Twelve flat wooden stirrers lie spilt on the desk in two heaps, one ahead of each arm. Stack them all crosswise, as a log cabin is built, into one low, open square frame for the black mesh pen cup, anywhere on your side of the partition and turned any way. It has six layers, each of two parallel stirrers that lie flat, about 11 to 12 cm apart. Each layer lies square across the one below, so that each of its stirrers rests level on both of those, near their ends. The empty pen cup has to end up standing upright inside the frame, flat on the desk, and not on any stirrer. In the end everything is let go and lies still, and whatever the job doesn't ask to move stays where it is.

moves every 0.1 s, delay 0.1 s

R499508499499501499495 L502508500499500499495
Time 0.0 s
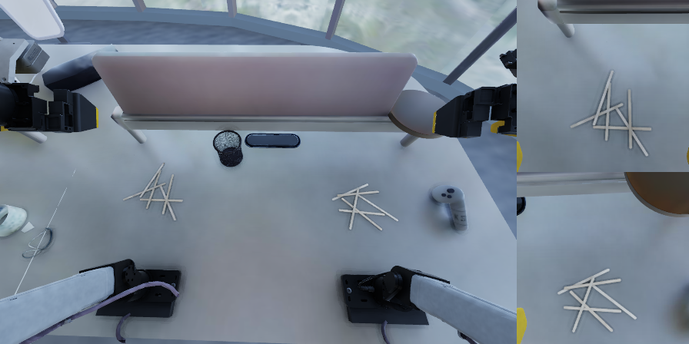C563 R592563304501587550600502494094 L412560312496589546600502504094

R497516499497502498495 L503516500498500498495
R496523498496504498492 L505524501496499498492
R495524497497506499492 L507526500497499499492
R496525496497507499492 L509526500497500500492
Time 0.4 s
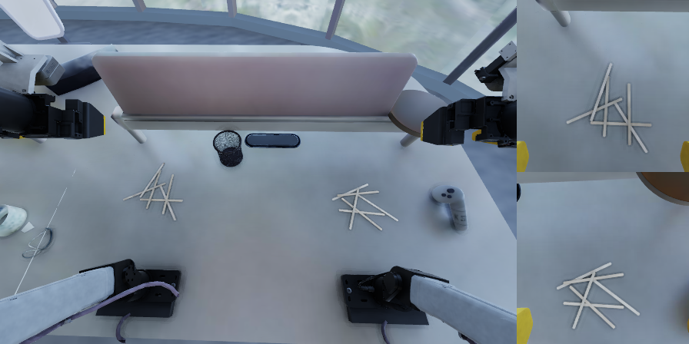C563 R590570304501589545600501494085 L412567313497591541600501505085

R496526496497508499492 L509526499497500500492
R496526496497508499492 L507525499497499501492
R496526496497508499492 L507526499497499501492
R496526496497508500492 L506526499497499501492
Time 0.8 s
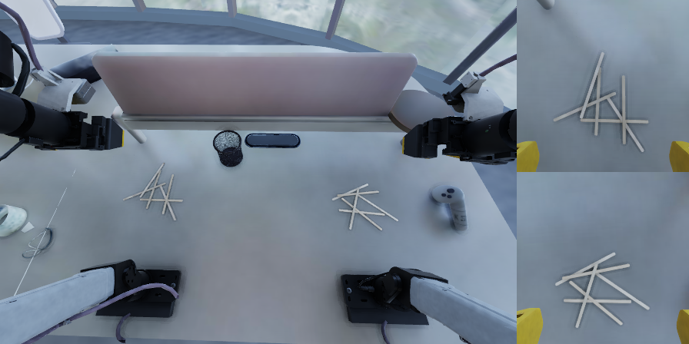C563 R588583302503592538599501488072 L415580313499594534600500504071

R496526497497508500492 L506526499497499501492
R496526497497508500492 L506526500497499502492
R496526497497508500492 L507527500496499502492
R496527497497508500492 L506529500496499501492
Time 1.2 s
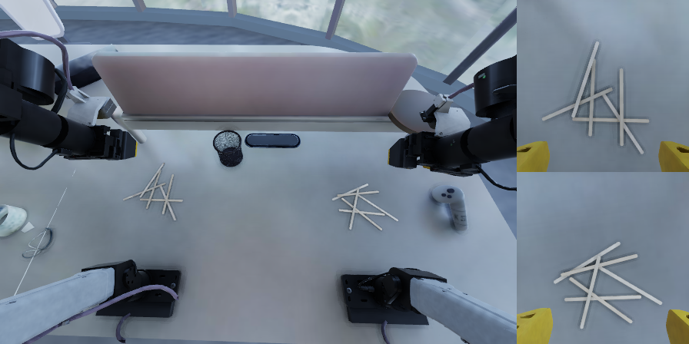C563 R586592301504594533599502483062 L417589313499596529600500504060

R496527498497508500492 L506531501495499501492
R496528498496508500492 L506533501494499501492
R496529499496508501492 L506534501494499501492
R496531499495508501492 L506534501494499501492
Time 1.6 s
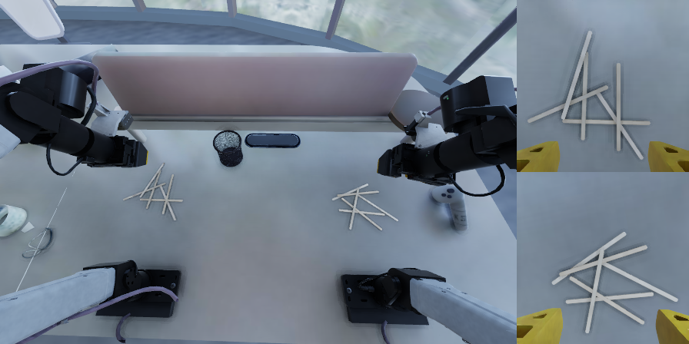C563 R584603300504596527597503476049 L420600313499597523600500504046

R495532498494507501492 L506533500494499501492
R495532498495507501492 L506533500494499501492
R495532498495507501492 L506533500494499502492
R495532498495507502492 L506534500494499502492
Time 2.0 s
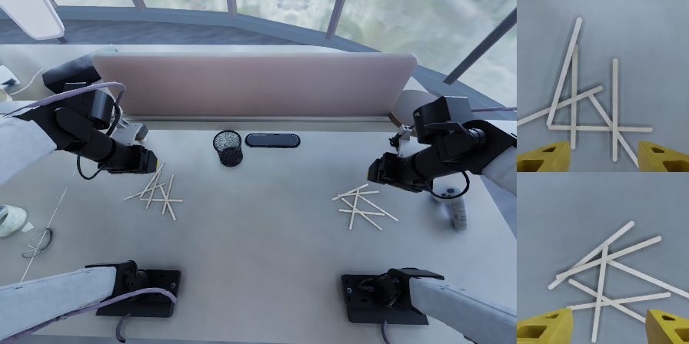C563 R582613299503598522596503471038 L421610313499598518600500504036

R495532498494507502492 L506534500494499501492
R494532498494507502492 L505533500493499501492
R494530498494506503494 L504532499493500501492
R495521499496505503500 L504523500495500501494
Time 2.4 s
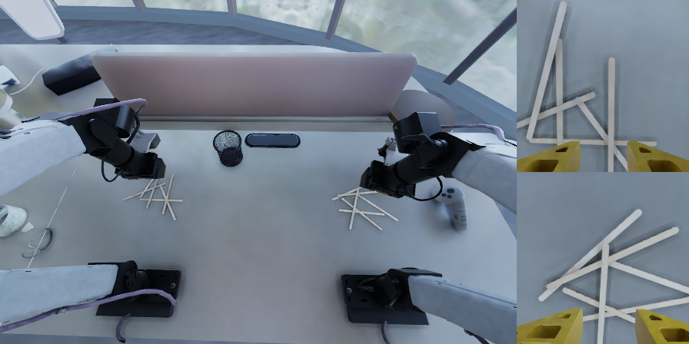C563 R580625298503599514593503464026 L423622313499600509600500505022

R495518499497504503500 L503519499497500501500
R495516501498503502500 L503517501498500501500
R495517500498503502500 L503518500
R495512500498502502500 L503514499
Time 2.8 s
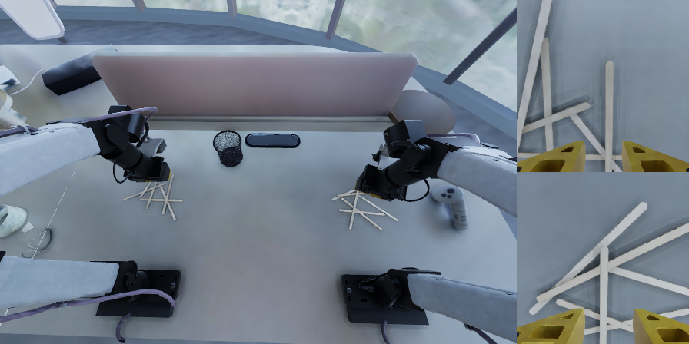C563 R580630298502599511592502462026 L424627313499600507600500505019

R495510500 L502511499
R495509501 L502510500
R495510500 L502512500
R496509500 L502512499
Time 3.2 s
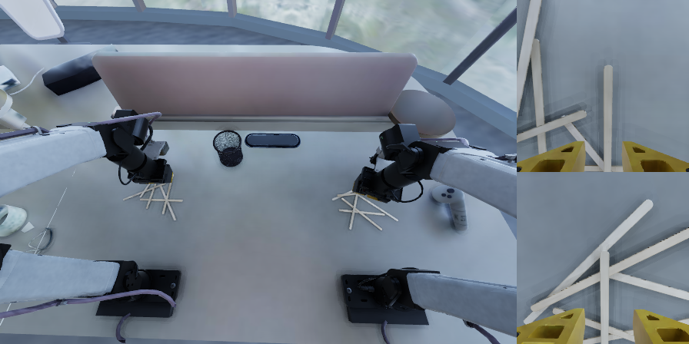C563 R580633297502599510592503460026 L424630313499600506600500505019

R496509500 L502511499
R496510500 L501511499
R496507500 L501508499
R496504500 L501506499
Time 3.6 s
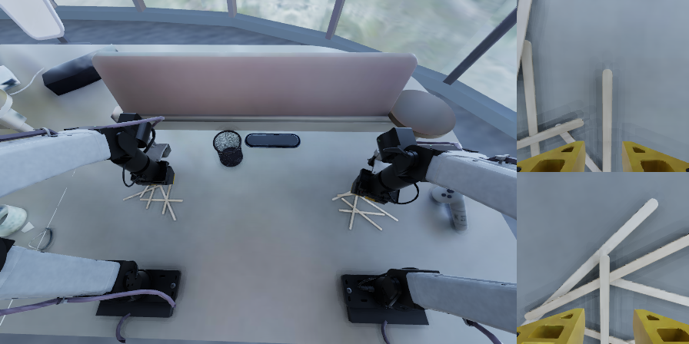C563 R580635297502599510592503460026 L424633313499600506600500505019

R496502501 L501504500
R496502501 L501503500
R496502501 L501503500
R497502501 L501503500
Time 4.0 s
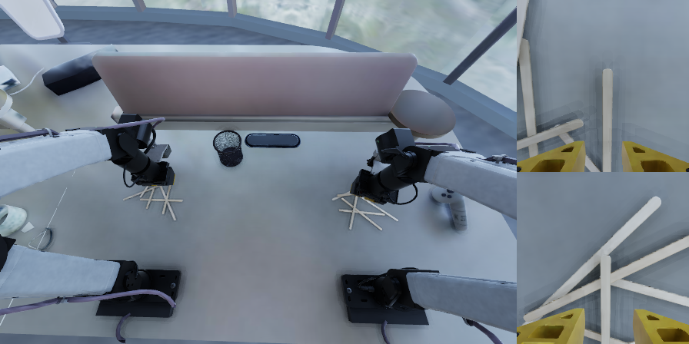C563 R579636297501600510592503460026 L424633313499600506600500505019

R498501501 L501503500
R498501501 L501503500
R498501501 L501503500
R498501501 L500502500
R498501501
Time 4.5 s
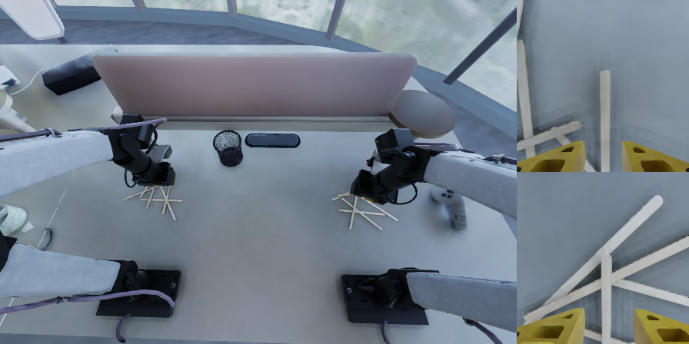C563 R579636297501600510592503460026 L425634313499600505600501505019

R498501501
R498501501
R498501500
hold
hold
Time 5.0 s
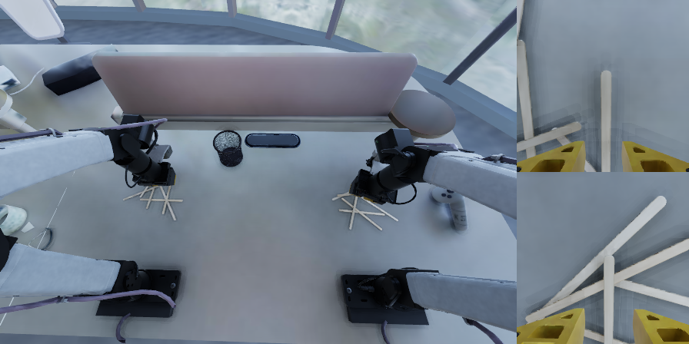C563 R579636297501600510592503460026 L425634313498600505600501505019

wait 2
R497502498498500500500 L501502498498500500500
R495505495496500500500 L501505495496501500500
R496507494495500500500 L501507495495501500500
R498508493495501500500 L500508495495501500500
R500509493494501500500 L500508494495501500500
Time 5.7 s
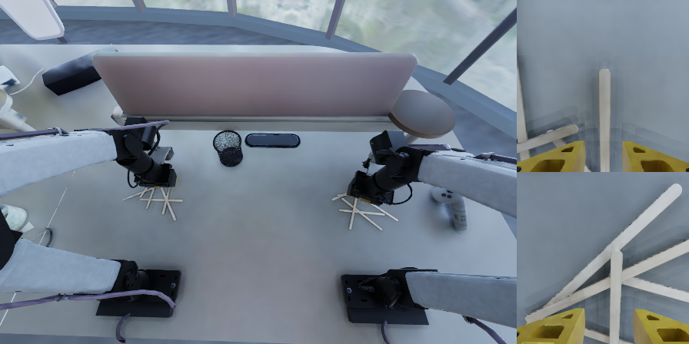C563 R577638296500600507592502461026 L425636312498600502600502505019

R500509493494500500500 L500508495495500500500
R500506494496500500500 L500504496497500500500
R500504495497500500500 L500504496497501500500
R501505495496500500500 L500504496497501500500
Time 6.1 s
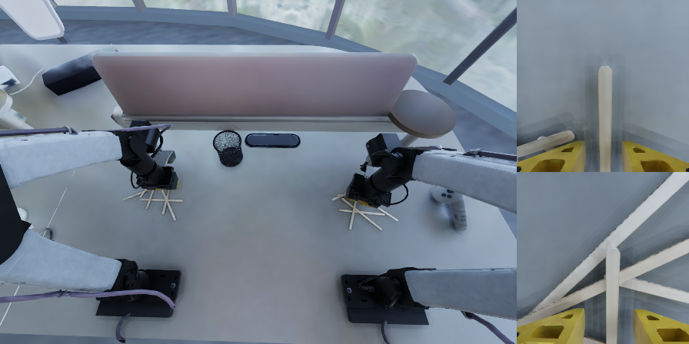C563 R577641295500600502592500460026 L425639311498600498600502504019

R501507494495500500500 L500506495496501500500
R500507494495500500500 L500508494495500500500
R501507494495500500500 L500510493494500500500
R501507494495500500500 L500510493494500500500
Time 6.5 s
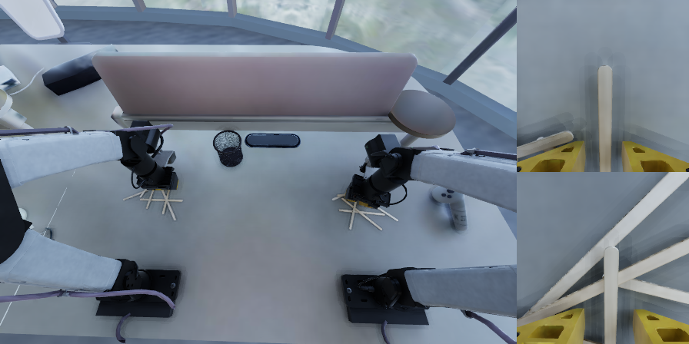C563 R577641294500600500592500460026 L425640311498600497600502504019

R501507494495500500500 L500509493495500500500
R501507494496500500500 L500510493495500500500
R501507494496500500500 L500509493495500500500
R501507494496500500500 L500509493495500500500
R501507494496500500500 L500510493495500500500
R501507493495500500500 L500509493495500500500
R501507494496500500500 L500509493495500500500
R501507494496500500495 L500509493495500500495
R501507494496500500495 L500510493495500500495
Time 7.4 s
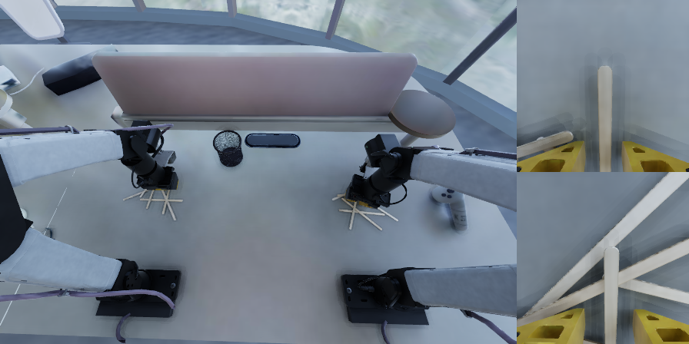C563 R577641294500600500592500460025 L425640311498600497600503504018

R501507493495500500492 L500510493495500500492
R501507493495500499492 L500509493495500500493
R501507493496500499492 L500509492495500500495
R501507493496500499493 L500510492495500500495
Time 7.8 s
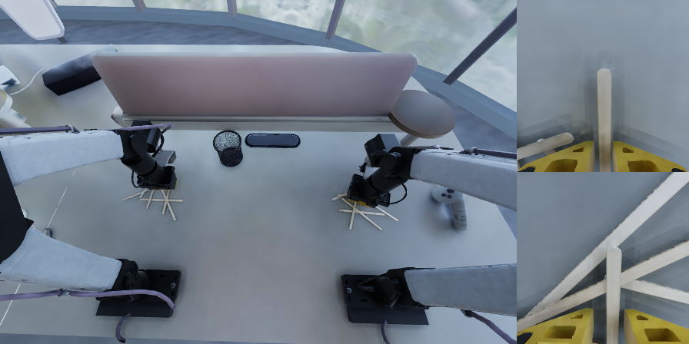C563 R577641294500600500592500460014 L425640311498600497600503504007

R501507493496500500494 L500510492495500500495
R501507493496500500495 L500510491495500500495
R501507492496500500495 L500510491495500500500
R502507492496500499495 L500510491495500500500
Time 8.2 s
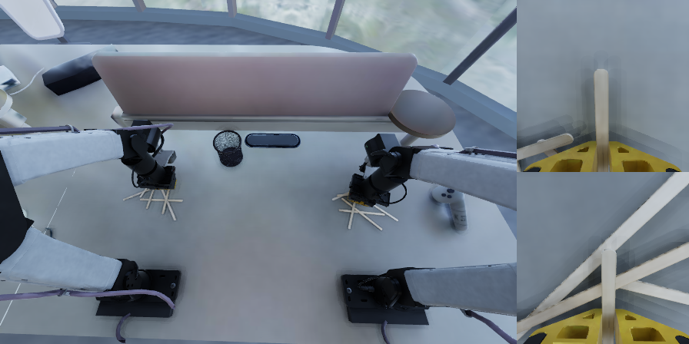C563 R577641295500600500592500460005 L425640311498600497600503504005

R502507492496500499500 L500510491495500500506
R502507492496500499500 L500510491495500500500
R501497498501500500506 L500498497500500500500
R501487504506500500500 L501486503505500500500
R501474506509500500500 L501474505509500499500
R501461510512500499500 L501462508512500499500
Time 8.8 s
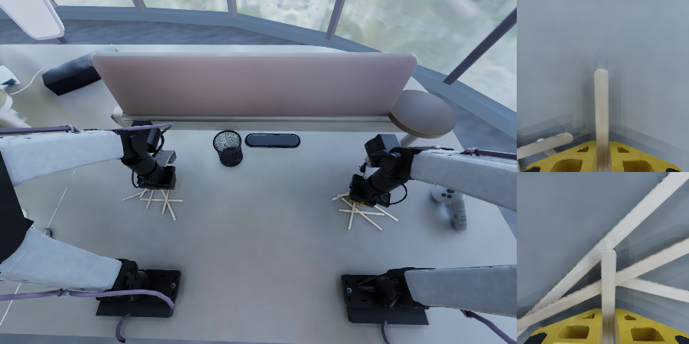C563 R577640295500600501592501460005 L425639311497600498600503504005

R502450506508500499500 L500449505508500499500
R501444503504500499500 L500443499503500500500
R501439507501500500500 L500438504500500500500
R501437509499500500500 L500434510500500500500
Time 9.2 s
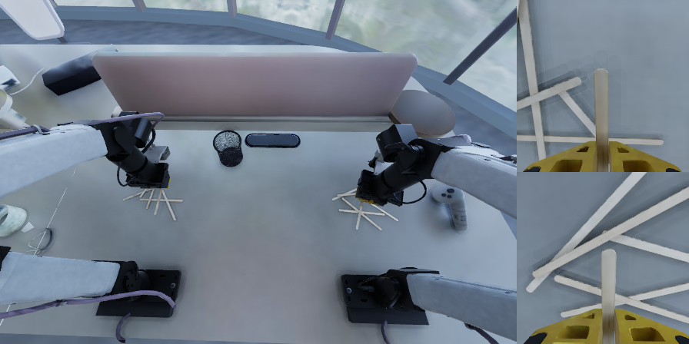C563 R577625292500600501592500460005 L425625308497600496600503504005

R501456511 L500452512
R501475512504500500500 L500472513505500499500
R501489506 L500485507504500499500
R502490504 L500487505503500500500
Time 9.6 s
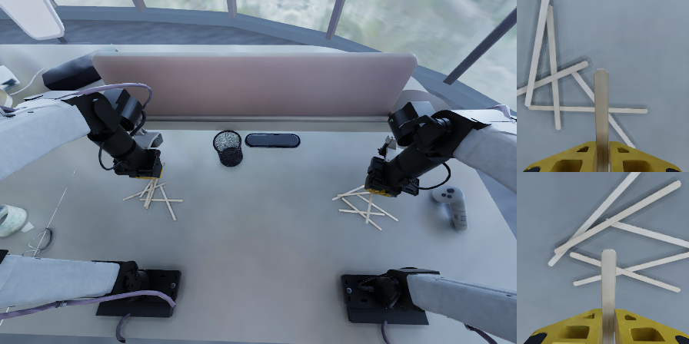C563 R577616293500600500592500460005 L425616310497600495600503504005

R502491505 L500487506503500500500
R501490505 L500487506503500500500
R501490505 L500488506504500499500
R501491505 L500489506504500499500
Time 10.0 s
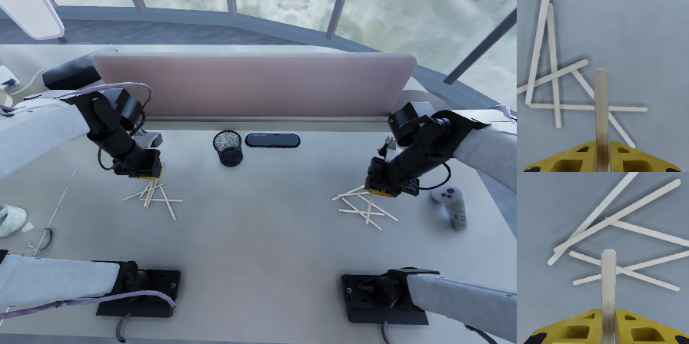C563 R577616293500600500592500460005 L425615309497600495600503504005

R502490505 L500489505503500499500
R502490505 L500489504
R501491505 L500489505503500499500
R501491505 L500489506504500499500
R501490505 L500489506504500499500
R502490505 L500489505503500500500
R501491505 L500490505503500499500
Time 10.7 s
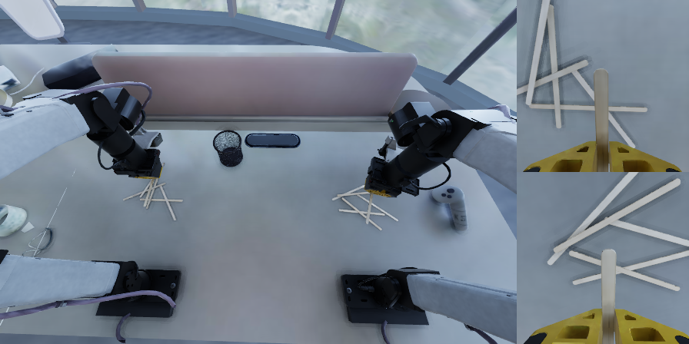C563 R577616293500600500592500460005 L425615310497600495600503504005

R501491505 L500490505503500499500
R502491505 L500491504
R501490505 L500491504503500500500
R501490505 L500491504503500500500
R501491505 L500491504
R502491505 L500491504
R501490505 L500491504503500499500
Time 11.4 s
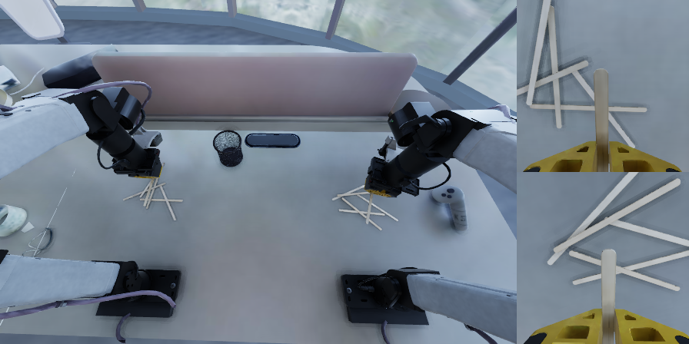C563 R577616293500600500592500460005 L425615310497600495600503504005

R501491505 L500492503
R502491505 L499493502
R502490505 L500494502
R501490505 L500494502
R501491505 L499494502
R502491505 L500494502
R502490505 L507496498502498499500
R501491505 L514498494502495499500
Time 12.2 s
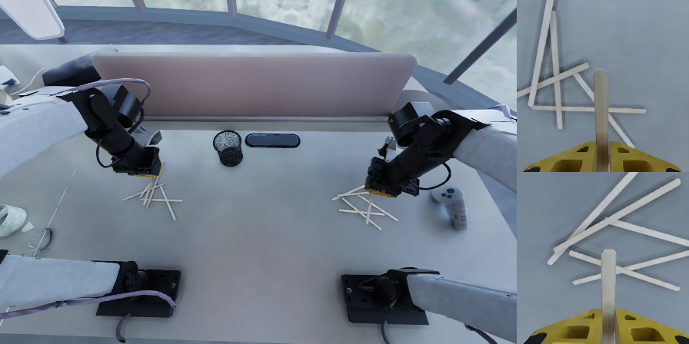C563 R577616293500600500592500460005 L425614311497600496600503504005

R501491505 L523501488501491499500
R502490505 L527505482500488499500
R502491505 L529510480499485499500
R501490505 L529511480500484499500
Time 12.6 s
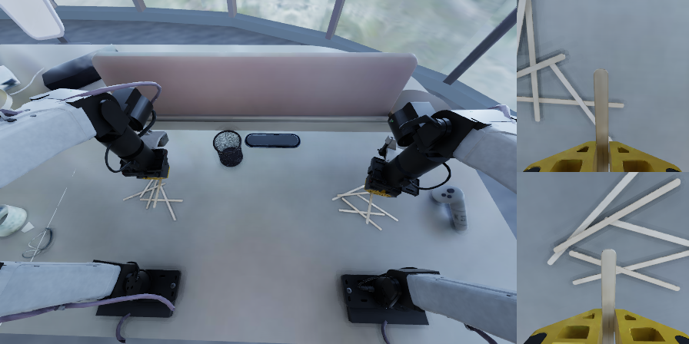C563 R577616293500600500592500460005 L434614307498600497599503511005

R501490505 L528510480500483499500
R502491505 L528510480500482499500
R501491505 L527510481499482499500
R501491505 L527511481499482499500
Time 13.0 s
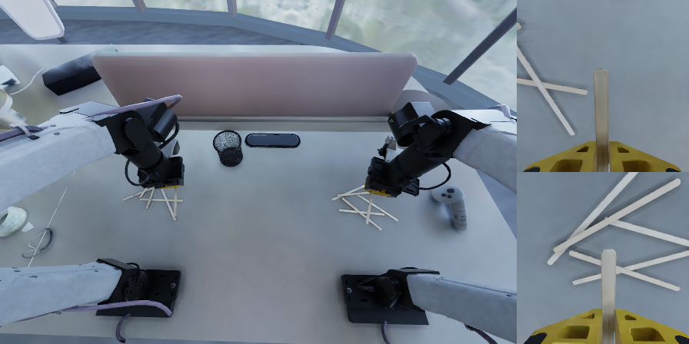C563 R577616293500600500592500460005 L443616303498600497598502522005

R501491505 L527511481499482499500
R502491505 L527511480499482499500
R502491505 L527511480499482499500
R501492505 L526512480499482499500
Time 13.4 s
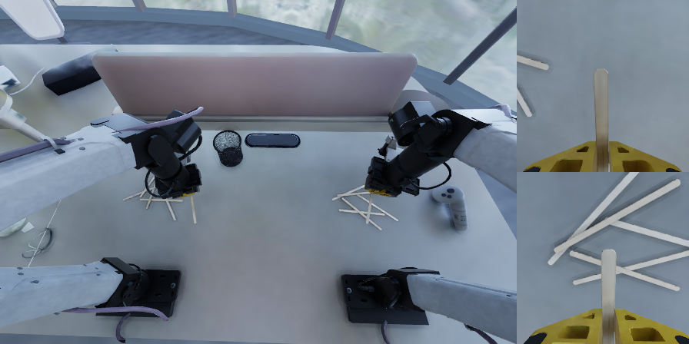C563 R577616293500600500592500460005 L453619298499600497594502534005

R501492504 L526513480498482500500
R501492504 L525514479498481500500
R501492504 L525516479497481500500
R501492504 L523519479496481501500
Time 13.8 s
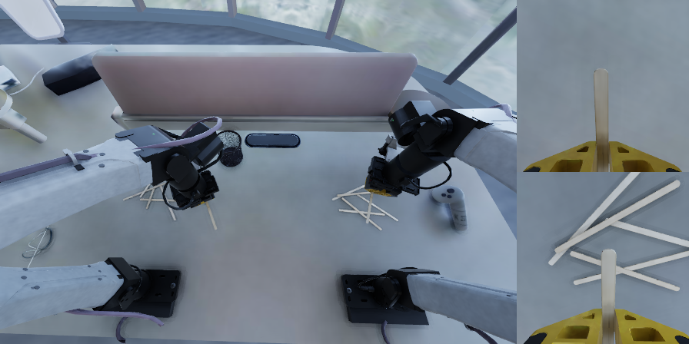C563 R577616294500600500592500460005 L464620292502600499588499548005

R502493504 L523521479496482502500
R501494504 L523521479496482502500
R501496502 L522521480496482502500
R501497501 L522521481496482502500
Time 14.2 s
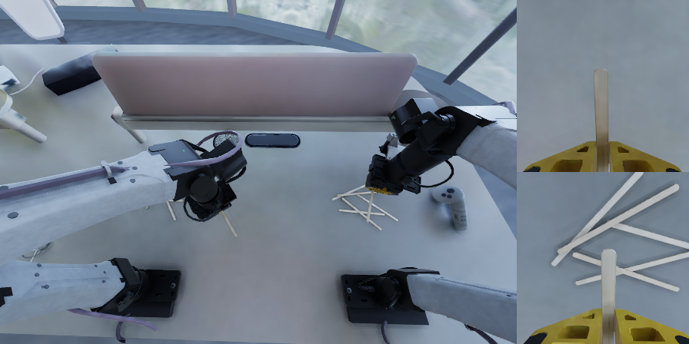C563 R577615294500600501592501460005 L472624287502600498581500559005

R501498501 L522522483497484501500
R501498501 L522520485498486501500
R501497501 L515515489498489501500
R502498501 L512515491498492501500
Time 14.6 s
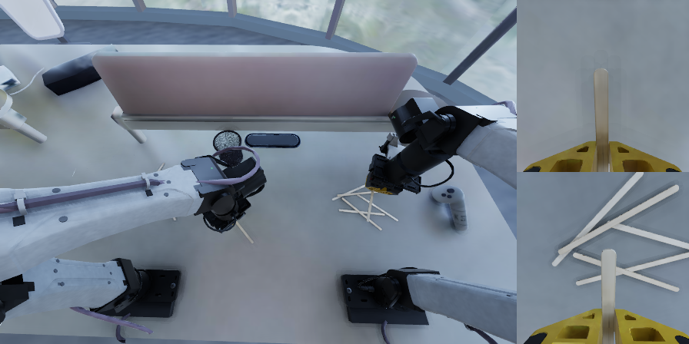C563 R577615294500600501592501460005 L480629282501600497573502568005

R501498501 L512514494499495500500
R501498501 L512514494499497500500
R501498501 L508511495
R501498501 L506511496
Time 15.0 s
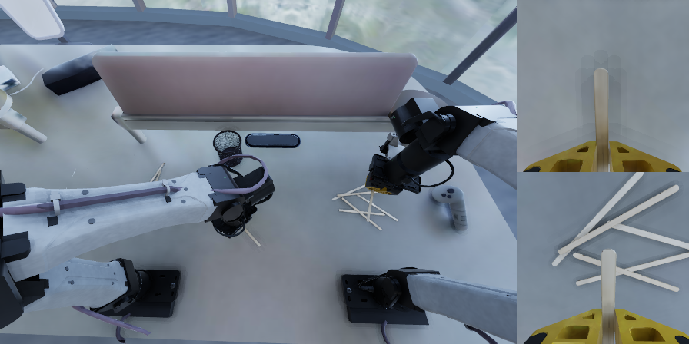C563 R577615294500600501592501460005 L483632280501600497570502571005

R501498501 L505511497
R501498501 L504512497
R501498501 L503512496
R501498501 L501513496
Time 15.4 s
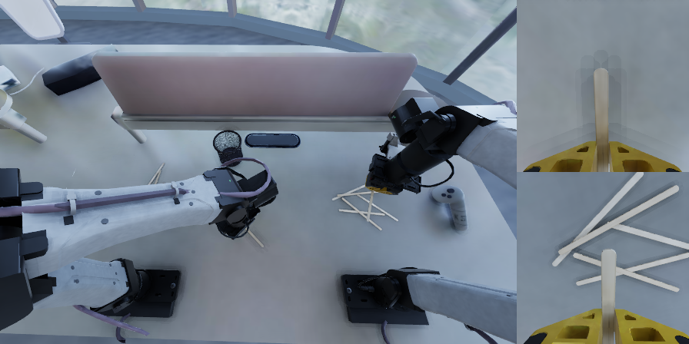C563 R577615295500600501592501460005 L486634279502600497569501572005

L500514496
L498513496
L496511495498500503500
L495510495498500503500
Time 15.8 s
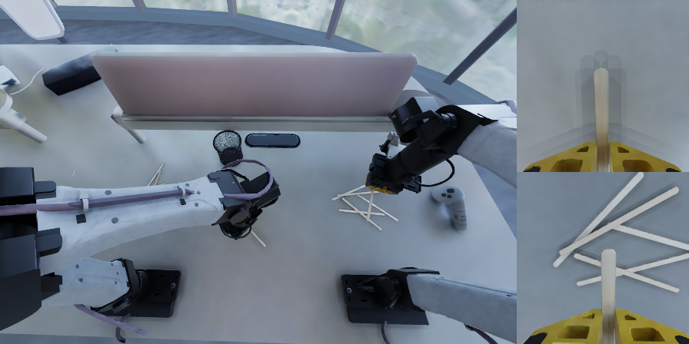C563 R577614295500600501592501460005 L487636280503600498569500572005

L495509495498500503500
L495509496498500502500
L495509496498500502500
L495509496498500502500
L495509496498500502500
L495509496498500502500
L494508495498500503500
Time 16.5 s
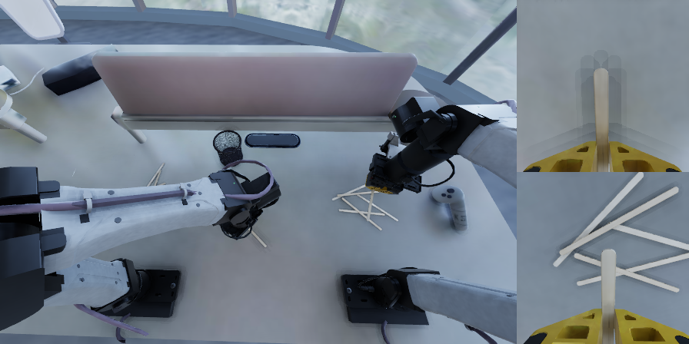C563 R577614295500600502592501460005 L487636280503600498569500572005

L495506496498500502500
L497503497
L498502497
L498502498
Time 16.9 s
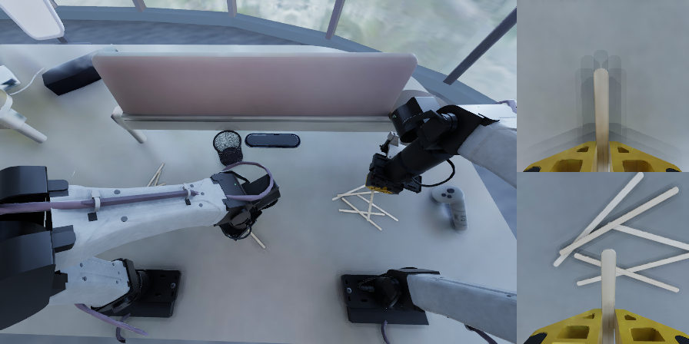C563 R577614295500600502592501460005 L486638279501600497569502572005

L498502498
L498502498
L498502498
L498502498
L498502498
L499501498
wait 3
L500501499
L499503499499500501500
L498504499
L498504499
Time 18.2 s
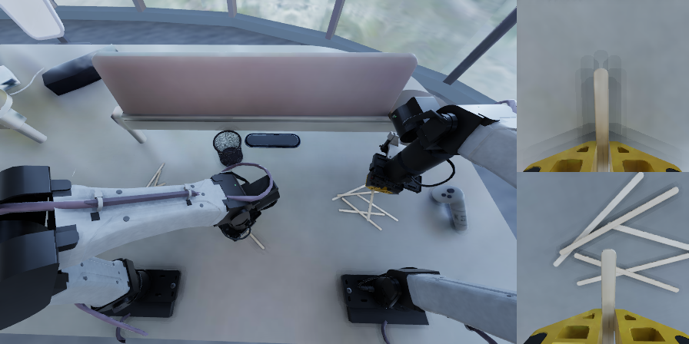C563 R577614295500600502592501460005 L485638279500600496569503572005

L499502499499500501500
hold
hold
hold
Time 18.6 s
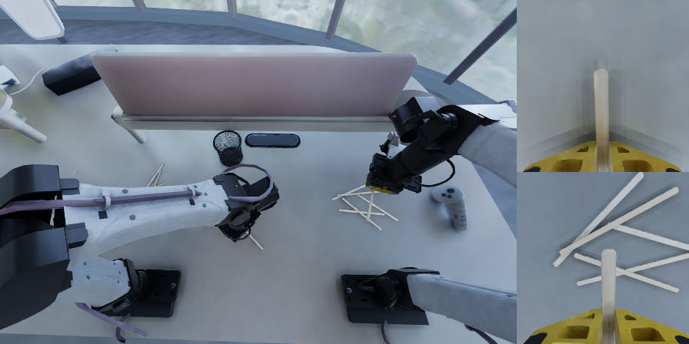C563 R577614295500600502592501460005 L485639278499600495569504572005

hold
hold
L502499501500500500521
L502499501500500500521
L502500502500500499512
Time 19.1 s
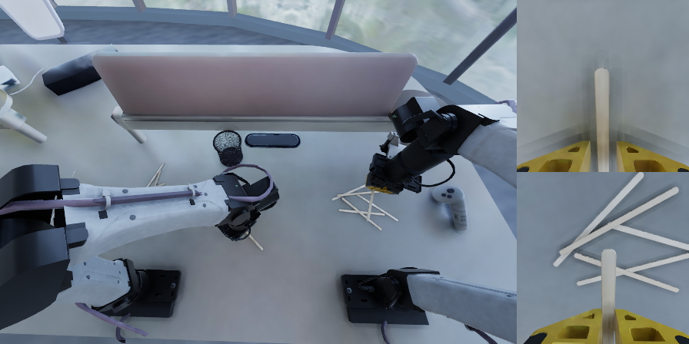C563 R577614295500600502592501460005 L485639278499600494569505572019

L502500502
L502500501
L501500502
L505490504503500496500
L509480506505500493500
L511467507506500490500
L512455508508500487500
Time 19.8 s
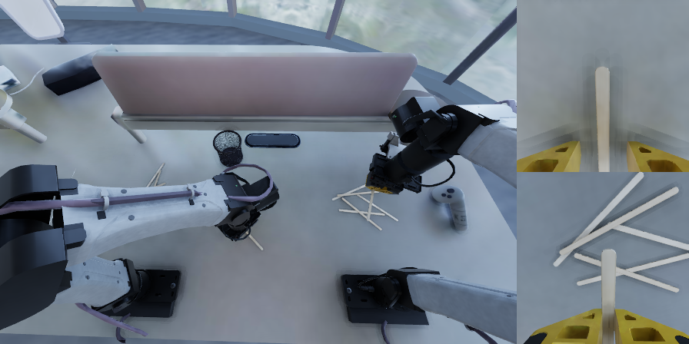C563 R577614295500600502592501460005 L485638278500600495569504572025

L508444505506500491500
L502438502502500496500
L504435503500500500500
L506434505500500502500
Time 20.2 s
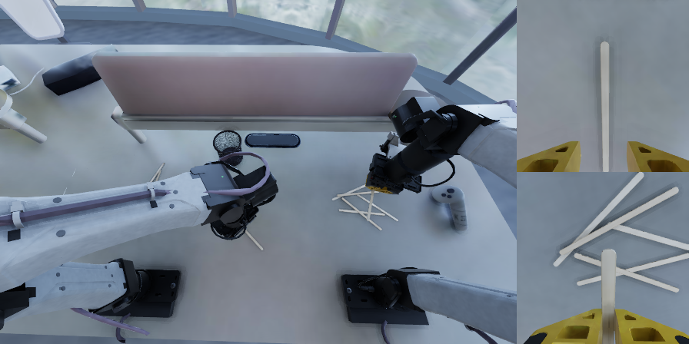C563 R577614295500600502592501460005 L484624277501600496569502572025

L508453506
L509475507503500497500
L503491504
L502493503
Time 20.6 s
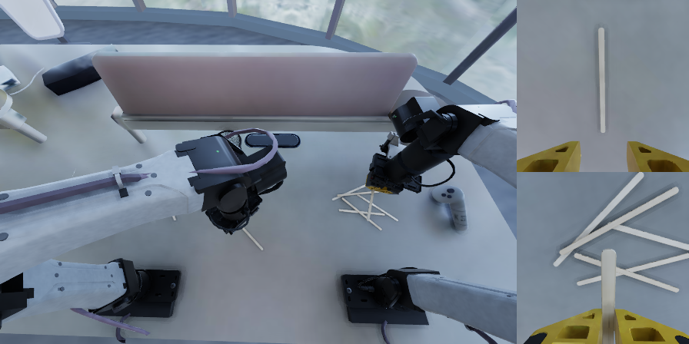C563 R577614295500600502592501460005 L486611278500600495569504572025

L502493503
L502493503
L502493503
L502493503
L502493503
L502494503
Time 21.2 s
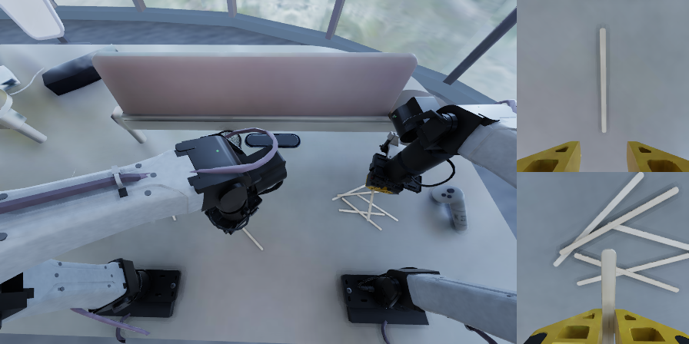C563 R577614295500600502592501460005 L486611278500600495569504572025

L501496503
L500497502
L500498502
L500498502
L500498501
L499498501
L499498501
L499498502
L500498502
L500498501
L500499501
L499499501
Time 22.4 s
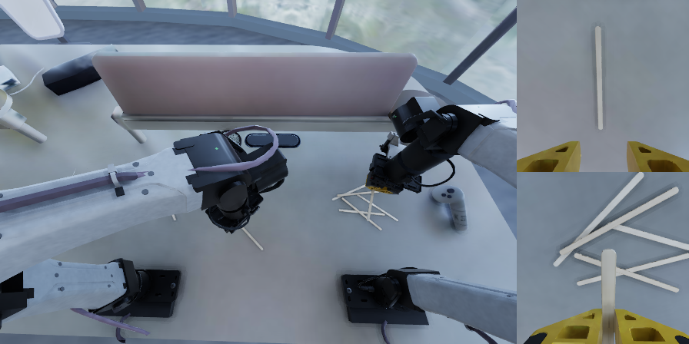C563 R577614295500600502592501460005 L486610279501600495569503572025

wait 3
R493501500500497500500 L492501505501503500500
R486503500500493500500 L485502509501506499500
R478505500500489500500 L476504513501510499500
R474507499499487500500 L467506516501513500500
R473509499499486500500 L466507517502515499500
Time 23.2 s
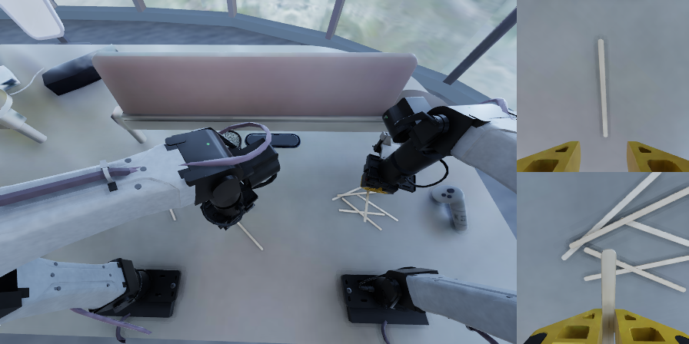C563 R573614295500600502594501467005 L482610281500600495572503569025

R473511500499486499500 L466508516502517499500
R473513499499486499500 L466508515502518500500
R473515499498486499500 L466508515502519500500
R474516498497486499500 L466509515502519500500
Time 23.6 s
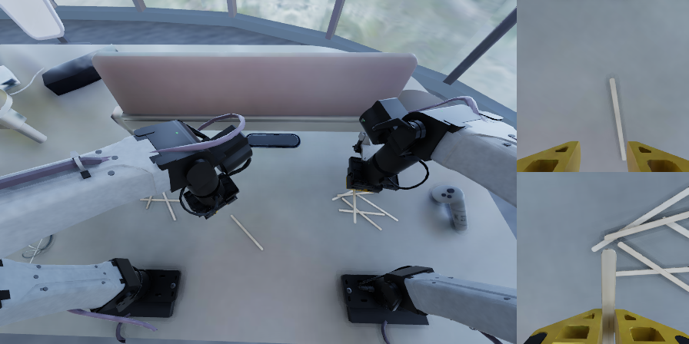C563 R563615295499600504598502483005 L473612287501600496580501560025

R474516497496486499500 L465509515502519501500
R473515498497485499500 L466509515502519501500
R473514500498485499500 L466509515502519501500
R472513502499485499500 L466509514502519501500
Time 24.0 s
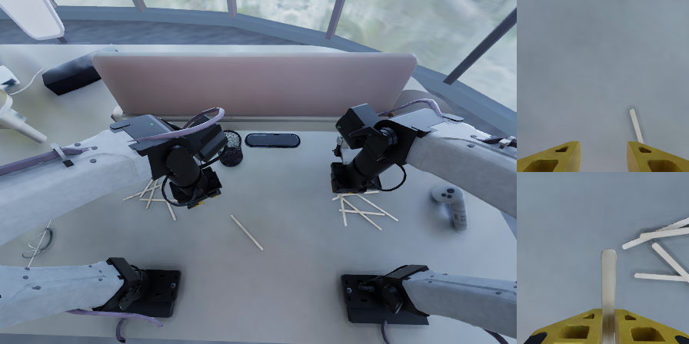C563 R555618295499600502600501498005 L463614293501600497588501548025

R472512503499485499500 L466509514502519501500
R471511503499485499500 L466509514502519501500
R471511503499485499500 L466510513502519501500
R471512503499485499500 L466510513502519501500
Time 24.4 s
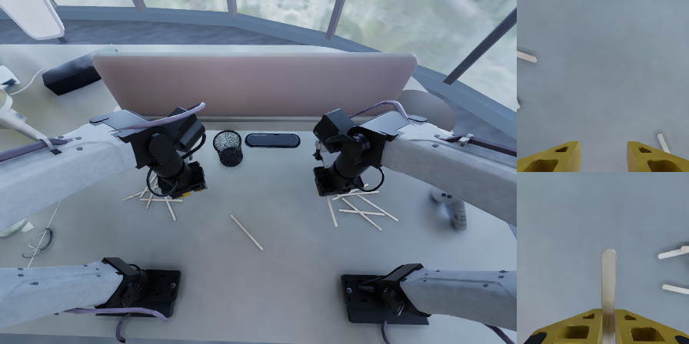C563 R545620295499600501599501517005 L452616300501600499594500533025

R472512503500485500500 L467510512502520502500
R472513503500485500500 L467510512502520502500
R472513502499485499500 L467512512501520502500
R471513502499485499500 L466514512500519503500
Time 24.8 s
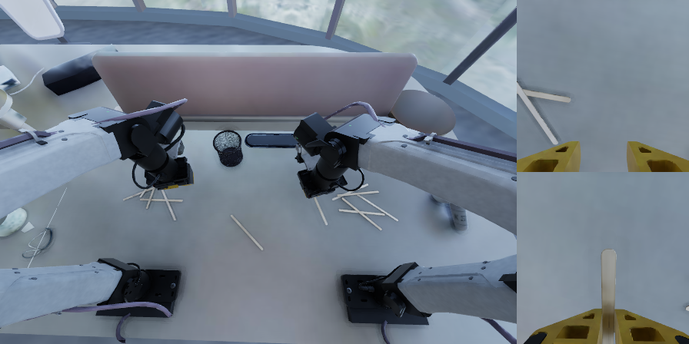C563 R537623296499600501595501532005 L442617306501600503598499519025

R471514502499485499500 L467516511499519503500
R471514502500484499500 L468518511499519503500
R471515502500484499500 L468517512499519503500
R472516501499484499500 L468516512499519503500
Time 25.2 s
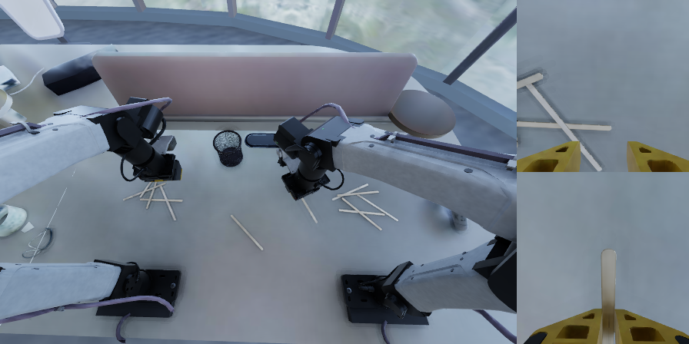C563 R529625296499600501589501545005 L434620311499600504600500506025

R472516501499484499500 L468516513500519503500
R472517501499484499500 L469514516501519503500
R472518501500484499500 L469513517501518503500
R473520501500486499500 L469513518501518503500
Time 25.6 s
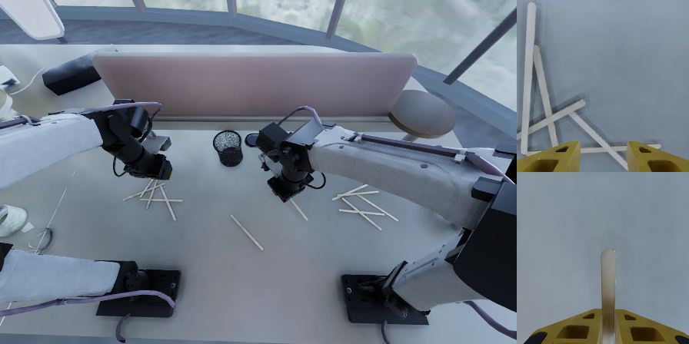C563 R520628297498600501581501559005 L424625314498600503600503491025

R476520500499488499500 L471512519501517502500
R483517500499492498500 L479509514501514502500
R485518500499495499500 L483509512501512501500
R485518500 L485509511501510501500
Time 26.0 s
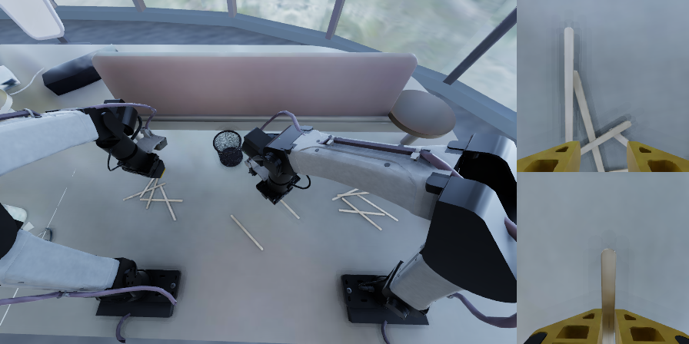C563 R514631298498600501574501567005 L417628318496600503597504477025

R486519500 L484509512502508501500
R490516499 L488507509501506501500
R492516499 L490507507501504500500
R493515499 L491507507
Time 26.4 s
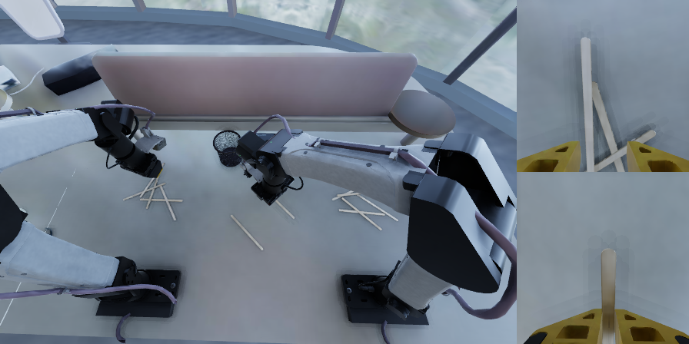C563 R510634298498600501573501569005 L414631320496600503595505471025

R493517499 L491509507
R494517499 L492508507
R495517499 L493509506
R496517499 L494509506
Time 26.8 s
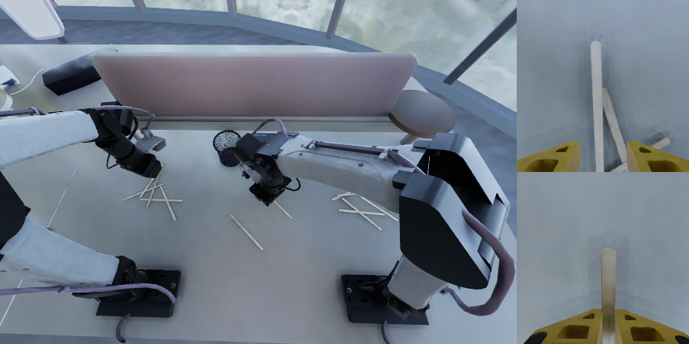C563 R509636298498600501572501569005 L412633321496600503595505470025

R497515498 L495508504
R498513497 L496506502
R498512497 L497505501
R499512497 L497505501
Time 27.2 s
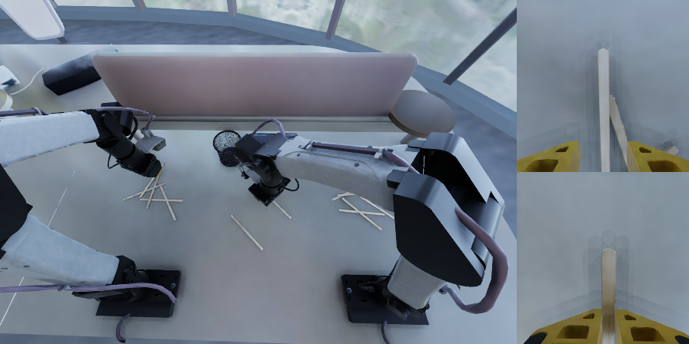C563 R508637299498600502572501569005 L411634322496600504595506469025

R499513497 L497505501
R499513497 L497505501
R499513497 L497505501
R499512497 L498504500
R499513497 L499503499
R500510497
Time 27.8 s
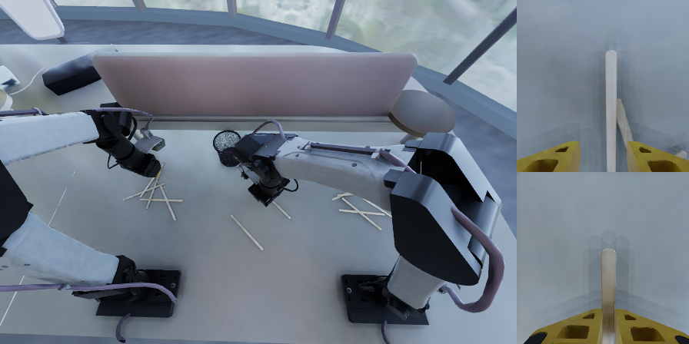C563 R508638299498600501572501569005 L410634323495600505595506469025

R499507498
R499507498
R500507498
R500507498
R500507498 L501501499
R500507498 L501501499
R500507498 L501501499
R500506498
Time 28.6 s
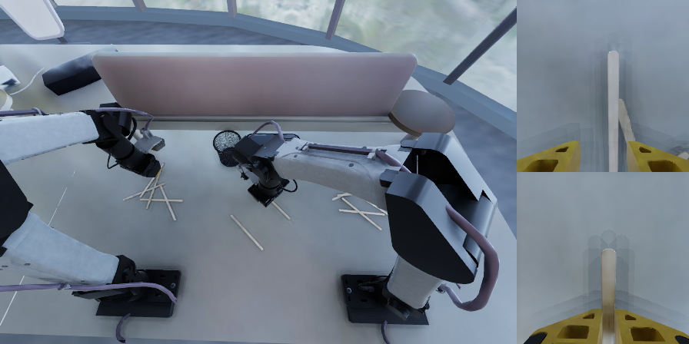C563 R508639298498600501572501569005 L410634323495600505595506469025

R500506498
R500506498
R500505498
R500505498
R500505498
R500505498
R501505498
R500504499
R501503499
R501503499
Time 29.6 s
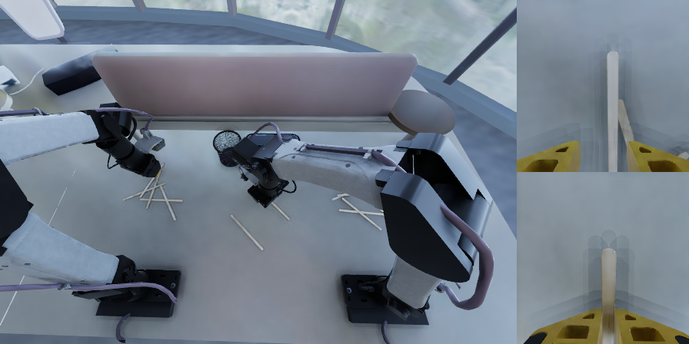C563 R508639298499600501573501569005 L410635323496600505595505469025

R500502499
R501502499
R501503499 L502503498499499499500
R501504499499501499500 L503505498
R502505499 L503508497497499499500
R502506499 L503510495496499499500
R502504499 L503511495496499499500
R502504499499500498500 L502510495496499499500
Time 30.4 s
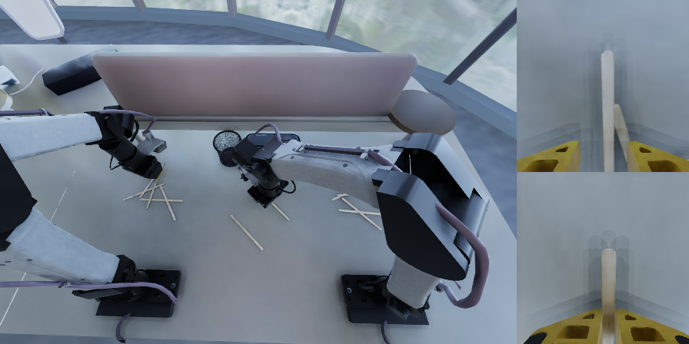C563 R508640298499600501573501568005 L410638322497600501595503469025

R502504498 L502511494496499499500
R502503498 L502512494495499499500
L502512494495499499500
L502514493494499499500
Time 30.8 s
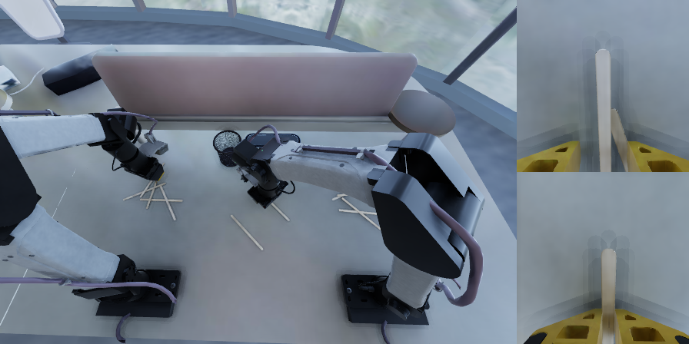C563 R508641298500600500573500568005 L411639321497600499595502469025

R501500499500500500521 L502514493494499499495
R501500500500500500521 L502514493495499499495
R501500499500500500512 L502514493495499499492
L501514493495499500492
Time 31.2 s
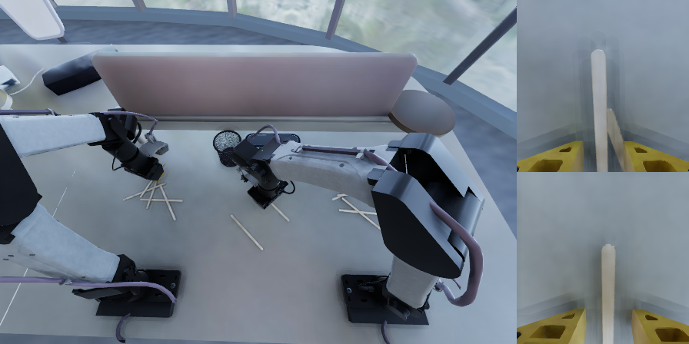C563 R508641298500600500573500568025 L411639321499600499595501469020

L500514493495499501492
L498514494496499501493
L498513494496499502494
L496514494496499503495
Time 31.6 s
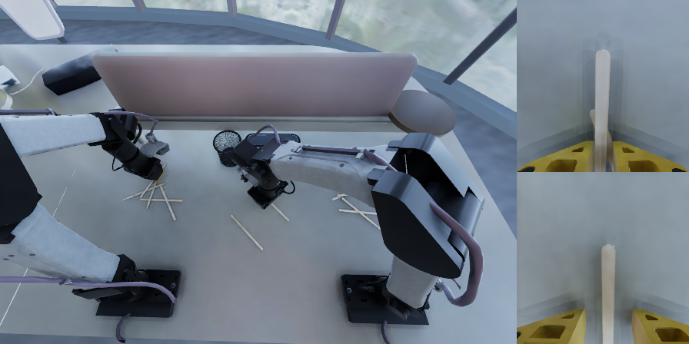C563 R508641298500600500573500568025 L413639321502600498595498469008

L495514495496499504495
L494514495496499504495
L494514495496499504500
L494514495496499504500
R499488502502500502500 L494500501501499505506
R496477504504500505500 L493486506506499506500
R494466506507500507500 L492475509509499506500
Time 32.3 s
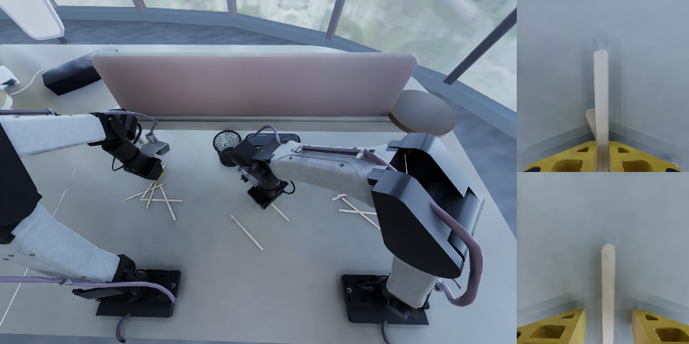C563 R508641298499600500573500568025 L413639321502600498595497469005

R492458507508500509500 L492465511512498506500
R497449503505500506500 L494451505508499505500
R503443498501500501500 L496442498503499505500
R502437499498500498500 L496437499498499504500
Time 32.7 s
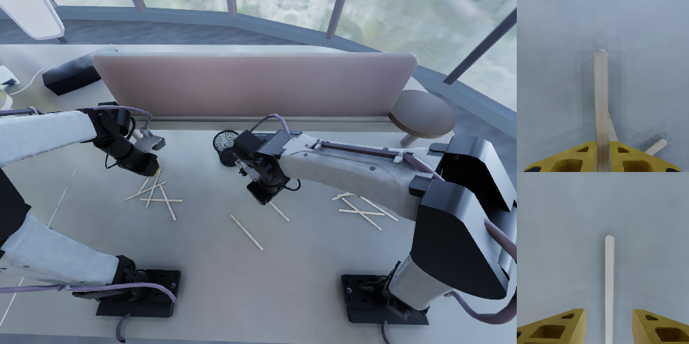C563 R508630298496600503573501569025 L412631321501600502595500469005

R495432504499500498500 L495433507498499504500
R492450507 L494450511502499504500
R491475508502500503500 L494471511505499505500
R497493503 L496486505503499504500
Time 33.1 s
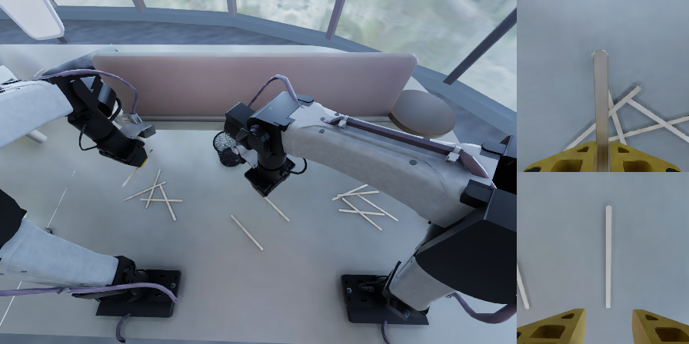C563 R508613298498600501573500569025 L412616321500600497595499469005

R499496502 L497488503502499504500
R499496503 L496488503503499504500
R499496503 L496487504503499504500
R499496503 L496488504503499504500
R499496503 L496488504503499504500
R499496503 L496488504503499504500
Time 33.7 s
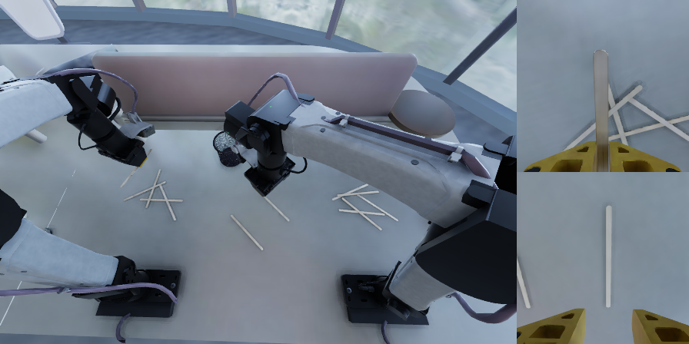C563 R508612298499600501573500569025 L412616320500600496595499470005

R498497503 L497488504503499503500
R499499503 L497488504503499503500
L497488504503499503500
L497489503503499503500
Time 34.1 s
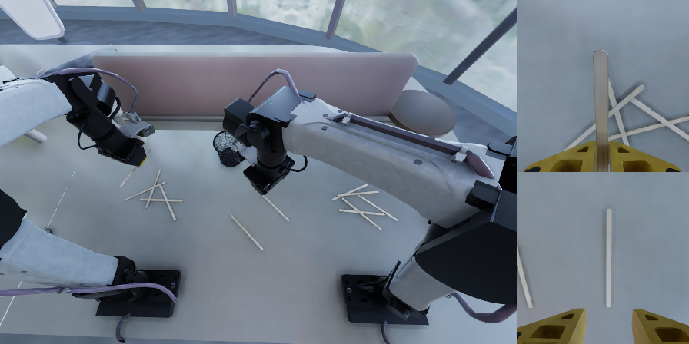C563 R507611298498600501573501569025 L411616321499600496595500470005

L497489503503499503500
L498489503503500502500
L498489503503500502500
L498489503503500502500
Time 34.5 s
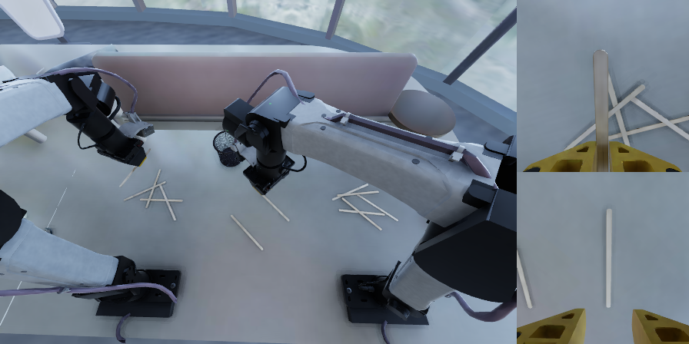C563 R507612298498600501573500569025 L411616321499600496595500470005

L498489503503500502500
L498489503503500502500
L498489503503500502500
L498490503503500502500
L499492502
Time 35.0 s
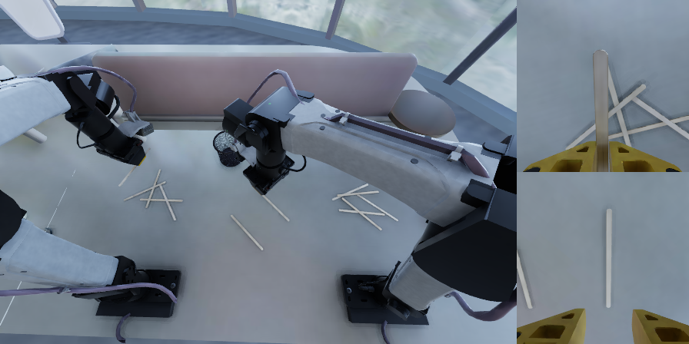C563 R507612298498600501573500569025 L411615321498600497595501470005

L499495501
L500498500
hold
hold
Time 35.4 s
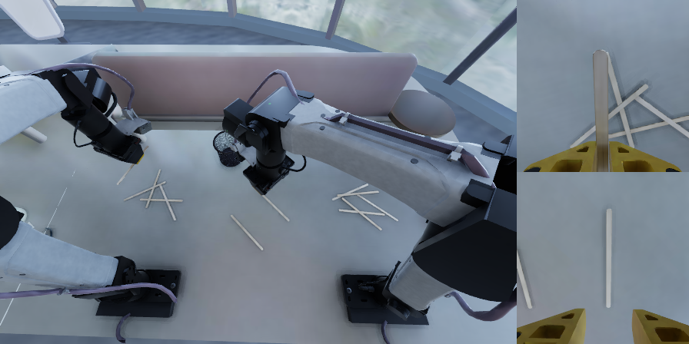C563 R507612298498600501573500569025 L411613321497600499595503470005

R507501500 L508500496500501500500
R514503500501500500500 L515501492500502500500
R522506499 L525503486500504500500
R528505497 L531508479498505500500
R528499498503499503500 L533512478497505499500
R528497498504499504500 L532513480497505499500
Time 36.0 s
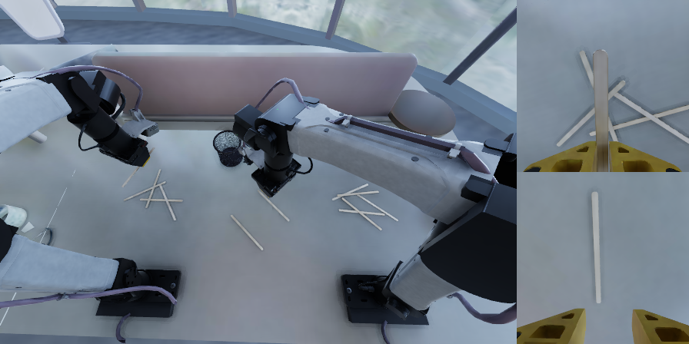C563 R513616298501600499573500568025 L418611318497600500594503466005

R528498498503499503500 L532513480497505500500
R529500497502498502500 L533512480498505500500
R528502497502498501500 L533512480498504500500
R528502497503498502500 L532512480498504500500
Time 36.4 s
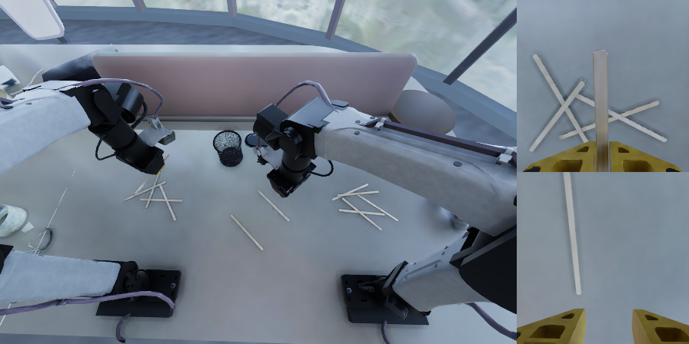C563 R522616298499600501573500568025 L429613313497600500591503459005

R527502497503498502500 L531513481498503500500
R528502497503498502500 L531513481498504500500
R528503497503498501500 L531513482498503500500
R528504496503498501500 L532513482497504500500
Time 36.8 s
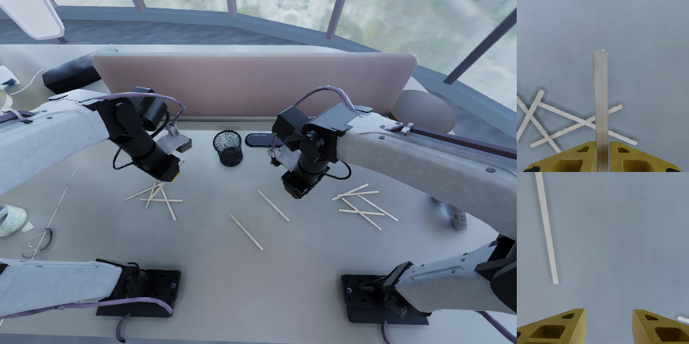C563 R530618298498600502573500568025 L440614308497600501588503453005

R528504496503498501500 L532514483497503500500
R528504496503498501500 L531515483497503500500
R528505497503498501500 L531516483497503501500
R527505496503498501500 L531517483496504501500
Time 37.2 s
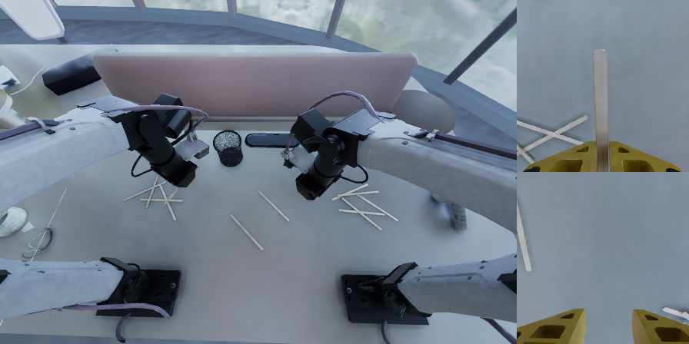C563 R538620298497600504573500568025 L451614305498600502585503447005

R527506496503498501500 L531518483496504501500
R527506495503497500500 L531520485496503502500
R527506496503498500500 L532522486495503502500
R527507496503497500500 L532521488495503502500
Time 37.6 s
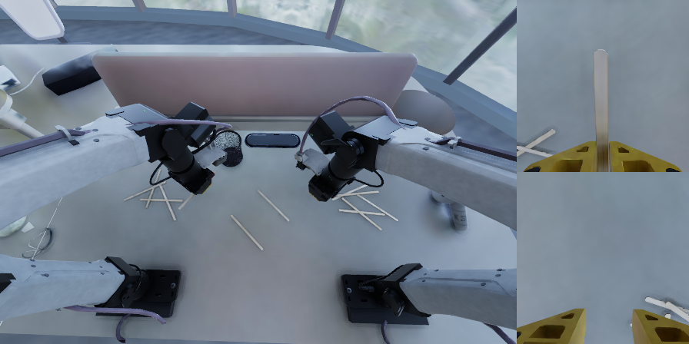C563 R546622298497600505573499568025 L462616301498600502581503442005

R527507496503498500500 L533519492497504502500
R527508495503497500500 L535517495498504501500
R526508495503497500500 L536517496499504501500
R526509494503497499500 L535519496498504501500
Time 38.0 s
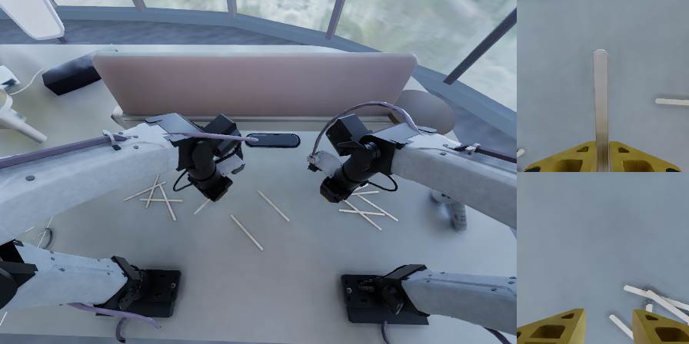C563 R555625298497600507573498568025 L473620298497600501577503437005

R526509494503497499500 L534520497498504501500
R526510495502497499500 L533522498498504501500
R525511495502497499500 L533524498498504501500
R523512494502497499500 L530526498498503501500
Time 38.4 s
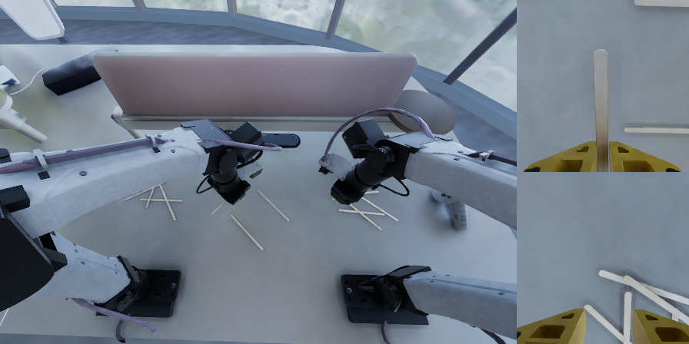C563 R563628298497600508573496568025 L484623297498600501574503433005

R516509493502497499500 L521522497498502502500
R514509494 L516522497498501502500
R513509495 L514522499
R514510494 L513524499
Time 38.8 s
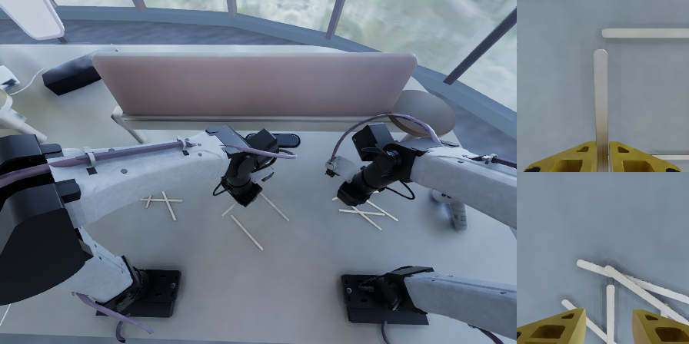C563 R568631298498600509572495569025 L491627297498600501572502431005

R510508494 L509521498
R507508494 L507520498
R505508494 L506519498
R506510493500500499500 L506520498
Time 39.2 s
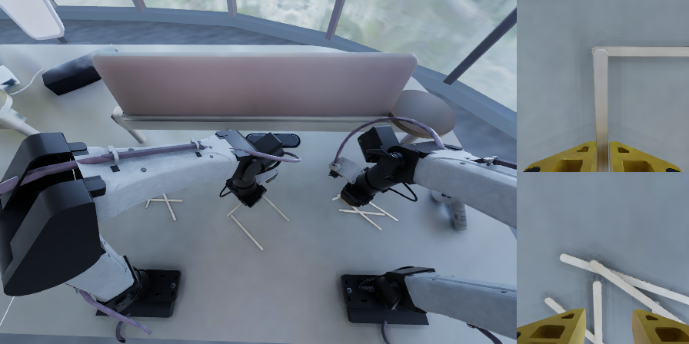C563 R570632299498599511571494570025 L493630298498600501572502431005

R506510492 L505521497
R505511492 L503522496498501502500
R505513492 L502522496498501502500
R504511492 L500520495497501503500
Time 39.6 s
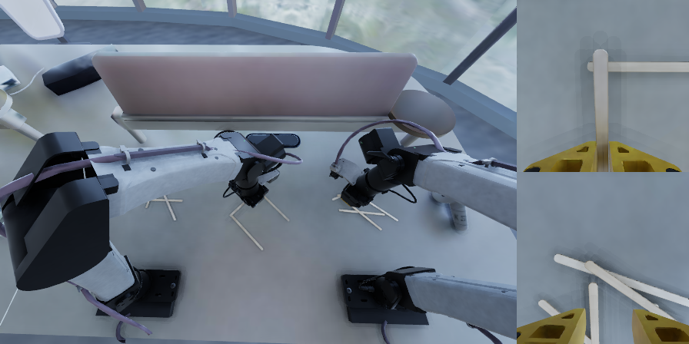C563 R571634299498599512571493570025 L495632299499600502573502431005

R504509491 L498519493496501504500
R503507492 L498518493497501503500
R503507492 L498516493497501503500
R503507492 L498516493497501503500
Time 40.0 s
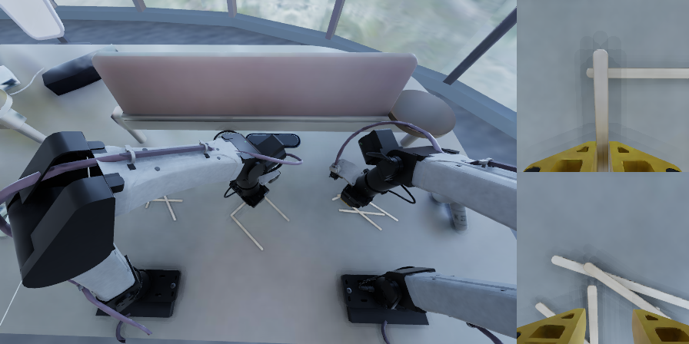C563 R571635299498599512571493570025 L495633299499600502573502431005

R503507492 L498516493497501503500
R503507492 L498516493497501503500
R503507492 L498516493497501503500
R503505494 L498516493497501503500
R502502497 L498514494497500503500
L497510495
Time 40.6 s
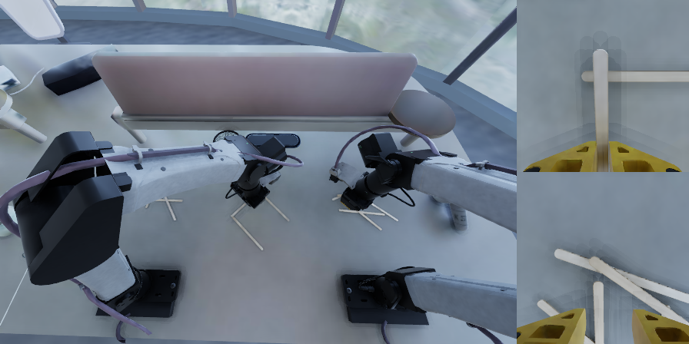C563 R572636297498600510571494570025 L495636298497600501572503431005

L497505496
L498503497
L498503497
L498503497
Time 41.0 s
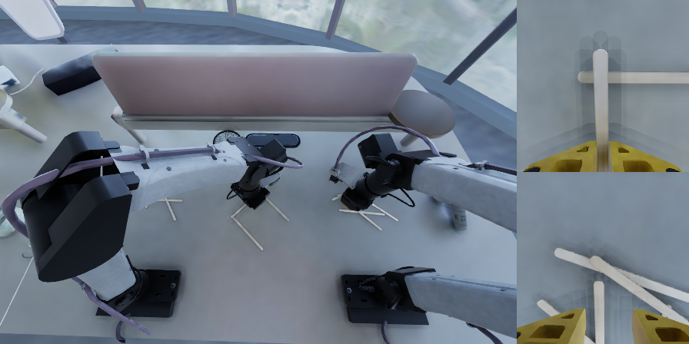C563 R572637297498600510571495570025 L495636298497600500572503431005

L498503497
L498503497
L498503497
L498503497
L498503497
L498502498
hold
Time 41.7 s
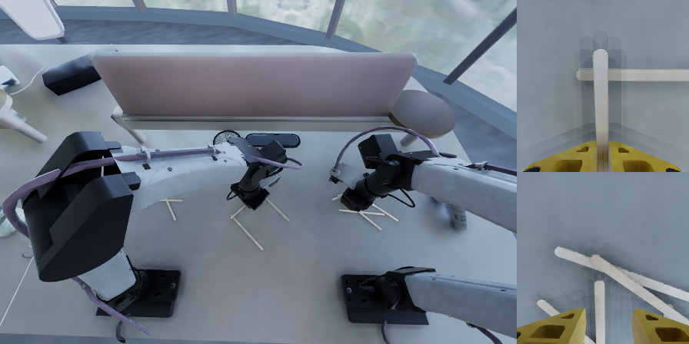C563 R572637296498600510571494570025 L495637297496600500572503431005

hold
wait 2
R502503499498500500500 L500501500
R503505497497501499500 L499502500
R503508495495501499500 L499502500
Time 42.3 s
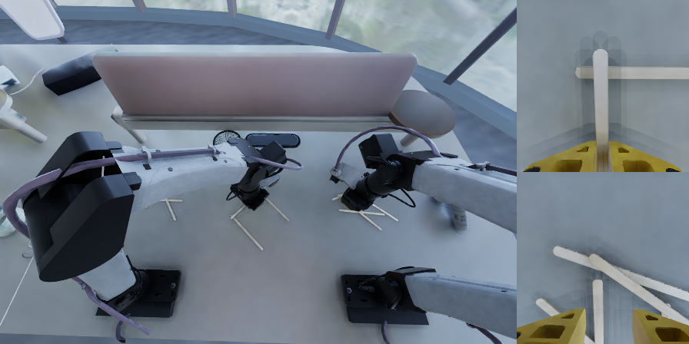C563 R572636297498599510572494570025 L494637297496600499572503431005

R501512493494500499500 L500502500
R501515492492500499500 L501502501
R501515491491500499500
R501515491492500499500
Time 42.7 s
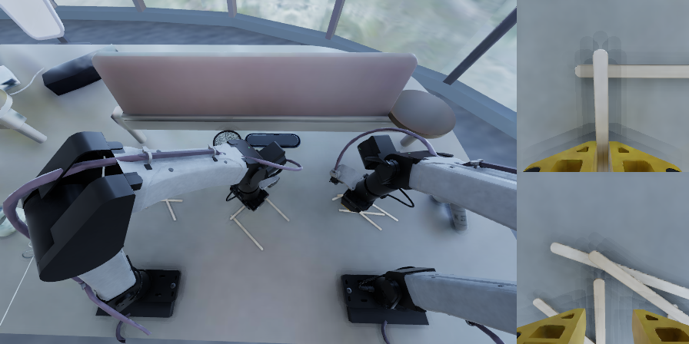C563 R573639295499600506572496570025 L494638297496600499572503431005

R501514492492500499500
R501512492493500499500
R501511493494500500500
R500508495495500500495 L500500500500500500521
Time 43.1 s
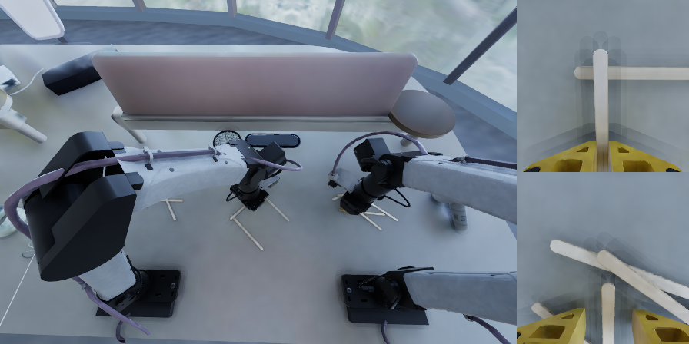C563 R573641294500600501572500570025 L494638297496600500572503431005

R500508495495500500495 L500500500500500501521
R501508495495500500492 L500500500500500501512
R501508495495500500492
R500508495496500500492
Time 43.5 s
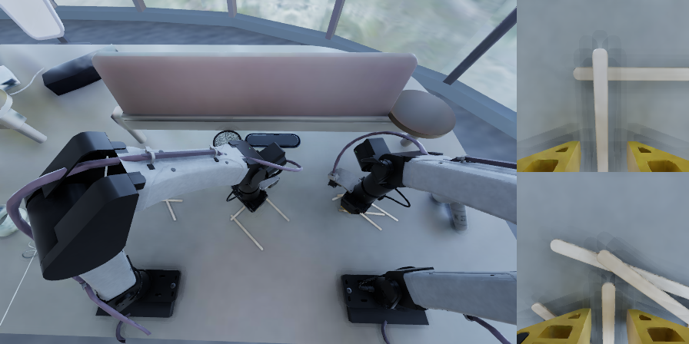C563 R573641294499600501572500570015 L494639297495600499572503431025

R500508495496500500493 L501498501
R500508494495500500495 L501498501
R500508494495500500495 L501498501
R500508494495500499495 L501498501
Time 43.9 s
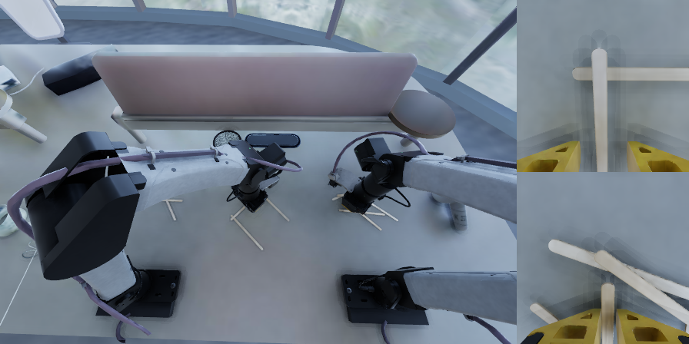C563 R573641294499600501572500570006 L494639297495600499572503431025

R500507494496500499495 L501498501
R500508494495500500500 L501498501
R500508494495500500500 L501498501
R499498500500500500506 L503487503502500497500
R499489505505500501500 L506477505504500494500
R498476508508500501500 L509466507506500491500
R498465509510500501500 L510455509508500489500
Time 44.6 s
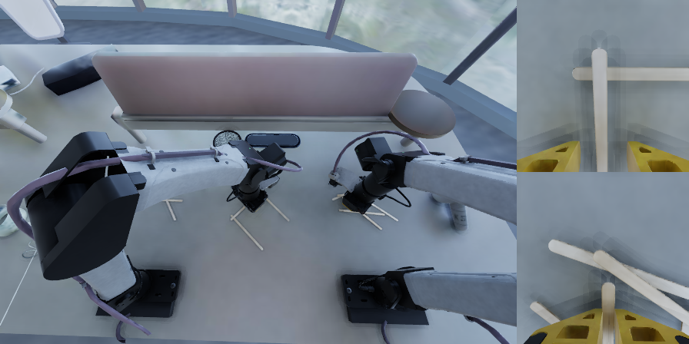C563 R573640295499600504572498570005 L494638297496600500572503431025

R499456503505500501500 L506441506507500492500
R499449501501500500500 L501434502503500496500
R499444505498500500500 L503429504501500499500
R498444506495500500500 L507427506500501499500
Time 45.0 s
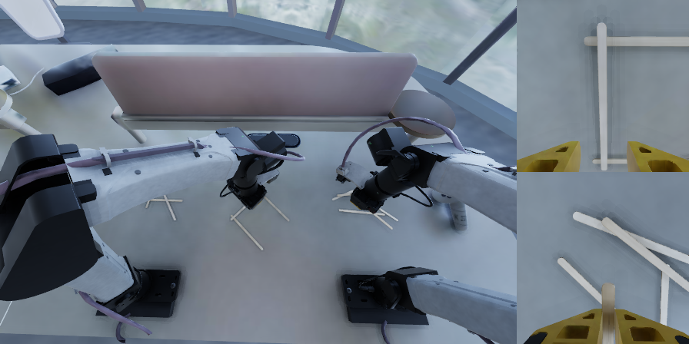C563 R573626292499600505572497570005 L493625296495600499572503431025

R498462508 L509447508502501497500
R498481510 L509470508503500495500
R498495506 L503488504502500497500
R498497504 L502491503
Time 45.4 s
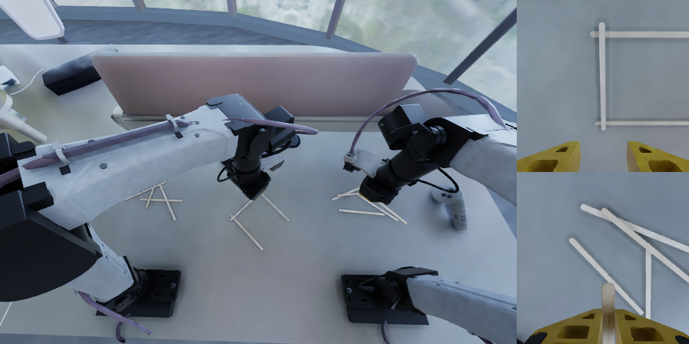C563 R573615293499600503572499570005 L494611297495600499572503431025

R498497504 L502491504
R498497504 L502491504
R498497504 L502491503
R498497504 L502491503
R498497504 L502491503
R498498504 L502491503
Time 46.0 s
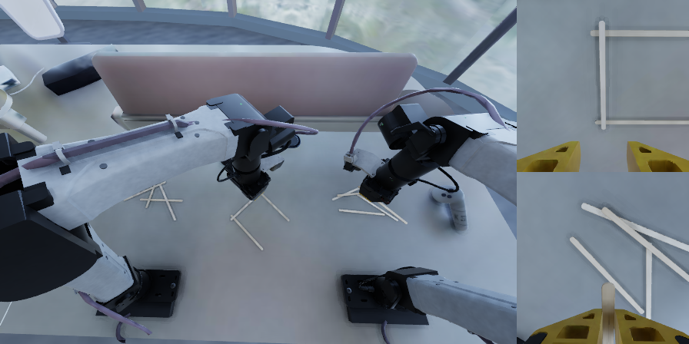C563 R573615293499600502572499570005 L494611297495600499572503431025

R499498503 L502491503
L502491504
L502492503
L501493502
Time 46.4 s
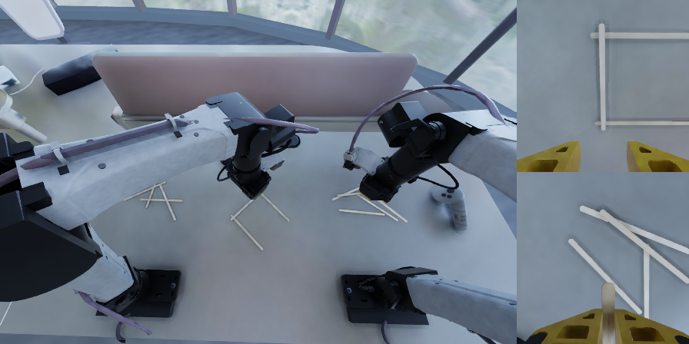C563 R573615294499600502572499570005 L495610297496600499572503431025

L500494502
L500494502
L500495502
L500495502
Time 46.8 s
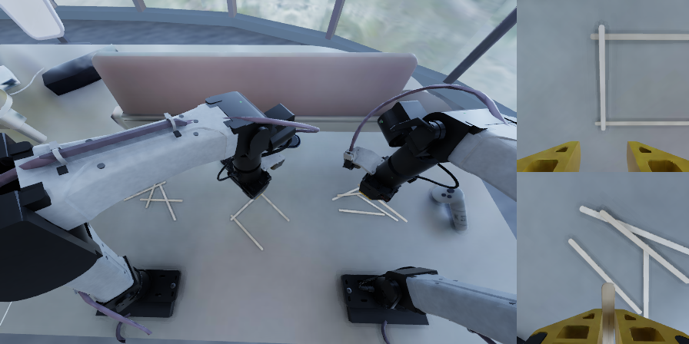C563 R573614294499600502572499570005 L495610297496600499572503431025

L500495502
L500495502
L500495502
L500495502
L500495502
L500496501
L500496500
L500497500
R493502498500505500500 L491498502501501499500
R487504496500509500500 L483500503501502499500
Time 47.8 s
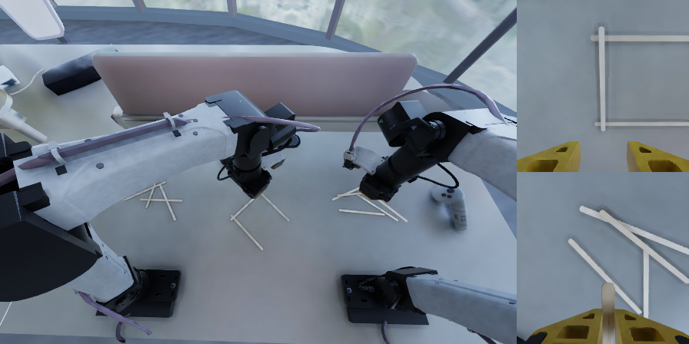C563 R573614294499600502572499570005 L495610297496600500572503431025

R482506495500515500500 L472502502501504500500
R480508492500519500500 L465507503501504500500
R479510491499523500500 L462509503500505500500
R479511490499524500500 L461511502500505500500
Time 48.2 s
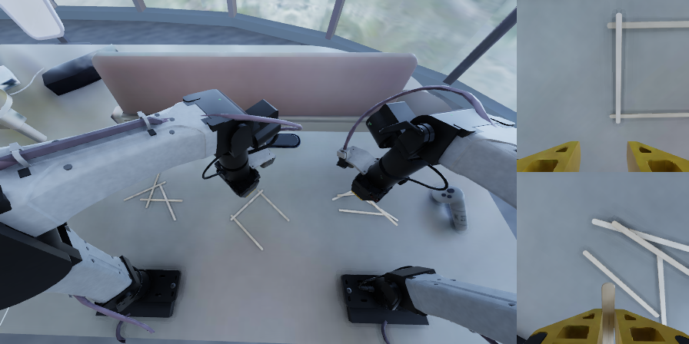C563 R567615293499600502581499559005 L486610299497600501571503429025

R480512489498525500500 L462510502500506500500
R480513488498526500500 L462510502501506501500
R480515488498526500500 L463511502501507501500
R480515488498526500500 L462512501501507501500
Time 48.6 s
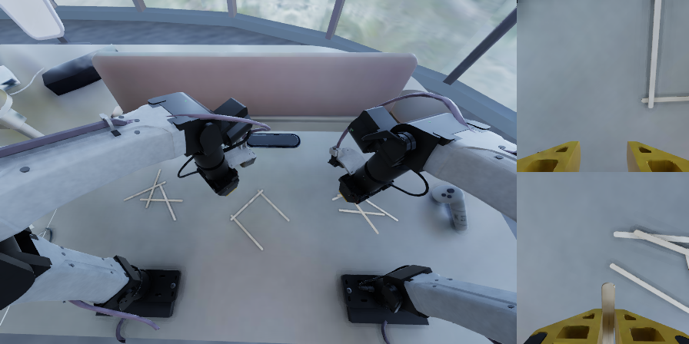C563 R560616292499600503590500543005 L476611300498600502569503427025

R481515488498526500500 L462512501500507501500
R481514488498526500500 L462512501500507501500
R482515488498526500500 L463512501501507501500
R482515488497526500500 L462512500501507501500
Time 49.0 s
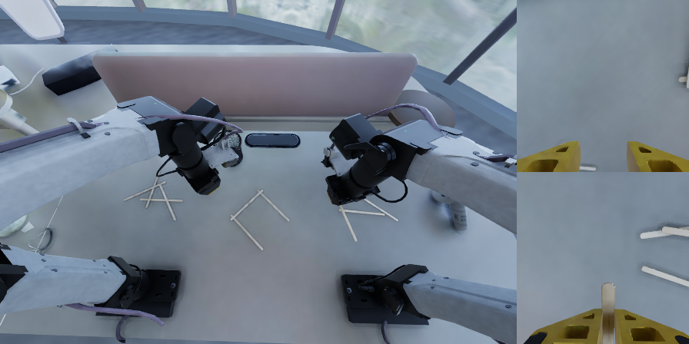C563 R553618289498600503598501522005 L465614302498600504566504425025

R482515487497525500500 L462512500500507501500
R482515487497525500500 L463513500500507502500
R481514488498525500500 L464514500500508502500
R482515487498526500500 L464514499500508502500
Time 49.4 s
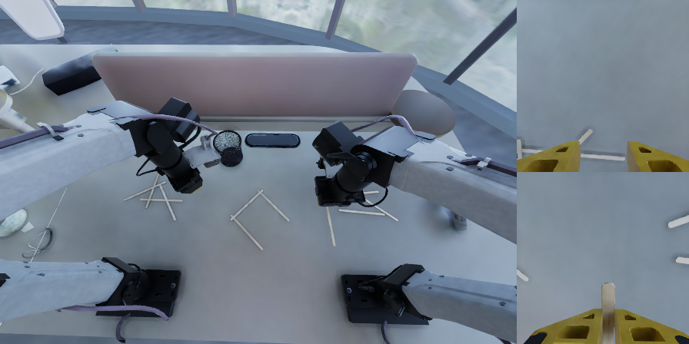C563 R545620287498600502600502500005 L453616304498600505563505423025

R482515488498526500500 L463513499500508502500
R482515487497526499500 L463513499500508502500
R483516487497525499500 L464514498500508502500
R482515489498525500500 L464515498500508502500
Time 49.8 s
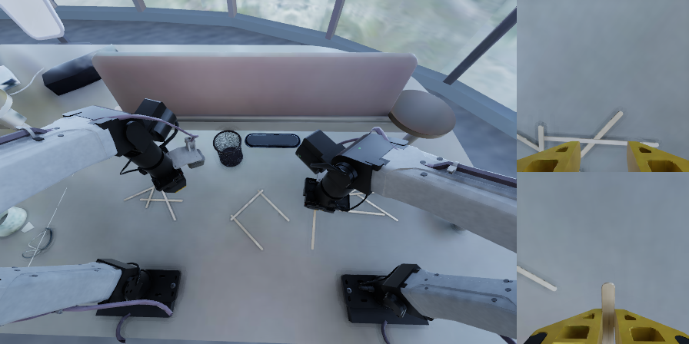C563 R538623285499600501597501477005 L441618306498600507560506420025

R481513491499525500500 L465515497500508502500
R481513490499525500500 L465515497500508502500
R480513491499525500500 L465515497500508502500
R480511493500525501500 L465515497500508502500
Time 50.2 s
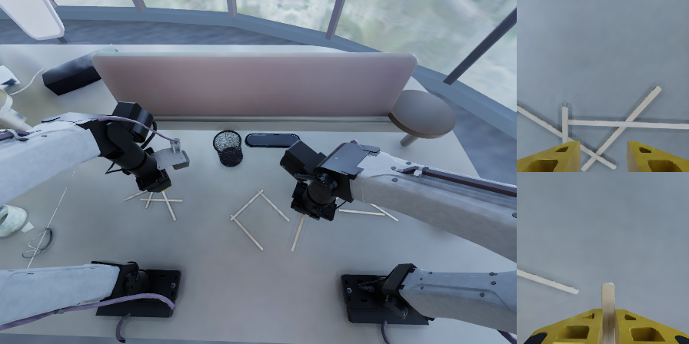C563 R531627282500600500589500454005 L428621308497600509556509418025

R480511494500525501500 L466517496499508502500
R479511495500525501500 L467519496498508502500
R479512495500522501500 L468522495497508502500
R480512495501519501500 L471525494495508502500
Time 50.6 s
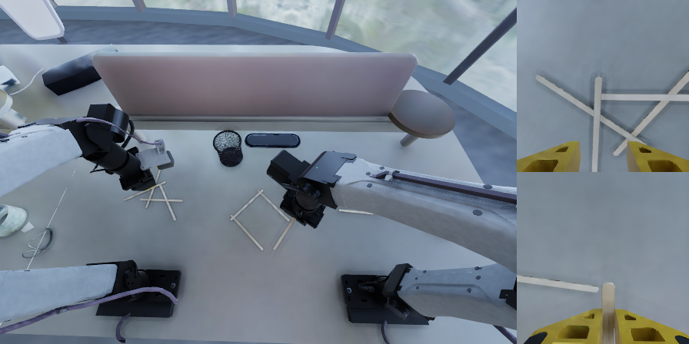C563 R525631280501600500577499436005 L417623310495599513553514416025

R485508496501514501500 L481523491494507501500
R487509497501509501500 L485523491495506501500
R488510499501506501500 L486522492496504501500
R488511498501503501500 L486523491495503500500
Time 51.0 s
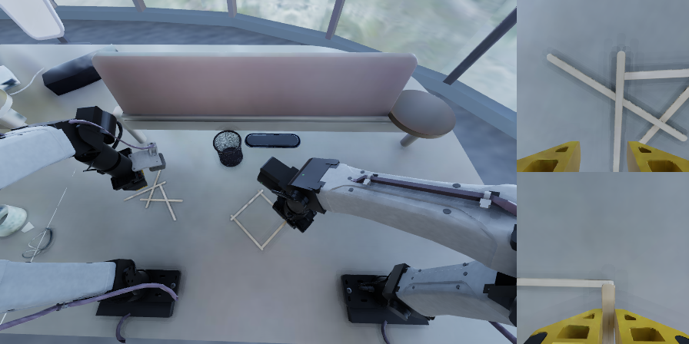C563 R521634279500600500570500429005 L411625311494599513548515414025

R492508497 L491521489494503500500
R493506498 L494521489494502500500
R495507498 L495520490495501500500
R495509497 L494521489495500499500
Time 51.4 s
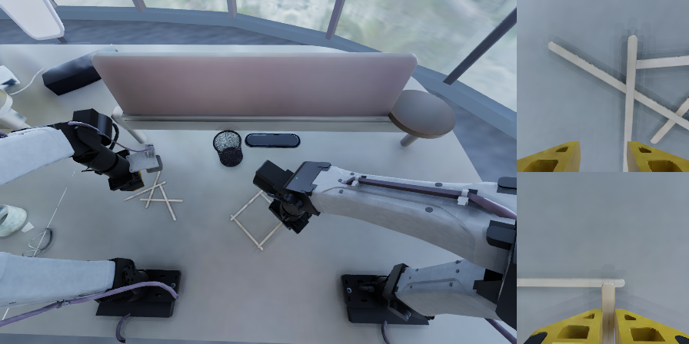C563 R519636279500600500569500427005 L408628311494599513547514413025

R496509497 L494521488495500499500
R498510496 L496522488495500499500
R499510496 L498523489495501499500
R500509495 L500520488495501499500
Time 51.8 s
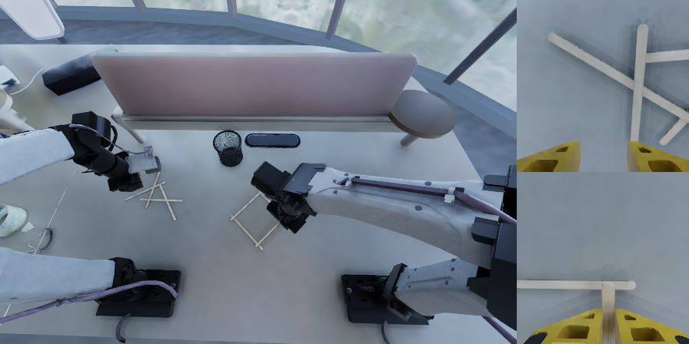C563 R517637280499600501569502427005 L406630312493599513546515413025

R502508494 L500517488495500499500
R502507494 L500515488495500499500
R502507494 L500515489495500499500
R503507494 L500515489495500499500
R502506494 L500514489496499499500
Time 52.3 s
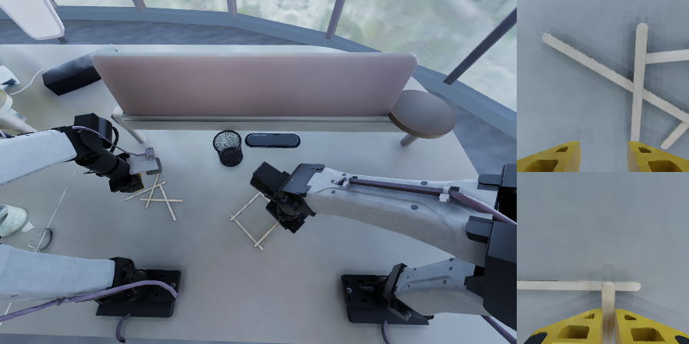C563 R517638280498600501568502427005 L406631311494599512546514412025

R503506494 L500514489496499499500
R503506494 L500513489496499499500
R503506494 L500514489496499499500
R503506494 L500513489496499499500
R503506494 L501513489496499499500
R503506494 L501513489495499499500
R503505496 L501514488495499499500
R502503498 L501513489496499499500
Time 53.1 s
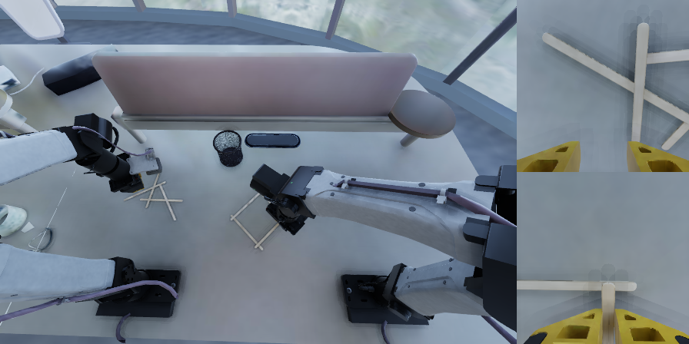C563 R517639279499600501569502427005 L406631312494599513546514412025

R502503499 L501513489496499499500
R502503498 L501513489495499499500
R502503499 L501513488495499499500
R502502499 L501513489496499499500
R502502499 L501513489496500499500
R502502499 L501513489495500499500
R502502499 L501513489495499499500
R502502499 L501513489496499499500
R502502499 L501513489496499499500
R502502499 L501513489495499499500
L501514488495499499500
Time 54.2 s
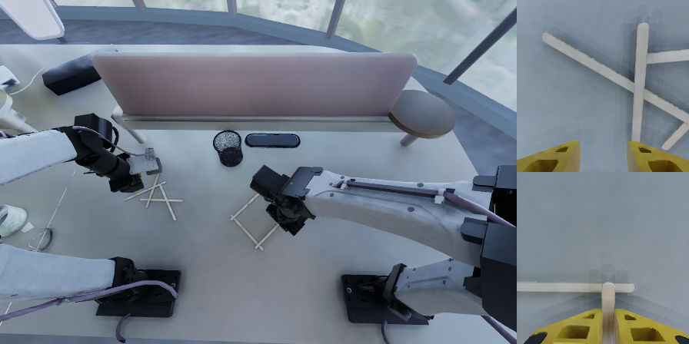C563 R517639279499600501568501427005 L406631312494599513546514412025

L501513489496499499500
L501513489496499499500
L501513488495499499500
R501501500 L502514484493498498500
R501502500499500499500 L504515481492497498500
L504517481491497498500
L503518482491497498500
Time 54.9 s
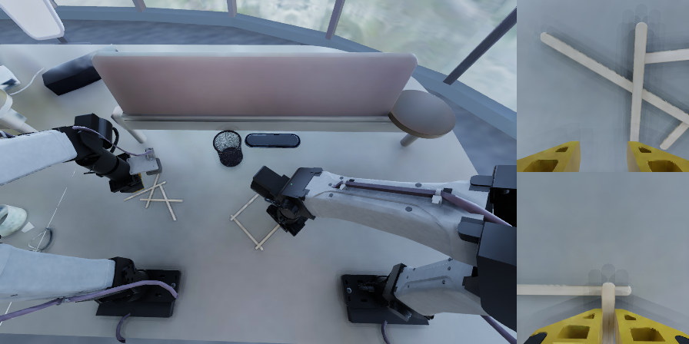C563 R518640278500600500568500427005 L406632311494599512546513412025

R500499500 L503521482491498498500
R500499501 L503522482490498498500
R500500500 L504523481490498497500
L504524480489498497500
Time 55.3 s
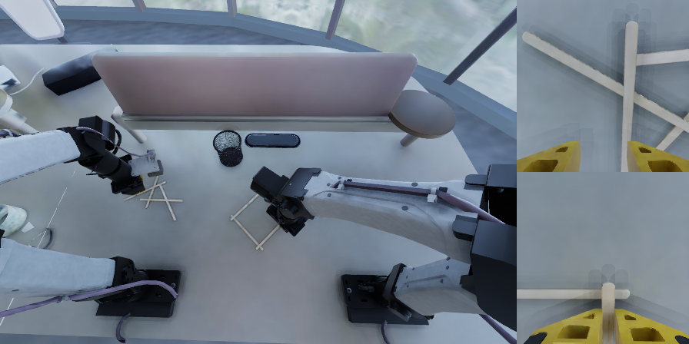C563 R518640278500600500568500427005 L406634310495600508547509412025

L504525479489499497500
L504527478488498497500
L505526478488498497500
L505525478488499497500
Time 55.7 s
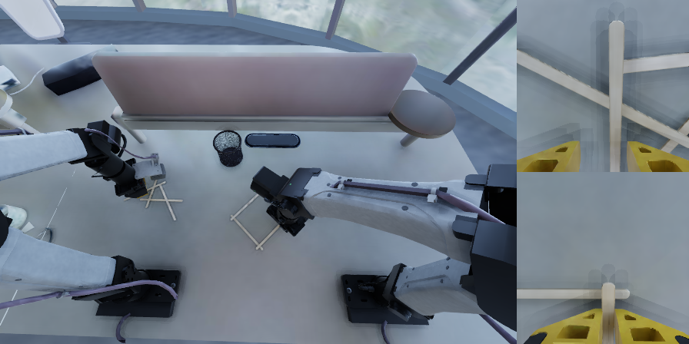C563 R518640278500600500568500427005 L407638308496600501547503412025

R500500500500500500521 L504519480491499498495
R500500500500500500521 L504517482492499498495
R500500500500500500512 L504517481492499498492
L504517481492499498492
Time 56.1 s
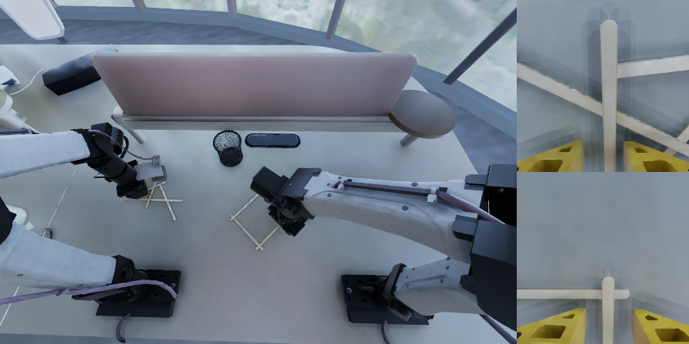C563 R518640278500600500568500427024 L407640307497600500547501412020

L504517481492499498492
L504517481492499498493
L504517481492499498495
L504517481492499498495
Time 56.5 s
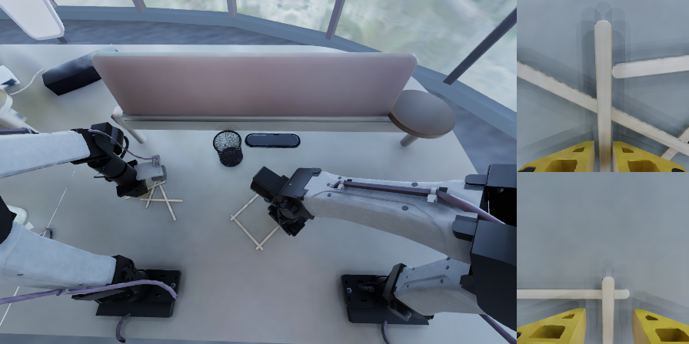C563 R518640278500600500568500427025 L407640308497600500547501412008

L504517480492499498495
L504517480492499498495
L504517480491499498500
L504517480491499498500
R497491502502500503500 L502502488498499499506
R494482505504500505500 L500488496505499501500
R492469506506500508500 L500476498508499502500
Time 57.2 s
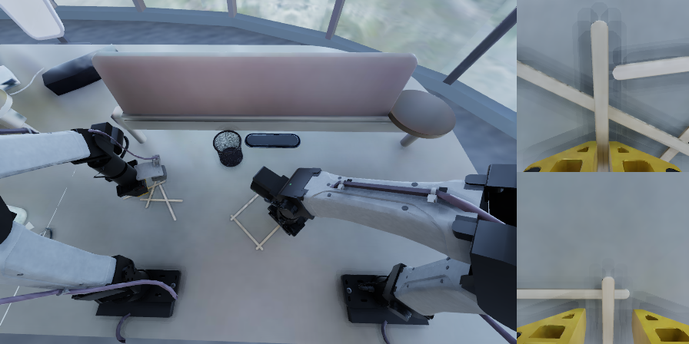C563 R518640278500600500568500427025 L407639308496600501547502412005

R490457507508500511500 L499466500510498502500
R494445505506500508500 L501462493504499501500
R499439501502500503500 L502458489499499500500
R496435503500500499500 L500453494497499499500
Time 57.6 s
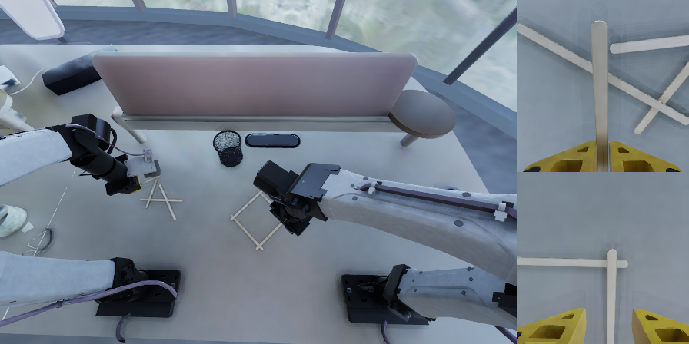C563 R518630278497600503568504427025 L407627306495600506547508412005

R493433506499500499500 L499449499497499499500
R491452507 L498468502
R490474507502500503500 L498486504
R495489503 L498498500
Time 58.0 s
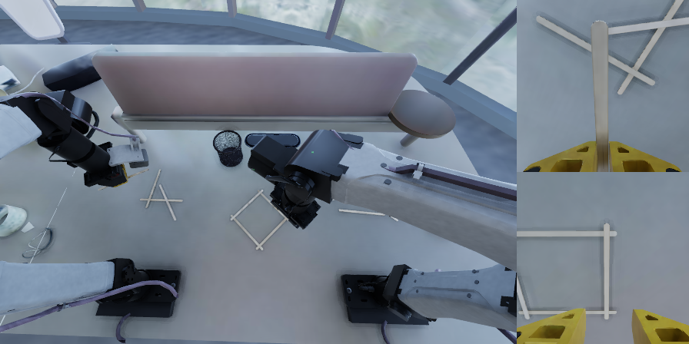C563 R518614278500600500569500427025 L407613306496600502547504412005

R496491502 L499500498
R495491503
R495491503
R496492503
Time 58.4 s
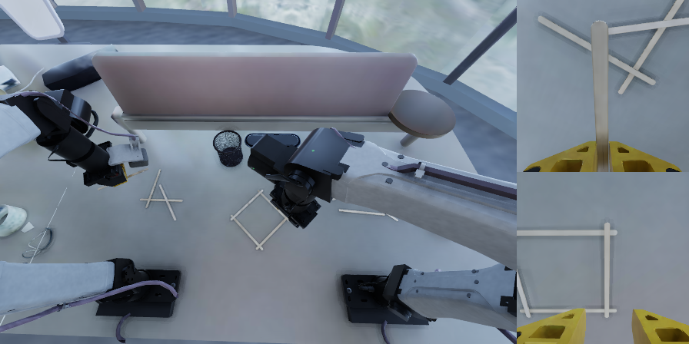C563 R518613278500600500569500427025 L407613306496600502547504412005

R496492503
R496492503
R496492503
R496492503
R496492503
R496493502
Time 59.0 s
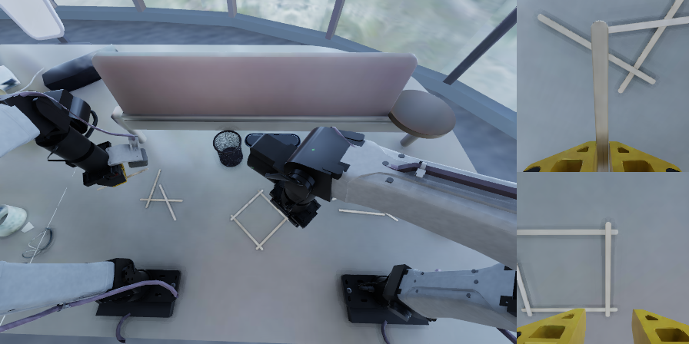C563 R518612278500600500569500427025 L407613305496600502548504412005

R498496501
R499498500
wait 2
R506500501501495501500 L507502497500495500500
R512502502501489501500 L515503495500490500500
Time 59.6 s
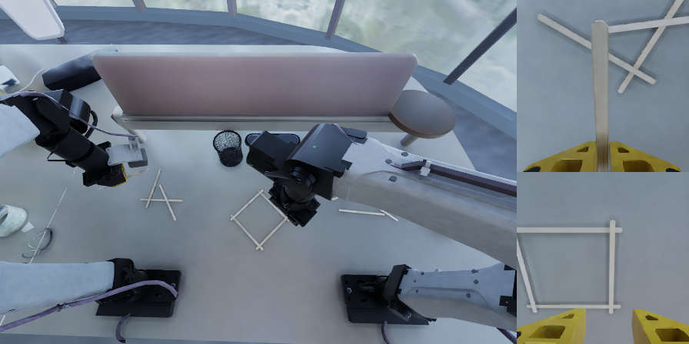C563 R517611279499600501569501427025 L407613305496600502548504412005

R519504502501481501500 L524505491499483499500
R525506502501476501500 L532509486498480499500
R525505503502473501500 L534512483497477499500
R524506502502471501500 L534512483498475499500
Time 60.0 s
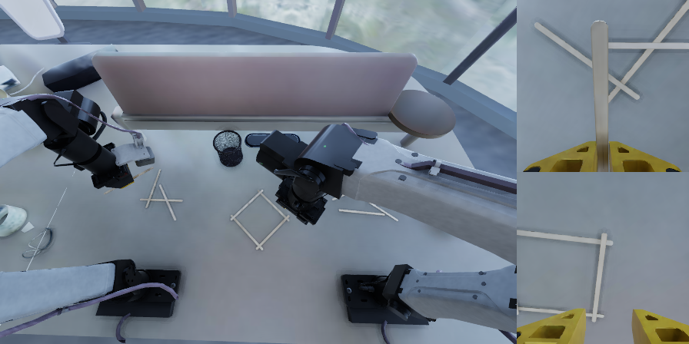C563 R522613280500600500579500438025 L413612304496600502560504420005

R524506502503470501500 L533512484498474499500
R525506502503469501500 L533512485499473499500
R525506502503469501500 L533512486499473499500
R525507502503468500500 L532512485499472499500
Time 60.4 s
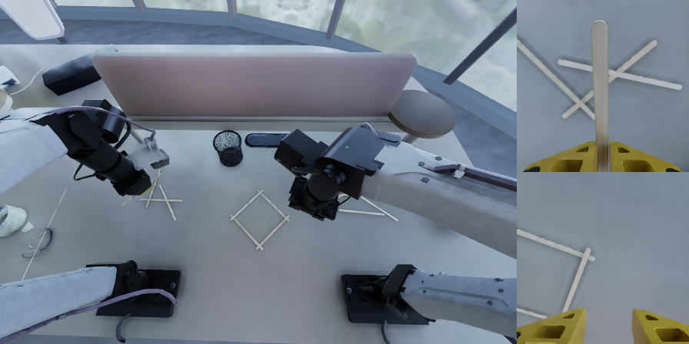C563 R530615281498600502592502461025 L424614300496600501576504436005

R525508502503468500500 L532512485498472499500
R525508502503468500500 L532513485498472499500
R525507502503468500500 L532513485498472499500
R525507501503468500500 L532513485498472499500
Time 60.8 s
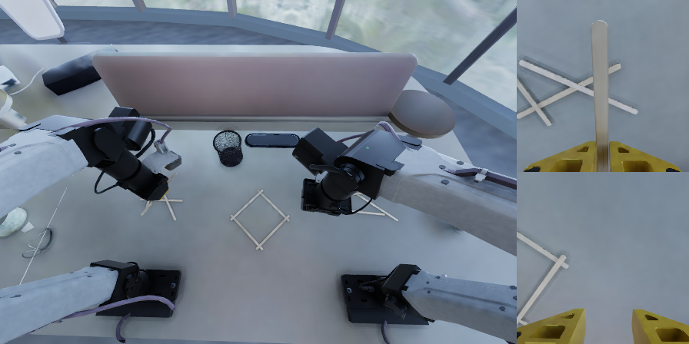C563 R538617283498600503599503488025 L434616297497600500590503456005

R524507501503468499500 L531513484499472499500
R524508501503468499500 L531513484499472499500
R523509501504468499500 L531513483498472500500
R524509501504468499500 L531513484498472500500
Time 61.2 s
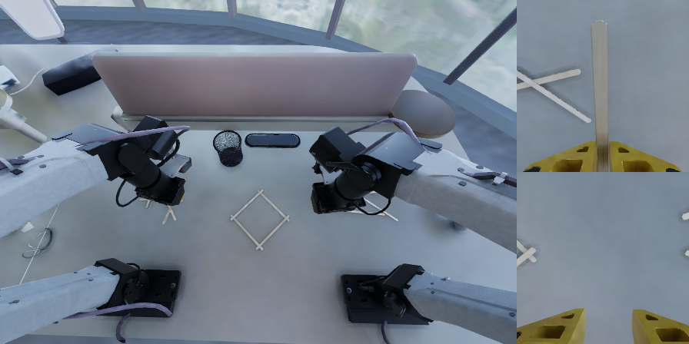C563 R545619284497600504599502515025 L444618293497600500598502479005

R524508500503468498500 L530514484497472500500
R524508501503468498500 L529516483496471500500
R524510501504468498500 L528518482496472501500
R524510500504468498500 L529518482496472501500
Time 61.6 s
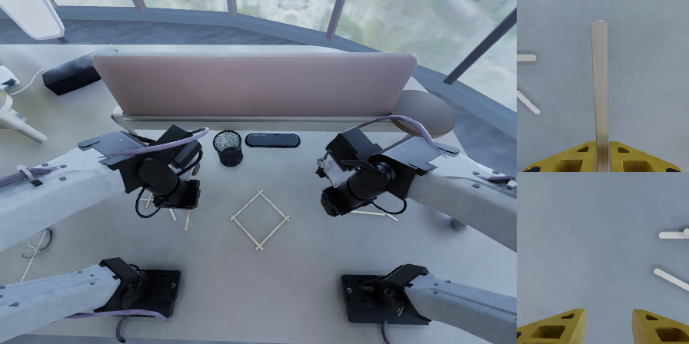C563 R553621286497600506591501542025 L454618290499600500600501503005

R523510499503468497500 L528519482496472501500
R523510500503468497500 L528519483496472502500
R523510500503468497500 L528518484496472502500
R523511499503468496500 L529517485496472501500
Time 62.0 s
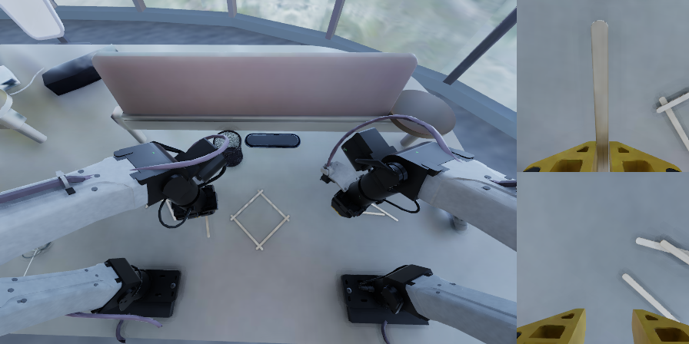C563 R560623288497600508576497565025 L464622285500600498596500527005

R522511499503467496500 L531515488498472500500
R522512499503467496500 L534513489499473500500
R523512499503468496500 L534513489499473500500
R522512499503468495500 L533514489499473500500
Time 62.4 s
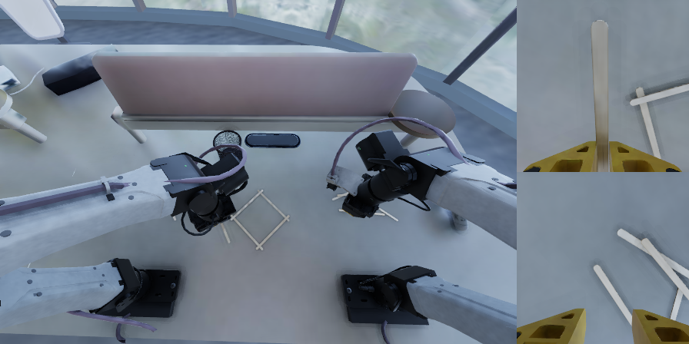C563 R567626290497599510555493583025 L473625281500600497586502550005

R521513498502468495500 L532516489499475501500
R519514497502469495500 L530517489499479501500
R514512496501476496500 L522514492499485501500
R513513495500480496500 L517514493499491501500
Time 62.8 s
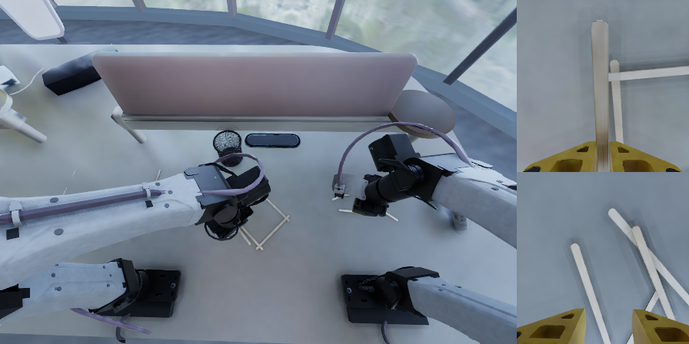C563 R573629292498599512528489595025 L482629277501600496572502569005

R512513496500484497500 L516514494499495501500
R512515495499486497500 L517515493
R509513493498489498500 L513513493
R507514492498493498500 L510513494
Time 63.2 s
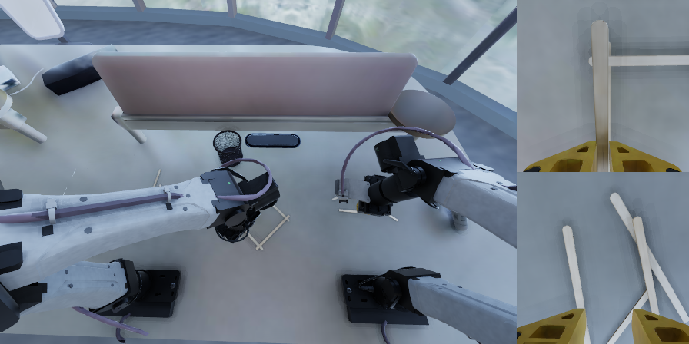C563 R576631293498599513516487598025 L486632276501600496569502573005

R506513493498495499500 L509513495
R506514493498497499500 L509515495
R506513493498498499500 L508514494
R505514492 L507514495
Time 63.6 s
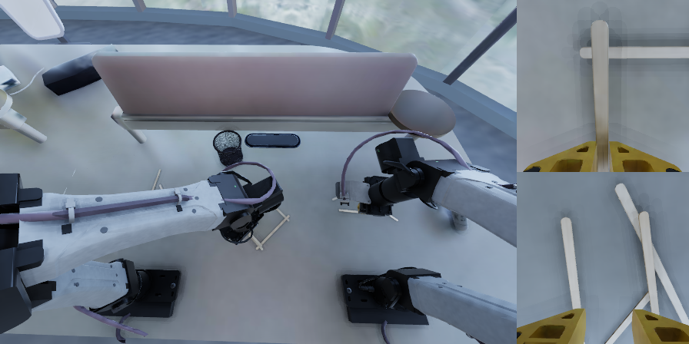C563 R577633294499599513513487598025 L487633276501600496568502573005

R504514492 L506515495
R504512492 L504514495
R503509492 L502512494
R503508492 L501510494
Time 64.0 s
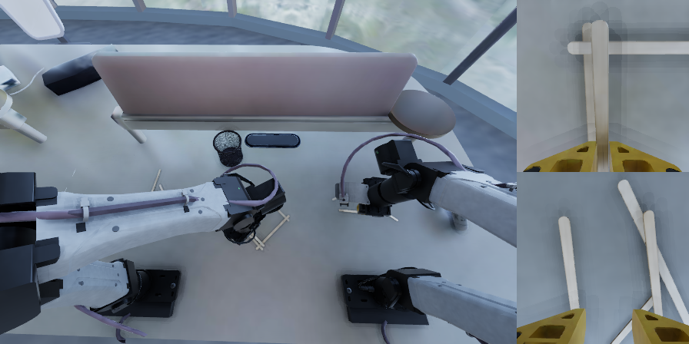C563 R577634294499599513513487598025 L489635276502600497568501573005

R503508492 L500510494499502502500
R503508492 L500510494499502502500
R503507492 L500510494499502502500
R503507492 L500510494499502502500
R503507493 L500510494499502502500
R503507493 L498510495499502503500
R503507493 L497507496
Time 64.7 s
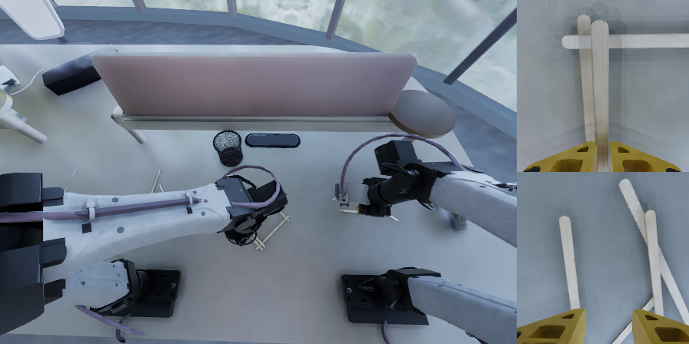C563 R577634294499599513512487598025 L490636276502600496569501573005

R503507493 L497505498
R503507493 L498503498
R502506494 L498503498
R501503496 L497503499
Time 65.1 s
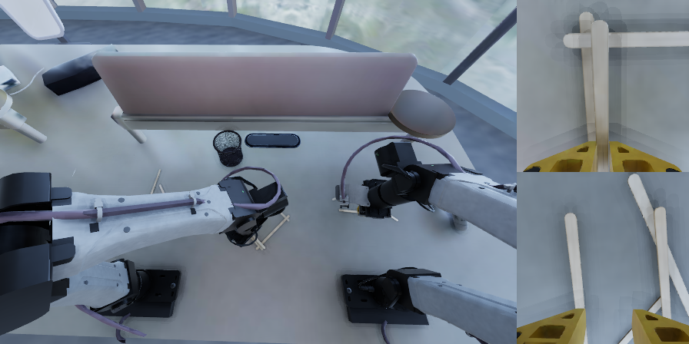C563 R578636293499599512512488599025 L490637275501600496569502572005

R500501498 L497503499
L497503499
L497503499
L497503499
L497503499
L497503499
L498502499
L498502500
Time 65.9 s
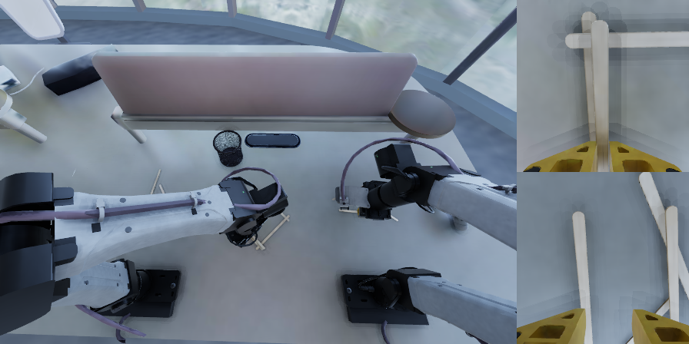C563 R578636292499599511512489599025 L489637275501600496569503572005

L499501500
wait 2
R500502498499500500500 L499501500
R501504496497500500500 L498502500
R501508495495500500500 L498503499500500501500
R500510493493500500500 L498502499
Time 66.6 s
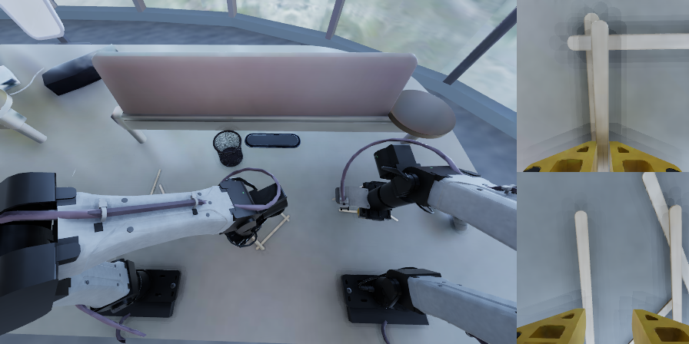C563 R578637291499599511512490599025 L489638275500600496569503572005

R500512492492500500500 L499502500
R500511492493500500500
R500511493493500500500
R500510493493500500500
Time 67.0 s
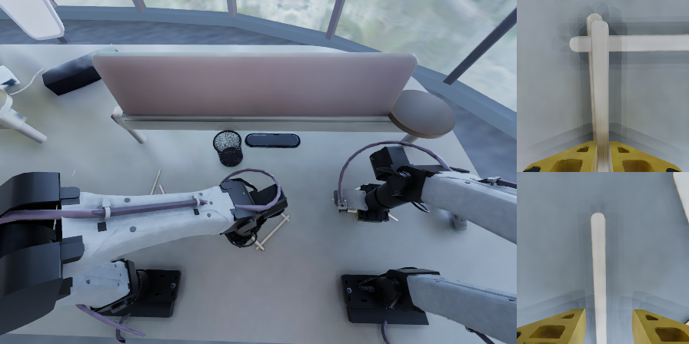C563 R578640289499600503512497599025 L489638275500600495569503572005

R500509493494500500500
R500507495495500500500
R500507495495500500495 L499500500500500501521
R500506495495500500495 L499500500500500501521
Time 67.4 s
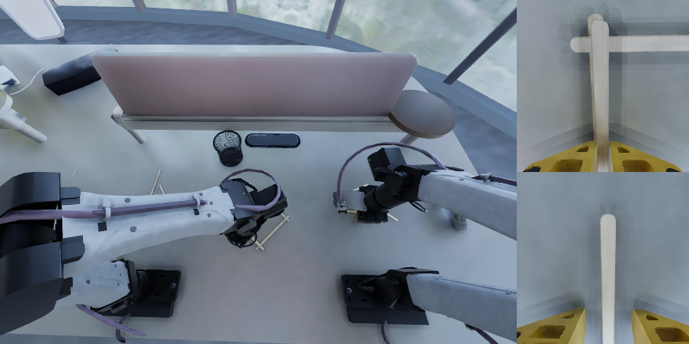C563 R578641288499600501512499599024 L489638275500600495569504572009

R500506495496500500492 L499500500500500501512
R500506496496500500492
R500506495496500500492
R500506495496500500493
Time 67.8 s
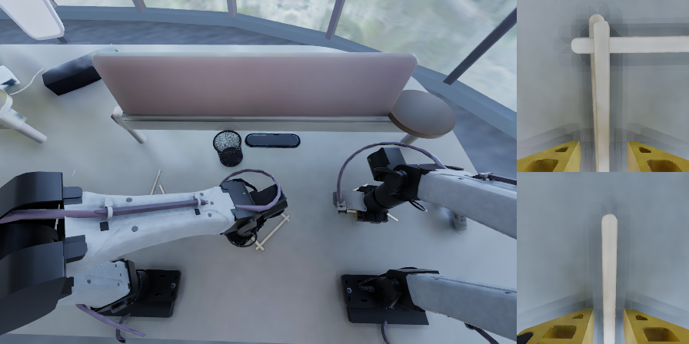C563 R578641288499600500512500599014 L489638275499600495569504572025

R500506495496500500495
R500506495496500500495 L501499501
R500506495496500500495 L501499501
R500506495496500500495 L501499502
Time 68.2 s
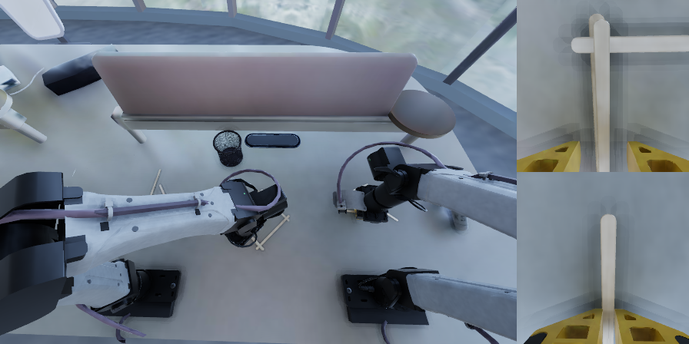C563 R578641288499600500512500599005 L489638274499600495569504572025

R500506495496500500500 L501499502
R500506495496500500500 L501499502
R500499500501500500506 L505489503502500496500
R500491505506500500500 L508480505504499493500
R500477507509500500500 L510467506505499490500
R500464510511500500500 L511456507506500487500
R500453505506500500500 L507444504504500491500
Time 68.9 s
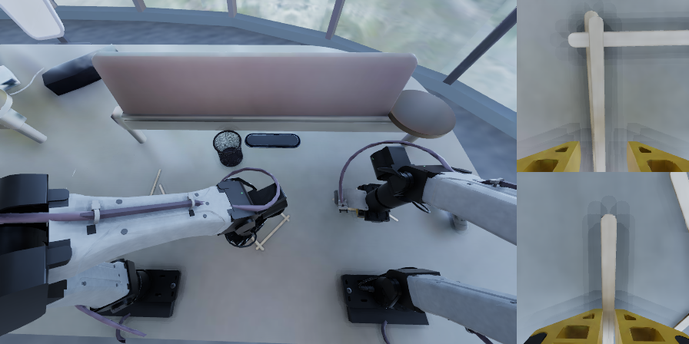C563 R578638289499600506512494599005 L489635275503600497569500572025

R500446504502500500500 L503438502502500496500
R500442507499500500500 L505434503500499499500
R499442507496500500500 L507433505500500501500
R499461509 L509452506
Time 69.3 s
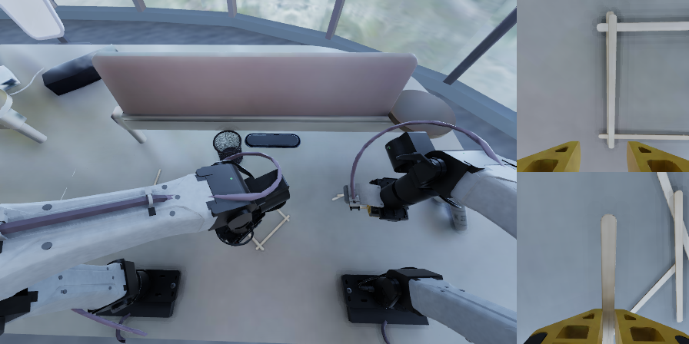C563 R578622286500600502512498599005 L487618274498600495569505572025

R499480510 L510474506502500496500
R500493505 L504491503
R500495504 L502493502
R500495504 L503493503
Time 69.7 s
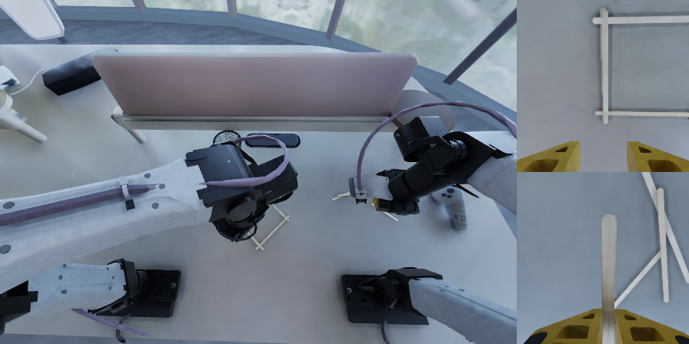C563 R578616288500600502511498599005 L489611274499600495569504572025

R499494505 L503493503
R499494504 L503493503
R499494505 L503493503
R500494505 L503493503
R500494505 L503494503
R500494505 L501496502
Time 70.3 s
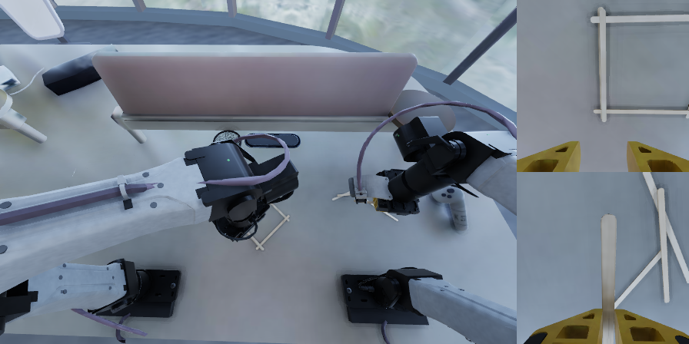C563 R578616288500600501511499599005 L489610275500600495569503572025

R499494504 L500498501
R499494504
R499495504
R500496503
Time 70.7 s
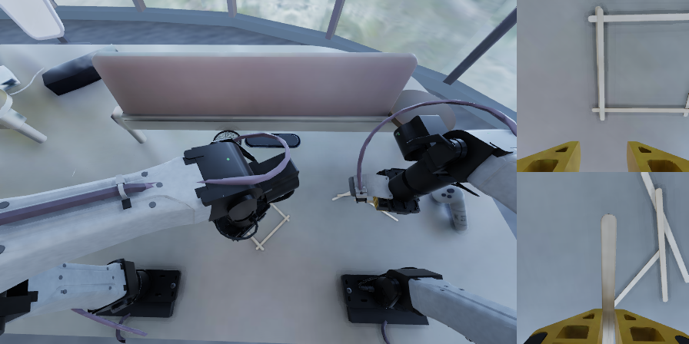C563 R578616288500600501511499599005 L490609275500600496570503572025

R500496503
R500496503
R499496503
R499496503
R500496503
R500496503
R500496503
R499496503
R499496503
R499497503
R500498502
R500498502
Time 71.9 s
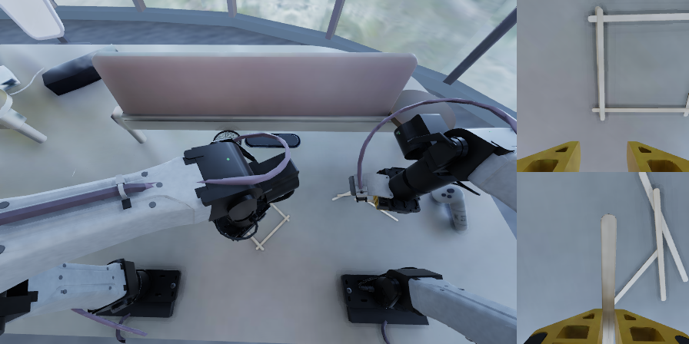C563 R578615288500600502511498599005 L490609275500600496570503572025

R493499503501502501500 L493500504501502499500
R486500503501504501500 L486502507501504499500
R479502504500507501500 L476505511501506500500
R476504504500510501500 L471510514500508501500
R474505505500512501500 L469513515500510501500
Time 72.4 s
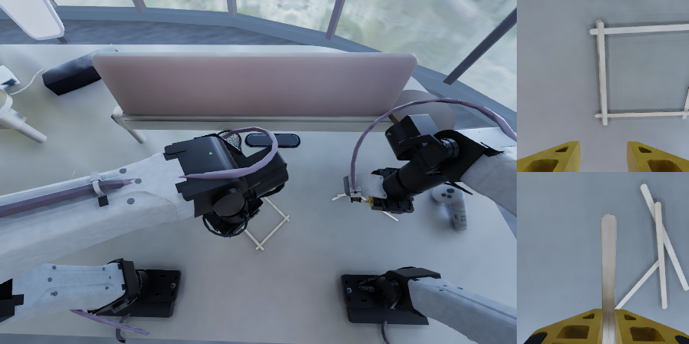C563 R574616288500600501512499599005 L485608277502600497572501570025

R474504506501513501500 L469513515500512501500
R474504506501513501500 L469512514500513501500
R474503507501513501500 L469512513500513501500
R474503507501514501500 L470513513500513501500
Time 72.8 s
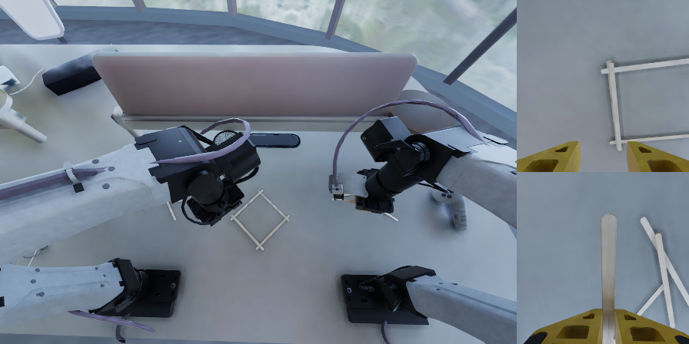C563 R565618289500600499521501598005 L475610284502600498578500563025

R473503508502514501500 L470513512500513501500
R473503507502514501500 L470513512500513502500
R473502507501514501500 L469513512500514502500
R473502507501513501500 L470513513500514502500
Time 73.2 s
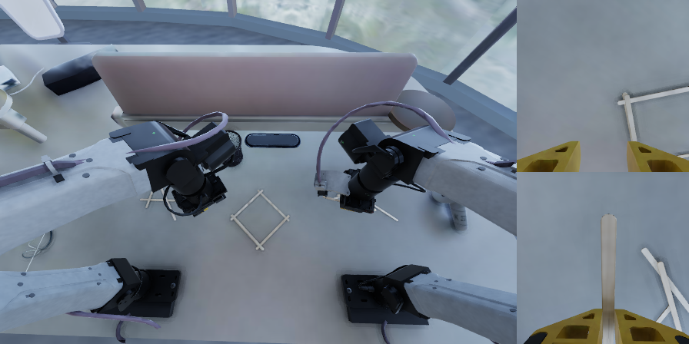C563 R558620289500600499529501596005 L467612289502600499583499556025

R472503508502513502500 L469513513500514502500
R472503507502513502500 L470513512500514501500
R472503507501513502500 L469513512500514501500
R471503507501513501500 L470513511500514502500
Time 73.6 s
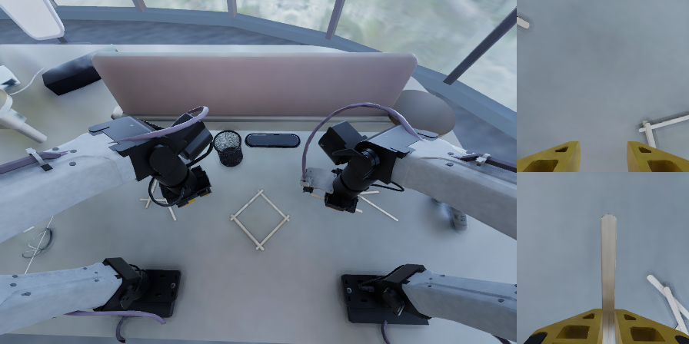C563 R550621290500600500538500592005 L457614294502600500588499547025

R471504507501513501500 L471514511500514502500
R471504506501513502500 L471514511500514502500
R472504507501513502500 L470514511500514502500
R471504506501513502500 L470515511500514502500
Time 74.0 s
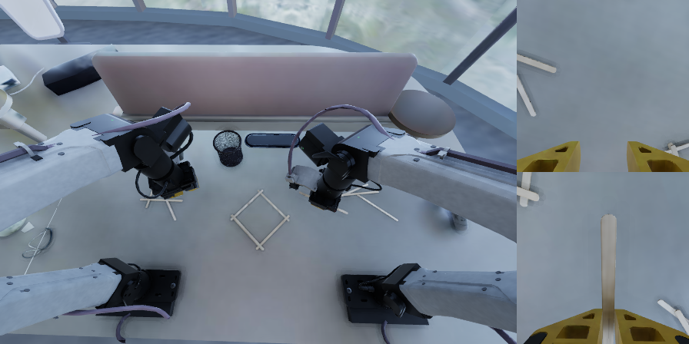C563 R542623291500600499547500588005 L448616300501600502593498538025

R471505506501513502500 L470516510499514502500
R471505506501512502500 L470517509498514503500
R471505506501512502500 L471519509497514503500
R470505505501512502500 L472521509497514503500
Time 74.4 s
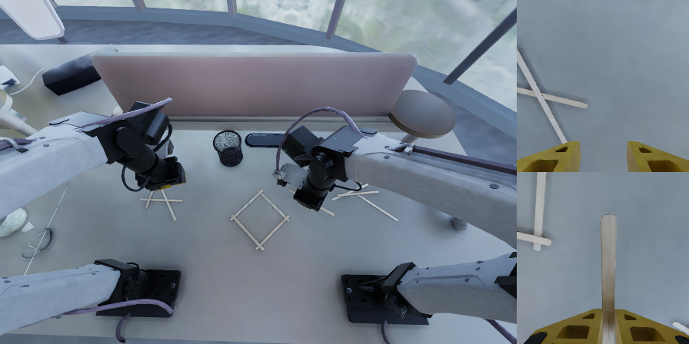C563 R534625292500600500555500584005 L438617306501600506596498528025

R470506505501512502500 L471522509497514503500
R470507505501512502500 L471521509497514503500
R471508505501512502500 L472522508496513503500
R471508505500512501500 L472522509496513503500
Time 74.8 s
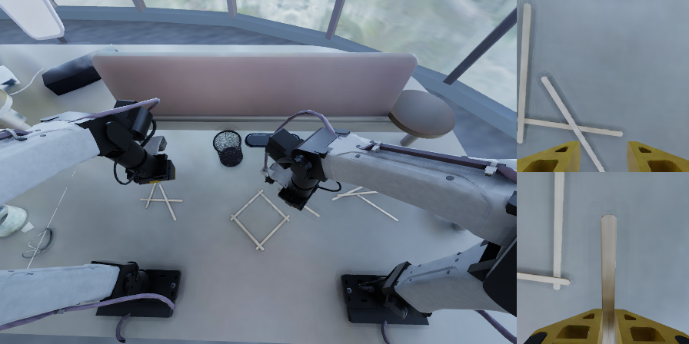C563 R526628293500600500562500578005 L429620310499600507598500518025

R472509505500512501500 L472521512497513502500
R472510504501511502500 L472520514498513502500
R474511503501510502500 L475518515498513502500
R480507502501507501500 L483513513499510501500
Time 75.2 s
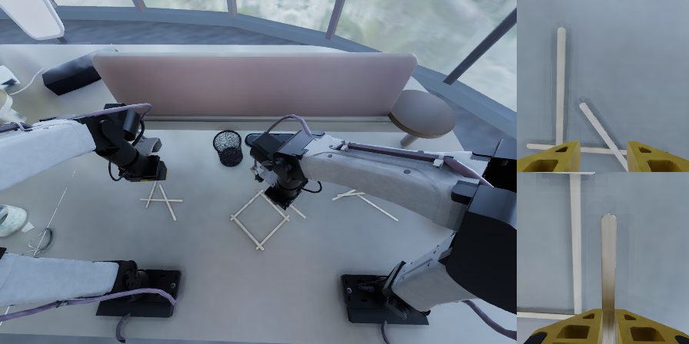C563 R519631294500600500569500572005 L420626313498600504600502507025

R482508503500505501500 L486513512500509501500
R483508503501504501500 L487513511500507501500
R484509503501503502500 L487514511499505501500
R487507502 L490512508499504500500
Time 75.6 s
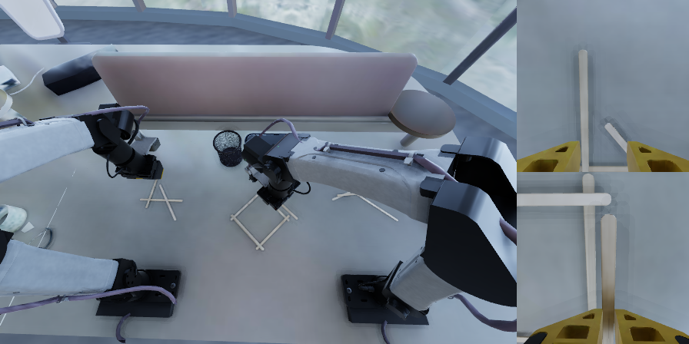C563 R514635295500600500572500569005 L415629316497600505600503499025

R489506502 L492511508
R490507502 L493511507
R489508502 L493513507
R490507501 L494513506
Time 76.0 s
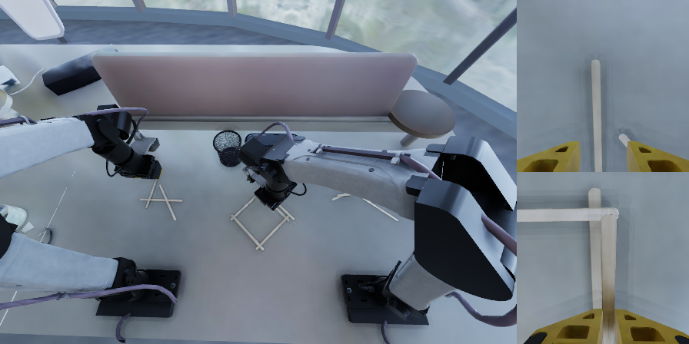C563 R513636295500600500572500569005 L413630318497600505600504497025

R491507500 L496513505
R491507501 L497514505
R493506501 L498512503
R494505500 L498511501
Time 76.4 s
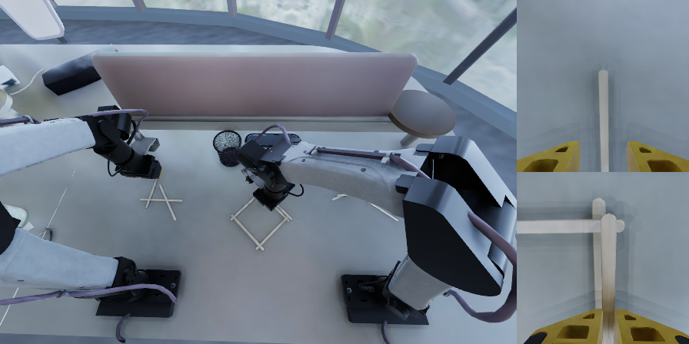C563 R512638295500600501572500569005 L412632319496600506600504496025

R495503499 L498510501
R495503499 L498510501
R495503499 L499509501
R495503499 L499509501
R495503499 L499509501
R495503499 L499509501
R496503499 L499509501
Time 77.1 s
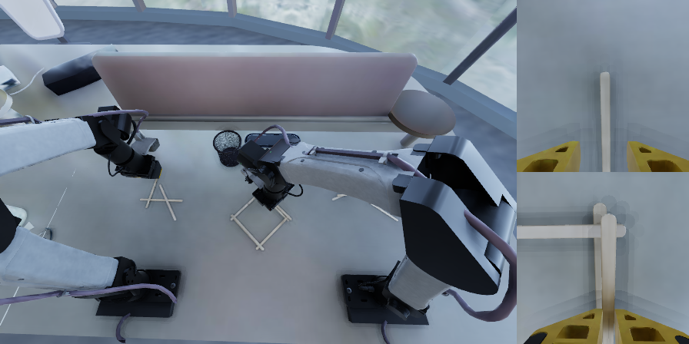C563 R511639296499600501573500569005 L412632319496600506600504496025

R497501500 L499509501
R498500500 L499507500
R498499501 L499504500
R498499500
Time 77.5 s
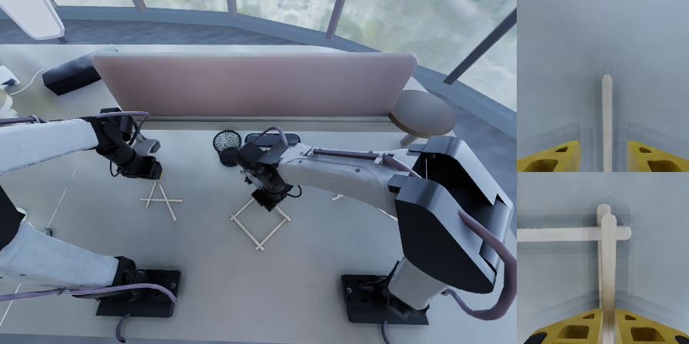C563 R511639295500600501573500568005 L412634319496600504600504496025

R498499501
R498499501
R498499501
R498499500
R498499501
R498499501
R498499501
R498499501
R498499501
R498499500
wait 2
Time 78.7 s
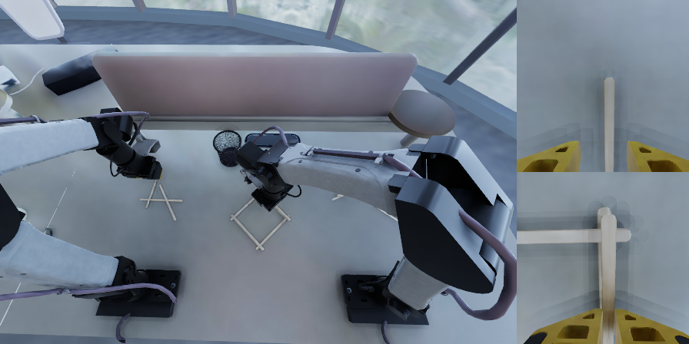C563 R511639295499600501573500568005 L411635319496600504600504496025

hold
R499501500 L501502498498500500500
R499502500 L501505497497500500500
R500503500499500499500 L501507496496500500500
R501503499 L501508496496500500500
R501502499 L501508496496500500500
R502501499 L501508495496500500500
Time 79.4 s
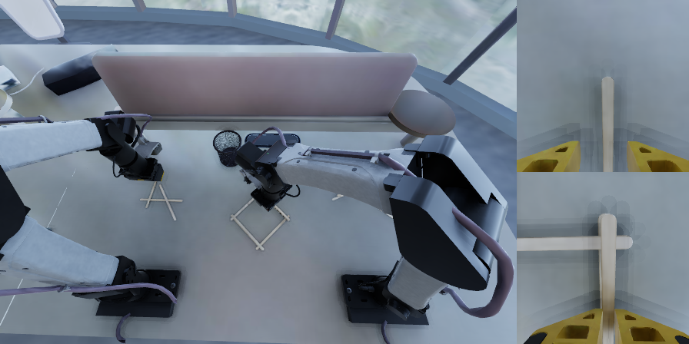C563 R510640296499600501573500568005 L412638318497600501600503496025

L502509495495500500500
L502510494495500500500
L502509494495500500500
L502511493494500500500
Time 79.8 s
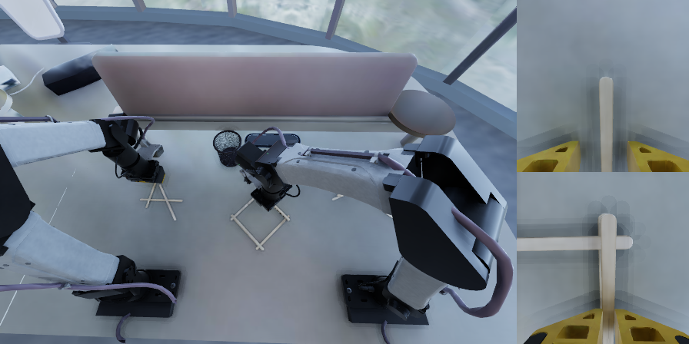C563 R510640296499600501573500568005 L412640317497600498600502496025

R501500499500500499521 L502511493495500500495
R501500499500500499521 L502511493495500500495
R501500499500500500513 L502511493495500500492
L502511492495500500492
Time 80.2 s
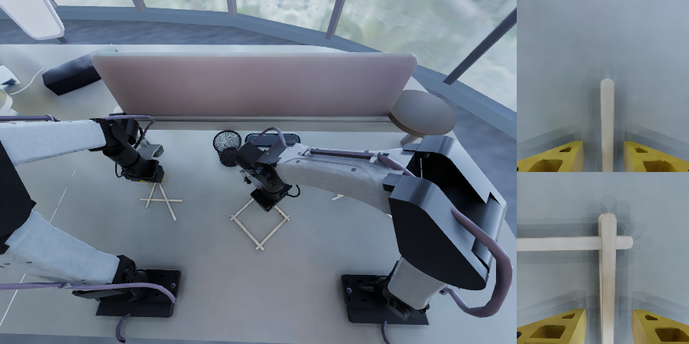C563 R510640296500600501573500568025 L412640317497600497600503496020

L502511492495500500492
L502511491495500500493
L502511491495500500494
L503511490495500500495
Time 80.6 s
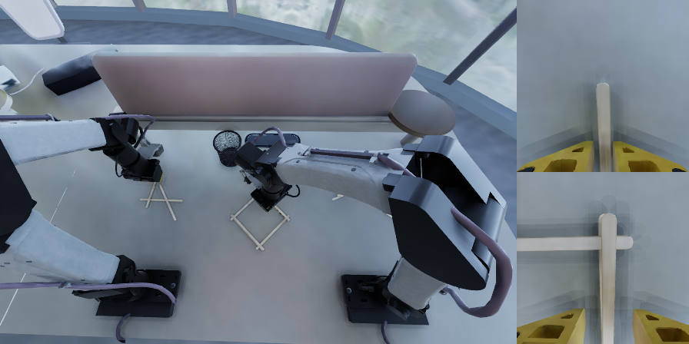C563 R510640296500600501573500568025 L412640318497600498600503496006

L503511490495500500495
L502511490495500500495
L502511489495500500500
L503511489495500500500
R499490501502500502500 L502499495500500500506
R496479503504500505500 L501486501505500501500
R494468505506500507500 L500474503508500502500
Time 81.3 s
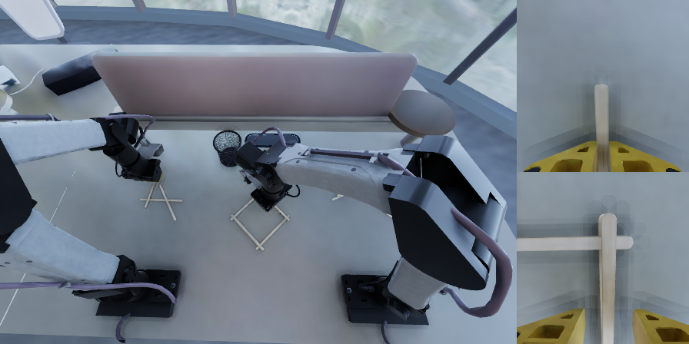C563 R510640296499600501573500568025 L411640318497600498600503496005

R493458506508500509500 L500463506511500502500
R497448503505500506500 L501451501507500501500
R501442499501500502500 L502445494501500501500
R499437500499500499500 L501440498498500500500
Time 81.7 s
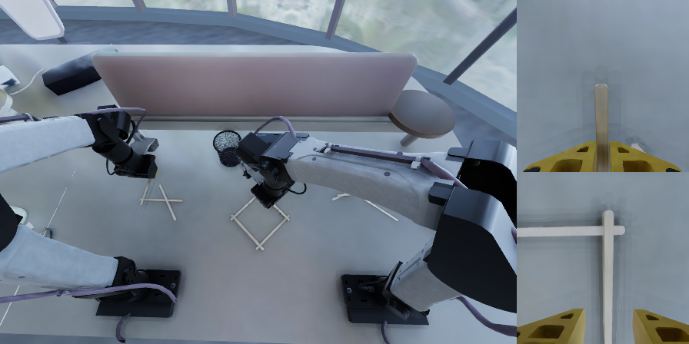C563 R510629296496600504573500568025 L412630317497600501600503496005

R495434504498500498500 L500436505498500500500
R493452505 L499454507
R491477507502500503500 L499474507504500501500
R496496502 L500488502
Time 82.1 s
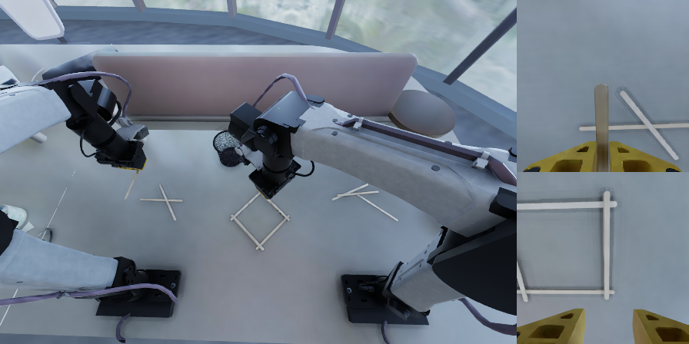C563 R510611296499600501573500568025 L412616317498600496600502496005

L500490500
L500490500
R498499501 L500490500
L500490500
R498499501 L500490500
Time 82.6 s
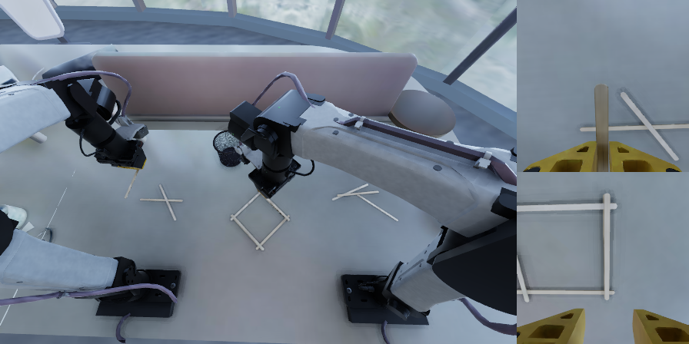C563 R510611296499600501573500568025 L412615317498600496600502496005

R498499501 L500490501
R498499501 L500491502
R498499501 L500493502
R498499501 L500496501
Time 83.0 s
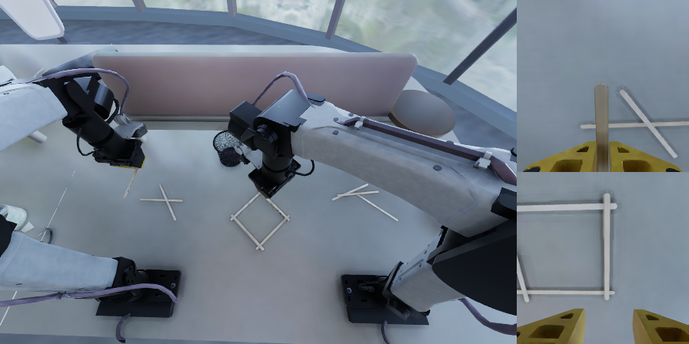C563 R510611296499600501573500568025 L412614317498600497600502496005

R498499501 L500496500
L500496500
L500496501
L500496500
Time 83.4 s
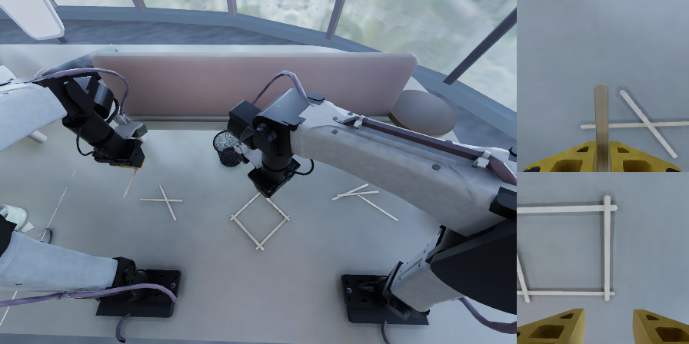C563 R510611296498600501573500568025 L412614317498600497600502496005

L500496501
L500497501
L500497501
L500496500
L500497500
L500497501
L500496500
L500497500
L500496501
R508502501501498500500 L508497497501502501500
R516504502501495500500 L515498493501504501500
R527506501501492499500 L524500488501506501500
R534504503502489500500 L531504482499508500500
R536499505503488502500 L534508480498508500500
R537498505504487502500 L533509481498508500500
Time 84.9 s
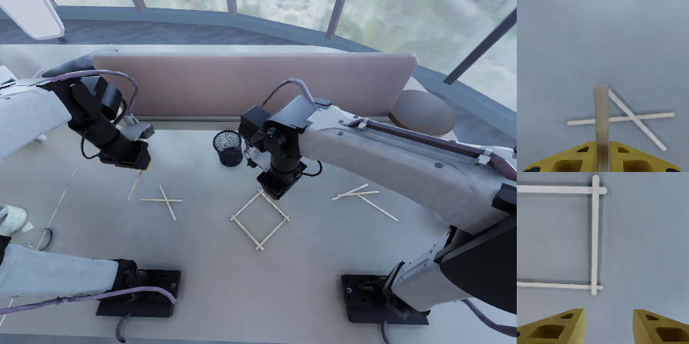C563 R518614297500600500568500573025 L420612314497600499599503487005

R537501504503486501500 L534509482499508500500
R537503503503485501500 L533509483499507500500
R536504503503485501500 L534509483499507501500
R536503502503484501500 L533509483499507501500
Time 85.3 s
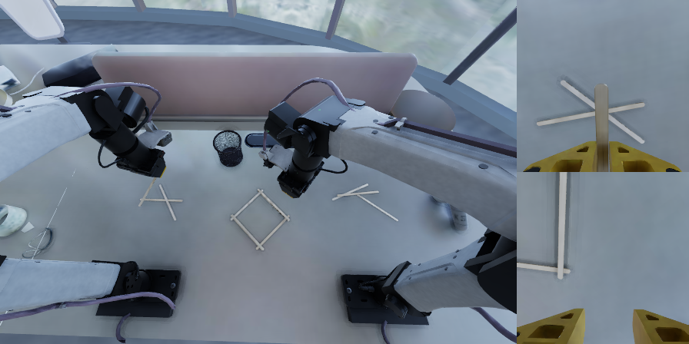C563 R527615298499600501561500579025 L430613310497600499597502478005

R536503501503484501500 L533509484499506501500
R536504501503484500500 L532509484499506500500
R536504501503484500500 L532510485499506500500
R535505501503484500500 L532510484499506501500
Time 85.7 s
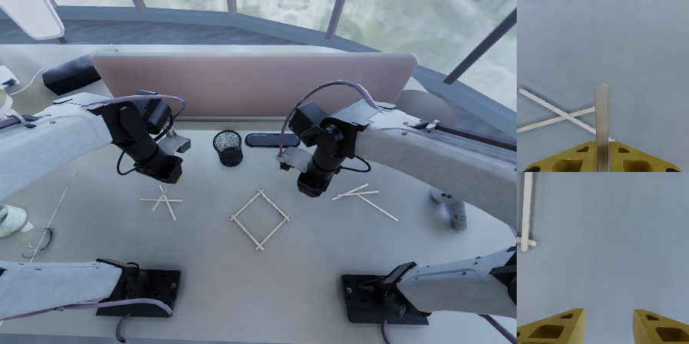C563 R538617300498600502551499586025 L441614307497600499595502468005

R536505501504485500500 L533510485499507501500
R535506501504485500500 L533511486498507501500
R535506500503484499500 L532513487498506501500
R535506500503484499500 L532514488497506502500
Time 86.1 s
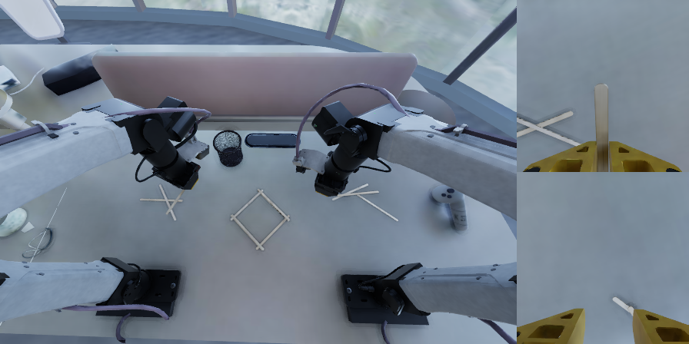C563 R548619302498600504541498591025 L453615303498600501591502458005

R535507500503484499500 L533516489497506502500
R535507499503484499500 L534515492498507502500
R535507499503484498500 L535512496499507501500
R534508499503484498500 L536510498500507501500
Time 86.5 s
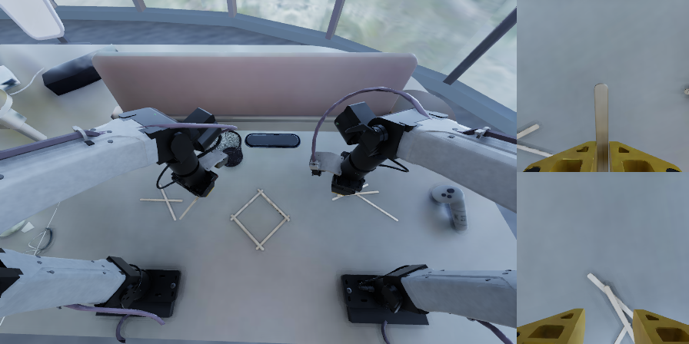C563 R559622304498600505531496595025 L463618299497600499586502449005

R534508499503483498500 L536511498500507500500
R534509498502483498500 L536513498500507501500
R534509497502483497500 L536514499499507501500
R533509497502484497500 L536515499500507501500
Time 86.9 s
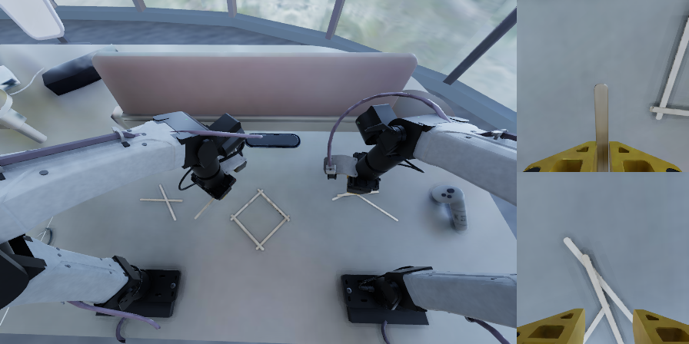C563 R569624305498600506519494598025 L475620299497600500581502441005

R533510497502484497500 L536517500500507501500
R533511497502484497500 L535518499500508501500
R532514496501484497500 L534521501499507501500
R530515495500484497500 L531522501499506501500
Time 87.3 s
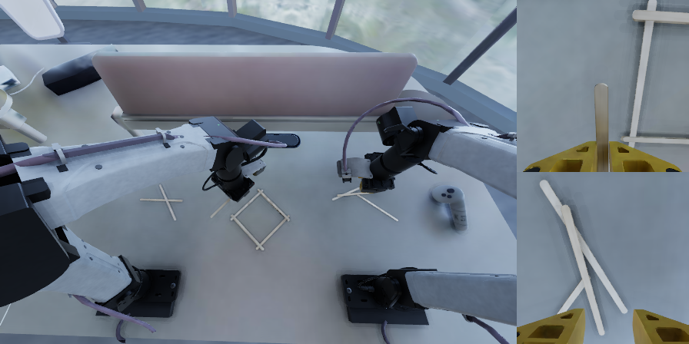C563 R580626307499600509508491599025 L486624299497600500575502434005

R521513493499487497500 L523518500499504501500
R517516492498489498500 L518518499
R515516492498491498500 L516518499
R516517492497493498500 L515520499
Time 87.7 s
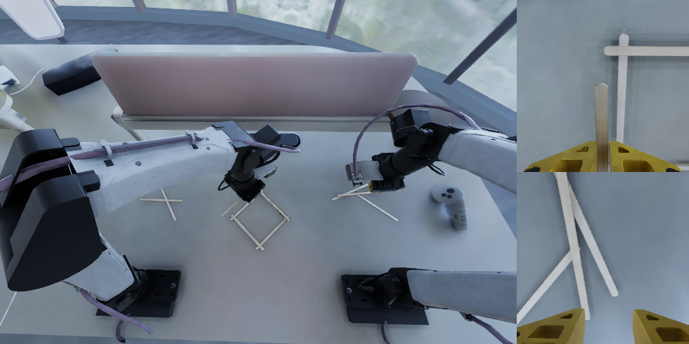C563 R587629309501599511496489599025 L493628300497600501572502431005

R511514491497494499500 L511517497
R509514491497495499500 L509516497
R508513491498497499500 L509515498
R508514491498498499500 L509517498
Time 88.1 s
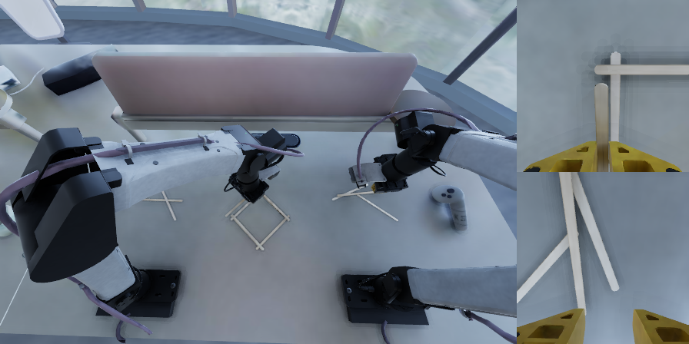C563 R590631309501599510492490599025 L495631300497600500572502431005

R507514490 L507517497
R506515490 L506517497
R505515490497499499500 L505517496
R504513490 L504516495
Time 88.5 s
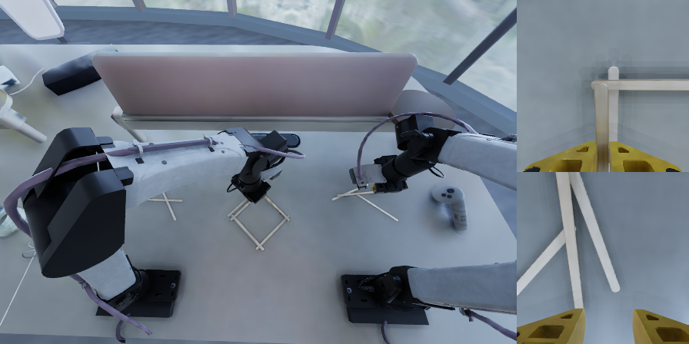C563 R591634309501599510492490599025 L496633301498600501572502431005

R504510490 L503514494
R504508490 L502513493
R504508490 L502513494
R503508490 L501513494
R503508490 L502512494
R504508490 L501512494
R503508490 L502512494
R503508490 L502512494
R504507490 L502512494
R503507490 L502512494
R503507490 L501512494
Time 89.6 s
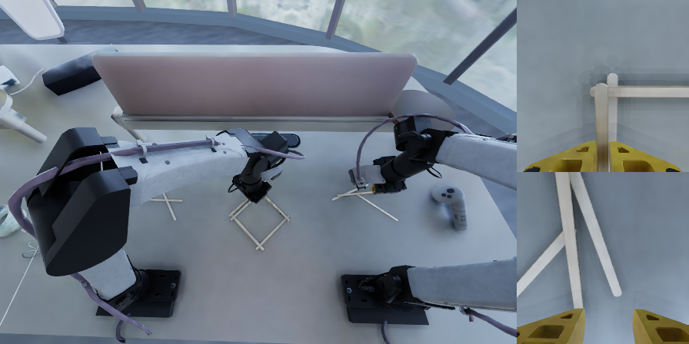C563 R591634309501599510492490599025 L496634301498600501572502431005

R504507490 L501510495
R503507490 L500506497
R503507490 L500505497
R503507490 L499505497
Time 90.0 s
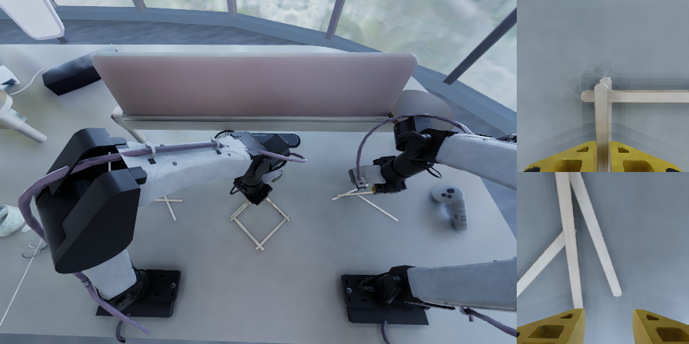C563 R591634309501599510492490599025 L497636300497600500572502431005

R503507490 L499504497
R503507490 L499505497
R504505492 L499505497
R503502496 L499505497
R502501499 L499504497
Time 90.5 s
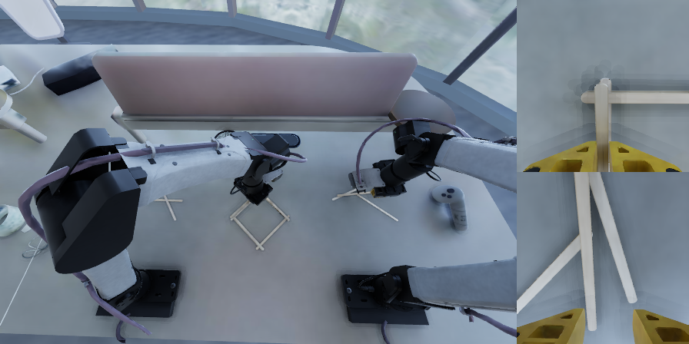C563 R591636307501600508491492599025 L497636300497600500572502431005

R502500500 L499505497
L499504497
L498504497
L498504497
R501502497499500500500 L497505497
R501505495498500500500 L496506496499500502500
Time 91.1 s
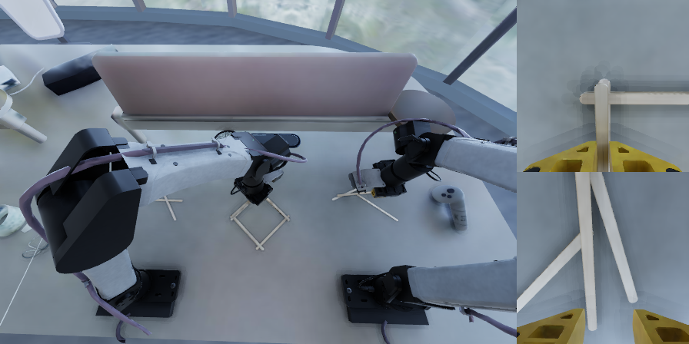C563 R591636307501600508491492599025 L497636300497600500572502431005

R501508495497500501500 L496506495498500503500
R500510494496500501500 L495507495498500503500
R499512494495500501500 L495507495498500503500
R499512494494500501500 L495505496
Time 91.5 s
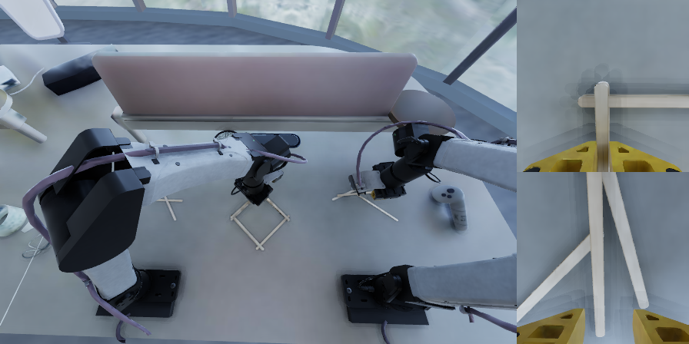C563 R591639305500600504491496600025 L497637300497600500572502431005

R499512494494500501500 L496504496
R499511494495500501500 L496504496
R499509496496500500500 L496504496
R499509495495500500500 L496503496
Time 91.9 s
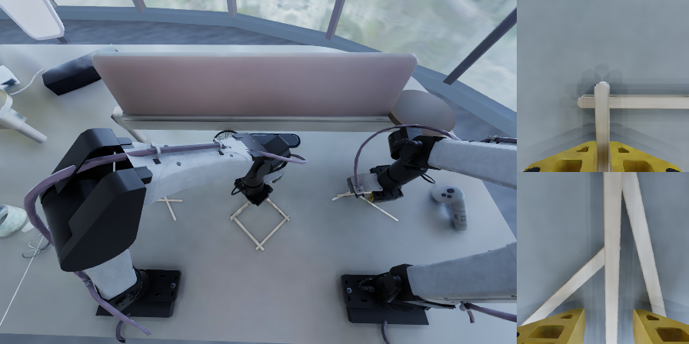C563 R591641304499600501491499600026 L497637300496600500572502431005

R499509495496500501495 L496503496499500502521
R499509495496500501495 L496503496499500502521
R499509495496500501492 L496503496499500502511
R499509495496500500492 L496503496
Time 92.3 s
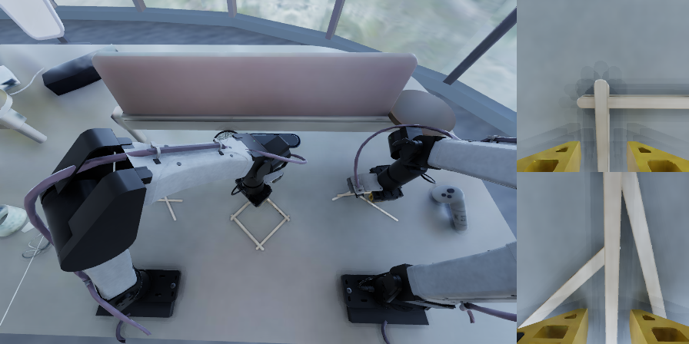C563 R591641304499600500491500600021 L497637300496600500572502431025

R499509495496500500492 L496503496
R499509494496500501493 L496503496
R499509494496500501494 L496503497
R499509494496500501495 L496503498
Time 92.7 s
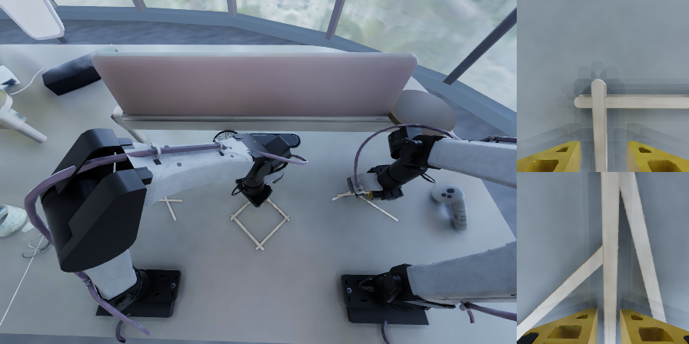C563 R591641304499600500491500600010 L497637300496600500572502431025

R499509494496500501495 L497503498
R499509494496500500495 L497503498
R499509494496500500500 L497503498
R498509494496500501500 L497503498
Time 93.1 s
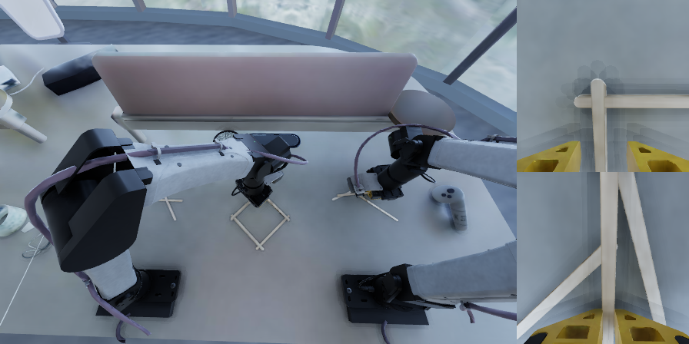C563 R591641304499600500491500600005 L497637300496600500572502431025

R498509494496500501506 L497503498
R499498499501500500500 L500492500501500498500
R501487505506500499500 L503480503504500495500
R501475507509500498500 L506468505506500492500
R502463510512500497500 L508456508508500490500
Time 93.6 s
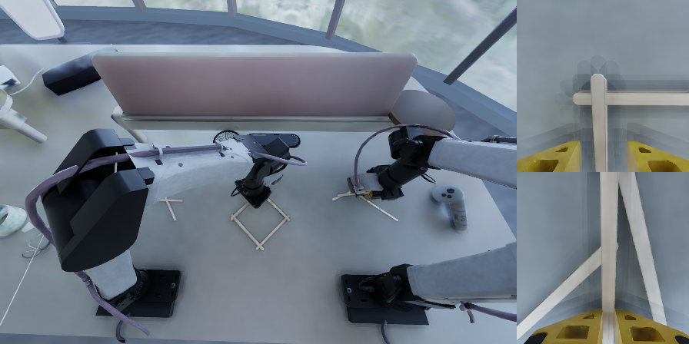C563 R591640305500600502491498600005 L497637299496600499572503431025

R501452505507500498500 L506441505507500492500
R499446499501500500500 L502433502504500495500
R500441503499500500500 L505428505502500498500
R501438508499500500500 L510424509502500498500
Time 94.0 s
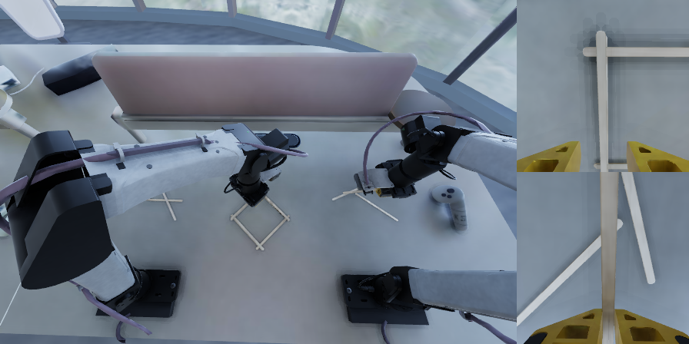C563 R591626302500600501491499600005 L494623297493600497572503431025

R501456510 L512443510504500496500
R501475511504500500500 L512468511505500494500
R500488507 L506486506503500496500
R500490504 L504489505502500497500
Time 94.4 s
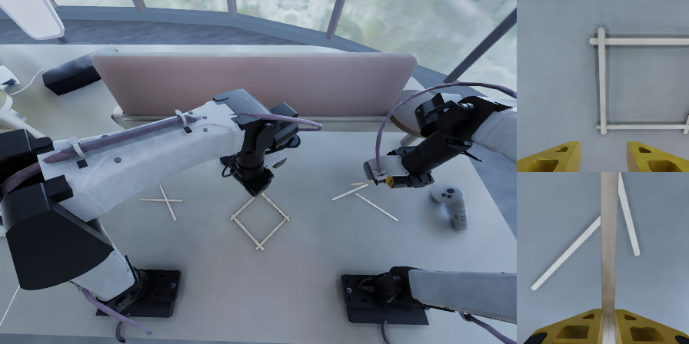C563 R591617303499600500491500600005 L496611298494600498572503431025

R500490505 L505489505503500497500
R500490505 L505489505503500497500
R500490505 L505489506503500497500
R500490505 L505489506503500497500
R500490505 L505489506503500497500
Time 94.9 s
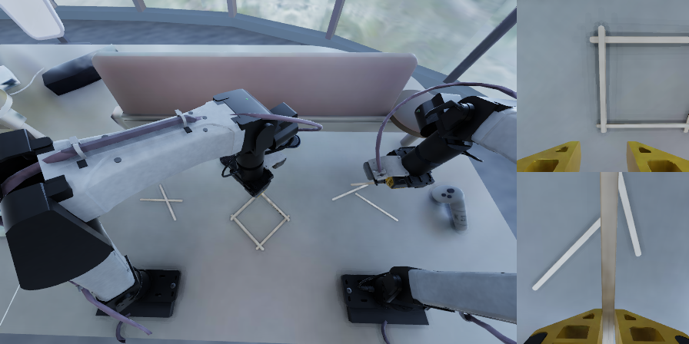C563 R591617303499600500491500600005 L496611298494600498572503431025

R500492505 L505489506503500497500
R500495503 L505489506503500497500
R500496501 L504491505502500497500
R499497501 L502494503
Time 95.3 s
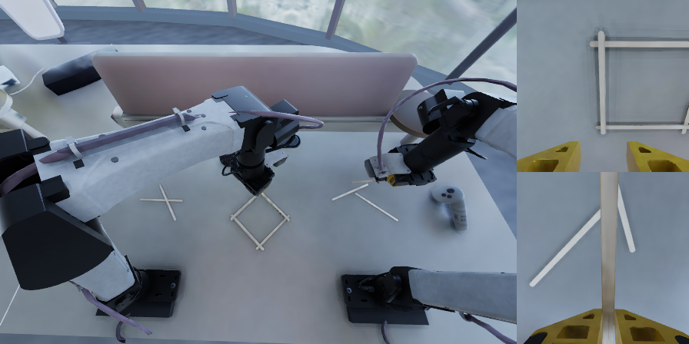C563 R591615305500600501491499600005 L497610299495600499572503431025

R499497501 L501496502
R500497501 L500496501
R500497501 L500496502
R499497501 L500497501
R499497501 L501497501
R499497501 L501497501
R500497501 L501497501
R500497501 L501497502
R499497501 L501497502
R499497501 L500497501
R500497501 L500497501
R500497501 L500497501
R492498498501498500500 L492499502501496499500
R484500496501495500500 L484501503501492498500
R475502492501493500500 L472504502501486499500
R468507488499492500500 L465503504501482498500
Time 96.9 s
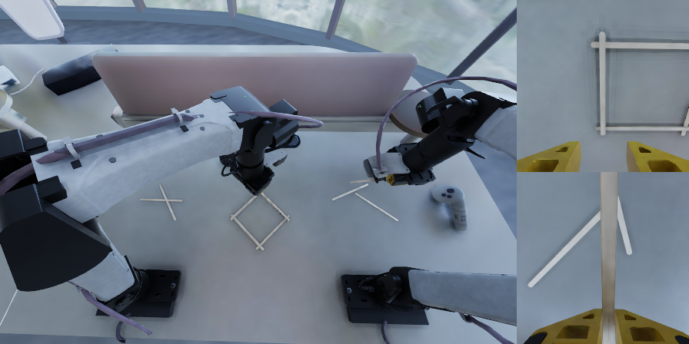C563 R589614305500600502488498599005 L495610299496600499574503433025

R466511483498492500500 L462501505502480498500
R466512483498493500500 L462502504502479497500
R467512484499493500500 L462504503502479498500
R468511485499494500500 L462505503501479498500
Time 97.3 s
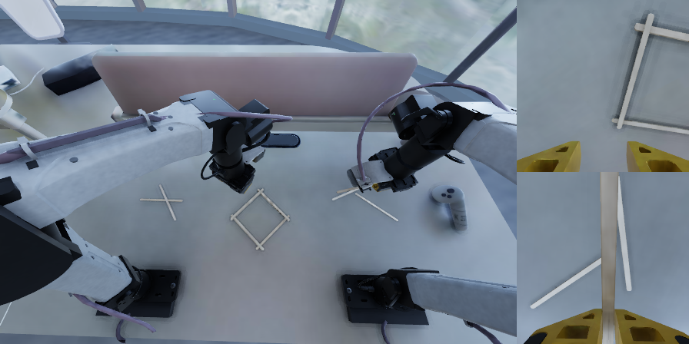C563 R576616301499600502474498597005 L483613301497600499587502451025

R468512485499494500500 L462505503502480498500
R468512485499494500500 L462506502502480498500
R469512484499494500500 L463506501502480498500
R469512484499494500500 L463506502501479498500
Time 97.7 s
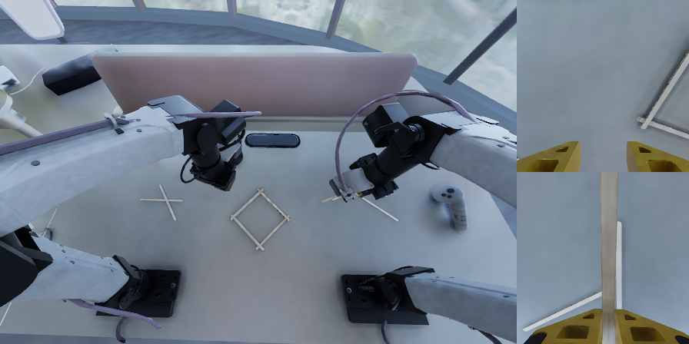C563 R566618298499600502465498594005 L473615303498600500594502467025

R469513484499494500500 L463507502501479498500
R469513484499494500500 L463507502502480498500
R470513483498494499500 L463508500502480498500
R470514483498495499500 L463508500502480498500
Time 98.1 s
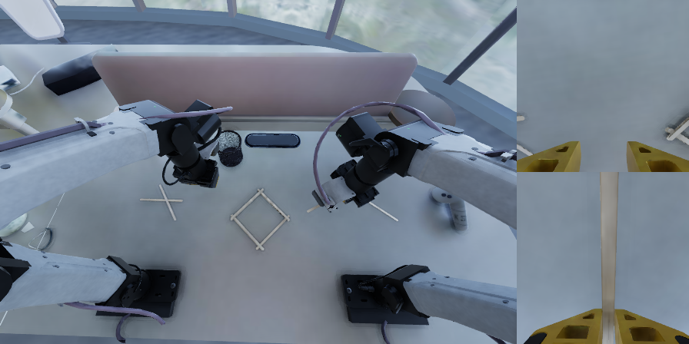C563 R555619295498600503455497589005 L461617305499600501599501488025

R471516484498495499500 L464508500501480499500
R472518483497495498500 L464509500501480499500
R473520482496494498500 L464510500502480499500
R472520483496494497500 L464510500502480499500
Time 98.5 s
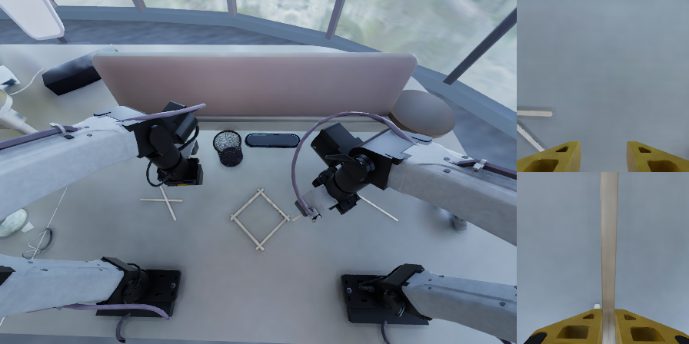C563 R544621292497600504446495584005 L449620306500600502600500509025

R472520484497494497500 L464510499502481499500
R472519485497494498500 L464511499502481499500
R471517487499494499500 L465512498501481499500
R470516488499494499500 L465512498501481499500
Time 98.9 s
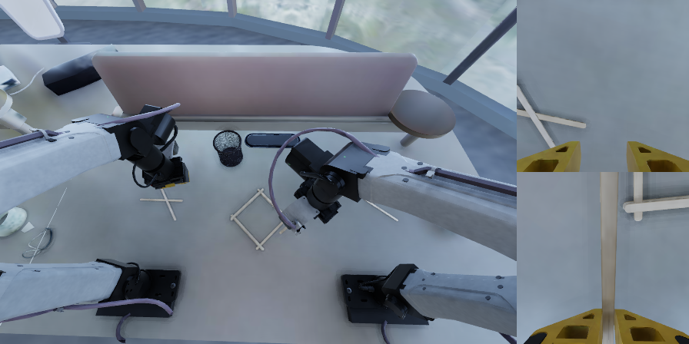C563 R534626287498600501437498578005 L438623308500600503595499530025

R469517489499495499500 L466513499501481499500
R470516492500496499500 L469514498501482499500
R479512495 L478512496500487499500
R483512495 L483514494499489500500
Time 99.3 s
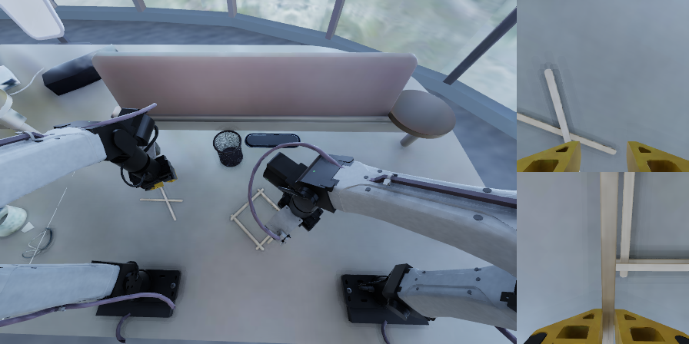C563 R524630284499600500431499572005 L427626310500600505588498548025

R485513496 L485515494499491500500
R484514496 L484516493498492500500
R489511497 L487515492497494500500
R491510499 L490515492497496500500
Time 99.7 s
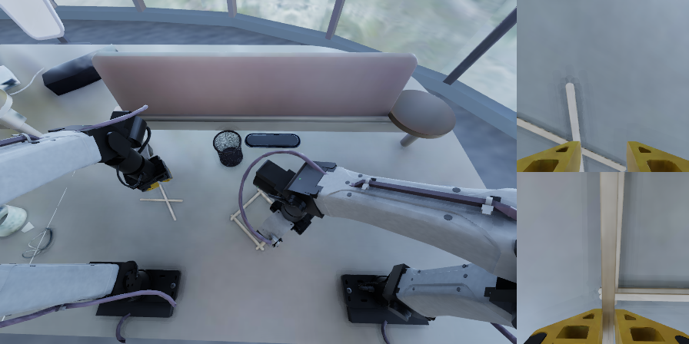C563 R520633282499600500430499572005 L423628311500600507584497555025

R492511499 L492515492498497500500
R492512499 L491516492498498500500
R494512498 L492515491497499500500
R495513498 L493516491497499500500
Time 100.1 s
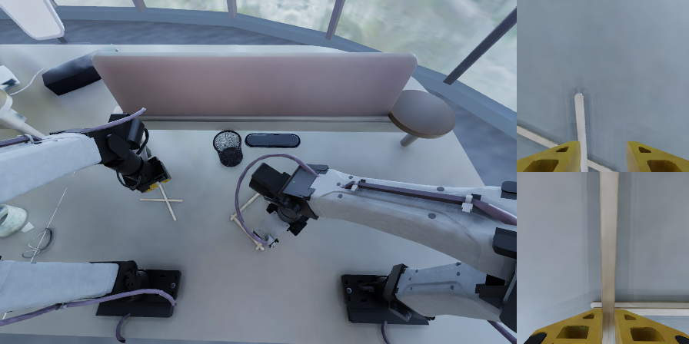C563 R518635282498600501431499572005 L421630311499600507582497557025

R496513498 L495516492
R498512497 L496514491
R500510497 L496511491
R501509496 L496509491
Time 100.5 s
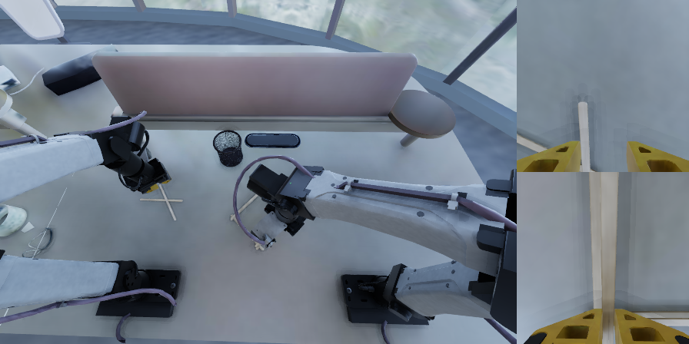C563 R516636283498600501431498572005 L420632311499600506582497558025

R501509496 L496509492
R501509496 L497509492
R501509496 L497509492
R501509496 L497509491
R503507496 L497509491
R503505497 L497509491
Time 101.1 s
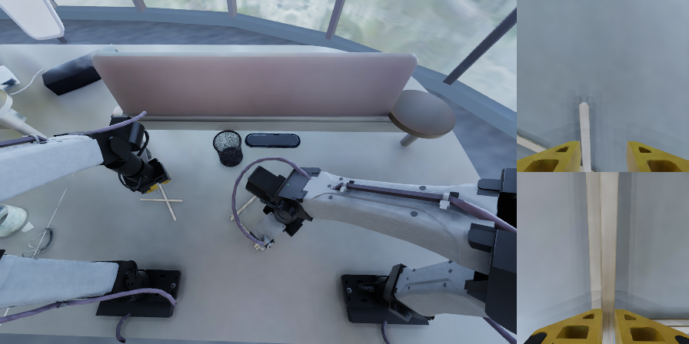C563 R516637282498600501431498573005 L420632311499600506582497558025

R504504498 L497508492
R504504498 L497508492
R504503498 L498506493
R504503498 L498506494
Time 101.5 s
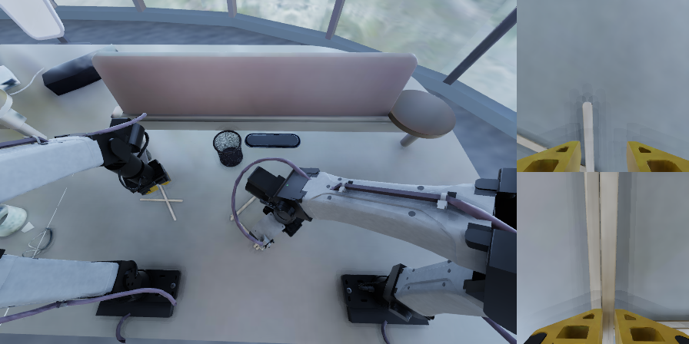C563 R516638282498600501432498573005 L420633310499600506582497558025

R504504498 L498506494
R504504498 L498505495
R504504498 L498505495
R504503498 L498505495
R504503498 L498505495
R504503498 L499505495
R504503498 L499504496
R504503498 L500503497
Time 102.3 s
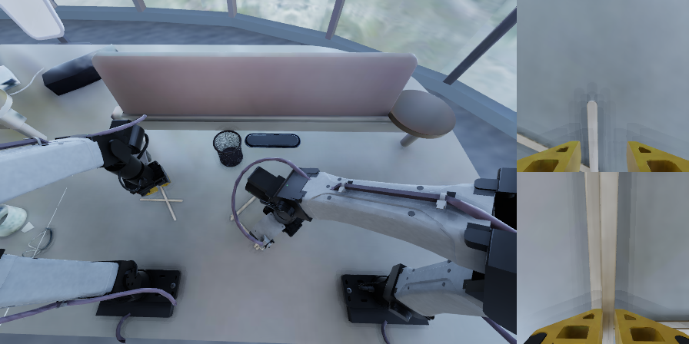C563 R516638282498600501432498573005 L419634309499600505582498558025

R503503498 L500502498
R503503498 L500502498
R502502499
R502502499
R502502499
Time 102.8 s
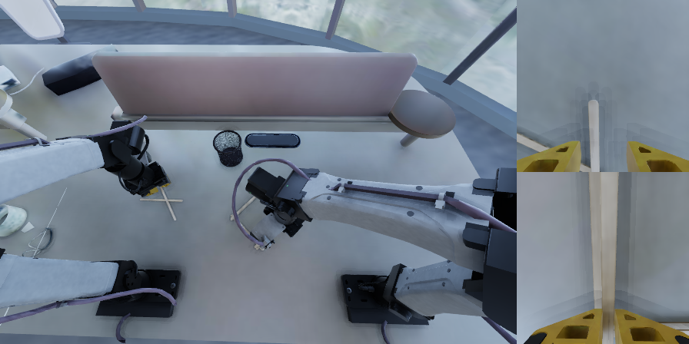C563 R516638282499600501432499573005 L419634309499600505582498558025

R502501499
R502501499
R502501499
R503502498499500499500 L500502499499501500500
R505503497498500498500 L500504497497501500500
R505504497 L500507495496501500500
R504504497 L500509495495500500500
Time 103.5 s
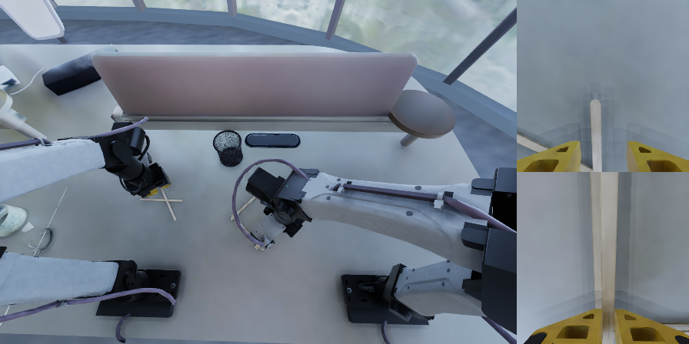C563 R516639282499600500432499573005 L419636308499600502582499557025

R504503497 L500509494495500500500
R503502498 L500510494495500500500
R503502498 L500509494495500500500
R502502498 L500510494494500500500
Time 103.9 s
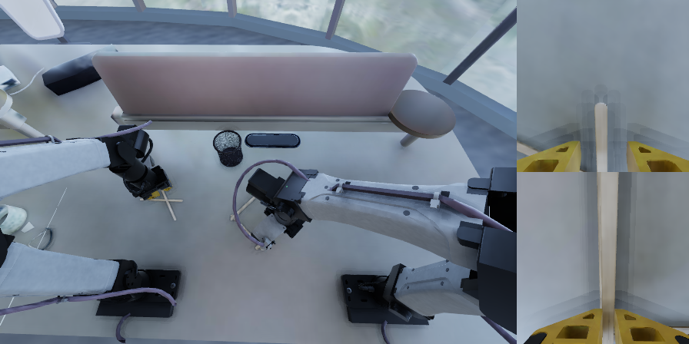C563 R517639281500600500432500573005 L419639306500600497582502557025

R502501498 L500509494495500500500
R502501499 L500509494495500500500
R502501499499500499521 L500509494495500500495
R502501499499500499521 L500509494495500500495
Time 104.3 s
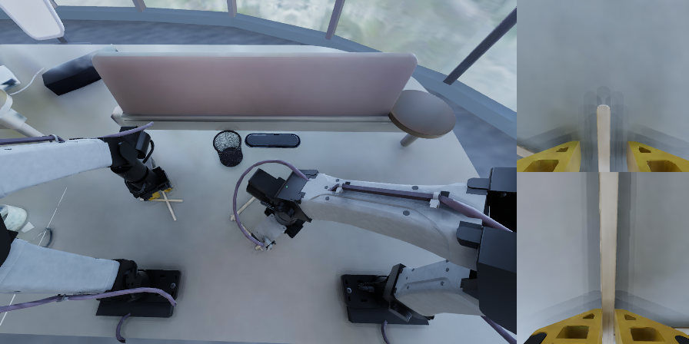C563 R517639281500600500432500573009 L419640306500600496582502557024

R502501499499500499512 L500509494495500500492
L500507494495500500492
L500507494495500500492
L500507494496500500493
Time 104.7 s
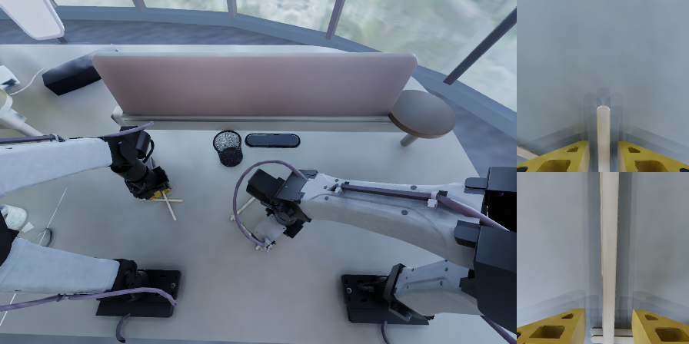C563 R517639281500600499432501573025 L419640306500600496582503557014

L500507494496500500495
L500507493496500500495
L500507493496500500495
L500507493496500500495
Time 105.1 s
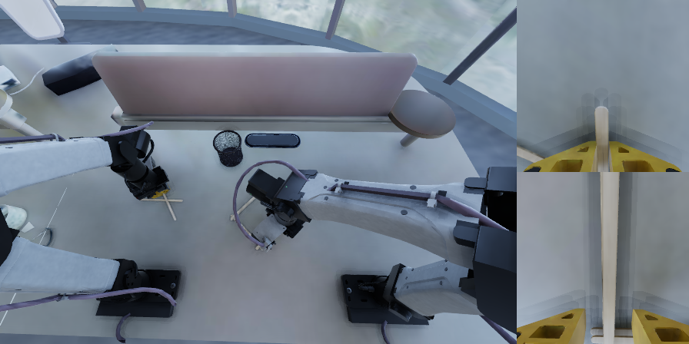C563 R517639281500600499432501573025 L419640306500600496582503557005

L500507493496500500500
L500507493496500500500
R497491502502500503500 L500496498501500500506
R494482504504500506500 L500486504506500500500
R492469506506500509500 L500473507509500500500
R491457507508500511500 L500461511512500501500
R495446504505500508500 L500449506508500500500
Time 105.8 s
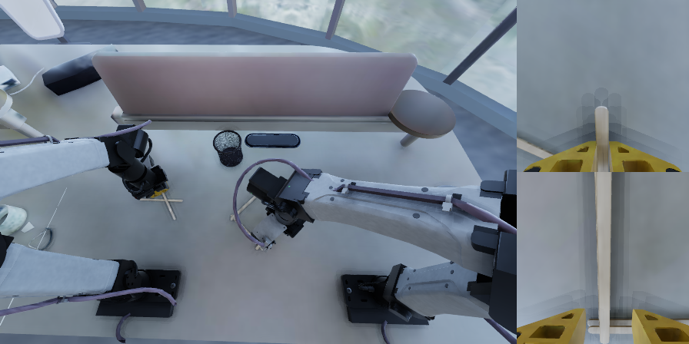C563 R517636282497600502432497573025 L419637307500600500582500557005

R497439501503500504500 L500443503504500500500
R495435503501500501500 L500437507501500500500
R493434505500500500500 L500436509499500500500
R491453506 L500454511
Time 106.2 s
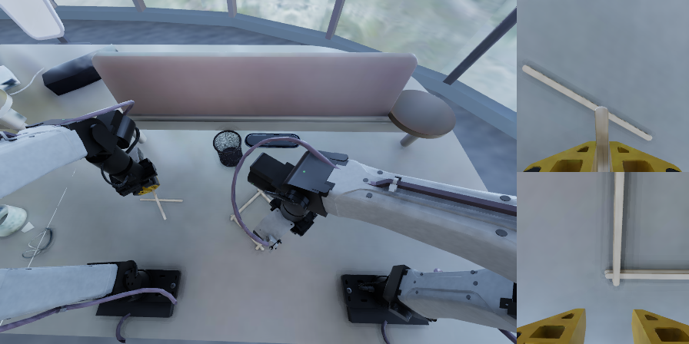C563 R519616280502600498432502573025 L419619303500600493582504557005

R490475507503500504500 L499474512504500500500
R495490503502500503500 L500487507503500500500
R497493502 L500490505
R497492502 L500489506
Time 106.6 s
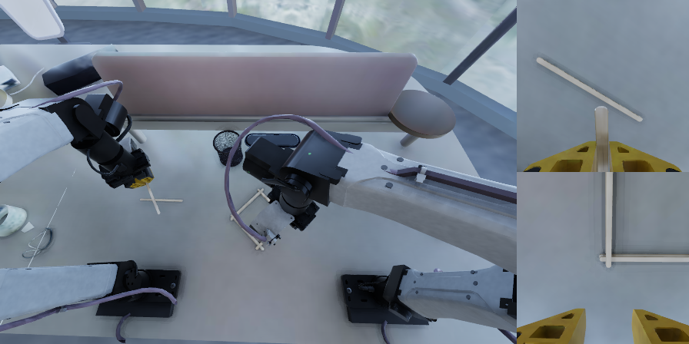C563 R518612281500600500432500573025 L419615305500600495582503557005

R497493502 L500489506
R497493502 L500490506
R497493502 L500490506
R497493502 L500490506
R497492502 L500490506
R497493502 L500490506
R497494502 L500491505
R498494501 L500494503
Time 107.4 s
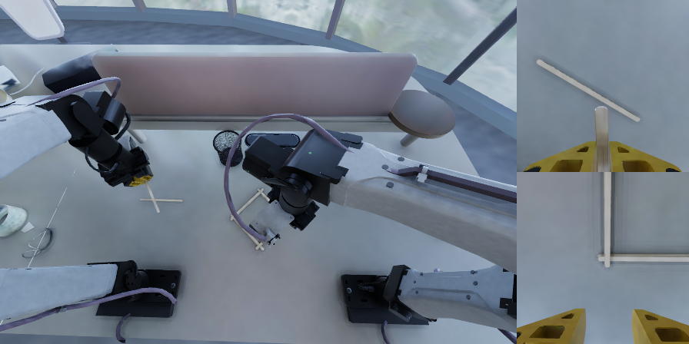C563 R517612281500600500432500573025 L419613306500600496582503557005

R498494501 L500496501
R498494501 L500497500
R498494502 L500497500
R498494502 L500498501
R498495501 L500498501
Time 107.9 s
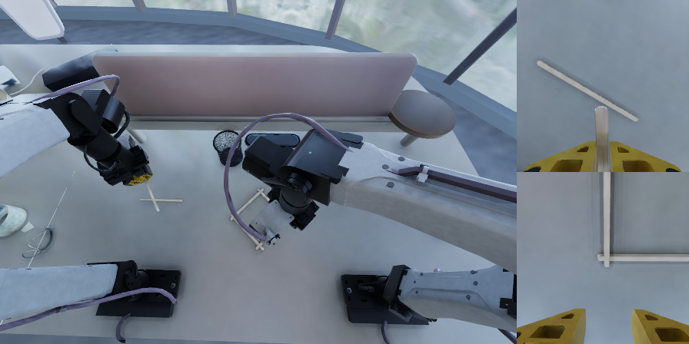C563 R517611281499600500432499573025 L419613306500600496582502557005

R498496500 L500498501
R499496501 L500497501
R499496501 L500498501
R499496501 L500498500
R499496500
R499496500 L500498500
R499496501
R505498504501501501500 L508500497
R512500507501502502500 L515501495501499500500
R520503510501504502500 L524504491501497500500
R527507510501504501500 L531507485499496500500
R528510510501504501500 L533512482498495500500
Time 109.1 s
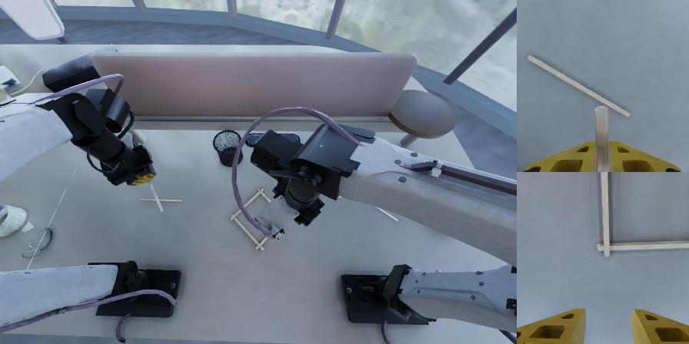C563 R521611284498600501435498576025 L423612306500600497582502557005

R528511509501503500500 L532513483499494500500
R529511509501503500500 L532513484499493500500
R529511509501502500500 L531512483499493500500
R529512509501502500500 L531512483499492500500
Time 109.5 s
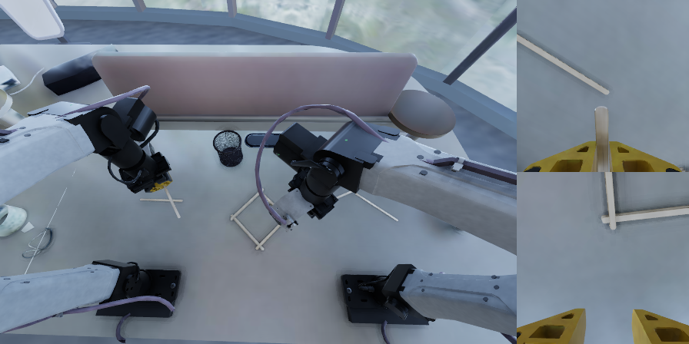C563 R530613288497600502440497580025 L434614302500600497581502558005

R529512509501502500500 L530513482499492500500
R529512509501502500500 L530513483499492500500
R528512509501502500500 L530513482499492500500
R528513508501502500500 L530513482499492500500
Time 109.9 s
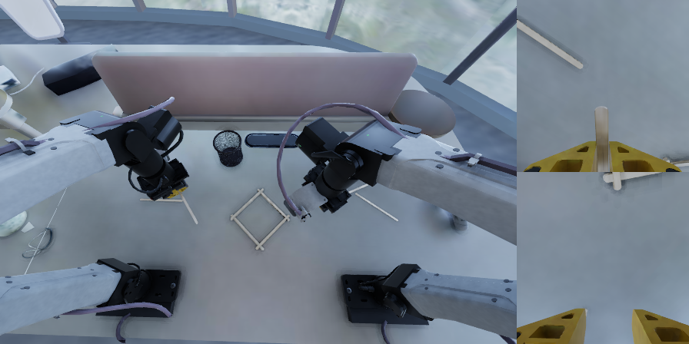C563 R540617293497600504446495584025 L446617298501600498579501561005

R528513508501502500500 L529514482498492500500
R528513507501502500500 L529516482497492501500
R528513507501502500500 L528518481497492501500
R528513507501502500500 L528520481496492502500
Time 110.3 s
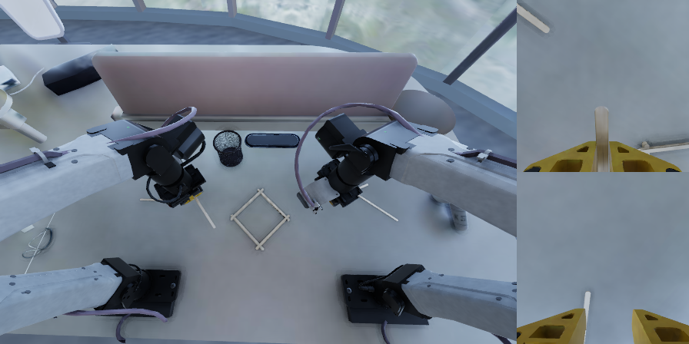C563 R547619297497600506451493587025 L455618295502600499577499564005

R527513507501502499500 L527520480496492502500
R526514506500502499500 L527521481496492502500
R526515506500502499500 L527520482497492502500
R527517506500502499500 L527521482497493502500
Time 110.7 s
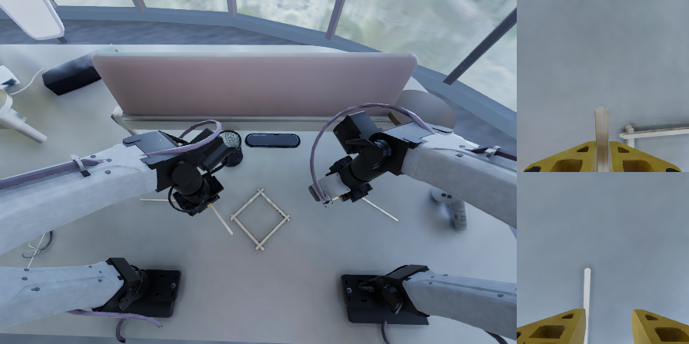C563 R556622301497600509456491589025 L465621290502600498575500567005

R527520505499502499500 L528520483497493502500
R526523504498502499500 L528521485498493502500
R524524502497502498500 L527519487499494501500
R517520498496500499500 L521514492499495501500
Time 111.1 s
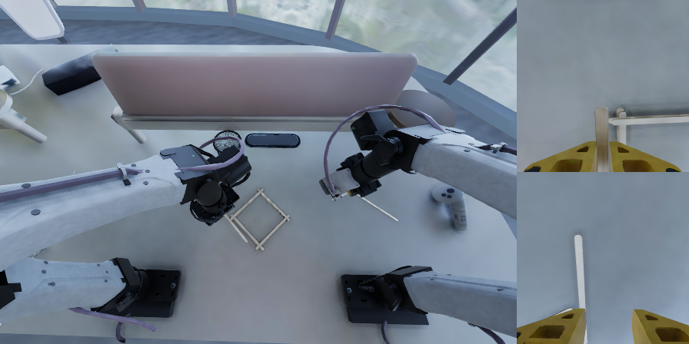C563 R565625306497599512461488591025 L474627286501600496572502569005

R514520497496500499500 L517513493499496501500
R512520497497500499500 L516514494500497500500
R512521496496500499500 L515515493
R509518494496499499500 L510512493
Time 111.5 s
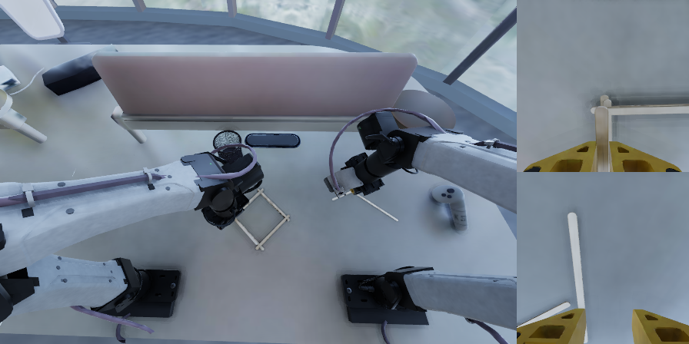C563 R569628308498599512463488592025 L479630284502600497570501571005

R507517494496499499500 L506513494
R506517493497499499500 L506513495
R506518493497499499500 L506515494
R506518492496499499500 L505515493
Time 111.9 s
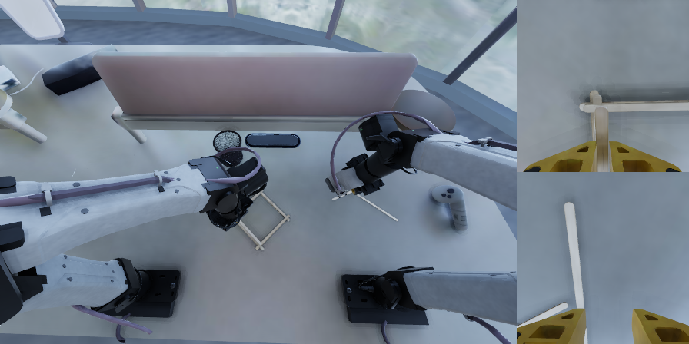C563 R571631309498599512463488592025 L481632284502600497570501572005

R505518492496499499500 L503515493
R504518492496499500500 L501516493498499502500
R504516492497499500500 L499514493498499503500
R503513491497499500500 L498513492498500503500
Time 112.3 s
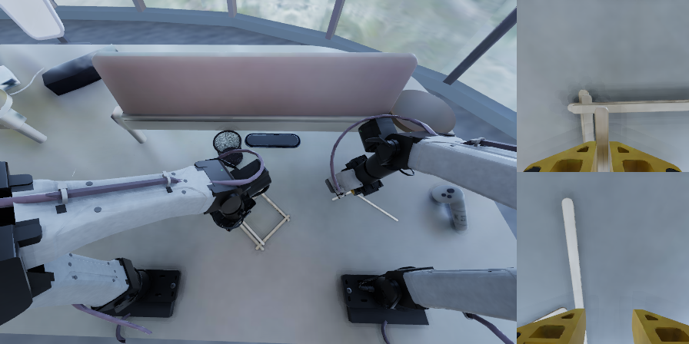C563 R572633309499599512463489592025 L483633284503600497569500572005

R502511491497499499500 L498511492498500503500
R502510491496499500500 L498511492498500503500
R502510492497499500500 L498511492498500503500
R502510492497499500500 L498510492
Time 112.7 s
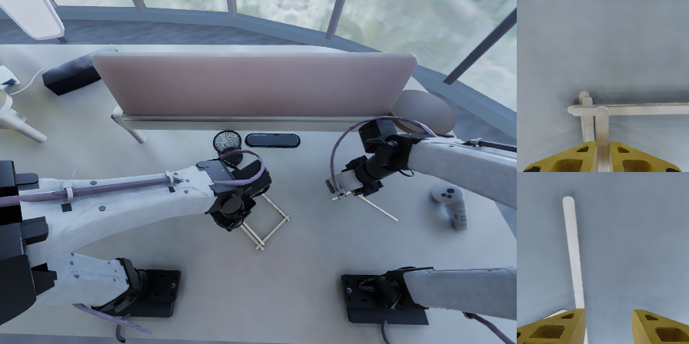C563 R572634309499599512463489592025 L483634284502600497569500572005

R501510492497499500500 L498510492
R501510492497499500500 L498509493
R502510492497499500500 L498509492
R501510492497499500500 L498510492
R501510492497499500500 L498509492
R501510492497499500500 L498509492
R501510492497499500500 L498509493
R502510492497499500500 L498509493
R501508493497500500500 L498509492
R501505496 L498510492
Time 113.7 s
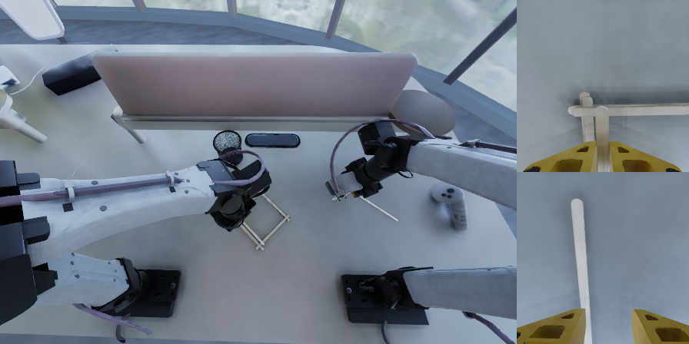C563 R572635308499600510462490592025 L483634284502600497569501572005

R500503497 L498509492
R500503497 L498509492
R500503497 L498509493
R500503497 L498509493
R500503497 L498509493
R500503498 L498509493
R500502498 L498509493
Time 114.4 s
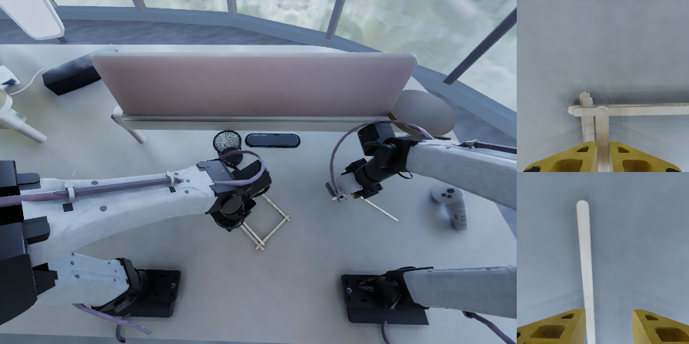C563 R572636307499600509462491592025 L483634284502600497569501572005

L498508493
L498506495
L497505497
L497504497
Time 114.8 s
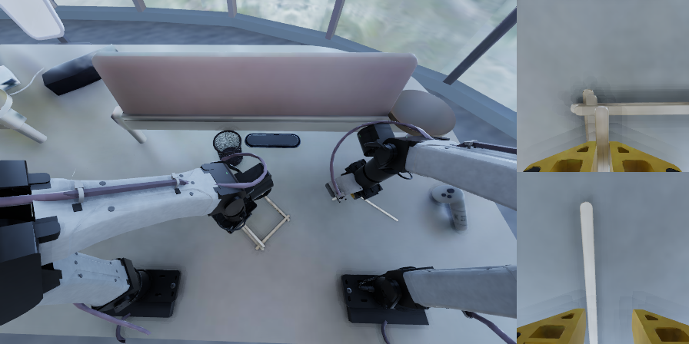C563 R572636307499600509462491592025 L483635283501600496569502572005

L497504497
R501503499499500500500 L495505496
R502505497497500500500 L492506494498500503500
R502508496496500500500 L492507494498500503500
R501509495495500500500 L493506495498500503500
R500510495495500500500 L493506495498500503500
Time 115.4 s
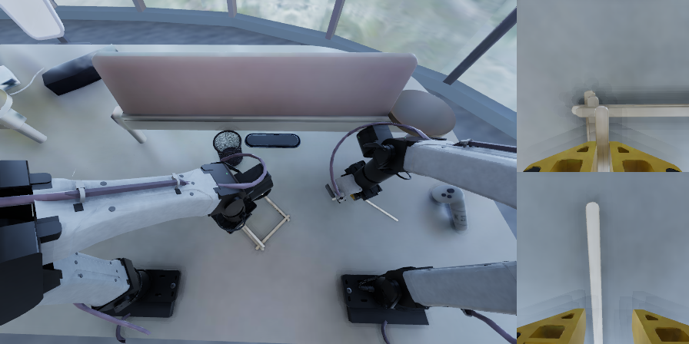C563 R573638306499600506463494593025 L483636283501600496569503572005

R500510495495500500500 L494506495498500503500
R500510494495500500500 L495505496
R500509494495500500500 L495505496
R500508495496500500500 L495504496
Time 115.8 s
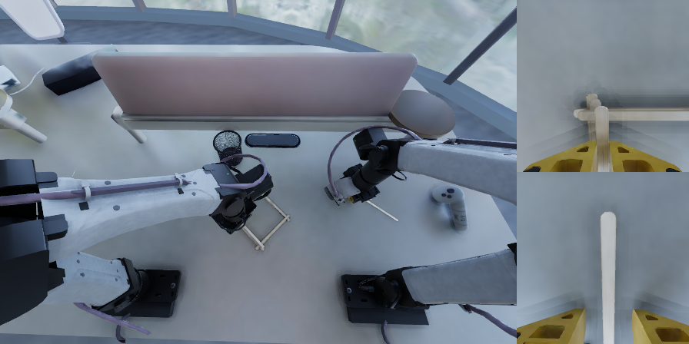C563 R573641304500600501463499593025 L482636283500600495569504572005

R500509494495500500500 L495503496
R500509494495500500495 L495503496499500502521
R500509494495500500495 L495503496499500502521
R500509495496500500492 L496503497499500502512
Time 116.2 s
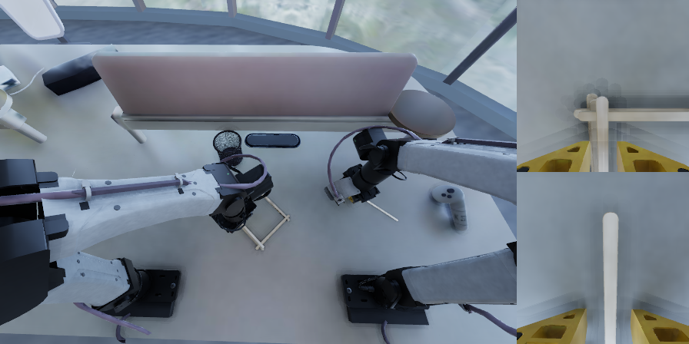C563 R573641304500600500463499593022 L482636283500600495569504572019

R500509495496500500492 L496503496
R500509495496500500492 L495503496
R500508494496500500493 L495503497
R500508494496500500495 L495503497
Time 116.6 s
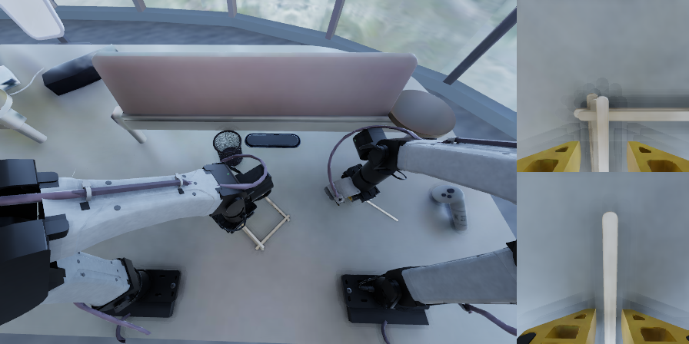C563 R573641304500600500463500593011 L483636282500600495569504572025

R500508494496500500495 L495503497
R500507494496500500495 L495503497
R500507494496500500495 L495503497
R500507494496499500500 L496503497
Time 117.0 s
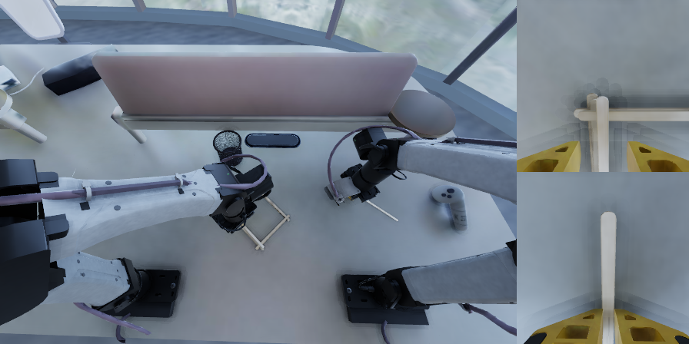C563 R573641304500600500463500593005 L482636282500600495569504572025

R500507494496499500500 L496503497
R499496500501500500506 L500493500502500498500
R499486505506500500500 L503484502504500495500
R499473508509500501500 L505471503506500492500
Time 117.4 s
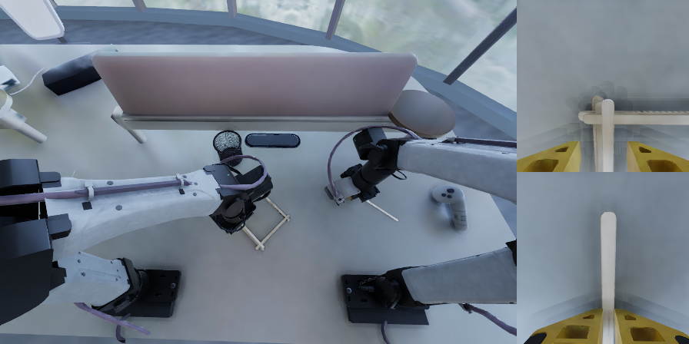C563 R573641304500600500463500593005 L482637282499600495569505572025

R499461511512499501500 L508458505508500489500
R499450507509499501500 L504447502505500492500
R499444502503500500500 L501441500503500497500
R499439505500500500500 L505435504501500499500
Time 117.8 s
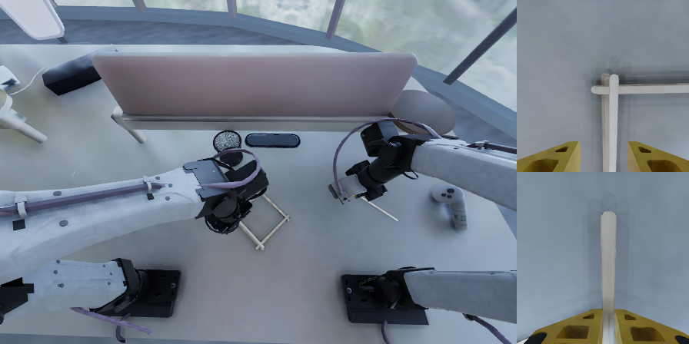C563 R573630303499600503463497593005 L479625280500600495569503572025

R499437509498500500500 L510432507501500499500
R498455510 L511451508502500497500
R498474512504499500500 L511473508504500495500
R498489506 L506489505503500497500
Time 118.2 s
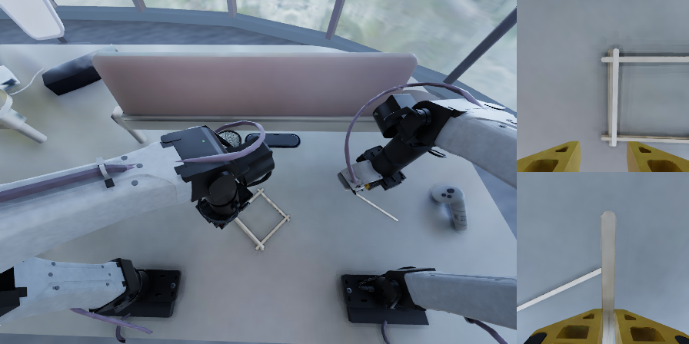C563 R573617304500600499463500593005 L481610281499600494569505572025

R499491504 L504491504502500498500
R499491505 L504491504502500498500
R499491505 L504491504502500497500
R499491505 L505491504502500497500
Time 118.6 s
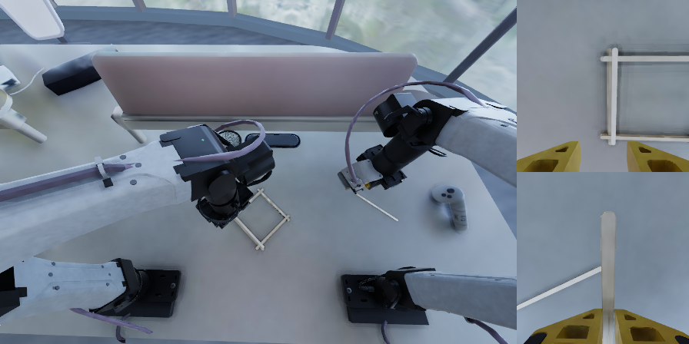C563 R573616304500600500463500593005 L481610281498600494569505572025

R499491505 L505491504502500497500
R499491505 L505491504502500497500
R499492504 L505491504502500497500
R499495503 L505491504502500497500
R500497501 L504492504502500497500
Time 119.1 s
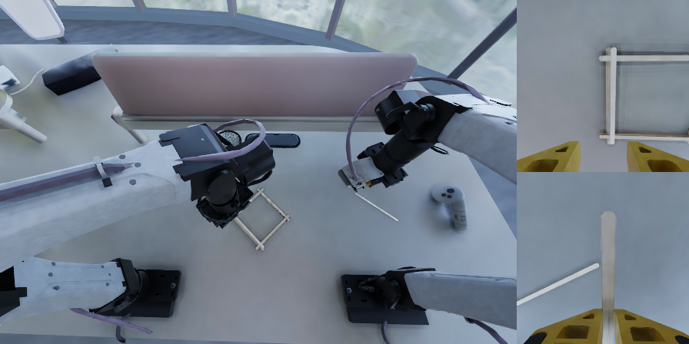C563 R573615305500600501463499593005 L481609281499600495569505572025

R500497501 L502494503
R500497501 L501496502
R500498501 L501496502
R500498501 L501496501
R500498501 L501496502
R500498501 L501496502
R500498501 L501496501
R500498501 L501496502
R500498501 L501496502
R500498501 L501496501
L501496501
L501496501
L501496501
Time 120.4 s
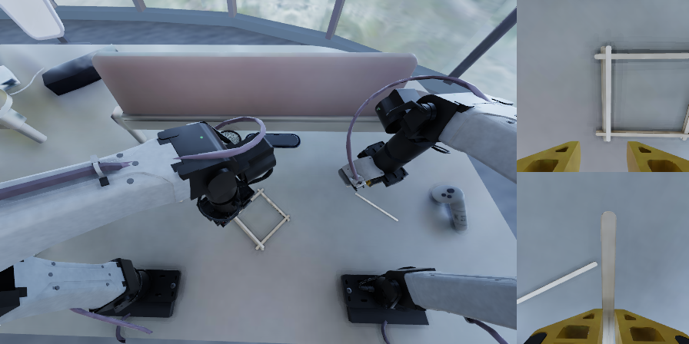C563 R573614305500600501463499593005 L482609282500600495569503572025

L501496501
R492501499500505500500 L493498504501498499500
R485502498500509500500 L485501506502495498500
R476504497500514501500 L475504508502492498500
R473507497500519501500 L466510508501490500500
R471509496500523501500 L463514508500489501500
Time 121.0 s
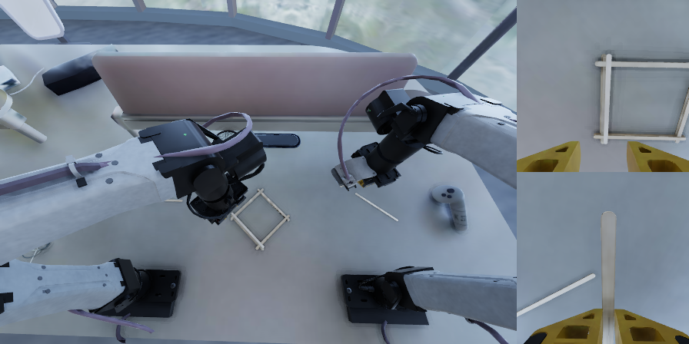C563 R567614304500600501470499595005 L476608284503600497564500577025

R470511495499525501500 L463515508500490501500
R470513494498526501500 L463515508500489500500
R471515493497526500500 L463515508501490500500
R471516493497526500500 L463515507500491501500
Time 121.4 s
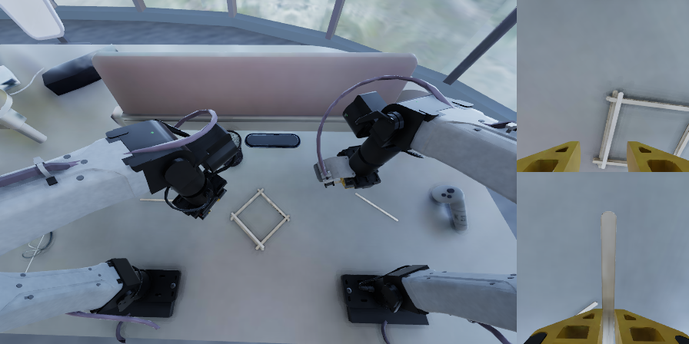C563 R557615303499600503489497599005 L465611287505600499552498585025

R471516494498526500500 L463515506500491501500
R471515495498527500500 L464516507500491501500
R471515495498527500500 L464516506500491501500
R471515497498527500500 L464516506500491501500
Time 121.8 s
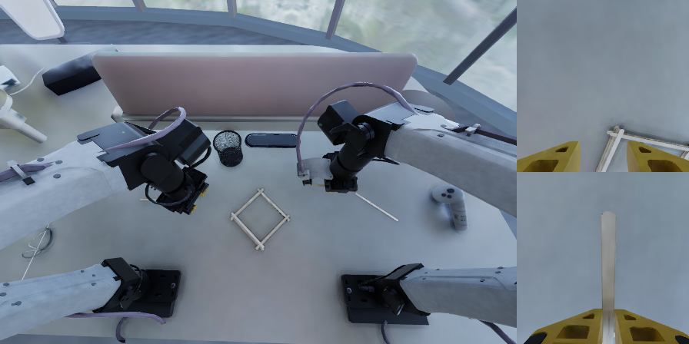C563 R547619300499600501510499599005 L454614291505600501541497591025

R470513499499526501500 L464516505500492501500
R469511500500526501500 L464516505500492501500
R468511499500526501500 L465517504500492501500
R468512499500526501500 L465517504500492501500
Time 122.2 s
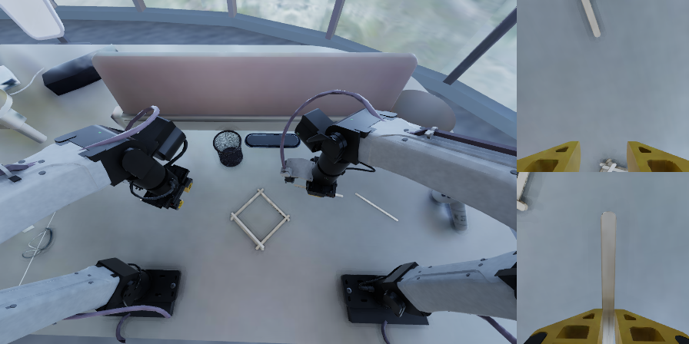C563 R539621299499600501529499596005 L445616294505600503530495595025

R469513499499526501500 L465518503500492501500
R469514499499526500500 L466518503500492501500
R469514499499526500500 L466518502499492501500
R469515498500526501500 L467519502499492501500
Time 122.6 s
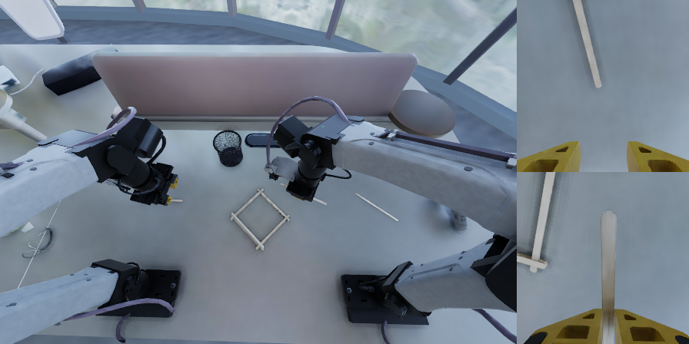C563 R528625298500600500551500586005 L433620298505600507517492598025

R469516498500526501500 L467521501499492501500
R470517498500523501500 L468524500497492501500
R472518498499520500500 L470526498495492501500
R480515499499515500500 L480523495495495501500
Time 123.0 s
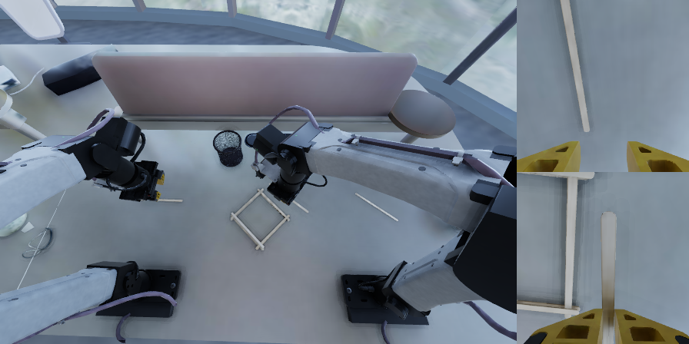C563 R519628296499600501567500574005 L422623302504599510505489599025

R483515500499510501500 L484522493495497501500
R485515500500506501500 L485522494496498501500
R485516499500504500500 L485523494495497500500
R488513498 L489520491495498500500
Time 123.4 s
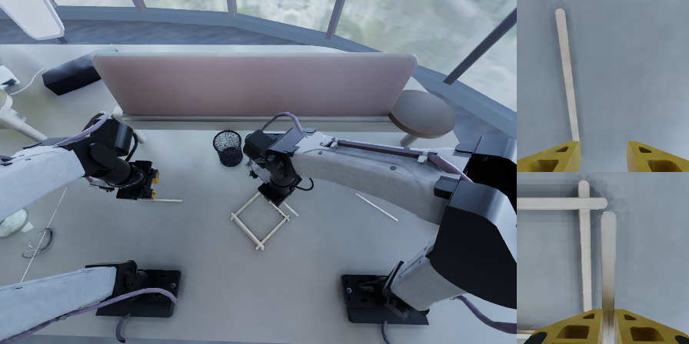C563 R515631296499600501571500570005 L418626303503599511501489599025

R491513499 L492519490495500500500
R492512501 L494519491496501500500
R493514500 L494520491495501500500
R494514500 L494520490495501500500
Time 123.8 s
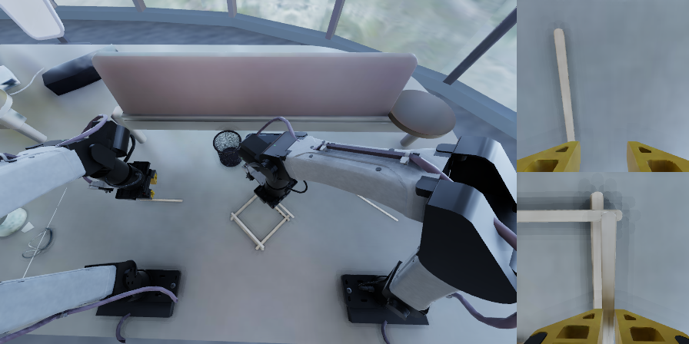C563 R512633296499600501572500569005 L416629304502599511499489599025

R495514499 L495520490495500500500
R496515499 L496521489496500500500
R497513499 L498518488496500500500
R499512498 L498515487495500500500
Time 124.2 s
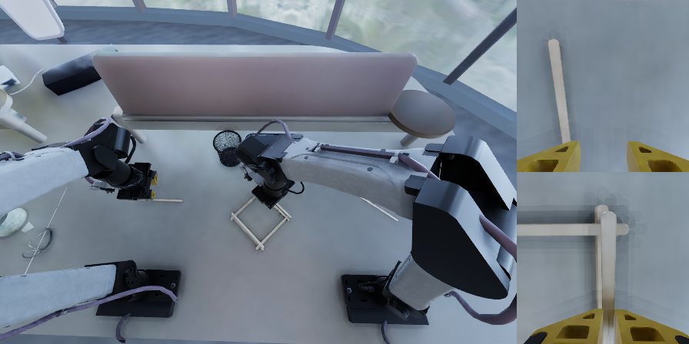C563 R511635296499600501572500569005 L415631304502599511499489599025

R500510498 L498513489495501500500
R500509498 L498513490496501500500
R500509498 L498512490496500500500
R500509498 L498512490496500500500
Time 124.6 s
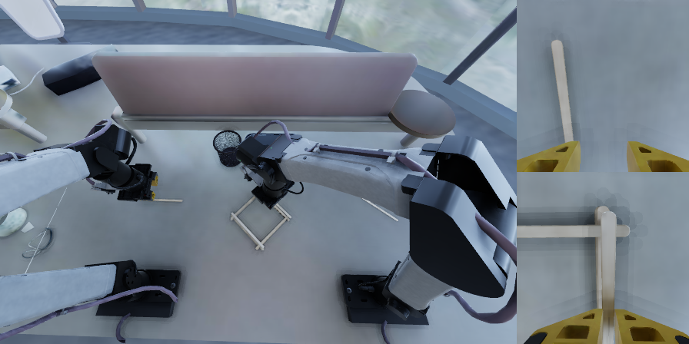C563 R511636296499600501572500569005 L415632304502599510500490599025

R500509498 L498512489496500500500
R500509498 L498512489496500500500
R501509497 L498512489496500500500
R501507497 L498512489496500500500
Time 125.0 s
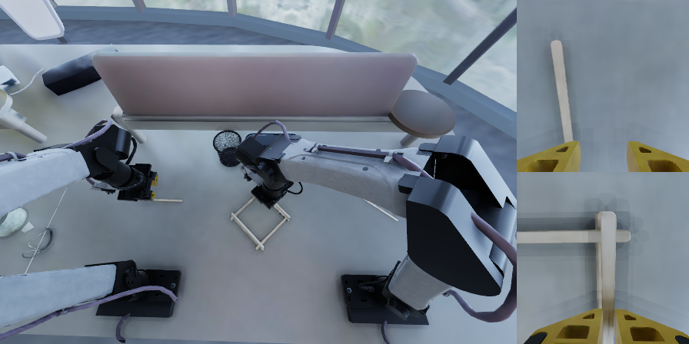C563 R510637296499600502573500568005 L415632304502599510500490599025

R502505497 L498512489496500500500
R502504497 L498510492496500500500
R502503497 L499506496
R502504498 L499503498
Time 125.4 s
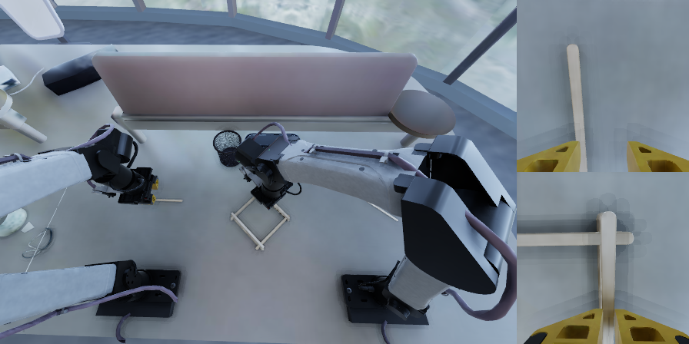C563 R510637296499600501573500568005 L414634302502600507500493600025

R503504498
R503503498
R503504498
R503503498
R503504498
R503503498
R503503498
R503504498
R503503498
R503503498
R503503498
R504504496498500499500 L500502498498500500500
R506505495497500498500 L500504495497500500500
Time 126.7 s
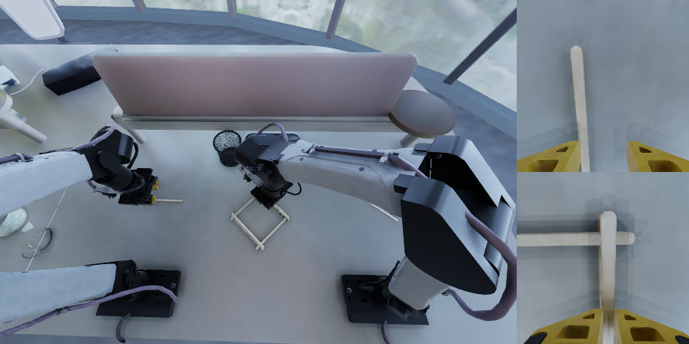C563 R510637296499600501573500568005 L414635301502600506500494600025

R506506495497500498500 L501507494495500500500
R506506495497500498500 L501508493495500500500
R505506495498500498500 L501509493494500499500
R505505495498500498500 L501509493494500500500
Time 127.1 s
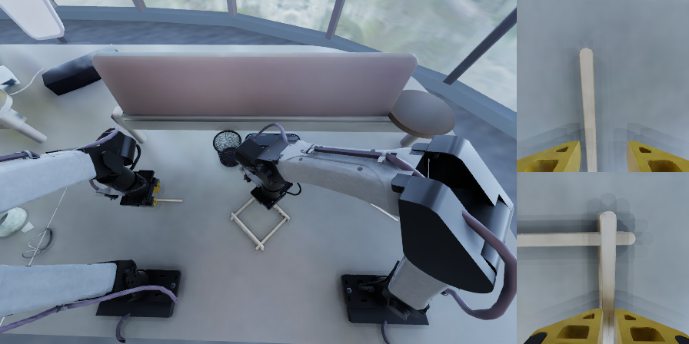C563 R510638296499600501573500568005 L414637300503600502500498600025

R505505495498500498500 L501509493494500500500
R505505495498500498500 L501508493494500500500
R505505495 L500507494495500500500
R505505495 L500508494495500500500
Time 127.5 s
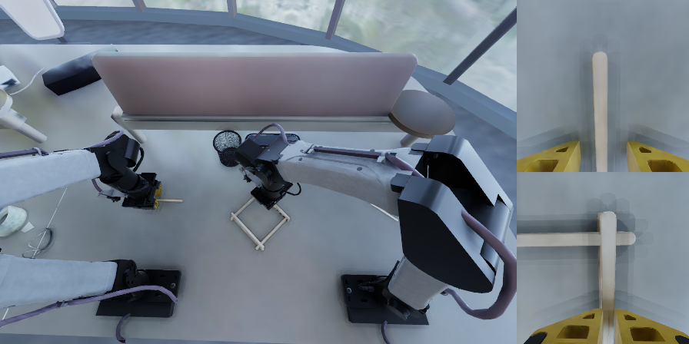C563 R510638296499600501573500568005 L414640299503600498500502600025

R504504496498500498521 L501508493495500500495
R503502498499500499521 L501507493495500500495
R501500499499500500513 L501507493495500500492
L501507492495500500492
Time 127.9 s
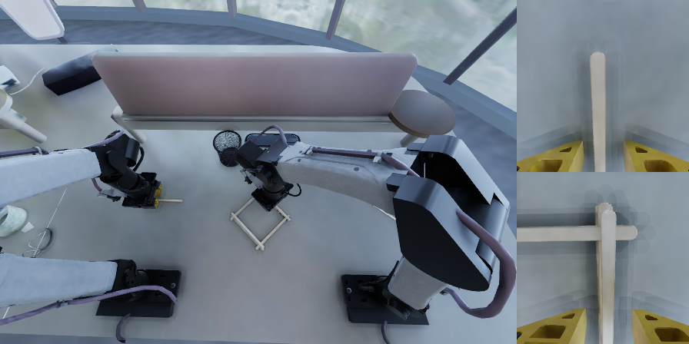C563 R511639295501600500573500568025 L414640299503600497500503600019

L501508492495500500492
L501507492495500500493
L501506492495500500494
L501507491495500500495
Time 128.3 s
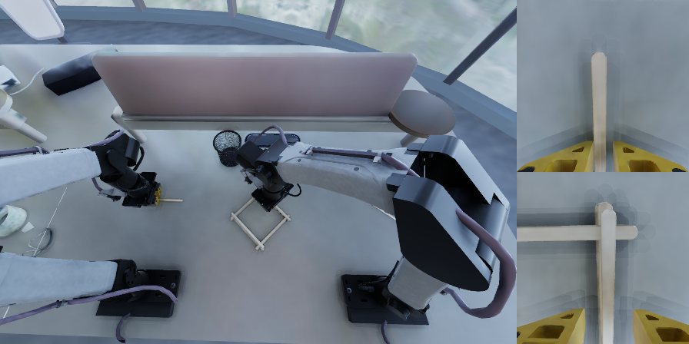C563 R511639295501600500573500568025 L414640299503600497500503600008

L501507492495500500495
L501507491495500500495
L501507491495500500500
L501507491495500500500
R498489503502500503500 L500497496500500500506
R495479504505500505500 L500488502505500501500
R493468506507500508500 L499475504508500501500
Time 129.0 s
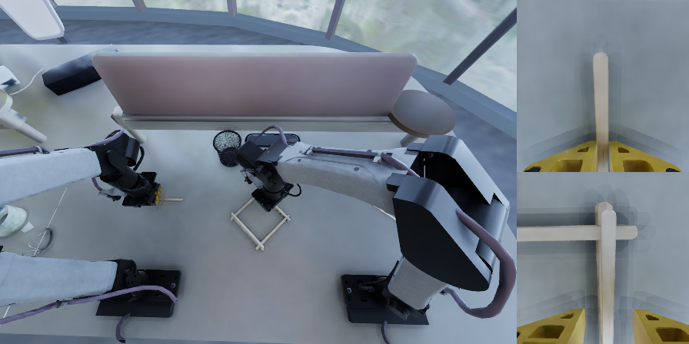C563 R511639295501600500573500568025 L414640299503600497500503600005

R492457507509500510500 L499462508511500501500
R496445504506500507500 L499450505508500501500
R501439500503500503500 L500443504504500501500
R497434503501500501500 L499438508501500500500
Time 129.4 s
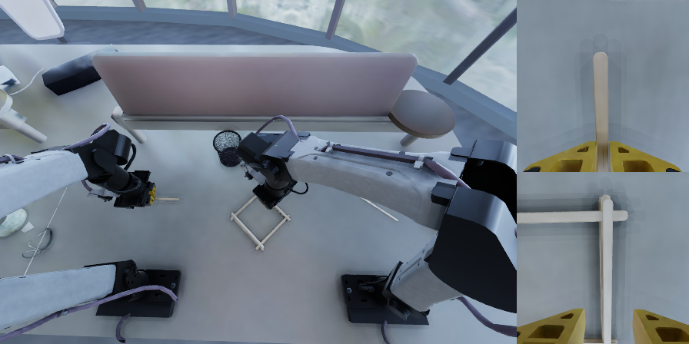C563 R512629294498600502573500568025 L415630297503600500500500600005

R492430507501500501500 L499437509499500500500
R490448509503500503500 L499456510
R489471509504500505500 L499475511504500501500
R495489505502500503500 L499488507503500501500
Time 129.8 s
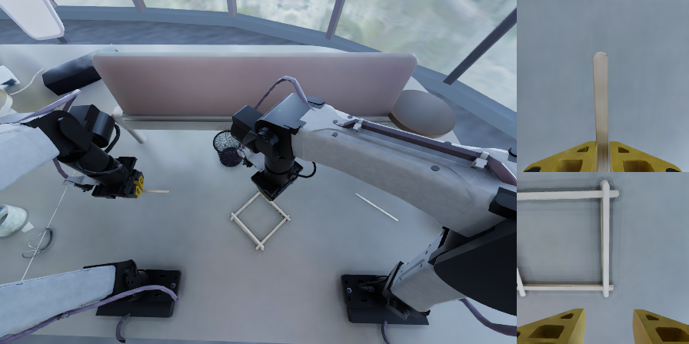C563 R512612295501600500573500568025 L415615297504600496500504600005

R496491504 L499489505
R495491504502500503500 L499489506
R494491504502500503500 L499489506503500501500
R495492504502500503500 L499490506503500501500
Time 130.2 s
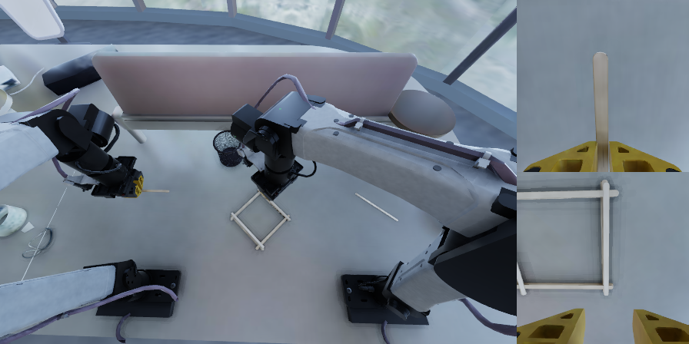C563 R512612295501600499573500568025 L415615297504600495500505600005

R495492504502500503500 L499490506503500501500
R495492504502500503500 L499490506503500501500
R494492504502500503500 L499490506
R495492504502500503500 L499490506503500501500
R495492504502500503500 L499491504
R496493503502500502500 L500494502
R495493503502500502500 L500496501
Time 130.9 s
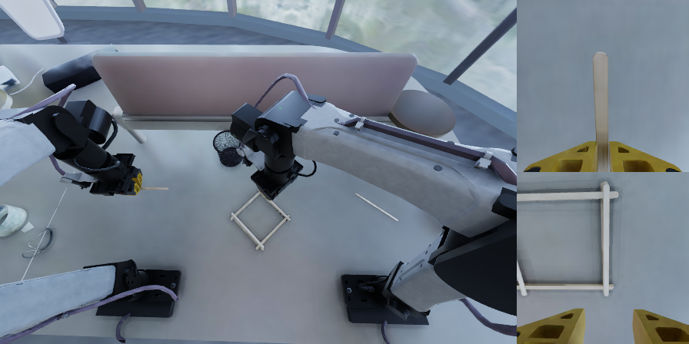C563 R512611295501600500573500568025 L414614299504600497500503600005

R495493504502500502500 L500496501
R496493504502500502500 L500496501
R496494503 L500496501
R497494503 L500496501
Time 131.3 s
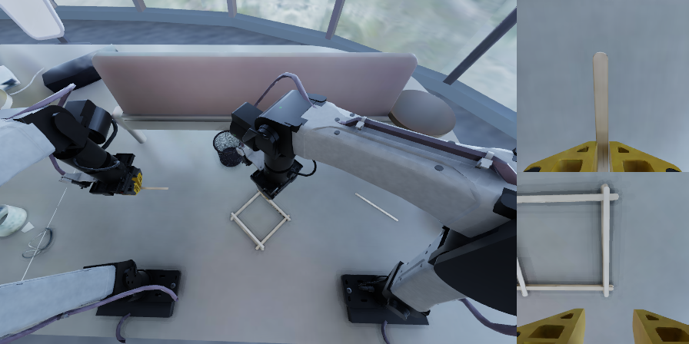C563 R512611295500600500573500568025 L414613299504600497500503600005

R497494503 L500497501
R497494503 L500497501
R497494503 L500497501
R497494503 L500497501
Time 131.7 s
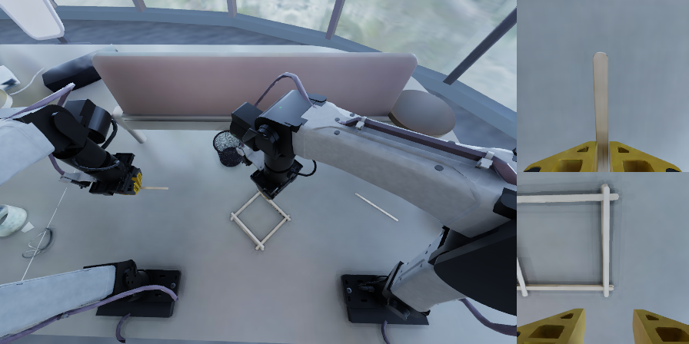C563 R512611295500600500573500568025 L414613299503600497500503600005

R497495502 L500497501
R498497502 L500498500
R499498501 L500498500
L500498500
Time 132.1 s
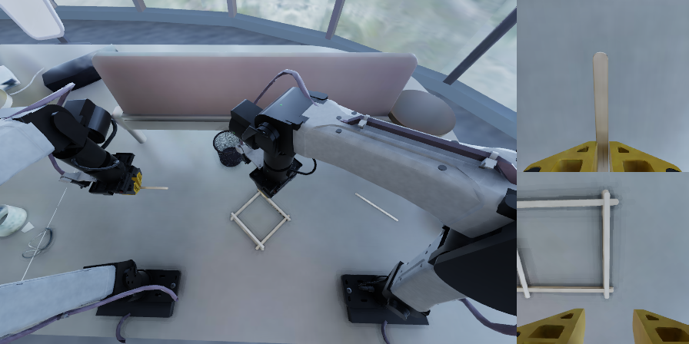C563 R511610296499600501573500568025 L414613299503600497500503600005

L500498500
L500498500
R507501500 L507499499501506500500
R514502500501500501500 L514500498501511500500
R522505499 L521502496501518500500
R528505499501498501500 L525505494500522500500
R529503499502497501500 L526508491499525500500
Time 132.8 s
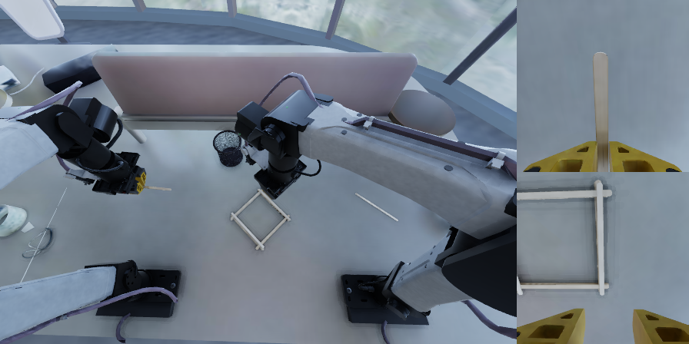C563 R515611296500600500574500568025 L418612299503600499510501599005

R529503498502497501500 L526511489498526500500
R529504498502497501500 L525511490498526500500
R530506499501497501500 L525511491498526500500
R530506498501496501500 L526511492498526500500
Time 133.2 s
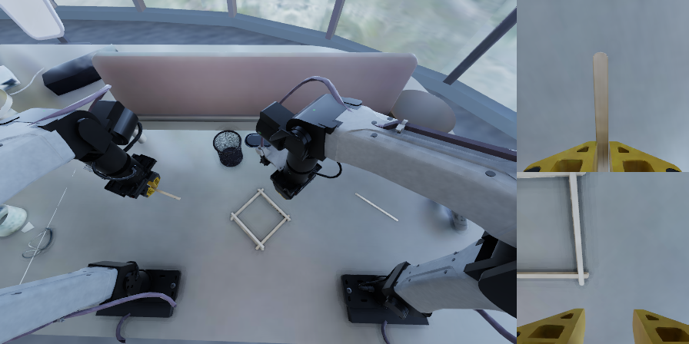C563 R524613296499600502573500568025 L428613298502600498539501592005

R529506498501496501500 L526512491498527500500
R528506497502496501500 L526513491498527501500
R528507497502496501500 L525514491498526501500
R529507497501496500500 L524515491497526501500
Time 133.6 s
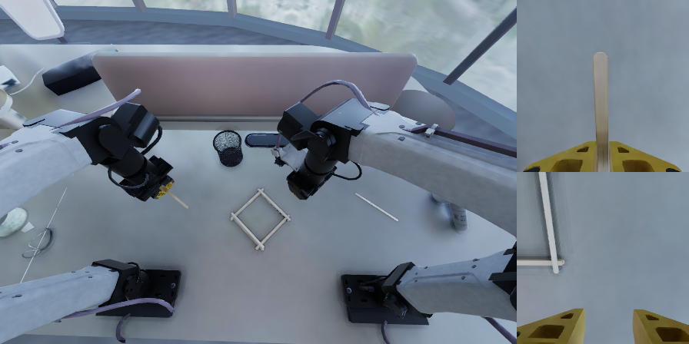C563 R532614296498600503573499569025 L436613298502600499560500580005

R529507497501496500500 L523516491496526501500
R528508497502496500500 L524517491496527502500
R528508497502496500500 L525516492497527502500
R528508497502496500500 L524515493497527502500
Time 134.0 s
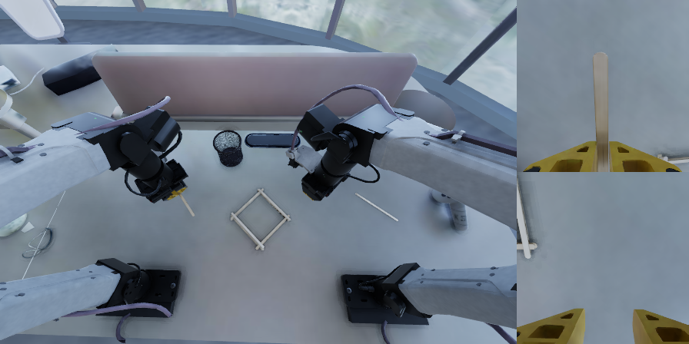C563 R541616297498600504572499570025 L445615297501600499579500562005

R529508497501496500500 L524515494497526502500
R529509496501495500500 L524514496498526501500
R528509496502495500500 L526512498499527501500
R527509496502495500500 L526510499499527501500
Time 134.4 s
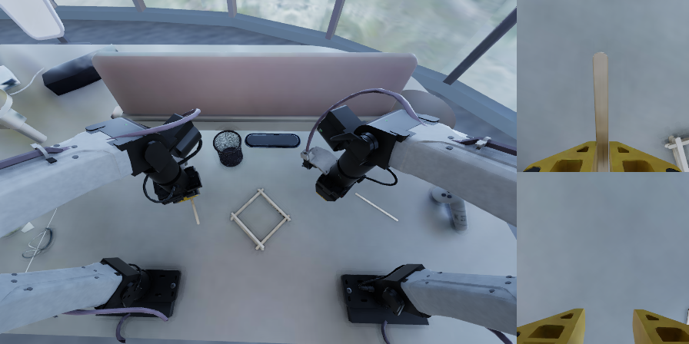C563 R550618297498600505571498570025 L453618295499600497592502539005

R527509495501495499500 L527509500499527500500
R527510496501495499500 L528509501500527500500
R527511495501495499500 L528509502500527500500
R527510495501496499500 L528509501500528500500
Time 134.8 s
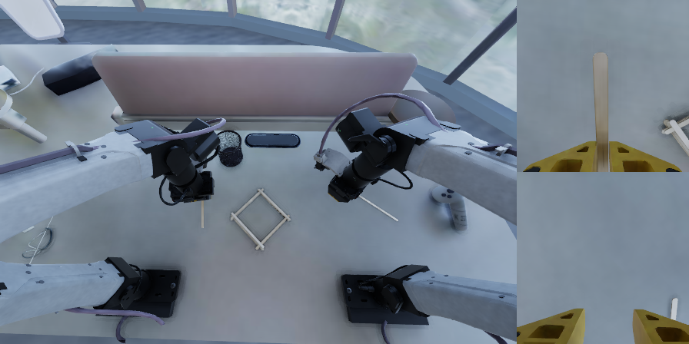C563 R558620297498600507570497571025 L461620295498600497599502513005

R527510495501495499500 L528510501500527500500
R526511496502495499500 L528510501500528500500
R526511495502495499500 L528511502500528500500
R526511494501495499500 L528511502500528500500
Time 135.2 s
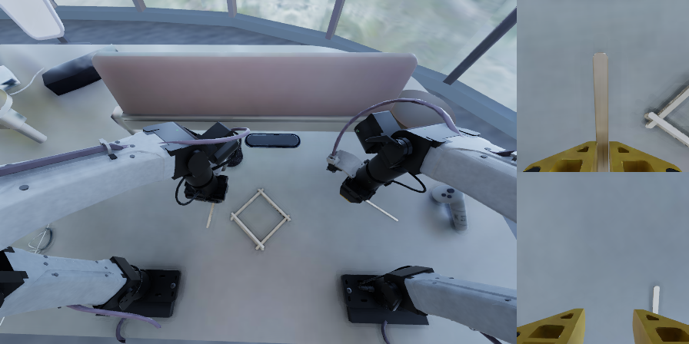C563 R567622298498600508569495572025 L470622295497600498599502487005

R526511494501495498500 L528511501500528501500
R526512494501495498500 L528512501499528501500
R525513494501495498500 L528513502500528500500
R525514494500495498500 L527514502500528500500
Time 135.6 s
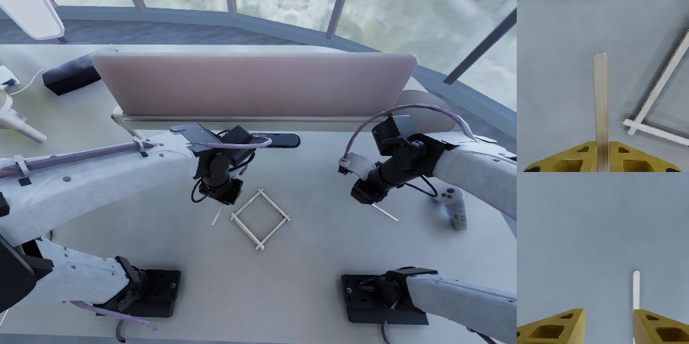C563 R576625298499600510569493572025 L479624296497600499591503458005

R525514493500495498500 L527514501500528500500
R525515493500495498500 L527516501499525501500
R523517492499495498500 L526517502499522501500
R515514492498495499500 L518514501499515500500
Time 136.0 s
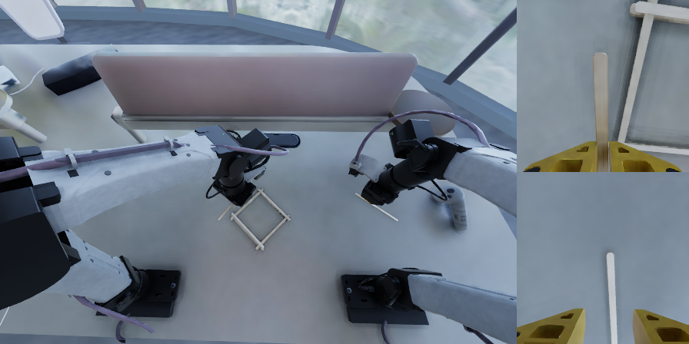C563 R584627299501599512568491573025 L486627296496600500579503439005

R512516491497496499500 L515514500500509500500
R511518492497496499500 L515514500500505500500
R511519491497497499500 L516515500499504500500
R508516490497498500500 L512514499499503500500
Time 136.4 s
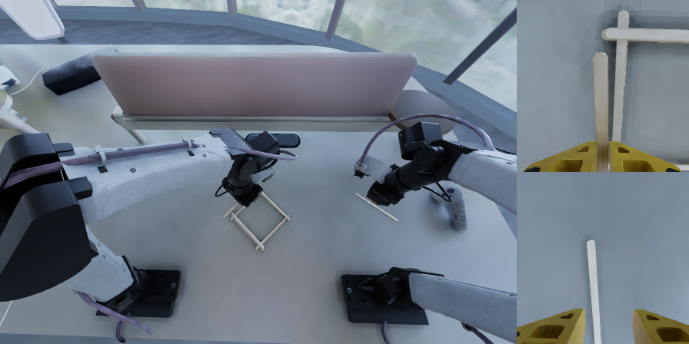C563 R588629299502599513566489574025 L491629297496600500574503433005

R506515490497498500500 L510513499
R505515491497498500500 L510513498
R504517490496498500500 L509515498
R503516490496499500500 L508514498
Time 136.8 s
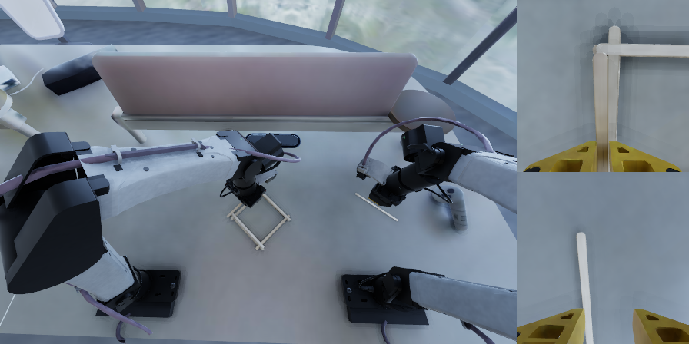C563 R591631299502599513565489575025 L492631298497600501573503432005

R502516490497499500500 L507514498
R502516490 L507514498
R501514489497499500500 L506513497
R500512489497499500500 L505511496
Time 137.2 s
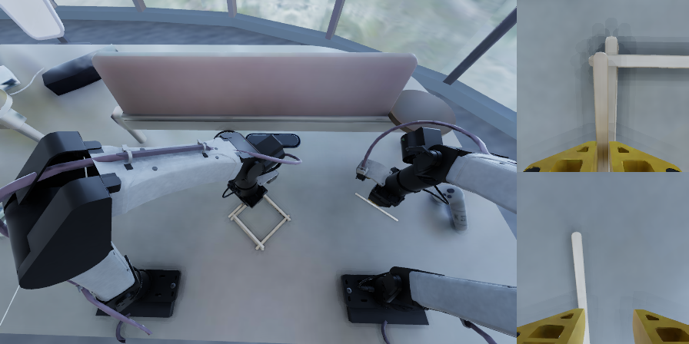C563 R591634299502599513565489575025 L493633298497600501573503432005

R500510490497499500500 L504510496
R500510491497499500500 L504510496
R500510491497499500500 L504509496
R500509491 L504510496
R500509491 L504510496
R500509491 L504510496
R500509491 L504510496
R500509491 L503510496
R500509491 L502507496
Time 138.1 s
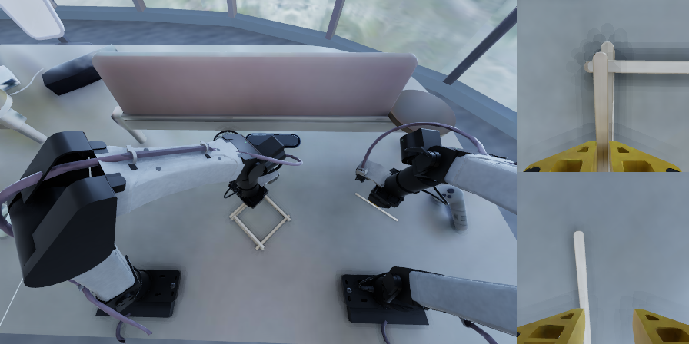C563 R591634299502599512565489576025 L494634298497600501572503431005

R500507493 L501504497
R501504496 L501503498
R501502498 L501503498
R501502498 L501503498
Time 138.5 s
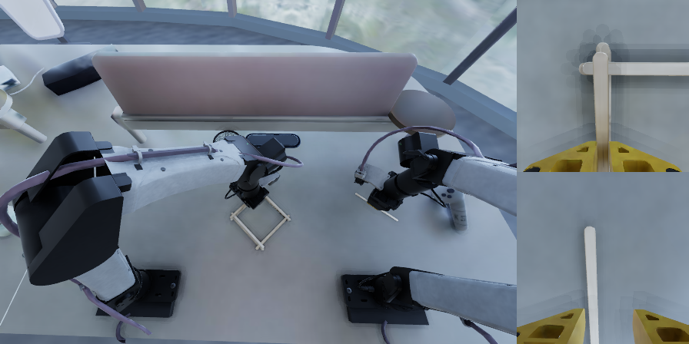C563 R591636297502599510564491576025 L494635298496600501572503431005

R501502498 L501503498
R501501498 L501502498
L500501498
hold
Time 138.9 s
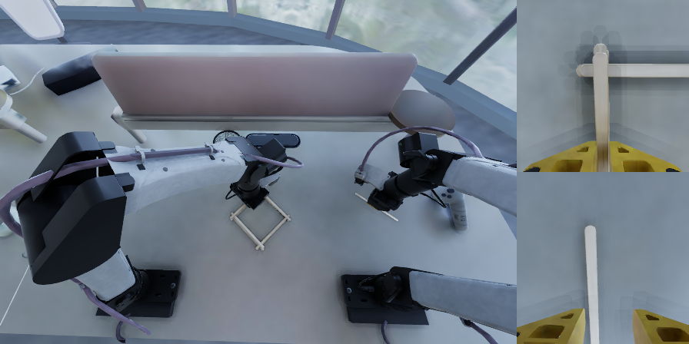C563 R591636297502599510564491576025 L495636297496600500572503431005

hold
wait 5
R502502499499500500500 L498502498
R504504497498501500500 L498503498499500501500
R502508495496500501500 L497503497
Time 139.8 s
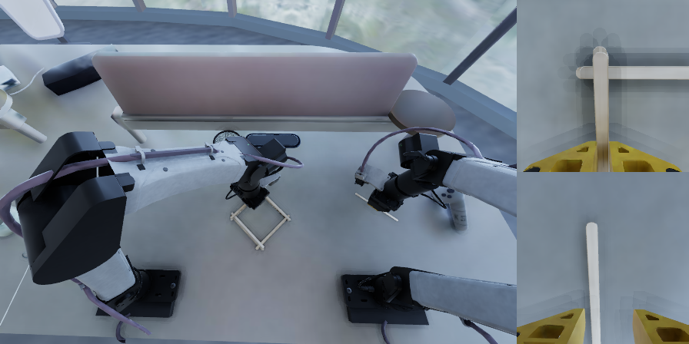C563 R591636296502600510564492576025 L495636298497600501572503431005

R500510494495500501500 L496504497498500502500
R499511494494500501500 L496504497
R499511494494500501500 L496504497
R499511494494500501500 L497503497
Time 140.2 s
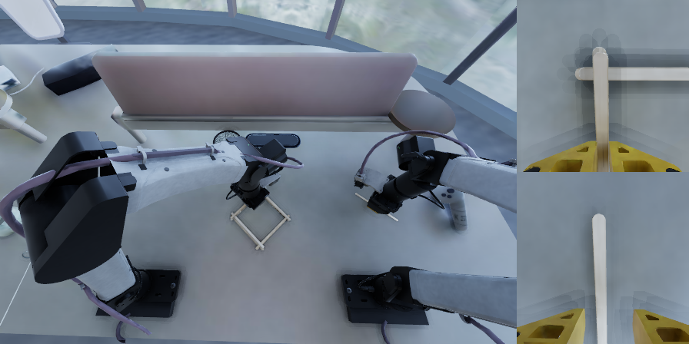C563 R592639294501600504565496576026 L495636298496600501572503431005

R499510495495500502500 L497502497
R499508496496500501500 L497502498
R499508496496500501500 L497502498
R499508496496500501495 L497502498499500501521
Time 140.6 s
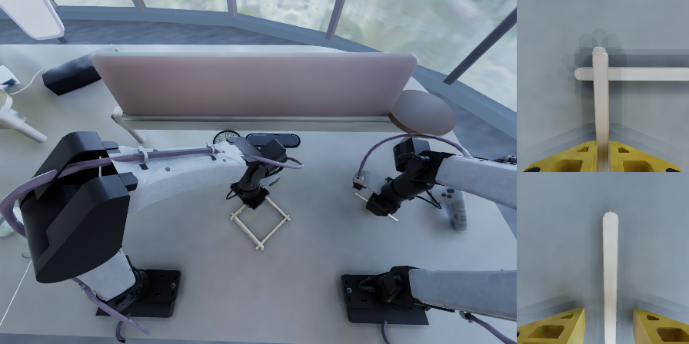C563 R592641293500600501565499576026 L495636298496600500572503431005

R499507496496500501495 L497502498499500501521
R499507496496500501492 L497502497499500501512
R499507496496500501492 L497502497
R499507496496500501492 L497502498
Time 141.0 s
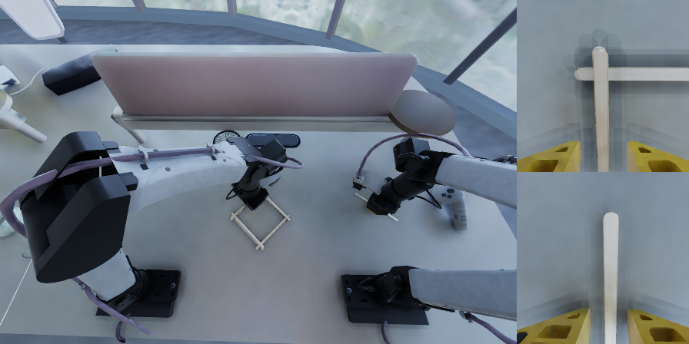C563 R591641293500600501565500576018 L495636298496600500572503431025

R499507496496500501493 L497502497
R499507495496500501494 L497502498
R499507495496500501495 L497502498
R499507495496500501495 L497502497
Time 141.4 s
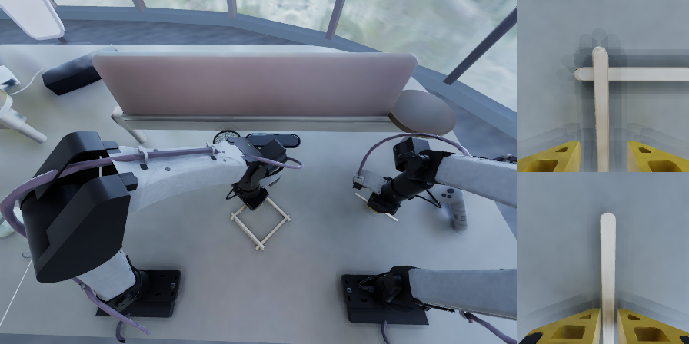C563 R592641294500600500565500576005 L495636298496600500572503431025

R499507495496500501495 L497502498
R499507495497500501500 L497502498
R499507495496500501500 L497502497
R499507495496500501506 L497502497
R500498500501500500500 L500491499501500499500
R501489505506500499500 L502481502503500496500
R502476508509500498500 L504469503505500493500
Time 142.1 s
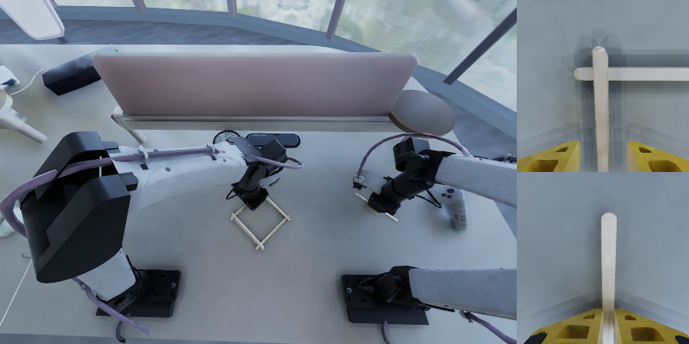C563 R592641293500600501565500576005 L495636297496600500572503431025

R502463511512500497500 L506458505507500491500
R501452506507500498500 L502444502505500493500
R500445502503500499500 L498437499502500497500
R500440507500500500500 L501432501500500500500
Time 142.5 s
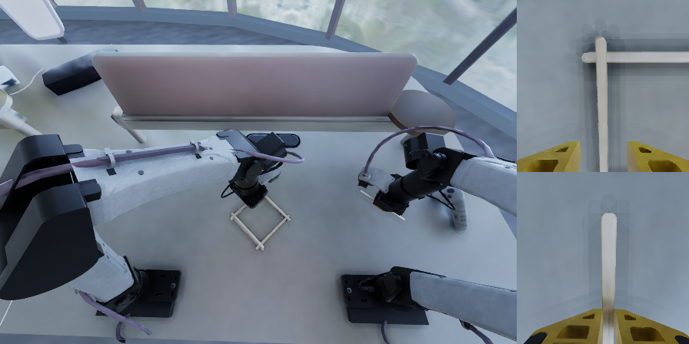C563 R591630292501600504565497576005 L493625296497600501572503431025

R501439508498500501500 L505429504499500501500
R501458511 L507449506
R501477511 L507474507503500497500
R500491506 L502494503
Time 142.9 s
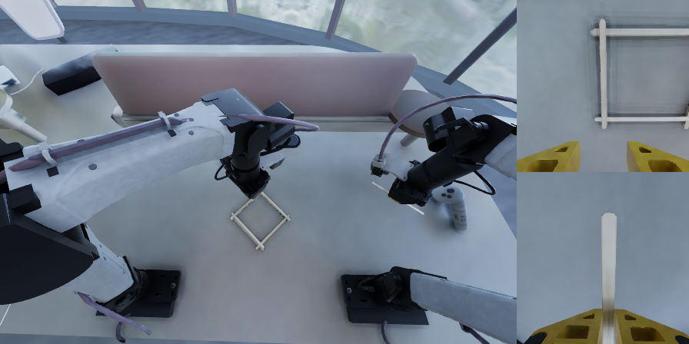C563 R592617293500600501564499576005 L495609297496600500572503431025

R500493504 L500496501
R500493505 L500496501
R500493505 L500496501
R500493505 L500496501
R500493505 L500496501
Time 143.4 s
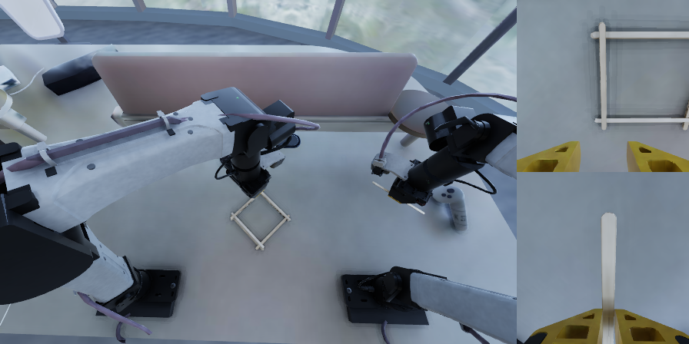C563 R592616293500600501564499576005 L495608297496600500572503431025

R500494505 L501496501
R500496503 L501497501
R500498502 L501498501
L501498501
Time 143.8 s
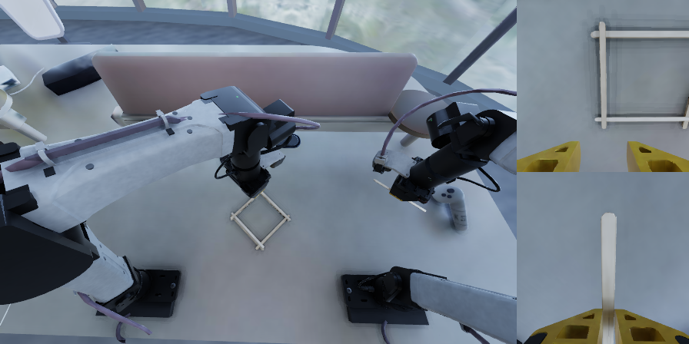C563 R592615294500600502564498576005 L495608297496600500572503431025

L501498501
L501498501
hold
hold
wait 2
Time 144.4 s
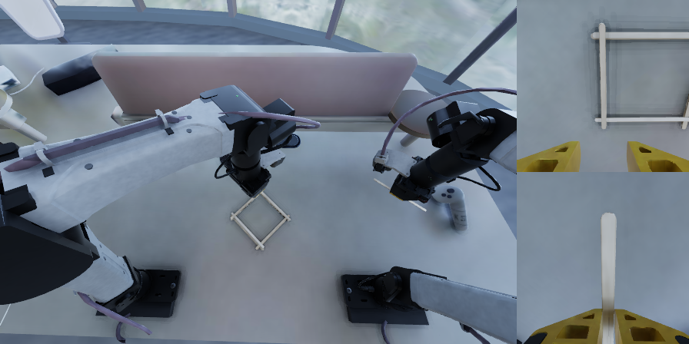C563 R592615294500600502564498576005 L495607297497600501572503431025

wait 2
R492501498500505500500 L498498503500494499510
R484503496500510500500 L496495506500489499510
R476504493500516501500 L494495510500481498505
R471506490500521501500 L493495513501476498500
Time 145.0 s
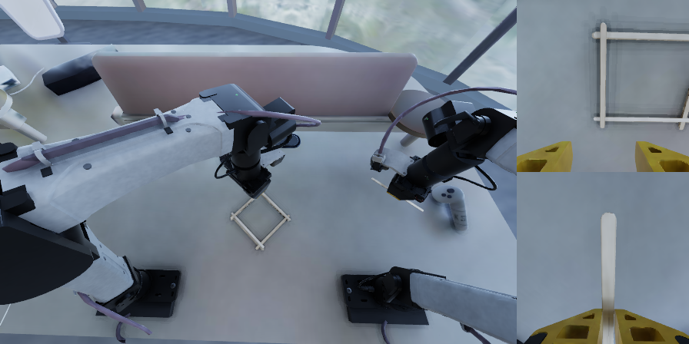C563 R589615294500600502567498574005 L495607298497600500575503434035

R470507487499524501500 L490497516501473498500
R469508485499526501500 L490496516501471498500
R470509485499527501500 L490497515500471498500
R470509485500528501500 L491497516501471497500
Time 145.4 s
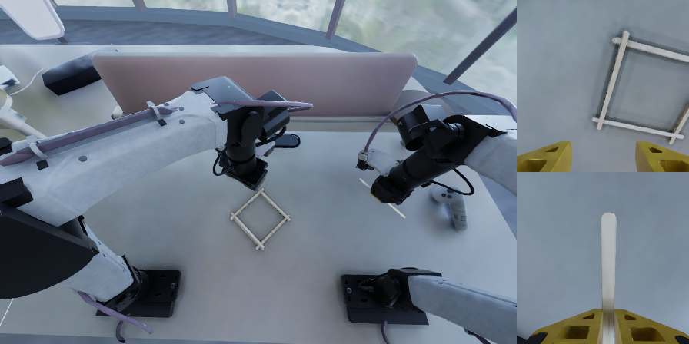C563 R578616291500600501581500558005 L492606302498600500590502457035

R471509487500529501500 L491498516501470497500
R471509488500529501500 L491498515501470497500
R471509488501529501500 L492498516501470497500
R471509488501529501500 L492498517501470496500
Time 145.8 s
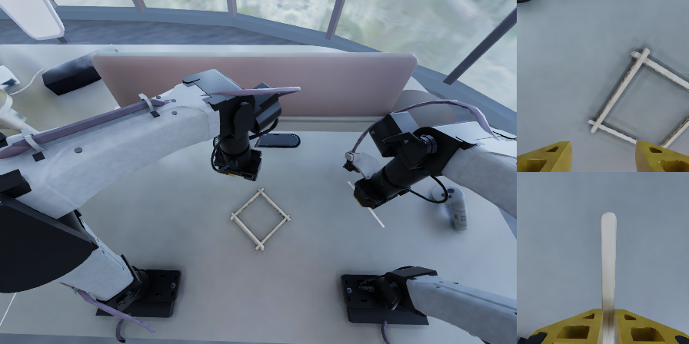C563 R568618288500600501593500538005 L489606306498600499599502483035

R471509487500529501500 L493498518501470496500
R472508488500529501500 L493499518501470496500
R472510487500529501500 L493499517501471496500
R472511487499529501500 L493501517501471496500
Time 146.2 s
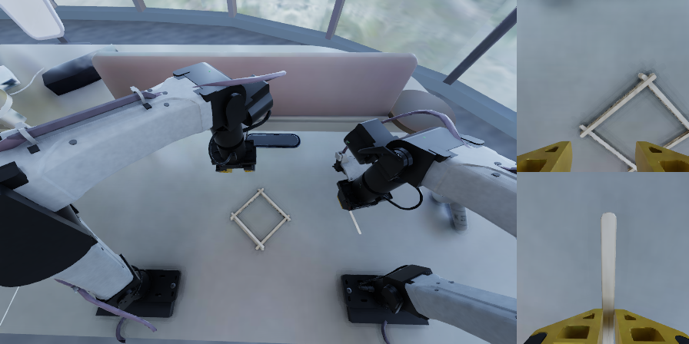C563 R558618286499600502598500518005 L486605310500600500600500508035

R473513486498529500500 L493501517501471496500
R474514487497529500500 L492502517500470497500
R473514488498529500500 L492502517500470497500
R473512489499529500500 L492502517500470496500
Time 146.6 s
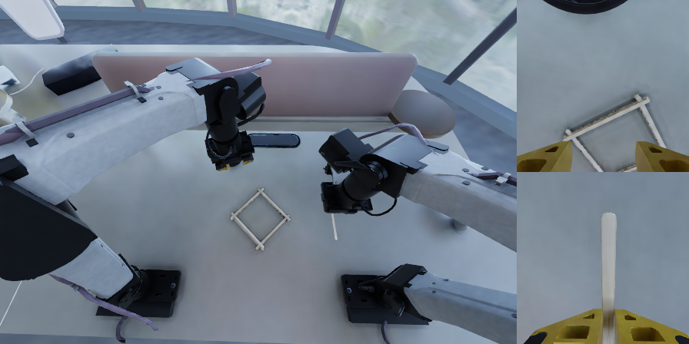C563 R548621283499600502600501494005 L483605314502600501594498534035

R472511489499529501500 L492501517501470496500
R471510491499529501500 L492501517501470496500
R471509492500528501500 L491502517500470496500
R469508494501528501500 L491502518500470496500
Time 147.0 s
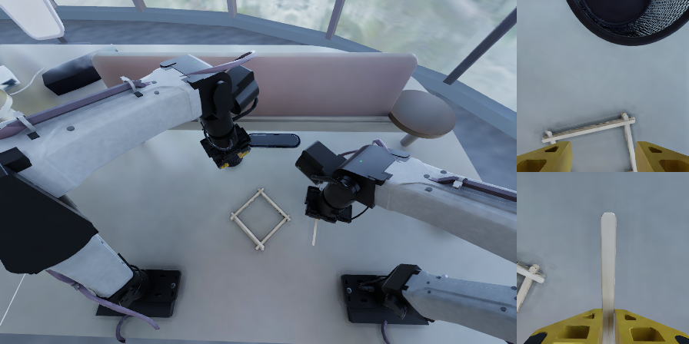C563 R538625279501600499595499468005 L480606318504600502579495562035

R468507495501528502500 L491503518500470496500
R469507495501528502500 L492502518501471496500
R470508494501528502500 L492502517501471496500
R469509494501528501500 L492502517501471496500
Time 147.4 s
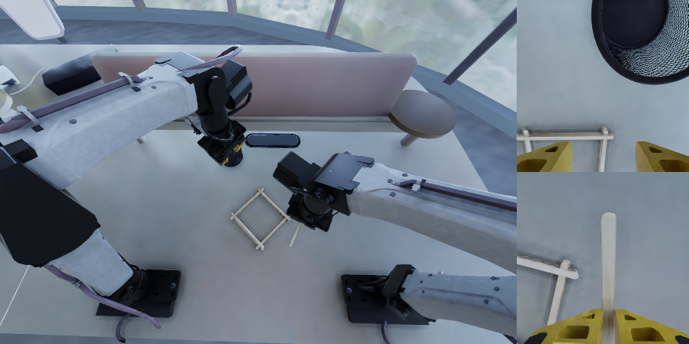C563 R527627276500600500584500446005 L478606322506600504559493581035

R469511494500525501500 L491503517500470496500
R471512495500521501500 L491504517499471496500
R480508496501516501500 L492503514500478497500
R484508496501510501500 L493503513500480497500
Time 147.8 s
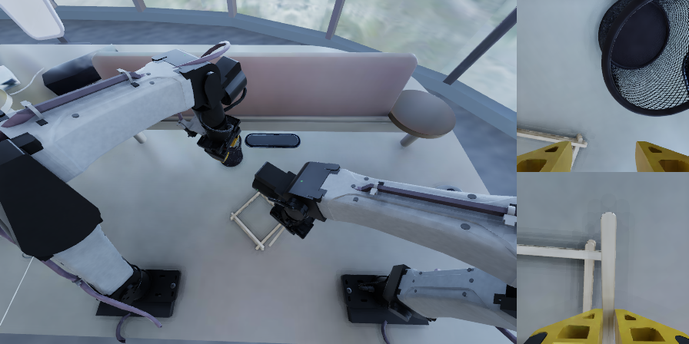C563 R518631275501600499572499431005 L475607325507600505536493593035

R485508497501506501500 L494502512500481497500
R485510498501504501500 L494503512500481498500
R489507498 L495503510500485498500
R491507499 L495503510500487498500
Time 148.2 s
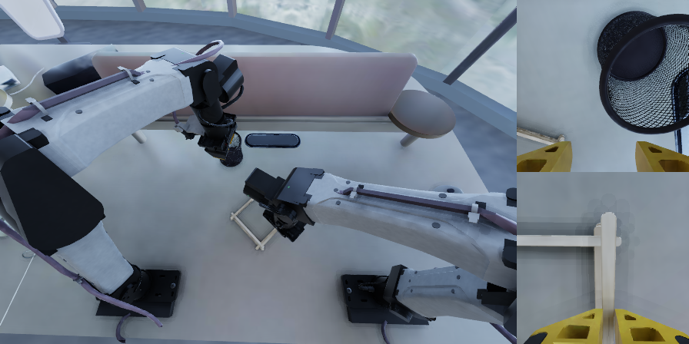C563 R515633274501600499569499428005 L474608327508600505522493597035

R491507499 L494503510500488498500
R492508499 L494503511500489498500
R493507498 L495503510501490498500
R494508499 L496504509501493499500
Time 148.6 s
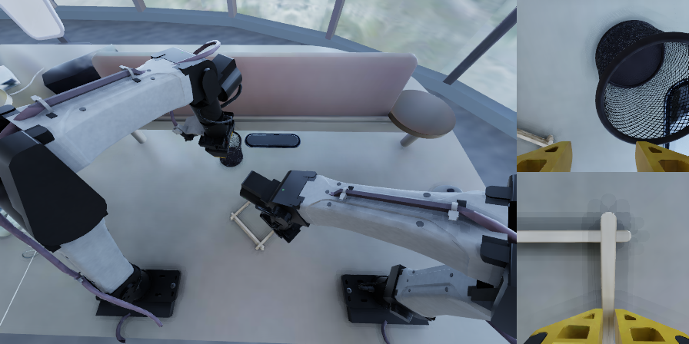C563 R513635274500600499568499427005 L473608328508600506513493599035

R495509498 L495505507501495499500
R497507498 L495505506500496499500
R499505497 L495504505500497500500
R500504498 L495504504
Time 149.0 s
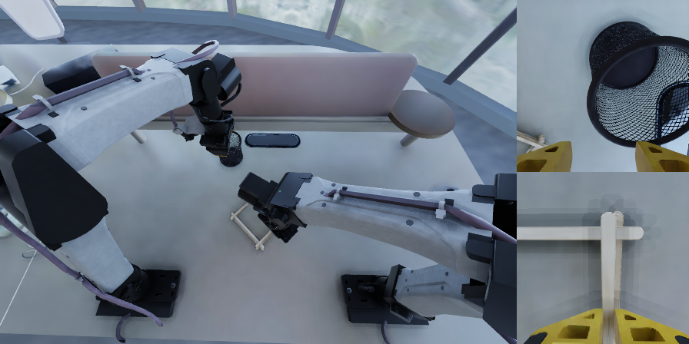C563 R512636274499600500568500427005 L473608329509599507509492599035

R500504497 L496504503
R501504497 L496503503
R502504498 L496502503
R502504498 L496502503
R502504498 L496502503
R502504498 L496502503
R502504498 L496502503
R502504498 L496502503
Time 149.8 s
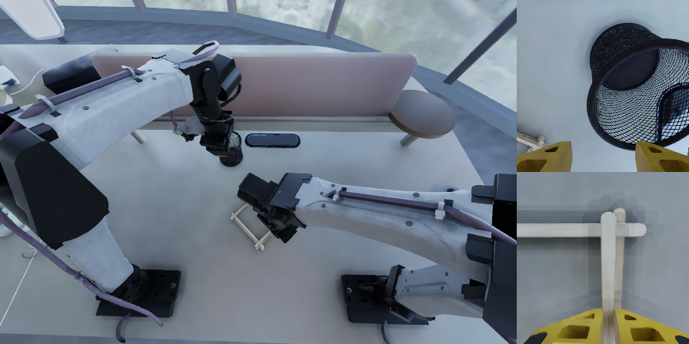C563 R511636274499600500568501427005 L473609329508599507509493599035

R503504497 L497502503
R503504497 L498502502
R504503498 L499502501
R504503498
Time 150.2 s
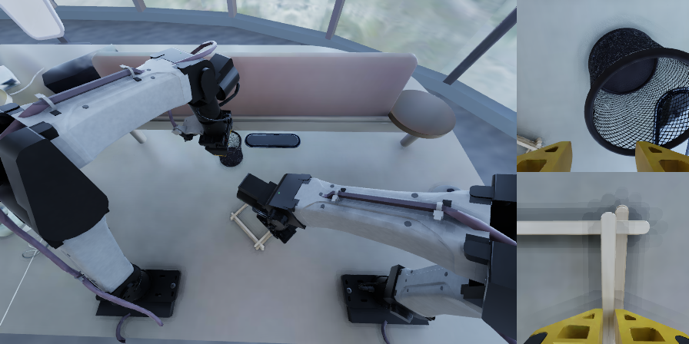C563 R511637274499600501568501427005 L472609330508599507507493599035

R504503498
R504503498
R504503498
R504503498
R503502499
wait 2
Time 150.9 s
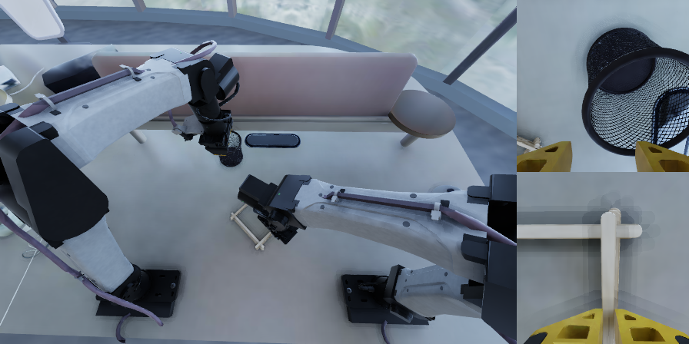C563 R512637273499600500568500427005 L472609330509599507507492599035

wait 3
R501501500 L499506496498500501500
R502502499 L498511494497500501500
R502502499500500499500 L498520493495500503500
R501502500 L498526493493500504500
L498529494492500504500
L498529494492500504500
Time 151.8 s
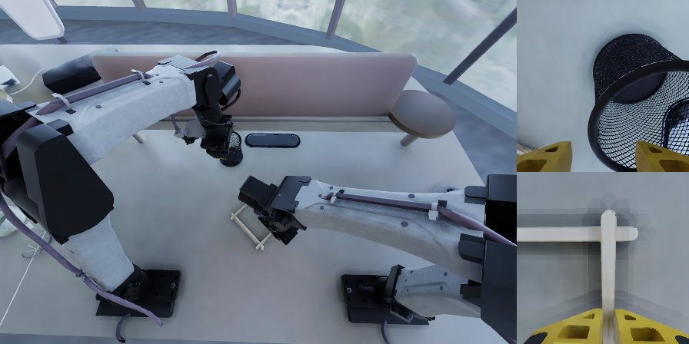C563 R512638273500600500568500427005 L472615330506600503507497600035

L499523494494500503500
L499518495495500503500
L499512496497500502500
L500508496
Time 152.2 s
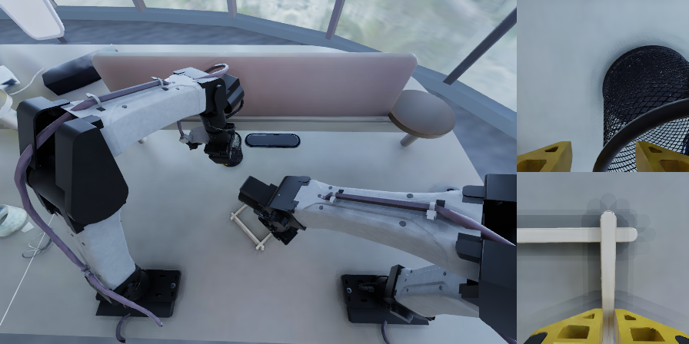C563 R512638273500600500568500427005 L471621329503600497507503600035

R500500501500500499521 L500505496498500501495
R500500501500500499521 L500504496498500501495
R500499501500500500513 L500503496498500501492
R499498501 L500503496498500501492
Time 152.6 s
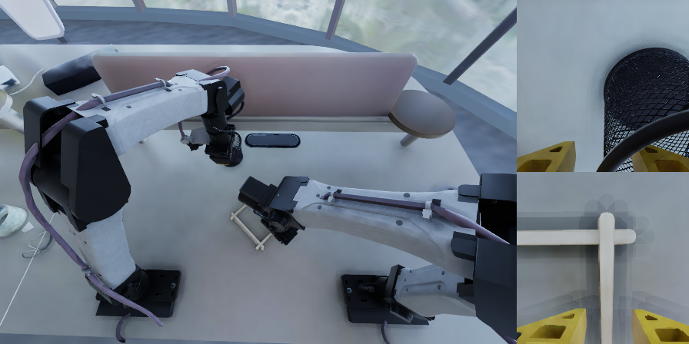C563 R513639273501600499568499427025 L471623329502600496507504600029

R499498501 L500502497499500501492
R499498501 L500502497499500500492
R499497501 L500501497499500501492
R499498501 L500502496499500501492
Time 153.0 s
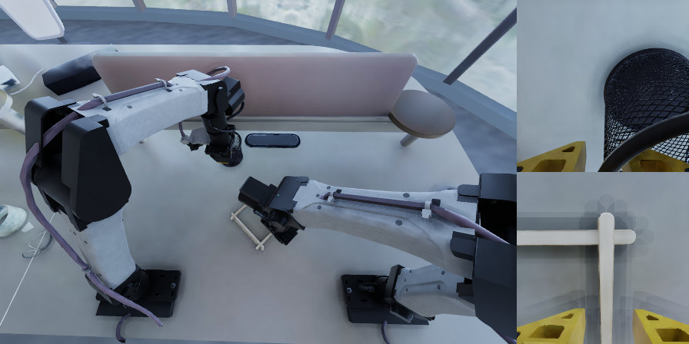C563 R513639273501600499568499427025 L471623329502600496507504600015

R499498501 L500501497499500501493
R499497501 L500502496499500501495
R499498501 L500502497499500501495
R499498501 L500502496499500501495
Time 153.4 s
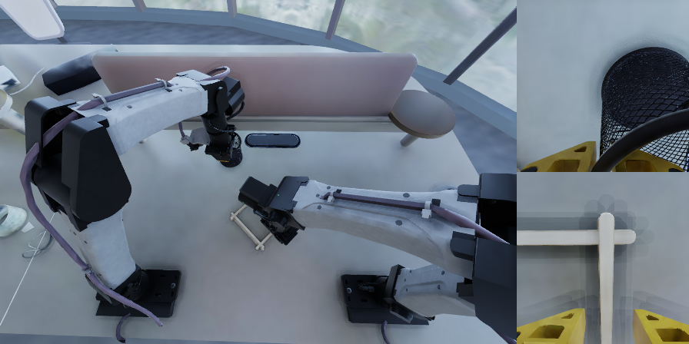C563 R513639273501600499568499427025 L471623329502600496507504600006

R499498501 L500501496499500501495
R499497501 L500502496499500501495
R499497501 L500502497499500501495
R496489503502500503500 L500494497501500499506
R493480505504500506500 L501486498503500498500
R491467506506500509500 L501480497504500498500
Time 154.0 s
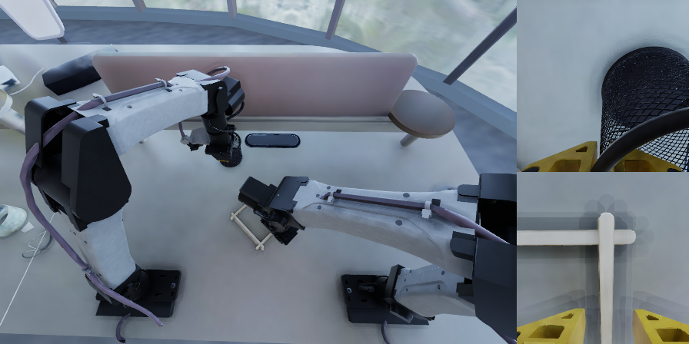C563 R512639273501600499568499427025 L471623329502600496507504600006

R489455507507500512500 L501475495505500497500
R493448505506500509500 L502470493507500496500
R496448503503500505500 L502468492507500495500
R495452503502500503500 L503469493507500495500
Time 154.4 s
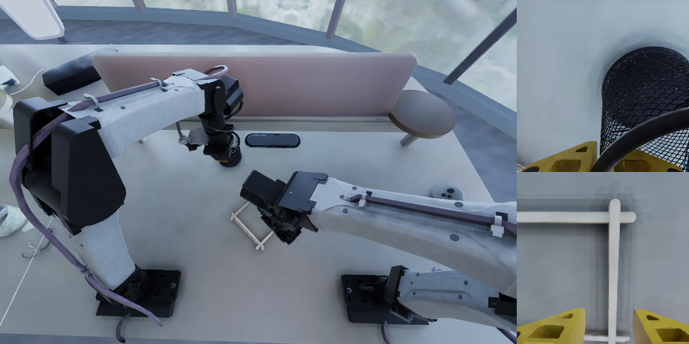C563 R512627273496600502568505427025 L471620327504600498507502600006

R494464504503500504500 L503476495506501496500
R494469504502500503500 L503480495505501497500
R496470503501500501500 L503482494504501497500
R495470504 L503481494504501497500
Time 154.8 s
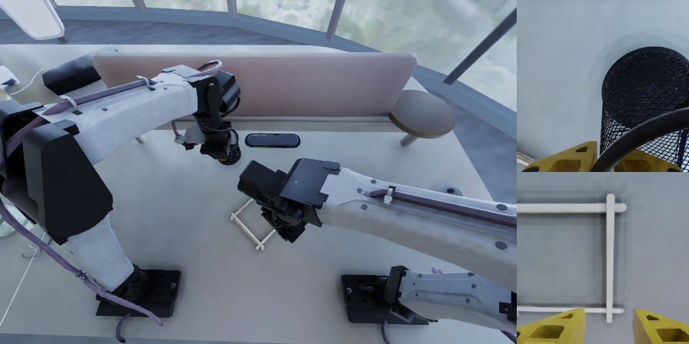C563 R512620273497600501568503427025 L470617327505600500506499600006

R494474504501500502500 L504480494505501497500
R496478503 L504480495505501497500
R496480503501500501500 L505481495504501497500
R497482502 L505482495504501497500
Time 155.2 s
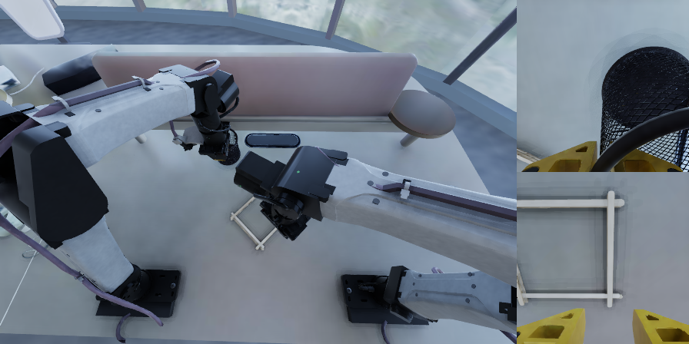C563 R512614273498600501568502427025 L470616326505600501506498600006

R497483502500500500500 L505482494504501497500
R496484502 L505481494504501497500
R496488503 L505482494504501497500
R496491503 L505483495504501497500
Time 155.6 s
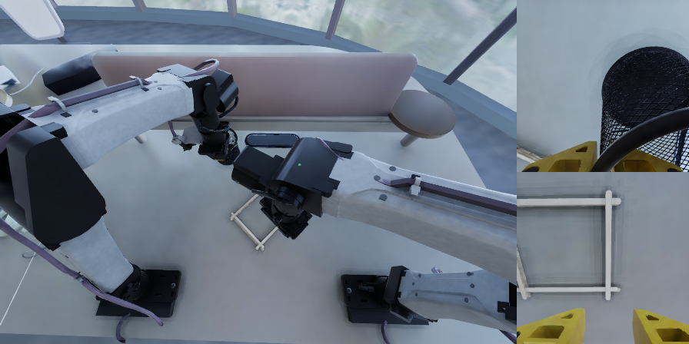C563 R512611273499600500568501427025 L470616326506600502506498600006

R497493502 L506484495504501497500
R497493502 L506484495504501497500
R497493502 L506483495504502497500
R497493502 L506483495504502498500
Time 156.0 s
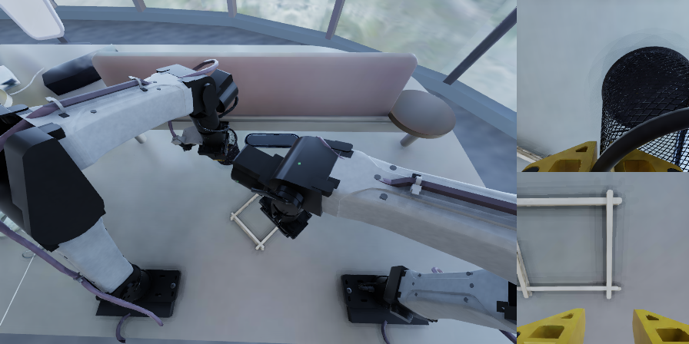C563 R512611273499600500568501427025 L470616326506600502505498600006

R497493502 L506483496504502497500
R498495502 L506484496504502497500
R499497501 L506483496504502498500
L506484495504502498500
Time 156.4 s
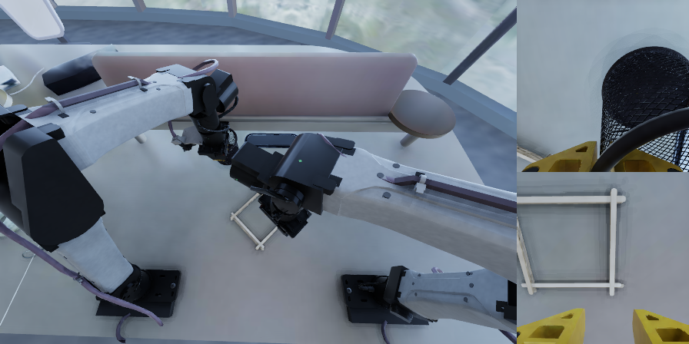C563 R511609274499600501568502427025 L470616326506600502505498600006

L505484496504502498500
L505484496504502498500
L505484496504502498500
L505483496504502498500
L505484496504502498500
L504486496503501498500
L503489497
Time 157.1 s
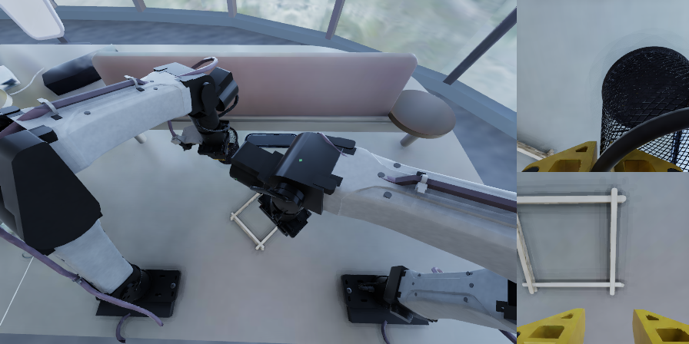C563 R511609274498600501568502427025 L470614326507600503506496600006

L503491497
L503491497
L503491497
L503491497
L503491497
L502491497
L501494497
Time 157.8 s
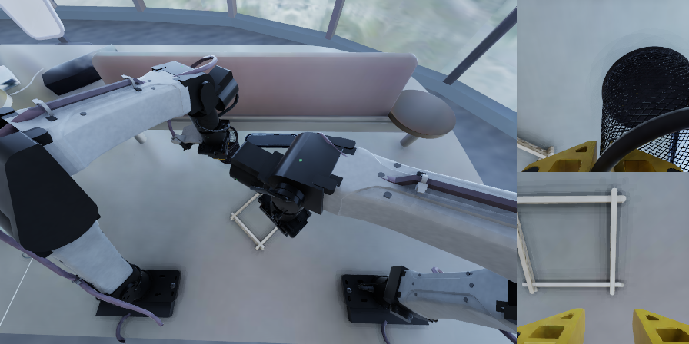C563 R511609274498600501568502427025 L471613325507600505506495600006

L500497498
L500500498
L500501498
L500501498
R508500501500500500540 L503501491499503500500
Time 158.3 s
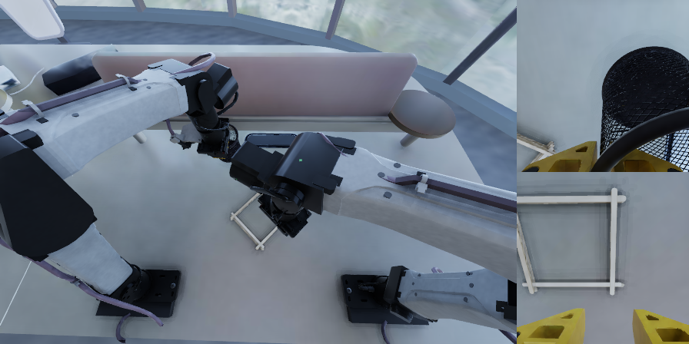C563 R511609274498600501568502427025 L471611325508600506506494600006

R516499503500500500540 L507501484499505500500
R526499504500499500540 L511500476499509500500
R535499504500499499529 L513498474500510500500
R538499503500498499518 L514498473501511500500
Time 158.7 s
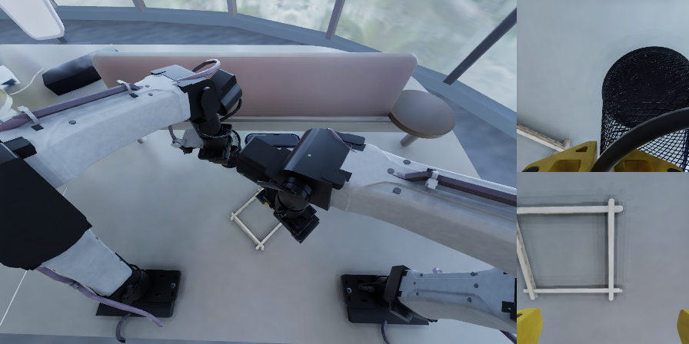C563 R516608276498600501567502426089 L474612318507600504513496599006

R538500502500498499505 L513499474501512500500
R539501502 L513500474500513500500
R539501502500497499500 L512501475500513500500
R538502502500496499500 L512501474500513500500
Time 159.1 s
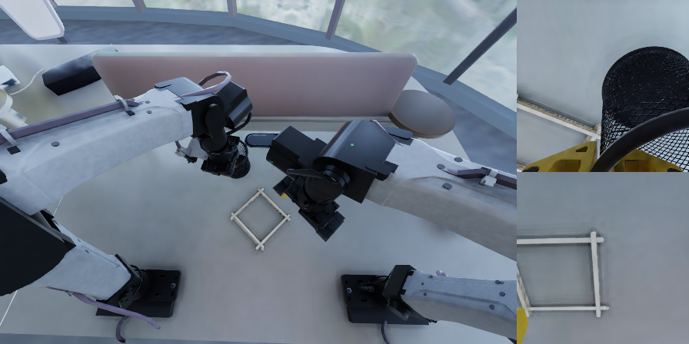C563 R527607278498600502566503425093 L478611309508600503524495597006

R538502501500496499500 L513501473500512500500
R538503501499496499500 L513501473500512500500
R538503500499496499500 L513501474500512500500
R537503500499496499500 L513502474500512500500
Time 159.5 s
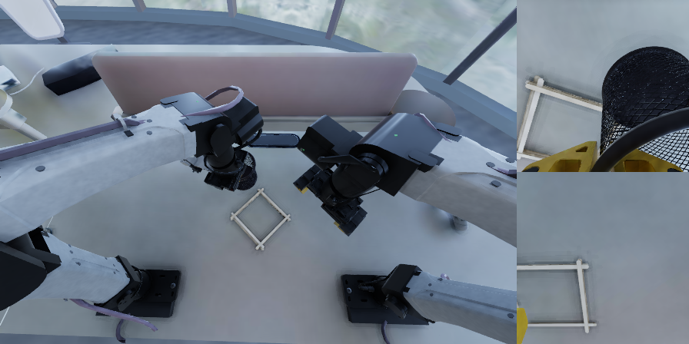C563 R537607280498600502566503424093 L482611301508600502535495594006

R536503499499495499500 L513502474500512500500
R535503500499495499500 L513503474500512500500
R535504499499495499500 L512503474500512501500
R535504499499495499500 L512504474500512500500
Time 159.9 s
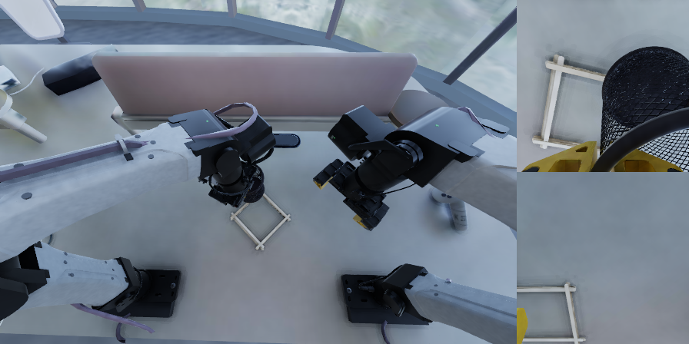C563 R548606283498600503565503424093 L486611292508600501546496589006

R534504498499495499500 L511505475500512500500
R524504497499495499500 L507504483500509500500
R520505495499495499500 L507505486500508500500
R519505495498495499500 L507506488500508500500
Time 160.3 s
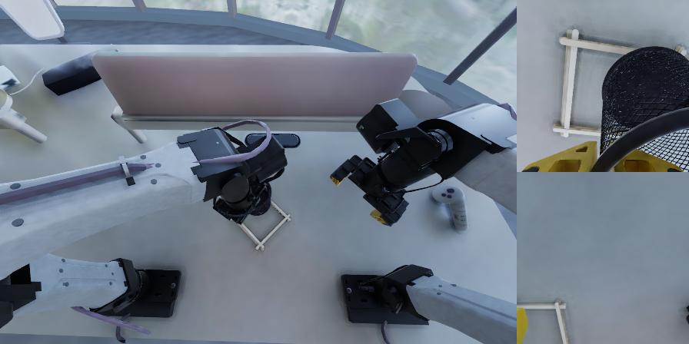C563 R558605285499600503566503425093 L490612284508600500555496583006

R519505495498496499500 L506506487500508500500
R514504495499496499500 L504505490500506501500
R511504495499497500500 L503505493500506500500
R511504494 L503506494500507500500
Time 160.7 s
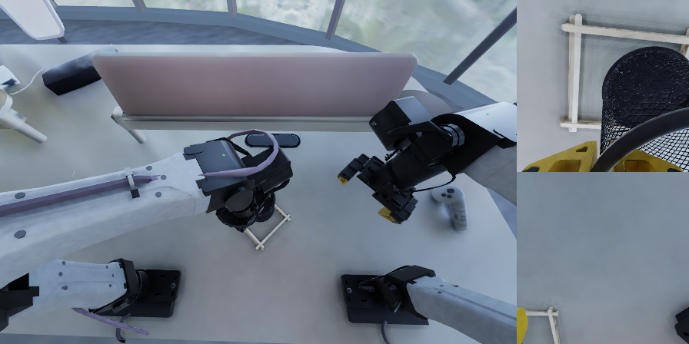C563 R562605285499600503567503426093 L492613281508600500560496580006

R512504494 L503507494500508500500
R510504494 L503507494500507501500
R510505494 L502507495500508501500
R510505494 L502509497500508501500
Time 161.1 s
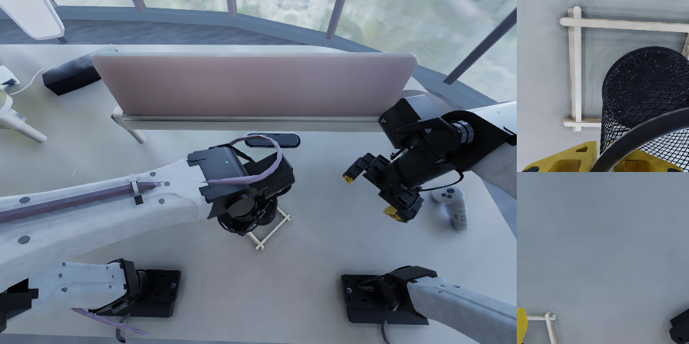C563 R566605286499600503567503426093 L493615279508600500565495576006

R507505493 L501508498500507501500
R504505493 L500507499500505501500
R502505492 L500506499500504501500
R502505492 L500505499
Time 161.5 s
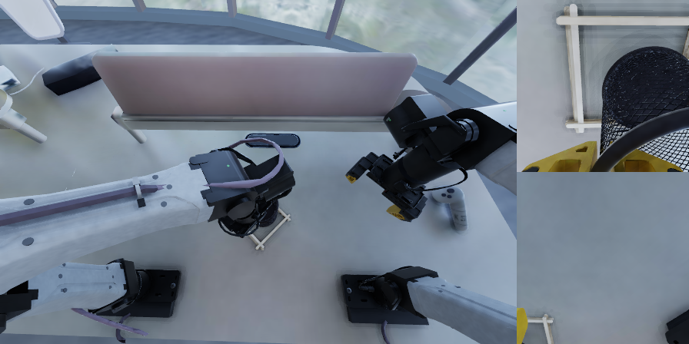C563 R567605286499600503568503427093 L493616279508600500567495574006

R502505492 L500504500
R502505492 L501504500
R502505492 L501504500
R501503495 L501504500
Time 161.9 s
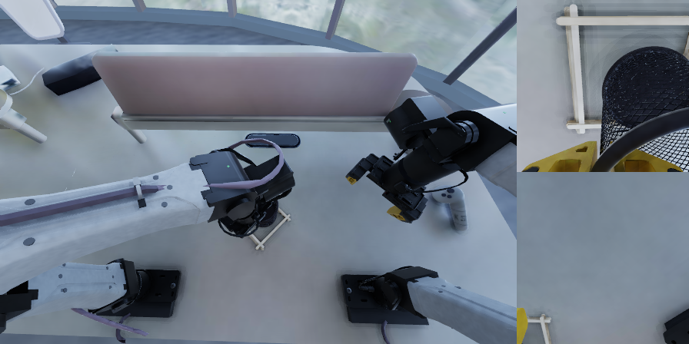C563 R567606285500600503568502427093 L493616279508600500568495573006

R500502497 L500504500
R500501499 L500504500
L500504499
L500504500
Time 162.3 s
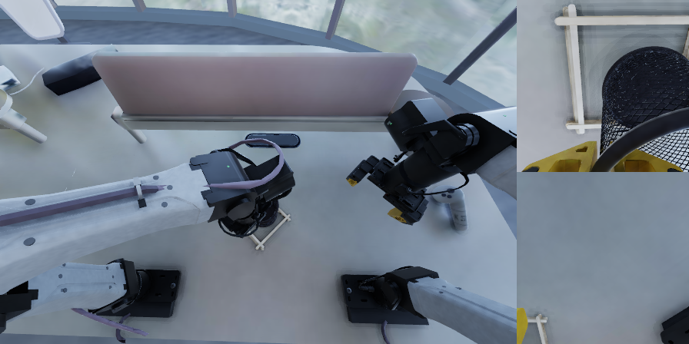C563 R568606285500600502568502427093 L493616279508600500568495573006

L500504500
L500504500
R499501499 L500503500
L500503500
L500503500
L500503500
L500503500
L500503500
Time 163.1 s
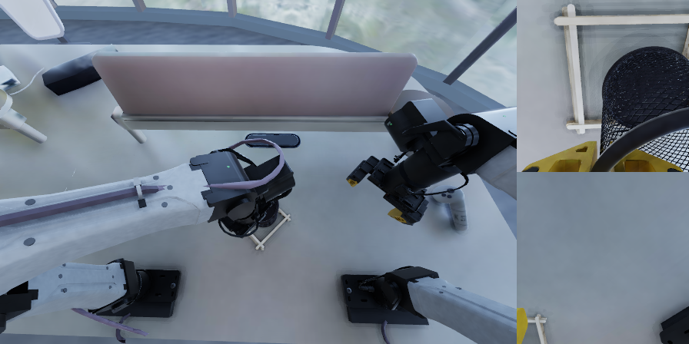C563 R568606285500600502568502427093 L493616279508600500569495572006

L500503500
L500503500
L500503500
L500503499
L500503500
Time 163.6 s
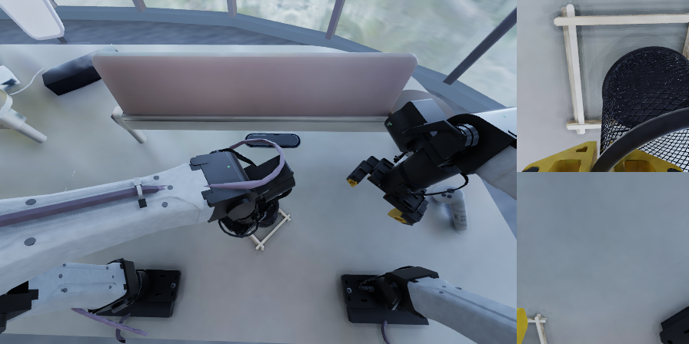C563 R568606284500600502568502427093 L493616279508600500569495572006

L500502500
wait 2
L499504499499499501500
L499507499498499502500
L499506499
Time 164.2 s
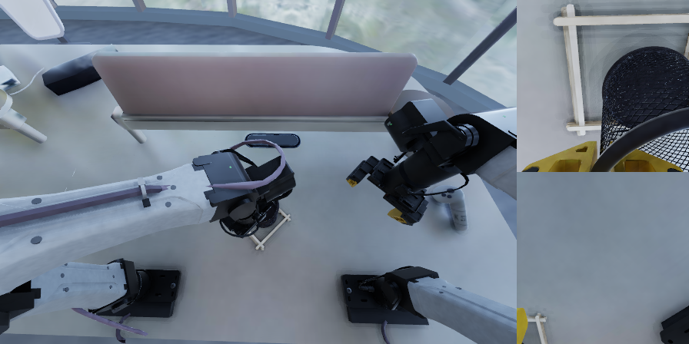C563 R568606284499600502568502427093 L493617279507600499569496572006

L498507499499499502500
L498507499499499502500
L498508499498499503500
L498509499498499503500
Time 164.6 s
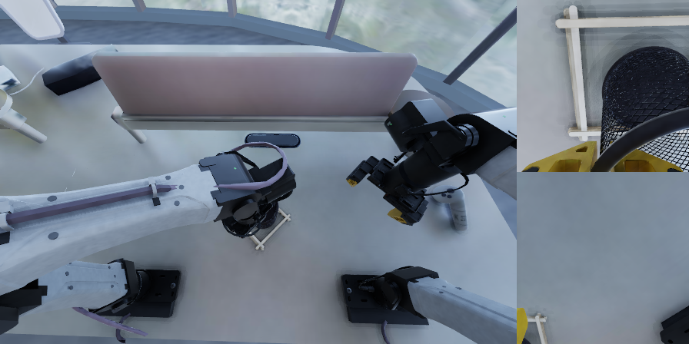C563 R568606284499600502568502427093 L493619278504600498569498572006

L498509499498499503500
L499506499
L499506499499499502500
L498506499499499503500
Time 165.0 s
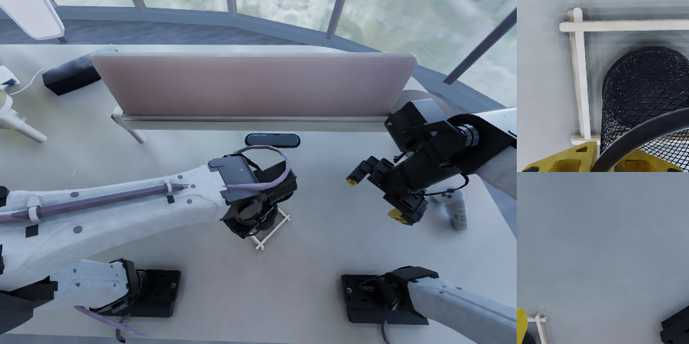C563 R568606284499600502568502427093 L492622278502600497569501572006

L498507499498499503500
L498506499498499503500
L498507499498499503500
L500500500500500500500
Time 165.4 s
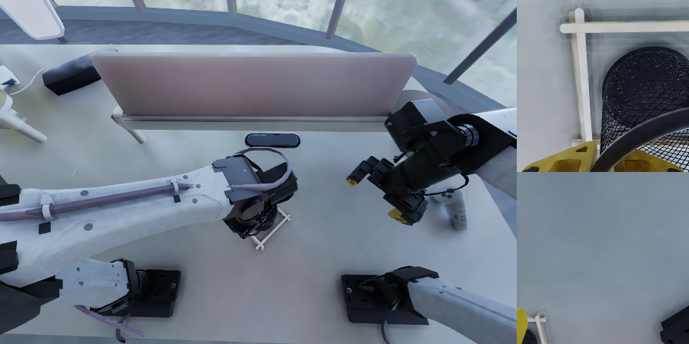C563 R568606284499600502568502427093 L492623278501600496569503572006

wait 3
L500500500500500500530
L500500500500500500530
L500500500500500500516
hold
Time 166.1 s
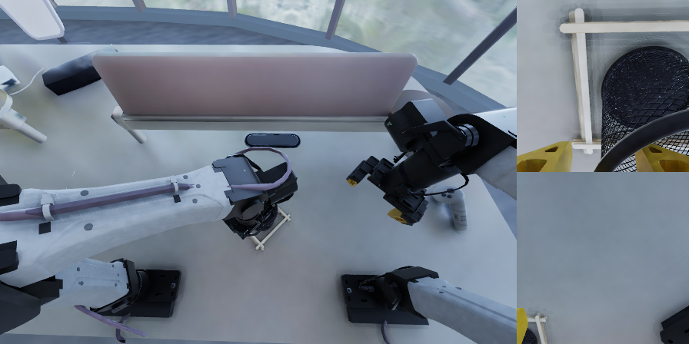C563 R568606284499600502568502427093 L492623278501600496569503572035

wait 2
L501494501501500498500
L502489501502500496500
L504478502504500493500
L506467503506500489500
L505455503505500490500
L504448502503500493500
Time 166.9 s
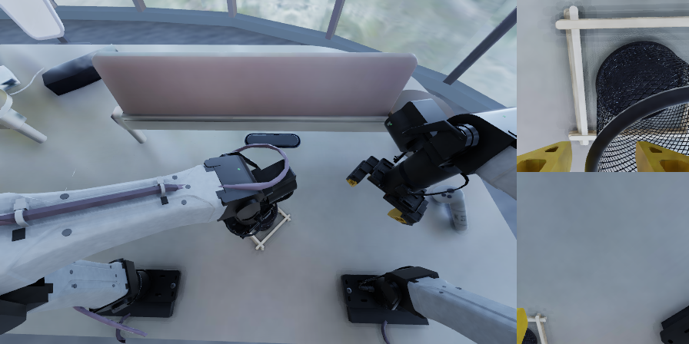C563 R568606284499600502568502427093 L493619278505600498570498572035

L502447503502500495510
L501446504503500494510
L493450504503500494521
L487454505503499494517
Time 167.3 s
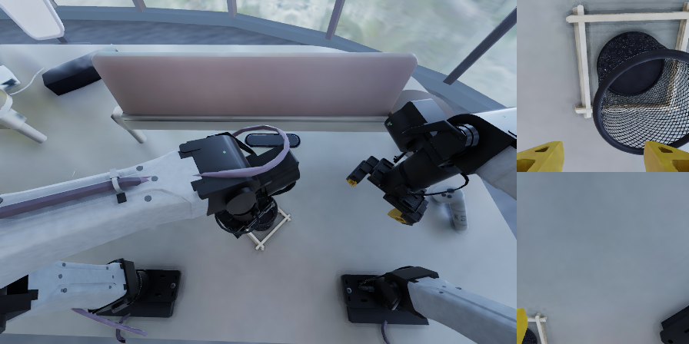C563 R568606284499600502568502427093 L492606278505600499570497571049

L483462505503499494525
L483469506503499495518
L484475505503499495509
L487479504502499496500
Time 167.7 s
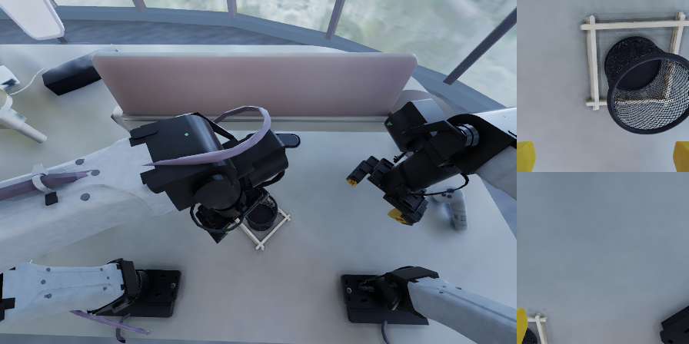C563 R568606284499600502568502427093 L487598278507600500570495571078

L487482503502499496514
L487485503501499497514
L487487502501499497507
L486489501
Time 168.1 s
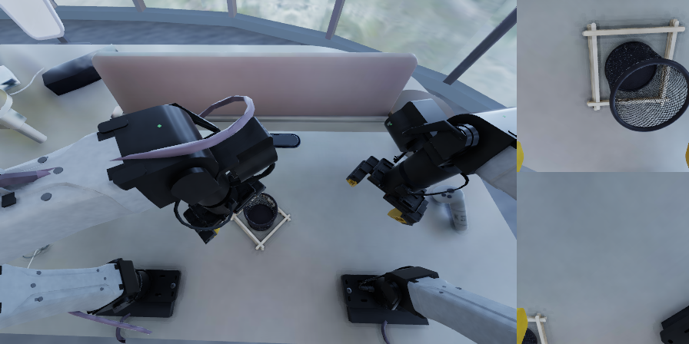C563 R568606284499600502568502427093 L484595279509600501570493571093

L486490500
L487492499
L489494498
L491495498
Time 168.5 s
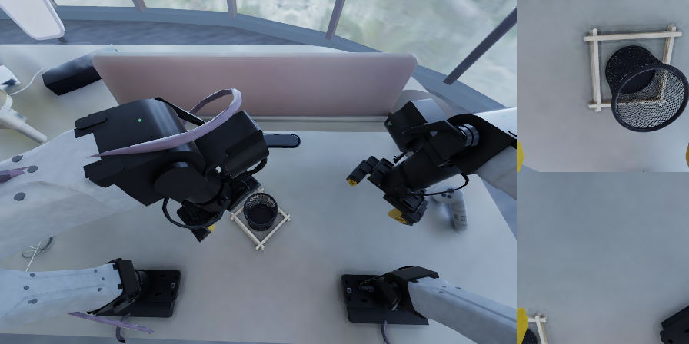C563 R568606284499600502568502427093 L482594280510599502570491571093

L492495498
L493495498
L493495498
L493495498
L493494498
L493494499
L495495499
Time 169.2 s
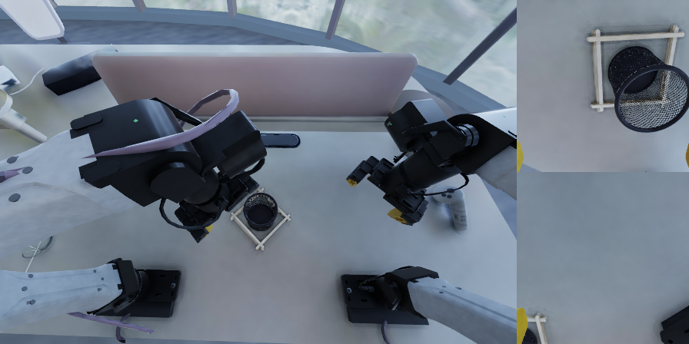C563 R568606284499600502568502427093 L481593279510599502570491571093

L496497499
L496497499
L496497499
L496497499
L496497499
L496497499
L498498500
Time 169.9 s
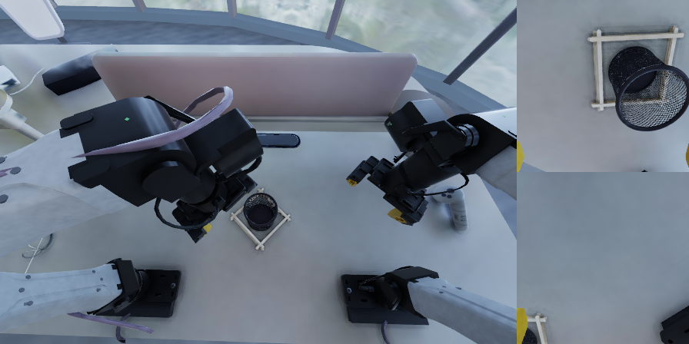C563 R568606284499600502568502427093 L481593279511599502570491571093

hold
hold
hold
hold
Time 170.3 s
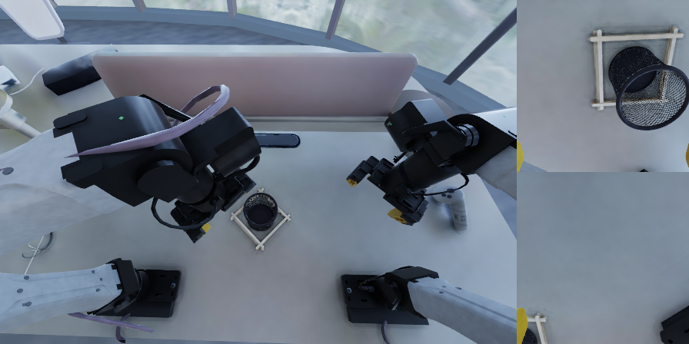C563 R568606284499600502568502427093 L480592279511599502569491571093

hold
hold
hold
hold
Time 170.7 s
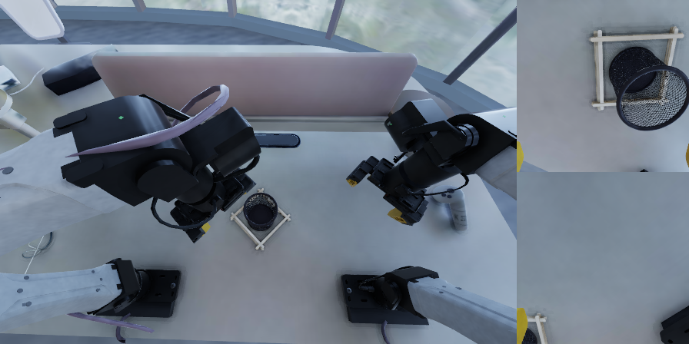C563 R568606284499600502568502427093 L480592279511599502569491571093

hold
hold
hold
hold
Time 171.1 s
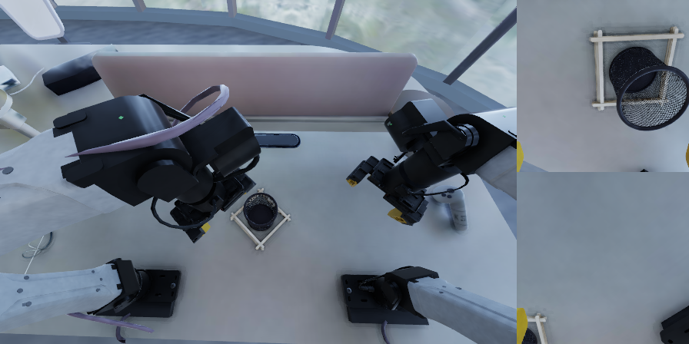C563 R568606284499600502568502427093 L480592279511599501569491571093

done
